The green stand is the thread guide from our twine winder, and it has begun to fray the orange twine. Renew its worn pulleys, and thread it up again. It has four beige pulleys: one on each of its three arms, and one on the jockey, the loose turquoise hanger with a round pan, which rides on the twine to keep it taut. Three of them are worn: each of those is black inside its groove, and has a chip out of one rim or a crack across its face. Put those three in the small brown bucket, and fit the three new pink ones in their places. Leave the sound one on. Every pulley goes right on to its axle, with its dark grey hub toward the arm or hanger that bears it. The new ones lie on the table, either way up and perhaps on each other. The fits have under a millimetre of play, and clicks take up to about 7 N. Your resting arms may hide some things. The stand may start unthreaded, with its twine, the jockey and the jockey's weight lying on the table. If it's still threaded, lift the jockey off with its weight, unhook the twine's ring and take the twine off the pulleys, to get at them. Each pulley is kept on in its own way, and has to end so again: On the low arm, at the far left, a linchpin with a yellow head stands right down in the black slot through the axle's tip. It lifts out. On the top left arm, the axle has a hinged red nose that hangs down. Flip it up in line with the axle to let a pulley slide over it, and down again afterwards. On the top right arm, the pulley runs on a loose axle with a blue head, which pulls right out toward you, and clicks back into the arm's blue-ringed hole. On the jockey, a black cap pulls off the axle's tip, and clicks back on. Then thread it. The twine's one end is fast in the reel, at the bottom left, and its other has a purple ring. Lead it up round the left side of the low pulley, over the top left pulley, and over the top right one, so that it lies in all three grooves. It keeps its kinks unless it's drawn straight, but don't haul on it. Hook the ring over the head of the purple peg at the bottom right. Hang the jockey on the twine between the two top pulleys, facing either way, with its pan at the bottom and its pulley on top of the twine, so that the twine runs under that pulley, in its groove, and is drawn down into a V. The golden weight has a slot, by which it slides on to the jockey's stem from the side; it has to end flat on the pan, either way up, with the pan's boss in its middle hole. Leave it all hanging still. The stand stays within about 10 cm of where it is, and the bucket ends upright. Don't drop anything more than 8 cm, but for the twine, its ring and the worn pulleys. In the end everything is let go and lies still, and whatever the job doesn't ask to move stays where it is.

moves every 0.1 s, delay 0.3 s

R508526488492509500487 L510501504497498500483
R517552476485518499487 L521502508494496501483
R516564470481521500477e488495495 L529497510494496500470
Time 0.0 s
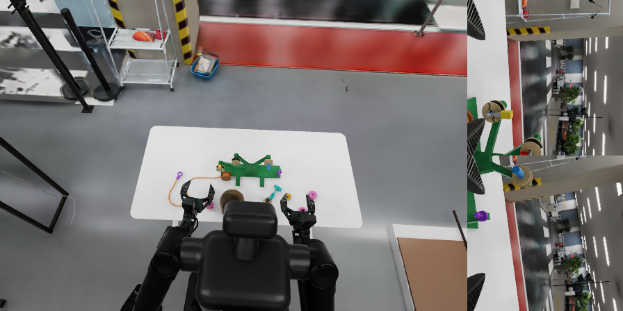C559 R572806387503506600599515496096e566780238 L461808403520508598598500480096e421784260

R516564470481521501482e496500501 L529496511494496500477
R513562472482519500476 L529497511494496500469e510515524
R514562473482520500483 L529497511494496500478e509515528
R507536485490511501489e507509510 L531497510494497501470
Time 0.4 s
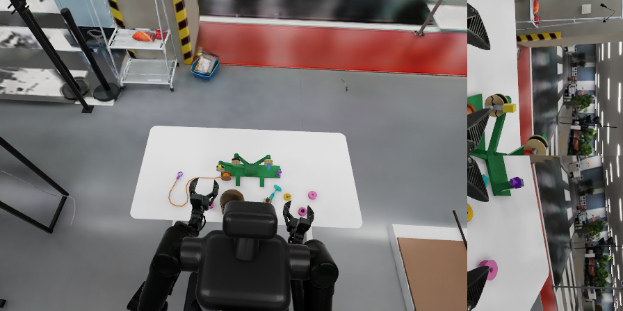C559 R581829376533529590593508464075e561780237 L469810406513519597599500487067e425788265

R498509499e520504504 L530496511494496500479
R499499502 L519495507497498499486
R498500502 L509494503500500499494e498502510
L501499501e492500506
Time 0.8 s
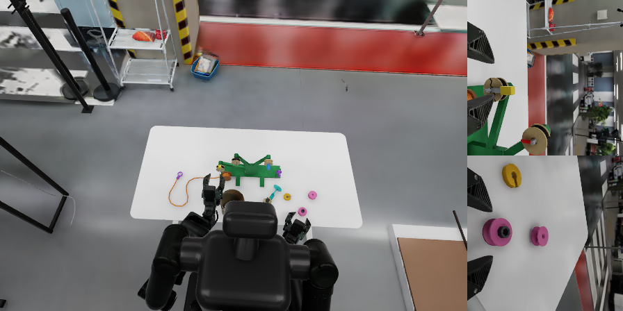C559 R585845368547543577585501448059e560782239 L479811410505530595600500494035e431793273

L501499501
hold
hold
hold
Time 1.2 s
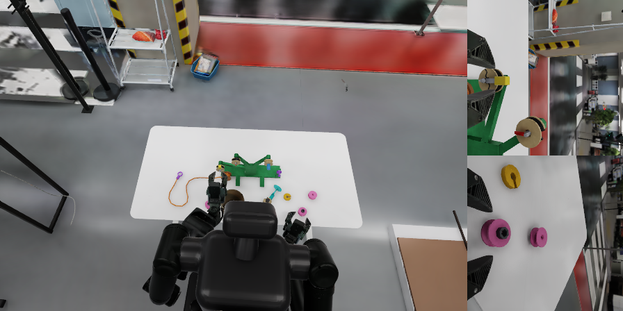C559 R585845369547542578585501448059e562783240 L481810411505529595600500495030e433795277

hold
R504503507 L502503511
R508506513 L503506521
R508504510e522507511 L502503516
R509504510e528507513 L500501512e489501518
R506505514 L500502511e485500519
R505503512 L500500509
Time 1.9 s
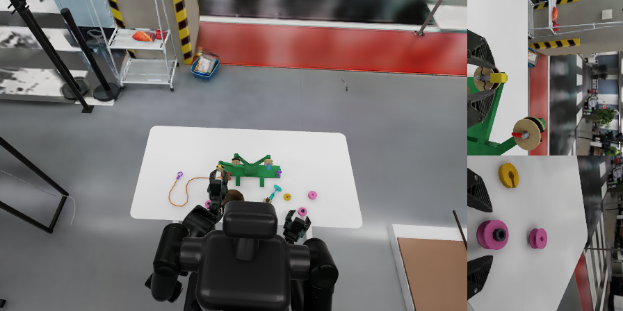C559 R586846372547543577585501448059e564784242 L482811416506529595600499494030e434796281

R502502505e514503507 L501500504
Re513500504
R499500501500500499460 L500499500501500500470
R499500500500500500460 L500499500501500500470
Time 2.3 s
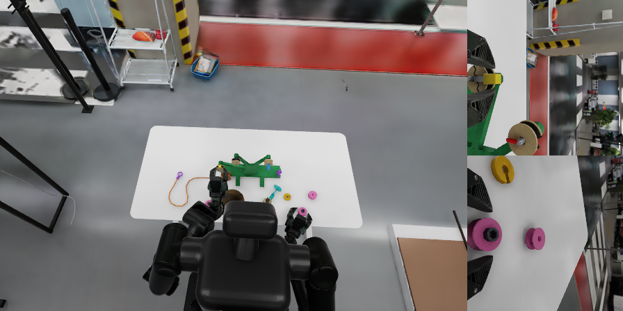C559 R589848376547543577585501447059e571786246 L482812419505530595600500494030e431797286

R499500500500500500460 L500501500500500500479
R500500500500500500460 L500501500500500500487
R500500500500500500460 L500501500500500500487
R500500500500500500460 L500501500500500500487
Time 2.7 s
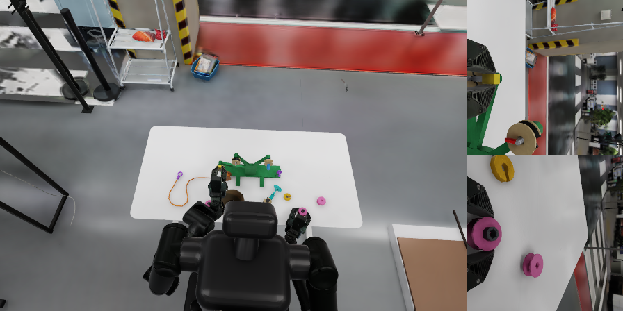C559 R589848376547542577585500448043e573787247 L482812419505529596600499494013e431797286

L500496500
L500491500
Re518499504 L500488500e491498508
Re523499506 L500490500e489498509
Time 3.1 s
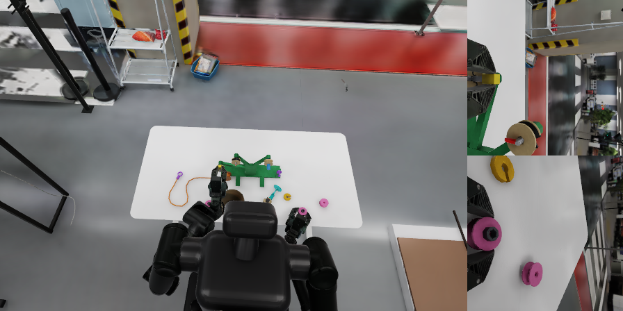C559 R589848376547542577585500448043e574787248 L482812419505529596600500494013e430797287

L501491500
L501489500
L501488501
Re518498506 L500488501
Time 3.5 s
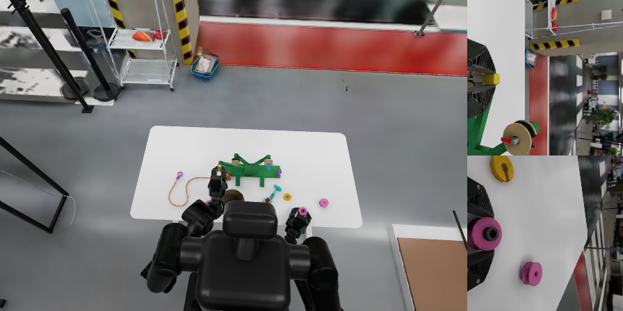C559 R589848376547542578586500448043e578786249 L482810419505530595600500494014e428796288

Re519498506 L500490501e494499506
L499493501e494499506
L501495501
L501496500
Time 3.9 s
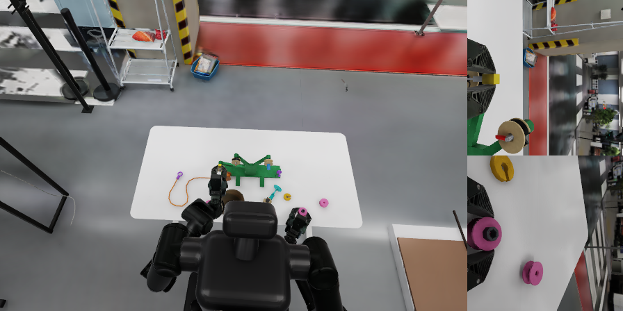C559 R589848376547542578585500448043e580786249 L482807419505530595600500495014e428796289

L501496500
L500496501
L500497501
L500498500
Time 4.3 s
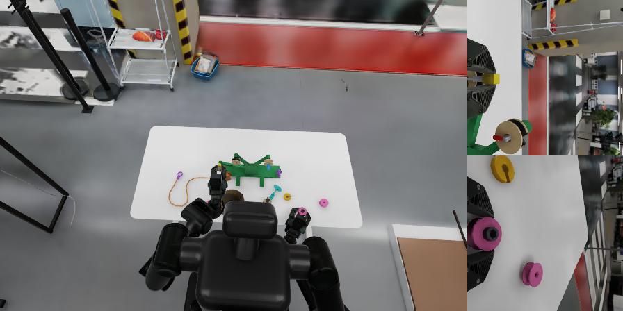C559 R589848376547542577585501448043e582786250 L482806419505529595600500494014e427796290

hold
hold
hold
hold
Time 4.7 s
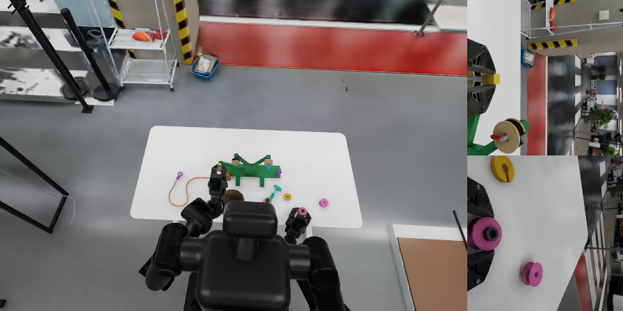C559 R589848376547542577585500448043e583786250 L482806419506529596600499494014e426796290

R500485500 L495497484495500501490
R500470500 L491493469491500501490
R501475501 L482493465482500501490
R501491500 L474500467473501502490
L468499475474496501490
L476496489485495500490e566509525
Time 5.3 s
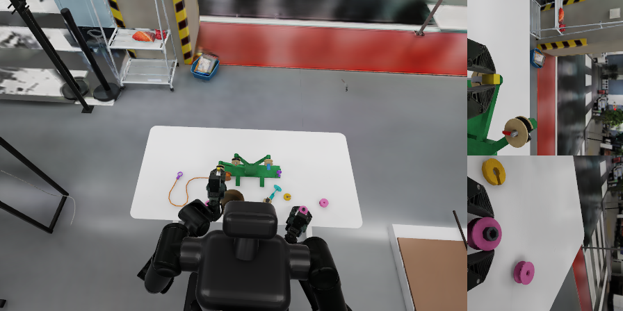C559 R588840376547542578585501448043e584785249 L480807408506545589600499493014e431796289

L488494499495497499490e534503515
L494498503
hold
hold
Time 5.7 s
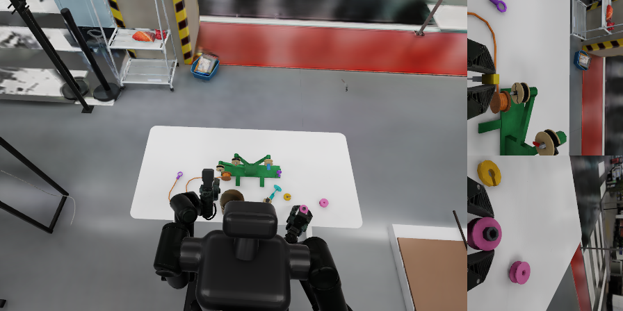C559 R588841376547542577585501448043e585784249 L473806401504564577600499496014e447800294

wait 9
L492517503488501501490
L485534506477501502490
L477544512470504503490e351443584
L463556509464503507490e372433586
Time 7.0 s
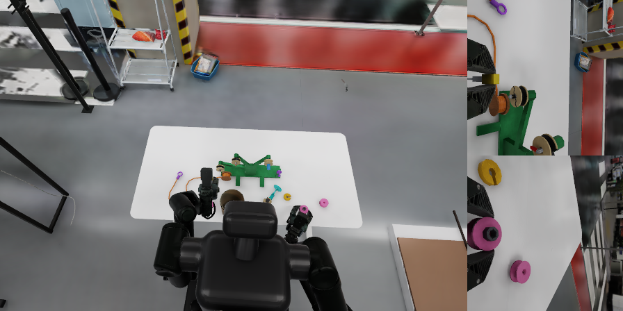C559 R589841376547542577585500448043e585784248 L472809401503567574600498498014e440797301

L450564507460500511490e421433578
L451554512466498511490e472450564
L471542513472500506490
L479540511474502504490
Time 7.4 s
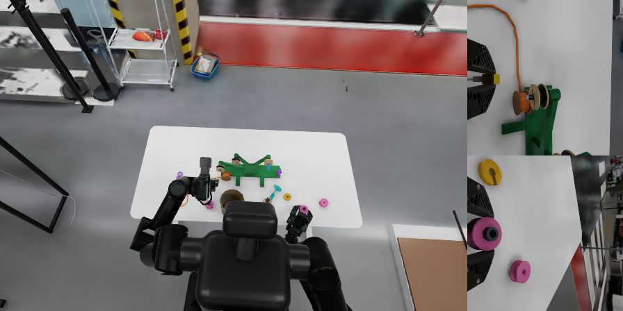C559 R589841376547542577585500448043e585784248 L466826404506591541600497493014e415785323

L485534509481501503490
L490528507487500502490e517478532
L496515503493500501490e506484519
L494503502
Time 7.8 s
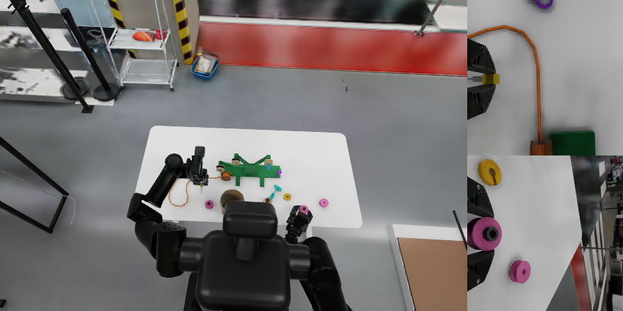C559 R589841376547542577585500448043e585784248 L456842408501600506600500492014e413771343

hold
hold
hold
hold
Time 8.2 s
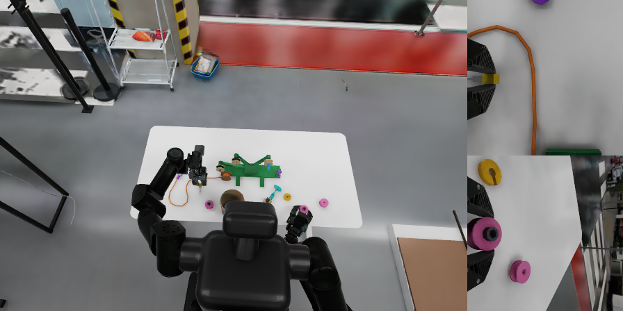C559 R589841376547542577585500448043e585784248 L455846409500600500600500492014e417767349

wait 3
L500503500
L500505500
L500504500
L501502499e496496501
L500500500
L500500500
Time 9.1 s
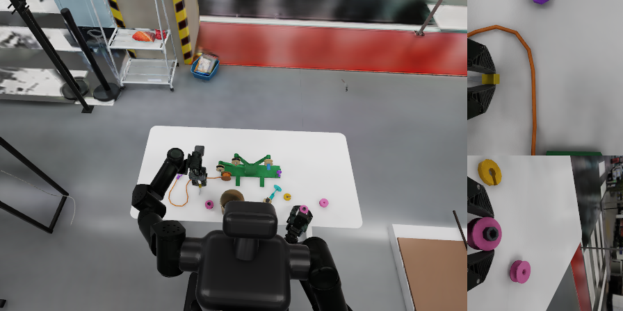C559 R589841376547542577585500448043e585784248 L455847409500600500600500492014e416767349

hold
hold
hold
hold
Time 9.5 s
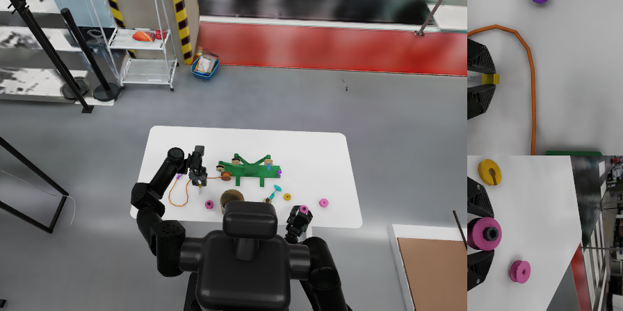C559 R589841376547542577585500448043e585784248 L455847409500600500600500492014e416766350

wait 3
L500500500500499499517
L500500500500499499517
L500500500500500500514
L500500500500500500506
hold
hold
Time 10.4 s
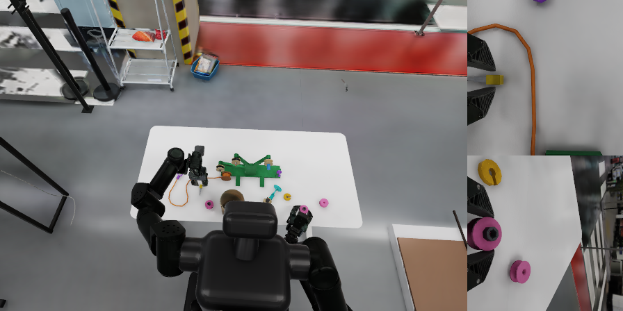C559 R589841376547542577585500448043e585784248 L455847409500600500600500492028e416766349

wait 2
L501484500501499499500
L502469501502499498500
L508466504511494491509
L514468506518489484509e452497461
L514472501519488481515e451498452
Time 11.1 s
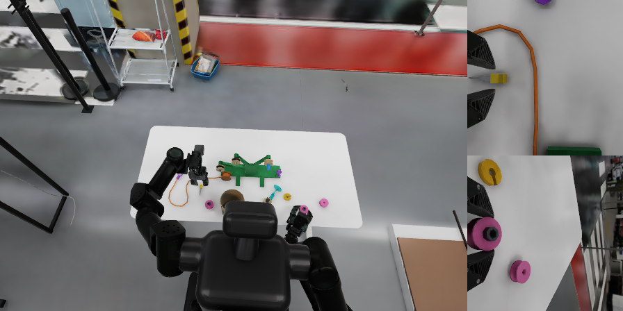C559 R589841376547542577585500448043e585784248 L456841408502600501600498493029e411766346

L514474500519489483511
L517479498519489482513
L517481498519488481509
L517486497518488482510
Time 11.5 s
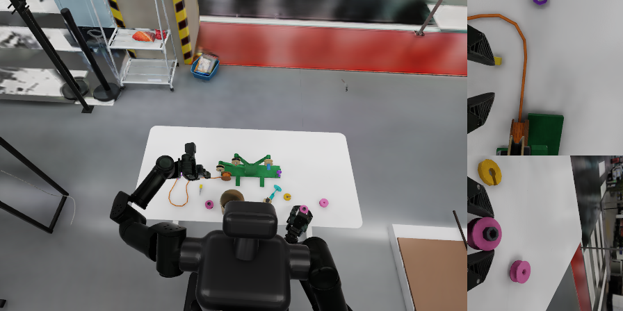C559 R589841376547542577585500448043e585784248 L462828412524592530596473507043e397765331

L517490496518488482506
L517495495517488481505
L518499495517488481500
L518503496517487481500
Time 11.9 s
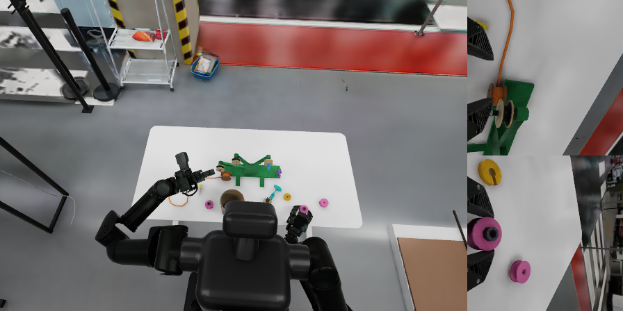C559 R589841376547542577585500448043e585784248 L469820415538569562583445510054e391769311

L518506495516487480500
L518510495516488480500
L518511497516488480500e560537464
L511511497508492489500e540522479
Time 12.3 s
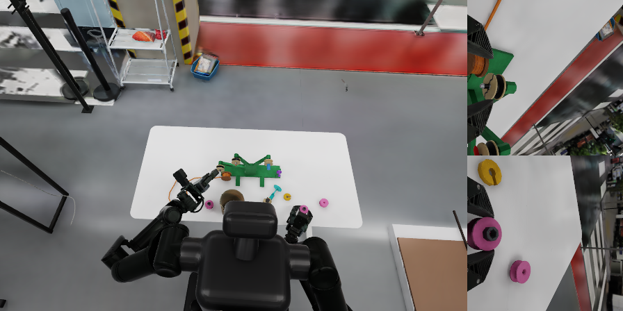C559 R589841376547542577585500448043e585784248 L476816416539536585563422503056e400780293

L503510497500497497500
hold
hold
hold
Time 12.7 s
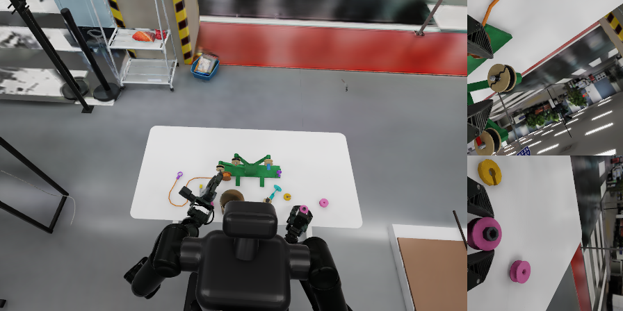C559 R589841376547542577585500448043e585784248 L481819415534516592549413497056e415790284

hold
L504503511
L508505521
L510504521
L508503516500501501500
L505502507
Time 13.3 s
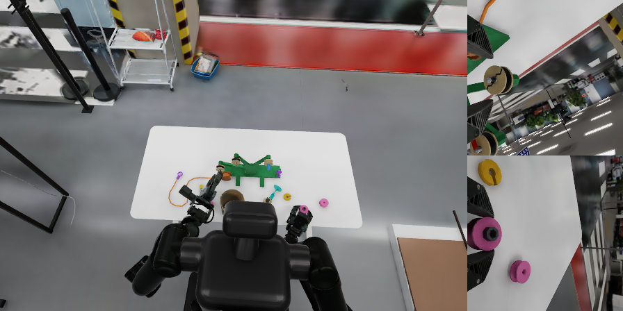C559 R589841376547542577585500448043e585784248 L481820420534516593549413497056e416791286

L502500502
L502501499499500500460
L502501499499500500460
L503500499500500499460
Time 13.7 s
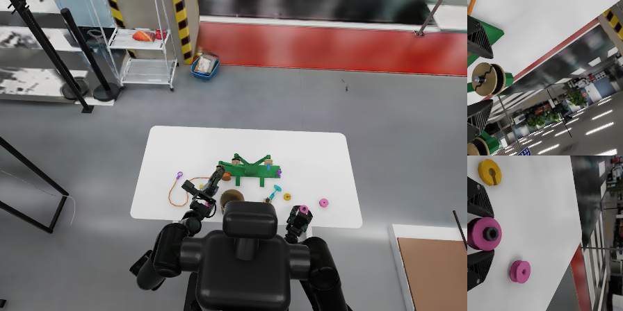C559 R589841376547542577585500448043e585784248 L483821424535516592550413497056e418793290

L501501499500500500460
L501501499500500500460
L501501499500501500460
L501501491
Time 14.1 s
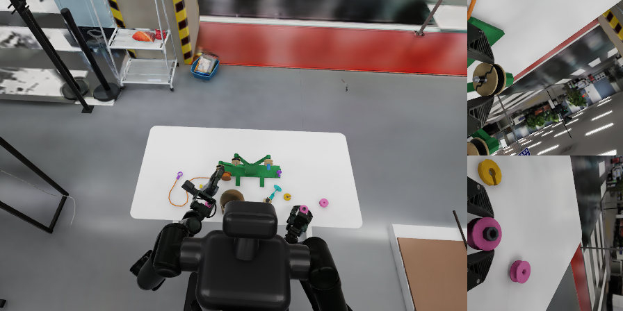C559 R589841376547542577585500448043e585784248 L483821424534517593549413497043e418793290

L500501483
L500501480
L500501483
L501501486
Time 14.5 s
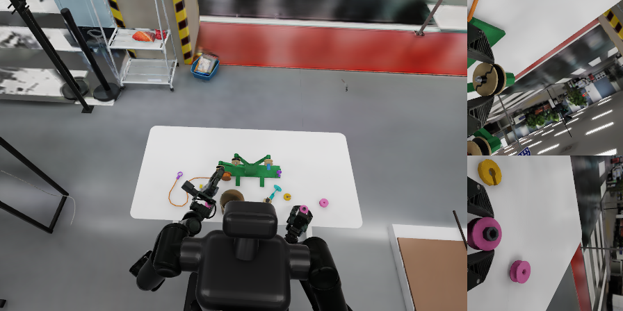C559 R589841376547542577585500448043e585784248 L483821421535516592549413497043e417792289

L501501491
L501501492
L501501491
L501501491e502499490
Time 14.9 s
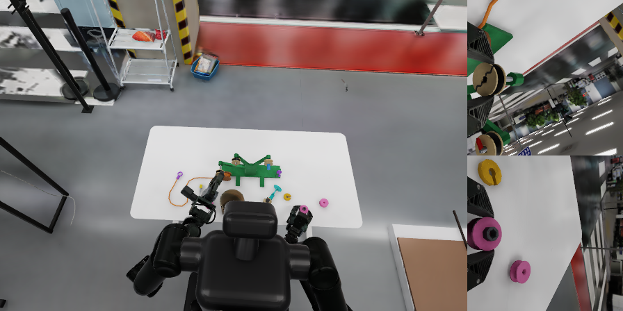C559 R589841376547542577585500448043e585784248 L483821416535516592549413497043e416791284

L501501491e502499490
L499500492
L497498495
L497498499
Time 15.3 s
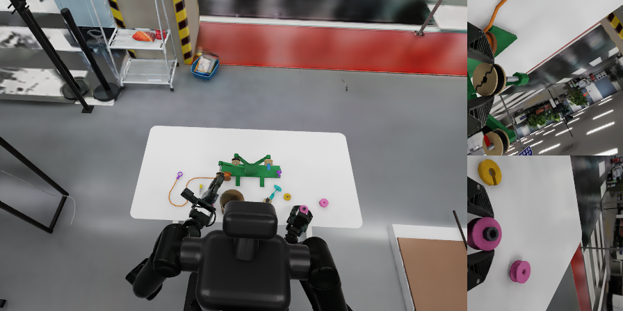C559 R589841376547542577585500448043e585784248 L484822412535517592549413497043e416790282

L497498501
L497497502
L497497502
L497497502
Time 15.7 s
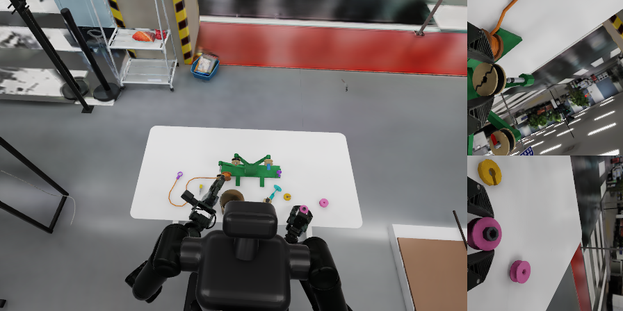C559 R589841376547542577585500448043e585784248 L484822411536517592549413497043e416790280

L498498501
hold
hold
hold
L504483488493502510490
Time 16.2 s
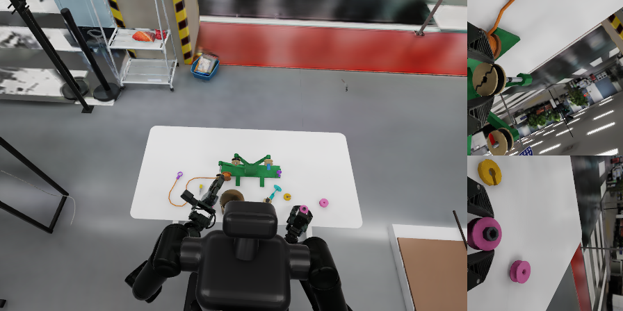C559 R589841376547542577585500448043e585784248 L483821411535517592549413497043e415789281

L509465476485504521490
L515447471486506523490
L516446471488506523490
L517456469494506525490
L519463468500506527490
L520485467509505525490e519513504
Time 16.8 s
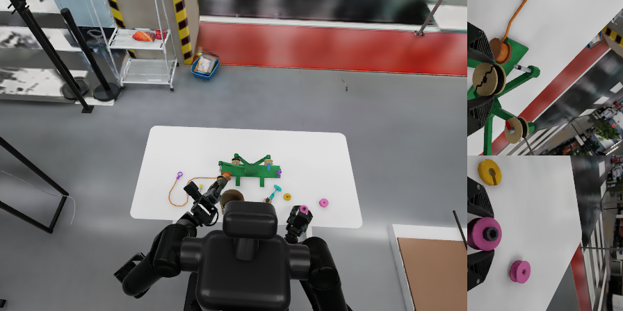C559 R589841376547542577585500448043e585784248 L485809400527551582576436515043e407786286

L521497469517506522490e516509481
L520521463516506520490
L518527466519506518490
L517534465519506518490
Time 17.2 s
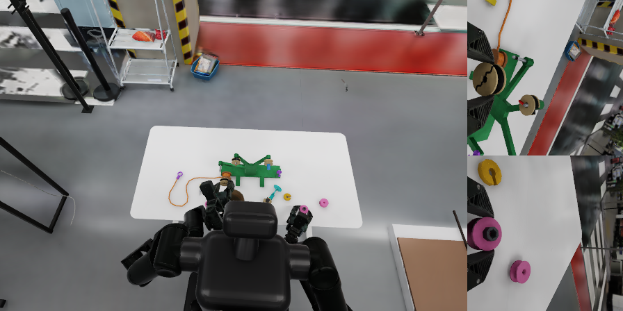C559 R589841376547542577585500448043e585784248 L490799389510547588595469505043e410788292

L516535465519506518490
L511525478510504511490
L506516490501502504490
L501501499
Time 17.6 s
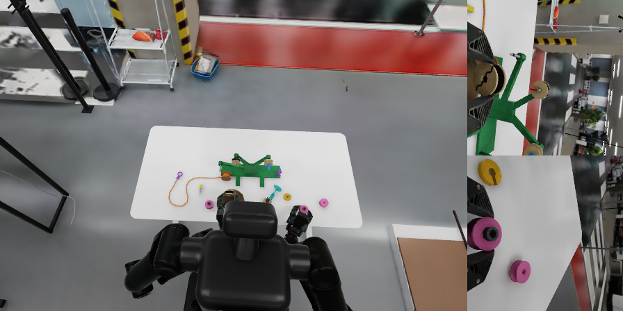C559 R589841376547542577585500448043e585784248 L495806378507517598600496493043e410788284

hold
hold
hold
hold
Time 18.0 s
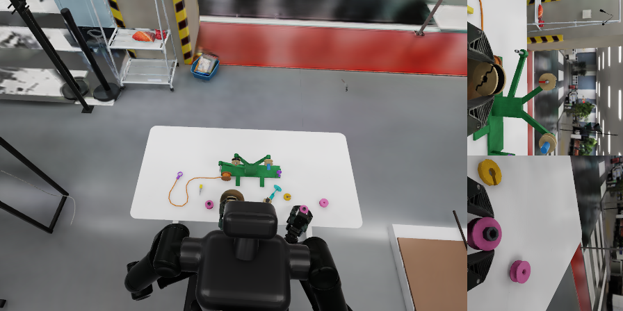C559 R589841376547542577585500448043e586783248 L497810376508517598600500492043e411788283

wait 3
R476487501496491507490 L500500500499500500515
R453473502492482514490 L500500500499500500515
R446460505492478515490 L503489498503505494513
R446460506492477515490 L506480495507510488506
R447460506493478515490 L508482492510515484500
R449458508494479514490e520506531 L510487490511518481500
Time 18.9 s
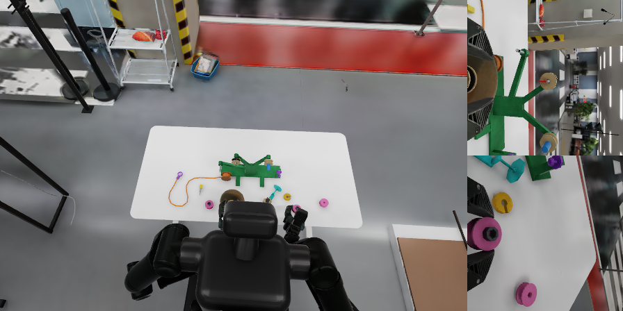C559 R572834375522558579593511466043e593780249 L498808376512515598599496489055e409787284

R450459508493479514490 L508490491511518481500
R451459510493479514490 L508490491511518481500
R453461512494479514490 L508490492511518481500
R452463511494479514490 L509490492511518481500
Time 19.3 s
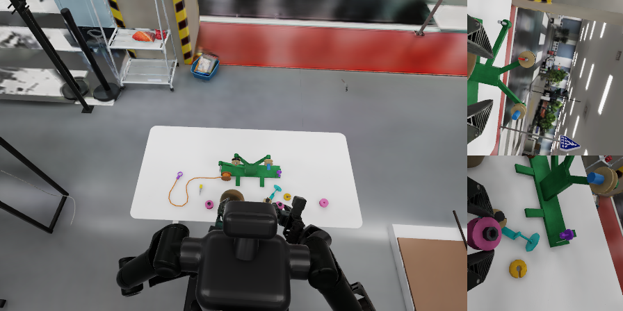C559 R547820374481570569594532494043e602780261 L502799372537491593589473462057e404784287

R450466509492479514490 L506496496507510490500
R449466508492479515490 L503502500502502498500
R449467508492479515490
R447467507491478515490
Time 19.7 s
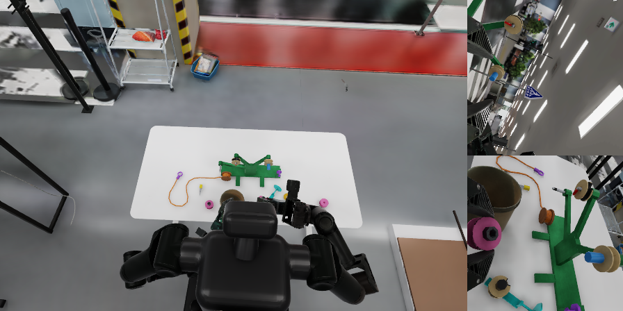C559 R525805375445568548582554517043e607782286 L505795369552468580570461439057e405785292

R469481506495487508490
R492494506500497501490
hold
hold
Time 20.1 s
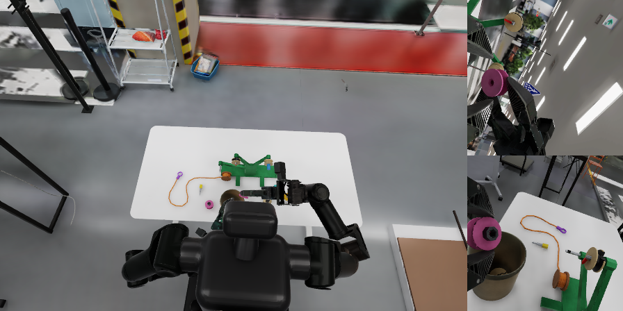C559 R506793377423560523564571529043e606780308 L505795369551468579569461439057e406786293

hold
L503498506
L506497511
L507494512
L505496507
L504496505
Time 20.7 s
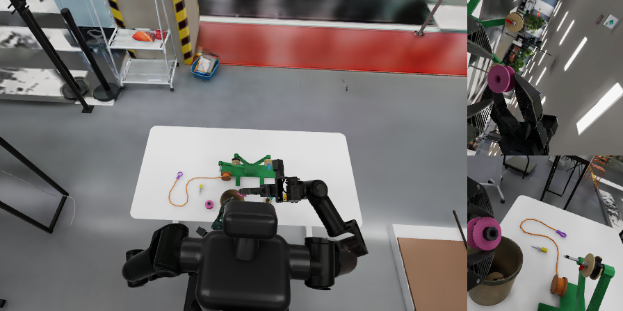C559 R506793377424560523564571529043e606780310 L506795371552468580569461439057e407787293

L503497506
L503496507
L504497506
L504496506
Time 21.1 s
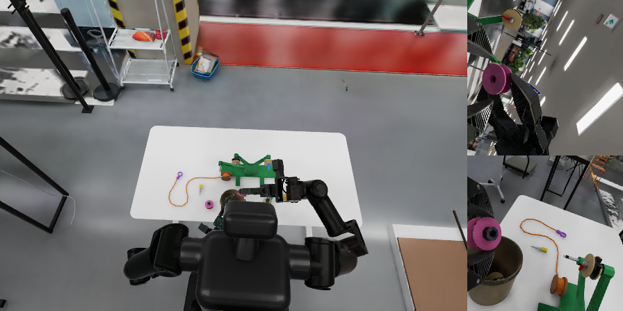C559 R506793377424560523564571530043e606780310 L508793374552468580569461439057e408787295

L503496507
L502497504500500500460
L501498502500499500460
L500499501500499500460
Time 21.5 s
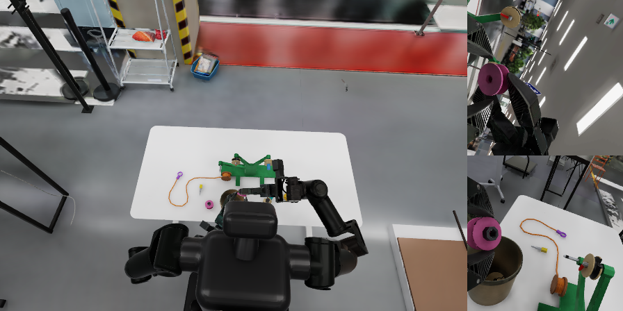C559 R506793377424560523564571530043e606780310 L510793376552468579569461439057e409788296

L499499501501500500460
L499499501501500500460
L499499501500500500460
hold
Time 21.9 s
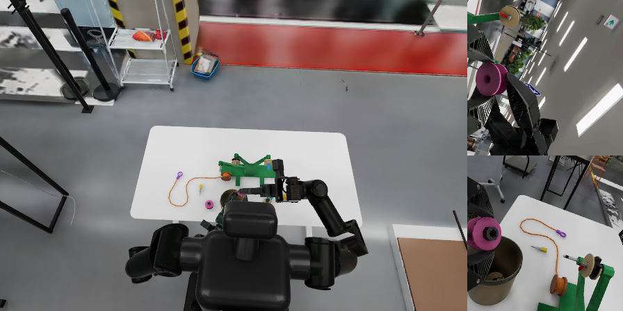C559 R506793377424560524565570530043e606780311 L510792376551468580569461440043e409788296

hold
hold
hold
R500501499500500500516
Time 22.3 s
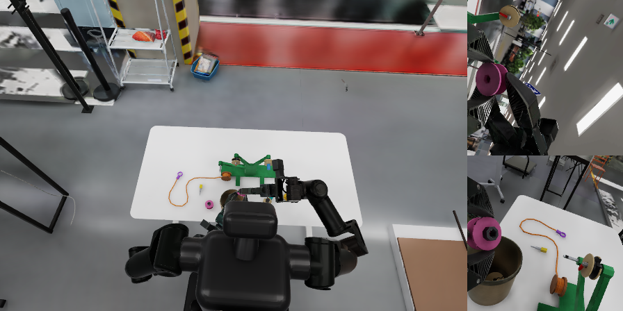C559 R506793377424560524564570530043e605780310 L510792376551468580569461439043e409788297

R500501499500500500516
R500501499500500500514
R500500501500500500507
hold
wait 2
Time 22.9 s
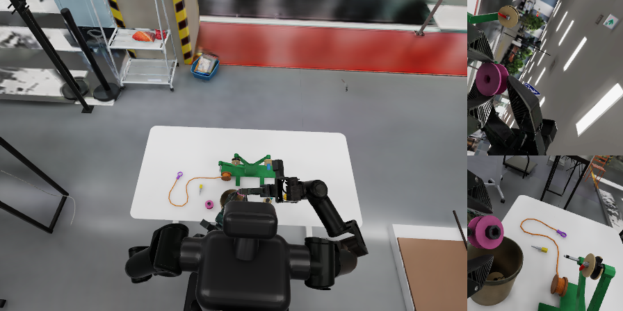C559 R506793377424560523565570530057e606780310 L510792377551468580569461440043e409788297

hold
R513490496
R525480492
R519500517505503497500 L477506516492498496490
R504523540509504495500 L453512532483496492490
R491533548509504496500 L445514538480496490490
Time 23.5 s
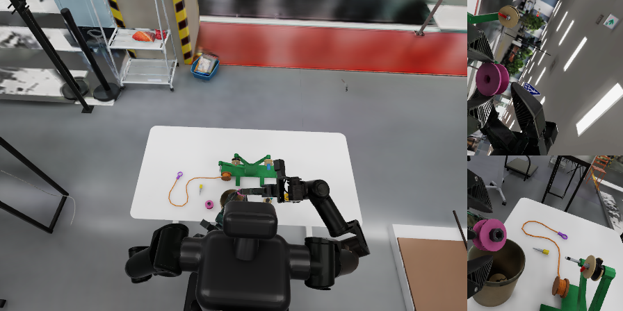C559 R510789375423559522564571529058e606779311 L510792376551468580569461440043e407786297

R487535550509504496500 L449515538479496489490
R485536548508503496500 L463526540477495488490
R486536549509504496500 L477535542475495487490
R491520527505502498500 L494544541475496486490
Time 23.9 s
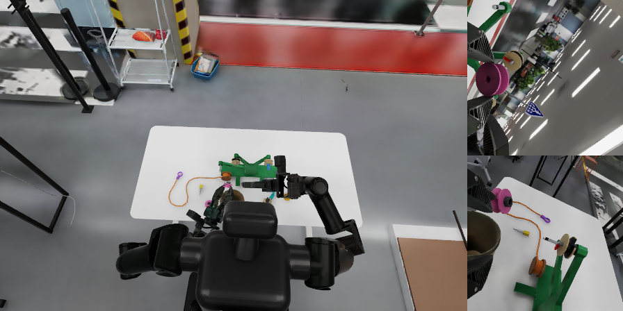C559 R509802394429561536571561535058e600782313 L488800392542487590565435461043e399781300

R495505505 L503546542476495487490
L506524526487497492490
L502500511
L500499502
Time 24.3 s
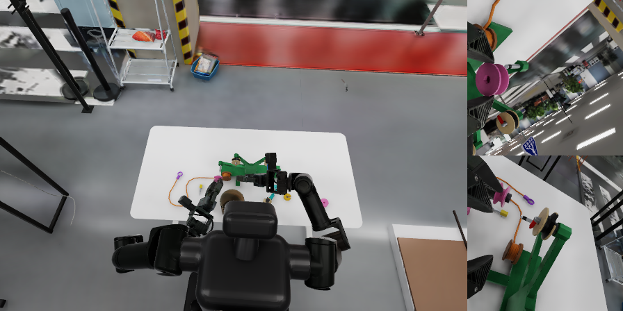C559 R505811406433560543574556537058e592785317 L482818406535512593553416491043e397778305

hold
hold
L501499503500501500507
L502498506
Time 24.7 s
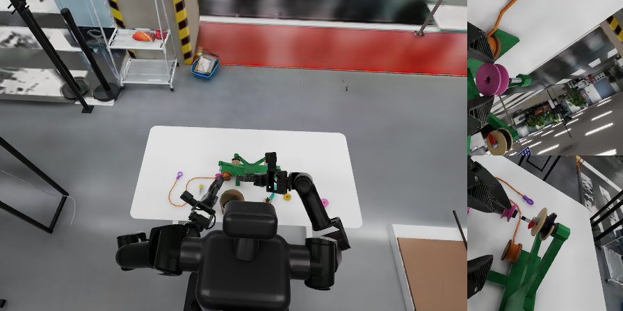C559 R505811406433560543574556538058e592785317 L482821411534517592549413497043e399780307

L500497506
L500498507
L500500507
L500499507
L500499506
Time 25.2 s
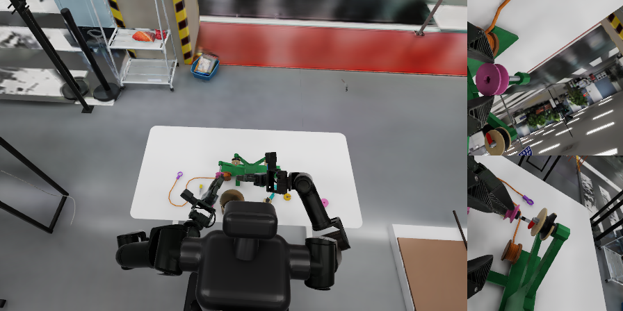C559 R505811406433560543574556538058e592785317 L483821413535517592549413497044e399779308

L501499508
L501499507
L500498507
L500498507
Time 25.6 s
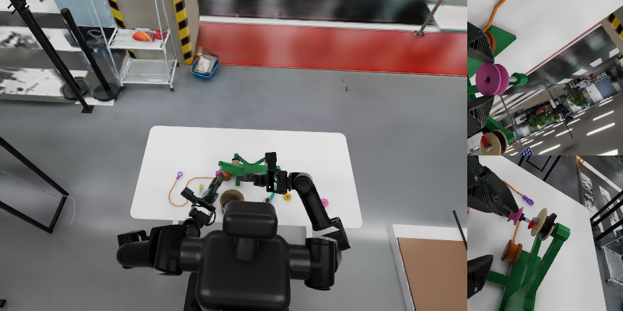C559 R505811406433560543574556538058e592785317 L483821415535517592549413497044e400780309

L500498507
L501499507
L501499508
L500498507
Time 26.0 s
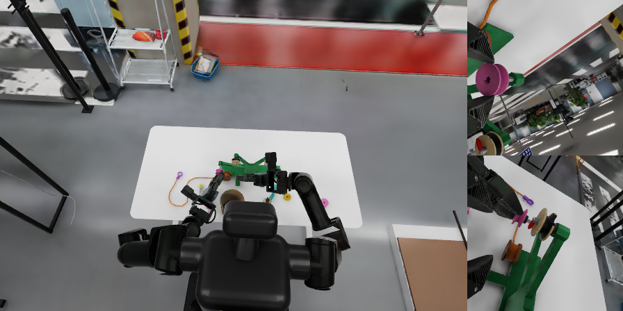C559 R505811406433560543574556538058e592785317 L483821418535517592549413497044e400780310

L500498506
L500498507
L500498507
L501498507
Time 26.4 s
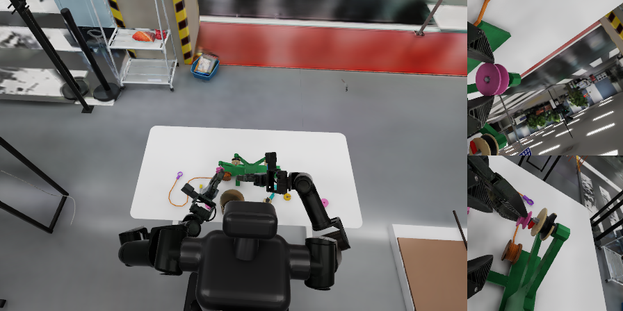C559 R505811406433560543574556538058e592785317 L483821420535517592549413497044e401780311

L501498508
L500498507
L500498504
L500498502
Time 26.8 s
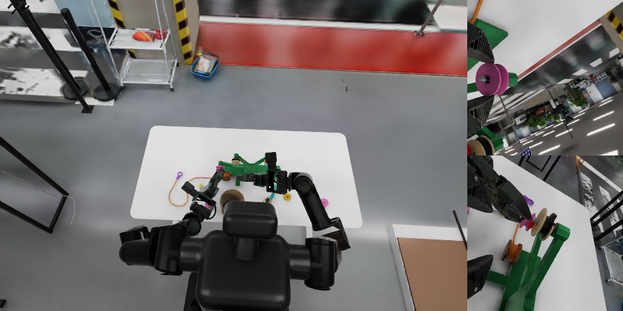C559 R505811406433560543574556538058e592785317 L483821422535517592549413498044e402780312

L500498502
L500498502
L500500500
hold
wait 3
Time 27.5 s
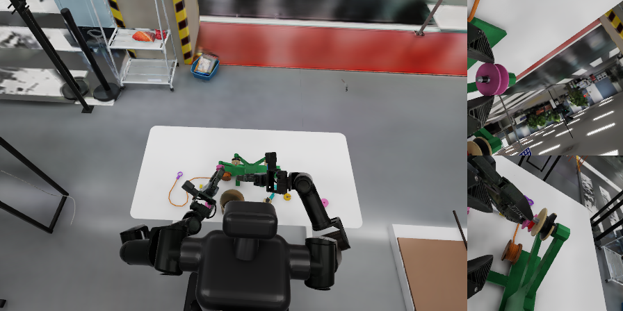C559 R505811406433560543574556538058e592785317 L483821423535517592549413497044e402781313

L500500500500500500514
L500500500500500500512
L500500500500500500509
hold
hold
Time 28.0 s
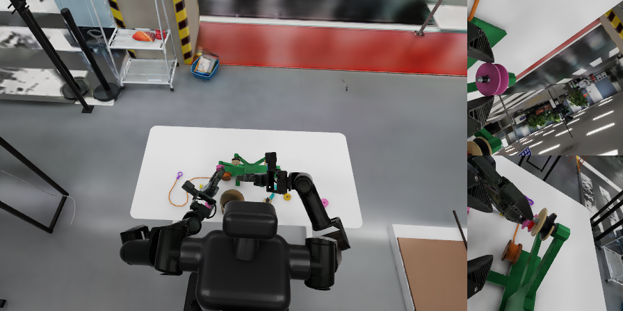C559 R505811406433560543574556538058e592785317 L483821423535517592549413497052e402781313

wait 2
L496498487
L493497473
L489503470493504505500
L487508472488507509500
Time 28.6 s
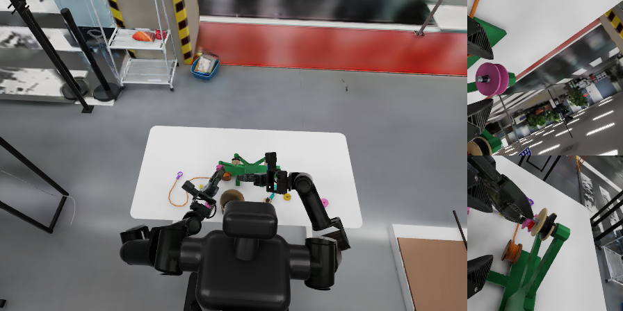C559 R505811406433560543574556538058e592785317 L483820422535516592549413497054e401780312

L484506486485511513495
L486510495481513516495
L483504505482514517493
L485503506482514517495
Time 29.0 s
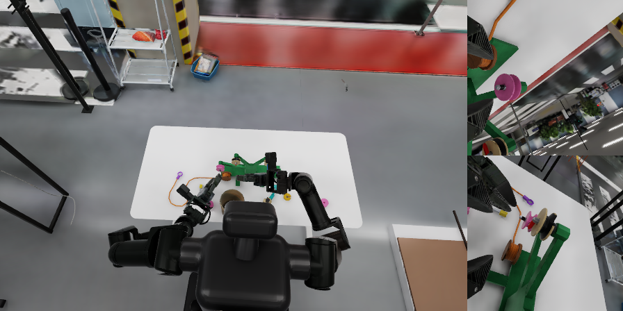C559 R505811406433560543574556538058e592785317 L478825410540536584559420506054e391769311

L483503507482513517493
L483503508482513517495
L481505509482514517493
L483504510483513517495
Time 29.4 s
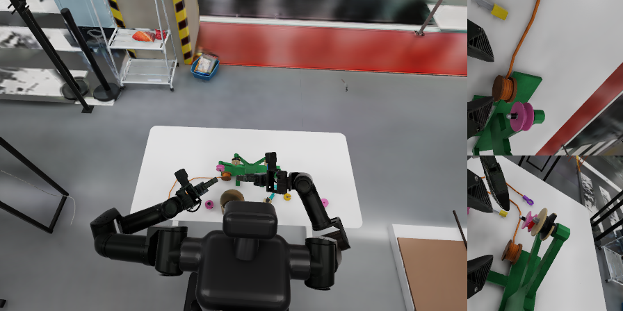C559 R505811406433560543574556538058e592785317 L472831409542569558579440514047e385755319

L483505510482513517493
L485507508481513516495
L483508508481513517494
L483509507481513517495
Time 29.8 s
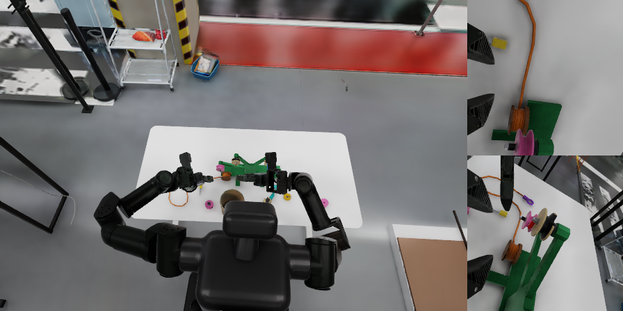C559 R505811406433560543574556538058e592785317 L464835408530592526594466510040e392754333

L484510506481513517493
L482511505480513518495
L489505505488506511500
L493499504495501506500e530491514
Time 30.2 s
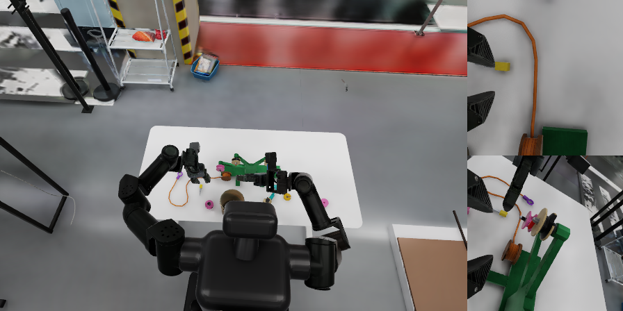C559 R505811406433560543574556538058e592785317 L457840409509599493599491496033e411754353

L495499503
L498500500
hold
hold
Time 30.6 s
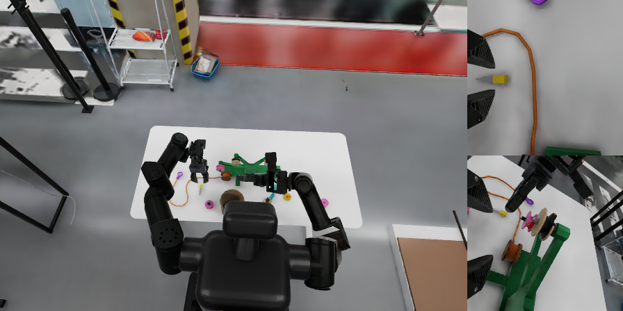C559 R505811406433560543574556538058e592785317 L455842410499598482600499492030e428751364

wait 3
L500506499
L501511499
L502512498500501500500
L501506498
L501505498
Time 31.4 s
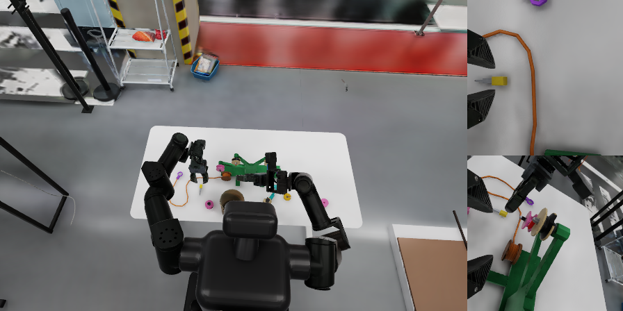C559 R505811406433560543574556538058e592785317 L455844410498598482600500491030e429751364

L501506499
L501507499e500497501
L501508499e500496501
L497508499
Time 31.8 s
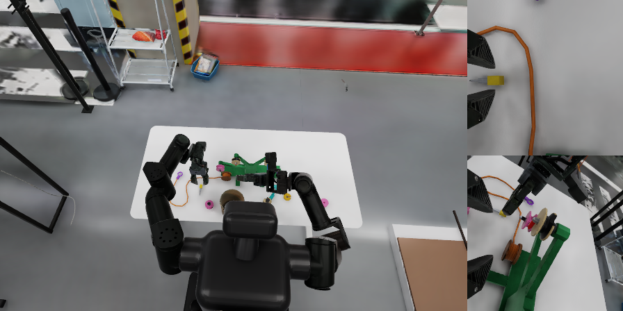C559 R505811406433560543574556538058e592785317 L455846409498598483599500490030e430751364

L498505500
L500502500500500500469
L500501500500500500469
L500500500500500500479
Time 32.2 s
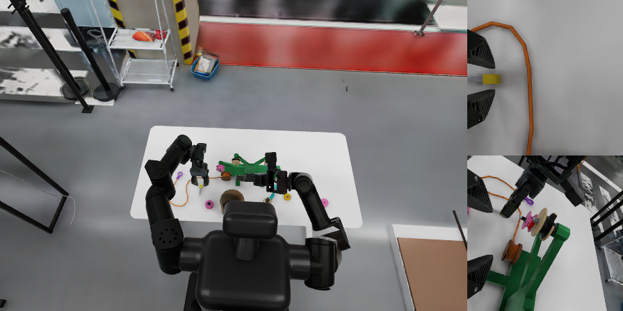C559 R505811406433560543574556538058e592785317 L455849409499598483600500490030e430751364

L500500500500500500487
L500500500500500500487
L500500500500500500487
hold
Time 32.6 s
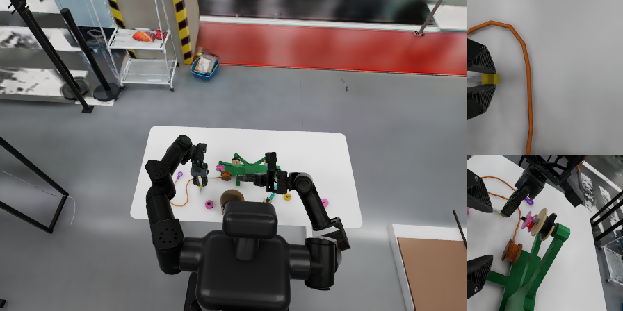C559 R505811406433560543574556538058e594786312 L455849409499598483600500490014e426751363

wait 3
R524497490508508495500 L502481499504500499490
R547494481516517491500 L504461498507500499490
R557494472518519489500 L512453494518500497490
R555493468517518489500 L520453492528501496490
R555492469517518489500 L524449487533501496490e430493450
R553494468517518490500 L526443486537501495490e441491450
R552495467517518490500 L529445488538501495490e456494456
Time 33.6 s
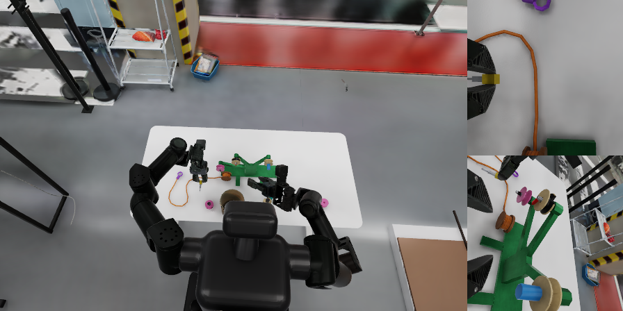C559 R528807400457553573590534527058e601786288 L457835409499600502600501492014e409750353

R552497466516518490500 L530451489536502495490e470500464
R551500466515518490500 L530465492530502495490
R551501467515518490500 L525474500528501496490
R553503469514519491500 L524481504528501496490
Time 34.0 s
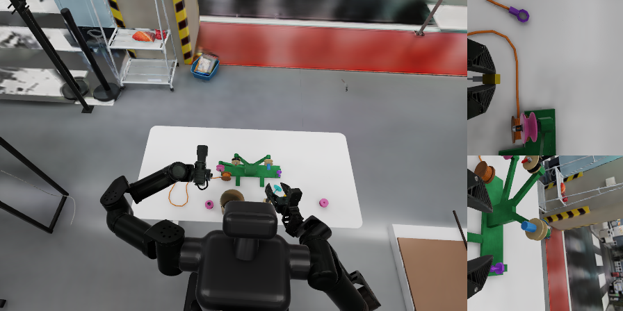C559 R552801391489532594599514507058e603778258 L466814409502585552600502493014e392749338

R554502470515519490500 L524487507528500496490
R531504482508511494500 L525492508526500496490
R509508493500503499500e491500494 L524495510525500497490
Re495501497 L515506507517500498490
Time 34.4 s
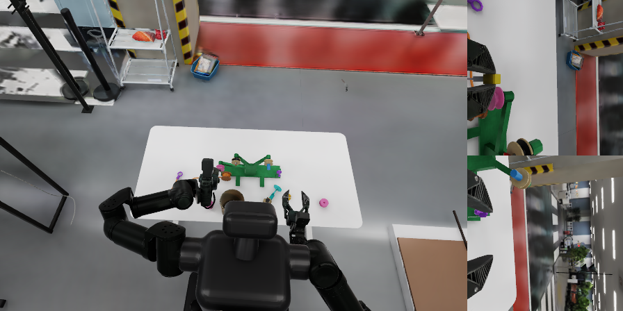C559 R575798380519506598598501481058e598772242 L475801415505551586600501494014e391756332

L509519502507500499490e513524490
L502513501e507514492
L500506500
hold
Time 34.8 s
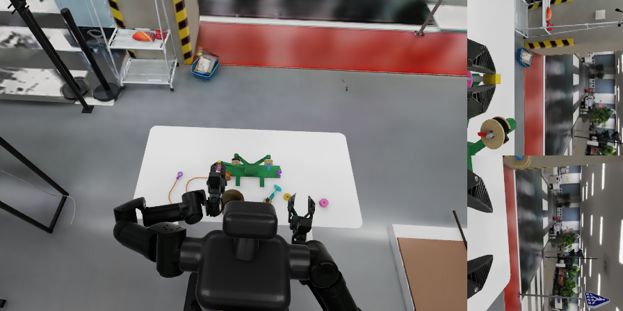C559 R577800378522506597598500478058e595771239 L482801418506526596600500493013e397766331

hold
hold
L500503500
L500506499
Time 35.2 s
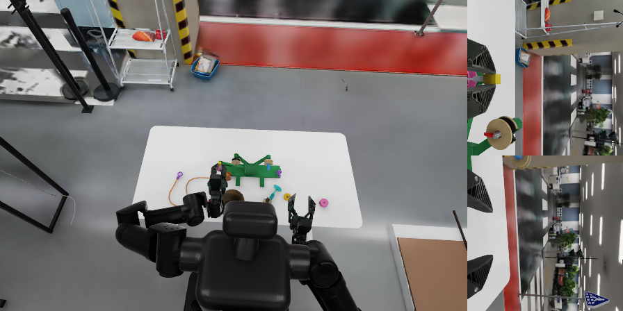C559 R577800378522505598598500478058e595771239 L482802418506526596600500494013e398769329

L499506499
L500507499
L500508499
L500506499
L500505499
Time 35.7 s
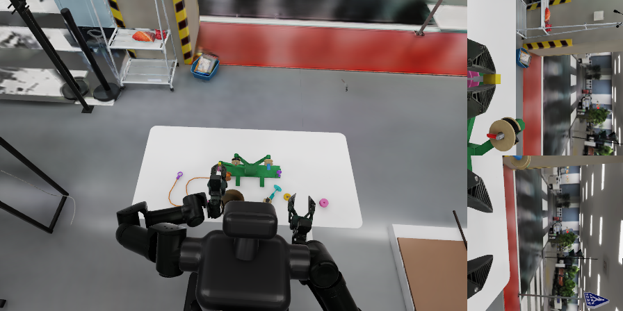C559 R577800378521505598598500479058e595771239 L482804418506526596600500494014e398770329

L501505499e502506494
L501507499e502507494
L500507499
L499506500
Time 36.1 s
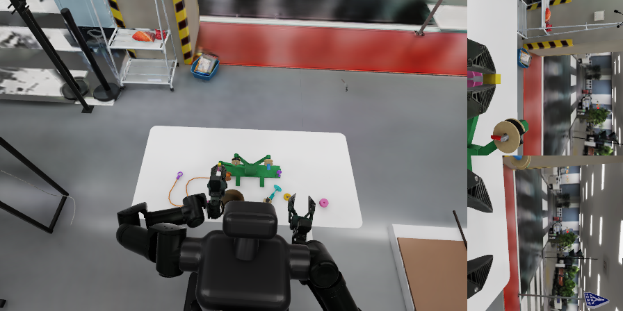C559 R577800378521505598598500479058e595771239 L482806418506526596600500494014e399770328

L500505500
L500506500
L500507499
L500507499
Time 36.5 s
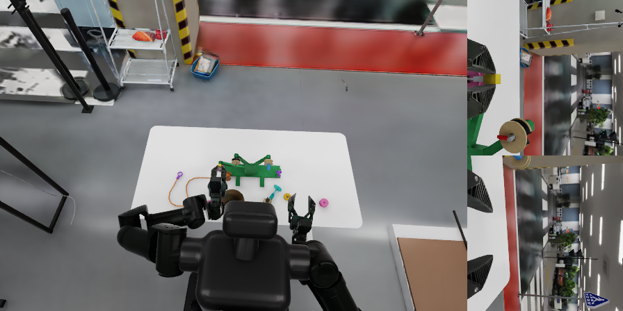C559 R577800378521505598598500479058e595771239 L482808418506526596600500494014e399772327

L500507499
L500507499
L500507499
L500505499
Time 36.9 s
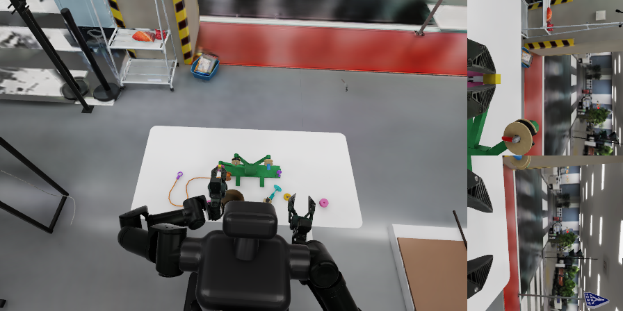C559 R577800378521505598598500479058e595771239 L482810418506526596600500494014e400773326

L500502499
hold
hold
hold
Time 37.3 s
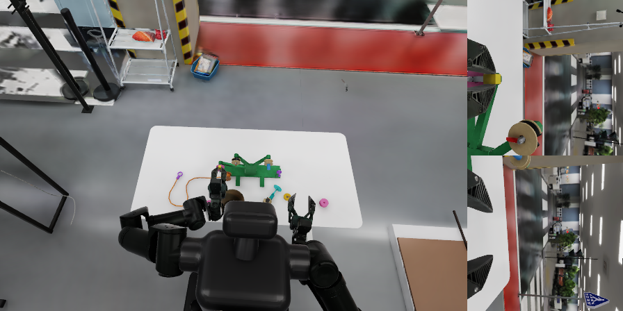C559 R577800378521505598598500479058e595771239 L482812418506526596600500494014e400773326

hold
L501501499500500500517
L500501500500500500517
L500501500500500500514
L500499501500500500506
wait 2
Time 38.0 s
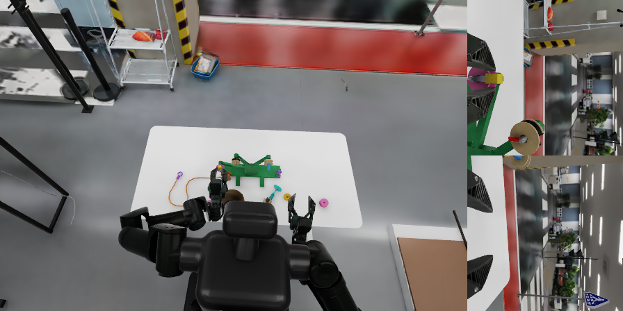C559 R577800378521505598598500479058e595771239 L482812418506526596600500494028e400773326

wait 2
L499496488
L498493476
L516490476502500499495
L533487484505500499495
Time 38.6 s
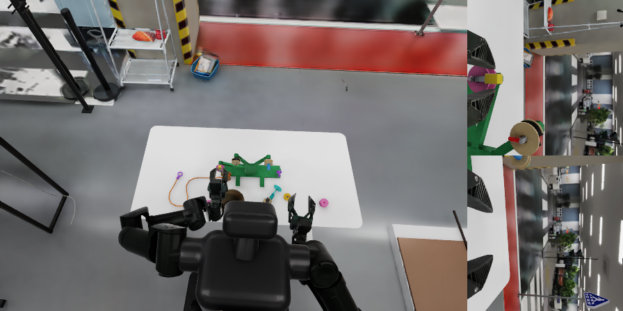C559 R577800378521505598598500479058e595771239 L482811417505526596600500495029e401774326

L551483496508501499488
L557484505509501499490e550534502
L536490505505500499493e533523496
L508501501
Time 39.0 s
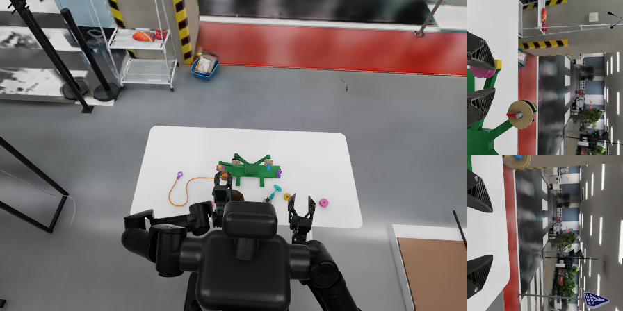C559 R577800378521505598598500479058e595771239 L493805411505519598600500495023e406778325

L497502502
hold
hold
hold
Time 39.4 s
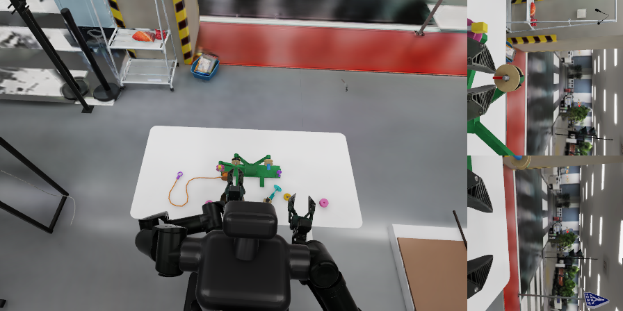C559 R577800378521505598598500479058e595771239 L502803412506514599600499494017e415785326

L500502506
L500502511
L500501513
L500499508e503504495
L500499506e503505493
L499501505
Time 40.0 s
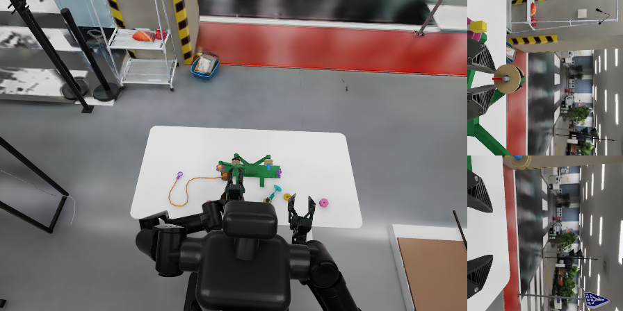C559 R577800378521505598598500479058e595771239 L502804416505514599600499495017e416785326

L499500504
hold
L501500500500500500495
L501500500500500500495
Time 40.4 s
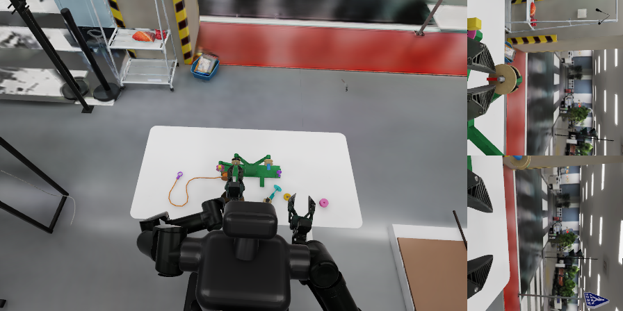C559 R577800378521505598598500479058e595771239 L502804418505514599600499495017e417786325

L500500500501500500492
L500500500501500501493
L500500500500500500495
L500500500500500500495
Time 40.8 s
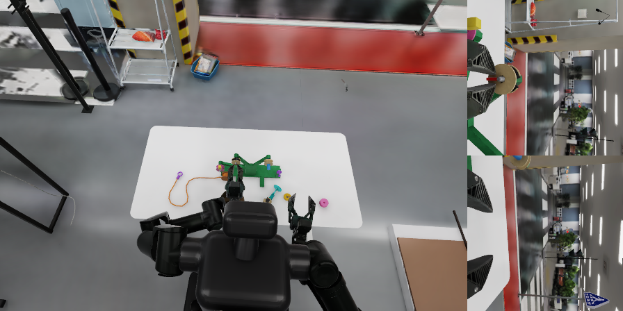C559 R577800378521505598598500479058e595771239 L502803418505514599600499495011e417786325

L500500500500500500495
hold
hold
L500500500500500500505
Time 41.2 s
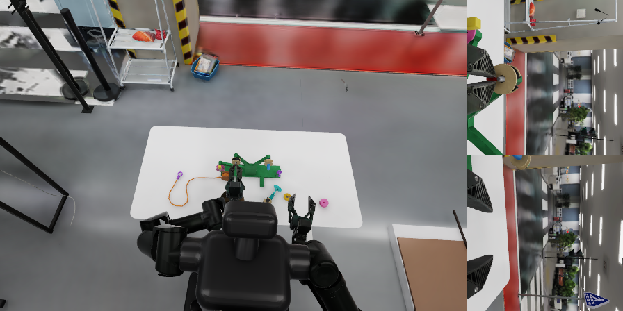C559 R577800378521505598598500479058e595771239 L502804418505514599600500495004e417786326

L500500499493500501500
L500500498486500501500
L500499498484500501500
L500499498484501501500e505500504
L500499498484501502500e508502503
L499499498484500501500
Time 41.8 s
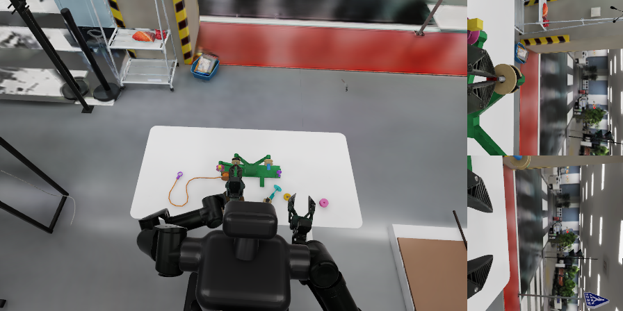C559 R577800378521505598598500479058e595771239 L502804417505530595600499495004e418785328

L499499498484500501500
L499499497484500501500
L500499498484500502500e517498514
L500499498484500502500e492465539
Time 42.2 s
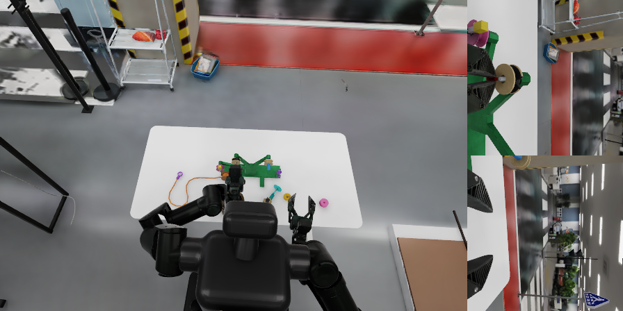C559 R577800378521505598598500479058e595771239 L502804416505552585600499495004e420783333

L500499500490500501500
L499499501498502503500e494488510
Le506516488
Le506518486
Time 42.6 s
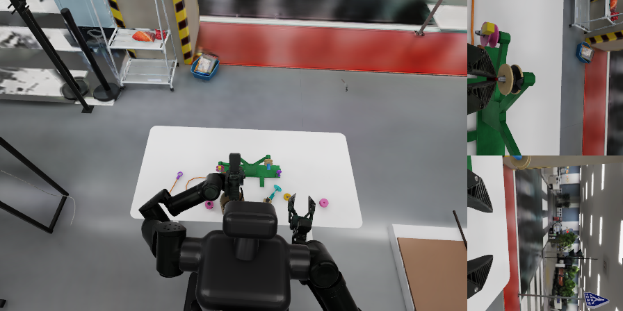C559 R577800378521505598598500479058e595771239 L502803415504569573600498496005e420776343

L500500500500499500514e497490507
L500500500500499500510e497490507
L500499500501501501508
hold
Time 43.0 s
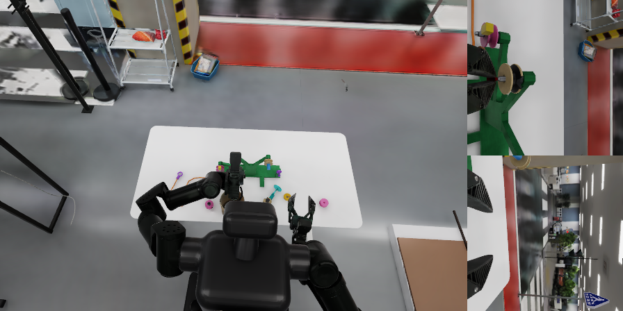C559 R577800378521505598598500479058e595771239 L502803415504568573600499495006e418771347

hold
hold
hold
L500503501506500499500
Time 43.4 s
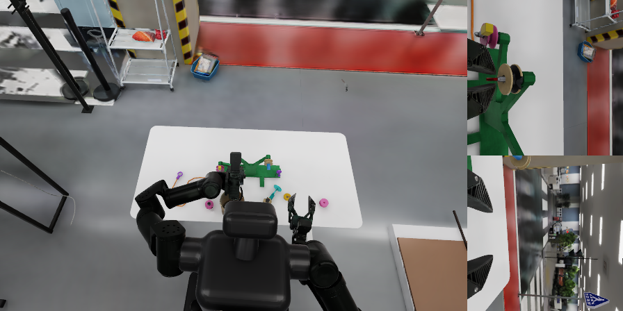C559 R577800378521505598598500479058e595771239 L502803415504568573600500494014e417769348

L500504502513500499500
L500510497515500500500
L501511496515500499500e497521477
L501512496514500499500e498521475
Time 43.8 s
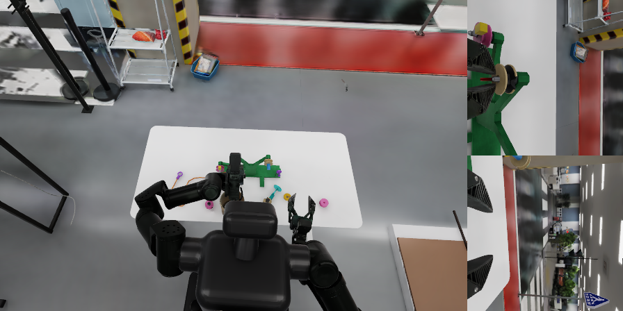C559 R577800378521505598598500479058e595771239 L501802417504559580600499495014e416771346

L499513496514500499500
L500513497514500499500
L499514497514500500500
L500511497507500500500e502512484
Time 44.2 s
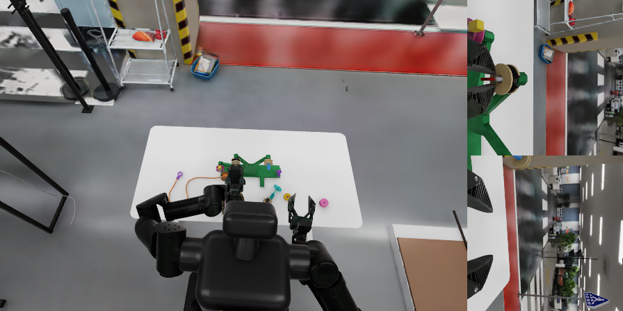C559 R577800378521505598598500479058e595771239 L502804417505537593600499495014e415777338

L500509497e501507490
L499500500500499500485
L499499501501500500485
L500500500500500500491
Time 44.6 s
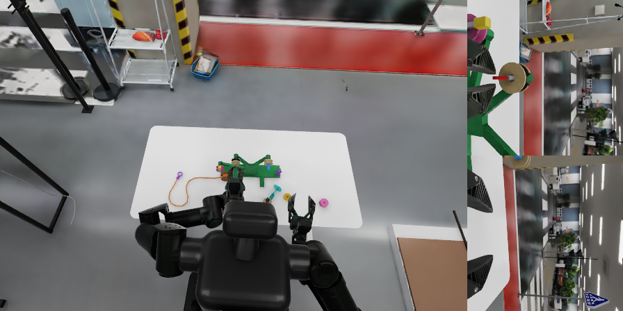C559 R577800378521505598598500479058e595771239 L502807416505526596600499495014e415781332

hold
hold
hold
L500497498501500500500
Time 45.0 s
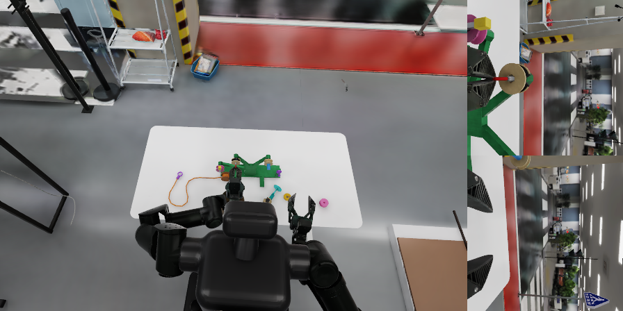C559 R577800378521505598598500479058e595771239 L502807416505526596600500495000e416782332

L500495495502500500500
L500495493503500500500
L500495493e499506488
L500495494502501499500e499507487
L499494495502500499500
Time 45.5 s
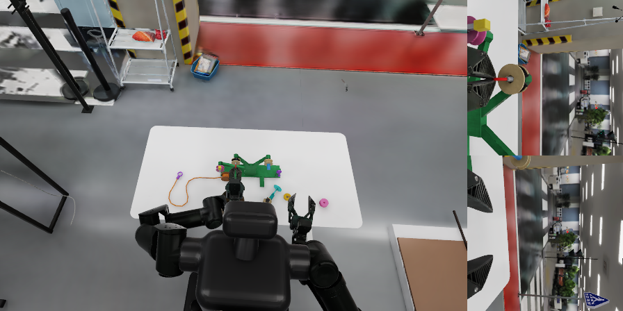C559 R577800378521505598598500479058e595771239 L502806415505523597600500495000e415782331

L499494497
L500493499502500500500
L500493500e501505491
L500493500e501506489
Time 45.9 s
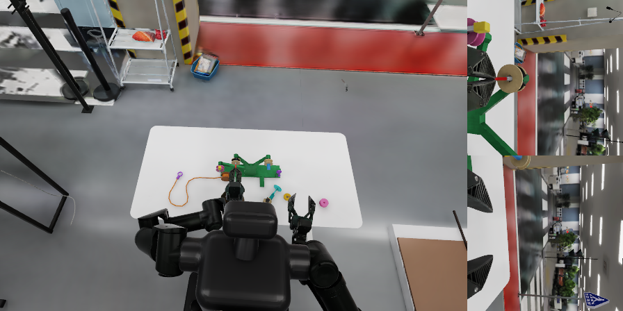C559 R577800378521505598598500479058e595771239 L502804413505521598600500495000e415784327

L499496499
L499497500
L500497501
L500497501
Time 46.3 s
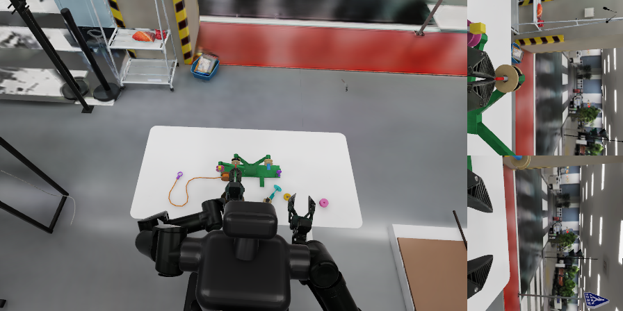C559 R577800378521505598598500479058e595771239 L502802413505520598600500495000e415785325

L500497501
L500497501
L500497501
L500498501
L500498497502500499521
L499499492502500499521
L500498497501500499536
L501501501499500501526e503505493
L501500505500500501535e504506493
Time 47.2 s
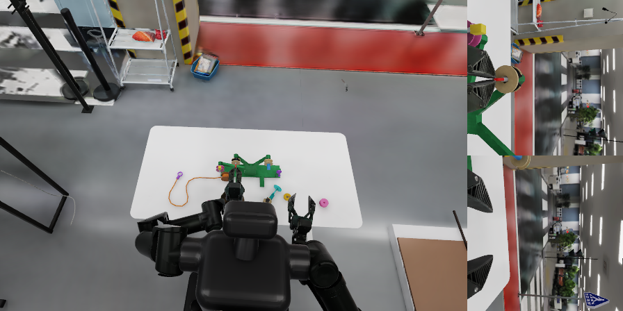C559 R577800378521505598598500479058e595771239 L501800412505517598600499495013e416786324

L500499505500500500525
L500503503499500501516
L500505500499500501506
L500506499
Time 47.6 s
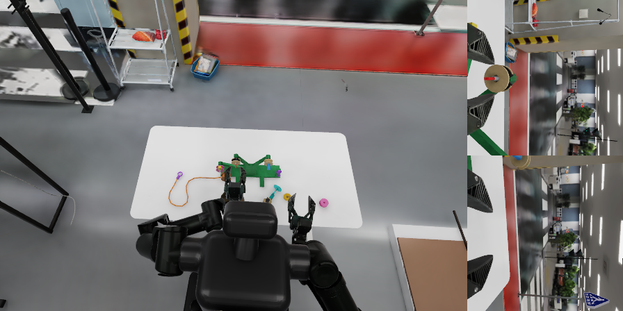C559 R577800378521505598598500479058e595771239 L502798414506516599600499495052e416787323

L500506499
L500506498
L500506498
L500505498
L500504499
L500502499
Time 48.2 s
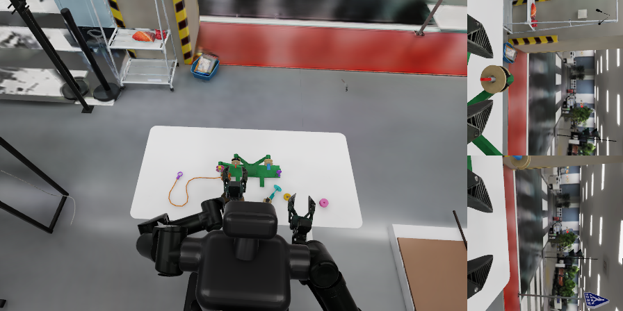C559 R577800378521505598598500479058e595771239 L502798414505516599600500495057e416787323

hold
hold
hold
hold
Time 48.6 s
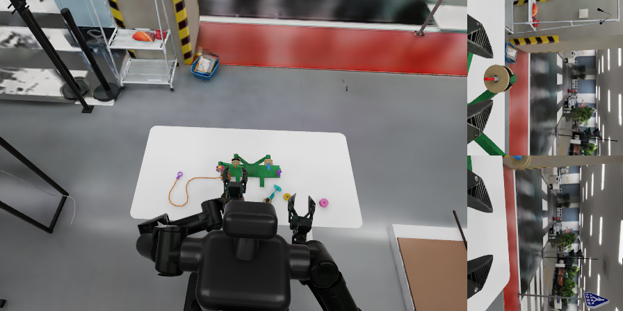C559 R577800378521505598598500479058e595771239 L502799414505517598600500495057e417787323

L500502511499499500500
L501504521
L500500522
L499499517e508504500
L500498509e506504497
L499500503
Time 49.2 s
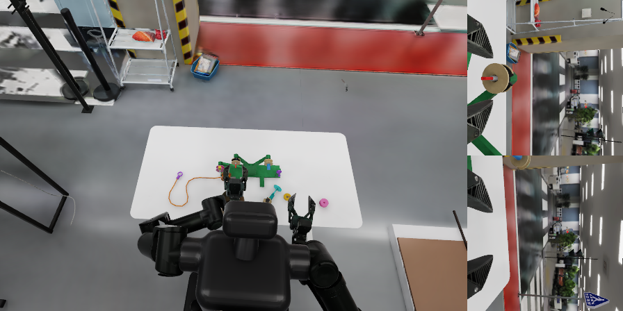C559 R577800378521505598598500479058e595771239 L502801419505518598600500495057e418787324

L499499501501499500460
L499499501501499500460
L500499501500499500460
L500499501500500500460
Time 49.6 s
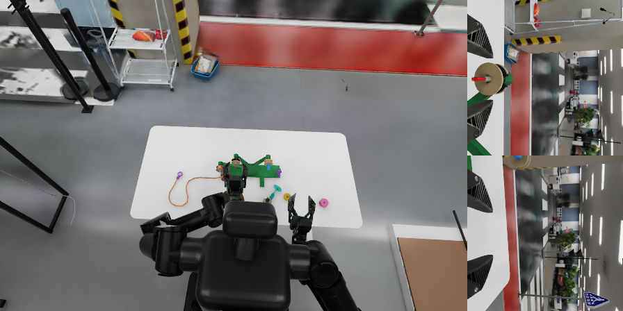C559 R577800378521505598598500479058e595771239 L502801421505518598600500495053e419788324

L500499501500500500460
L499499501500500500460
L499499493
L499499485
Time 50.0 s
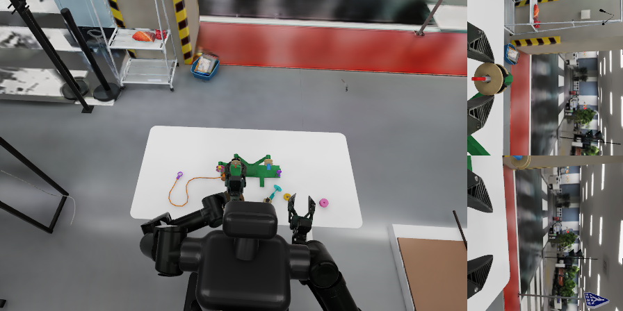C559 R577800378521505598598500479058e595771239 L502801421504518598600500496043e420788324

L499500480
L499500480
L499500481e498505484
L499500484e500506483
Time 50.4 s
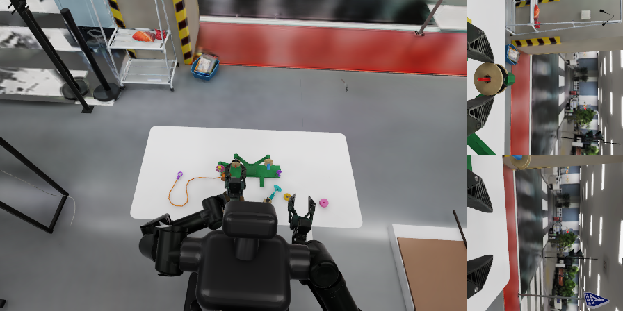C559 R577800378521505598598500479058e595771239 L502801417504518598600500496043e419788322

L499501487
L501500492
L501500493
L501500492
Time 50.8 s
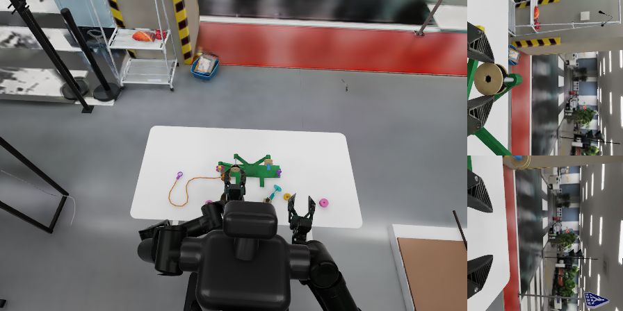C559 R577800378521505598598500479058e595771239 L501801411504518598600500496043e418790317

L500500491e501504487
L500500491e502505485
L500501491
L501500494
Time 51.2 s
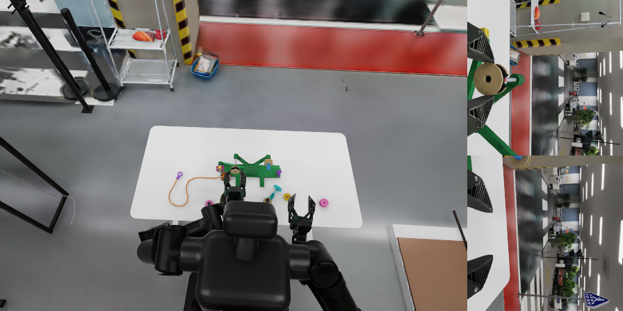C559 R577800378521505598598500479058e595771239 L501801408504517598600500496043e418790315

L501499497
L501500498
hold
hold
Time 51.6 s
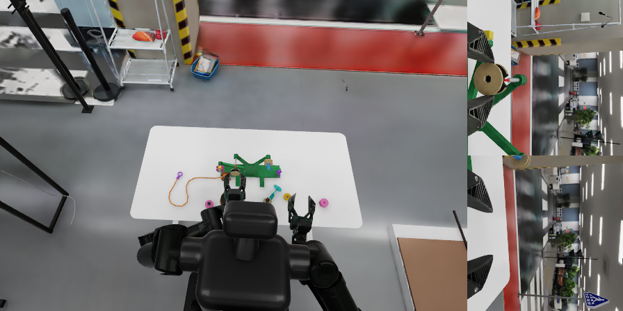C559 R577800378521505598598500479058e595771239 L501801406504518598600500496043e416790311

hold
L498506479500506500490
L494511458500512500490
L491518447499514500490
L492518446499514500490
L492519446499514501490
L491519447499514501490
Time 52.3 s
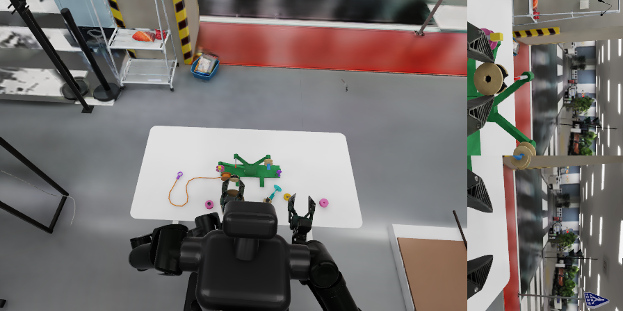C559 R577800378521505598598500479058e595771239 L499803393517516597599499483043e406785306

L494513468498508500490e482483485
L497508489e495495491
hold
hold
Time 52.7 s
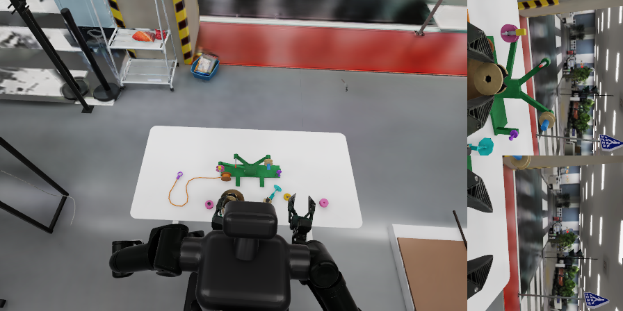C559 R577800378521505598598500479058e595771239 L497810374534517593594500466043e395776299

hold
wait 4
L500500500500500500515
L500500500500500500515
L500500500500500500513
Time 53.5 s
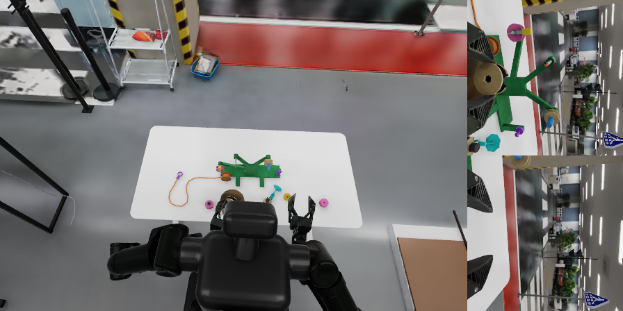C559 R577800378521505598598500479058e595771239 L497810375533517593594499466043e394775297

L500500500500500500506
hold
hold
hold
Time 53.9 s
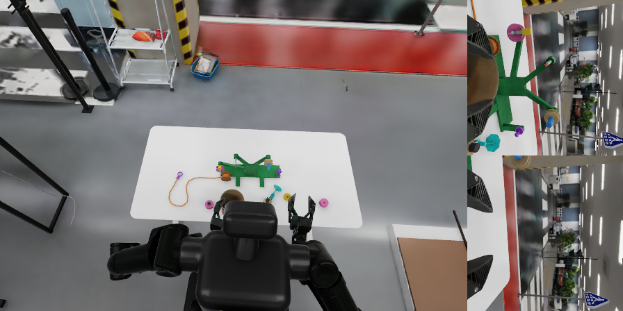C559 R577800378521505598598500479058e595771239 L497810375533517593594499466057e394775297

hold
L481490502
L463480504
L446494507498504503500
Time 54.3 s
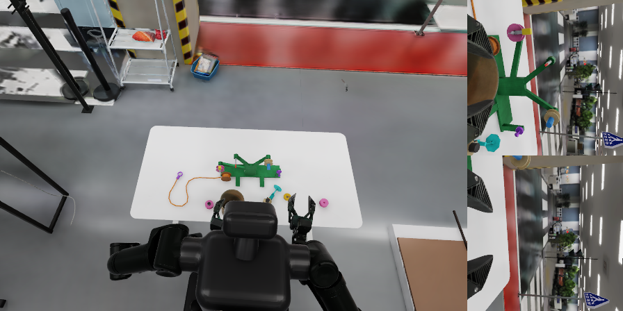C559 R577800378521505598598500479058e595771239 L497810375533517593594499466057e391772298

L439513508495509504500
L438535510493513507500
L443547510491516509500
L449556509490516509500
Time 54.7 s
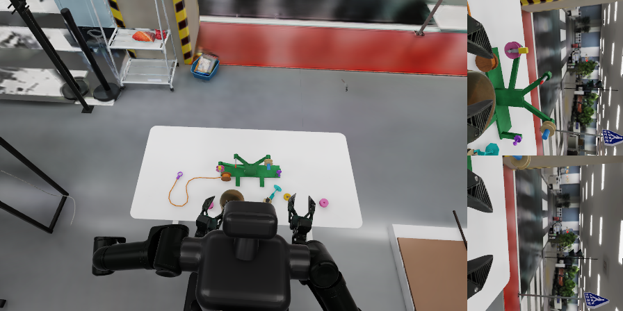C559 R577800378521505598598500479058e595771239 L478808376540521589591498460057e382756301

L455558510490516509500
L488558507494510507500
L517556506498504504500
L523532500
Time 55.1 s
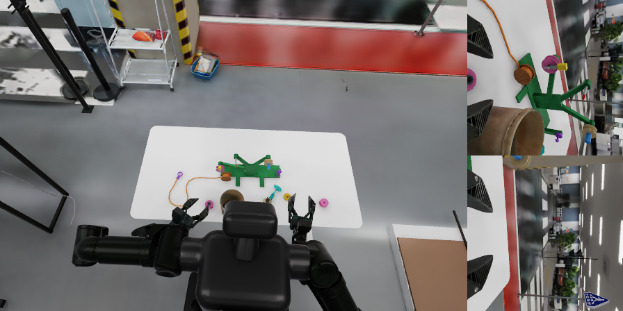C559 R577800378521505598598500479058e595771239 L460830378558539572578498438057e377744304

L505510502
L498501502
hold
hold
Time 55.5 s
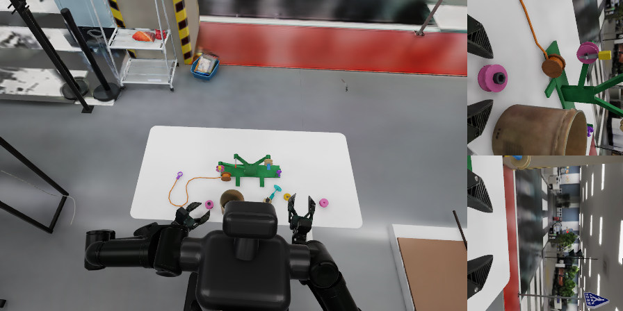C559 R577800378521505598598500479058e595771239 L464843379559542569576499435057e380753303

hold
L503504505
L507506508
L509505509
L505503506
L503502505
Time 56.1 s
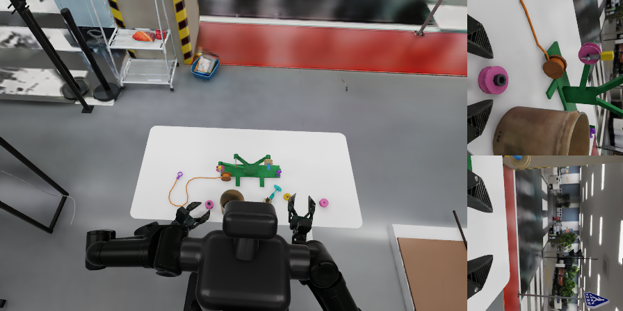C559 R577800378521505598598500479058e595771239 L465845381559542569576500435057e380754303

L504503505
L505503506
L505503506
L504503506
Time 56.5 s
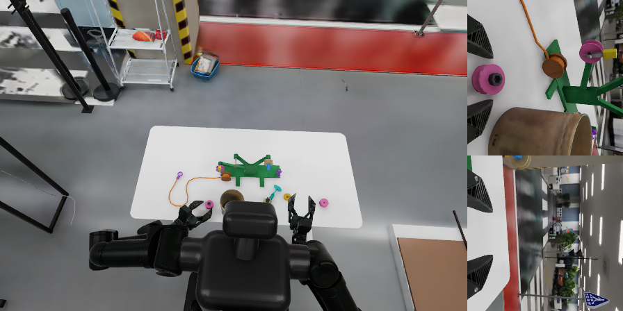C559 R577800378521505598598500479058e595771239 L467846383559542569576500435057e382757304

L504503505
L502501503500500500460
L501500501500500500460
L500500501500500500460
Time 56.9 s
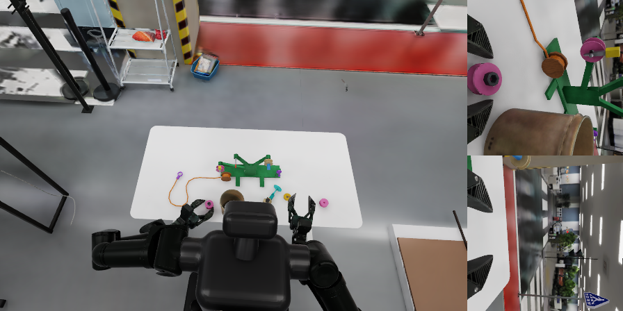C559 R577800378521505598598500479058e595771239 L469848385559542569576500435057e383759304

L500500501500500500460
L500499501500500500460
L500499500500500500460
hold
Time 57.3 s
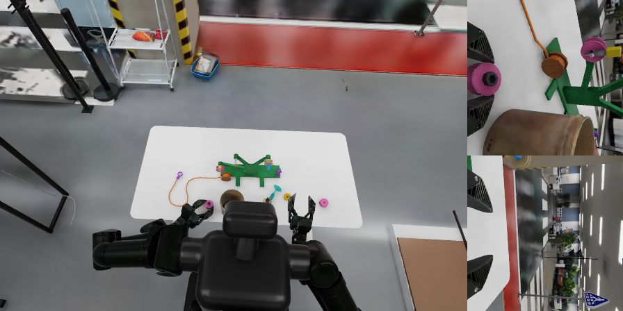C559 R577800378521505598598500479058e595771239 L469848385559542569576500435044e383759304

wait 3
R482495501499489499500 L500480499498500498490
R464489501497477499500 L500460497497500497490
R459485501496473499500 L503440491491501490490
R460484501497473499500 L505433484483502482490
R460484500497473499500 L504428483482502480490
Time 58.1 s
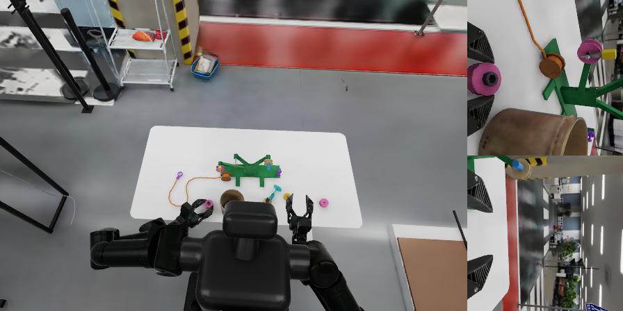C559 R570798378505508600600500495058e601767241 L469840385560543568576496435044e380751305

R460485500497473498500 L503429482483502481490
R459484501497473498500 L512431484482502480490
R459485502497473498500 L518434487480502480490
R459483502498473498500 L539449495481502479490
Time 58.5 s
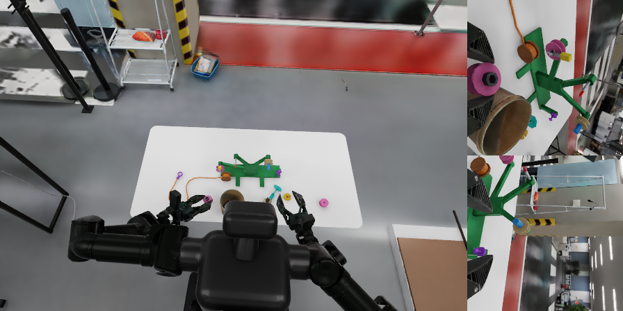C559 R552793378466513593594501534058e617757249 L470812378573540556568458440044e375728307

R460482502498473498500e521492542 L556463503482502480490
R478488503500484499500e511498525 L569476509483502480490
R496493504502496499500 L571484515486502482490
L570488518486501482490
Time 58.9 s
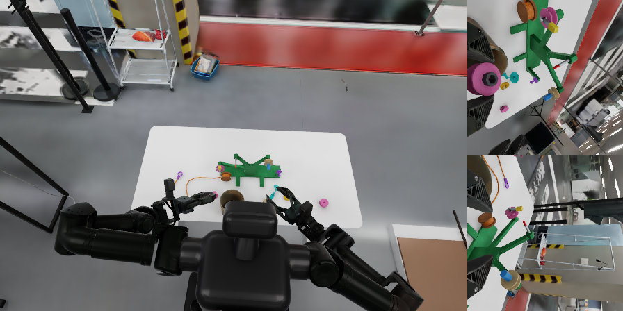C559 R534788377433519571573503568058e627751261 L484793375584531544550424459044e376721309

L569488519486500482490
L570489519486500482490e551590514
L571492516485501482490e560579515
L541494512491500489490
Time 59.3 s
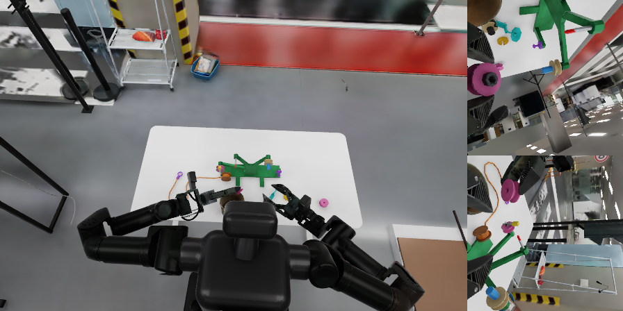C559 R533786378430518569571502571058e629751266 L513789381591518537528407477043e383753313

L512499505498500497490
L499502502
hold
hold
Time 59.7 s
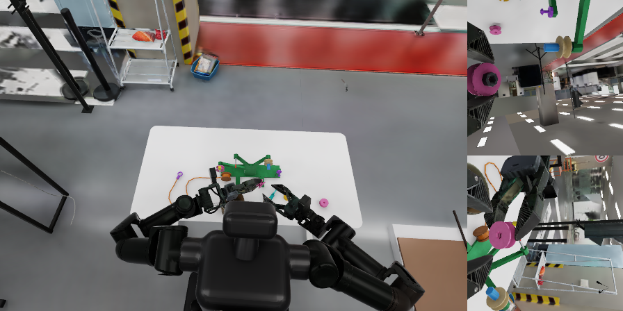C559 R533786378430518569571502571058e629751266 L531786386594508534512401490043e397775317

R495502506
R492503511
R491502511
R495500507
R496500506
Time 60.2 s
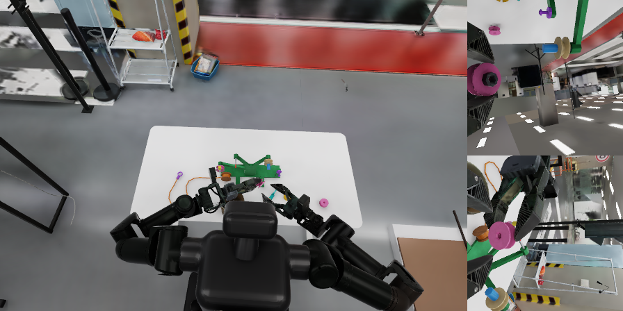C559 R532787380430519569571501571058e628752268 L530787386594508534512401490043e397775317

R496502506
R495501507
R496501507
R496501507
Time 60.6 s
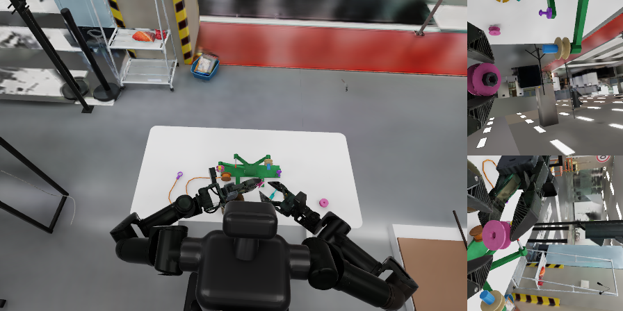C559 R529787382430519569571501571058e627756270 L530787386594508534512401490043e397775317

R495502506
R497501503500500501460
R499500501500500501460
R500500501500500500460
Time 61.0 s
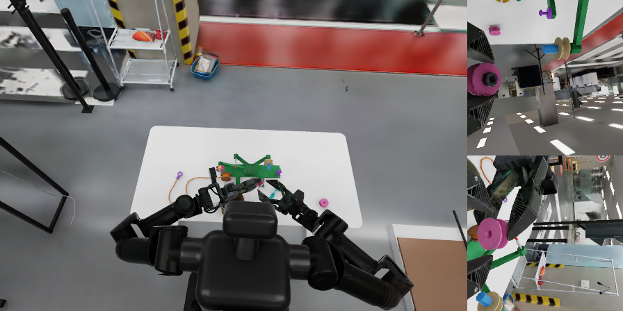C559 R528788385430519569571501571058e626759272 L530787386594508534512401490043e397775317

R500500500500500500460
R500500500500500501460
R500500500500500501460
hold
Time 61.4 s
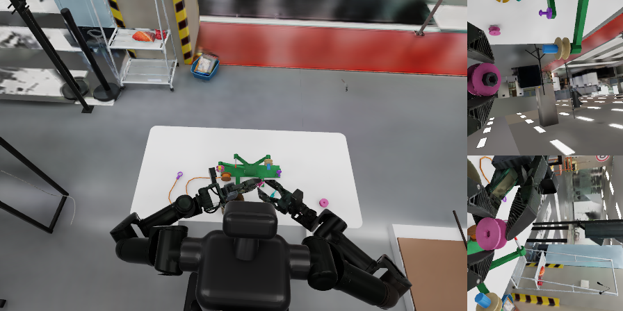C559 R527788385430519569571501571044e626761272 L530787386594508534512401490043e397775317

hold
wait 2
L500500500500500500515
L500499500500500500515
L500500500500500500513
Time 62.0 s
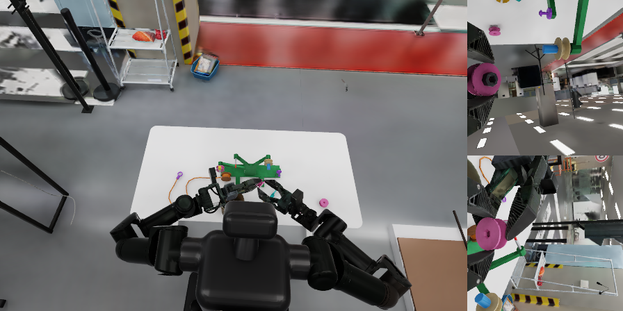C559 R527788385430518569571501571044e625761272 L530787386594508534512401490043e397775317

L500500500500500500506
hold
hold
hold
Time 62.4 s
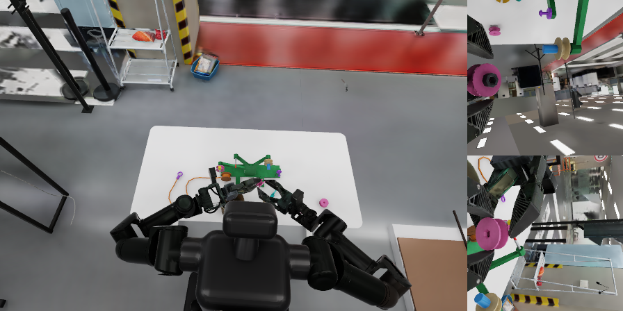C559 R527787385430518569571502571044e625761272 L530787386594508534512401490057e397775317

hold
L485498495
L469497490
R516479492497505502490 L462496499508496508485
R531458483495510506490 L464494508515493515485
R507472495494516509490 L469489513519492517472
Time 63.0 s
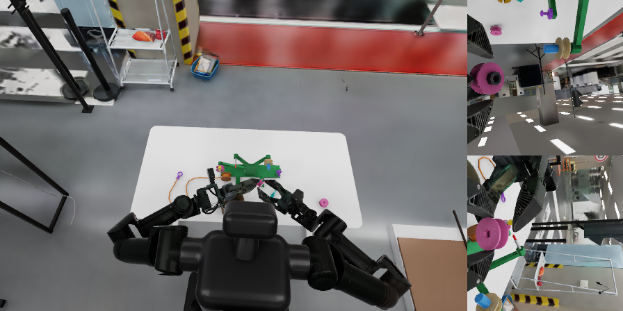C559 R527788385430518569571502571044e626758271 L525786384594508534512401489057e393770315

R483501513490523512490 L472490515521492518479
R457519521490520514490 L473491515521492518473
R445523529492519515490 L473494516520491518481
R442528533491519515490 L473499515520491518483e493488492
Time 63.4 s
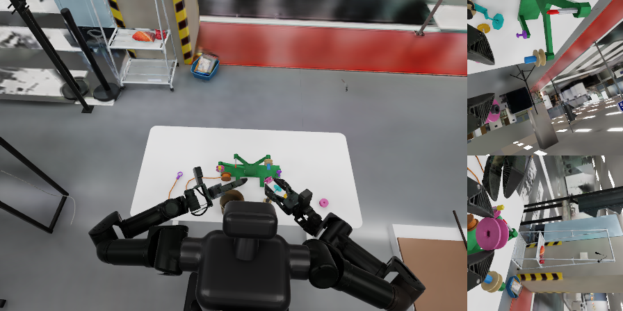C559 R534781386449520584586518548044e623759270 L511784389585520548538413468031e383758311

R443530533491519515490 L474503515520492518490
R445532533491520514490 L473508516519491518488
R446535532490520514490 L473511516519491518492
R465520518494511509490 L473517514519492517500
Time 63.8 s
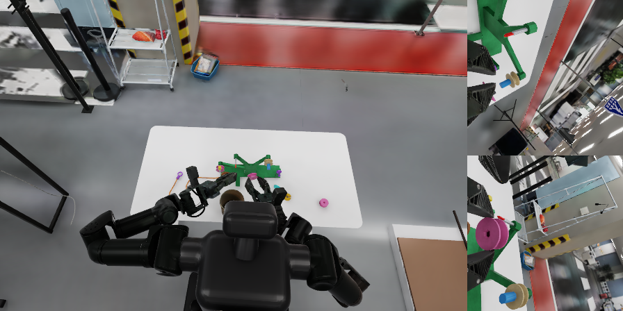C559 R514793399473524593591539517044e593789277 L499783396571525565565441452007e380752309

R486506505498502503490e497501517 L472522516519491518500
R501499502e518499517 L472525516518491518500
R499498501 L473524516518491518500
L483517509510494510500
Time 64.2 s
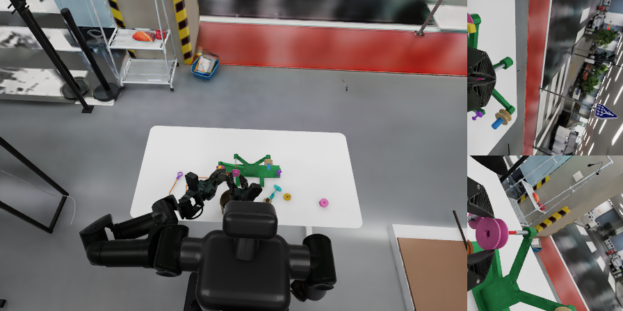C559 R501802406487530594586551496044e567798282 L487787403555519581583478449000e380753307

Re505499504 L495509501
Re505499505
hold
hold
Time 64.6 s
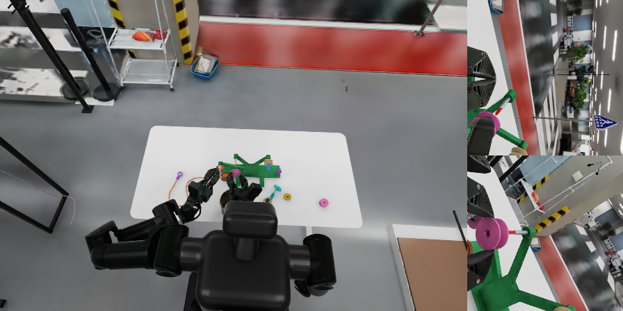C559 R500801406486530595586550497044e570798286 L480793407546514588589499454000e382757305

hold
hold
hold
hold
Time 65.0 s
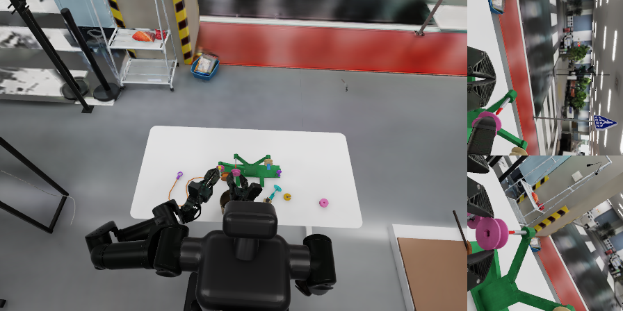C559 R500801406486529595586550497044e571798286 L480793407546514588589499454000e382757305

hold
R500499503500500500507
R500497505
R500497505
R500497506e509498515
R500499507e511498518
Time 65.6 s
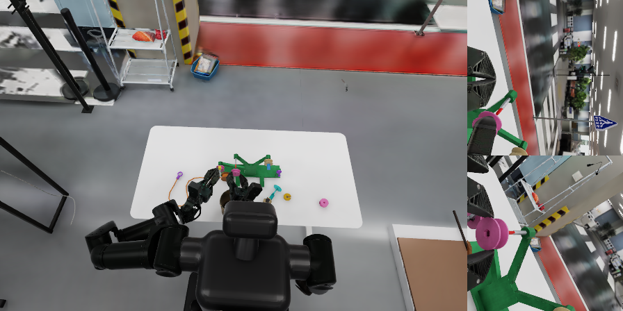C559 R500801407486530594587550497044e572798288 L480793407546514588589499454000e382757305

R500498506
R500499506
R500500507
R500499506e506498513
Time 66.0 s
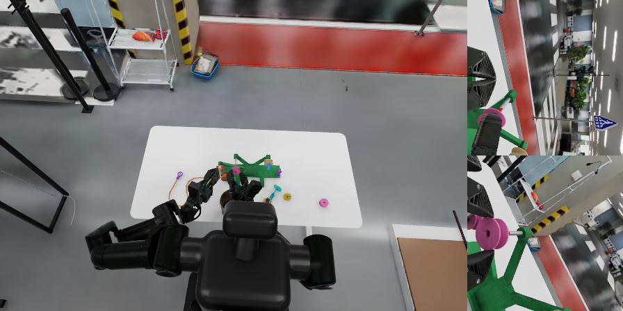C559 R500800409486529595586550497044e574798292 L480793407546514588589499454000e382757305

R500498506e508497514
R500498507
R500499506
R500500506
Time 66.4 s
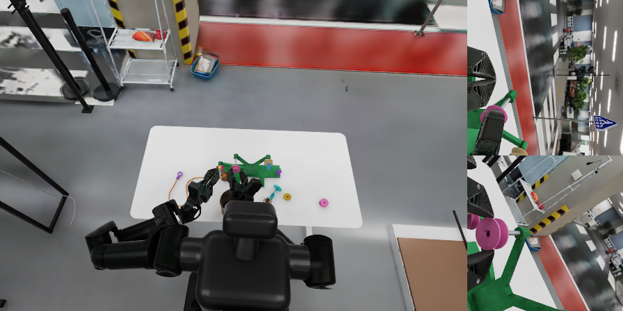C559 R500801412486530595586550497044e575797296 L480793407546514588589499454000e382757305

R500499508e504497512
R500498507e506497513
R501498506
R501499507
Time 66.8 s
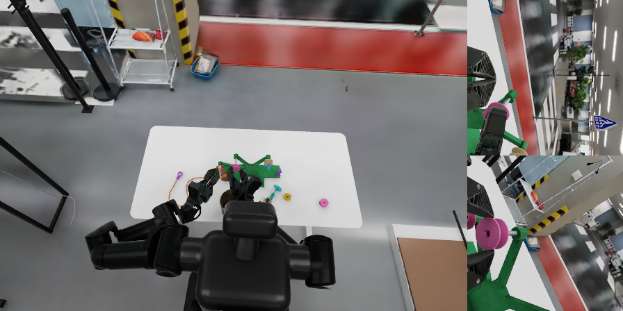C559 R500801414486530594586551497044e576796299 L480793407546514588589499454000e382757305

R501499506
R501499507
R501499508e504497511
R501499507e505496512
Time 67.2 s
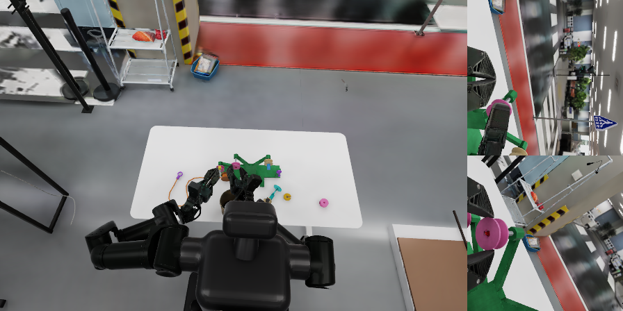C559 R501801416486530594586550497044e577796302 L480793407546514588589499454000e382757305

R500499506
R501499507
R501499506
R501499507
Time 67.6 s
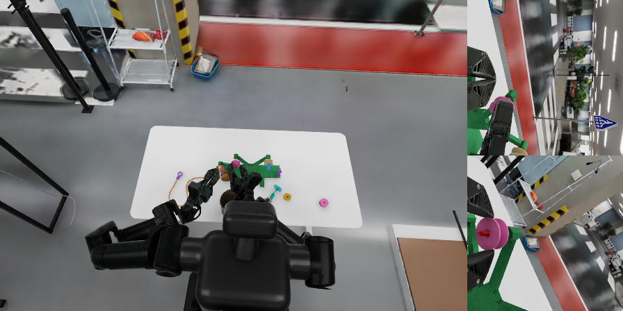C559 R501801419486530595586550497044e578795305 L480793407546514588589499454000e382757305

R501499508e503496511
R501498507e504496511
R500498503
hold
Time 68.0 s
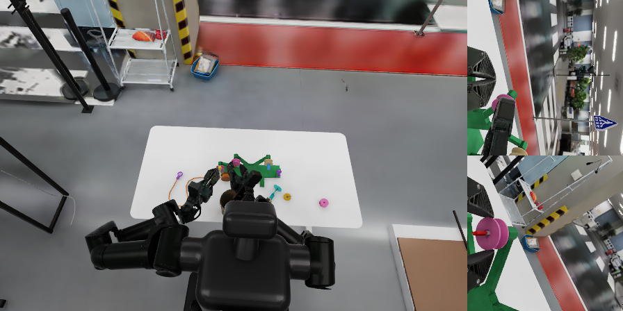C559 R501801421486530594586551497044e578794307 L480793407546514588589499454000e382757305

hold
hold
R500499501501500500514
R500499501500500500513
R500500500500500500510
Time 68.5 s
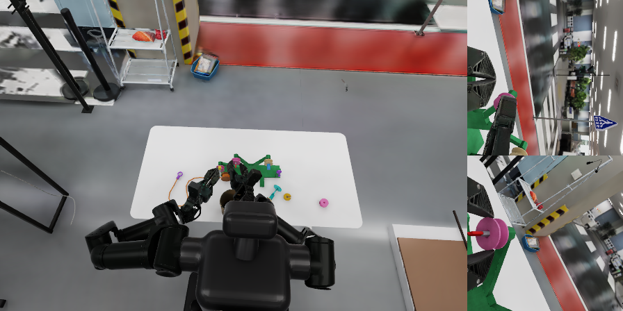C559 R501801422486530594586550497044e578793309 L480793407546514588589499454000e382757305

hold
hold
hold
hold
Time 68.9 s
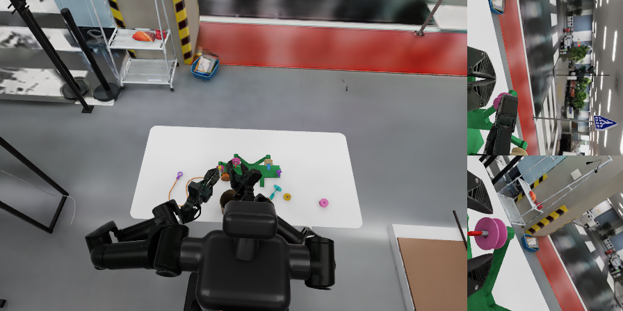C559 R501800422486529595586550497055e578793309 L480793407546514588589499454000e382757305

R501498486
R501495473
R510494463499499494500
R520493460499499489500
R537490462500498481500
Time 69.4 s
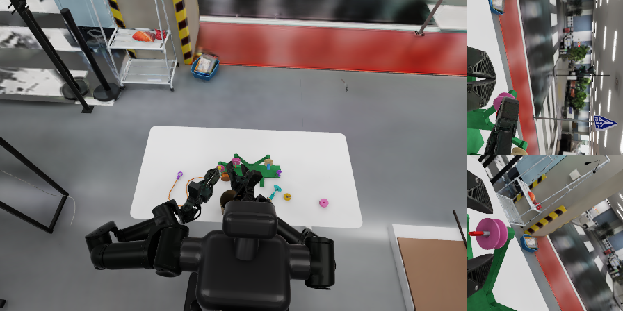C559 R502799417487529595586550497055e582793307 L480793407546514588589499454000e382757305

R547492463499497473500
R554489465499497470500 L521504502501487500500
R553486465499496471500e546472486 L542507503503475500500
R554487466500496473500e544470478 L562504497503473495500
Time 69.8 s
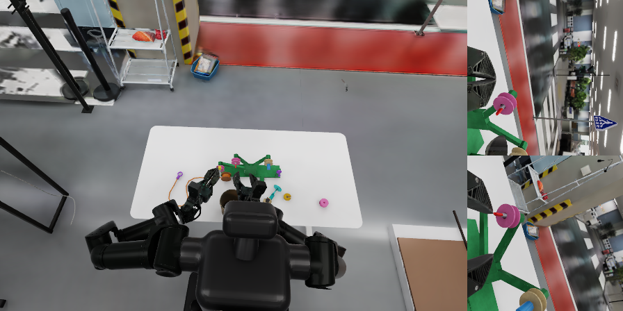C559 R516797402494533594597524498055e596788301 L480793407546514588589499454000e388764305

R557490466500498475500 L561505500503473496500
R560497470501498482500 L540506499501486498500
R561501474501497489500 L519502498
R564510477501498497500 Le503502497
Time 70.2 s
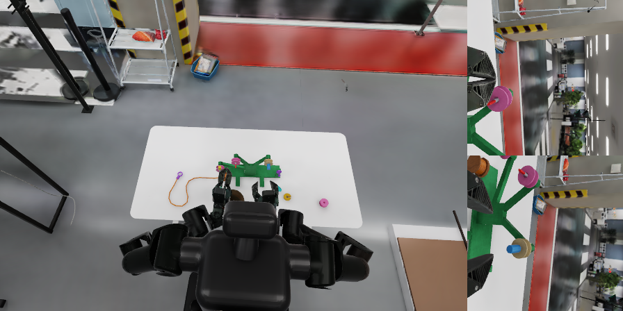C559 R539793388503534594599484502055e616772295 L496796409506508599600501494000e409787304

R564515481502497505500e533402481
R567523483501497508500
R571526483501498509500
R573526483501498510500
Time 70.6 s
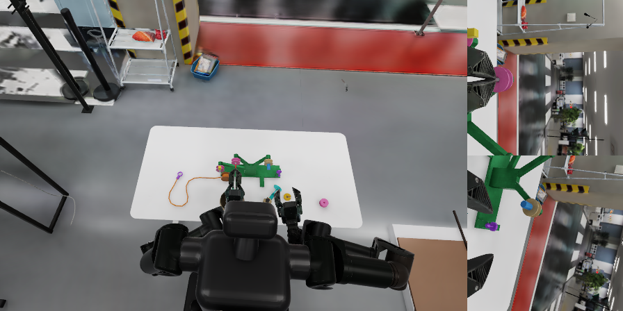C559 R563793381500529596598482506055e633743286 L501797408504509600600500496000e421794304

R572526483501498510500
R545517489500500505500
R518510494e500497505
Re500498505
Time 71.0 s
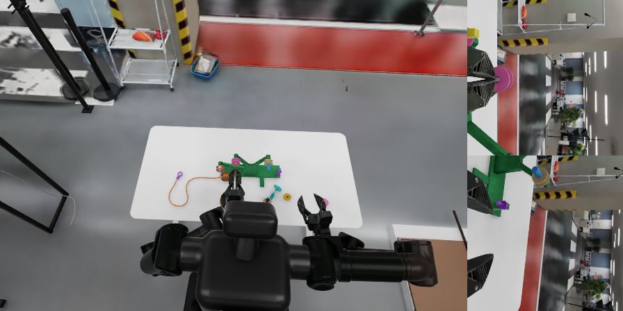C559 R589800376490524596599501510055e637723286 L501797408504509600600500496000e422794304

hold
hold
hold
hold
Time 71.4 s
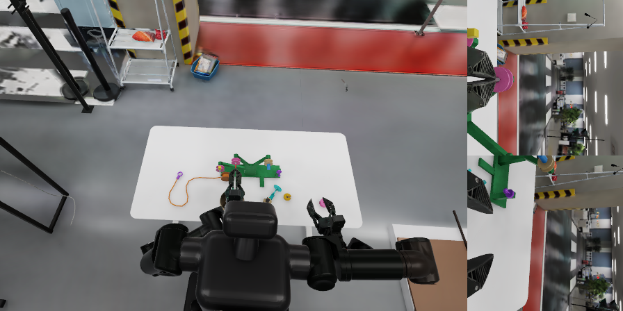C559 R594803374491526596600501509055e637722286 L501797408504509600600500496000e422794304

hold
hold
hold
L500502508
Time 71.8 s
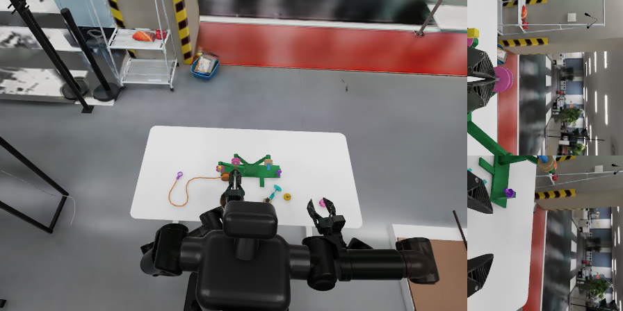C559 R594803374491526596600500509055e637722286 L501797408504509600600500496000e422794304

L501503515
L500502512
L500504506
L500509504
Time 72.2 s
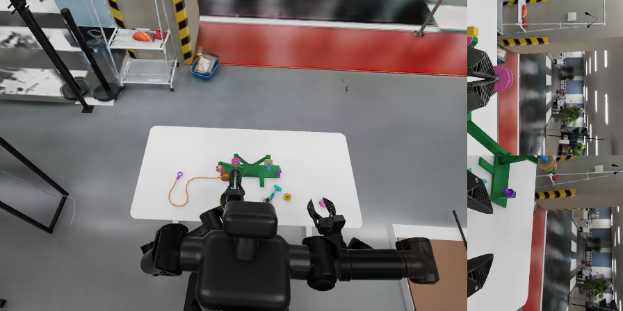C559 R594803374491526596600500509055e637722287 L502798411505509599600500495000e422794305

L499511503
L500511501
L500510500
L501510501
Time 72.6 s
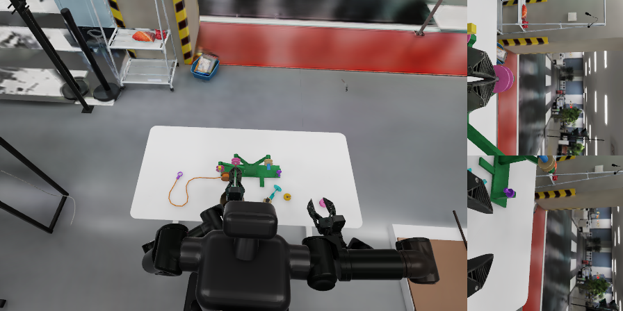C559 R594803374491526596600500509055e637722287 L501800413504508600600500496000e423794306

L501509503
L501506503
L500504504
L500503505
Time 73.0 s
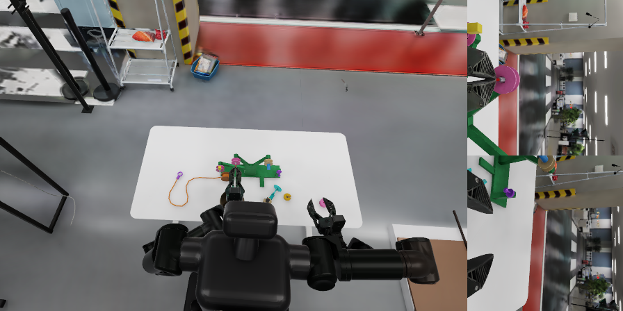C559 R594803374491526596600500509055e637722287 L501803414504509600600500496000e424795306

L500502503
hold
hold
hold
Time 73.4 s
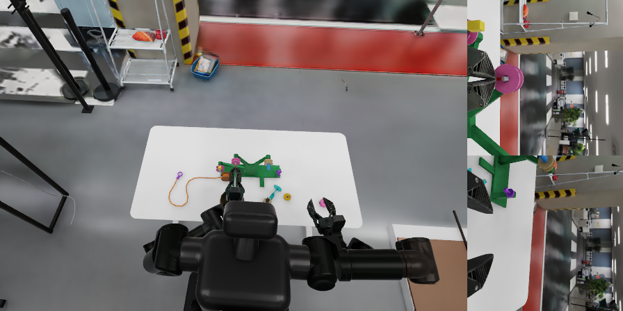C559 R594803374491526596600500509055e637722287 L502804415504509600600500495000e423794305

L492501491497501500514
L485501480494502501506
L460507487486508504511
L440513500477513505507
L424506511478512507516
L426503512480512508512
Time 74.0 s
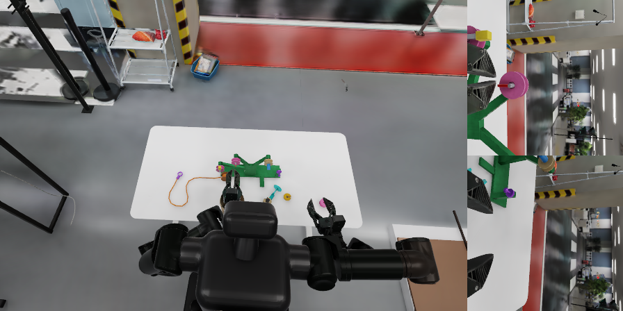C559 R594803374491526596600500509055e637722287 L497806410509518598600500491006e416790304

L427512512483510507514
L427517513487508506509e462438501
L428530510489505506507e476453496
L431536509492503505500
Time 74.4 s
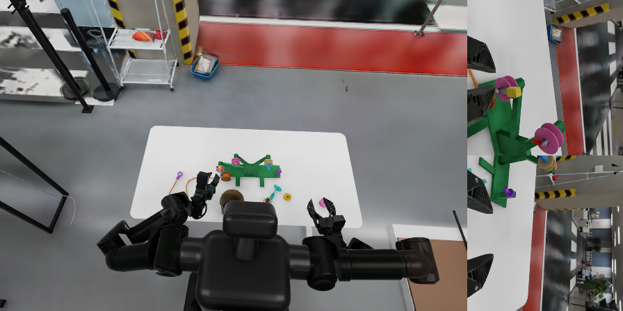C559 R594803374491526596600500509055e637722287 L468814411526553580595500469022e387765306

L435542507494502503500
L435544506495501503500
L435545504495500502500
L436545505496501502500
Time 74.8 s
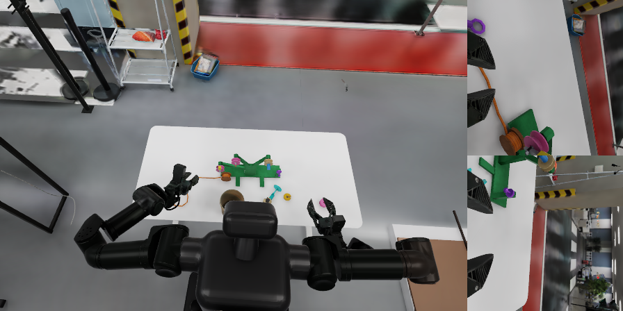C559 R594803374491526596600500509055e637722287 L442826415530564571592500462028e379749306

L460529502497500502500
L485510500
hold
hold
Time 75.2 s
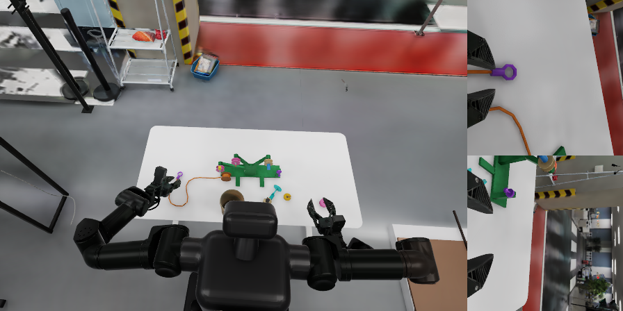C559 R594803374491526596600500509055e637722287 L420842416529568567592500461028e378749305

hold
L503506505
L506511509
L506512510
L503506507
L502505505
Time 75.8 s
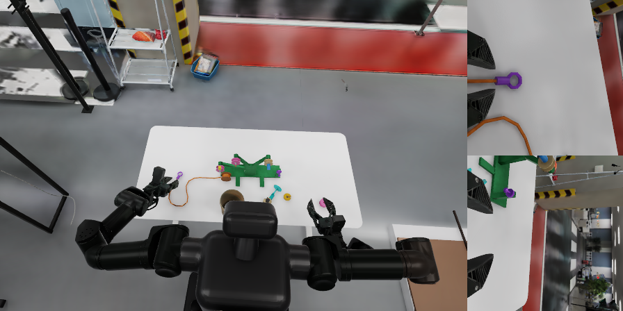C559 R594803374491526596600500509055e637722287 L421844418529568567592500460028e380752305

L502506505
L503507504
L502506505
L502506505
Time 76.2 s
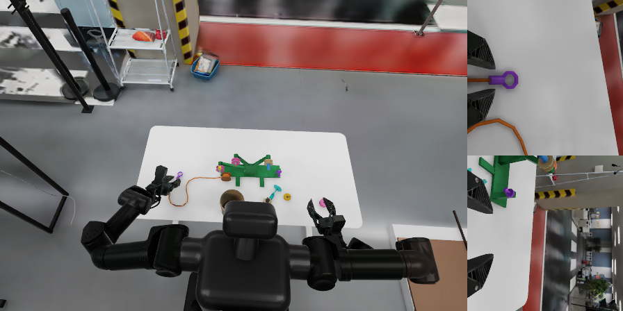C559 R594803374491526596600500509055e637722287 L422846421529568567592500461028e382757306

L502506504
L502505503
L501504501500500500471
L500502500500500500471
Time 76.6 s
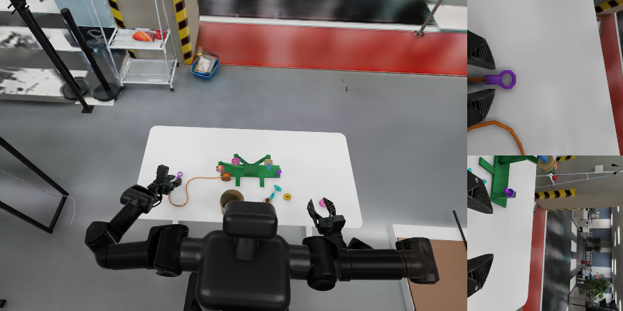C559 R594803374491526596600500509055e637722287 L423848423529568567592500461028e384760308

L499502499500500500480
L500501499500500500487
L500502499500500500487
L500501499500500500487
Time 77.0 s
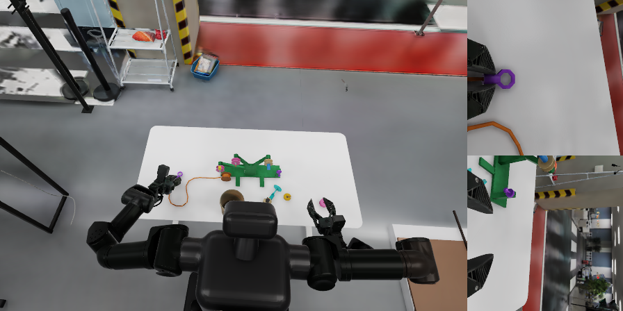C559 R594803374491526596600500509055e637722287 L423849424529568567592500461013e385761308

hold
hold
hold
hold
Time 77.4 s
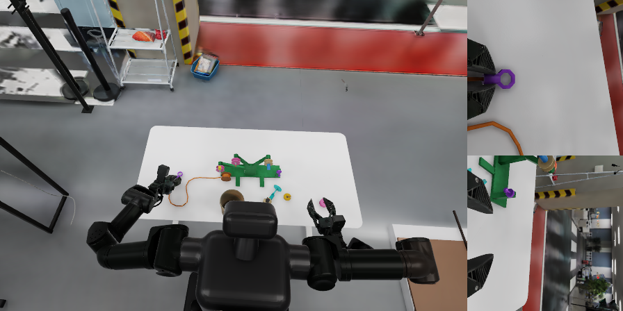C559 R594803374491526596600500509055e637722287 L423849424529568568592500461013e384761308

L500482500
L500464500
L502442505511498498490
L506434504518496495490
L510438496519495493490
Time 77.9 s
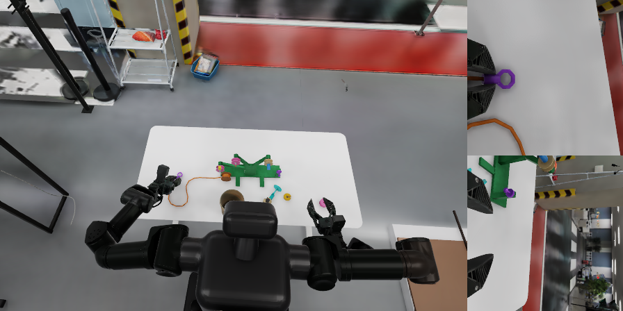C559 R594803374491526596600500509055e637722287 L423843423529569567592499461014e382756307

L510437496521495493490
L511439495522495493490e496490481
L511441494521495492490e502518467
L506435498522493490490
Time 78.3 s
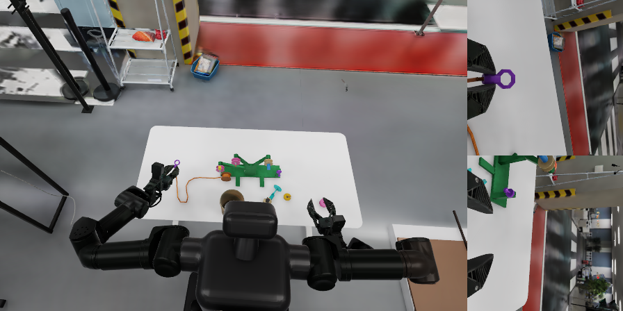C559 R594803374491526596600500509055e637722287 L425813426527542587595502470014e377744301

L507429501523493491490
L508430501523494492490
L509430501524494491490e515536485
L508430501524494491490e520543489
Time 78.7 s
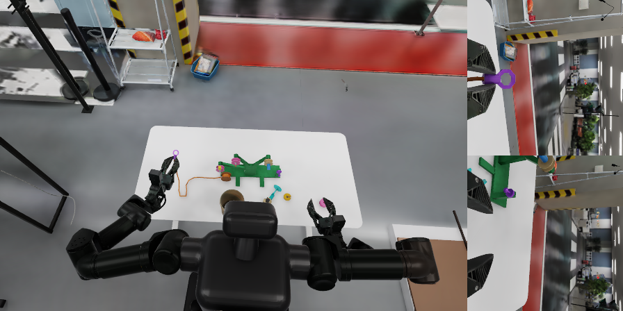C559 R594803374491526596600500509055e637722287 L428788424521510597598501479014e378748293

L508428501524494491490
L508426501524494491490
L508428500524494491490
L508428500524494491490
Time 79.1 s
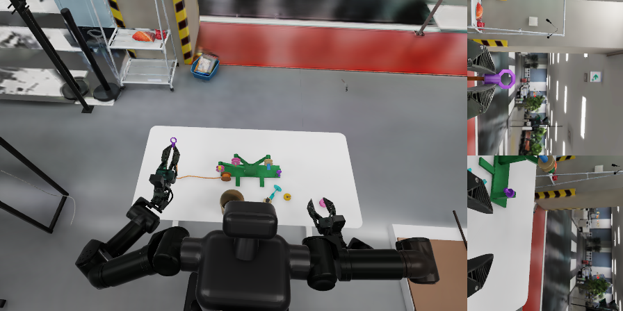C559 R594803374491526596600500509055e637722287 L431764424513479597599497486014e383760289

L507429500524494491490e538542528
L507427500525494491490e543539536
L506428500525494490490
L503455500515496494490
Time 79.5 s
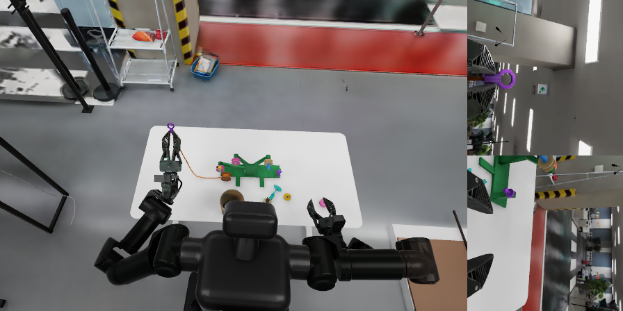C559 R594803374491526596600500509055e637722287 L435733424499444583599490494014e396776298

L501484500505499498490
L499498500
hold
L500498500
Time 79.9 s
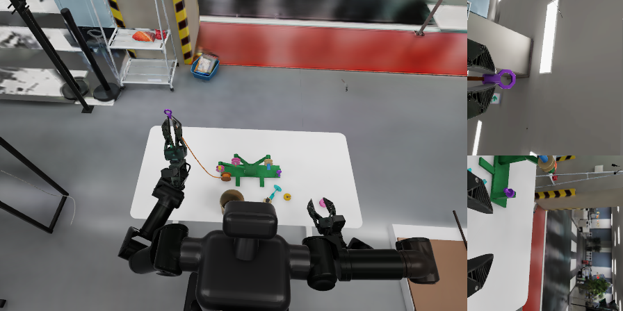C559 R594803374491526596600500509055e637722287 L436715424490428569598483496013e407785308

L500498500
L500498499
hold
hold
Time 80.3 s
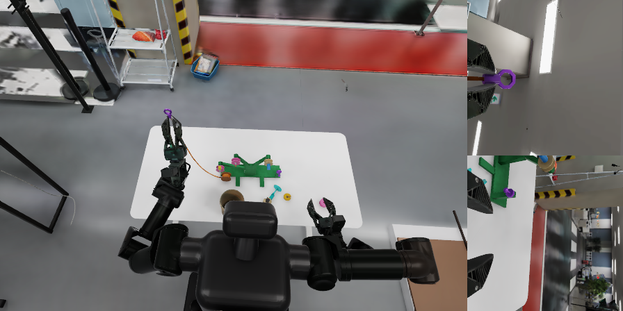C559 R594803374491526596600500509055e637722287 L436715424490428569598483496013e407785308

L500497500
L499496500
L498495500
L498495500
L498495500
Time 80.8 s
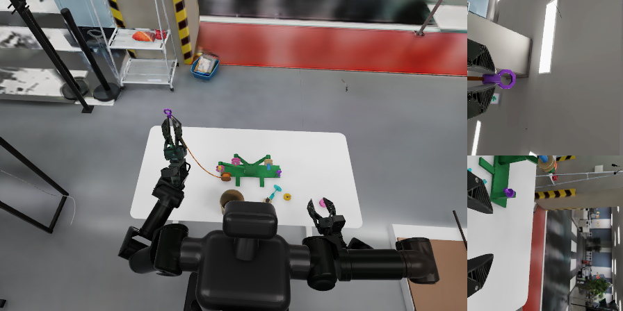C559 R594803374491526596600500509055e637722287 L436715424490428568598483496013e407785309

L497495500
L497494500
L498494500
L498495500
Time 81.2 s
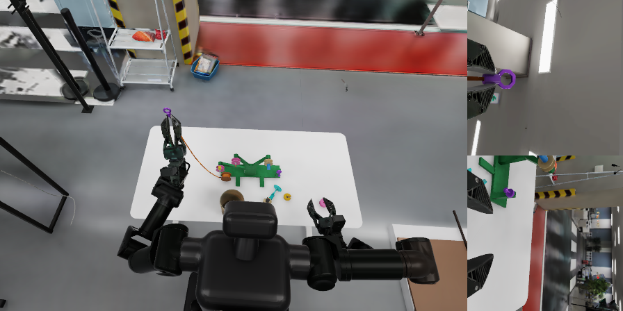C559 R594803374491526596600500509055e637722287 L436713424490428568598483496013e406785309

L497495500
L497494500
L497494500
L497493499
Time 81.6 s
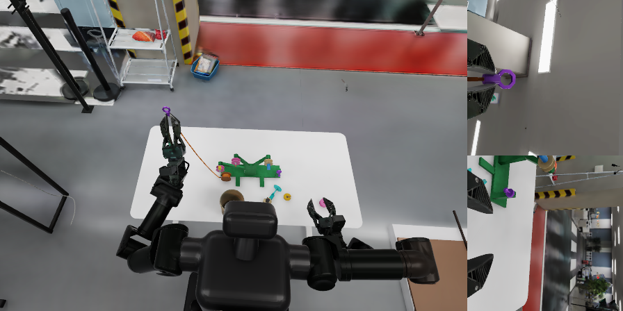C559 R594803374491526596600500509055e637722287 L435712424490428569598483496013e405784309

L500500500500500500490
L500500500
hold
hold
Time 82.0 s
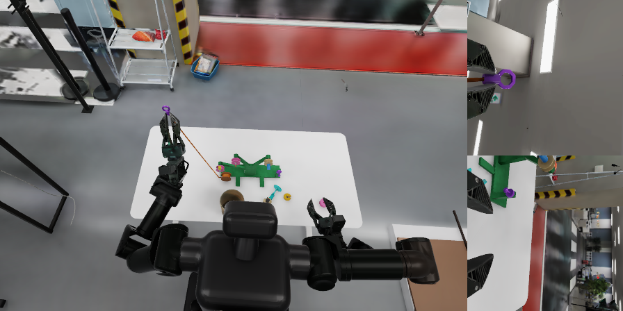C559 R594803374491526596600500509055e637722287 L435711424491429569599483496013e405784309

hold
hold
hold
hold
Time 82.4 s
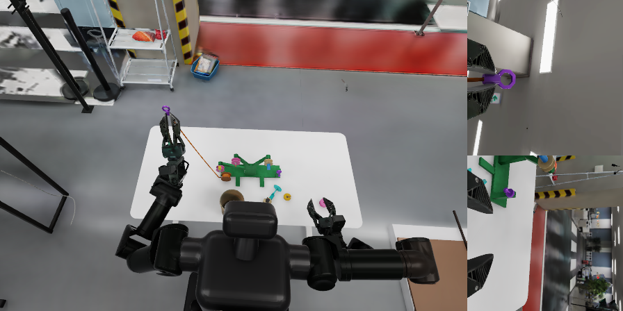C559 R594803374491526596600500509055e637722287 L435712424491429569599483496014e405784309

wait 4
L527494497500500505490
L553489495501500511490
L566487494501501513490
L566489496501501513490
L567492496501501513490
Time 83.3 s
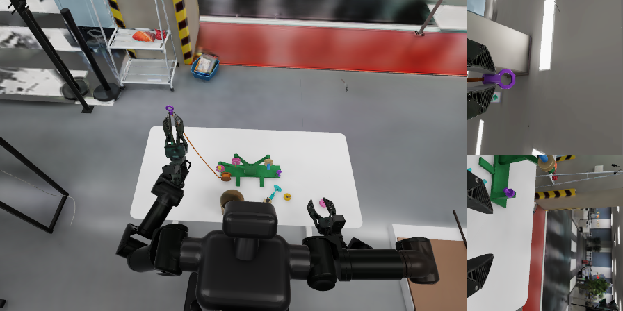C559 R594803374491526596600500509055e637722287 L445709423496427568600492497014e406784312

L567495496500501514490
L567500496500501515490
L567503495501501515490
L567508496500501515490
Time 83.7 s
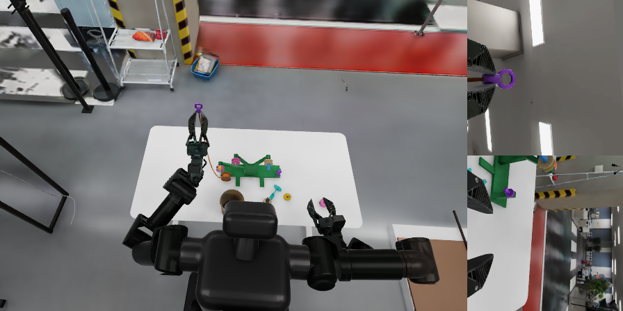C559 R594803374491526596600500509055e637722287 L472706423511427568599512497014e411785320

L567510496500501515490
L567514496500501515490
L566519497500501515490
L564524497500501516490
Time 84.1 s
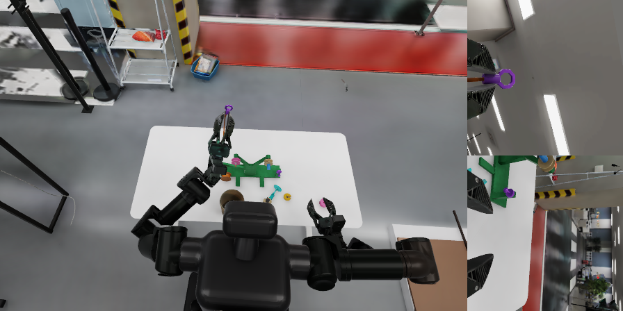C559 R594803374491526596600500509055e637722287 L499708421527431567594534498014e418785328

L563528497500501516490
L561532497499500516490
L560535497499500516490
L557539497500501516490
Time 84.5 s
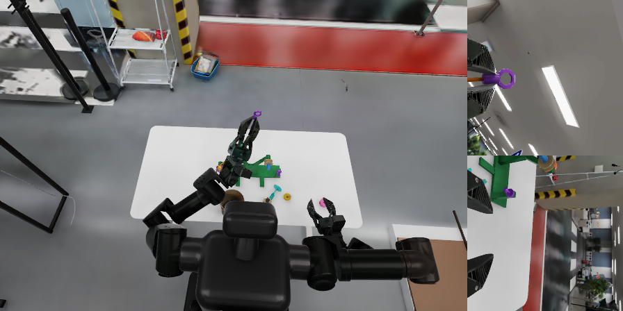C559 R594803374491526596600500509055e637722287 L525716420542438566584555498014e427785335

L555542498500500517490
L552546499500500518490
L551548497500500518490
L545553498500500520490e516489516
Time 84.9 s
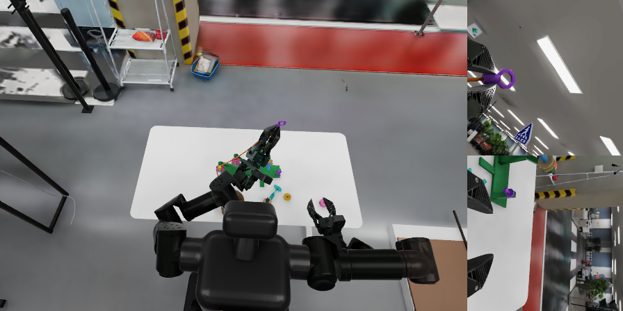C559 R594803374491526596600500509055e637722287 L548730420556450566568573498014e436783341

L542555497500500521490e514487517
L536558498501500523490
L533561497501500523490
L525564499501500523490
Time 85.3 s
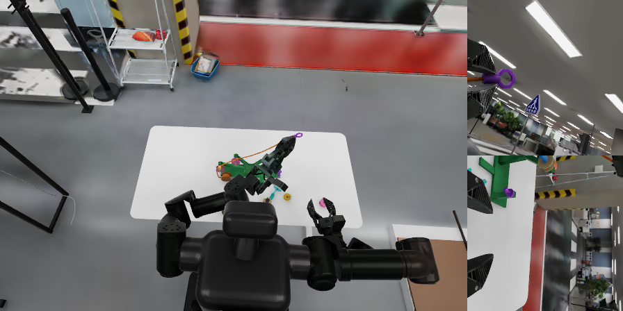C559 R594803374491525596600500509055e637722287 L567750419567467566546589498014e444781346

L522565498501500522490
L514567500502500523490
L511568499502500524490e513490509
L501565501502499528490
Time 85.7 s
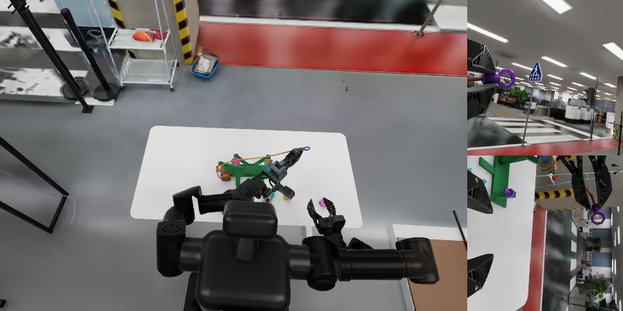C559 R594803374491525596600500509055e637722287 L578775419575490565515599499014e449777350

L497560498502500531490
L479548492502500525490
L466539485502500519490
L459535484501500514490
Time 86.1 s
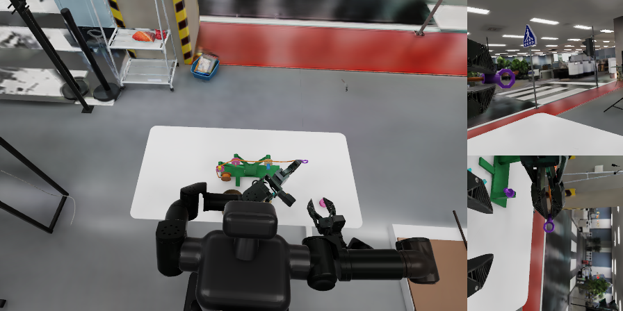C559 R594803374491525596600500509055e637722287 L580802418573519565475597500014e451773354

L461530484500500511490
L466529492500499509490
L473527497500500506490
L475526502500500506490
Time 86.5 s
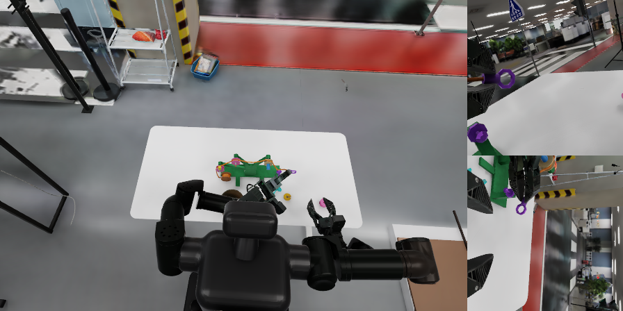C559 R594803374491525596600500509055e637722287 L566816412567534566454589502014e445770356

L476526504500499506490
L486516503500499504490
L494508501
L498503499
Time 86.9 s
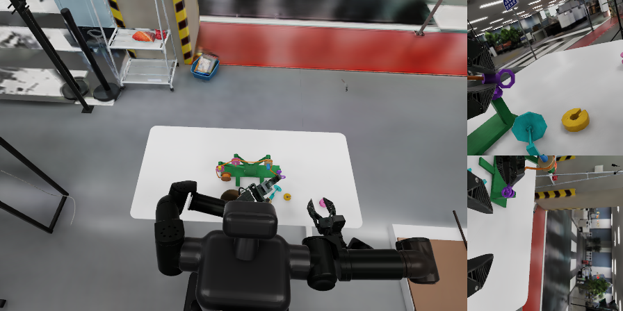C559 R594803374491525596600500509055e637722287 L556825412564539566447584502014e439770356

L498502500
L498502500
L498502500
L498502500
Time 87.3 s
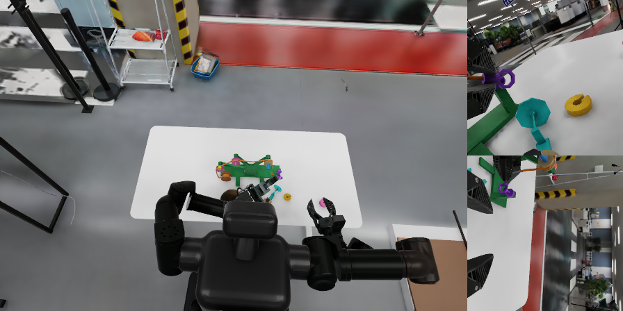C559 R594803374491525596600500509055e637722287 L555827412564540566445584502014e439770356

L499502500
hold
hold
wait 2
L500500503
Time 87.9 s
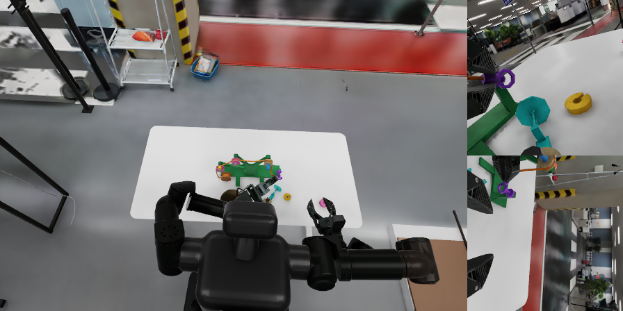C559 R594803374491525596600500509055e637722287 L555827412563540566445584502014e438770356

L500500506
L500499507
L501497508
L501497508
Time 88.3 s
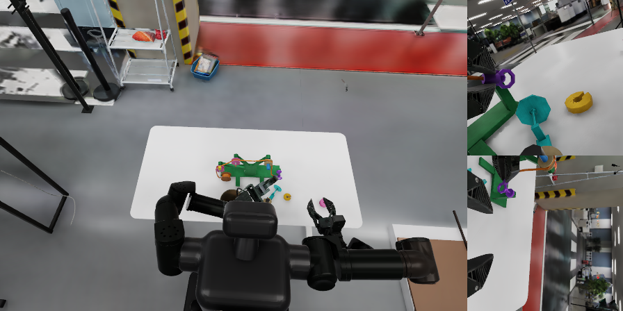C559 R594803374491525596600500509055e637722287 L555828413563541566445583501014e439770356

L501497509
L502497509
L501497510
L500500500
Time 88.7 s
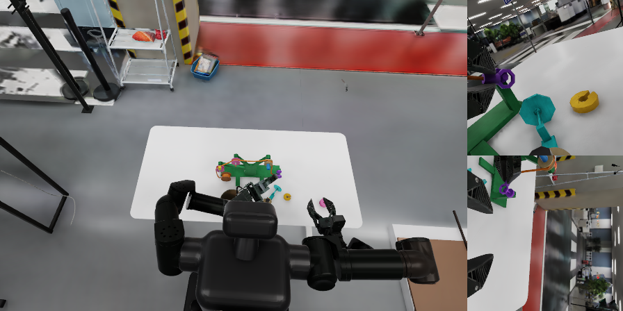C559 R594803374491525596600500509055e637722287 L555828415564541566445584501014e439769356

L500500500
hold
hold
hold
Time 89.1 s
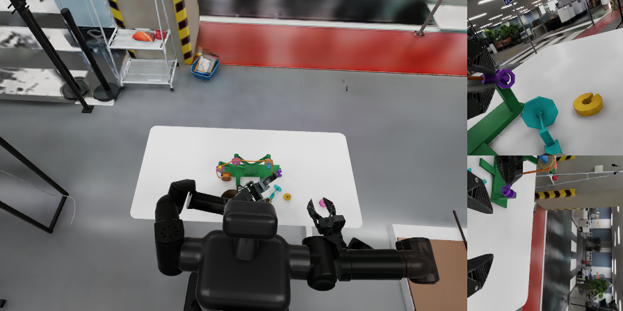C559 R594803374491525596600500509055e637722287 L555827416563540566445584501014e439769356

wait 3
L501499500
L501498500
L500498502
L500498504
L500500500
hold
hold
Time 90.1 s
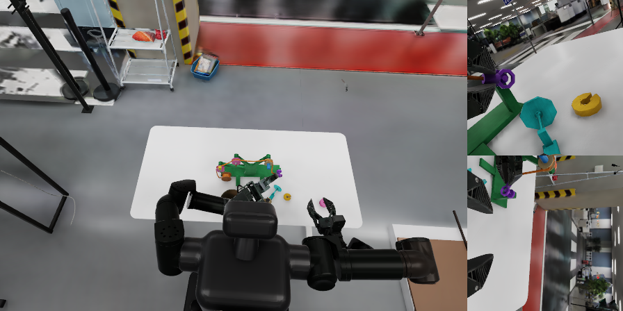C559 R594803374491525596600500509055e637722287 L555827416563541566445584501014e439769356

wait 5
L499499500
L498498501
L499498500
hold
hold
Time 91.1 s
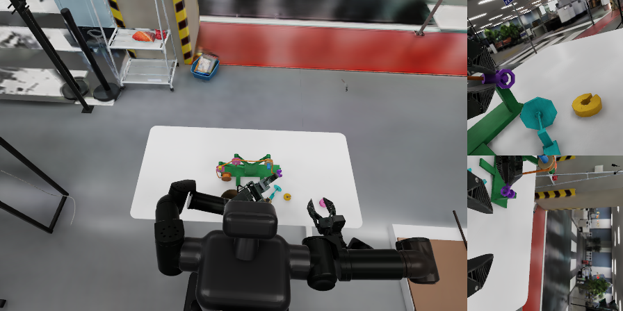C559 R594803374491525596600500509055e637722287 L555827416563540566445584501014e439769356

hold
L500498502
L500498503
L500499505
L500500506
L499499507
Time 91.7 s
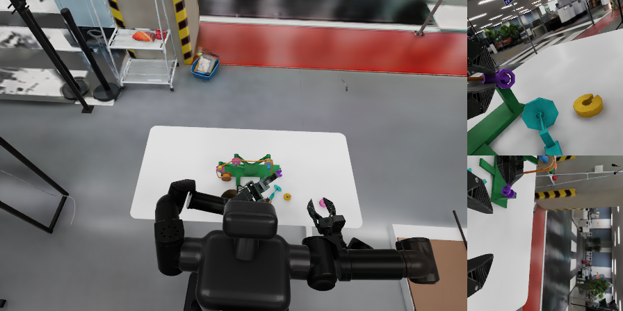C559 R594803374491525596600500509055e637722287 L555827417563540566445584502014e439769356

L500499506
L501499507
L500499507
L501498504
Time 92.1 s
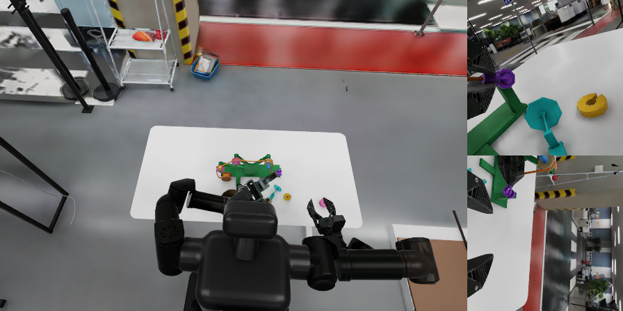C559 R594803374491525596600500509055e637722287 L555827418563540566445584502014e439768357

L501499502
hold
hold
hold
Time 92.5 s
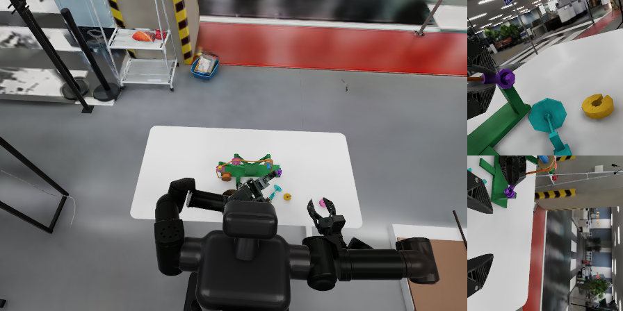C559 R594803374491525596600500509055e637722287 L555827420563540566445583502014e439768357

R484510509494490493487 L500500501499500500519
R468521517489479487487 L500500501500500500519
R464516519489476486485 L494495489500500500516
R467513515490477486491 L489492476500500500507
R468511513490476486494 L484488468493501497500
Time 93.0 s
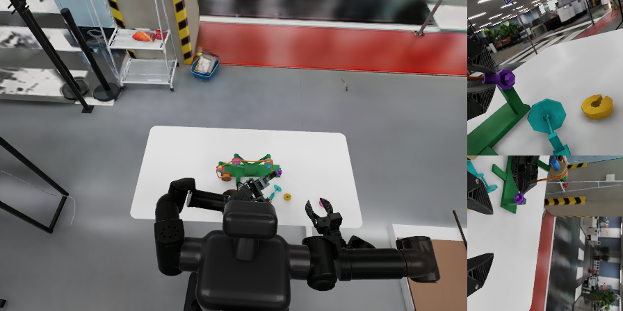C559 R587809377479536591597492525047e637719288 L555827420563541566445584501025e438768357

R470510512489476486500 L480483468487502494500
R471508512489476485500 L477475478480501490500
R470508512490476485500 L477470484475501487500
R464506509493477490500 L476464490475501486500
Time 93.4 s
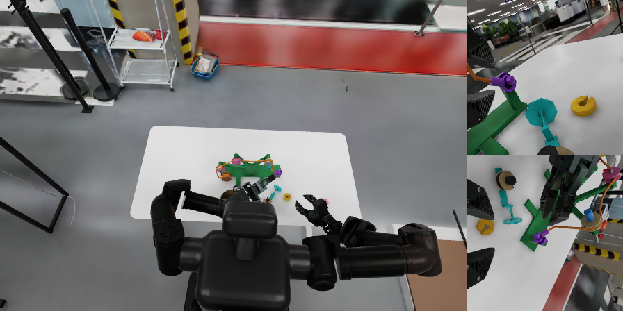C559 R574817380460558571579481559038e636717291 L549822410565544562448585494031e429766355

R481500512496487494500 L485476497486501492500
R485501514494489492500 L485477497486500492500
R476505513491480487500 L481478487477501488505
R461505514489476488500 L474472493475500486505
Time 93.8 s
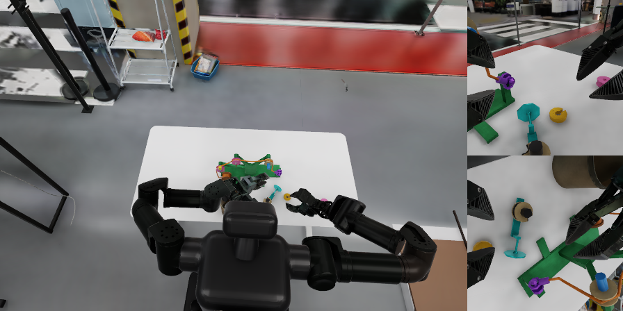C559 R564823381454575548553480582038e635733291 L540812405573550546462587467031e412760351

R462508514489474486500e473538569 L474475492475501487505
R465511512489475486500 L473479493475501487500
R468513509488476486500 L472484493474500487500
R470514509488476485500 L471488493474500488500
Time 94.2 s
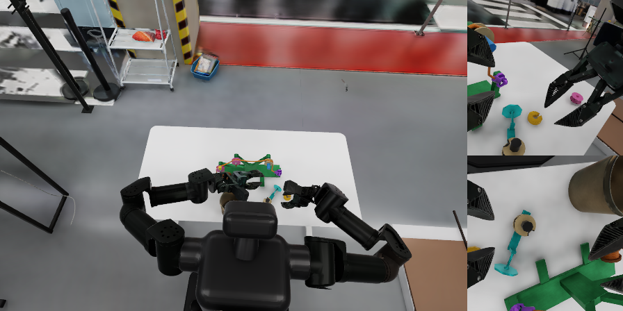C559 R555828383460589521520487597038e626756303 L532804397584548525476574438035e401756345

R481508507494485491500 L472492492474500488500
R494502505499496497500 L473494492474500488500
R502501501 L473497491474501488500
L473497491474501488500
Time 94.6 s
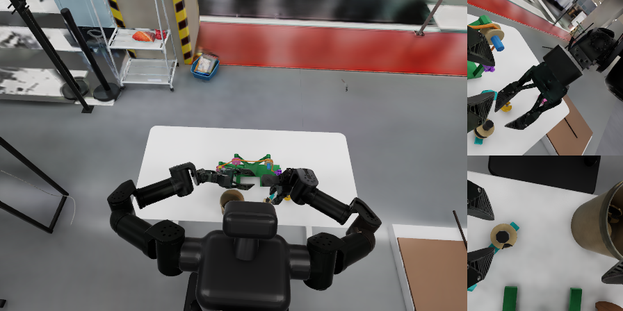C559 R543832386474596497489500599038e616760324 L522797393593536507487548413037e394753339

L473499491473500488500
L473498490473500488500
L483502494485500493500
L494504498496500499500
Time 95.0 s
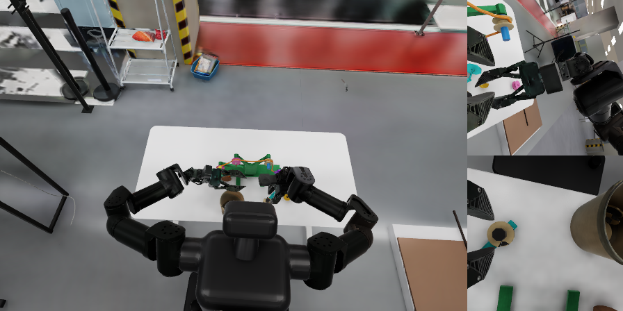C559 R544833386474597497489500599038e614760326 L512794388598517494492513401037e392755335

hold
hold
hold
hold
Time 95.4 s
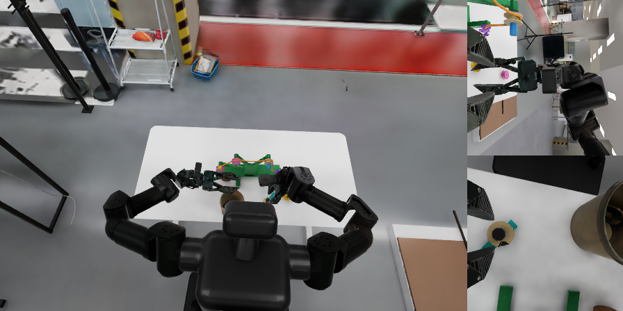C559 R544833386474597497489500599038e614760327 L507794387599511492492501400037e391756332

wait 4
R497510500
R495519500
R495517498
R497513498
R497512499
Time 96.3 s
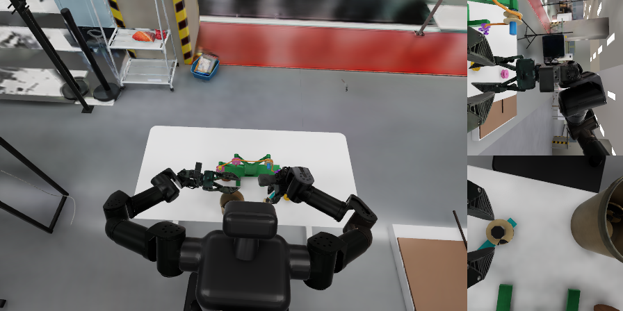C559 R543836386475597497490500599038e613761327 L508794386599510492492500400037e391756332

R498509498
R499504498
R499501500500499501462
R499501500500499501462
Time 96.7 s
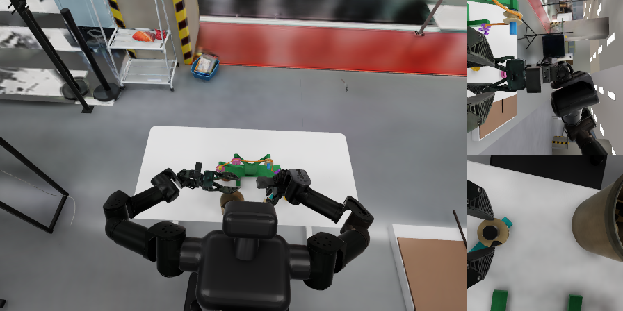C559 R542840386475597497490501599038e612763327 L508794386599510492492500400037e391756332

R500500500500500500472
R501500500500501500482
R500500500500500500482
R500500500500500500482
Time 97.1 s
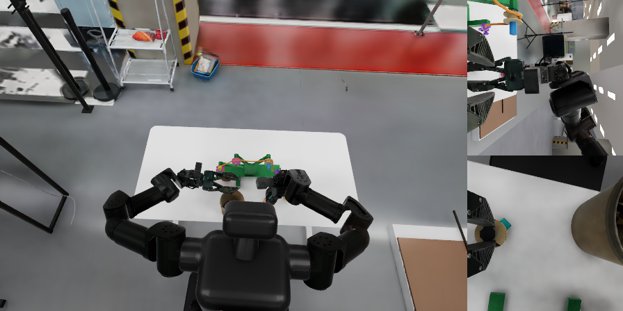C559 R542841386474597496489501599019e612763327 L508794386599510492492500400037e391756332

R500494500
R500489500
R500485501
R500485501
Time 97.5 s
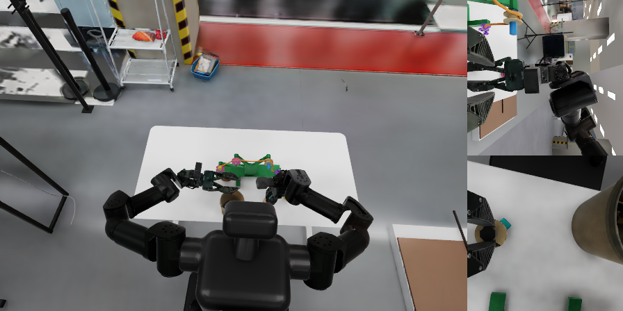C559 R542840385474597496489501599019e612763327 L508794386599510492492500400037e391756332

R500490501
R500495501
R500498501
hold
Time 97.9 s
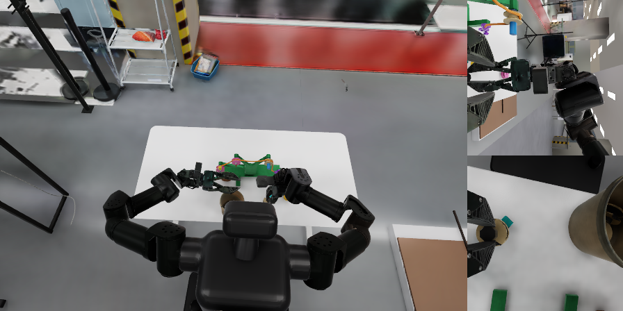C559 R542836386474597496489501599019e613762327 L508794386599510492492500400037e391756332

hold
R496487500495505506490
R492476499489510512490
R492472504488512514490
R491473504489512515490
R491475503489512515490
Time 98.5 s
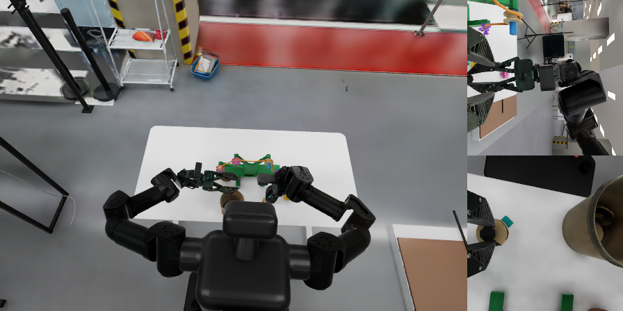C559 R540831384466594490495509599019e613762327 L508794386599510492492500400037e391756332

R492477502489512515490
R492478502490512516490
R493479502490512517490
R494481502491513517490
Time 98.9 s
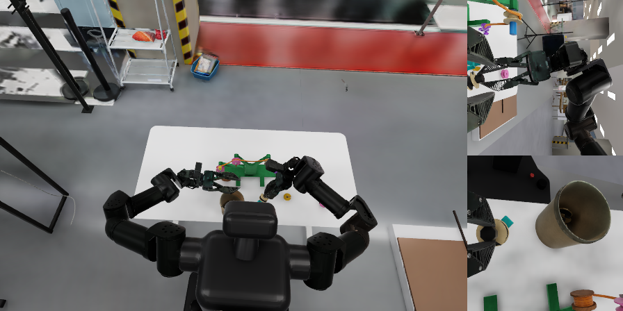C559 R536820385445581482508526596019e613763326 L508794386599510492492500400037e391756332

R494483502492513517490
R494484501492512518490
R494484501492512518490
R495485501493512518490
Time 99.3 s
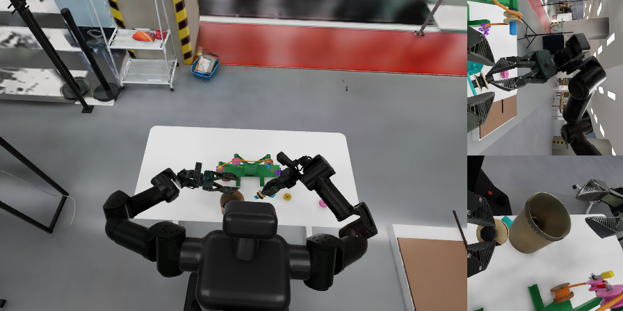C559 R533811385424563484516542589019e612768321 L508794386599510492492500400037e391756332

R495485501493512519490
R496487501494512519490
R496487501495512519490
R497488500496512520490
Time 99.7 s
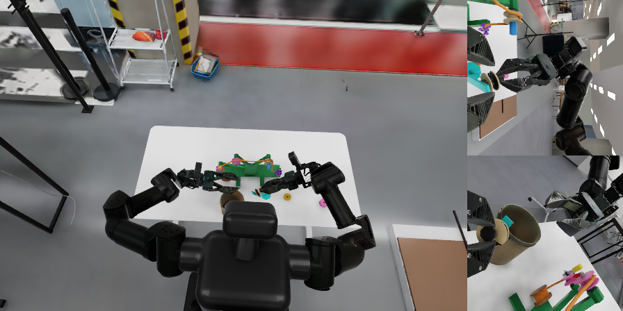C559 R530804385408539492517556581019e610774313 L508794386599510492492500400037e391756332

R497489500497512520490
R498491500497513519490
R498491500498512520490
R497491500498512520490
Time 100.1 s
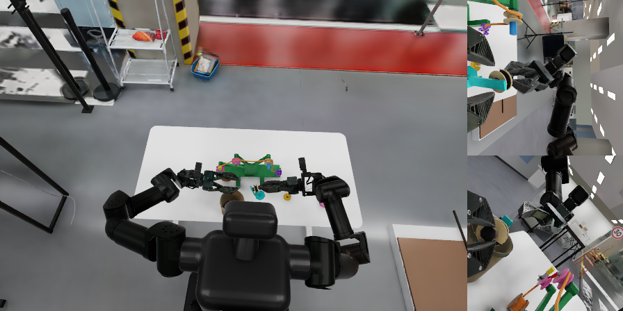C559 R528798386401511507513565575019e605783302 L508794386599510492492500400037e391756332

R497491500498512520490
R499495499499507512490
R500501499499502503490
hold
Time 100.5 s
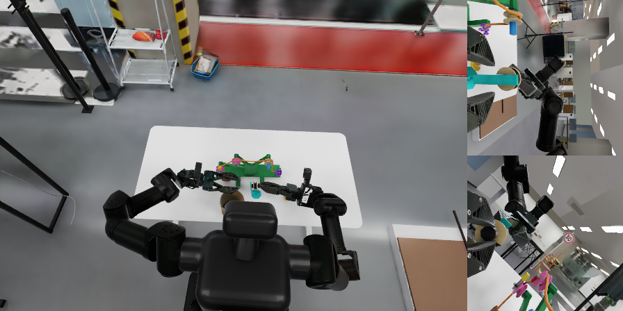C559 R527794386404484524506570572019e597790292 L508794386599510492492500400037e391756332

hold
hold
hold
hold
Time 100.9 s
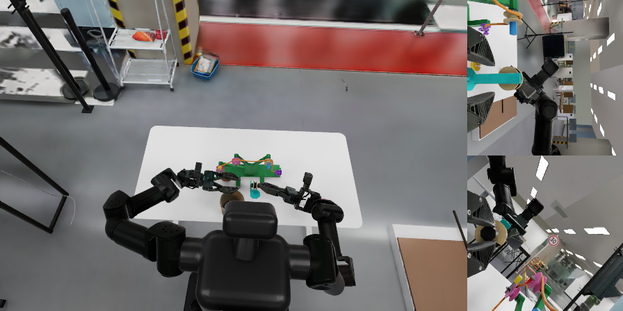C559 R527794386405482526505570571019e594792288 L508794386599510492492500400037e391756333

hold
L508500499
L517500498500500502500
L514500497
L512499498
L512502499
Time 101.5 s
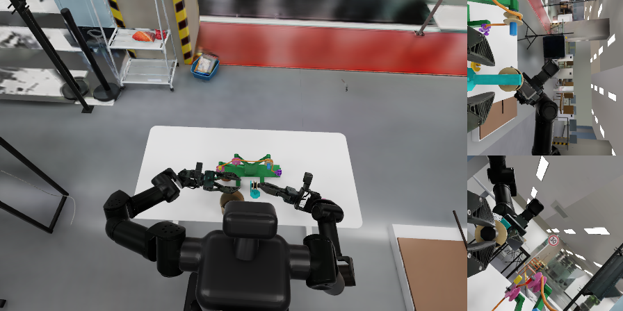C559 R527794386405482526505570571019e594792288 L510795386599512492492500400037e392756333

L513501498501501501500
L508500498
L507499499
L507501499
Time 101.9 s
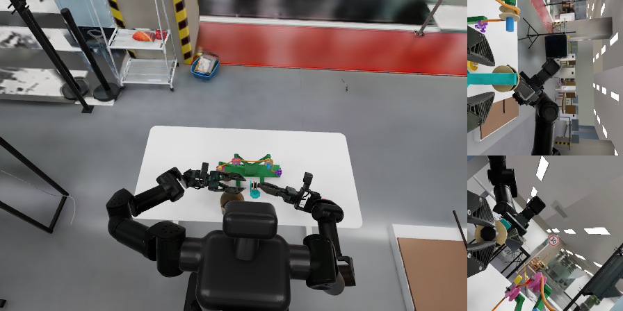C559 R527794386405482526505570571019e594792288 L515795386599513492491500400037e393757335

L508501499
L508501499
L508501499
L506501499
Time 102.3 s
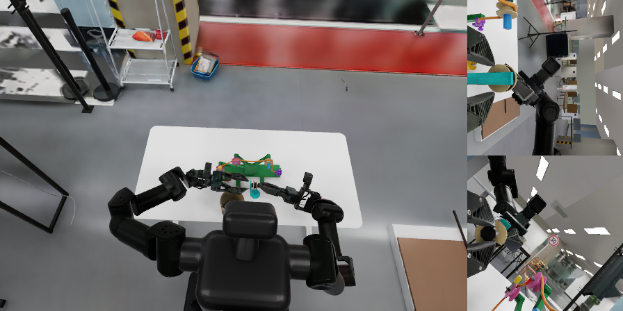C559 R527794386405482525505570571019e594792288 L518795385599513491491501400037e394758336

L504501499500500500463
L502500500500500500463
L501500499500500500473
L501500499500500500482
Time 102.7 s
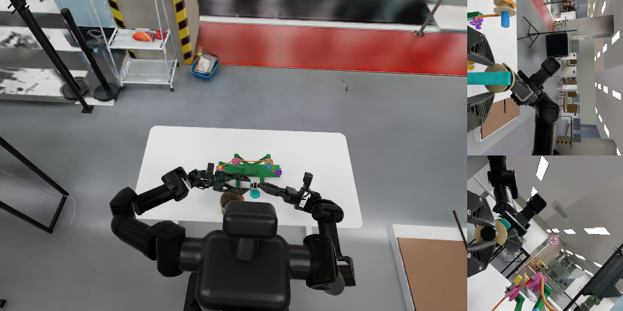C559 R527794386405482525505570571019e594792288 L520795385599513492491501400027e395758337

L501500499500500500482
L500500500500500500482
L500500500
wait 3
R503499500
R506499500
R508499500
R510500500
R511500500
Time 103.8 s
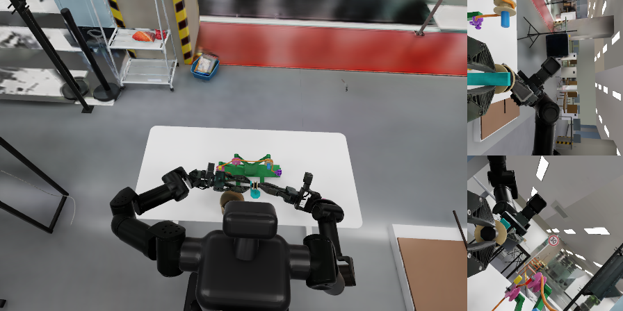C559 R527794386405482525505570571019e594791288 L520795385599513491491501400018e395758337

R510500500
R509501500
R509502500
R507502500
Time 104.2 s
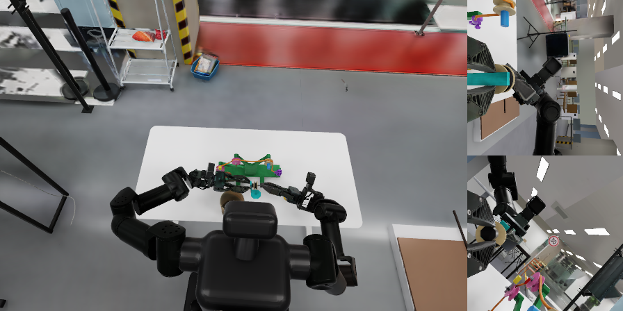C559 R531793386405481525505570571019e596791288 L520795385599513492491501400018e395758337

R507502500
R507501499
R506501500
R504502500
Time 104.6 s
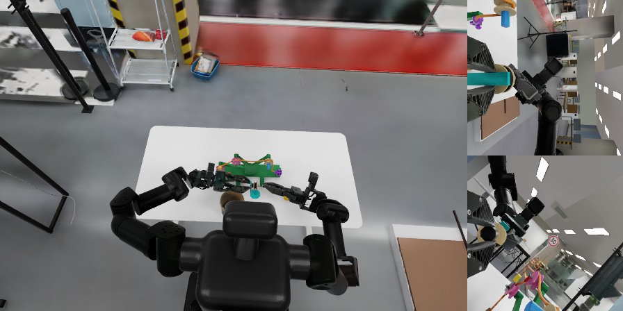C559 R533793385405481525505570571020e597790288 L520795385599513492491500400018e395758337

R502502499
R501502500
R501502500
R501502500
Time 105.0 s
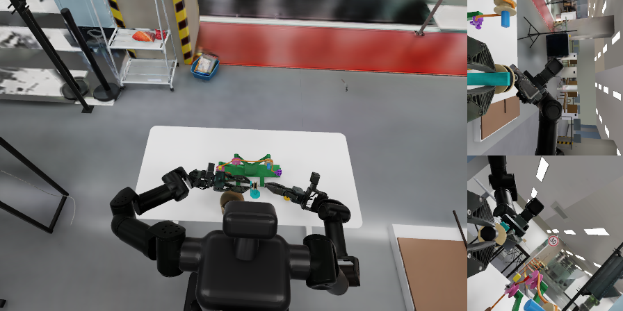C559 R535793385405481525505570571020e599789289 L520795385599513492491500400018e395758337

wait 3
R507502496502497488490
R513504493504494476490
R516500494506492471490
R516499494506492471490
R515504493506492471490
R515508492505492470490
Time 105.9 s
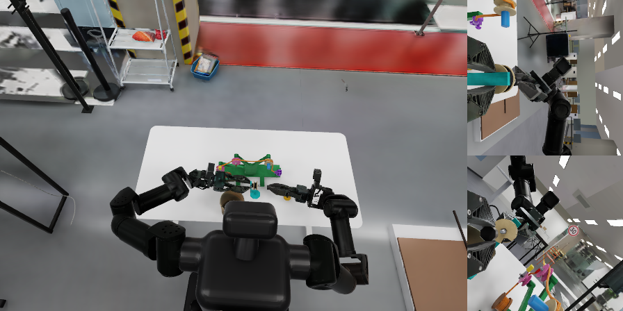C559 R540795383402507519519564575020e607782290 L520795385599513492491501400018e395758337

R515516492505492470490
R515522492506491471490
R514535491504491471490
R514544491504491471490
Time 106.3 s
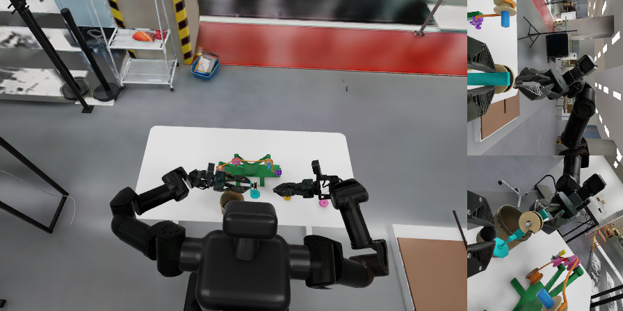C559 R547800381412547511535545582020e619771296 L520795385599513492491501400018e395758337

R514553490504491472490
R514558489504491472490
R513561488503491472490
R512561488503491472490
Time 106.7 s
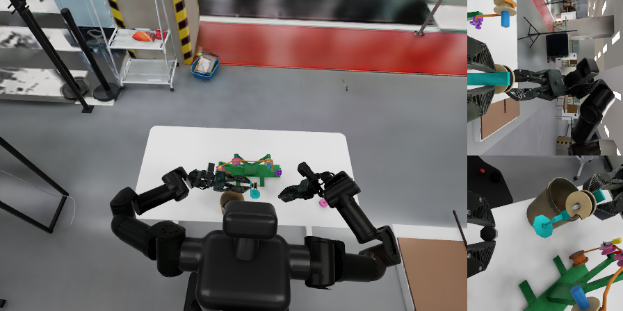C559 R555817379439579508540522589020e624763301 L520795385599513492491501400018e395758337

R505549490502494480490
R499538491501495489490
R499520497500498495490
R498507498
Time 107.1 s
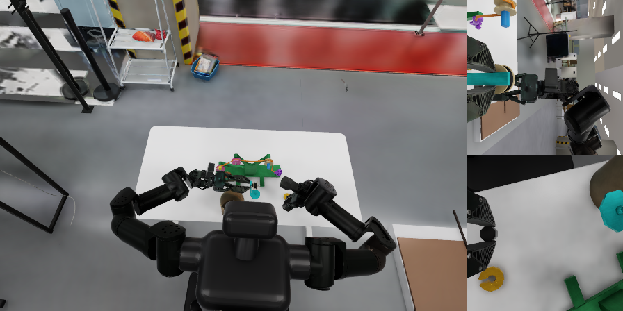C559 R562841376472596509536502593020e623763306 L520795385599513492491501400018e395758337

R499499502
hold
hold
R499503500
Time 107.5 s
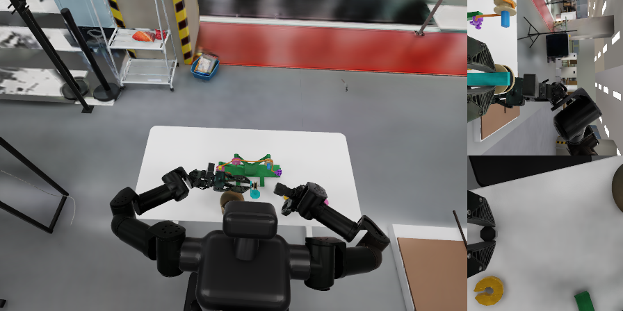C559 R562846375476597508534501594020e621765308 L520795385599513492491501400018e395758337

R499506500
R499506499
R499506499
R499507500
R499506499
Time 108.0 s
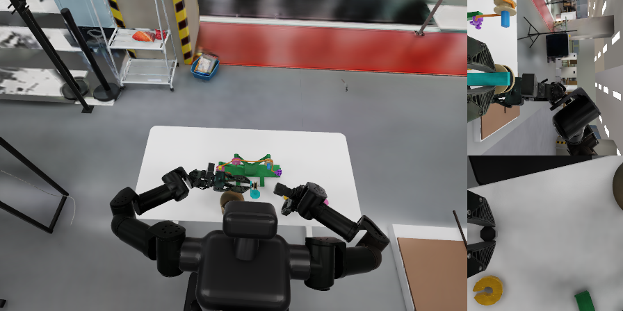C559 R562847375476597508534500594020e621765308 L520795385599513492491501400018e395758337

R500503499
R500500500
hold
hold
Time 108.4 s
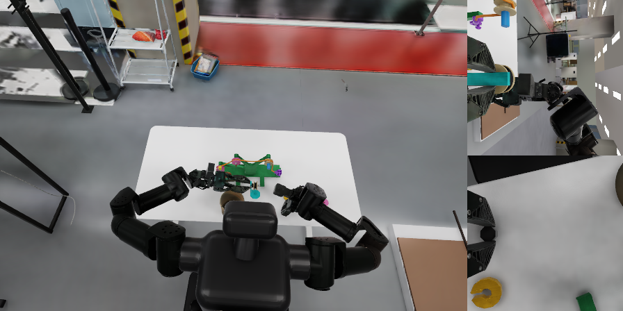C559 R562849375476597508534500594020e620766308 L520795385599513492491501400018e395758337

hold
R500500500500500500518
R500500500500500500518
R500500500500500500515
R500500500500500500507
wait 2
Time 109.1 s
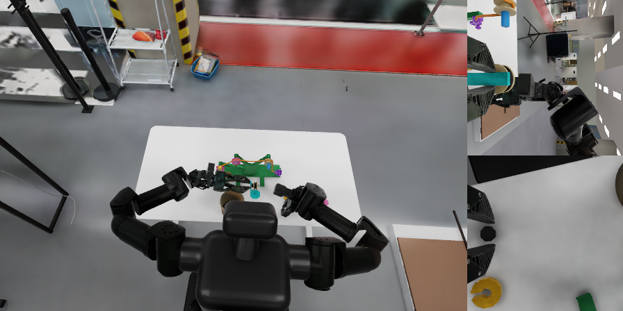C559 R562849375476597508534500594034e620766308 L520795385599513492491501400018e395758337

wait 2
R499485500500500501500
R498469500499501503500
R490461506497505513500
R484462510495508522500
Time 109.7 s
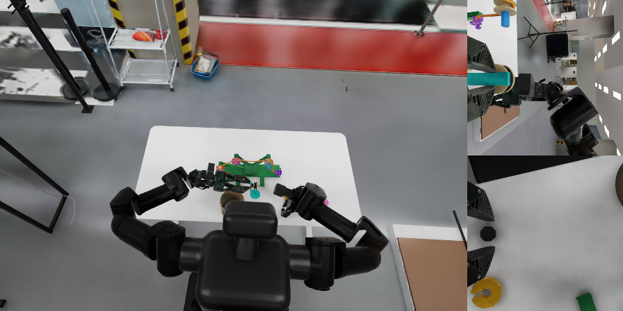C559 R561847374475597507534502594036e621765307 L520795385599513492491501400018e395758337

R485466511494511526507
R485468511493512527507
R484469510493511527509
R483469510493511526506
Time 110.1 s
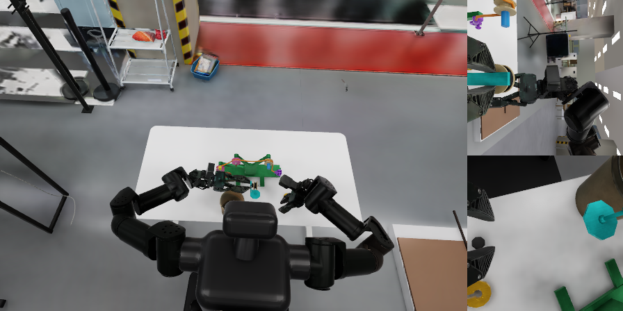C559 R554832376450587503539520590037e622765305 L520795385599513492491501400018e395758337

R483470509492511527507
R483470508492511527505
R484470509492511527506
R483469508492511527505
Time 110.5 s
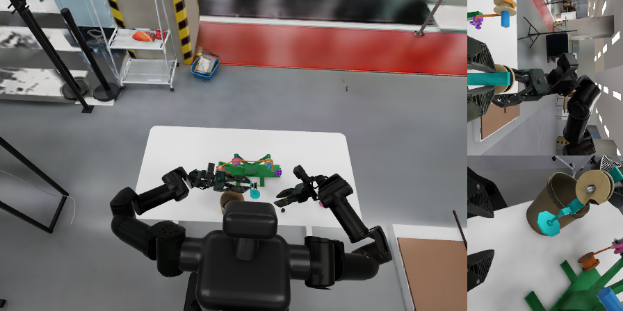C559 R546819379421561503538547580046e619770301 L520795385599513492491501400018e395758337

R483470508492511527506
R483471508492511527505
R483471508492511527506
R483471508492511527505
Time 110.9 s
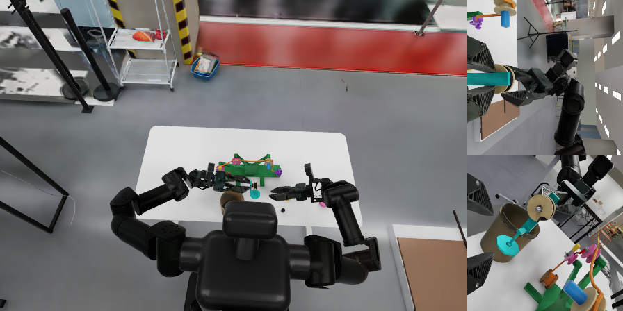C559 R537805381404526510526569568052e610779297 L520795385599513492491501400018e395758337

R492484505495507516500
R500497502498502504500
R502500501
hold
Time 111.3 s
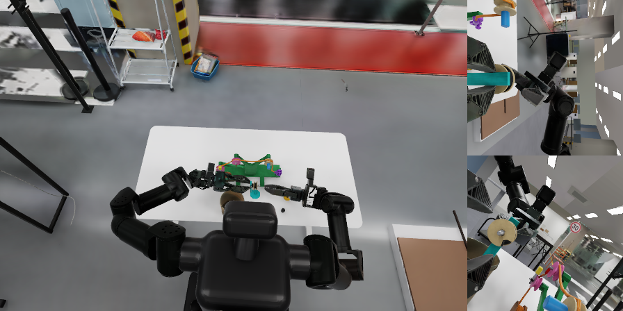C559 R531795384402495521508582557057e601788293 L520795385599513492491501400018e395758337

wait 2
R489499503500501501500
R477498506500501502500
R475497505
R480497504
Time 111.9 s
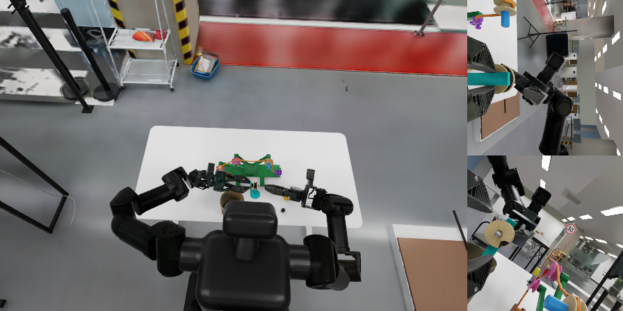C559 R530795385403495523509582557058e598789293 L520795385599513492491501400018e395758337

R490498502
R496498500
R499499500500500501460
R499499500500500501460
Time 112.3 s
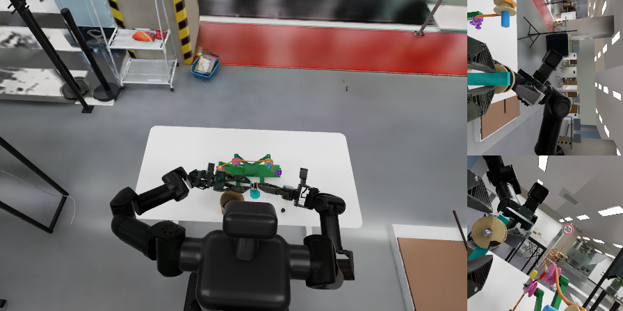C559 R522794386403494523508582557058e594791294 L520795385599513492491501400018e395758337

R499499500500500501460
R499500500500500501460
R499500500500500500460
R499499500500500500460
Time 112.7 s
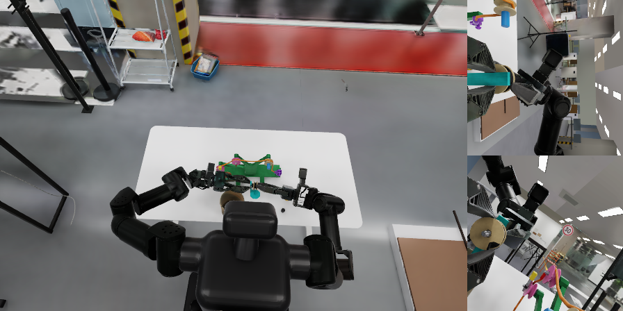C559 R522794386403493523508582557043e594791295 L520795385599513492491500400018e395758337

R507499499
R514499499
R519499499
R520501501 L497503502
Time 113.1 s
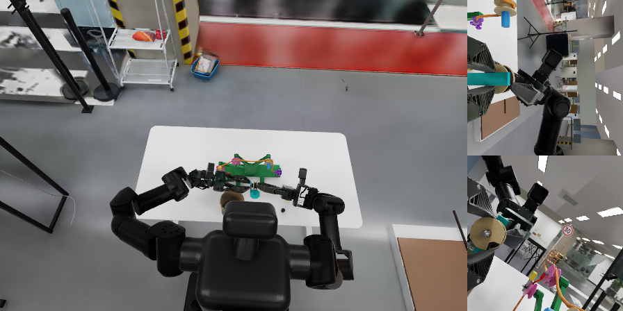C559 R522794386403493523507582557043e594791294 L520795385599513491491501400018e395759337

R520503503 L495505505
R518504505500503498490 L493506507
R519504506500503498490 L491506508500498502490
R521504506500503498490 L491506509500498502490
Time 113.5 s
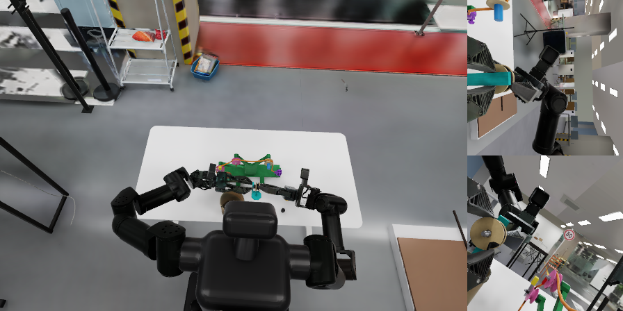C559 R525793384402491520504582557043e596790294 L522793383599511489489501401018e396759337

R523505507500504497490 L490507510500497503490
R524505508500504497490 L488508511500497503490
R525506509500504497490 L487508511500497503490
R500500500500500500490 L486509513501497503490
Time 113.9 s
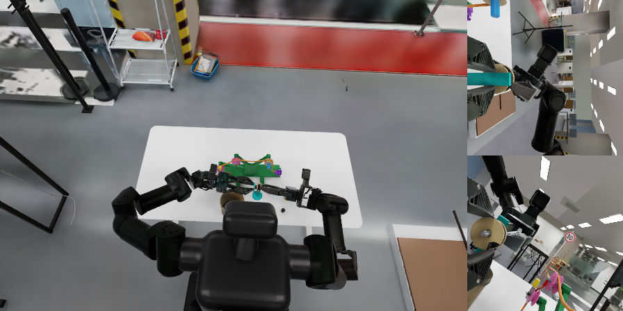C559 R526792383402490519502582557043e597790294 L524793382599510489489501401018e397759337

R500500500 L486510514500497503490
R498500502 L487510514500496503490
R500500502 L490509513500496503490
R500499502 L491508512500497503490
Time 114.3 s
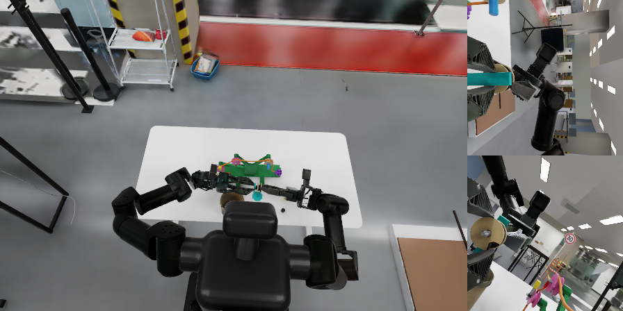C559 R526792382402490518502582557043e597790294 L523793382599510488488501401018e396759337

R501498502 L492507512500497503490
R500498502 L492507511500497502490
R500498501 L493507510500497502490
R500498501 L493507510500497502490
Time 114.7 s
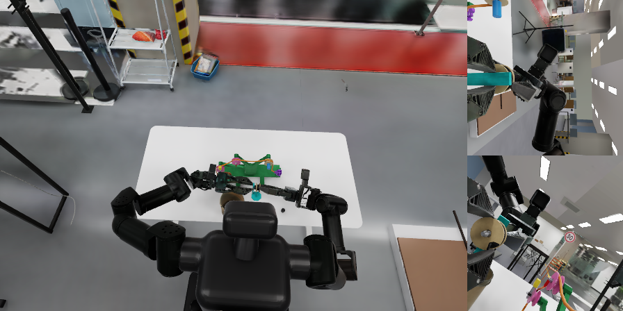C559 R525793383402490519503582557043e596790294 L522793382599511488488501401018e396759337

R500498502 L493507509500497502490
R500498501 L494507509500497502490
L494507508500498502490
R501498500 L495506508500498502490
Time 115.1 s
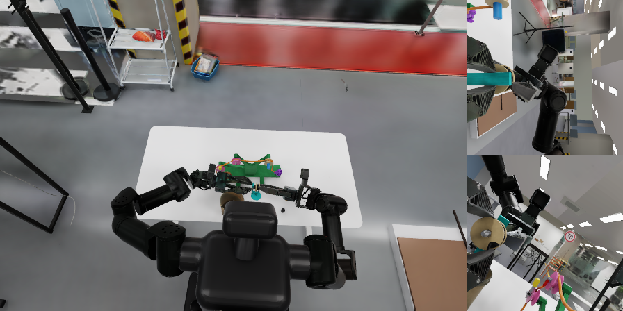C559 R524793384402490519503582556043e596790294 L522793383599511489489501401018e396759337

R501498500 L495506508500498502490
R501498500 L495506508500498502490
R501498500500499501526 L495506508500498502490
R501498500500499501526 L495506508500498502490
R501497500501500501523 L495506508500498502490
R501499500500500500511 L497503504
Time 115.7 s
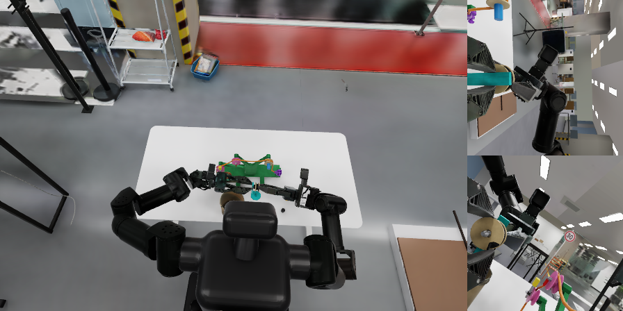C559 R524793384402490519503583556044e596790295 L521794383599511489489501401018e396759337

hold
hold
hold
hold
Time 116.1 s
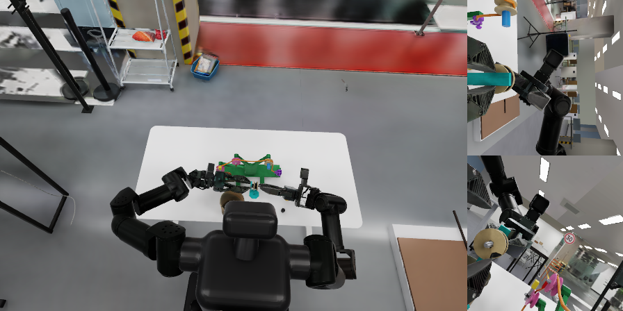C559 R524792383402489518502583556067e596790295 L520796385599513491491500400018e395759337

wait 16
R499502502494499499495
R498504504488497499495
R498502506486496499491
R497502506486496499493
R496500505491497500494e506493517
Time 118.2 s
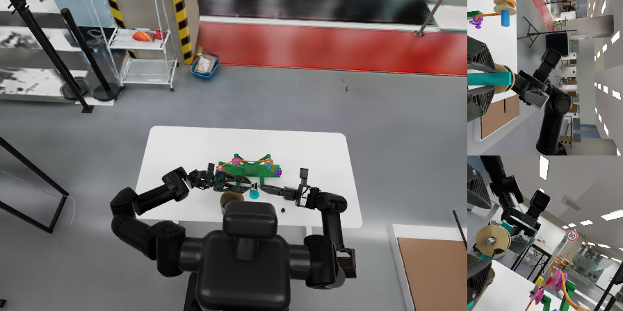C559 R524794384402493517502587549065e596789298 L520795385599513491491501400018e395759337

R495499505495499500500e510492510
R497503501497499499500
hold
hold
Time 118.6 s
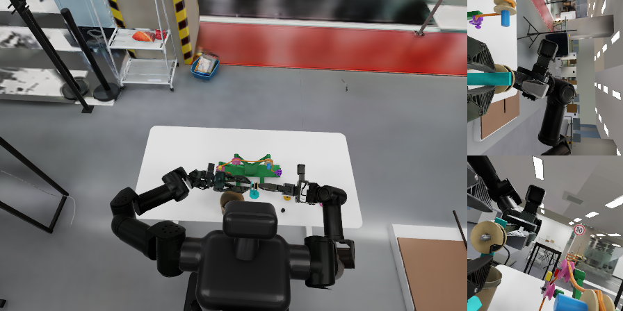C559 R523794386401496514502593535058e596788305 L520795385599513491491501400018e395759337

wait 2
R500501500
R500502501
R500502501500500500495
R500500500500500500495e506497499
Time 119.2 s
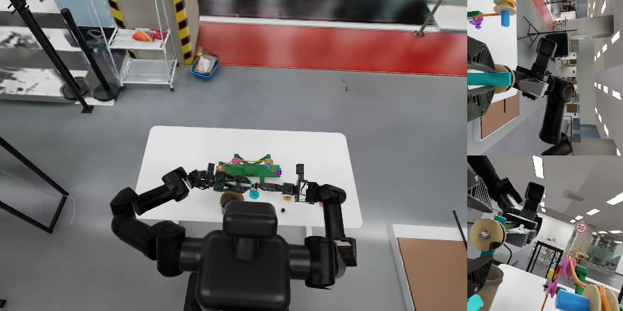C559 R522794386401496513501594535058e598787306 L520795385599513491491501400018e395759337

R500500500500500500495e506497499
R500502500500500499495
R500501500500500500495
R500499500500500500495
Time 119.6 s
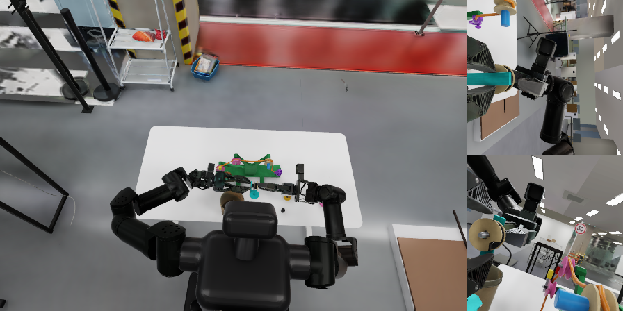C559 R522794386401496513501594535054e599786306 L520795385599513491491501400018e395759337

R500499500500500500495
R500499500500500500495
R500500500500500500495
R500500500500500500495
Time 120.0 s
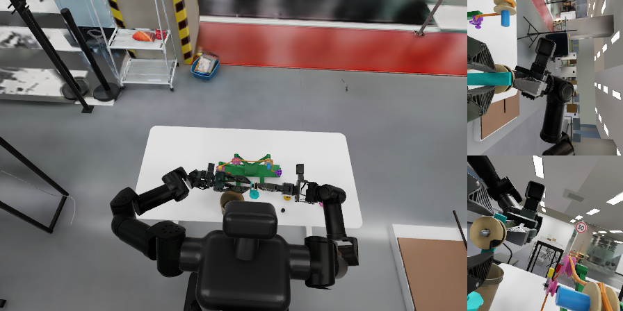C559 R522795386401497513501594535048e599786306 L520795385599513491491501400018e395759337

R500500500500500500495
R500500500500500500495
R500500500500500500495
R500500500500500500495
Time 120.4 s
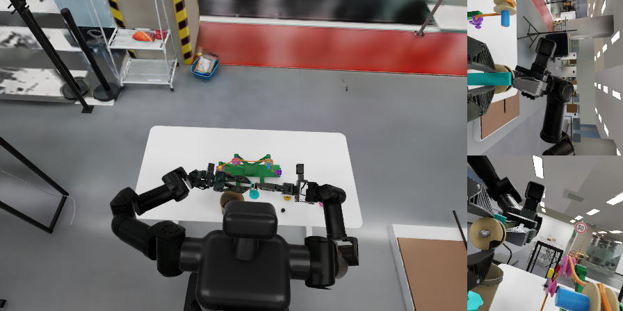C559 R522795386401496513501594535044e599786306 L520795385599513491491501400018e395759337

R500500500500500500508
hold
hold
hold
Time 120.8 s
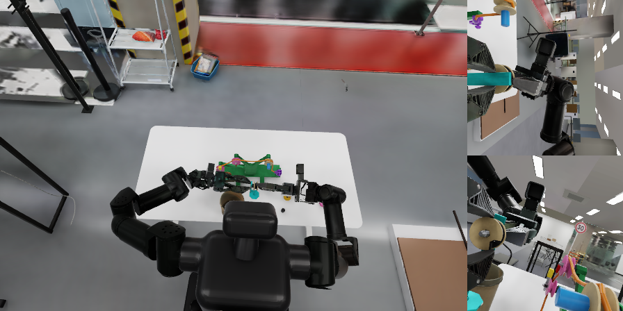C559 R522795386401496513501594535044e599786306 L520795385599513491491501400018e395759337

R502500500
R503500500
R505500500
R506501500e513492498
R500500500
R500500500500500500500 L498502502
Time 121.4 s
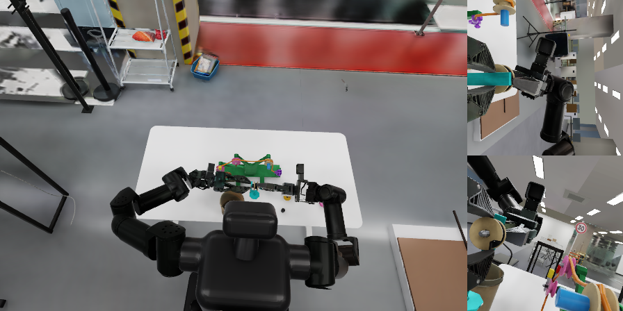C559 R523794386401496513501594535044e600785306 L520795385599513491491501400018e395759337

L498502502
L499502502
L499502501
L499501501
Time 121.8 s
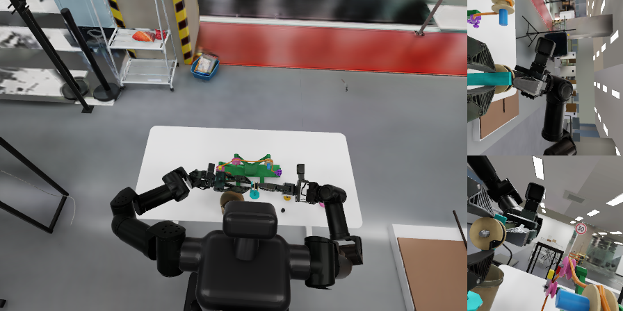C559 R523794386401496513501594535044e602784306 L520795385599513491491501400018e396759337

R500499500500500500504 L499501501500499501504
R499499500 L499501501
L499501501
hold
L500501501500500500514
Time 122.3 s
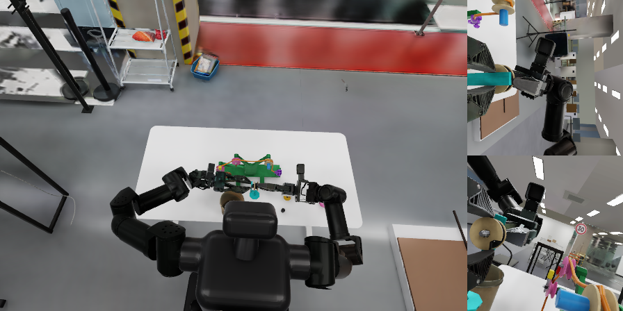C559 R523794386401496513501594535044e602784306 L520795385599513491491501400018e395758337

L500501501500500500508
L500500500500500500505
L502498498
L502499498
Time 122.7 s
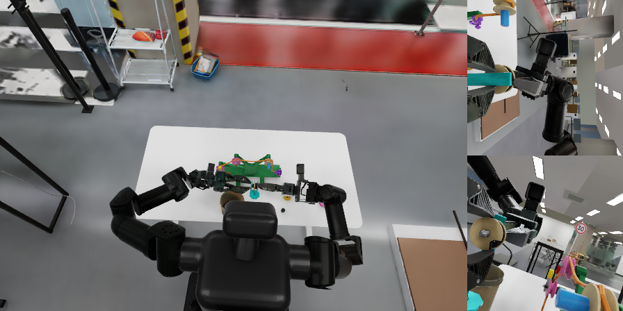C559 R523794386401496513501594535044e602784306 L520796386599514492492501400026e395758337

L501499498
hold
hold
hold
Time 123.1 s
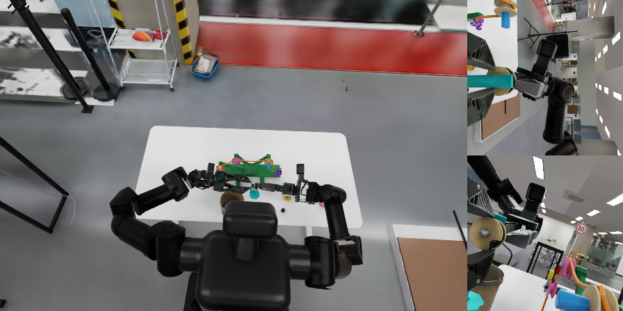C559 R523794386401496513501594535044e602784306 L520795385599513492491501400026e395758337

hold
L500501499
L499502498
L499502498
hold
L500500499500500500474
L500500499500500500474
L500501500500500500482
L500501500500500500483
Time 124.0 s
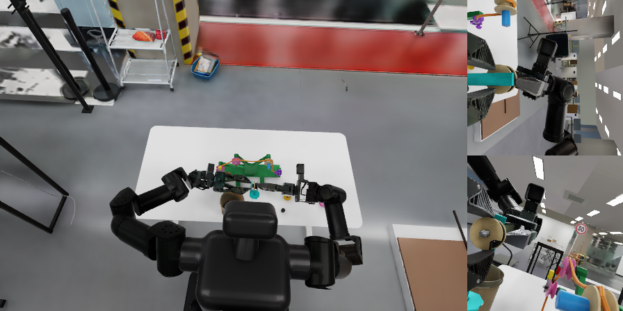C559 R523794386401496513501594535044e602784306 L520795385599513492491501400018e395759336

L500501500500500500483
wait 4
R502501500500500500507
R505502500
R507502500
R509502500
R507502500e512492499
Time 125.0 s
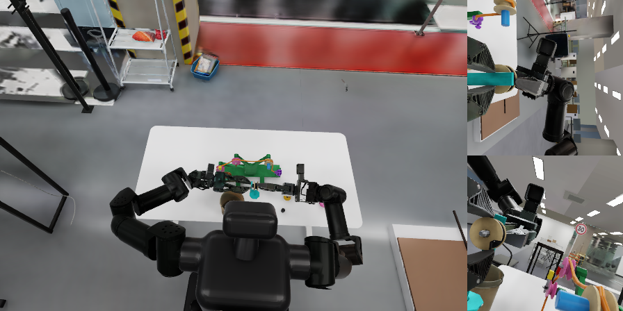C559 R523794385401495513500594535044e603784305 L520795385599513491491501400018e395759336

R507501500e513491499
R507502500
R506501500
R506501500
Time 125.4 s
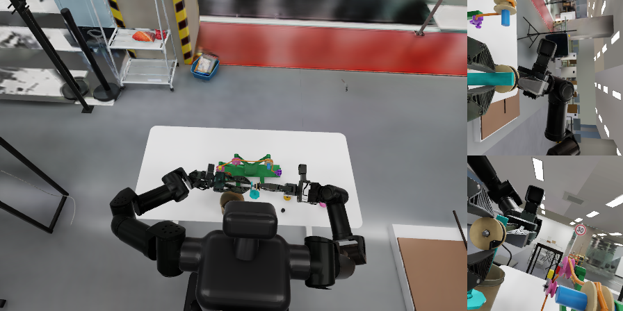C559 R526794385401495513500594535044e605782305 L520796385599513492491501400018e395759336

R508501500
R507501500
R507501500e509493499
R507501500e509492499
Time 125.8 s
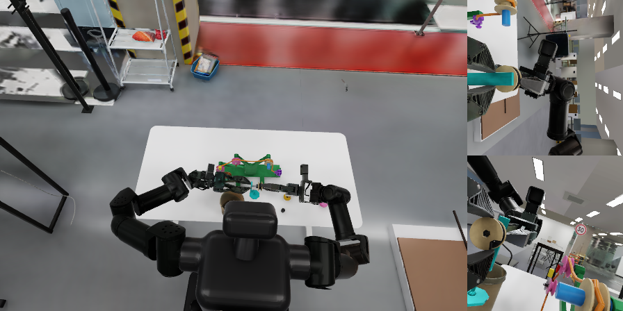C559 R528794385401495513500594535044e607781305 L520796385599513492491501400018e395759336

R507501499
R506501500
R507501500
R506501500
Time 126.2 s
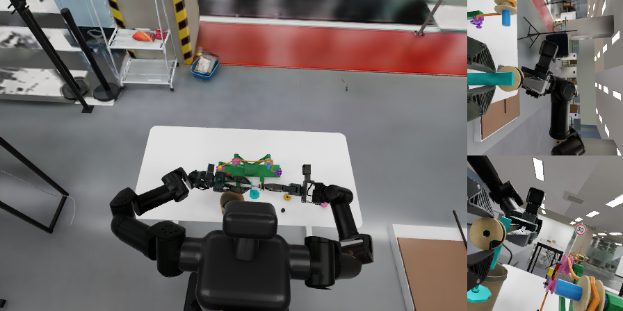C559 R530794385401495513500594535044e610779305 L520796385599513492491501400018e395759336

R507501500
R508502499
R507503500
R504503500
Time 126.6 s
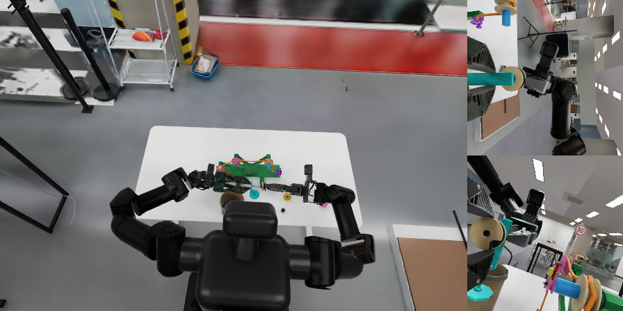C559 R533794385401495513499594535044e611778305 L520796385599513492491501400018e395759336

R502503500
R502502500
R501502500
R501502500
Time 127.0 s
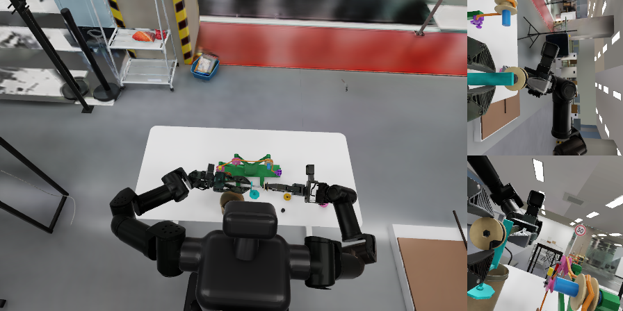C559 R534794385401495513500594535044e612777303 L520796385599513492491501400018e395758336

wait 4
R486503488509505492500 L497482505499500498490
R472506475518510484500 L494464511499500497490
R461509473520511483500 L492452516501499496490
R457515482520511483500 L492451516501499495490
R452515487521511483500 L496471509
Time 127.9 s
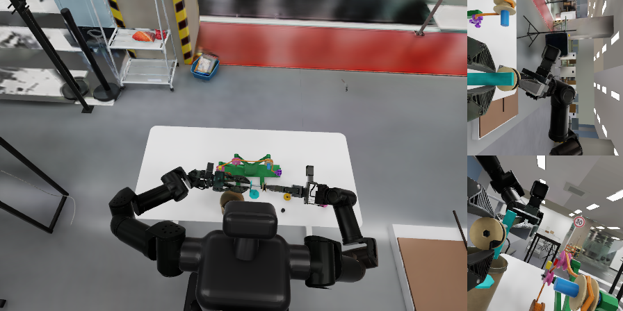C559 R529796382402506521515587546044e611779295 L518790386599511491491499400018e394757336

R451515489521511483500 L499489503
R447514487520510484500 L501498499
R447514487519510485500
R465505488510505493500
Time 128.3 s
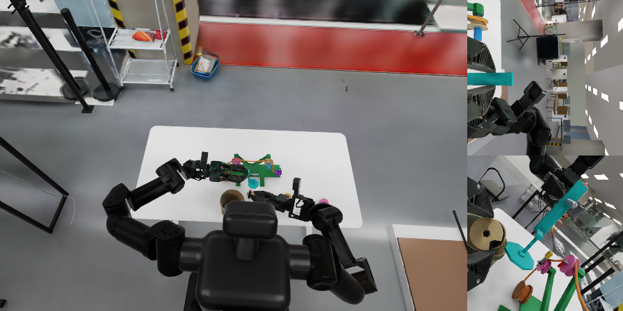C559 R513805378413523543548559565044e605784276 L516778391599507492492500400018e392753337

R483498489
R499498500
hold
hold
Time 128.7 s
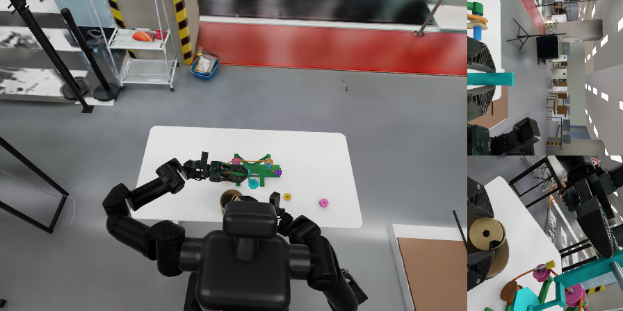C559 R500809375420526554560541568044e597787268 L516778390599507492492500400018e392753337

R499499500501500500517
R500499500501500500517
R499500499500500501514
R500500500500500500506
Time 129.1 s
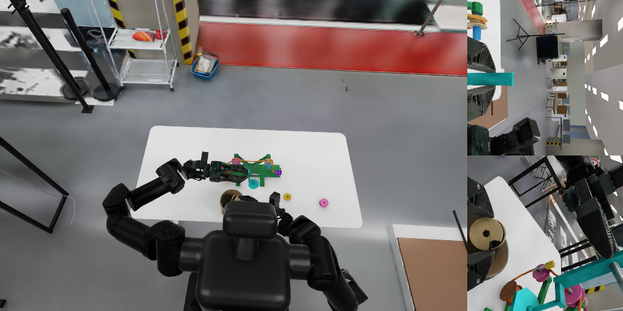C559 R500809375421526555561540569046e597787268 L516778390599507492492500400018e392753337

hold
hold
hold
hold
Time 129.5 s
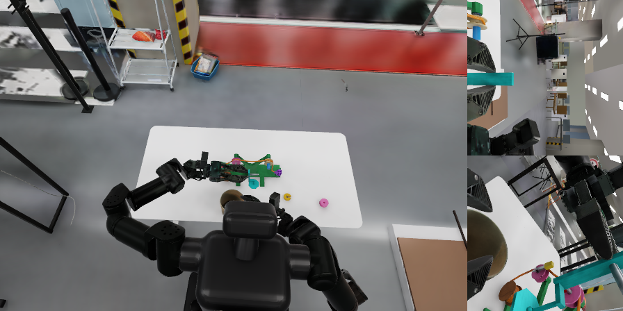C559 R500809375420526555560541569059e597787267 L516778390599507492492500400018e392753337

R516493497497502498500
R532487494494504496500
R554494500489507492500
R567504505483510489500
R574506511483512486500
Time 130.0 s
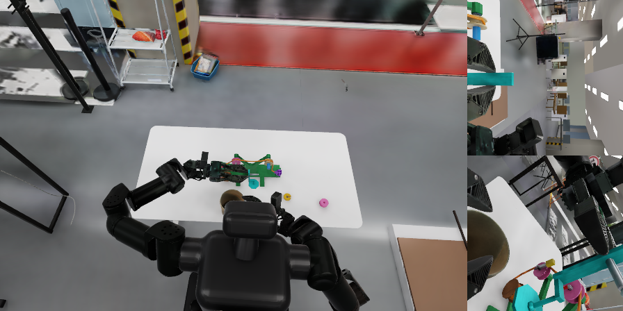C559 R505806373422530555563543565059e600785267 L516778390599507492492500400018e392753337

R574504513484512486500
R575505513484512487500
R576506514483512487500
R574511513483512487500
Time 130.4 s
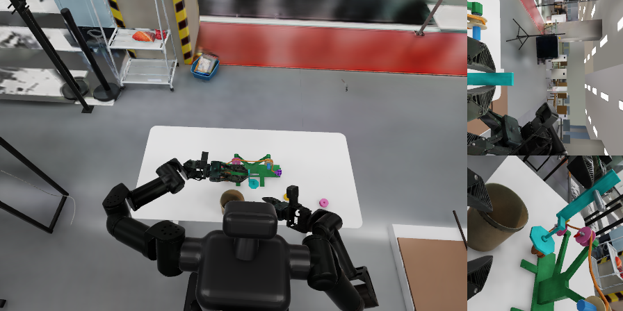C559 R532810374438557553578546542059e607781272 L516778390599507492492500400018e392753337

R573516511483512487500e546452525
R569523507481511488500e541450524
R568528505481510487500
R566530506482511488500
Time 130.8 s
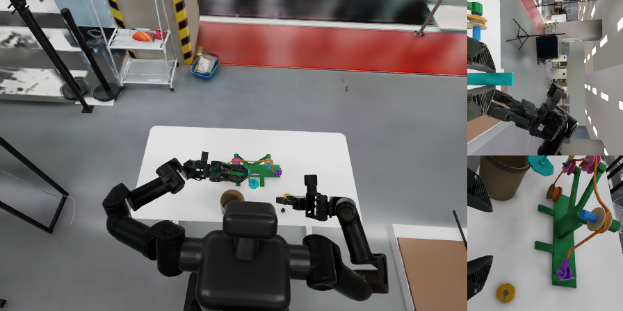C559 R561813379458579545591538517059e618772284 L516778390599507492492500400018e392753337

R565530505482511489500
R565530505482511489500
R564529506482511489500
R562529506482510489500
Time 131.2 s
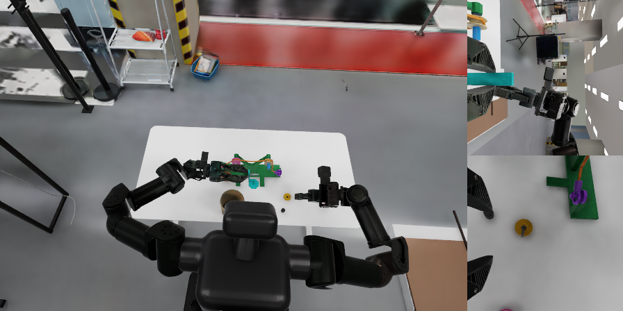C559 R588825381479594526597523494059e627759297 L516778390599507492492500400018e392753337

R561529507483510490500
R535515506490507494500e491493532
R510503503497503499500e500492510
hold
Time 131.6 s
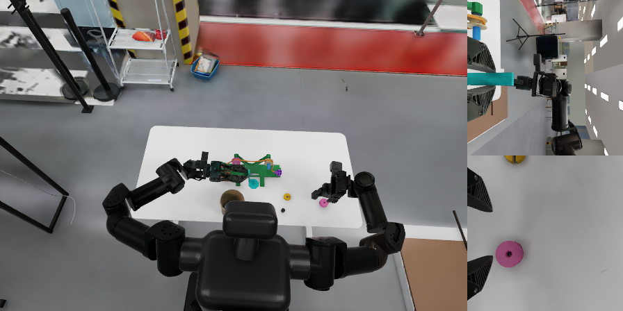C559 R614838383498600503597502477059e625756311 L516778390599507492492500400018e392753337

R502501498
hold
hold
R500507499
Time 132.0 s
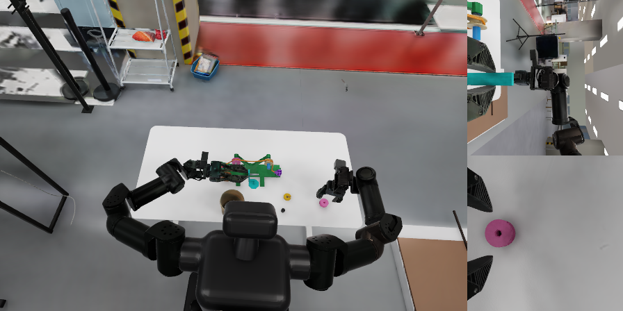C559 R616838384499600501597501474059e623755317 L516778390599507492492500400018e392753337

R500513500
R498514500
R497508500
R498506500e503495500
R499507500e503494501
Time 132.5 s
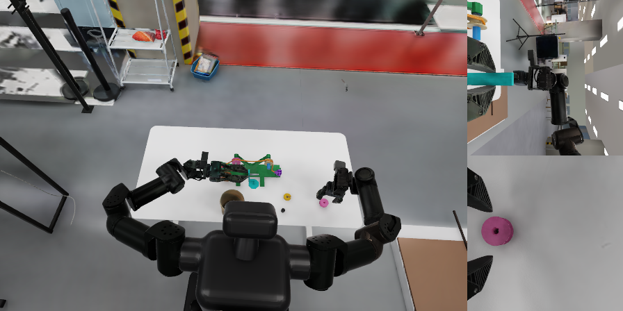C559 R617842384500600500597500474059e623756317 L516778390599507492492500400018e392753337

R502507499
R499508500
R498508501
R498508500
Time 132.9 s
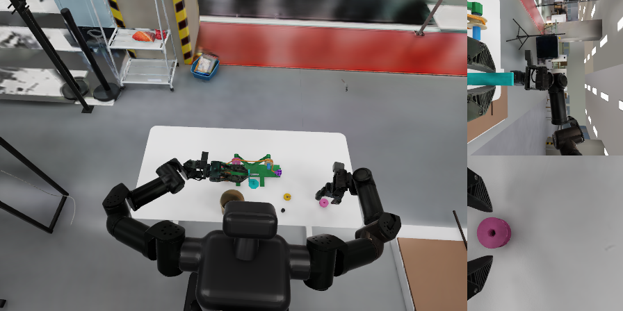C559 R617845384499600500597501474059e623755317 L516778390599507492492500400018e392753337

R499505499500500500460
R499503499500500500460e502496500
R499501499500500500460e502495501
R500500499499500499460
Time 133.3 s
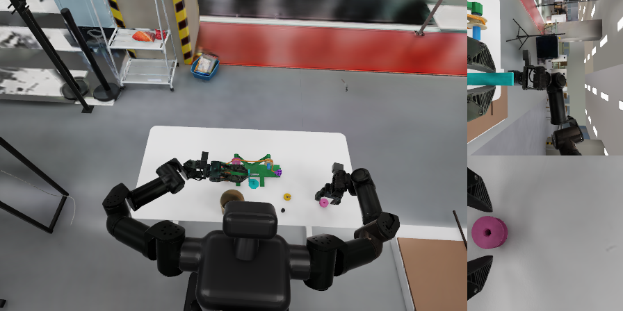C559 R617847384500600501597501474052e622756318 L516778390599507492492500400018e392753337

R499500500499500500460
R499501501500500501460
hold
hold
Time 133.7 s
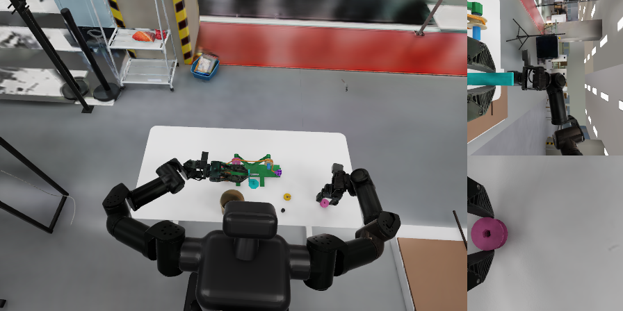C559 R617847384500600500597500474043e623755318 L516778390599507492492500400018e392753337

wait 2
R494482498501499502490
R488463498502498505490
R471455497508494514490
R454455496512491522490
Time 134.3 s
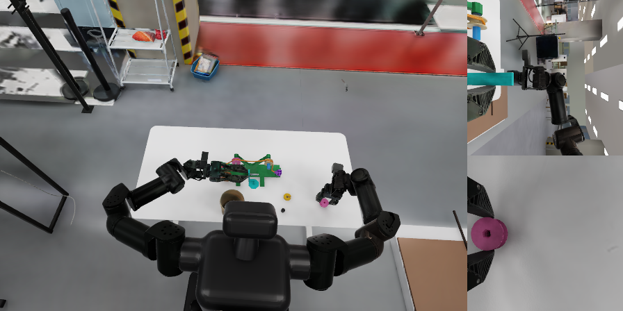C559 R615845383498600500597502474043e624753316 L516778390599507492492500400018e392753337

R447457491513489524490
R445457491513489524490e515480470
R446458491513489524490e512480474
R447458493513489524490
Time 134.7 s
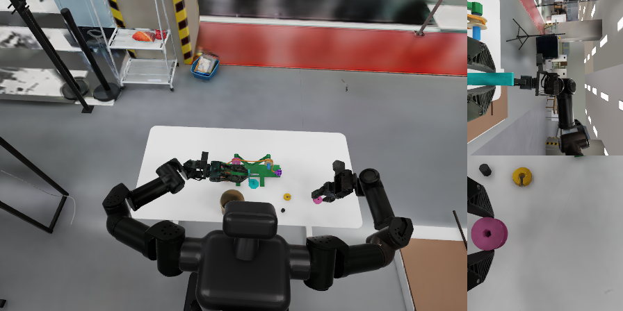C559 R597827382468594512593533487043e630748307 L516778390599507492492500400018e392753337

R446458497513489524490
R446457502513489524490
R446457509513489525490
R445457514513490526490
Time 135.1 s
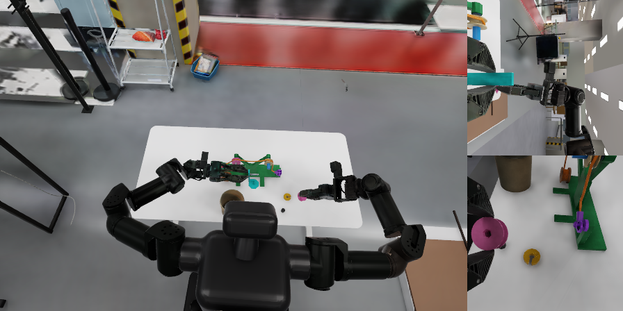C559 R573809379434572520575566510043e633744299 L516778390599507492492500400018e392753337

R445456517513490526490
R446455518513489526490
R446454520513490526490
R446455519513490526490
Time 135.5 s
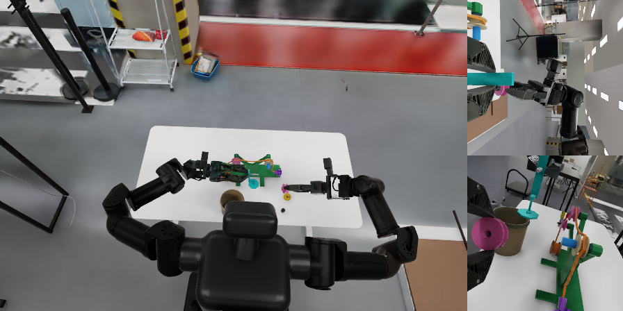C559 R551792383409539517542584533043e629753302 L516778390599507492492500400018e392753337

R468473511508494515490
R490492503502498504490
R501498502
R501499501
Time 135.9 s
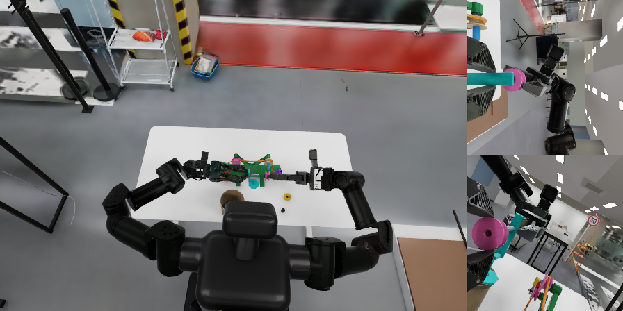C559 R531776389400505508508586549043e621764311 L516778390599507492492500400018e392753337

hold
hold
hold
R497500500500499500507
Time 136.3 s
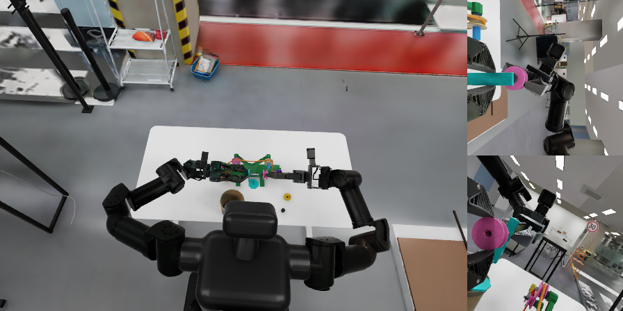C559 R531776390400505508509586550043e619765312 L516778390599507492492500400018e392753337

R494500500
R494500499500498500500
R494500499
R493500501
R494500501
R494499500
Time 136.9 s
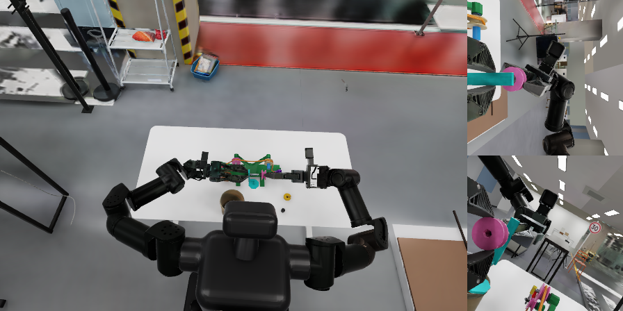C559 R529776389400505506508586550044e618765313 L516778390599507492492500400018e392753337

R493500500
R493500500
R493500500
R493500500
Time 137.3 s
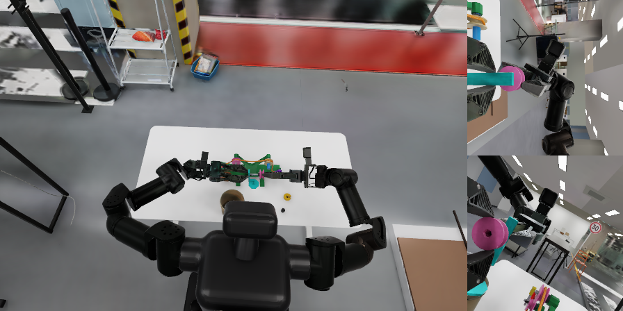C559 R527776390400505506508586550044e617766314 L516778390599507492492500400018e392753337

R494500500
R493500500
R492500501
R494499500
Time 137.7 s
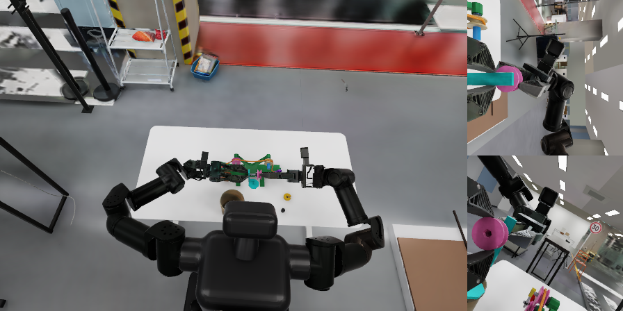C559 R525776390400505506508586550044e616767315 L516778390599507492492500400018e392753337

R494499500
R493500500
R493500500
R493499500
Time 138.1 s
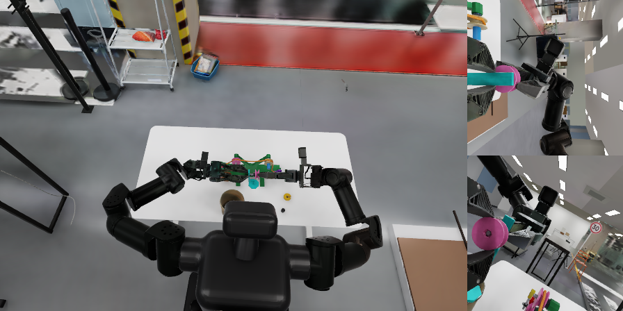C559 R522776390400505506508586550044e615768315 L516778390599507492492500400018e392753337

R492499500
R494499500
R497499500
hold
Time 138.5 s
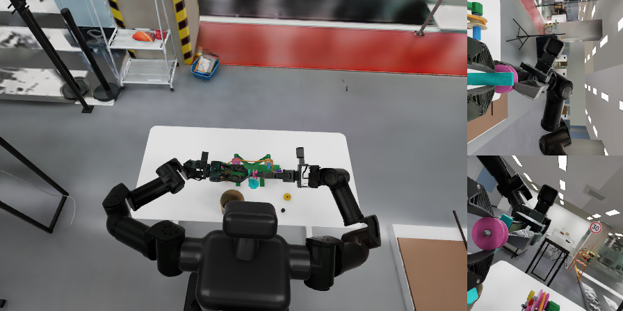C559 R520777390400505506508586550044e614768316 L516778390599507492492500400018e392753337

hold
hold
R499500500500500501515
R499500500500500501515
R500501500500500500512
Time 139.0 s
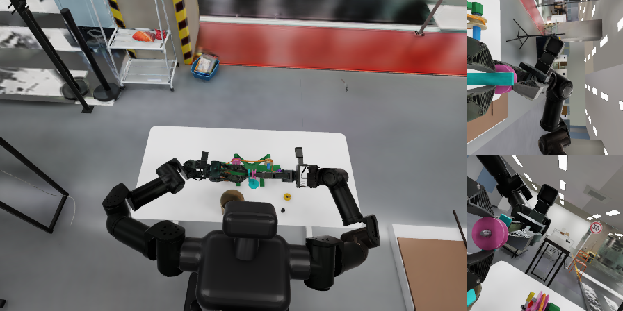C559 R519777390400505506508586550044e614769316 L516778390599507492492500400018e392753337

R500501500500501500505
hold
hold
hold
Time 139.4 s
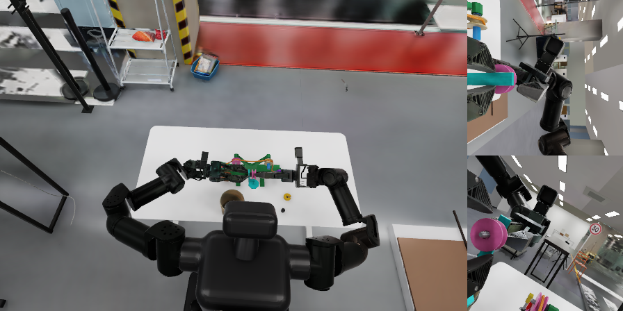C559 R518776390400505507508586550057e614769316 L516778390599507492492500400018e392753337

hold
R518501498500500498500
R534503495500500497500
R535522488499501485494
R528539480497501475494
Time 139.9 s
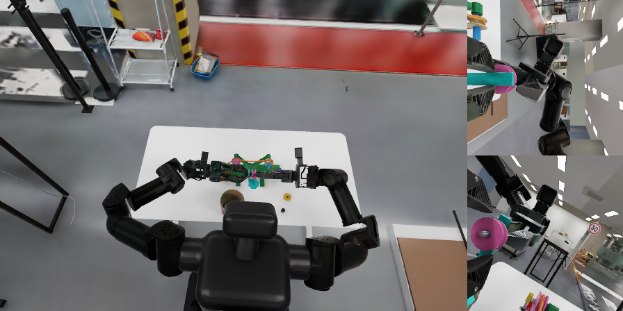C559 R521776389400505506507586550057e616767315 L516778390599507492492500400018e392753337

R522542474497499472489
R521542475497500471492
R521542477497500472489
R521542479498499472493
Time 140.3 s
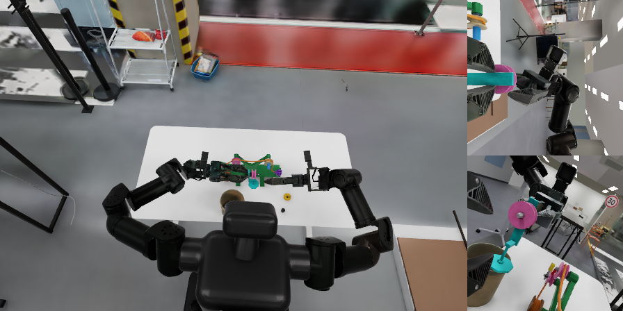C559 R534790383406535507534581547051e622761311 L516778390599507492492500400018e392753337

R521542483497499472492e505483508
R521541487497499472495e502484514
R524544492497499471495
R522543494497499472500
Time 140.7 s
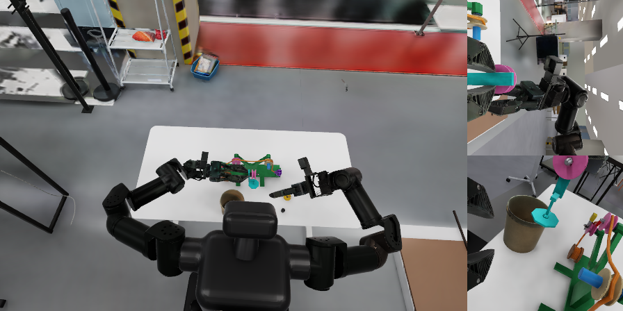C559 R543807375429570506565562545041e625755311 L516778390599507492492500400018e392753337

R522542498497499472500
R522543500496499472500
R522543501496500472500e481500532
R523543501497500472500e478502532
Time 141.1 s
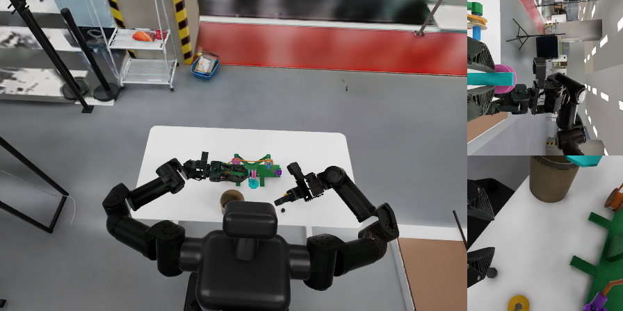C559 R554825374465594504585530543037e622753320 L516778390599507492492500400018e392753337

R514526499498499483500
R501509497498499496500
hold
hold
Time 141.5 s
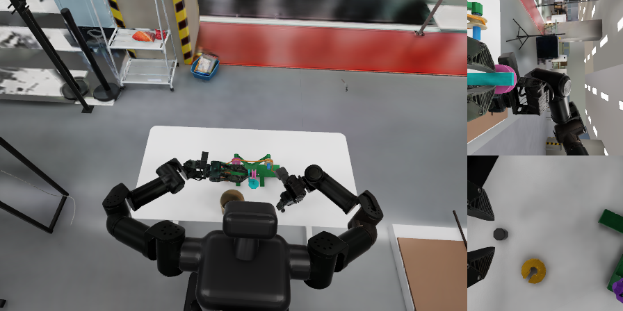C559 R562841374499600501590501543037e616754329 L516778390599507492492500400018e392753337

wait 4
R500506500
R500512501
R500513500
R499507499
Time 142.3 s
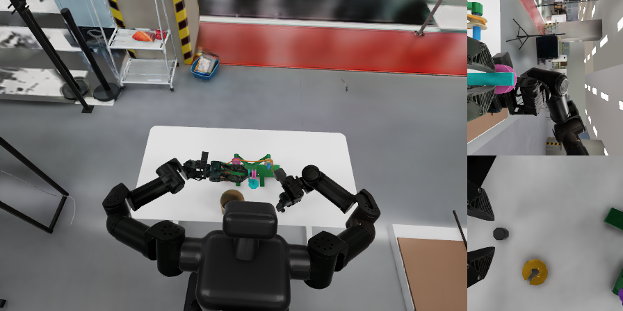C559 R563841375499600500590500543037e615754330 L516778390599507492492500400018e392753337

R500506500
R500507501
R500508500e500497502
R499508500e500496503
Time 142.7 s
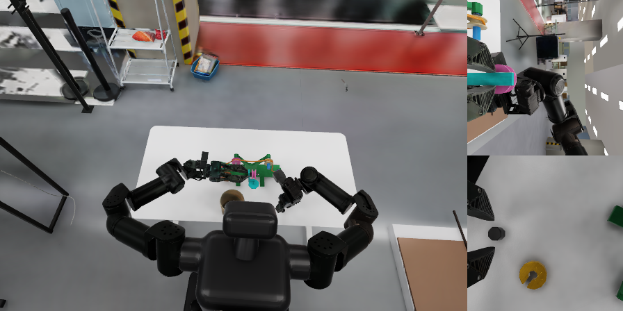C559 R563845375499600500590500543037e614756330 L516778390599507492492500400018e392753337

R502507500
R502506500
R501503500500500499464
R500502499500500500463
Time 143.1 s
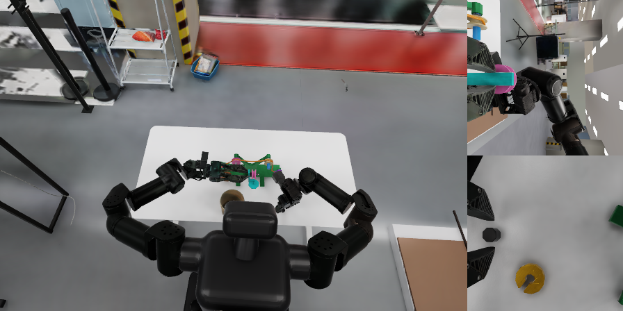C559 R562848375499600500590501543037e614755331 L516778390599507492492500400018e392753337

R499501500500500500473
R500501500500500500482
R500501499500500500482
R500501499500500500482
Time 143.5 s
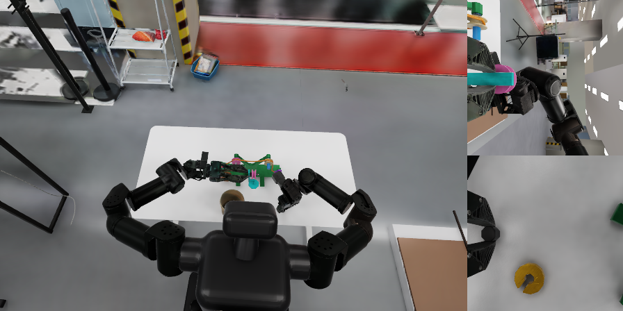C559 R562849375500600500590500543019e614755331 L516778390599507492492500400018e392753337

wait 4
R499483500500500502490
R497465501500500505490
R490454510503500515490
R483452515504500524490
R483453515504501527490
R482454514504501527490
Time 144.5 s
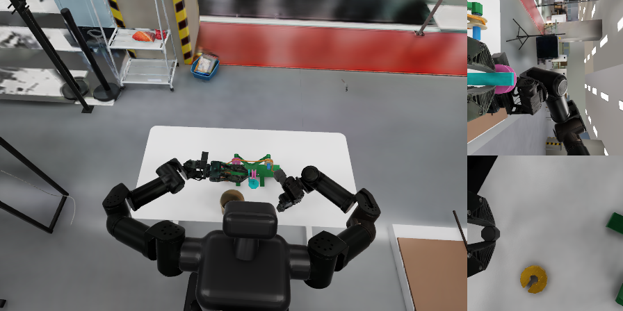C559 R559838375488599499589511544019e617752329 L516778390599507492492500400018e392753337

R482454513504501527490e516487480
R482454512504500527490e514487482
R483456512504500527490
R482456512503500527490
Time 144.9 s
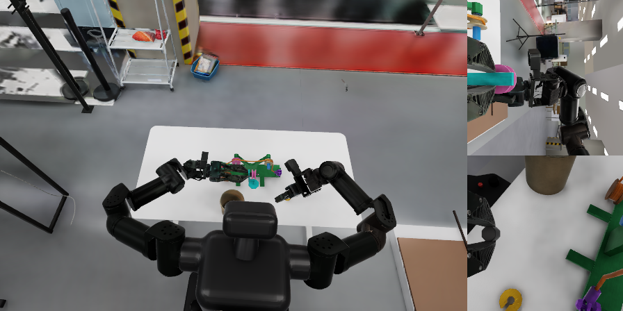C559 R549819380448586503578545544019e624748321 L516778390599507492492500400018e392753337

R482457511502500527490
R483457512503501527490
R484458512503501527490
R483458511502501527490
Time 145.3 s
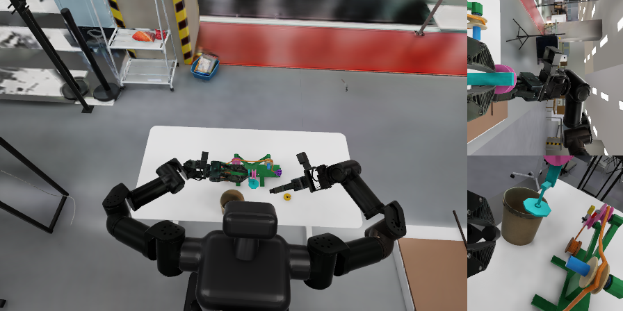C559 R540800384418557505552571547019e627746316 L516778390599507492492500400018e392753337

R482458512502501528490
R481458511502500528490
R489477507501500516490
R497494503500501504490
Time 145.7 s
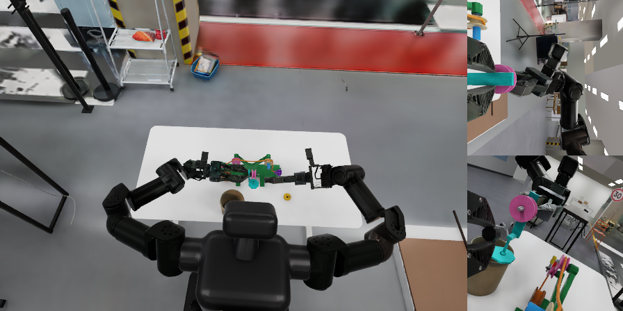C559 R532781388402519506520585549019e627749314 L516778390599507492492500400018e392753337

R501498502
hold
hold
hold
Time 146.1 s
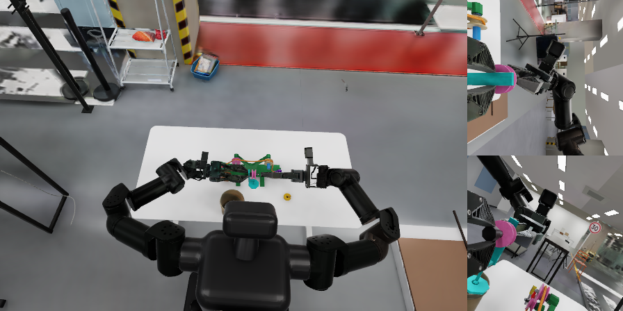C559 R529776390400505507508587549019e625753315 L516778390599507492492500400018e392753337

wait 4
R497501499
R495502498
R495502498
R494501499
R492500500
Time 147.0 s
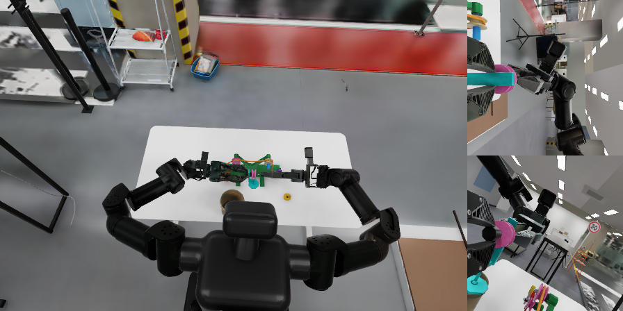C559 R529776390400505507508586550019e625753315 L516778390599507492492500400018e392753337

R492500500
R492501500
R492501500
R492500499
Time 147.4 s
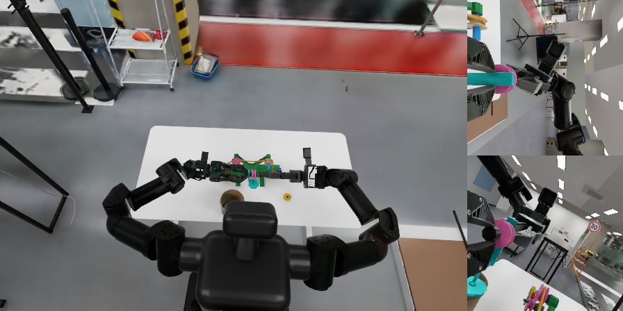C559 R527776390400505507508586550019e625754315 L516778390599507492492500400018e392753337

R493500500
R492501500
R492501500
R492500500
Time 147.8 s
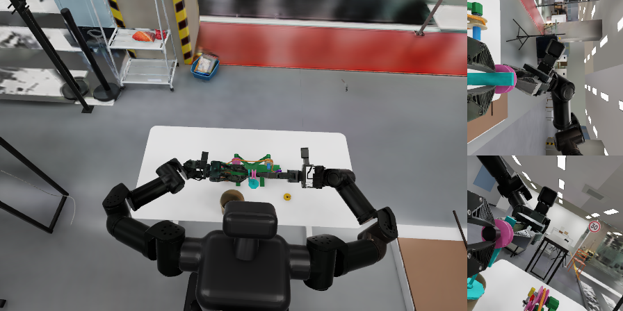C559 R524776390400506507509586550019e624754316 L516778390599507492492500400018e392753336

R491500499
R489499498 L502499498
R500500500500500500490 L502498497
R500500500 L503498496
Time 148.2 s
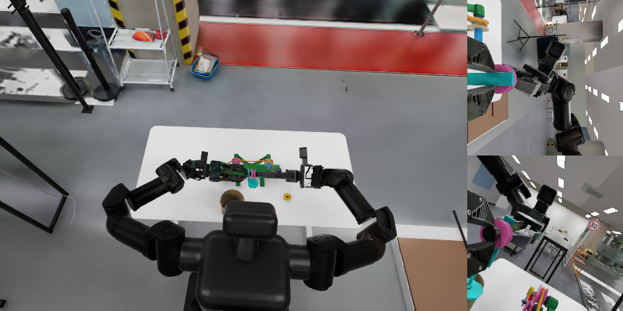C559 R523777391401506508510586550019e623755316 L515778391599508493493500400018e392753336

L503498496
L503498496
L503498496
R500500499 L503498496
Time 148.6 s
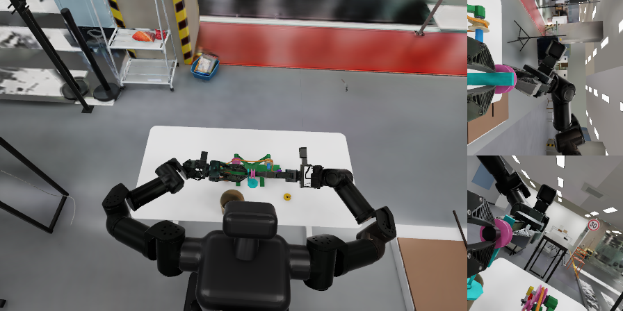C559 R523777391401506508510586549019e623755316 L515778391599508493493500400018e392753336

R501500498 L502498496
R502500497500499501490 L502498496
R503500497 L502499497
R503501499
R501501500
hold
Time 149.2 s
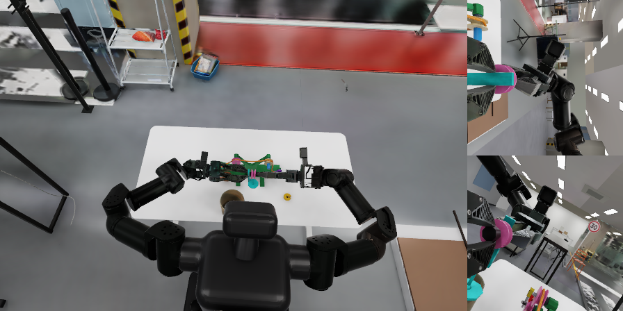C559 R524776390400505507508586550019e624755316 L516778390599507492492500400018e392753336

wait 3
R502501500
R504501500
R504501500
R503502500
R503502501
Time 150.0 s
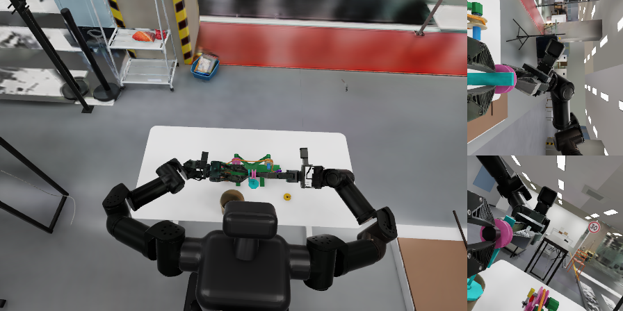C559 R524776390400505507508586550019e624755315 L516777390599507492492500400018e392753336

R502501501
R502501501
R502501501
hold
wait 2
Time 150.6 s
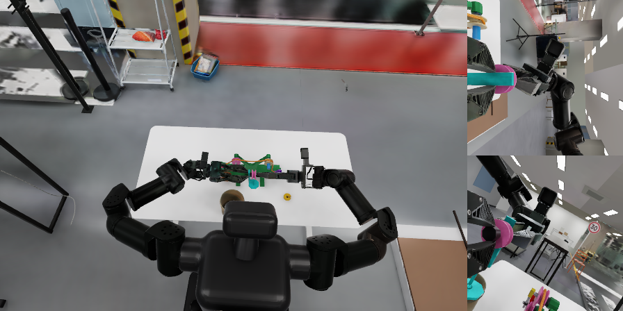C559 R525776390400505507508587549019e624754315 L516778390599507492492500400018e392753336

R503500500
R506500499
R505500499
R505499499
R505498498
R504498499
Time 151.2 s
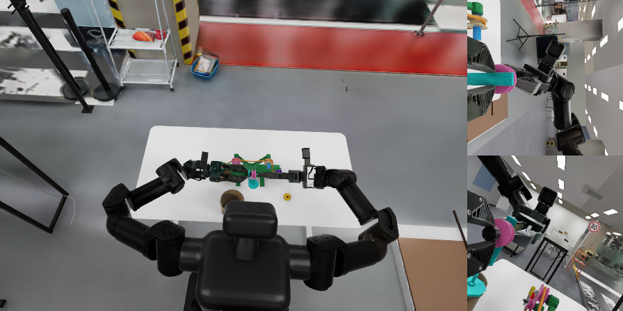C559 R527777390400506508509586550019e625754315 L516778390599507492492500400018e392753336

R501498499
R499498498
R499498499
R498498498
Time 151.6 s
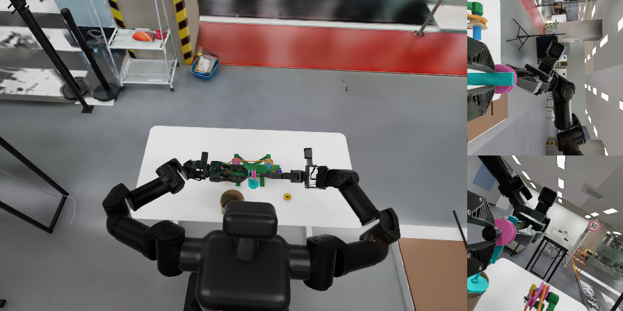C559 R529777390400506508509586549019e625753314 L516778390599507492492500400018e392753336

R498498499
R498499499
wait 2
R497500500
R494500501
R493501501
R493501501
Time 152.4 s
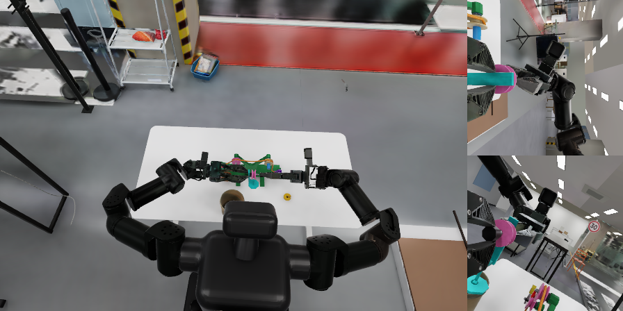C559 R528776390400505508509586550019e625753314 L516778390599507492492500400018e392753336

R494501501
R494501500
R495501500
R494502501
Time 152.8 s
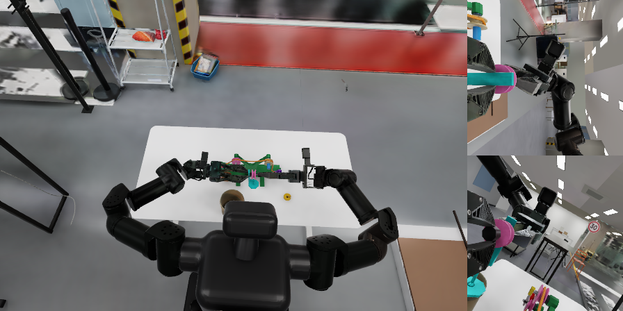C559 R526776390400505508508587549019e624754315 L516778390599507492492500400018e392753336

R494502501
R495501501
R494501500
R493501500
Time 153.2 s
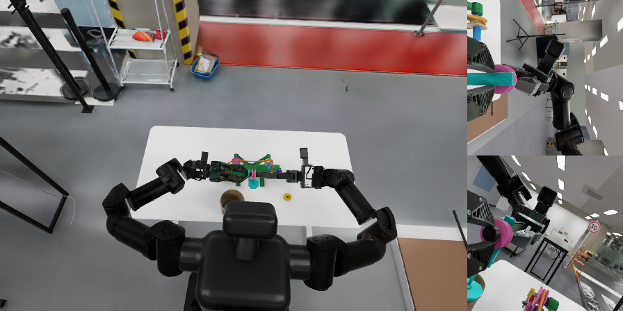C559 R524776390400505508508586550019e624755316 L516778390599507493492500400018e392753336

R492501499 L502499498
R491500499 L502499498
R500500500500500500490 L503498497
R500500500 L504497496
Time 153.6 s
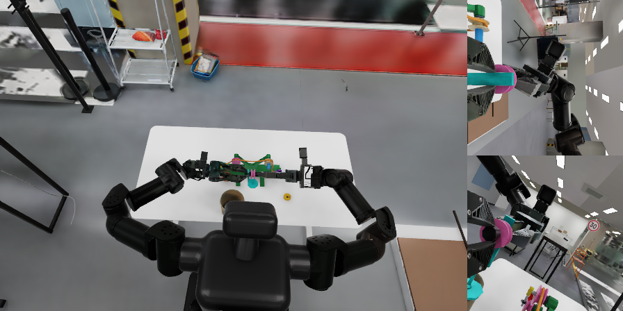C559 R523777391401506509510586550019e623755316 L515778391599508493493500400018e392753336

L504497496
L503498496
L503498496
R500500499 L503498496
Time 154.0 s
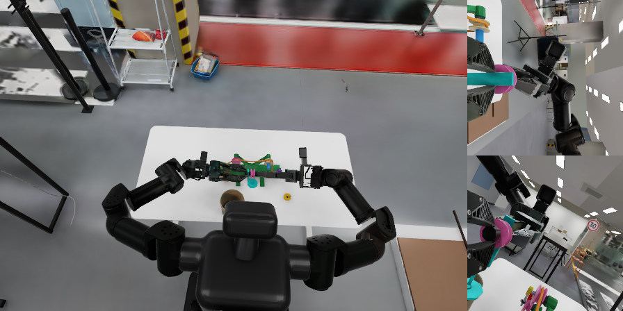C559 R523777391401506509509586550019e623755316 L515778391599508493493500400018e392753336

R501500498 L503498496
R502500497 L503498496
R503500497500499501490 L503499497
R503501498 L502499498
R503501498
R503501499
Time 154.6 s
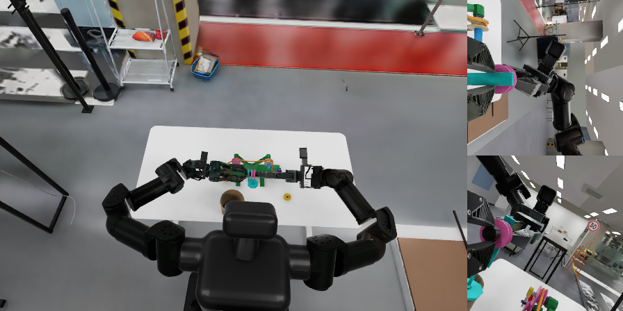C559 R524776390400505508508586550019e624755316 L516778390599507493492500400018e392753336

R502502500
R501502500
R501502500
R501502500
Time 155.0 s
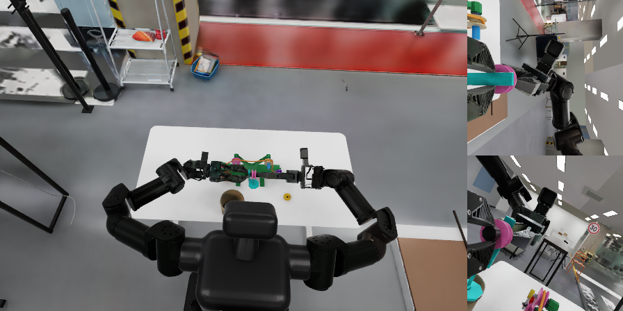C559 R524776390400504507508586550019e624755315 L516777390599507492492500400018e392753336

R501502500
R501502500
hold
R502501500
R503500500
R502500500
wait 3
R500500500
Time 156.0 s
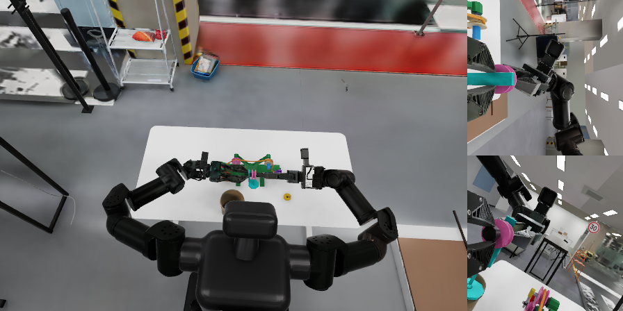C559 R525776390400505508508586550019e624754315 L516778390599507492492500400018e392753336

R498500501
R498500501
R499499500
hold
hold
R498499500
R496499500
R497499500
R498499500
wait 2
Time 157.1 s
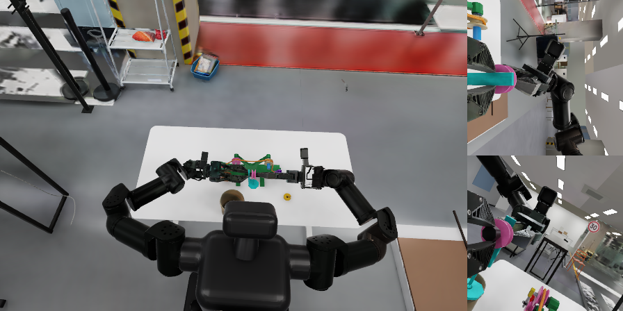C559 R524776390400505508508586550019e624755315 L516778390599507492492500400018e392753336

hold
R498499500
R497499500
R497500500500499500518
R498500500500499500518
R498499499500500500515
R501500500500500500507
hold
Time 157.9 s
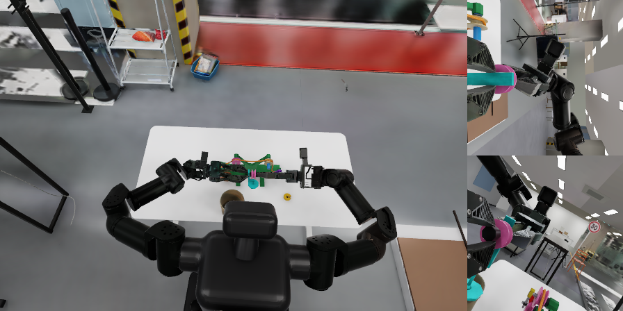C559 R523776390400505507508586550025e624755316 L516778390599507492492500400018e392753336

hold
hold
hold
R518502499500503498500
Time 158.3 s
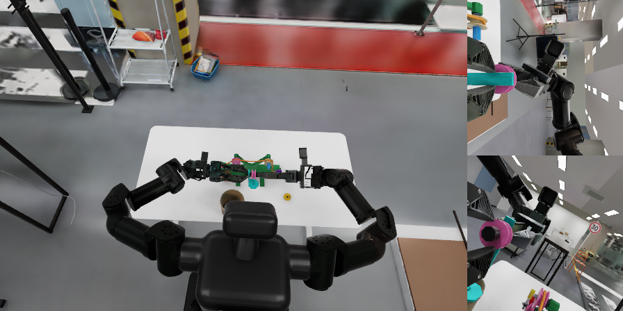C559 R523776390400505507508586550035e624754315 L516778390599507492492500400018e392753336

R536504497499506496500
R535514499499515489506
R524523500498522483506
R518528494497523481510
R516528493498523481507
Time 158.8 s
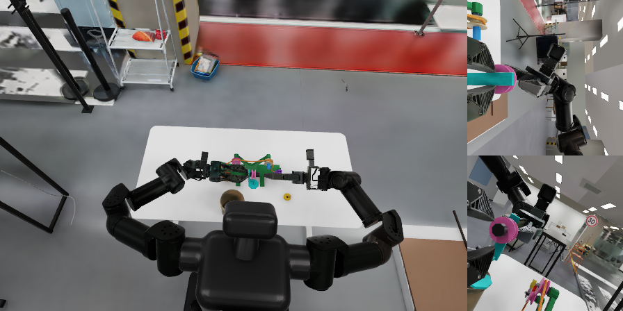C559 R534779391403514519521585548037e629748308 L516778390599507492492500400018e392753336

R514529491497523481509
R513530490497523482506
R511532489497523482507
R510533488496523482505
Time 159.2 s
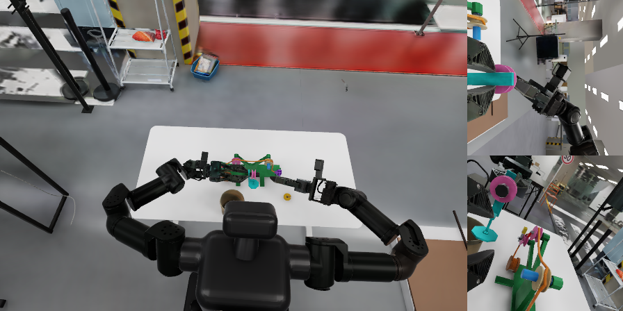C559 R543790393425540552560574530046e636736294 L516778390599507492492500400018e392753336

R507533488496523483505
R505534489497523484500
R503537488497523485500
R503539487497523485500
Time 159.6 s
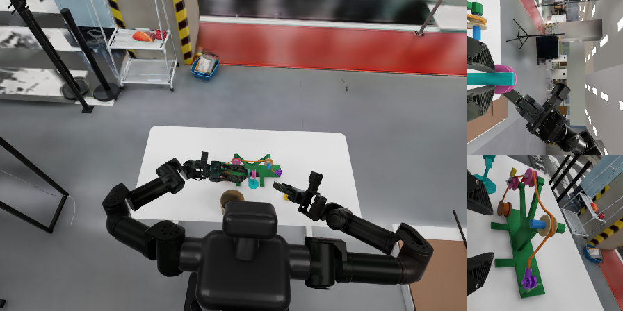C559 R551804391464559572586552501053e634738291 L516778390599507492492500400018e392753336

R504543488497524484500e453583499
R505545488497524483500e442579497
R507548489496525483500
R509549491496525483500
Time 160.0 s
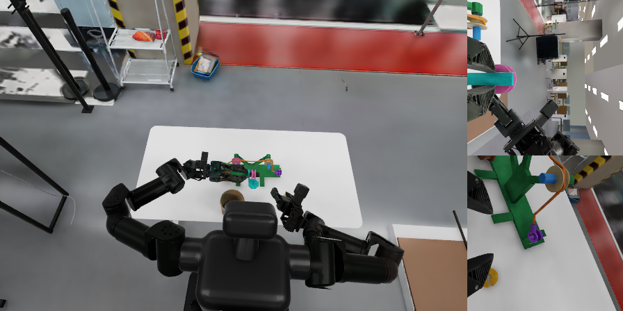C559 R556818388508564577591527468054e622765292 L516778390599507492492500400018e392753336

R517551504497519486500
R530557513496516490500
R524531513499509494500e471513497
R507509505500503498500e483507492
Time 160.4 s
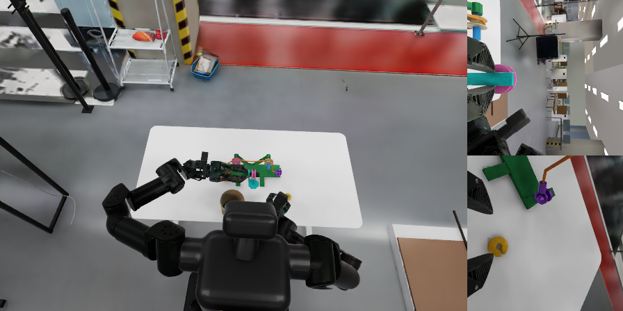C559 R560837386546559566579505439054e598789290 L516778390599507492492500400018e392753336

R502503498
R501501499
hold
hold
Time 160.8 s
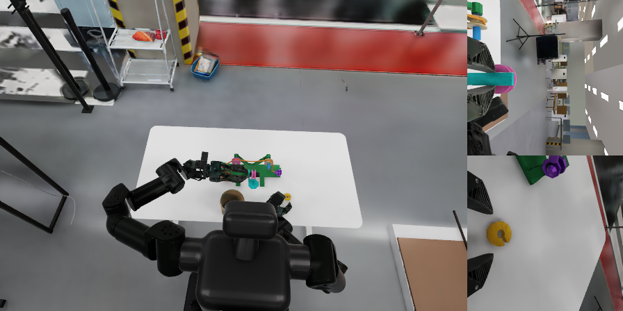C559 R566845390555557562575500433054e589794288 L516778390599507492492500400018e392753336

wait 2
R503504505
R506507508
R509507508500501500500
R505503505e486505491
R504503505e483506489
R505506501
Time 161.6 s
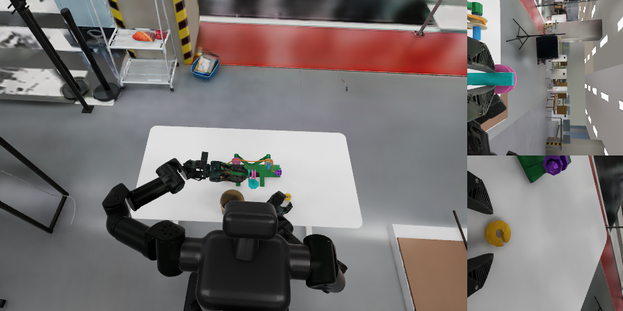C559 R568847392555557561575500433054e587794288 L516778390599507492492500400018e392753336

R507505503499502500500
R505505504
R504504505e491503497
R504503505e490503495
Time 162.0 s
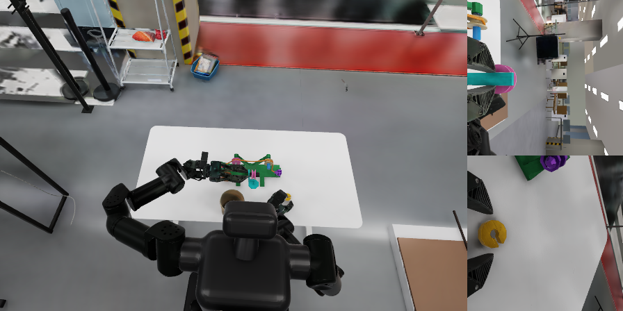C559 R570848393555557561574500433054e584795286 L516778390599507492492500400018e392753336

R503503500500501501460
R502502499500501500460
R501501499500500500460
R500501500500500500461
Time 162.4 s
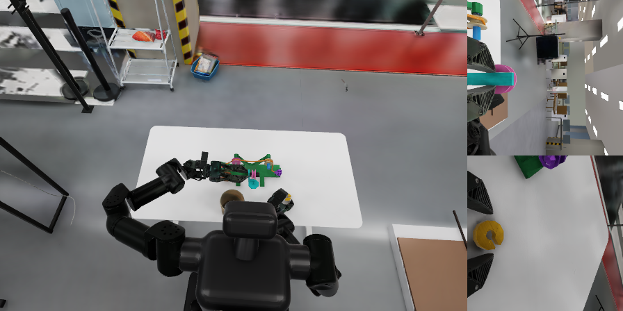C559 R571849395555557561574500432047e581796285 L516778390599507492492500400018e392753336

R500501500500500500461
R501501500499500500461
R500500500
hold
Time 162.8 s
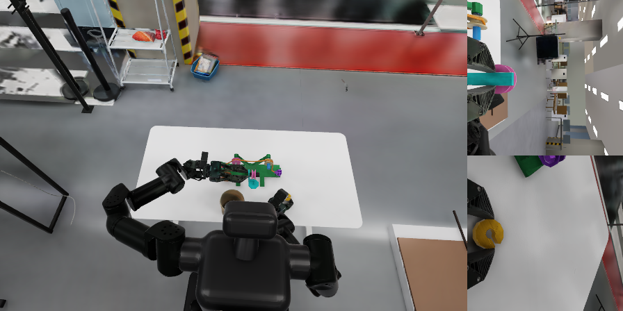C559 R571849395556557561573501432040e581796285 L516778390599507492492500400018e392753336

hold
hold
R497483498500496500490
R493465497500492500490
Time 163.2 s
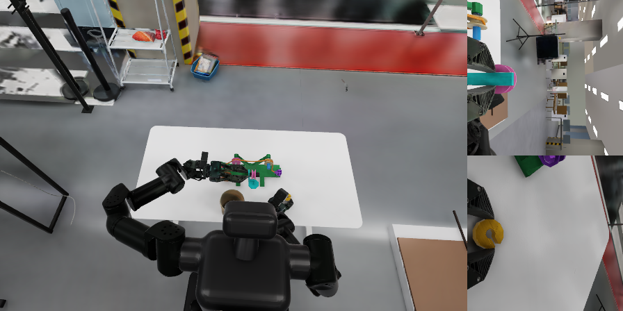C559 R571849395556557560574500432040e583795285 L516778390599507492492500400018e392753336

R483459496501482500490
R474464494501474500490e533485478
R471469490500470499490e536481479
R472469489500471500490
R475467490501471499490
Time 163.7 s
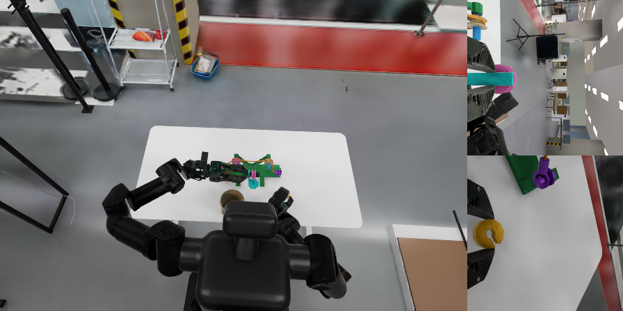C559 R564837393539558572588499453040e594791282 L516778390599507492492500400018e392753336

R473467490501470499490
R473467490501470499490
R474466492501471499490
R474466493501471498490
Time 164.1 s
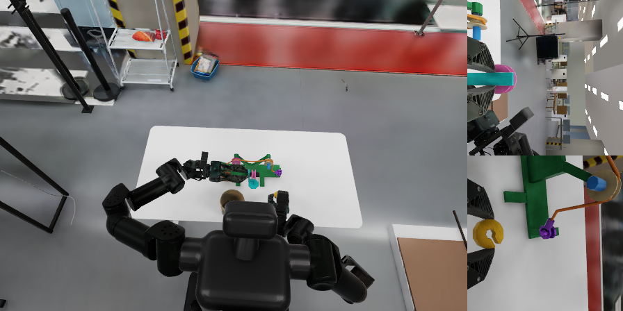C559 R551826387504560580600499495040e610779279 L516778390599507492492500400018e392753336

R474466493502470498490
R474466493502470499490
R475467493501471499490
R475466494502471499490
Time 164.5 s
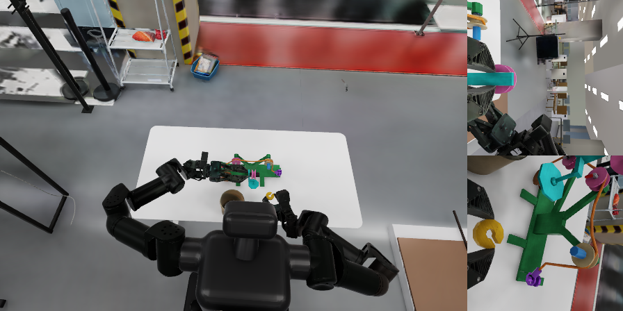C559 R539815382469560573592499539040e624764285 L516778390599507492492500400018e392753336

R474466494502471499490
R476469501502474499490e497502527
R477472509502477499490
R484482520502488500490
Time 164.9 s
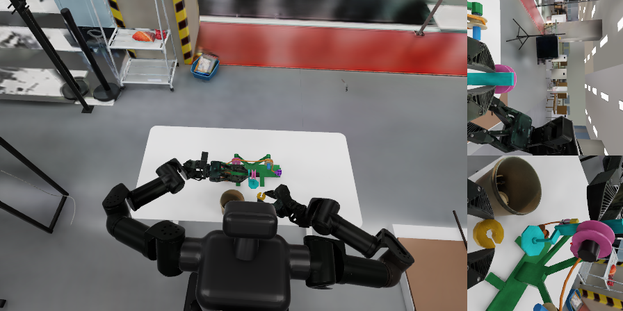C559 R527803376441562552566500575040e630755294 L516778390599507492492500400018e392753336

R491491528503497500490
R496498517
R498497506
R499498501
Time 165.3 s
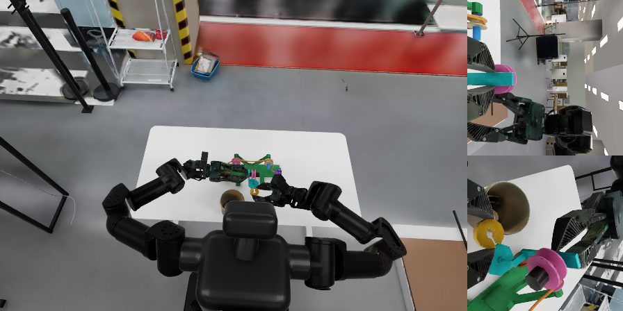C559 R521797382432562540549498587040e627757303 L516778390599507492492500400018e392753336

R499498501
R499498501
R499498501
R499499500
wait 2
R500500503
R501500506
R502500506
R501500506
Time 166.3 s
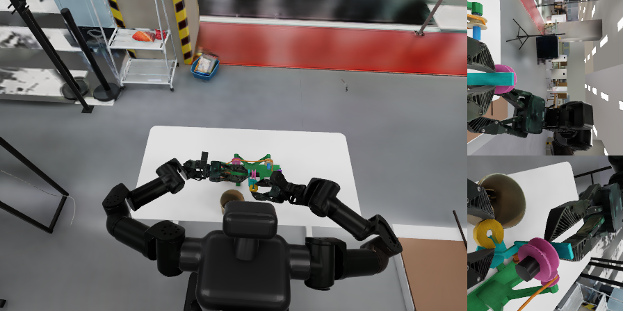C559 R520796383432561540549498587040e626759305 L516778390599507492492500400018e392753336

R500500506
R501501507
R501501508
R501501509
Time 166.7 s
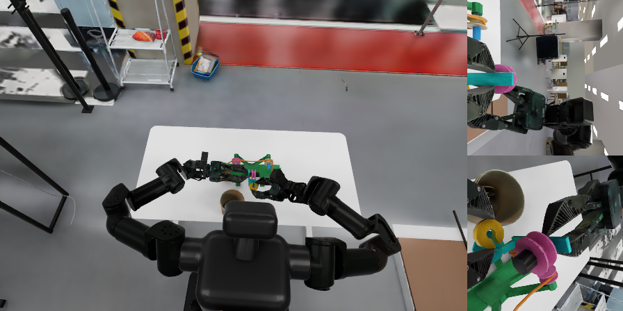C559 R520796386432561540549498587040e625759307 L516778390599507492492500400018e392753336

R501501509
R501501505
R501501505
R501502507
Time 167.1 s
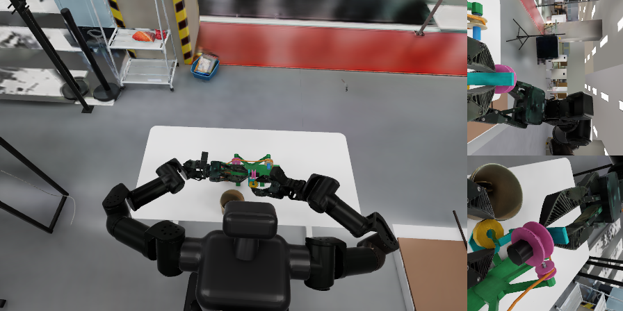C559 R520797389432561540549498587040e624760308 L516778390599507492492500400018e392753336

R501502506
R500501503
hold
hold
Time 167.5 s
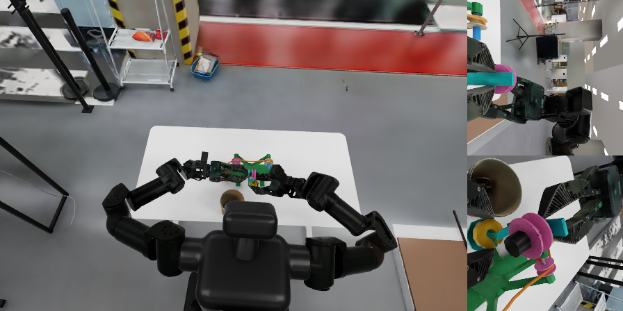C559 R520797391432561540549498587040e623760310 L516778390599507492492500400018e392753336

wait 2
R501502500
R501504500
R500505499
R501507499
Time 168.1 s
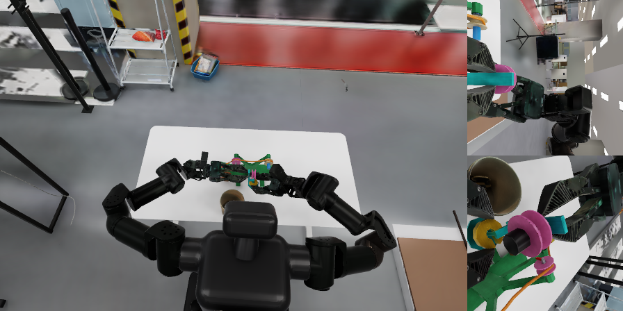C559 R520797391432561540549498587040e623760310 L516778390599507492492500400018e392753336

R501506499
R501506499
R500504499
R501503499
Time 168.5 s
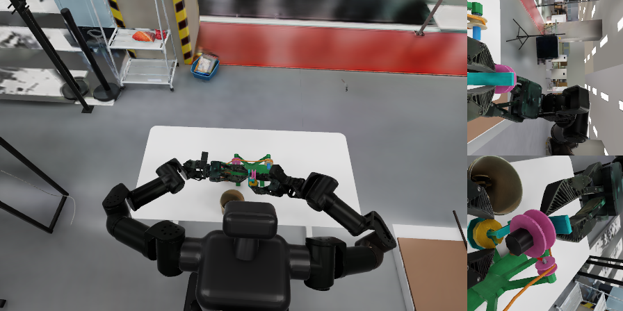C559 R520799391432561540549498587040e623761309 L516778390599507492492500400018e392753336

R501502499
R501502499
R501502499
R501502499
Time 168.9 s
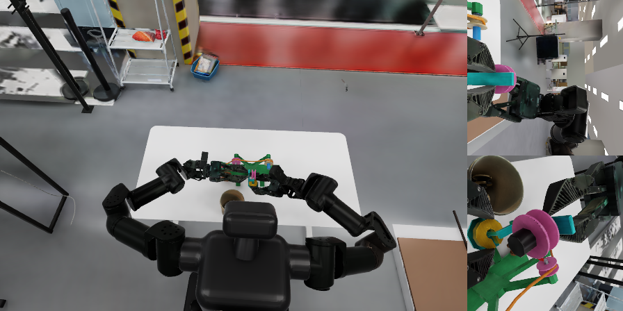C559 R520799391431561540549498587040e623761309 L516778390599507492492500400018e392753336

R501502500
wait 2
R501501500499500500517
R501501500499500500517
R500500500500500500515
R499499500500500500508
hold
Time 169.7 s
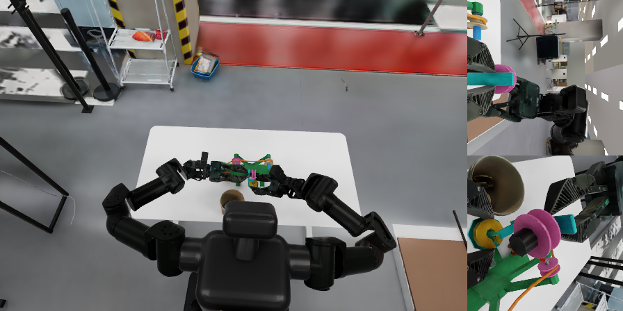C559 R521800391432561540549498587049e623761309 L516778390599507492492500400018e392753336

R499498500
R498499500
hold
R510490494
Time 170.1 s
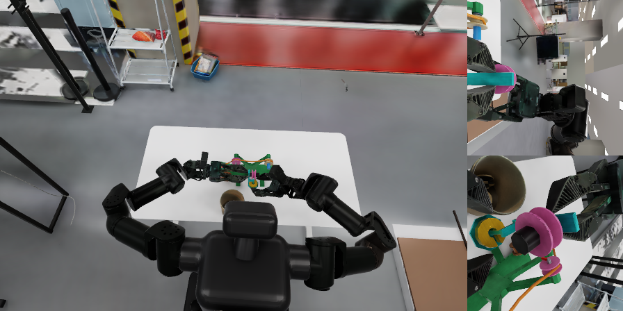C559 R521800391432562540549498587056e623761309 L516778390599507492492500400018e392753336

R521481487
R535480493503502503500 L502503504499490501490
R542485498505504506500 L503506508499480501490
R552496505506508509500 L503510502499478502490
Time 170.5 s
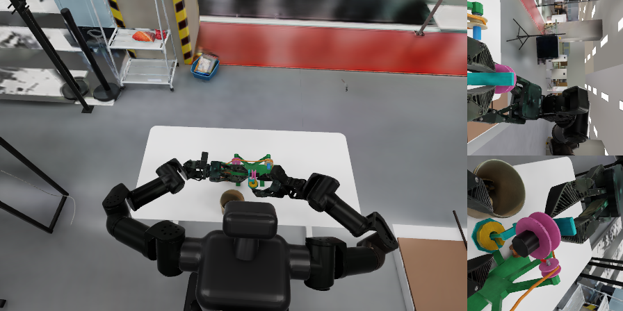C559 R524796388431561539549499587056e627755304 L516778390599507492492500400018e391752335

R554503510506510511500 L504510500498478501490
R539511505502507506500 L503507496498489501490
R540511506502506506500 L503508497498489501490
R548501513507508512500 L501509506499480501490
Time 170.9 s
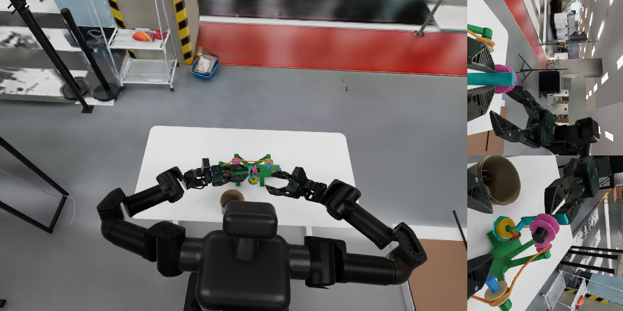C559 R541789392427545552557497582056e635738292 L517779396596508526526500403018e388752331

R538511507502507506500 L504510500498479501490
R514514498498503500500 L505511499498479501490
R501502499 L507509500499479501490
L507510500498479501490
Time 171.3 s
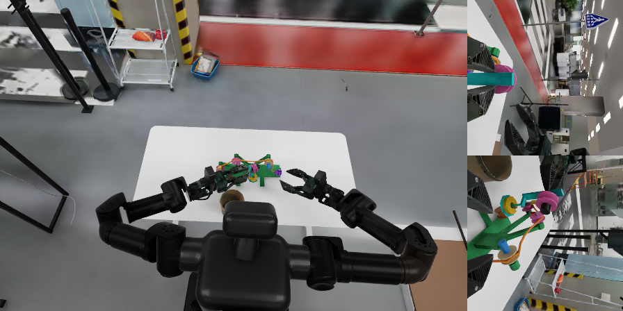C559 R557791395428534560564500577056e637726289 L517782398586510549550499413018e388754328

L507508500498479501490e524534502
L507508500499479501490e530538502
L506506502499478500490
L506506503499478500490
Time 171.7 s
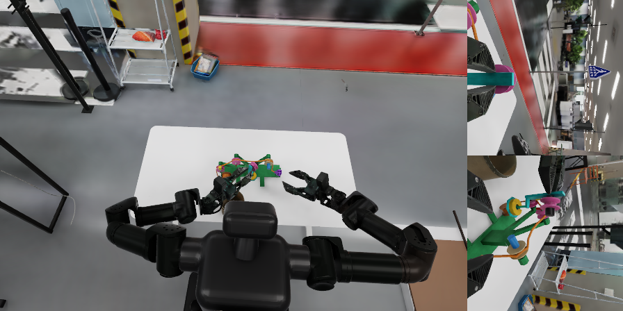C559 R557791395428534561564500577056e637725290 L519785401565512575576499435018e395764329

L507508503499478500490
L507510504499478501490
L506510504499478502490
L506509505499478501490e560534482
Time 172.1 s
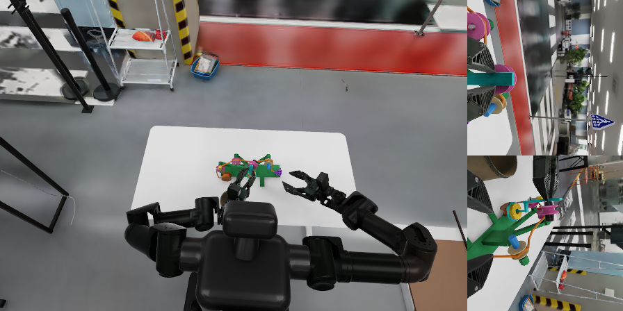C559 R557791395428534560564500577056e637725290 L519787403535513593593499464018e411779331

L504506503500487501490e537522482
L500507500498496500490
L497502501
hold
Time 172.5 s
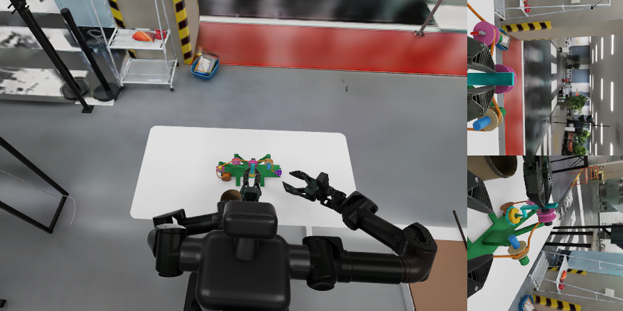C559 R557791395428534560564500577056e637725290 L522790405509514598600499491018e429789329

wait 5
L500500510
L501500520498500500490
L501499526e509503499
L502496527498500500490e511504497
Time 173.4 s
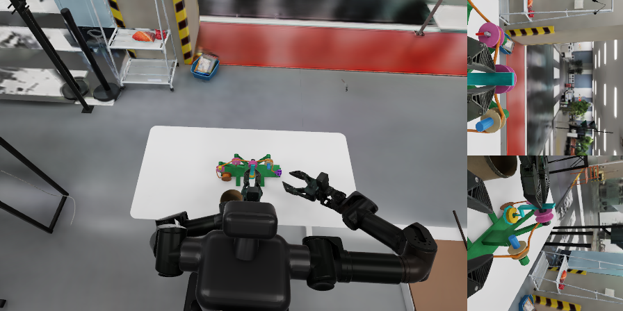C559 R557791395428534560564500577056e637725290 L521790406509515598600499491018e432791328

L499501516
L497500507
L500509500
L501516500
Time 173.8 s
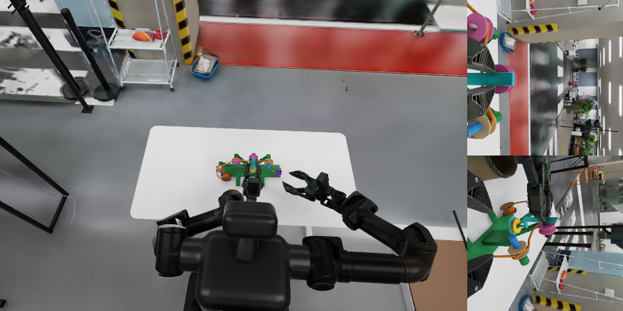C559 R557791395428534560564500577056e637725290 L522790415509518598600499491018e434791328

L500519499
L500512499e502505490
L500509499e503505489
L500509500500500500490
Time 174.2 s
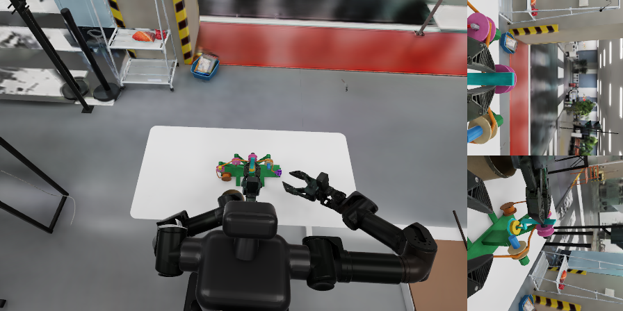C559 R557791395428534560564500577056e637725290 L522794415509518598600499491018e434792326

L500510500
L500509500501500500490
L501509499
L501510499
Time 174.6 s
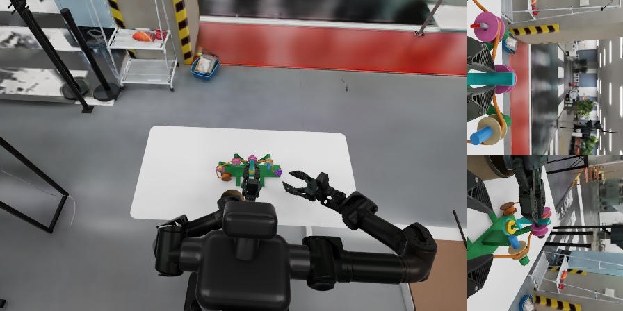C559 R557791395428534560564500577056e637725290 L521797415509517598600500491018e434793324

L501507499
L501504499
L501502499e502502495
Le502502495
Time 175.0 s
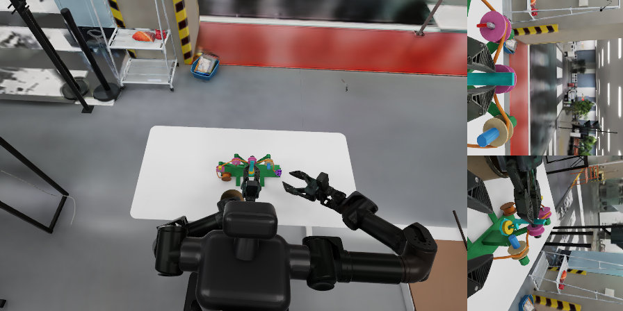C559 R557791395428534560564500577056e637725290 L521800415509517598600500491018e434793323

hold
hold
hold
L500502501501500500490
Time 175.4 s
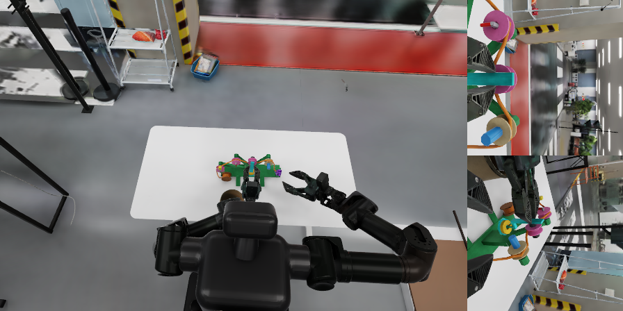C559 R557791395428534560564500577056e637725290 L522800415509517598600500491018e435794322

L500504501
L500506499501500500490
L501506498
L501507498501500500490
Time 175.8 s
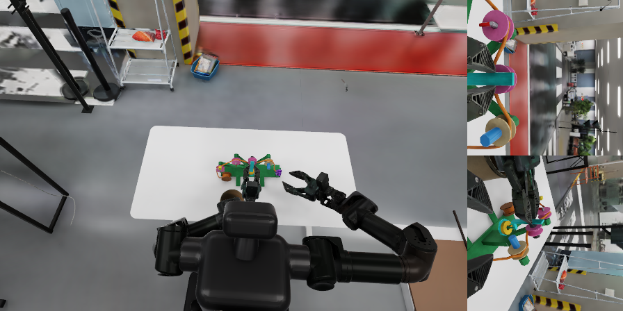C559 R557791395428534560564500577056e637725290 L521801415509516598600500491018e435794321

L501507499
L501507499
L501506499501500500490
L501506498
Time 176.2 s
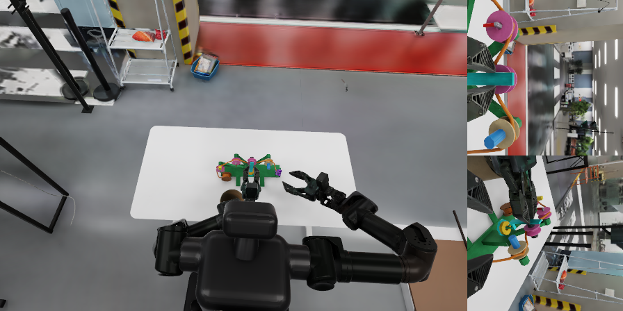C559 R557791395428534560564500577056e637725290 L521803415509514599600500491018e435794321

L501508498
L501507498501500500490
L501507498
L501507498
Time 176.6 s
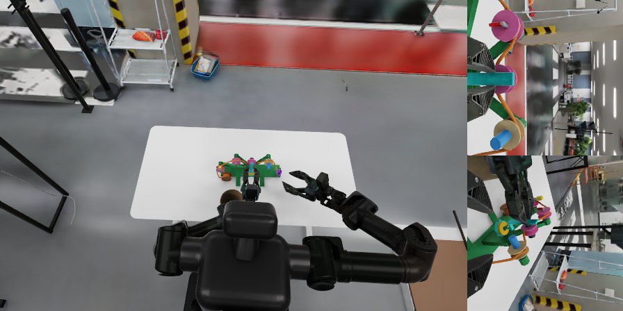C559 R557791395428534560564500577056e637725290 L521805415508513599600500492018e435794320

L500500500500500500490
hold
hold
hold
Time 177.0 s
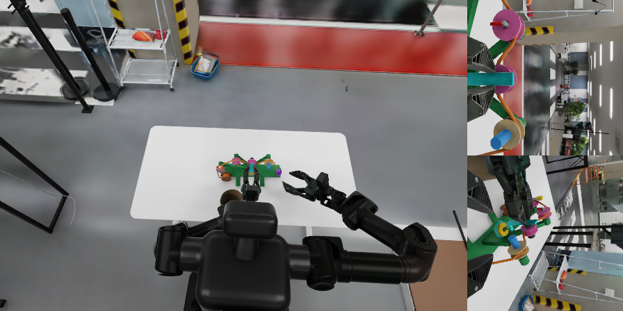C559 R557791395428534560564500577056e637725290 L521805415508511599600499492018e436795320

L500501500500500500520
L500501500500500500520
L500501500500500500518
L500501500500500500508
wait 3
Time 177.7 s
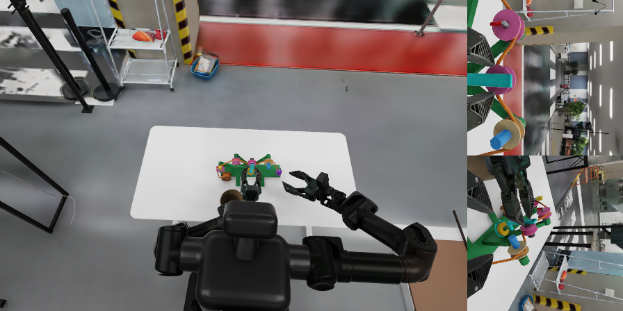C559 R557791395428534560564500577056e637725290 L521805416508511599600499492036e436795320

hold
L499497488
L498495477
L489488471494503500500
L479481472488506501500
L464463482483509500500
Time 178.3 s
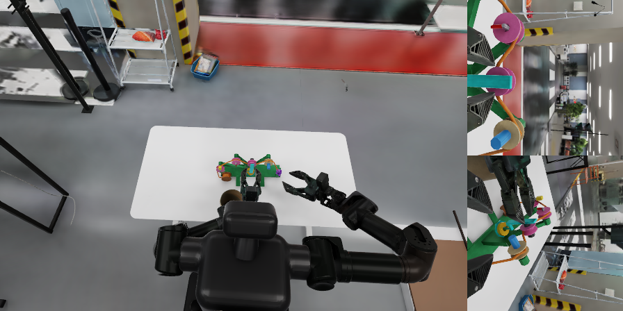C559 R557791395428534560564500577056e637725290 L521803412507511599600499493037e432794319

L454455489478511499500e457481505
L444446496480510499505e456474512
L440449497481510500505
L432463496490513500505e422441494
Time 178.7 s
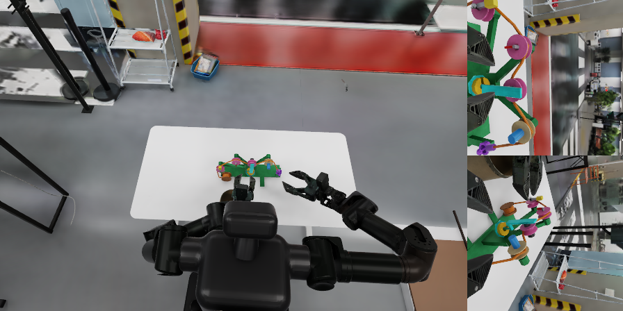C559 R557791395428534560564500577056e637725290 L510796401520539590598496480037e417788318

L422472494497516500500e402417457
L421497495510513501500e421424405
L431521491518512500500
L433540481521515498500e501475356
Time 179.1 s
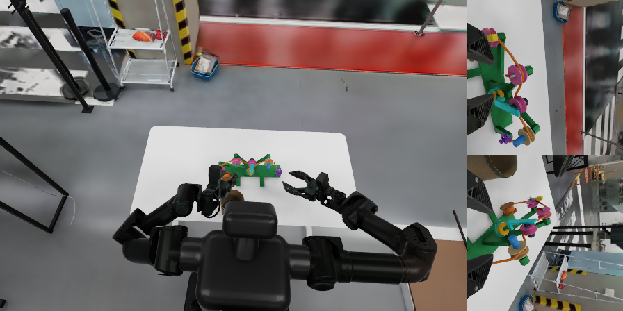C559 R557791395428534560564500577056e637725290 L487784398538552576592488462042e397774312

L420550476525518499500e518480364
L431550472517514504500e518479400
L452546467509511508500e513481435
L475533476500504506500e506487470
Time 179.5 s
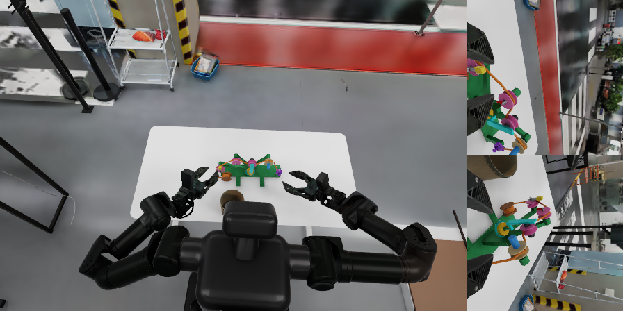C559 R557791395428534560564500577056e637725290 L471784402550528582587490451042e386762283

L492510493
hold
hold
hold
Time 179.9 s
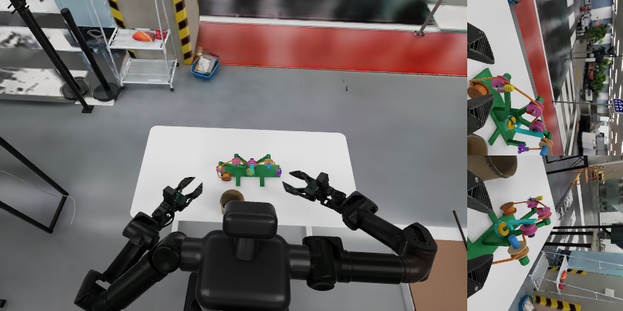C559 R557791395428534560564500577056e637725290 L458796393555526579582500443042e390758264

hold
hold
hold
hold
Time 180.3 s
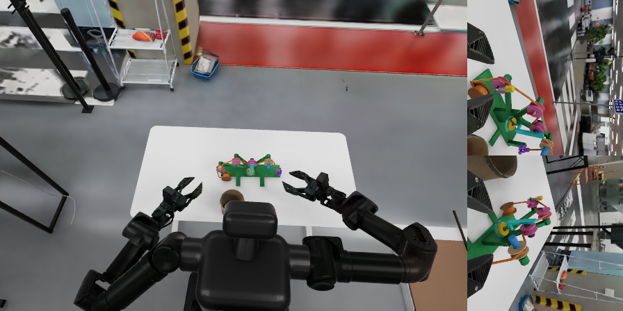C559 R557791395428534560564500577056e637725290 L458796393555526579582500443042e390758264

hold
hold
hold
hold
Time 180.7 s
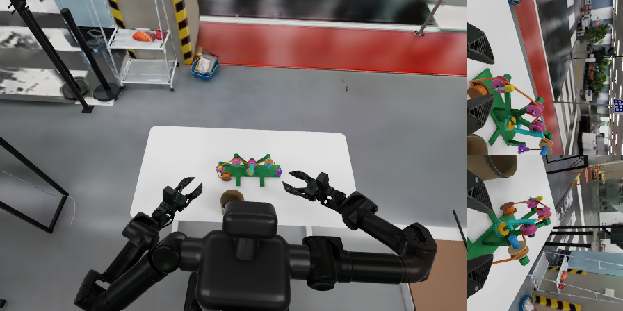C559 R557791395428534560564500577056e637725290 L459796393555526579582499443042e390758264

hold
hold
hold
hold
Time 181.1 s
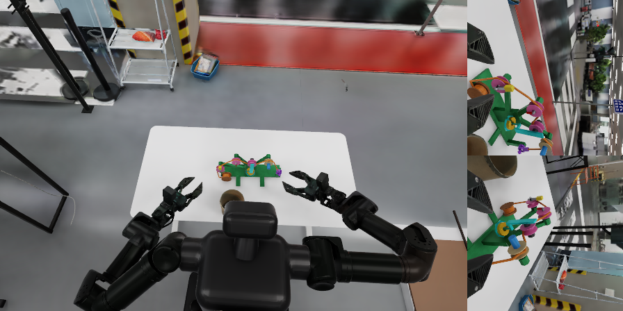C559 R557791395428534560564500577056e637725290 L459796393555526579582499443042e390758264

done
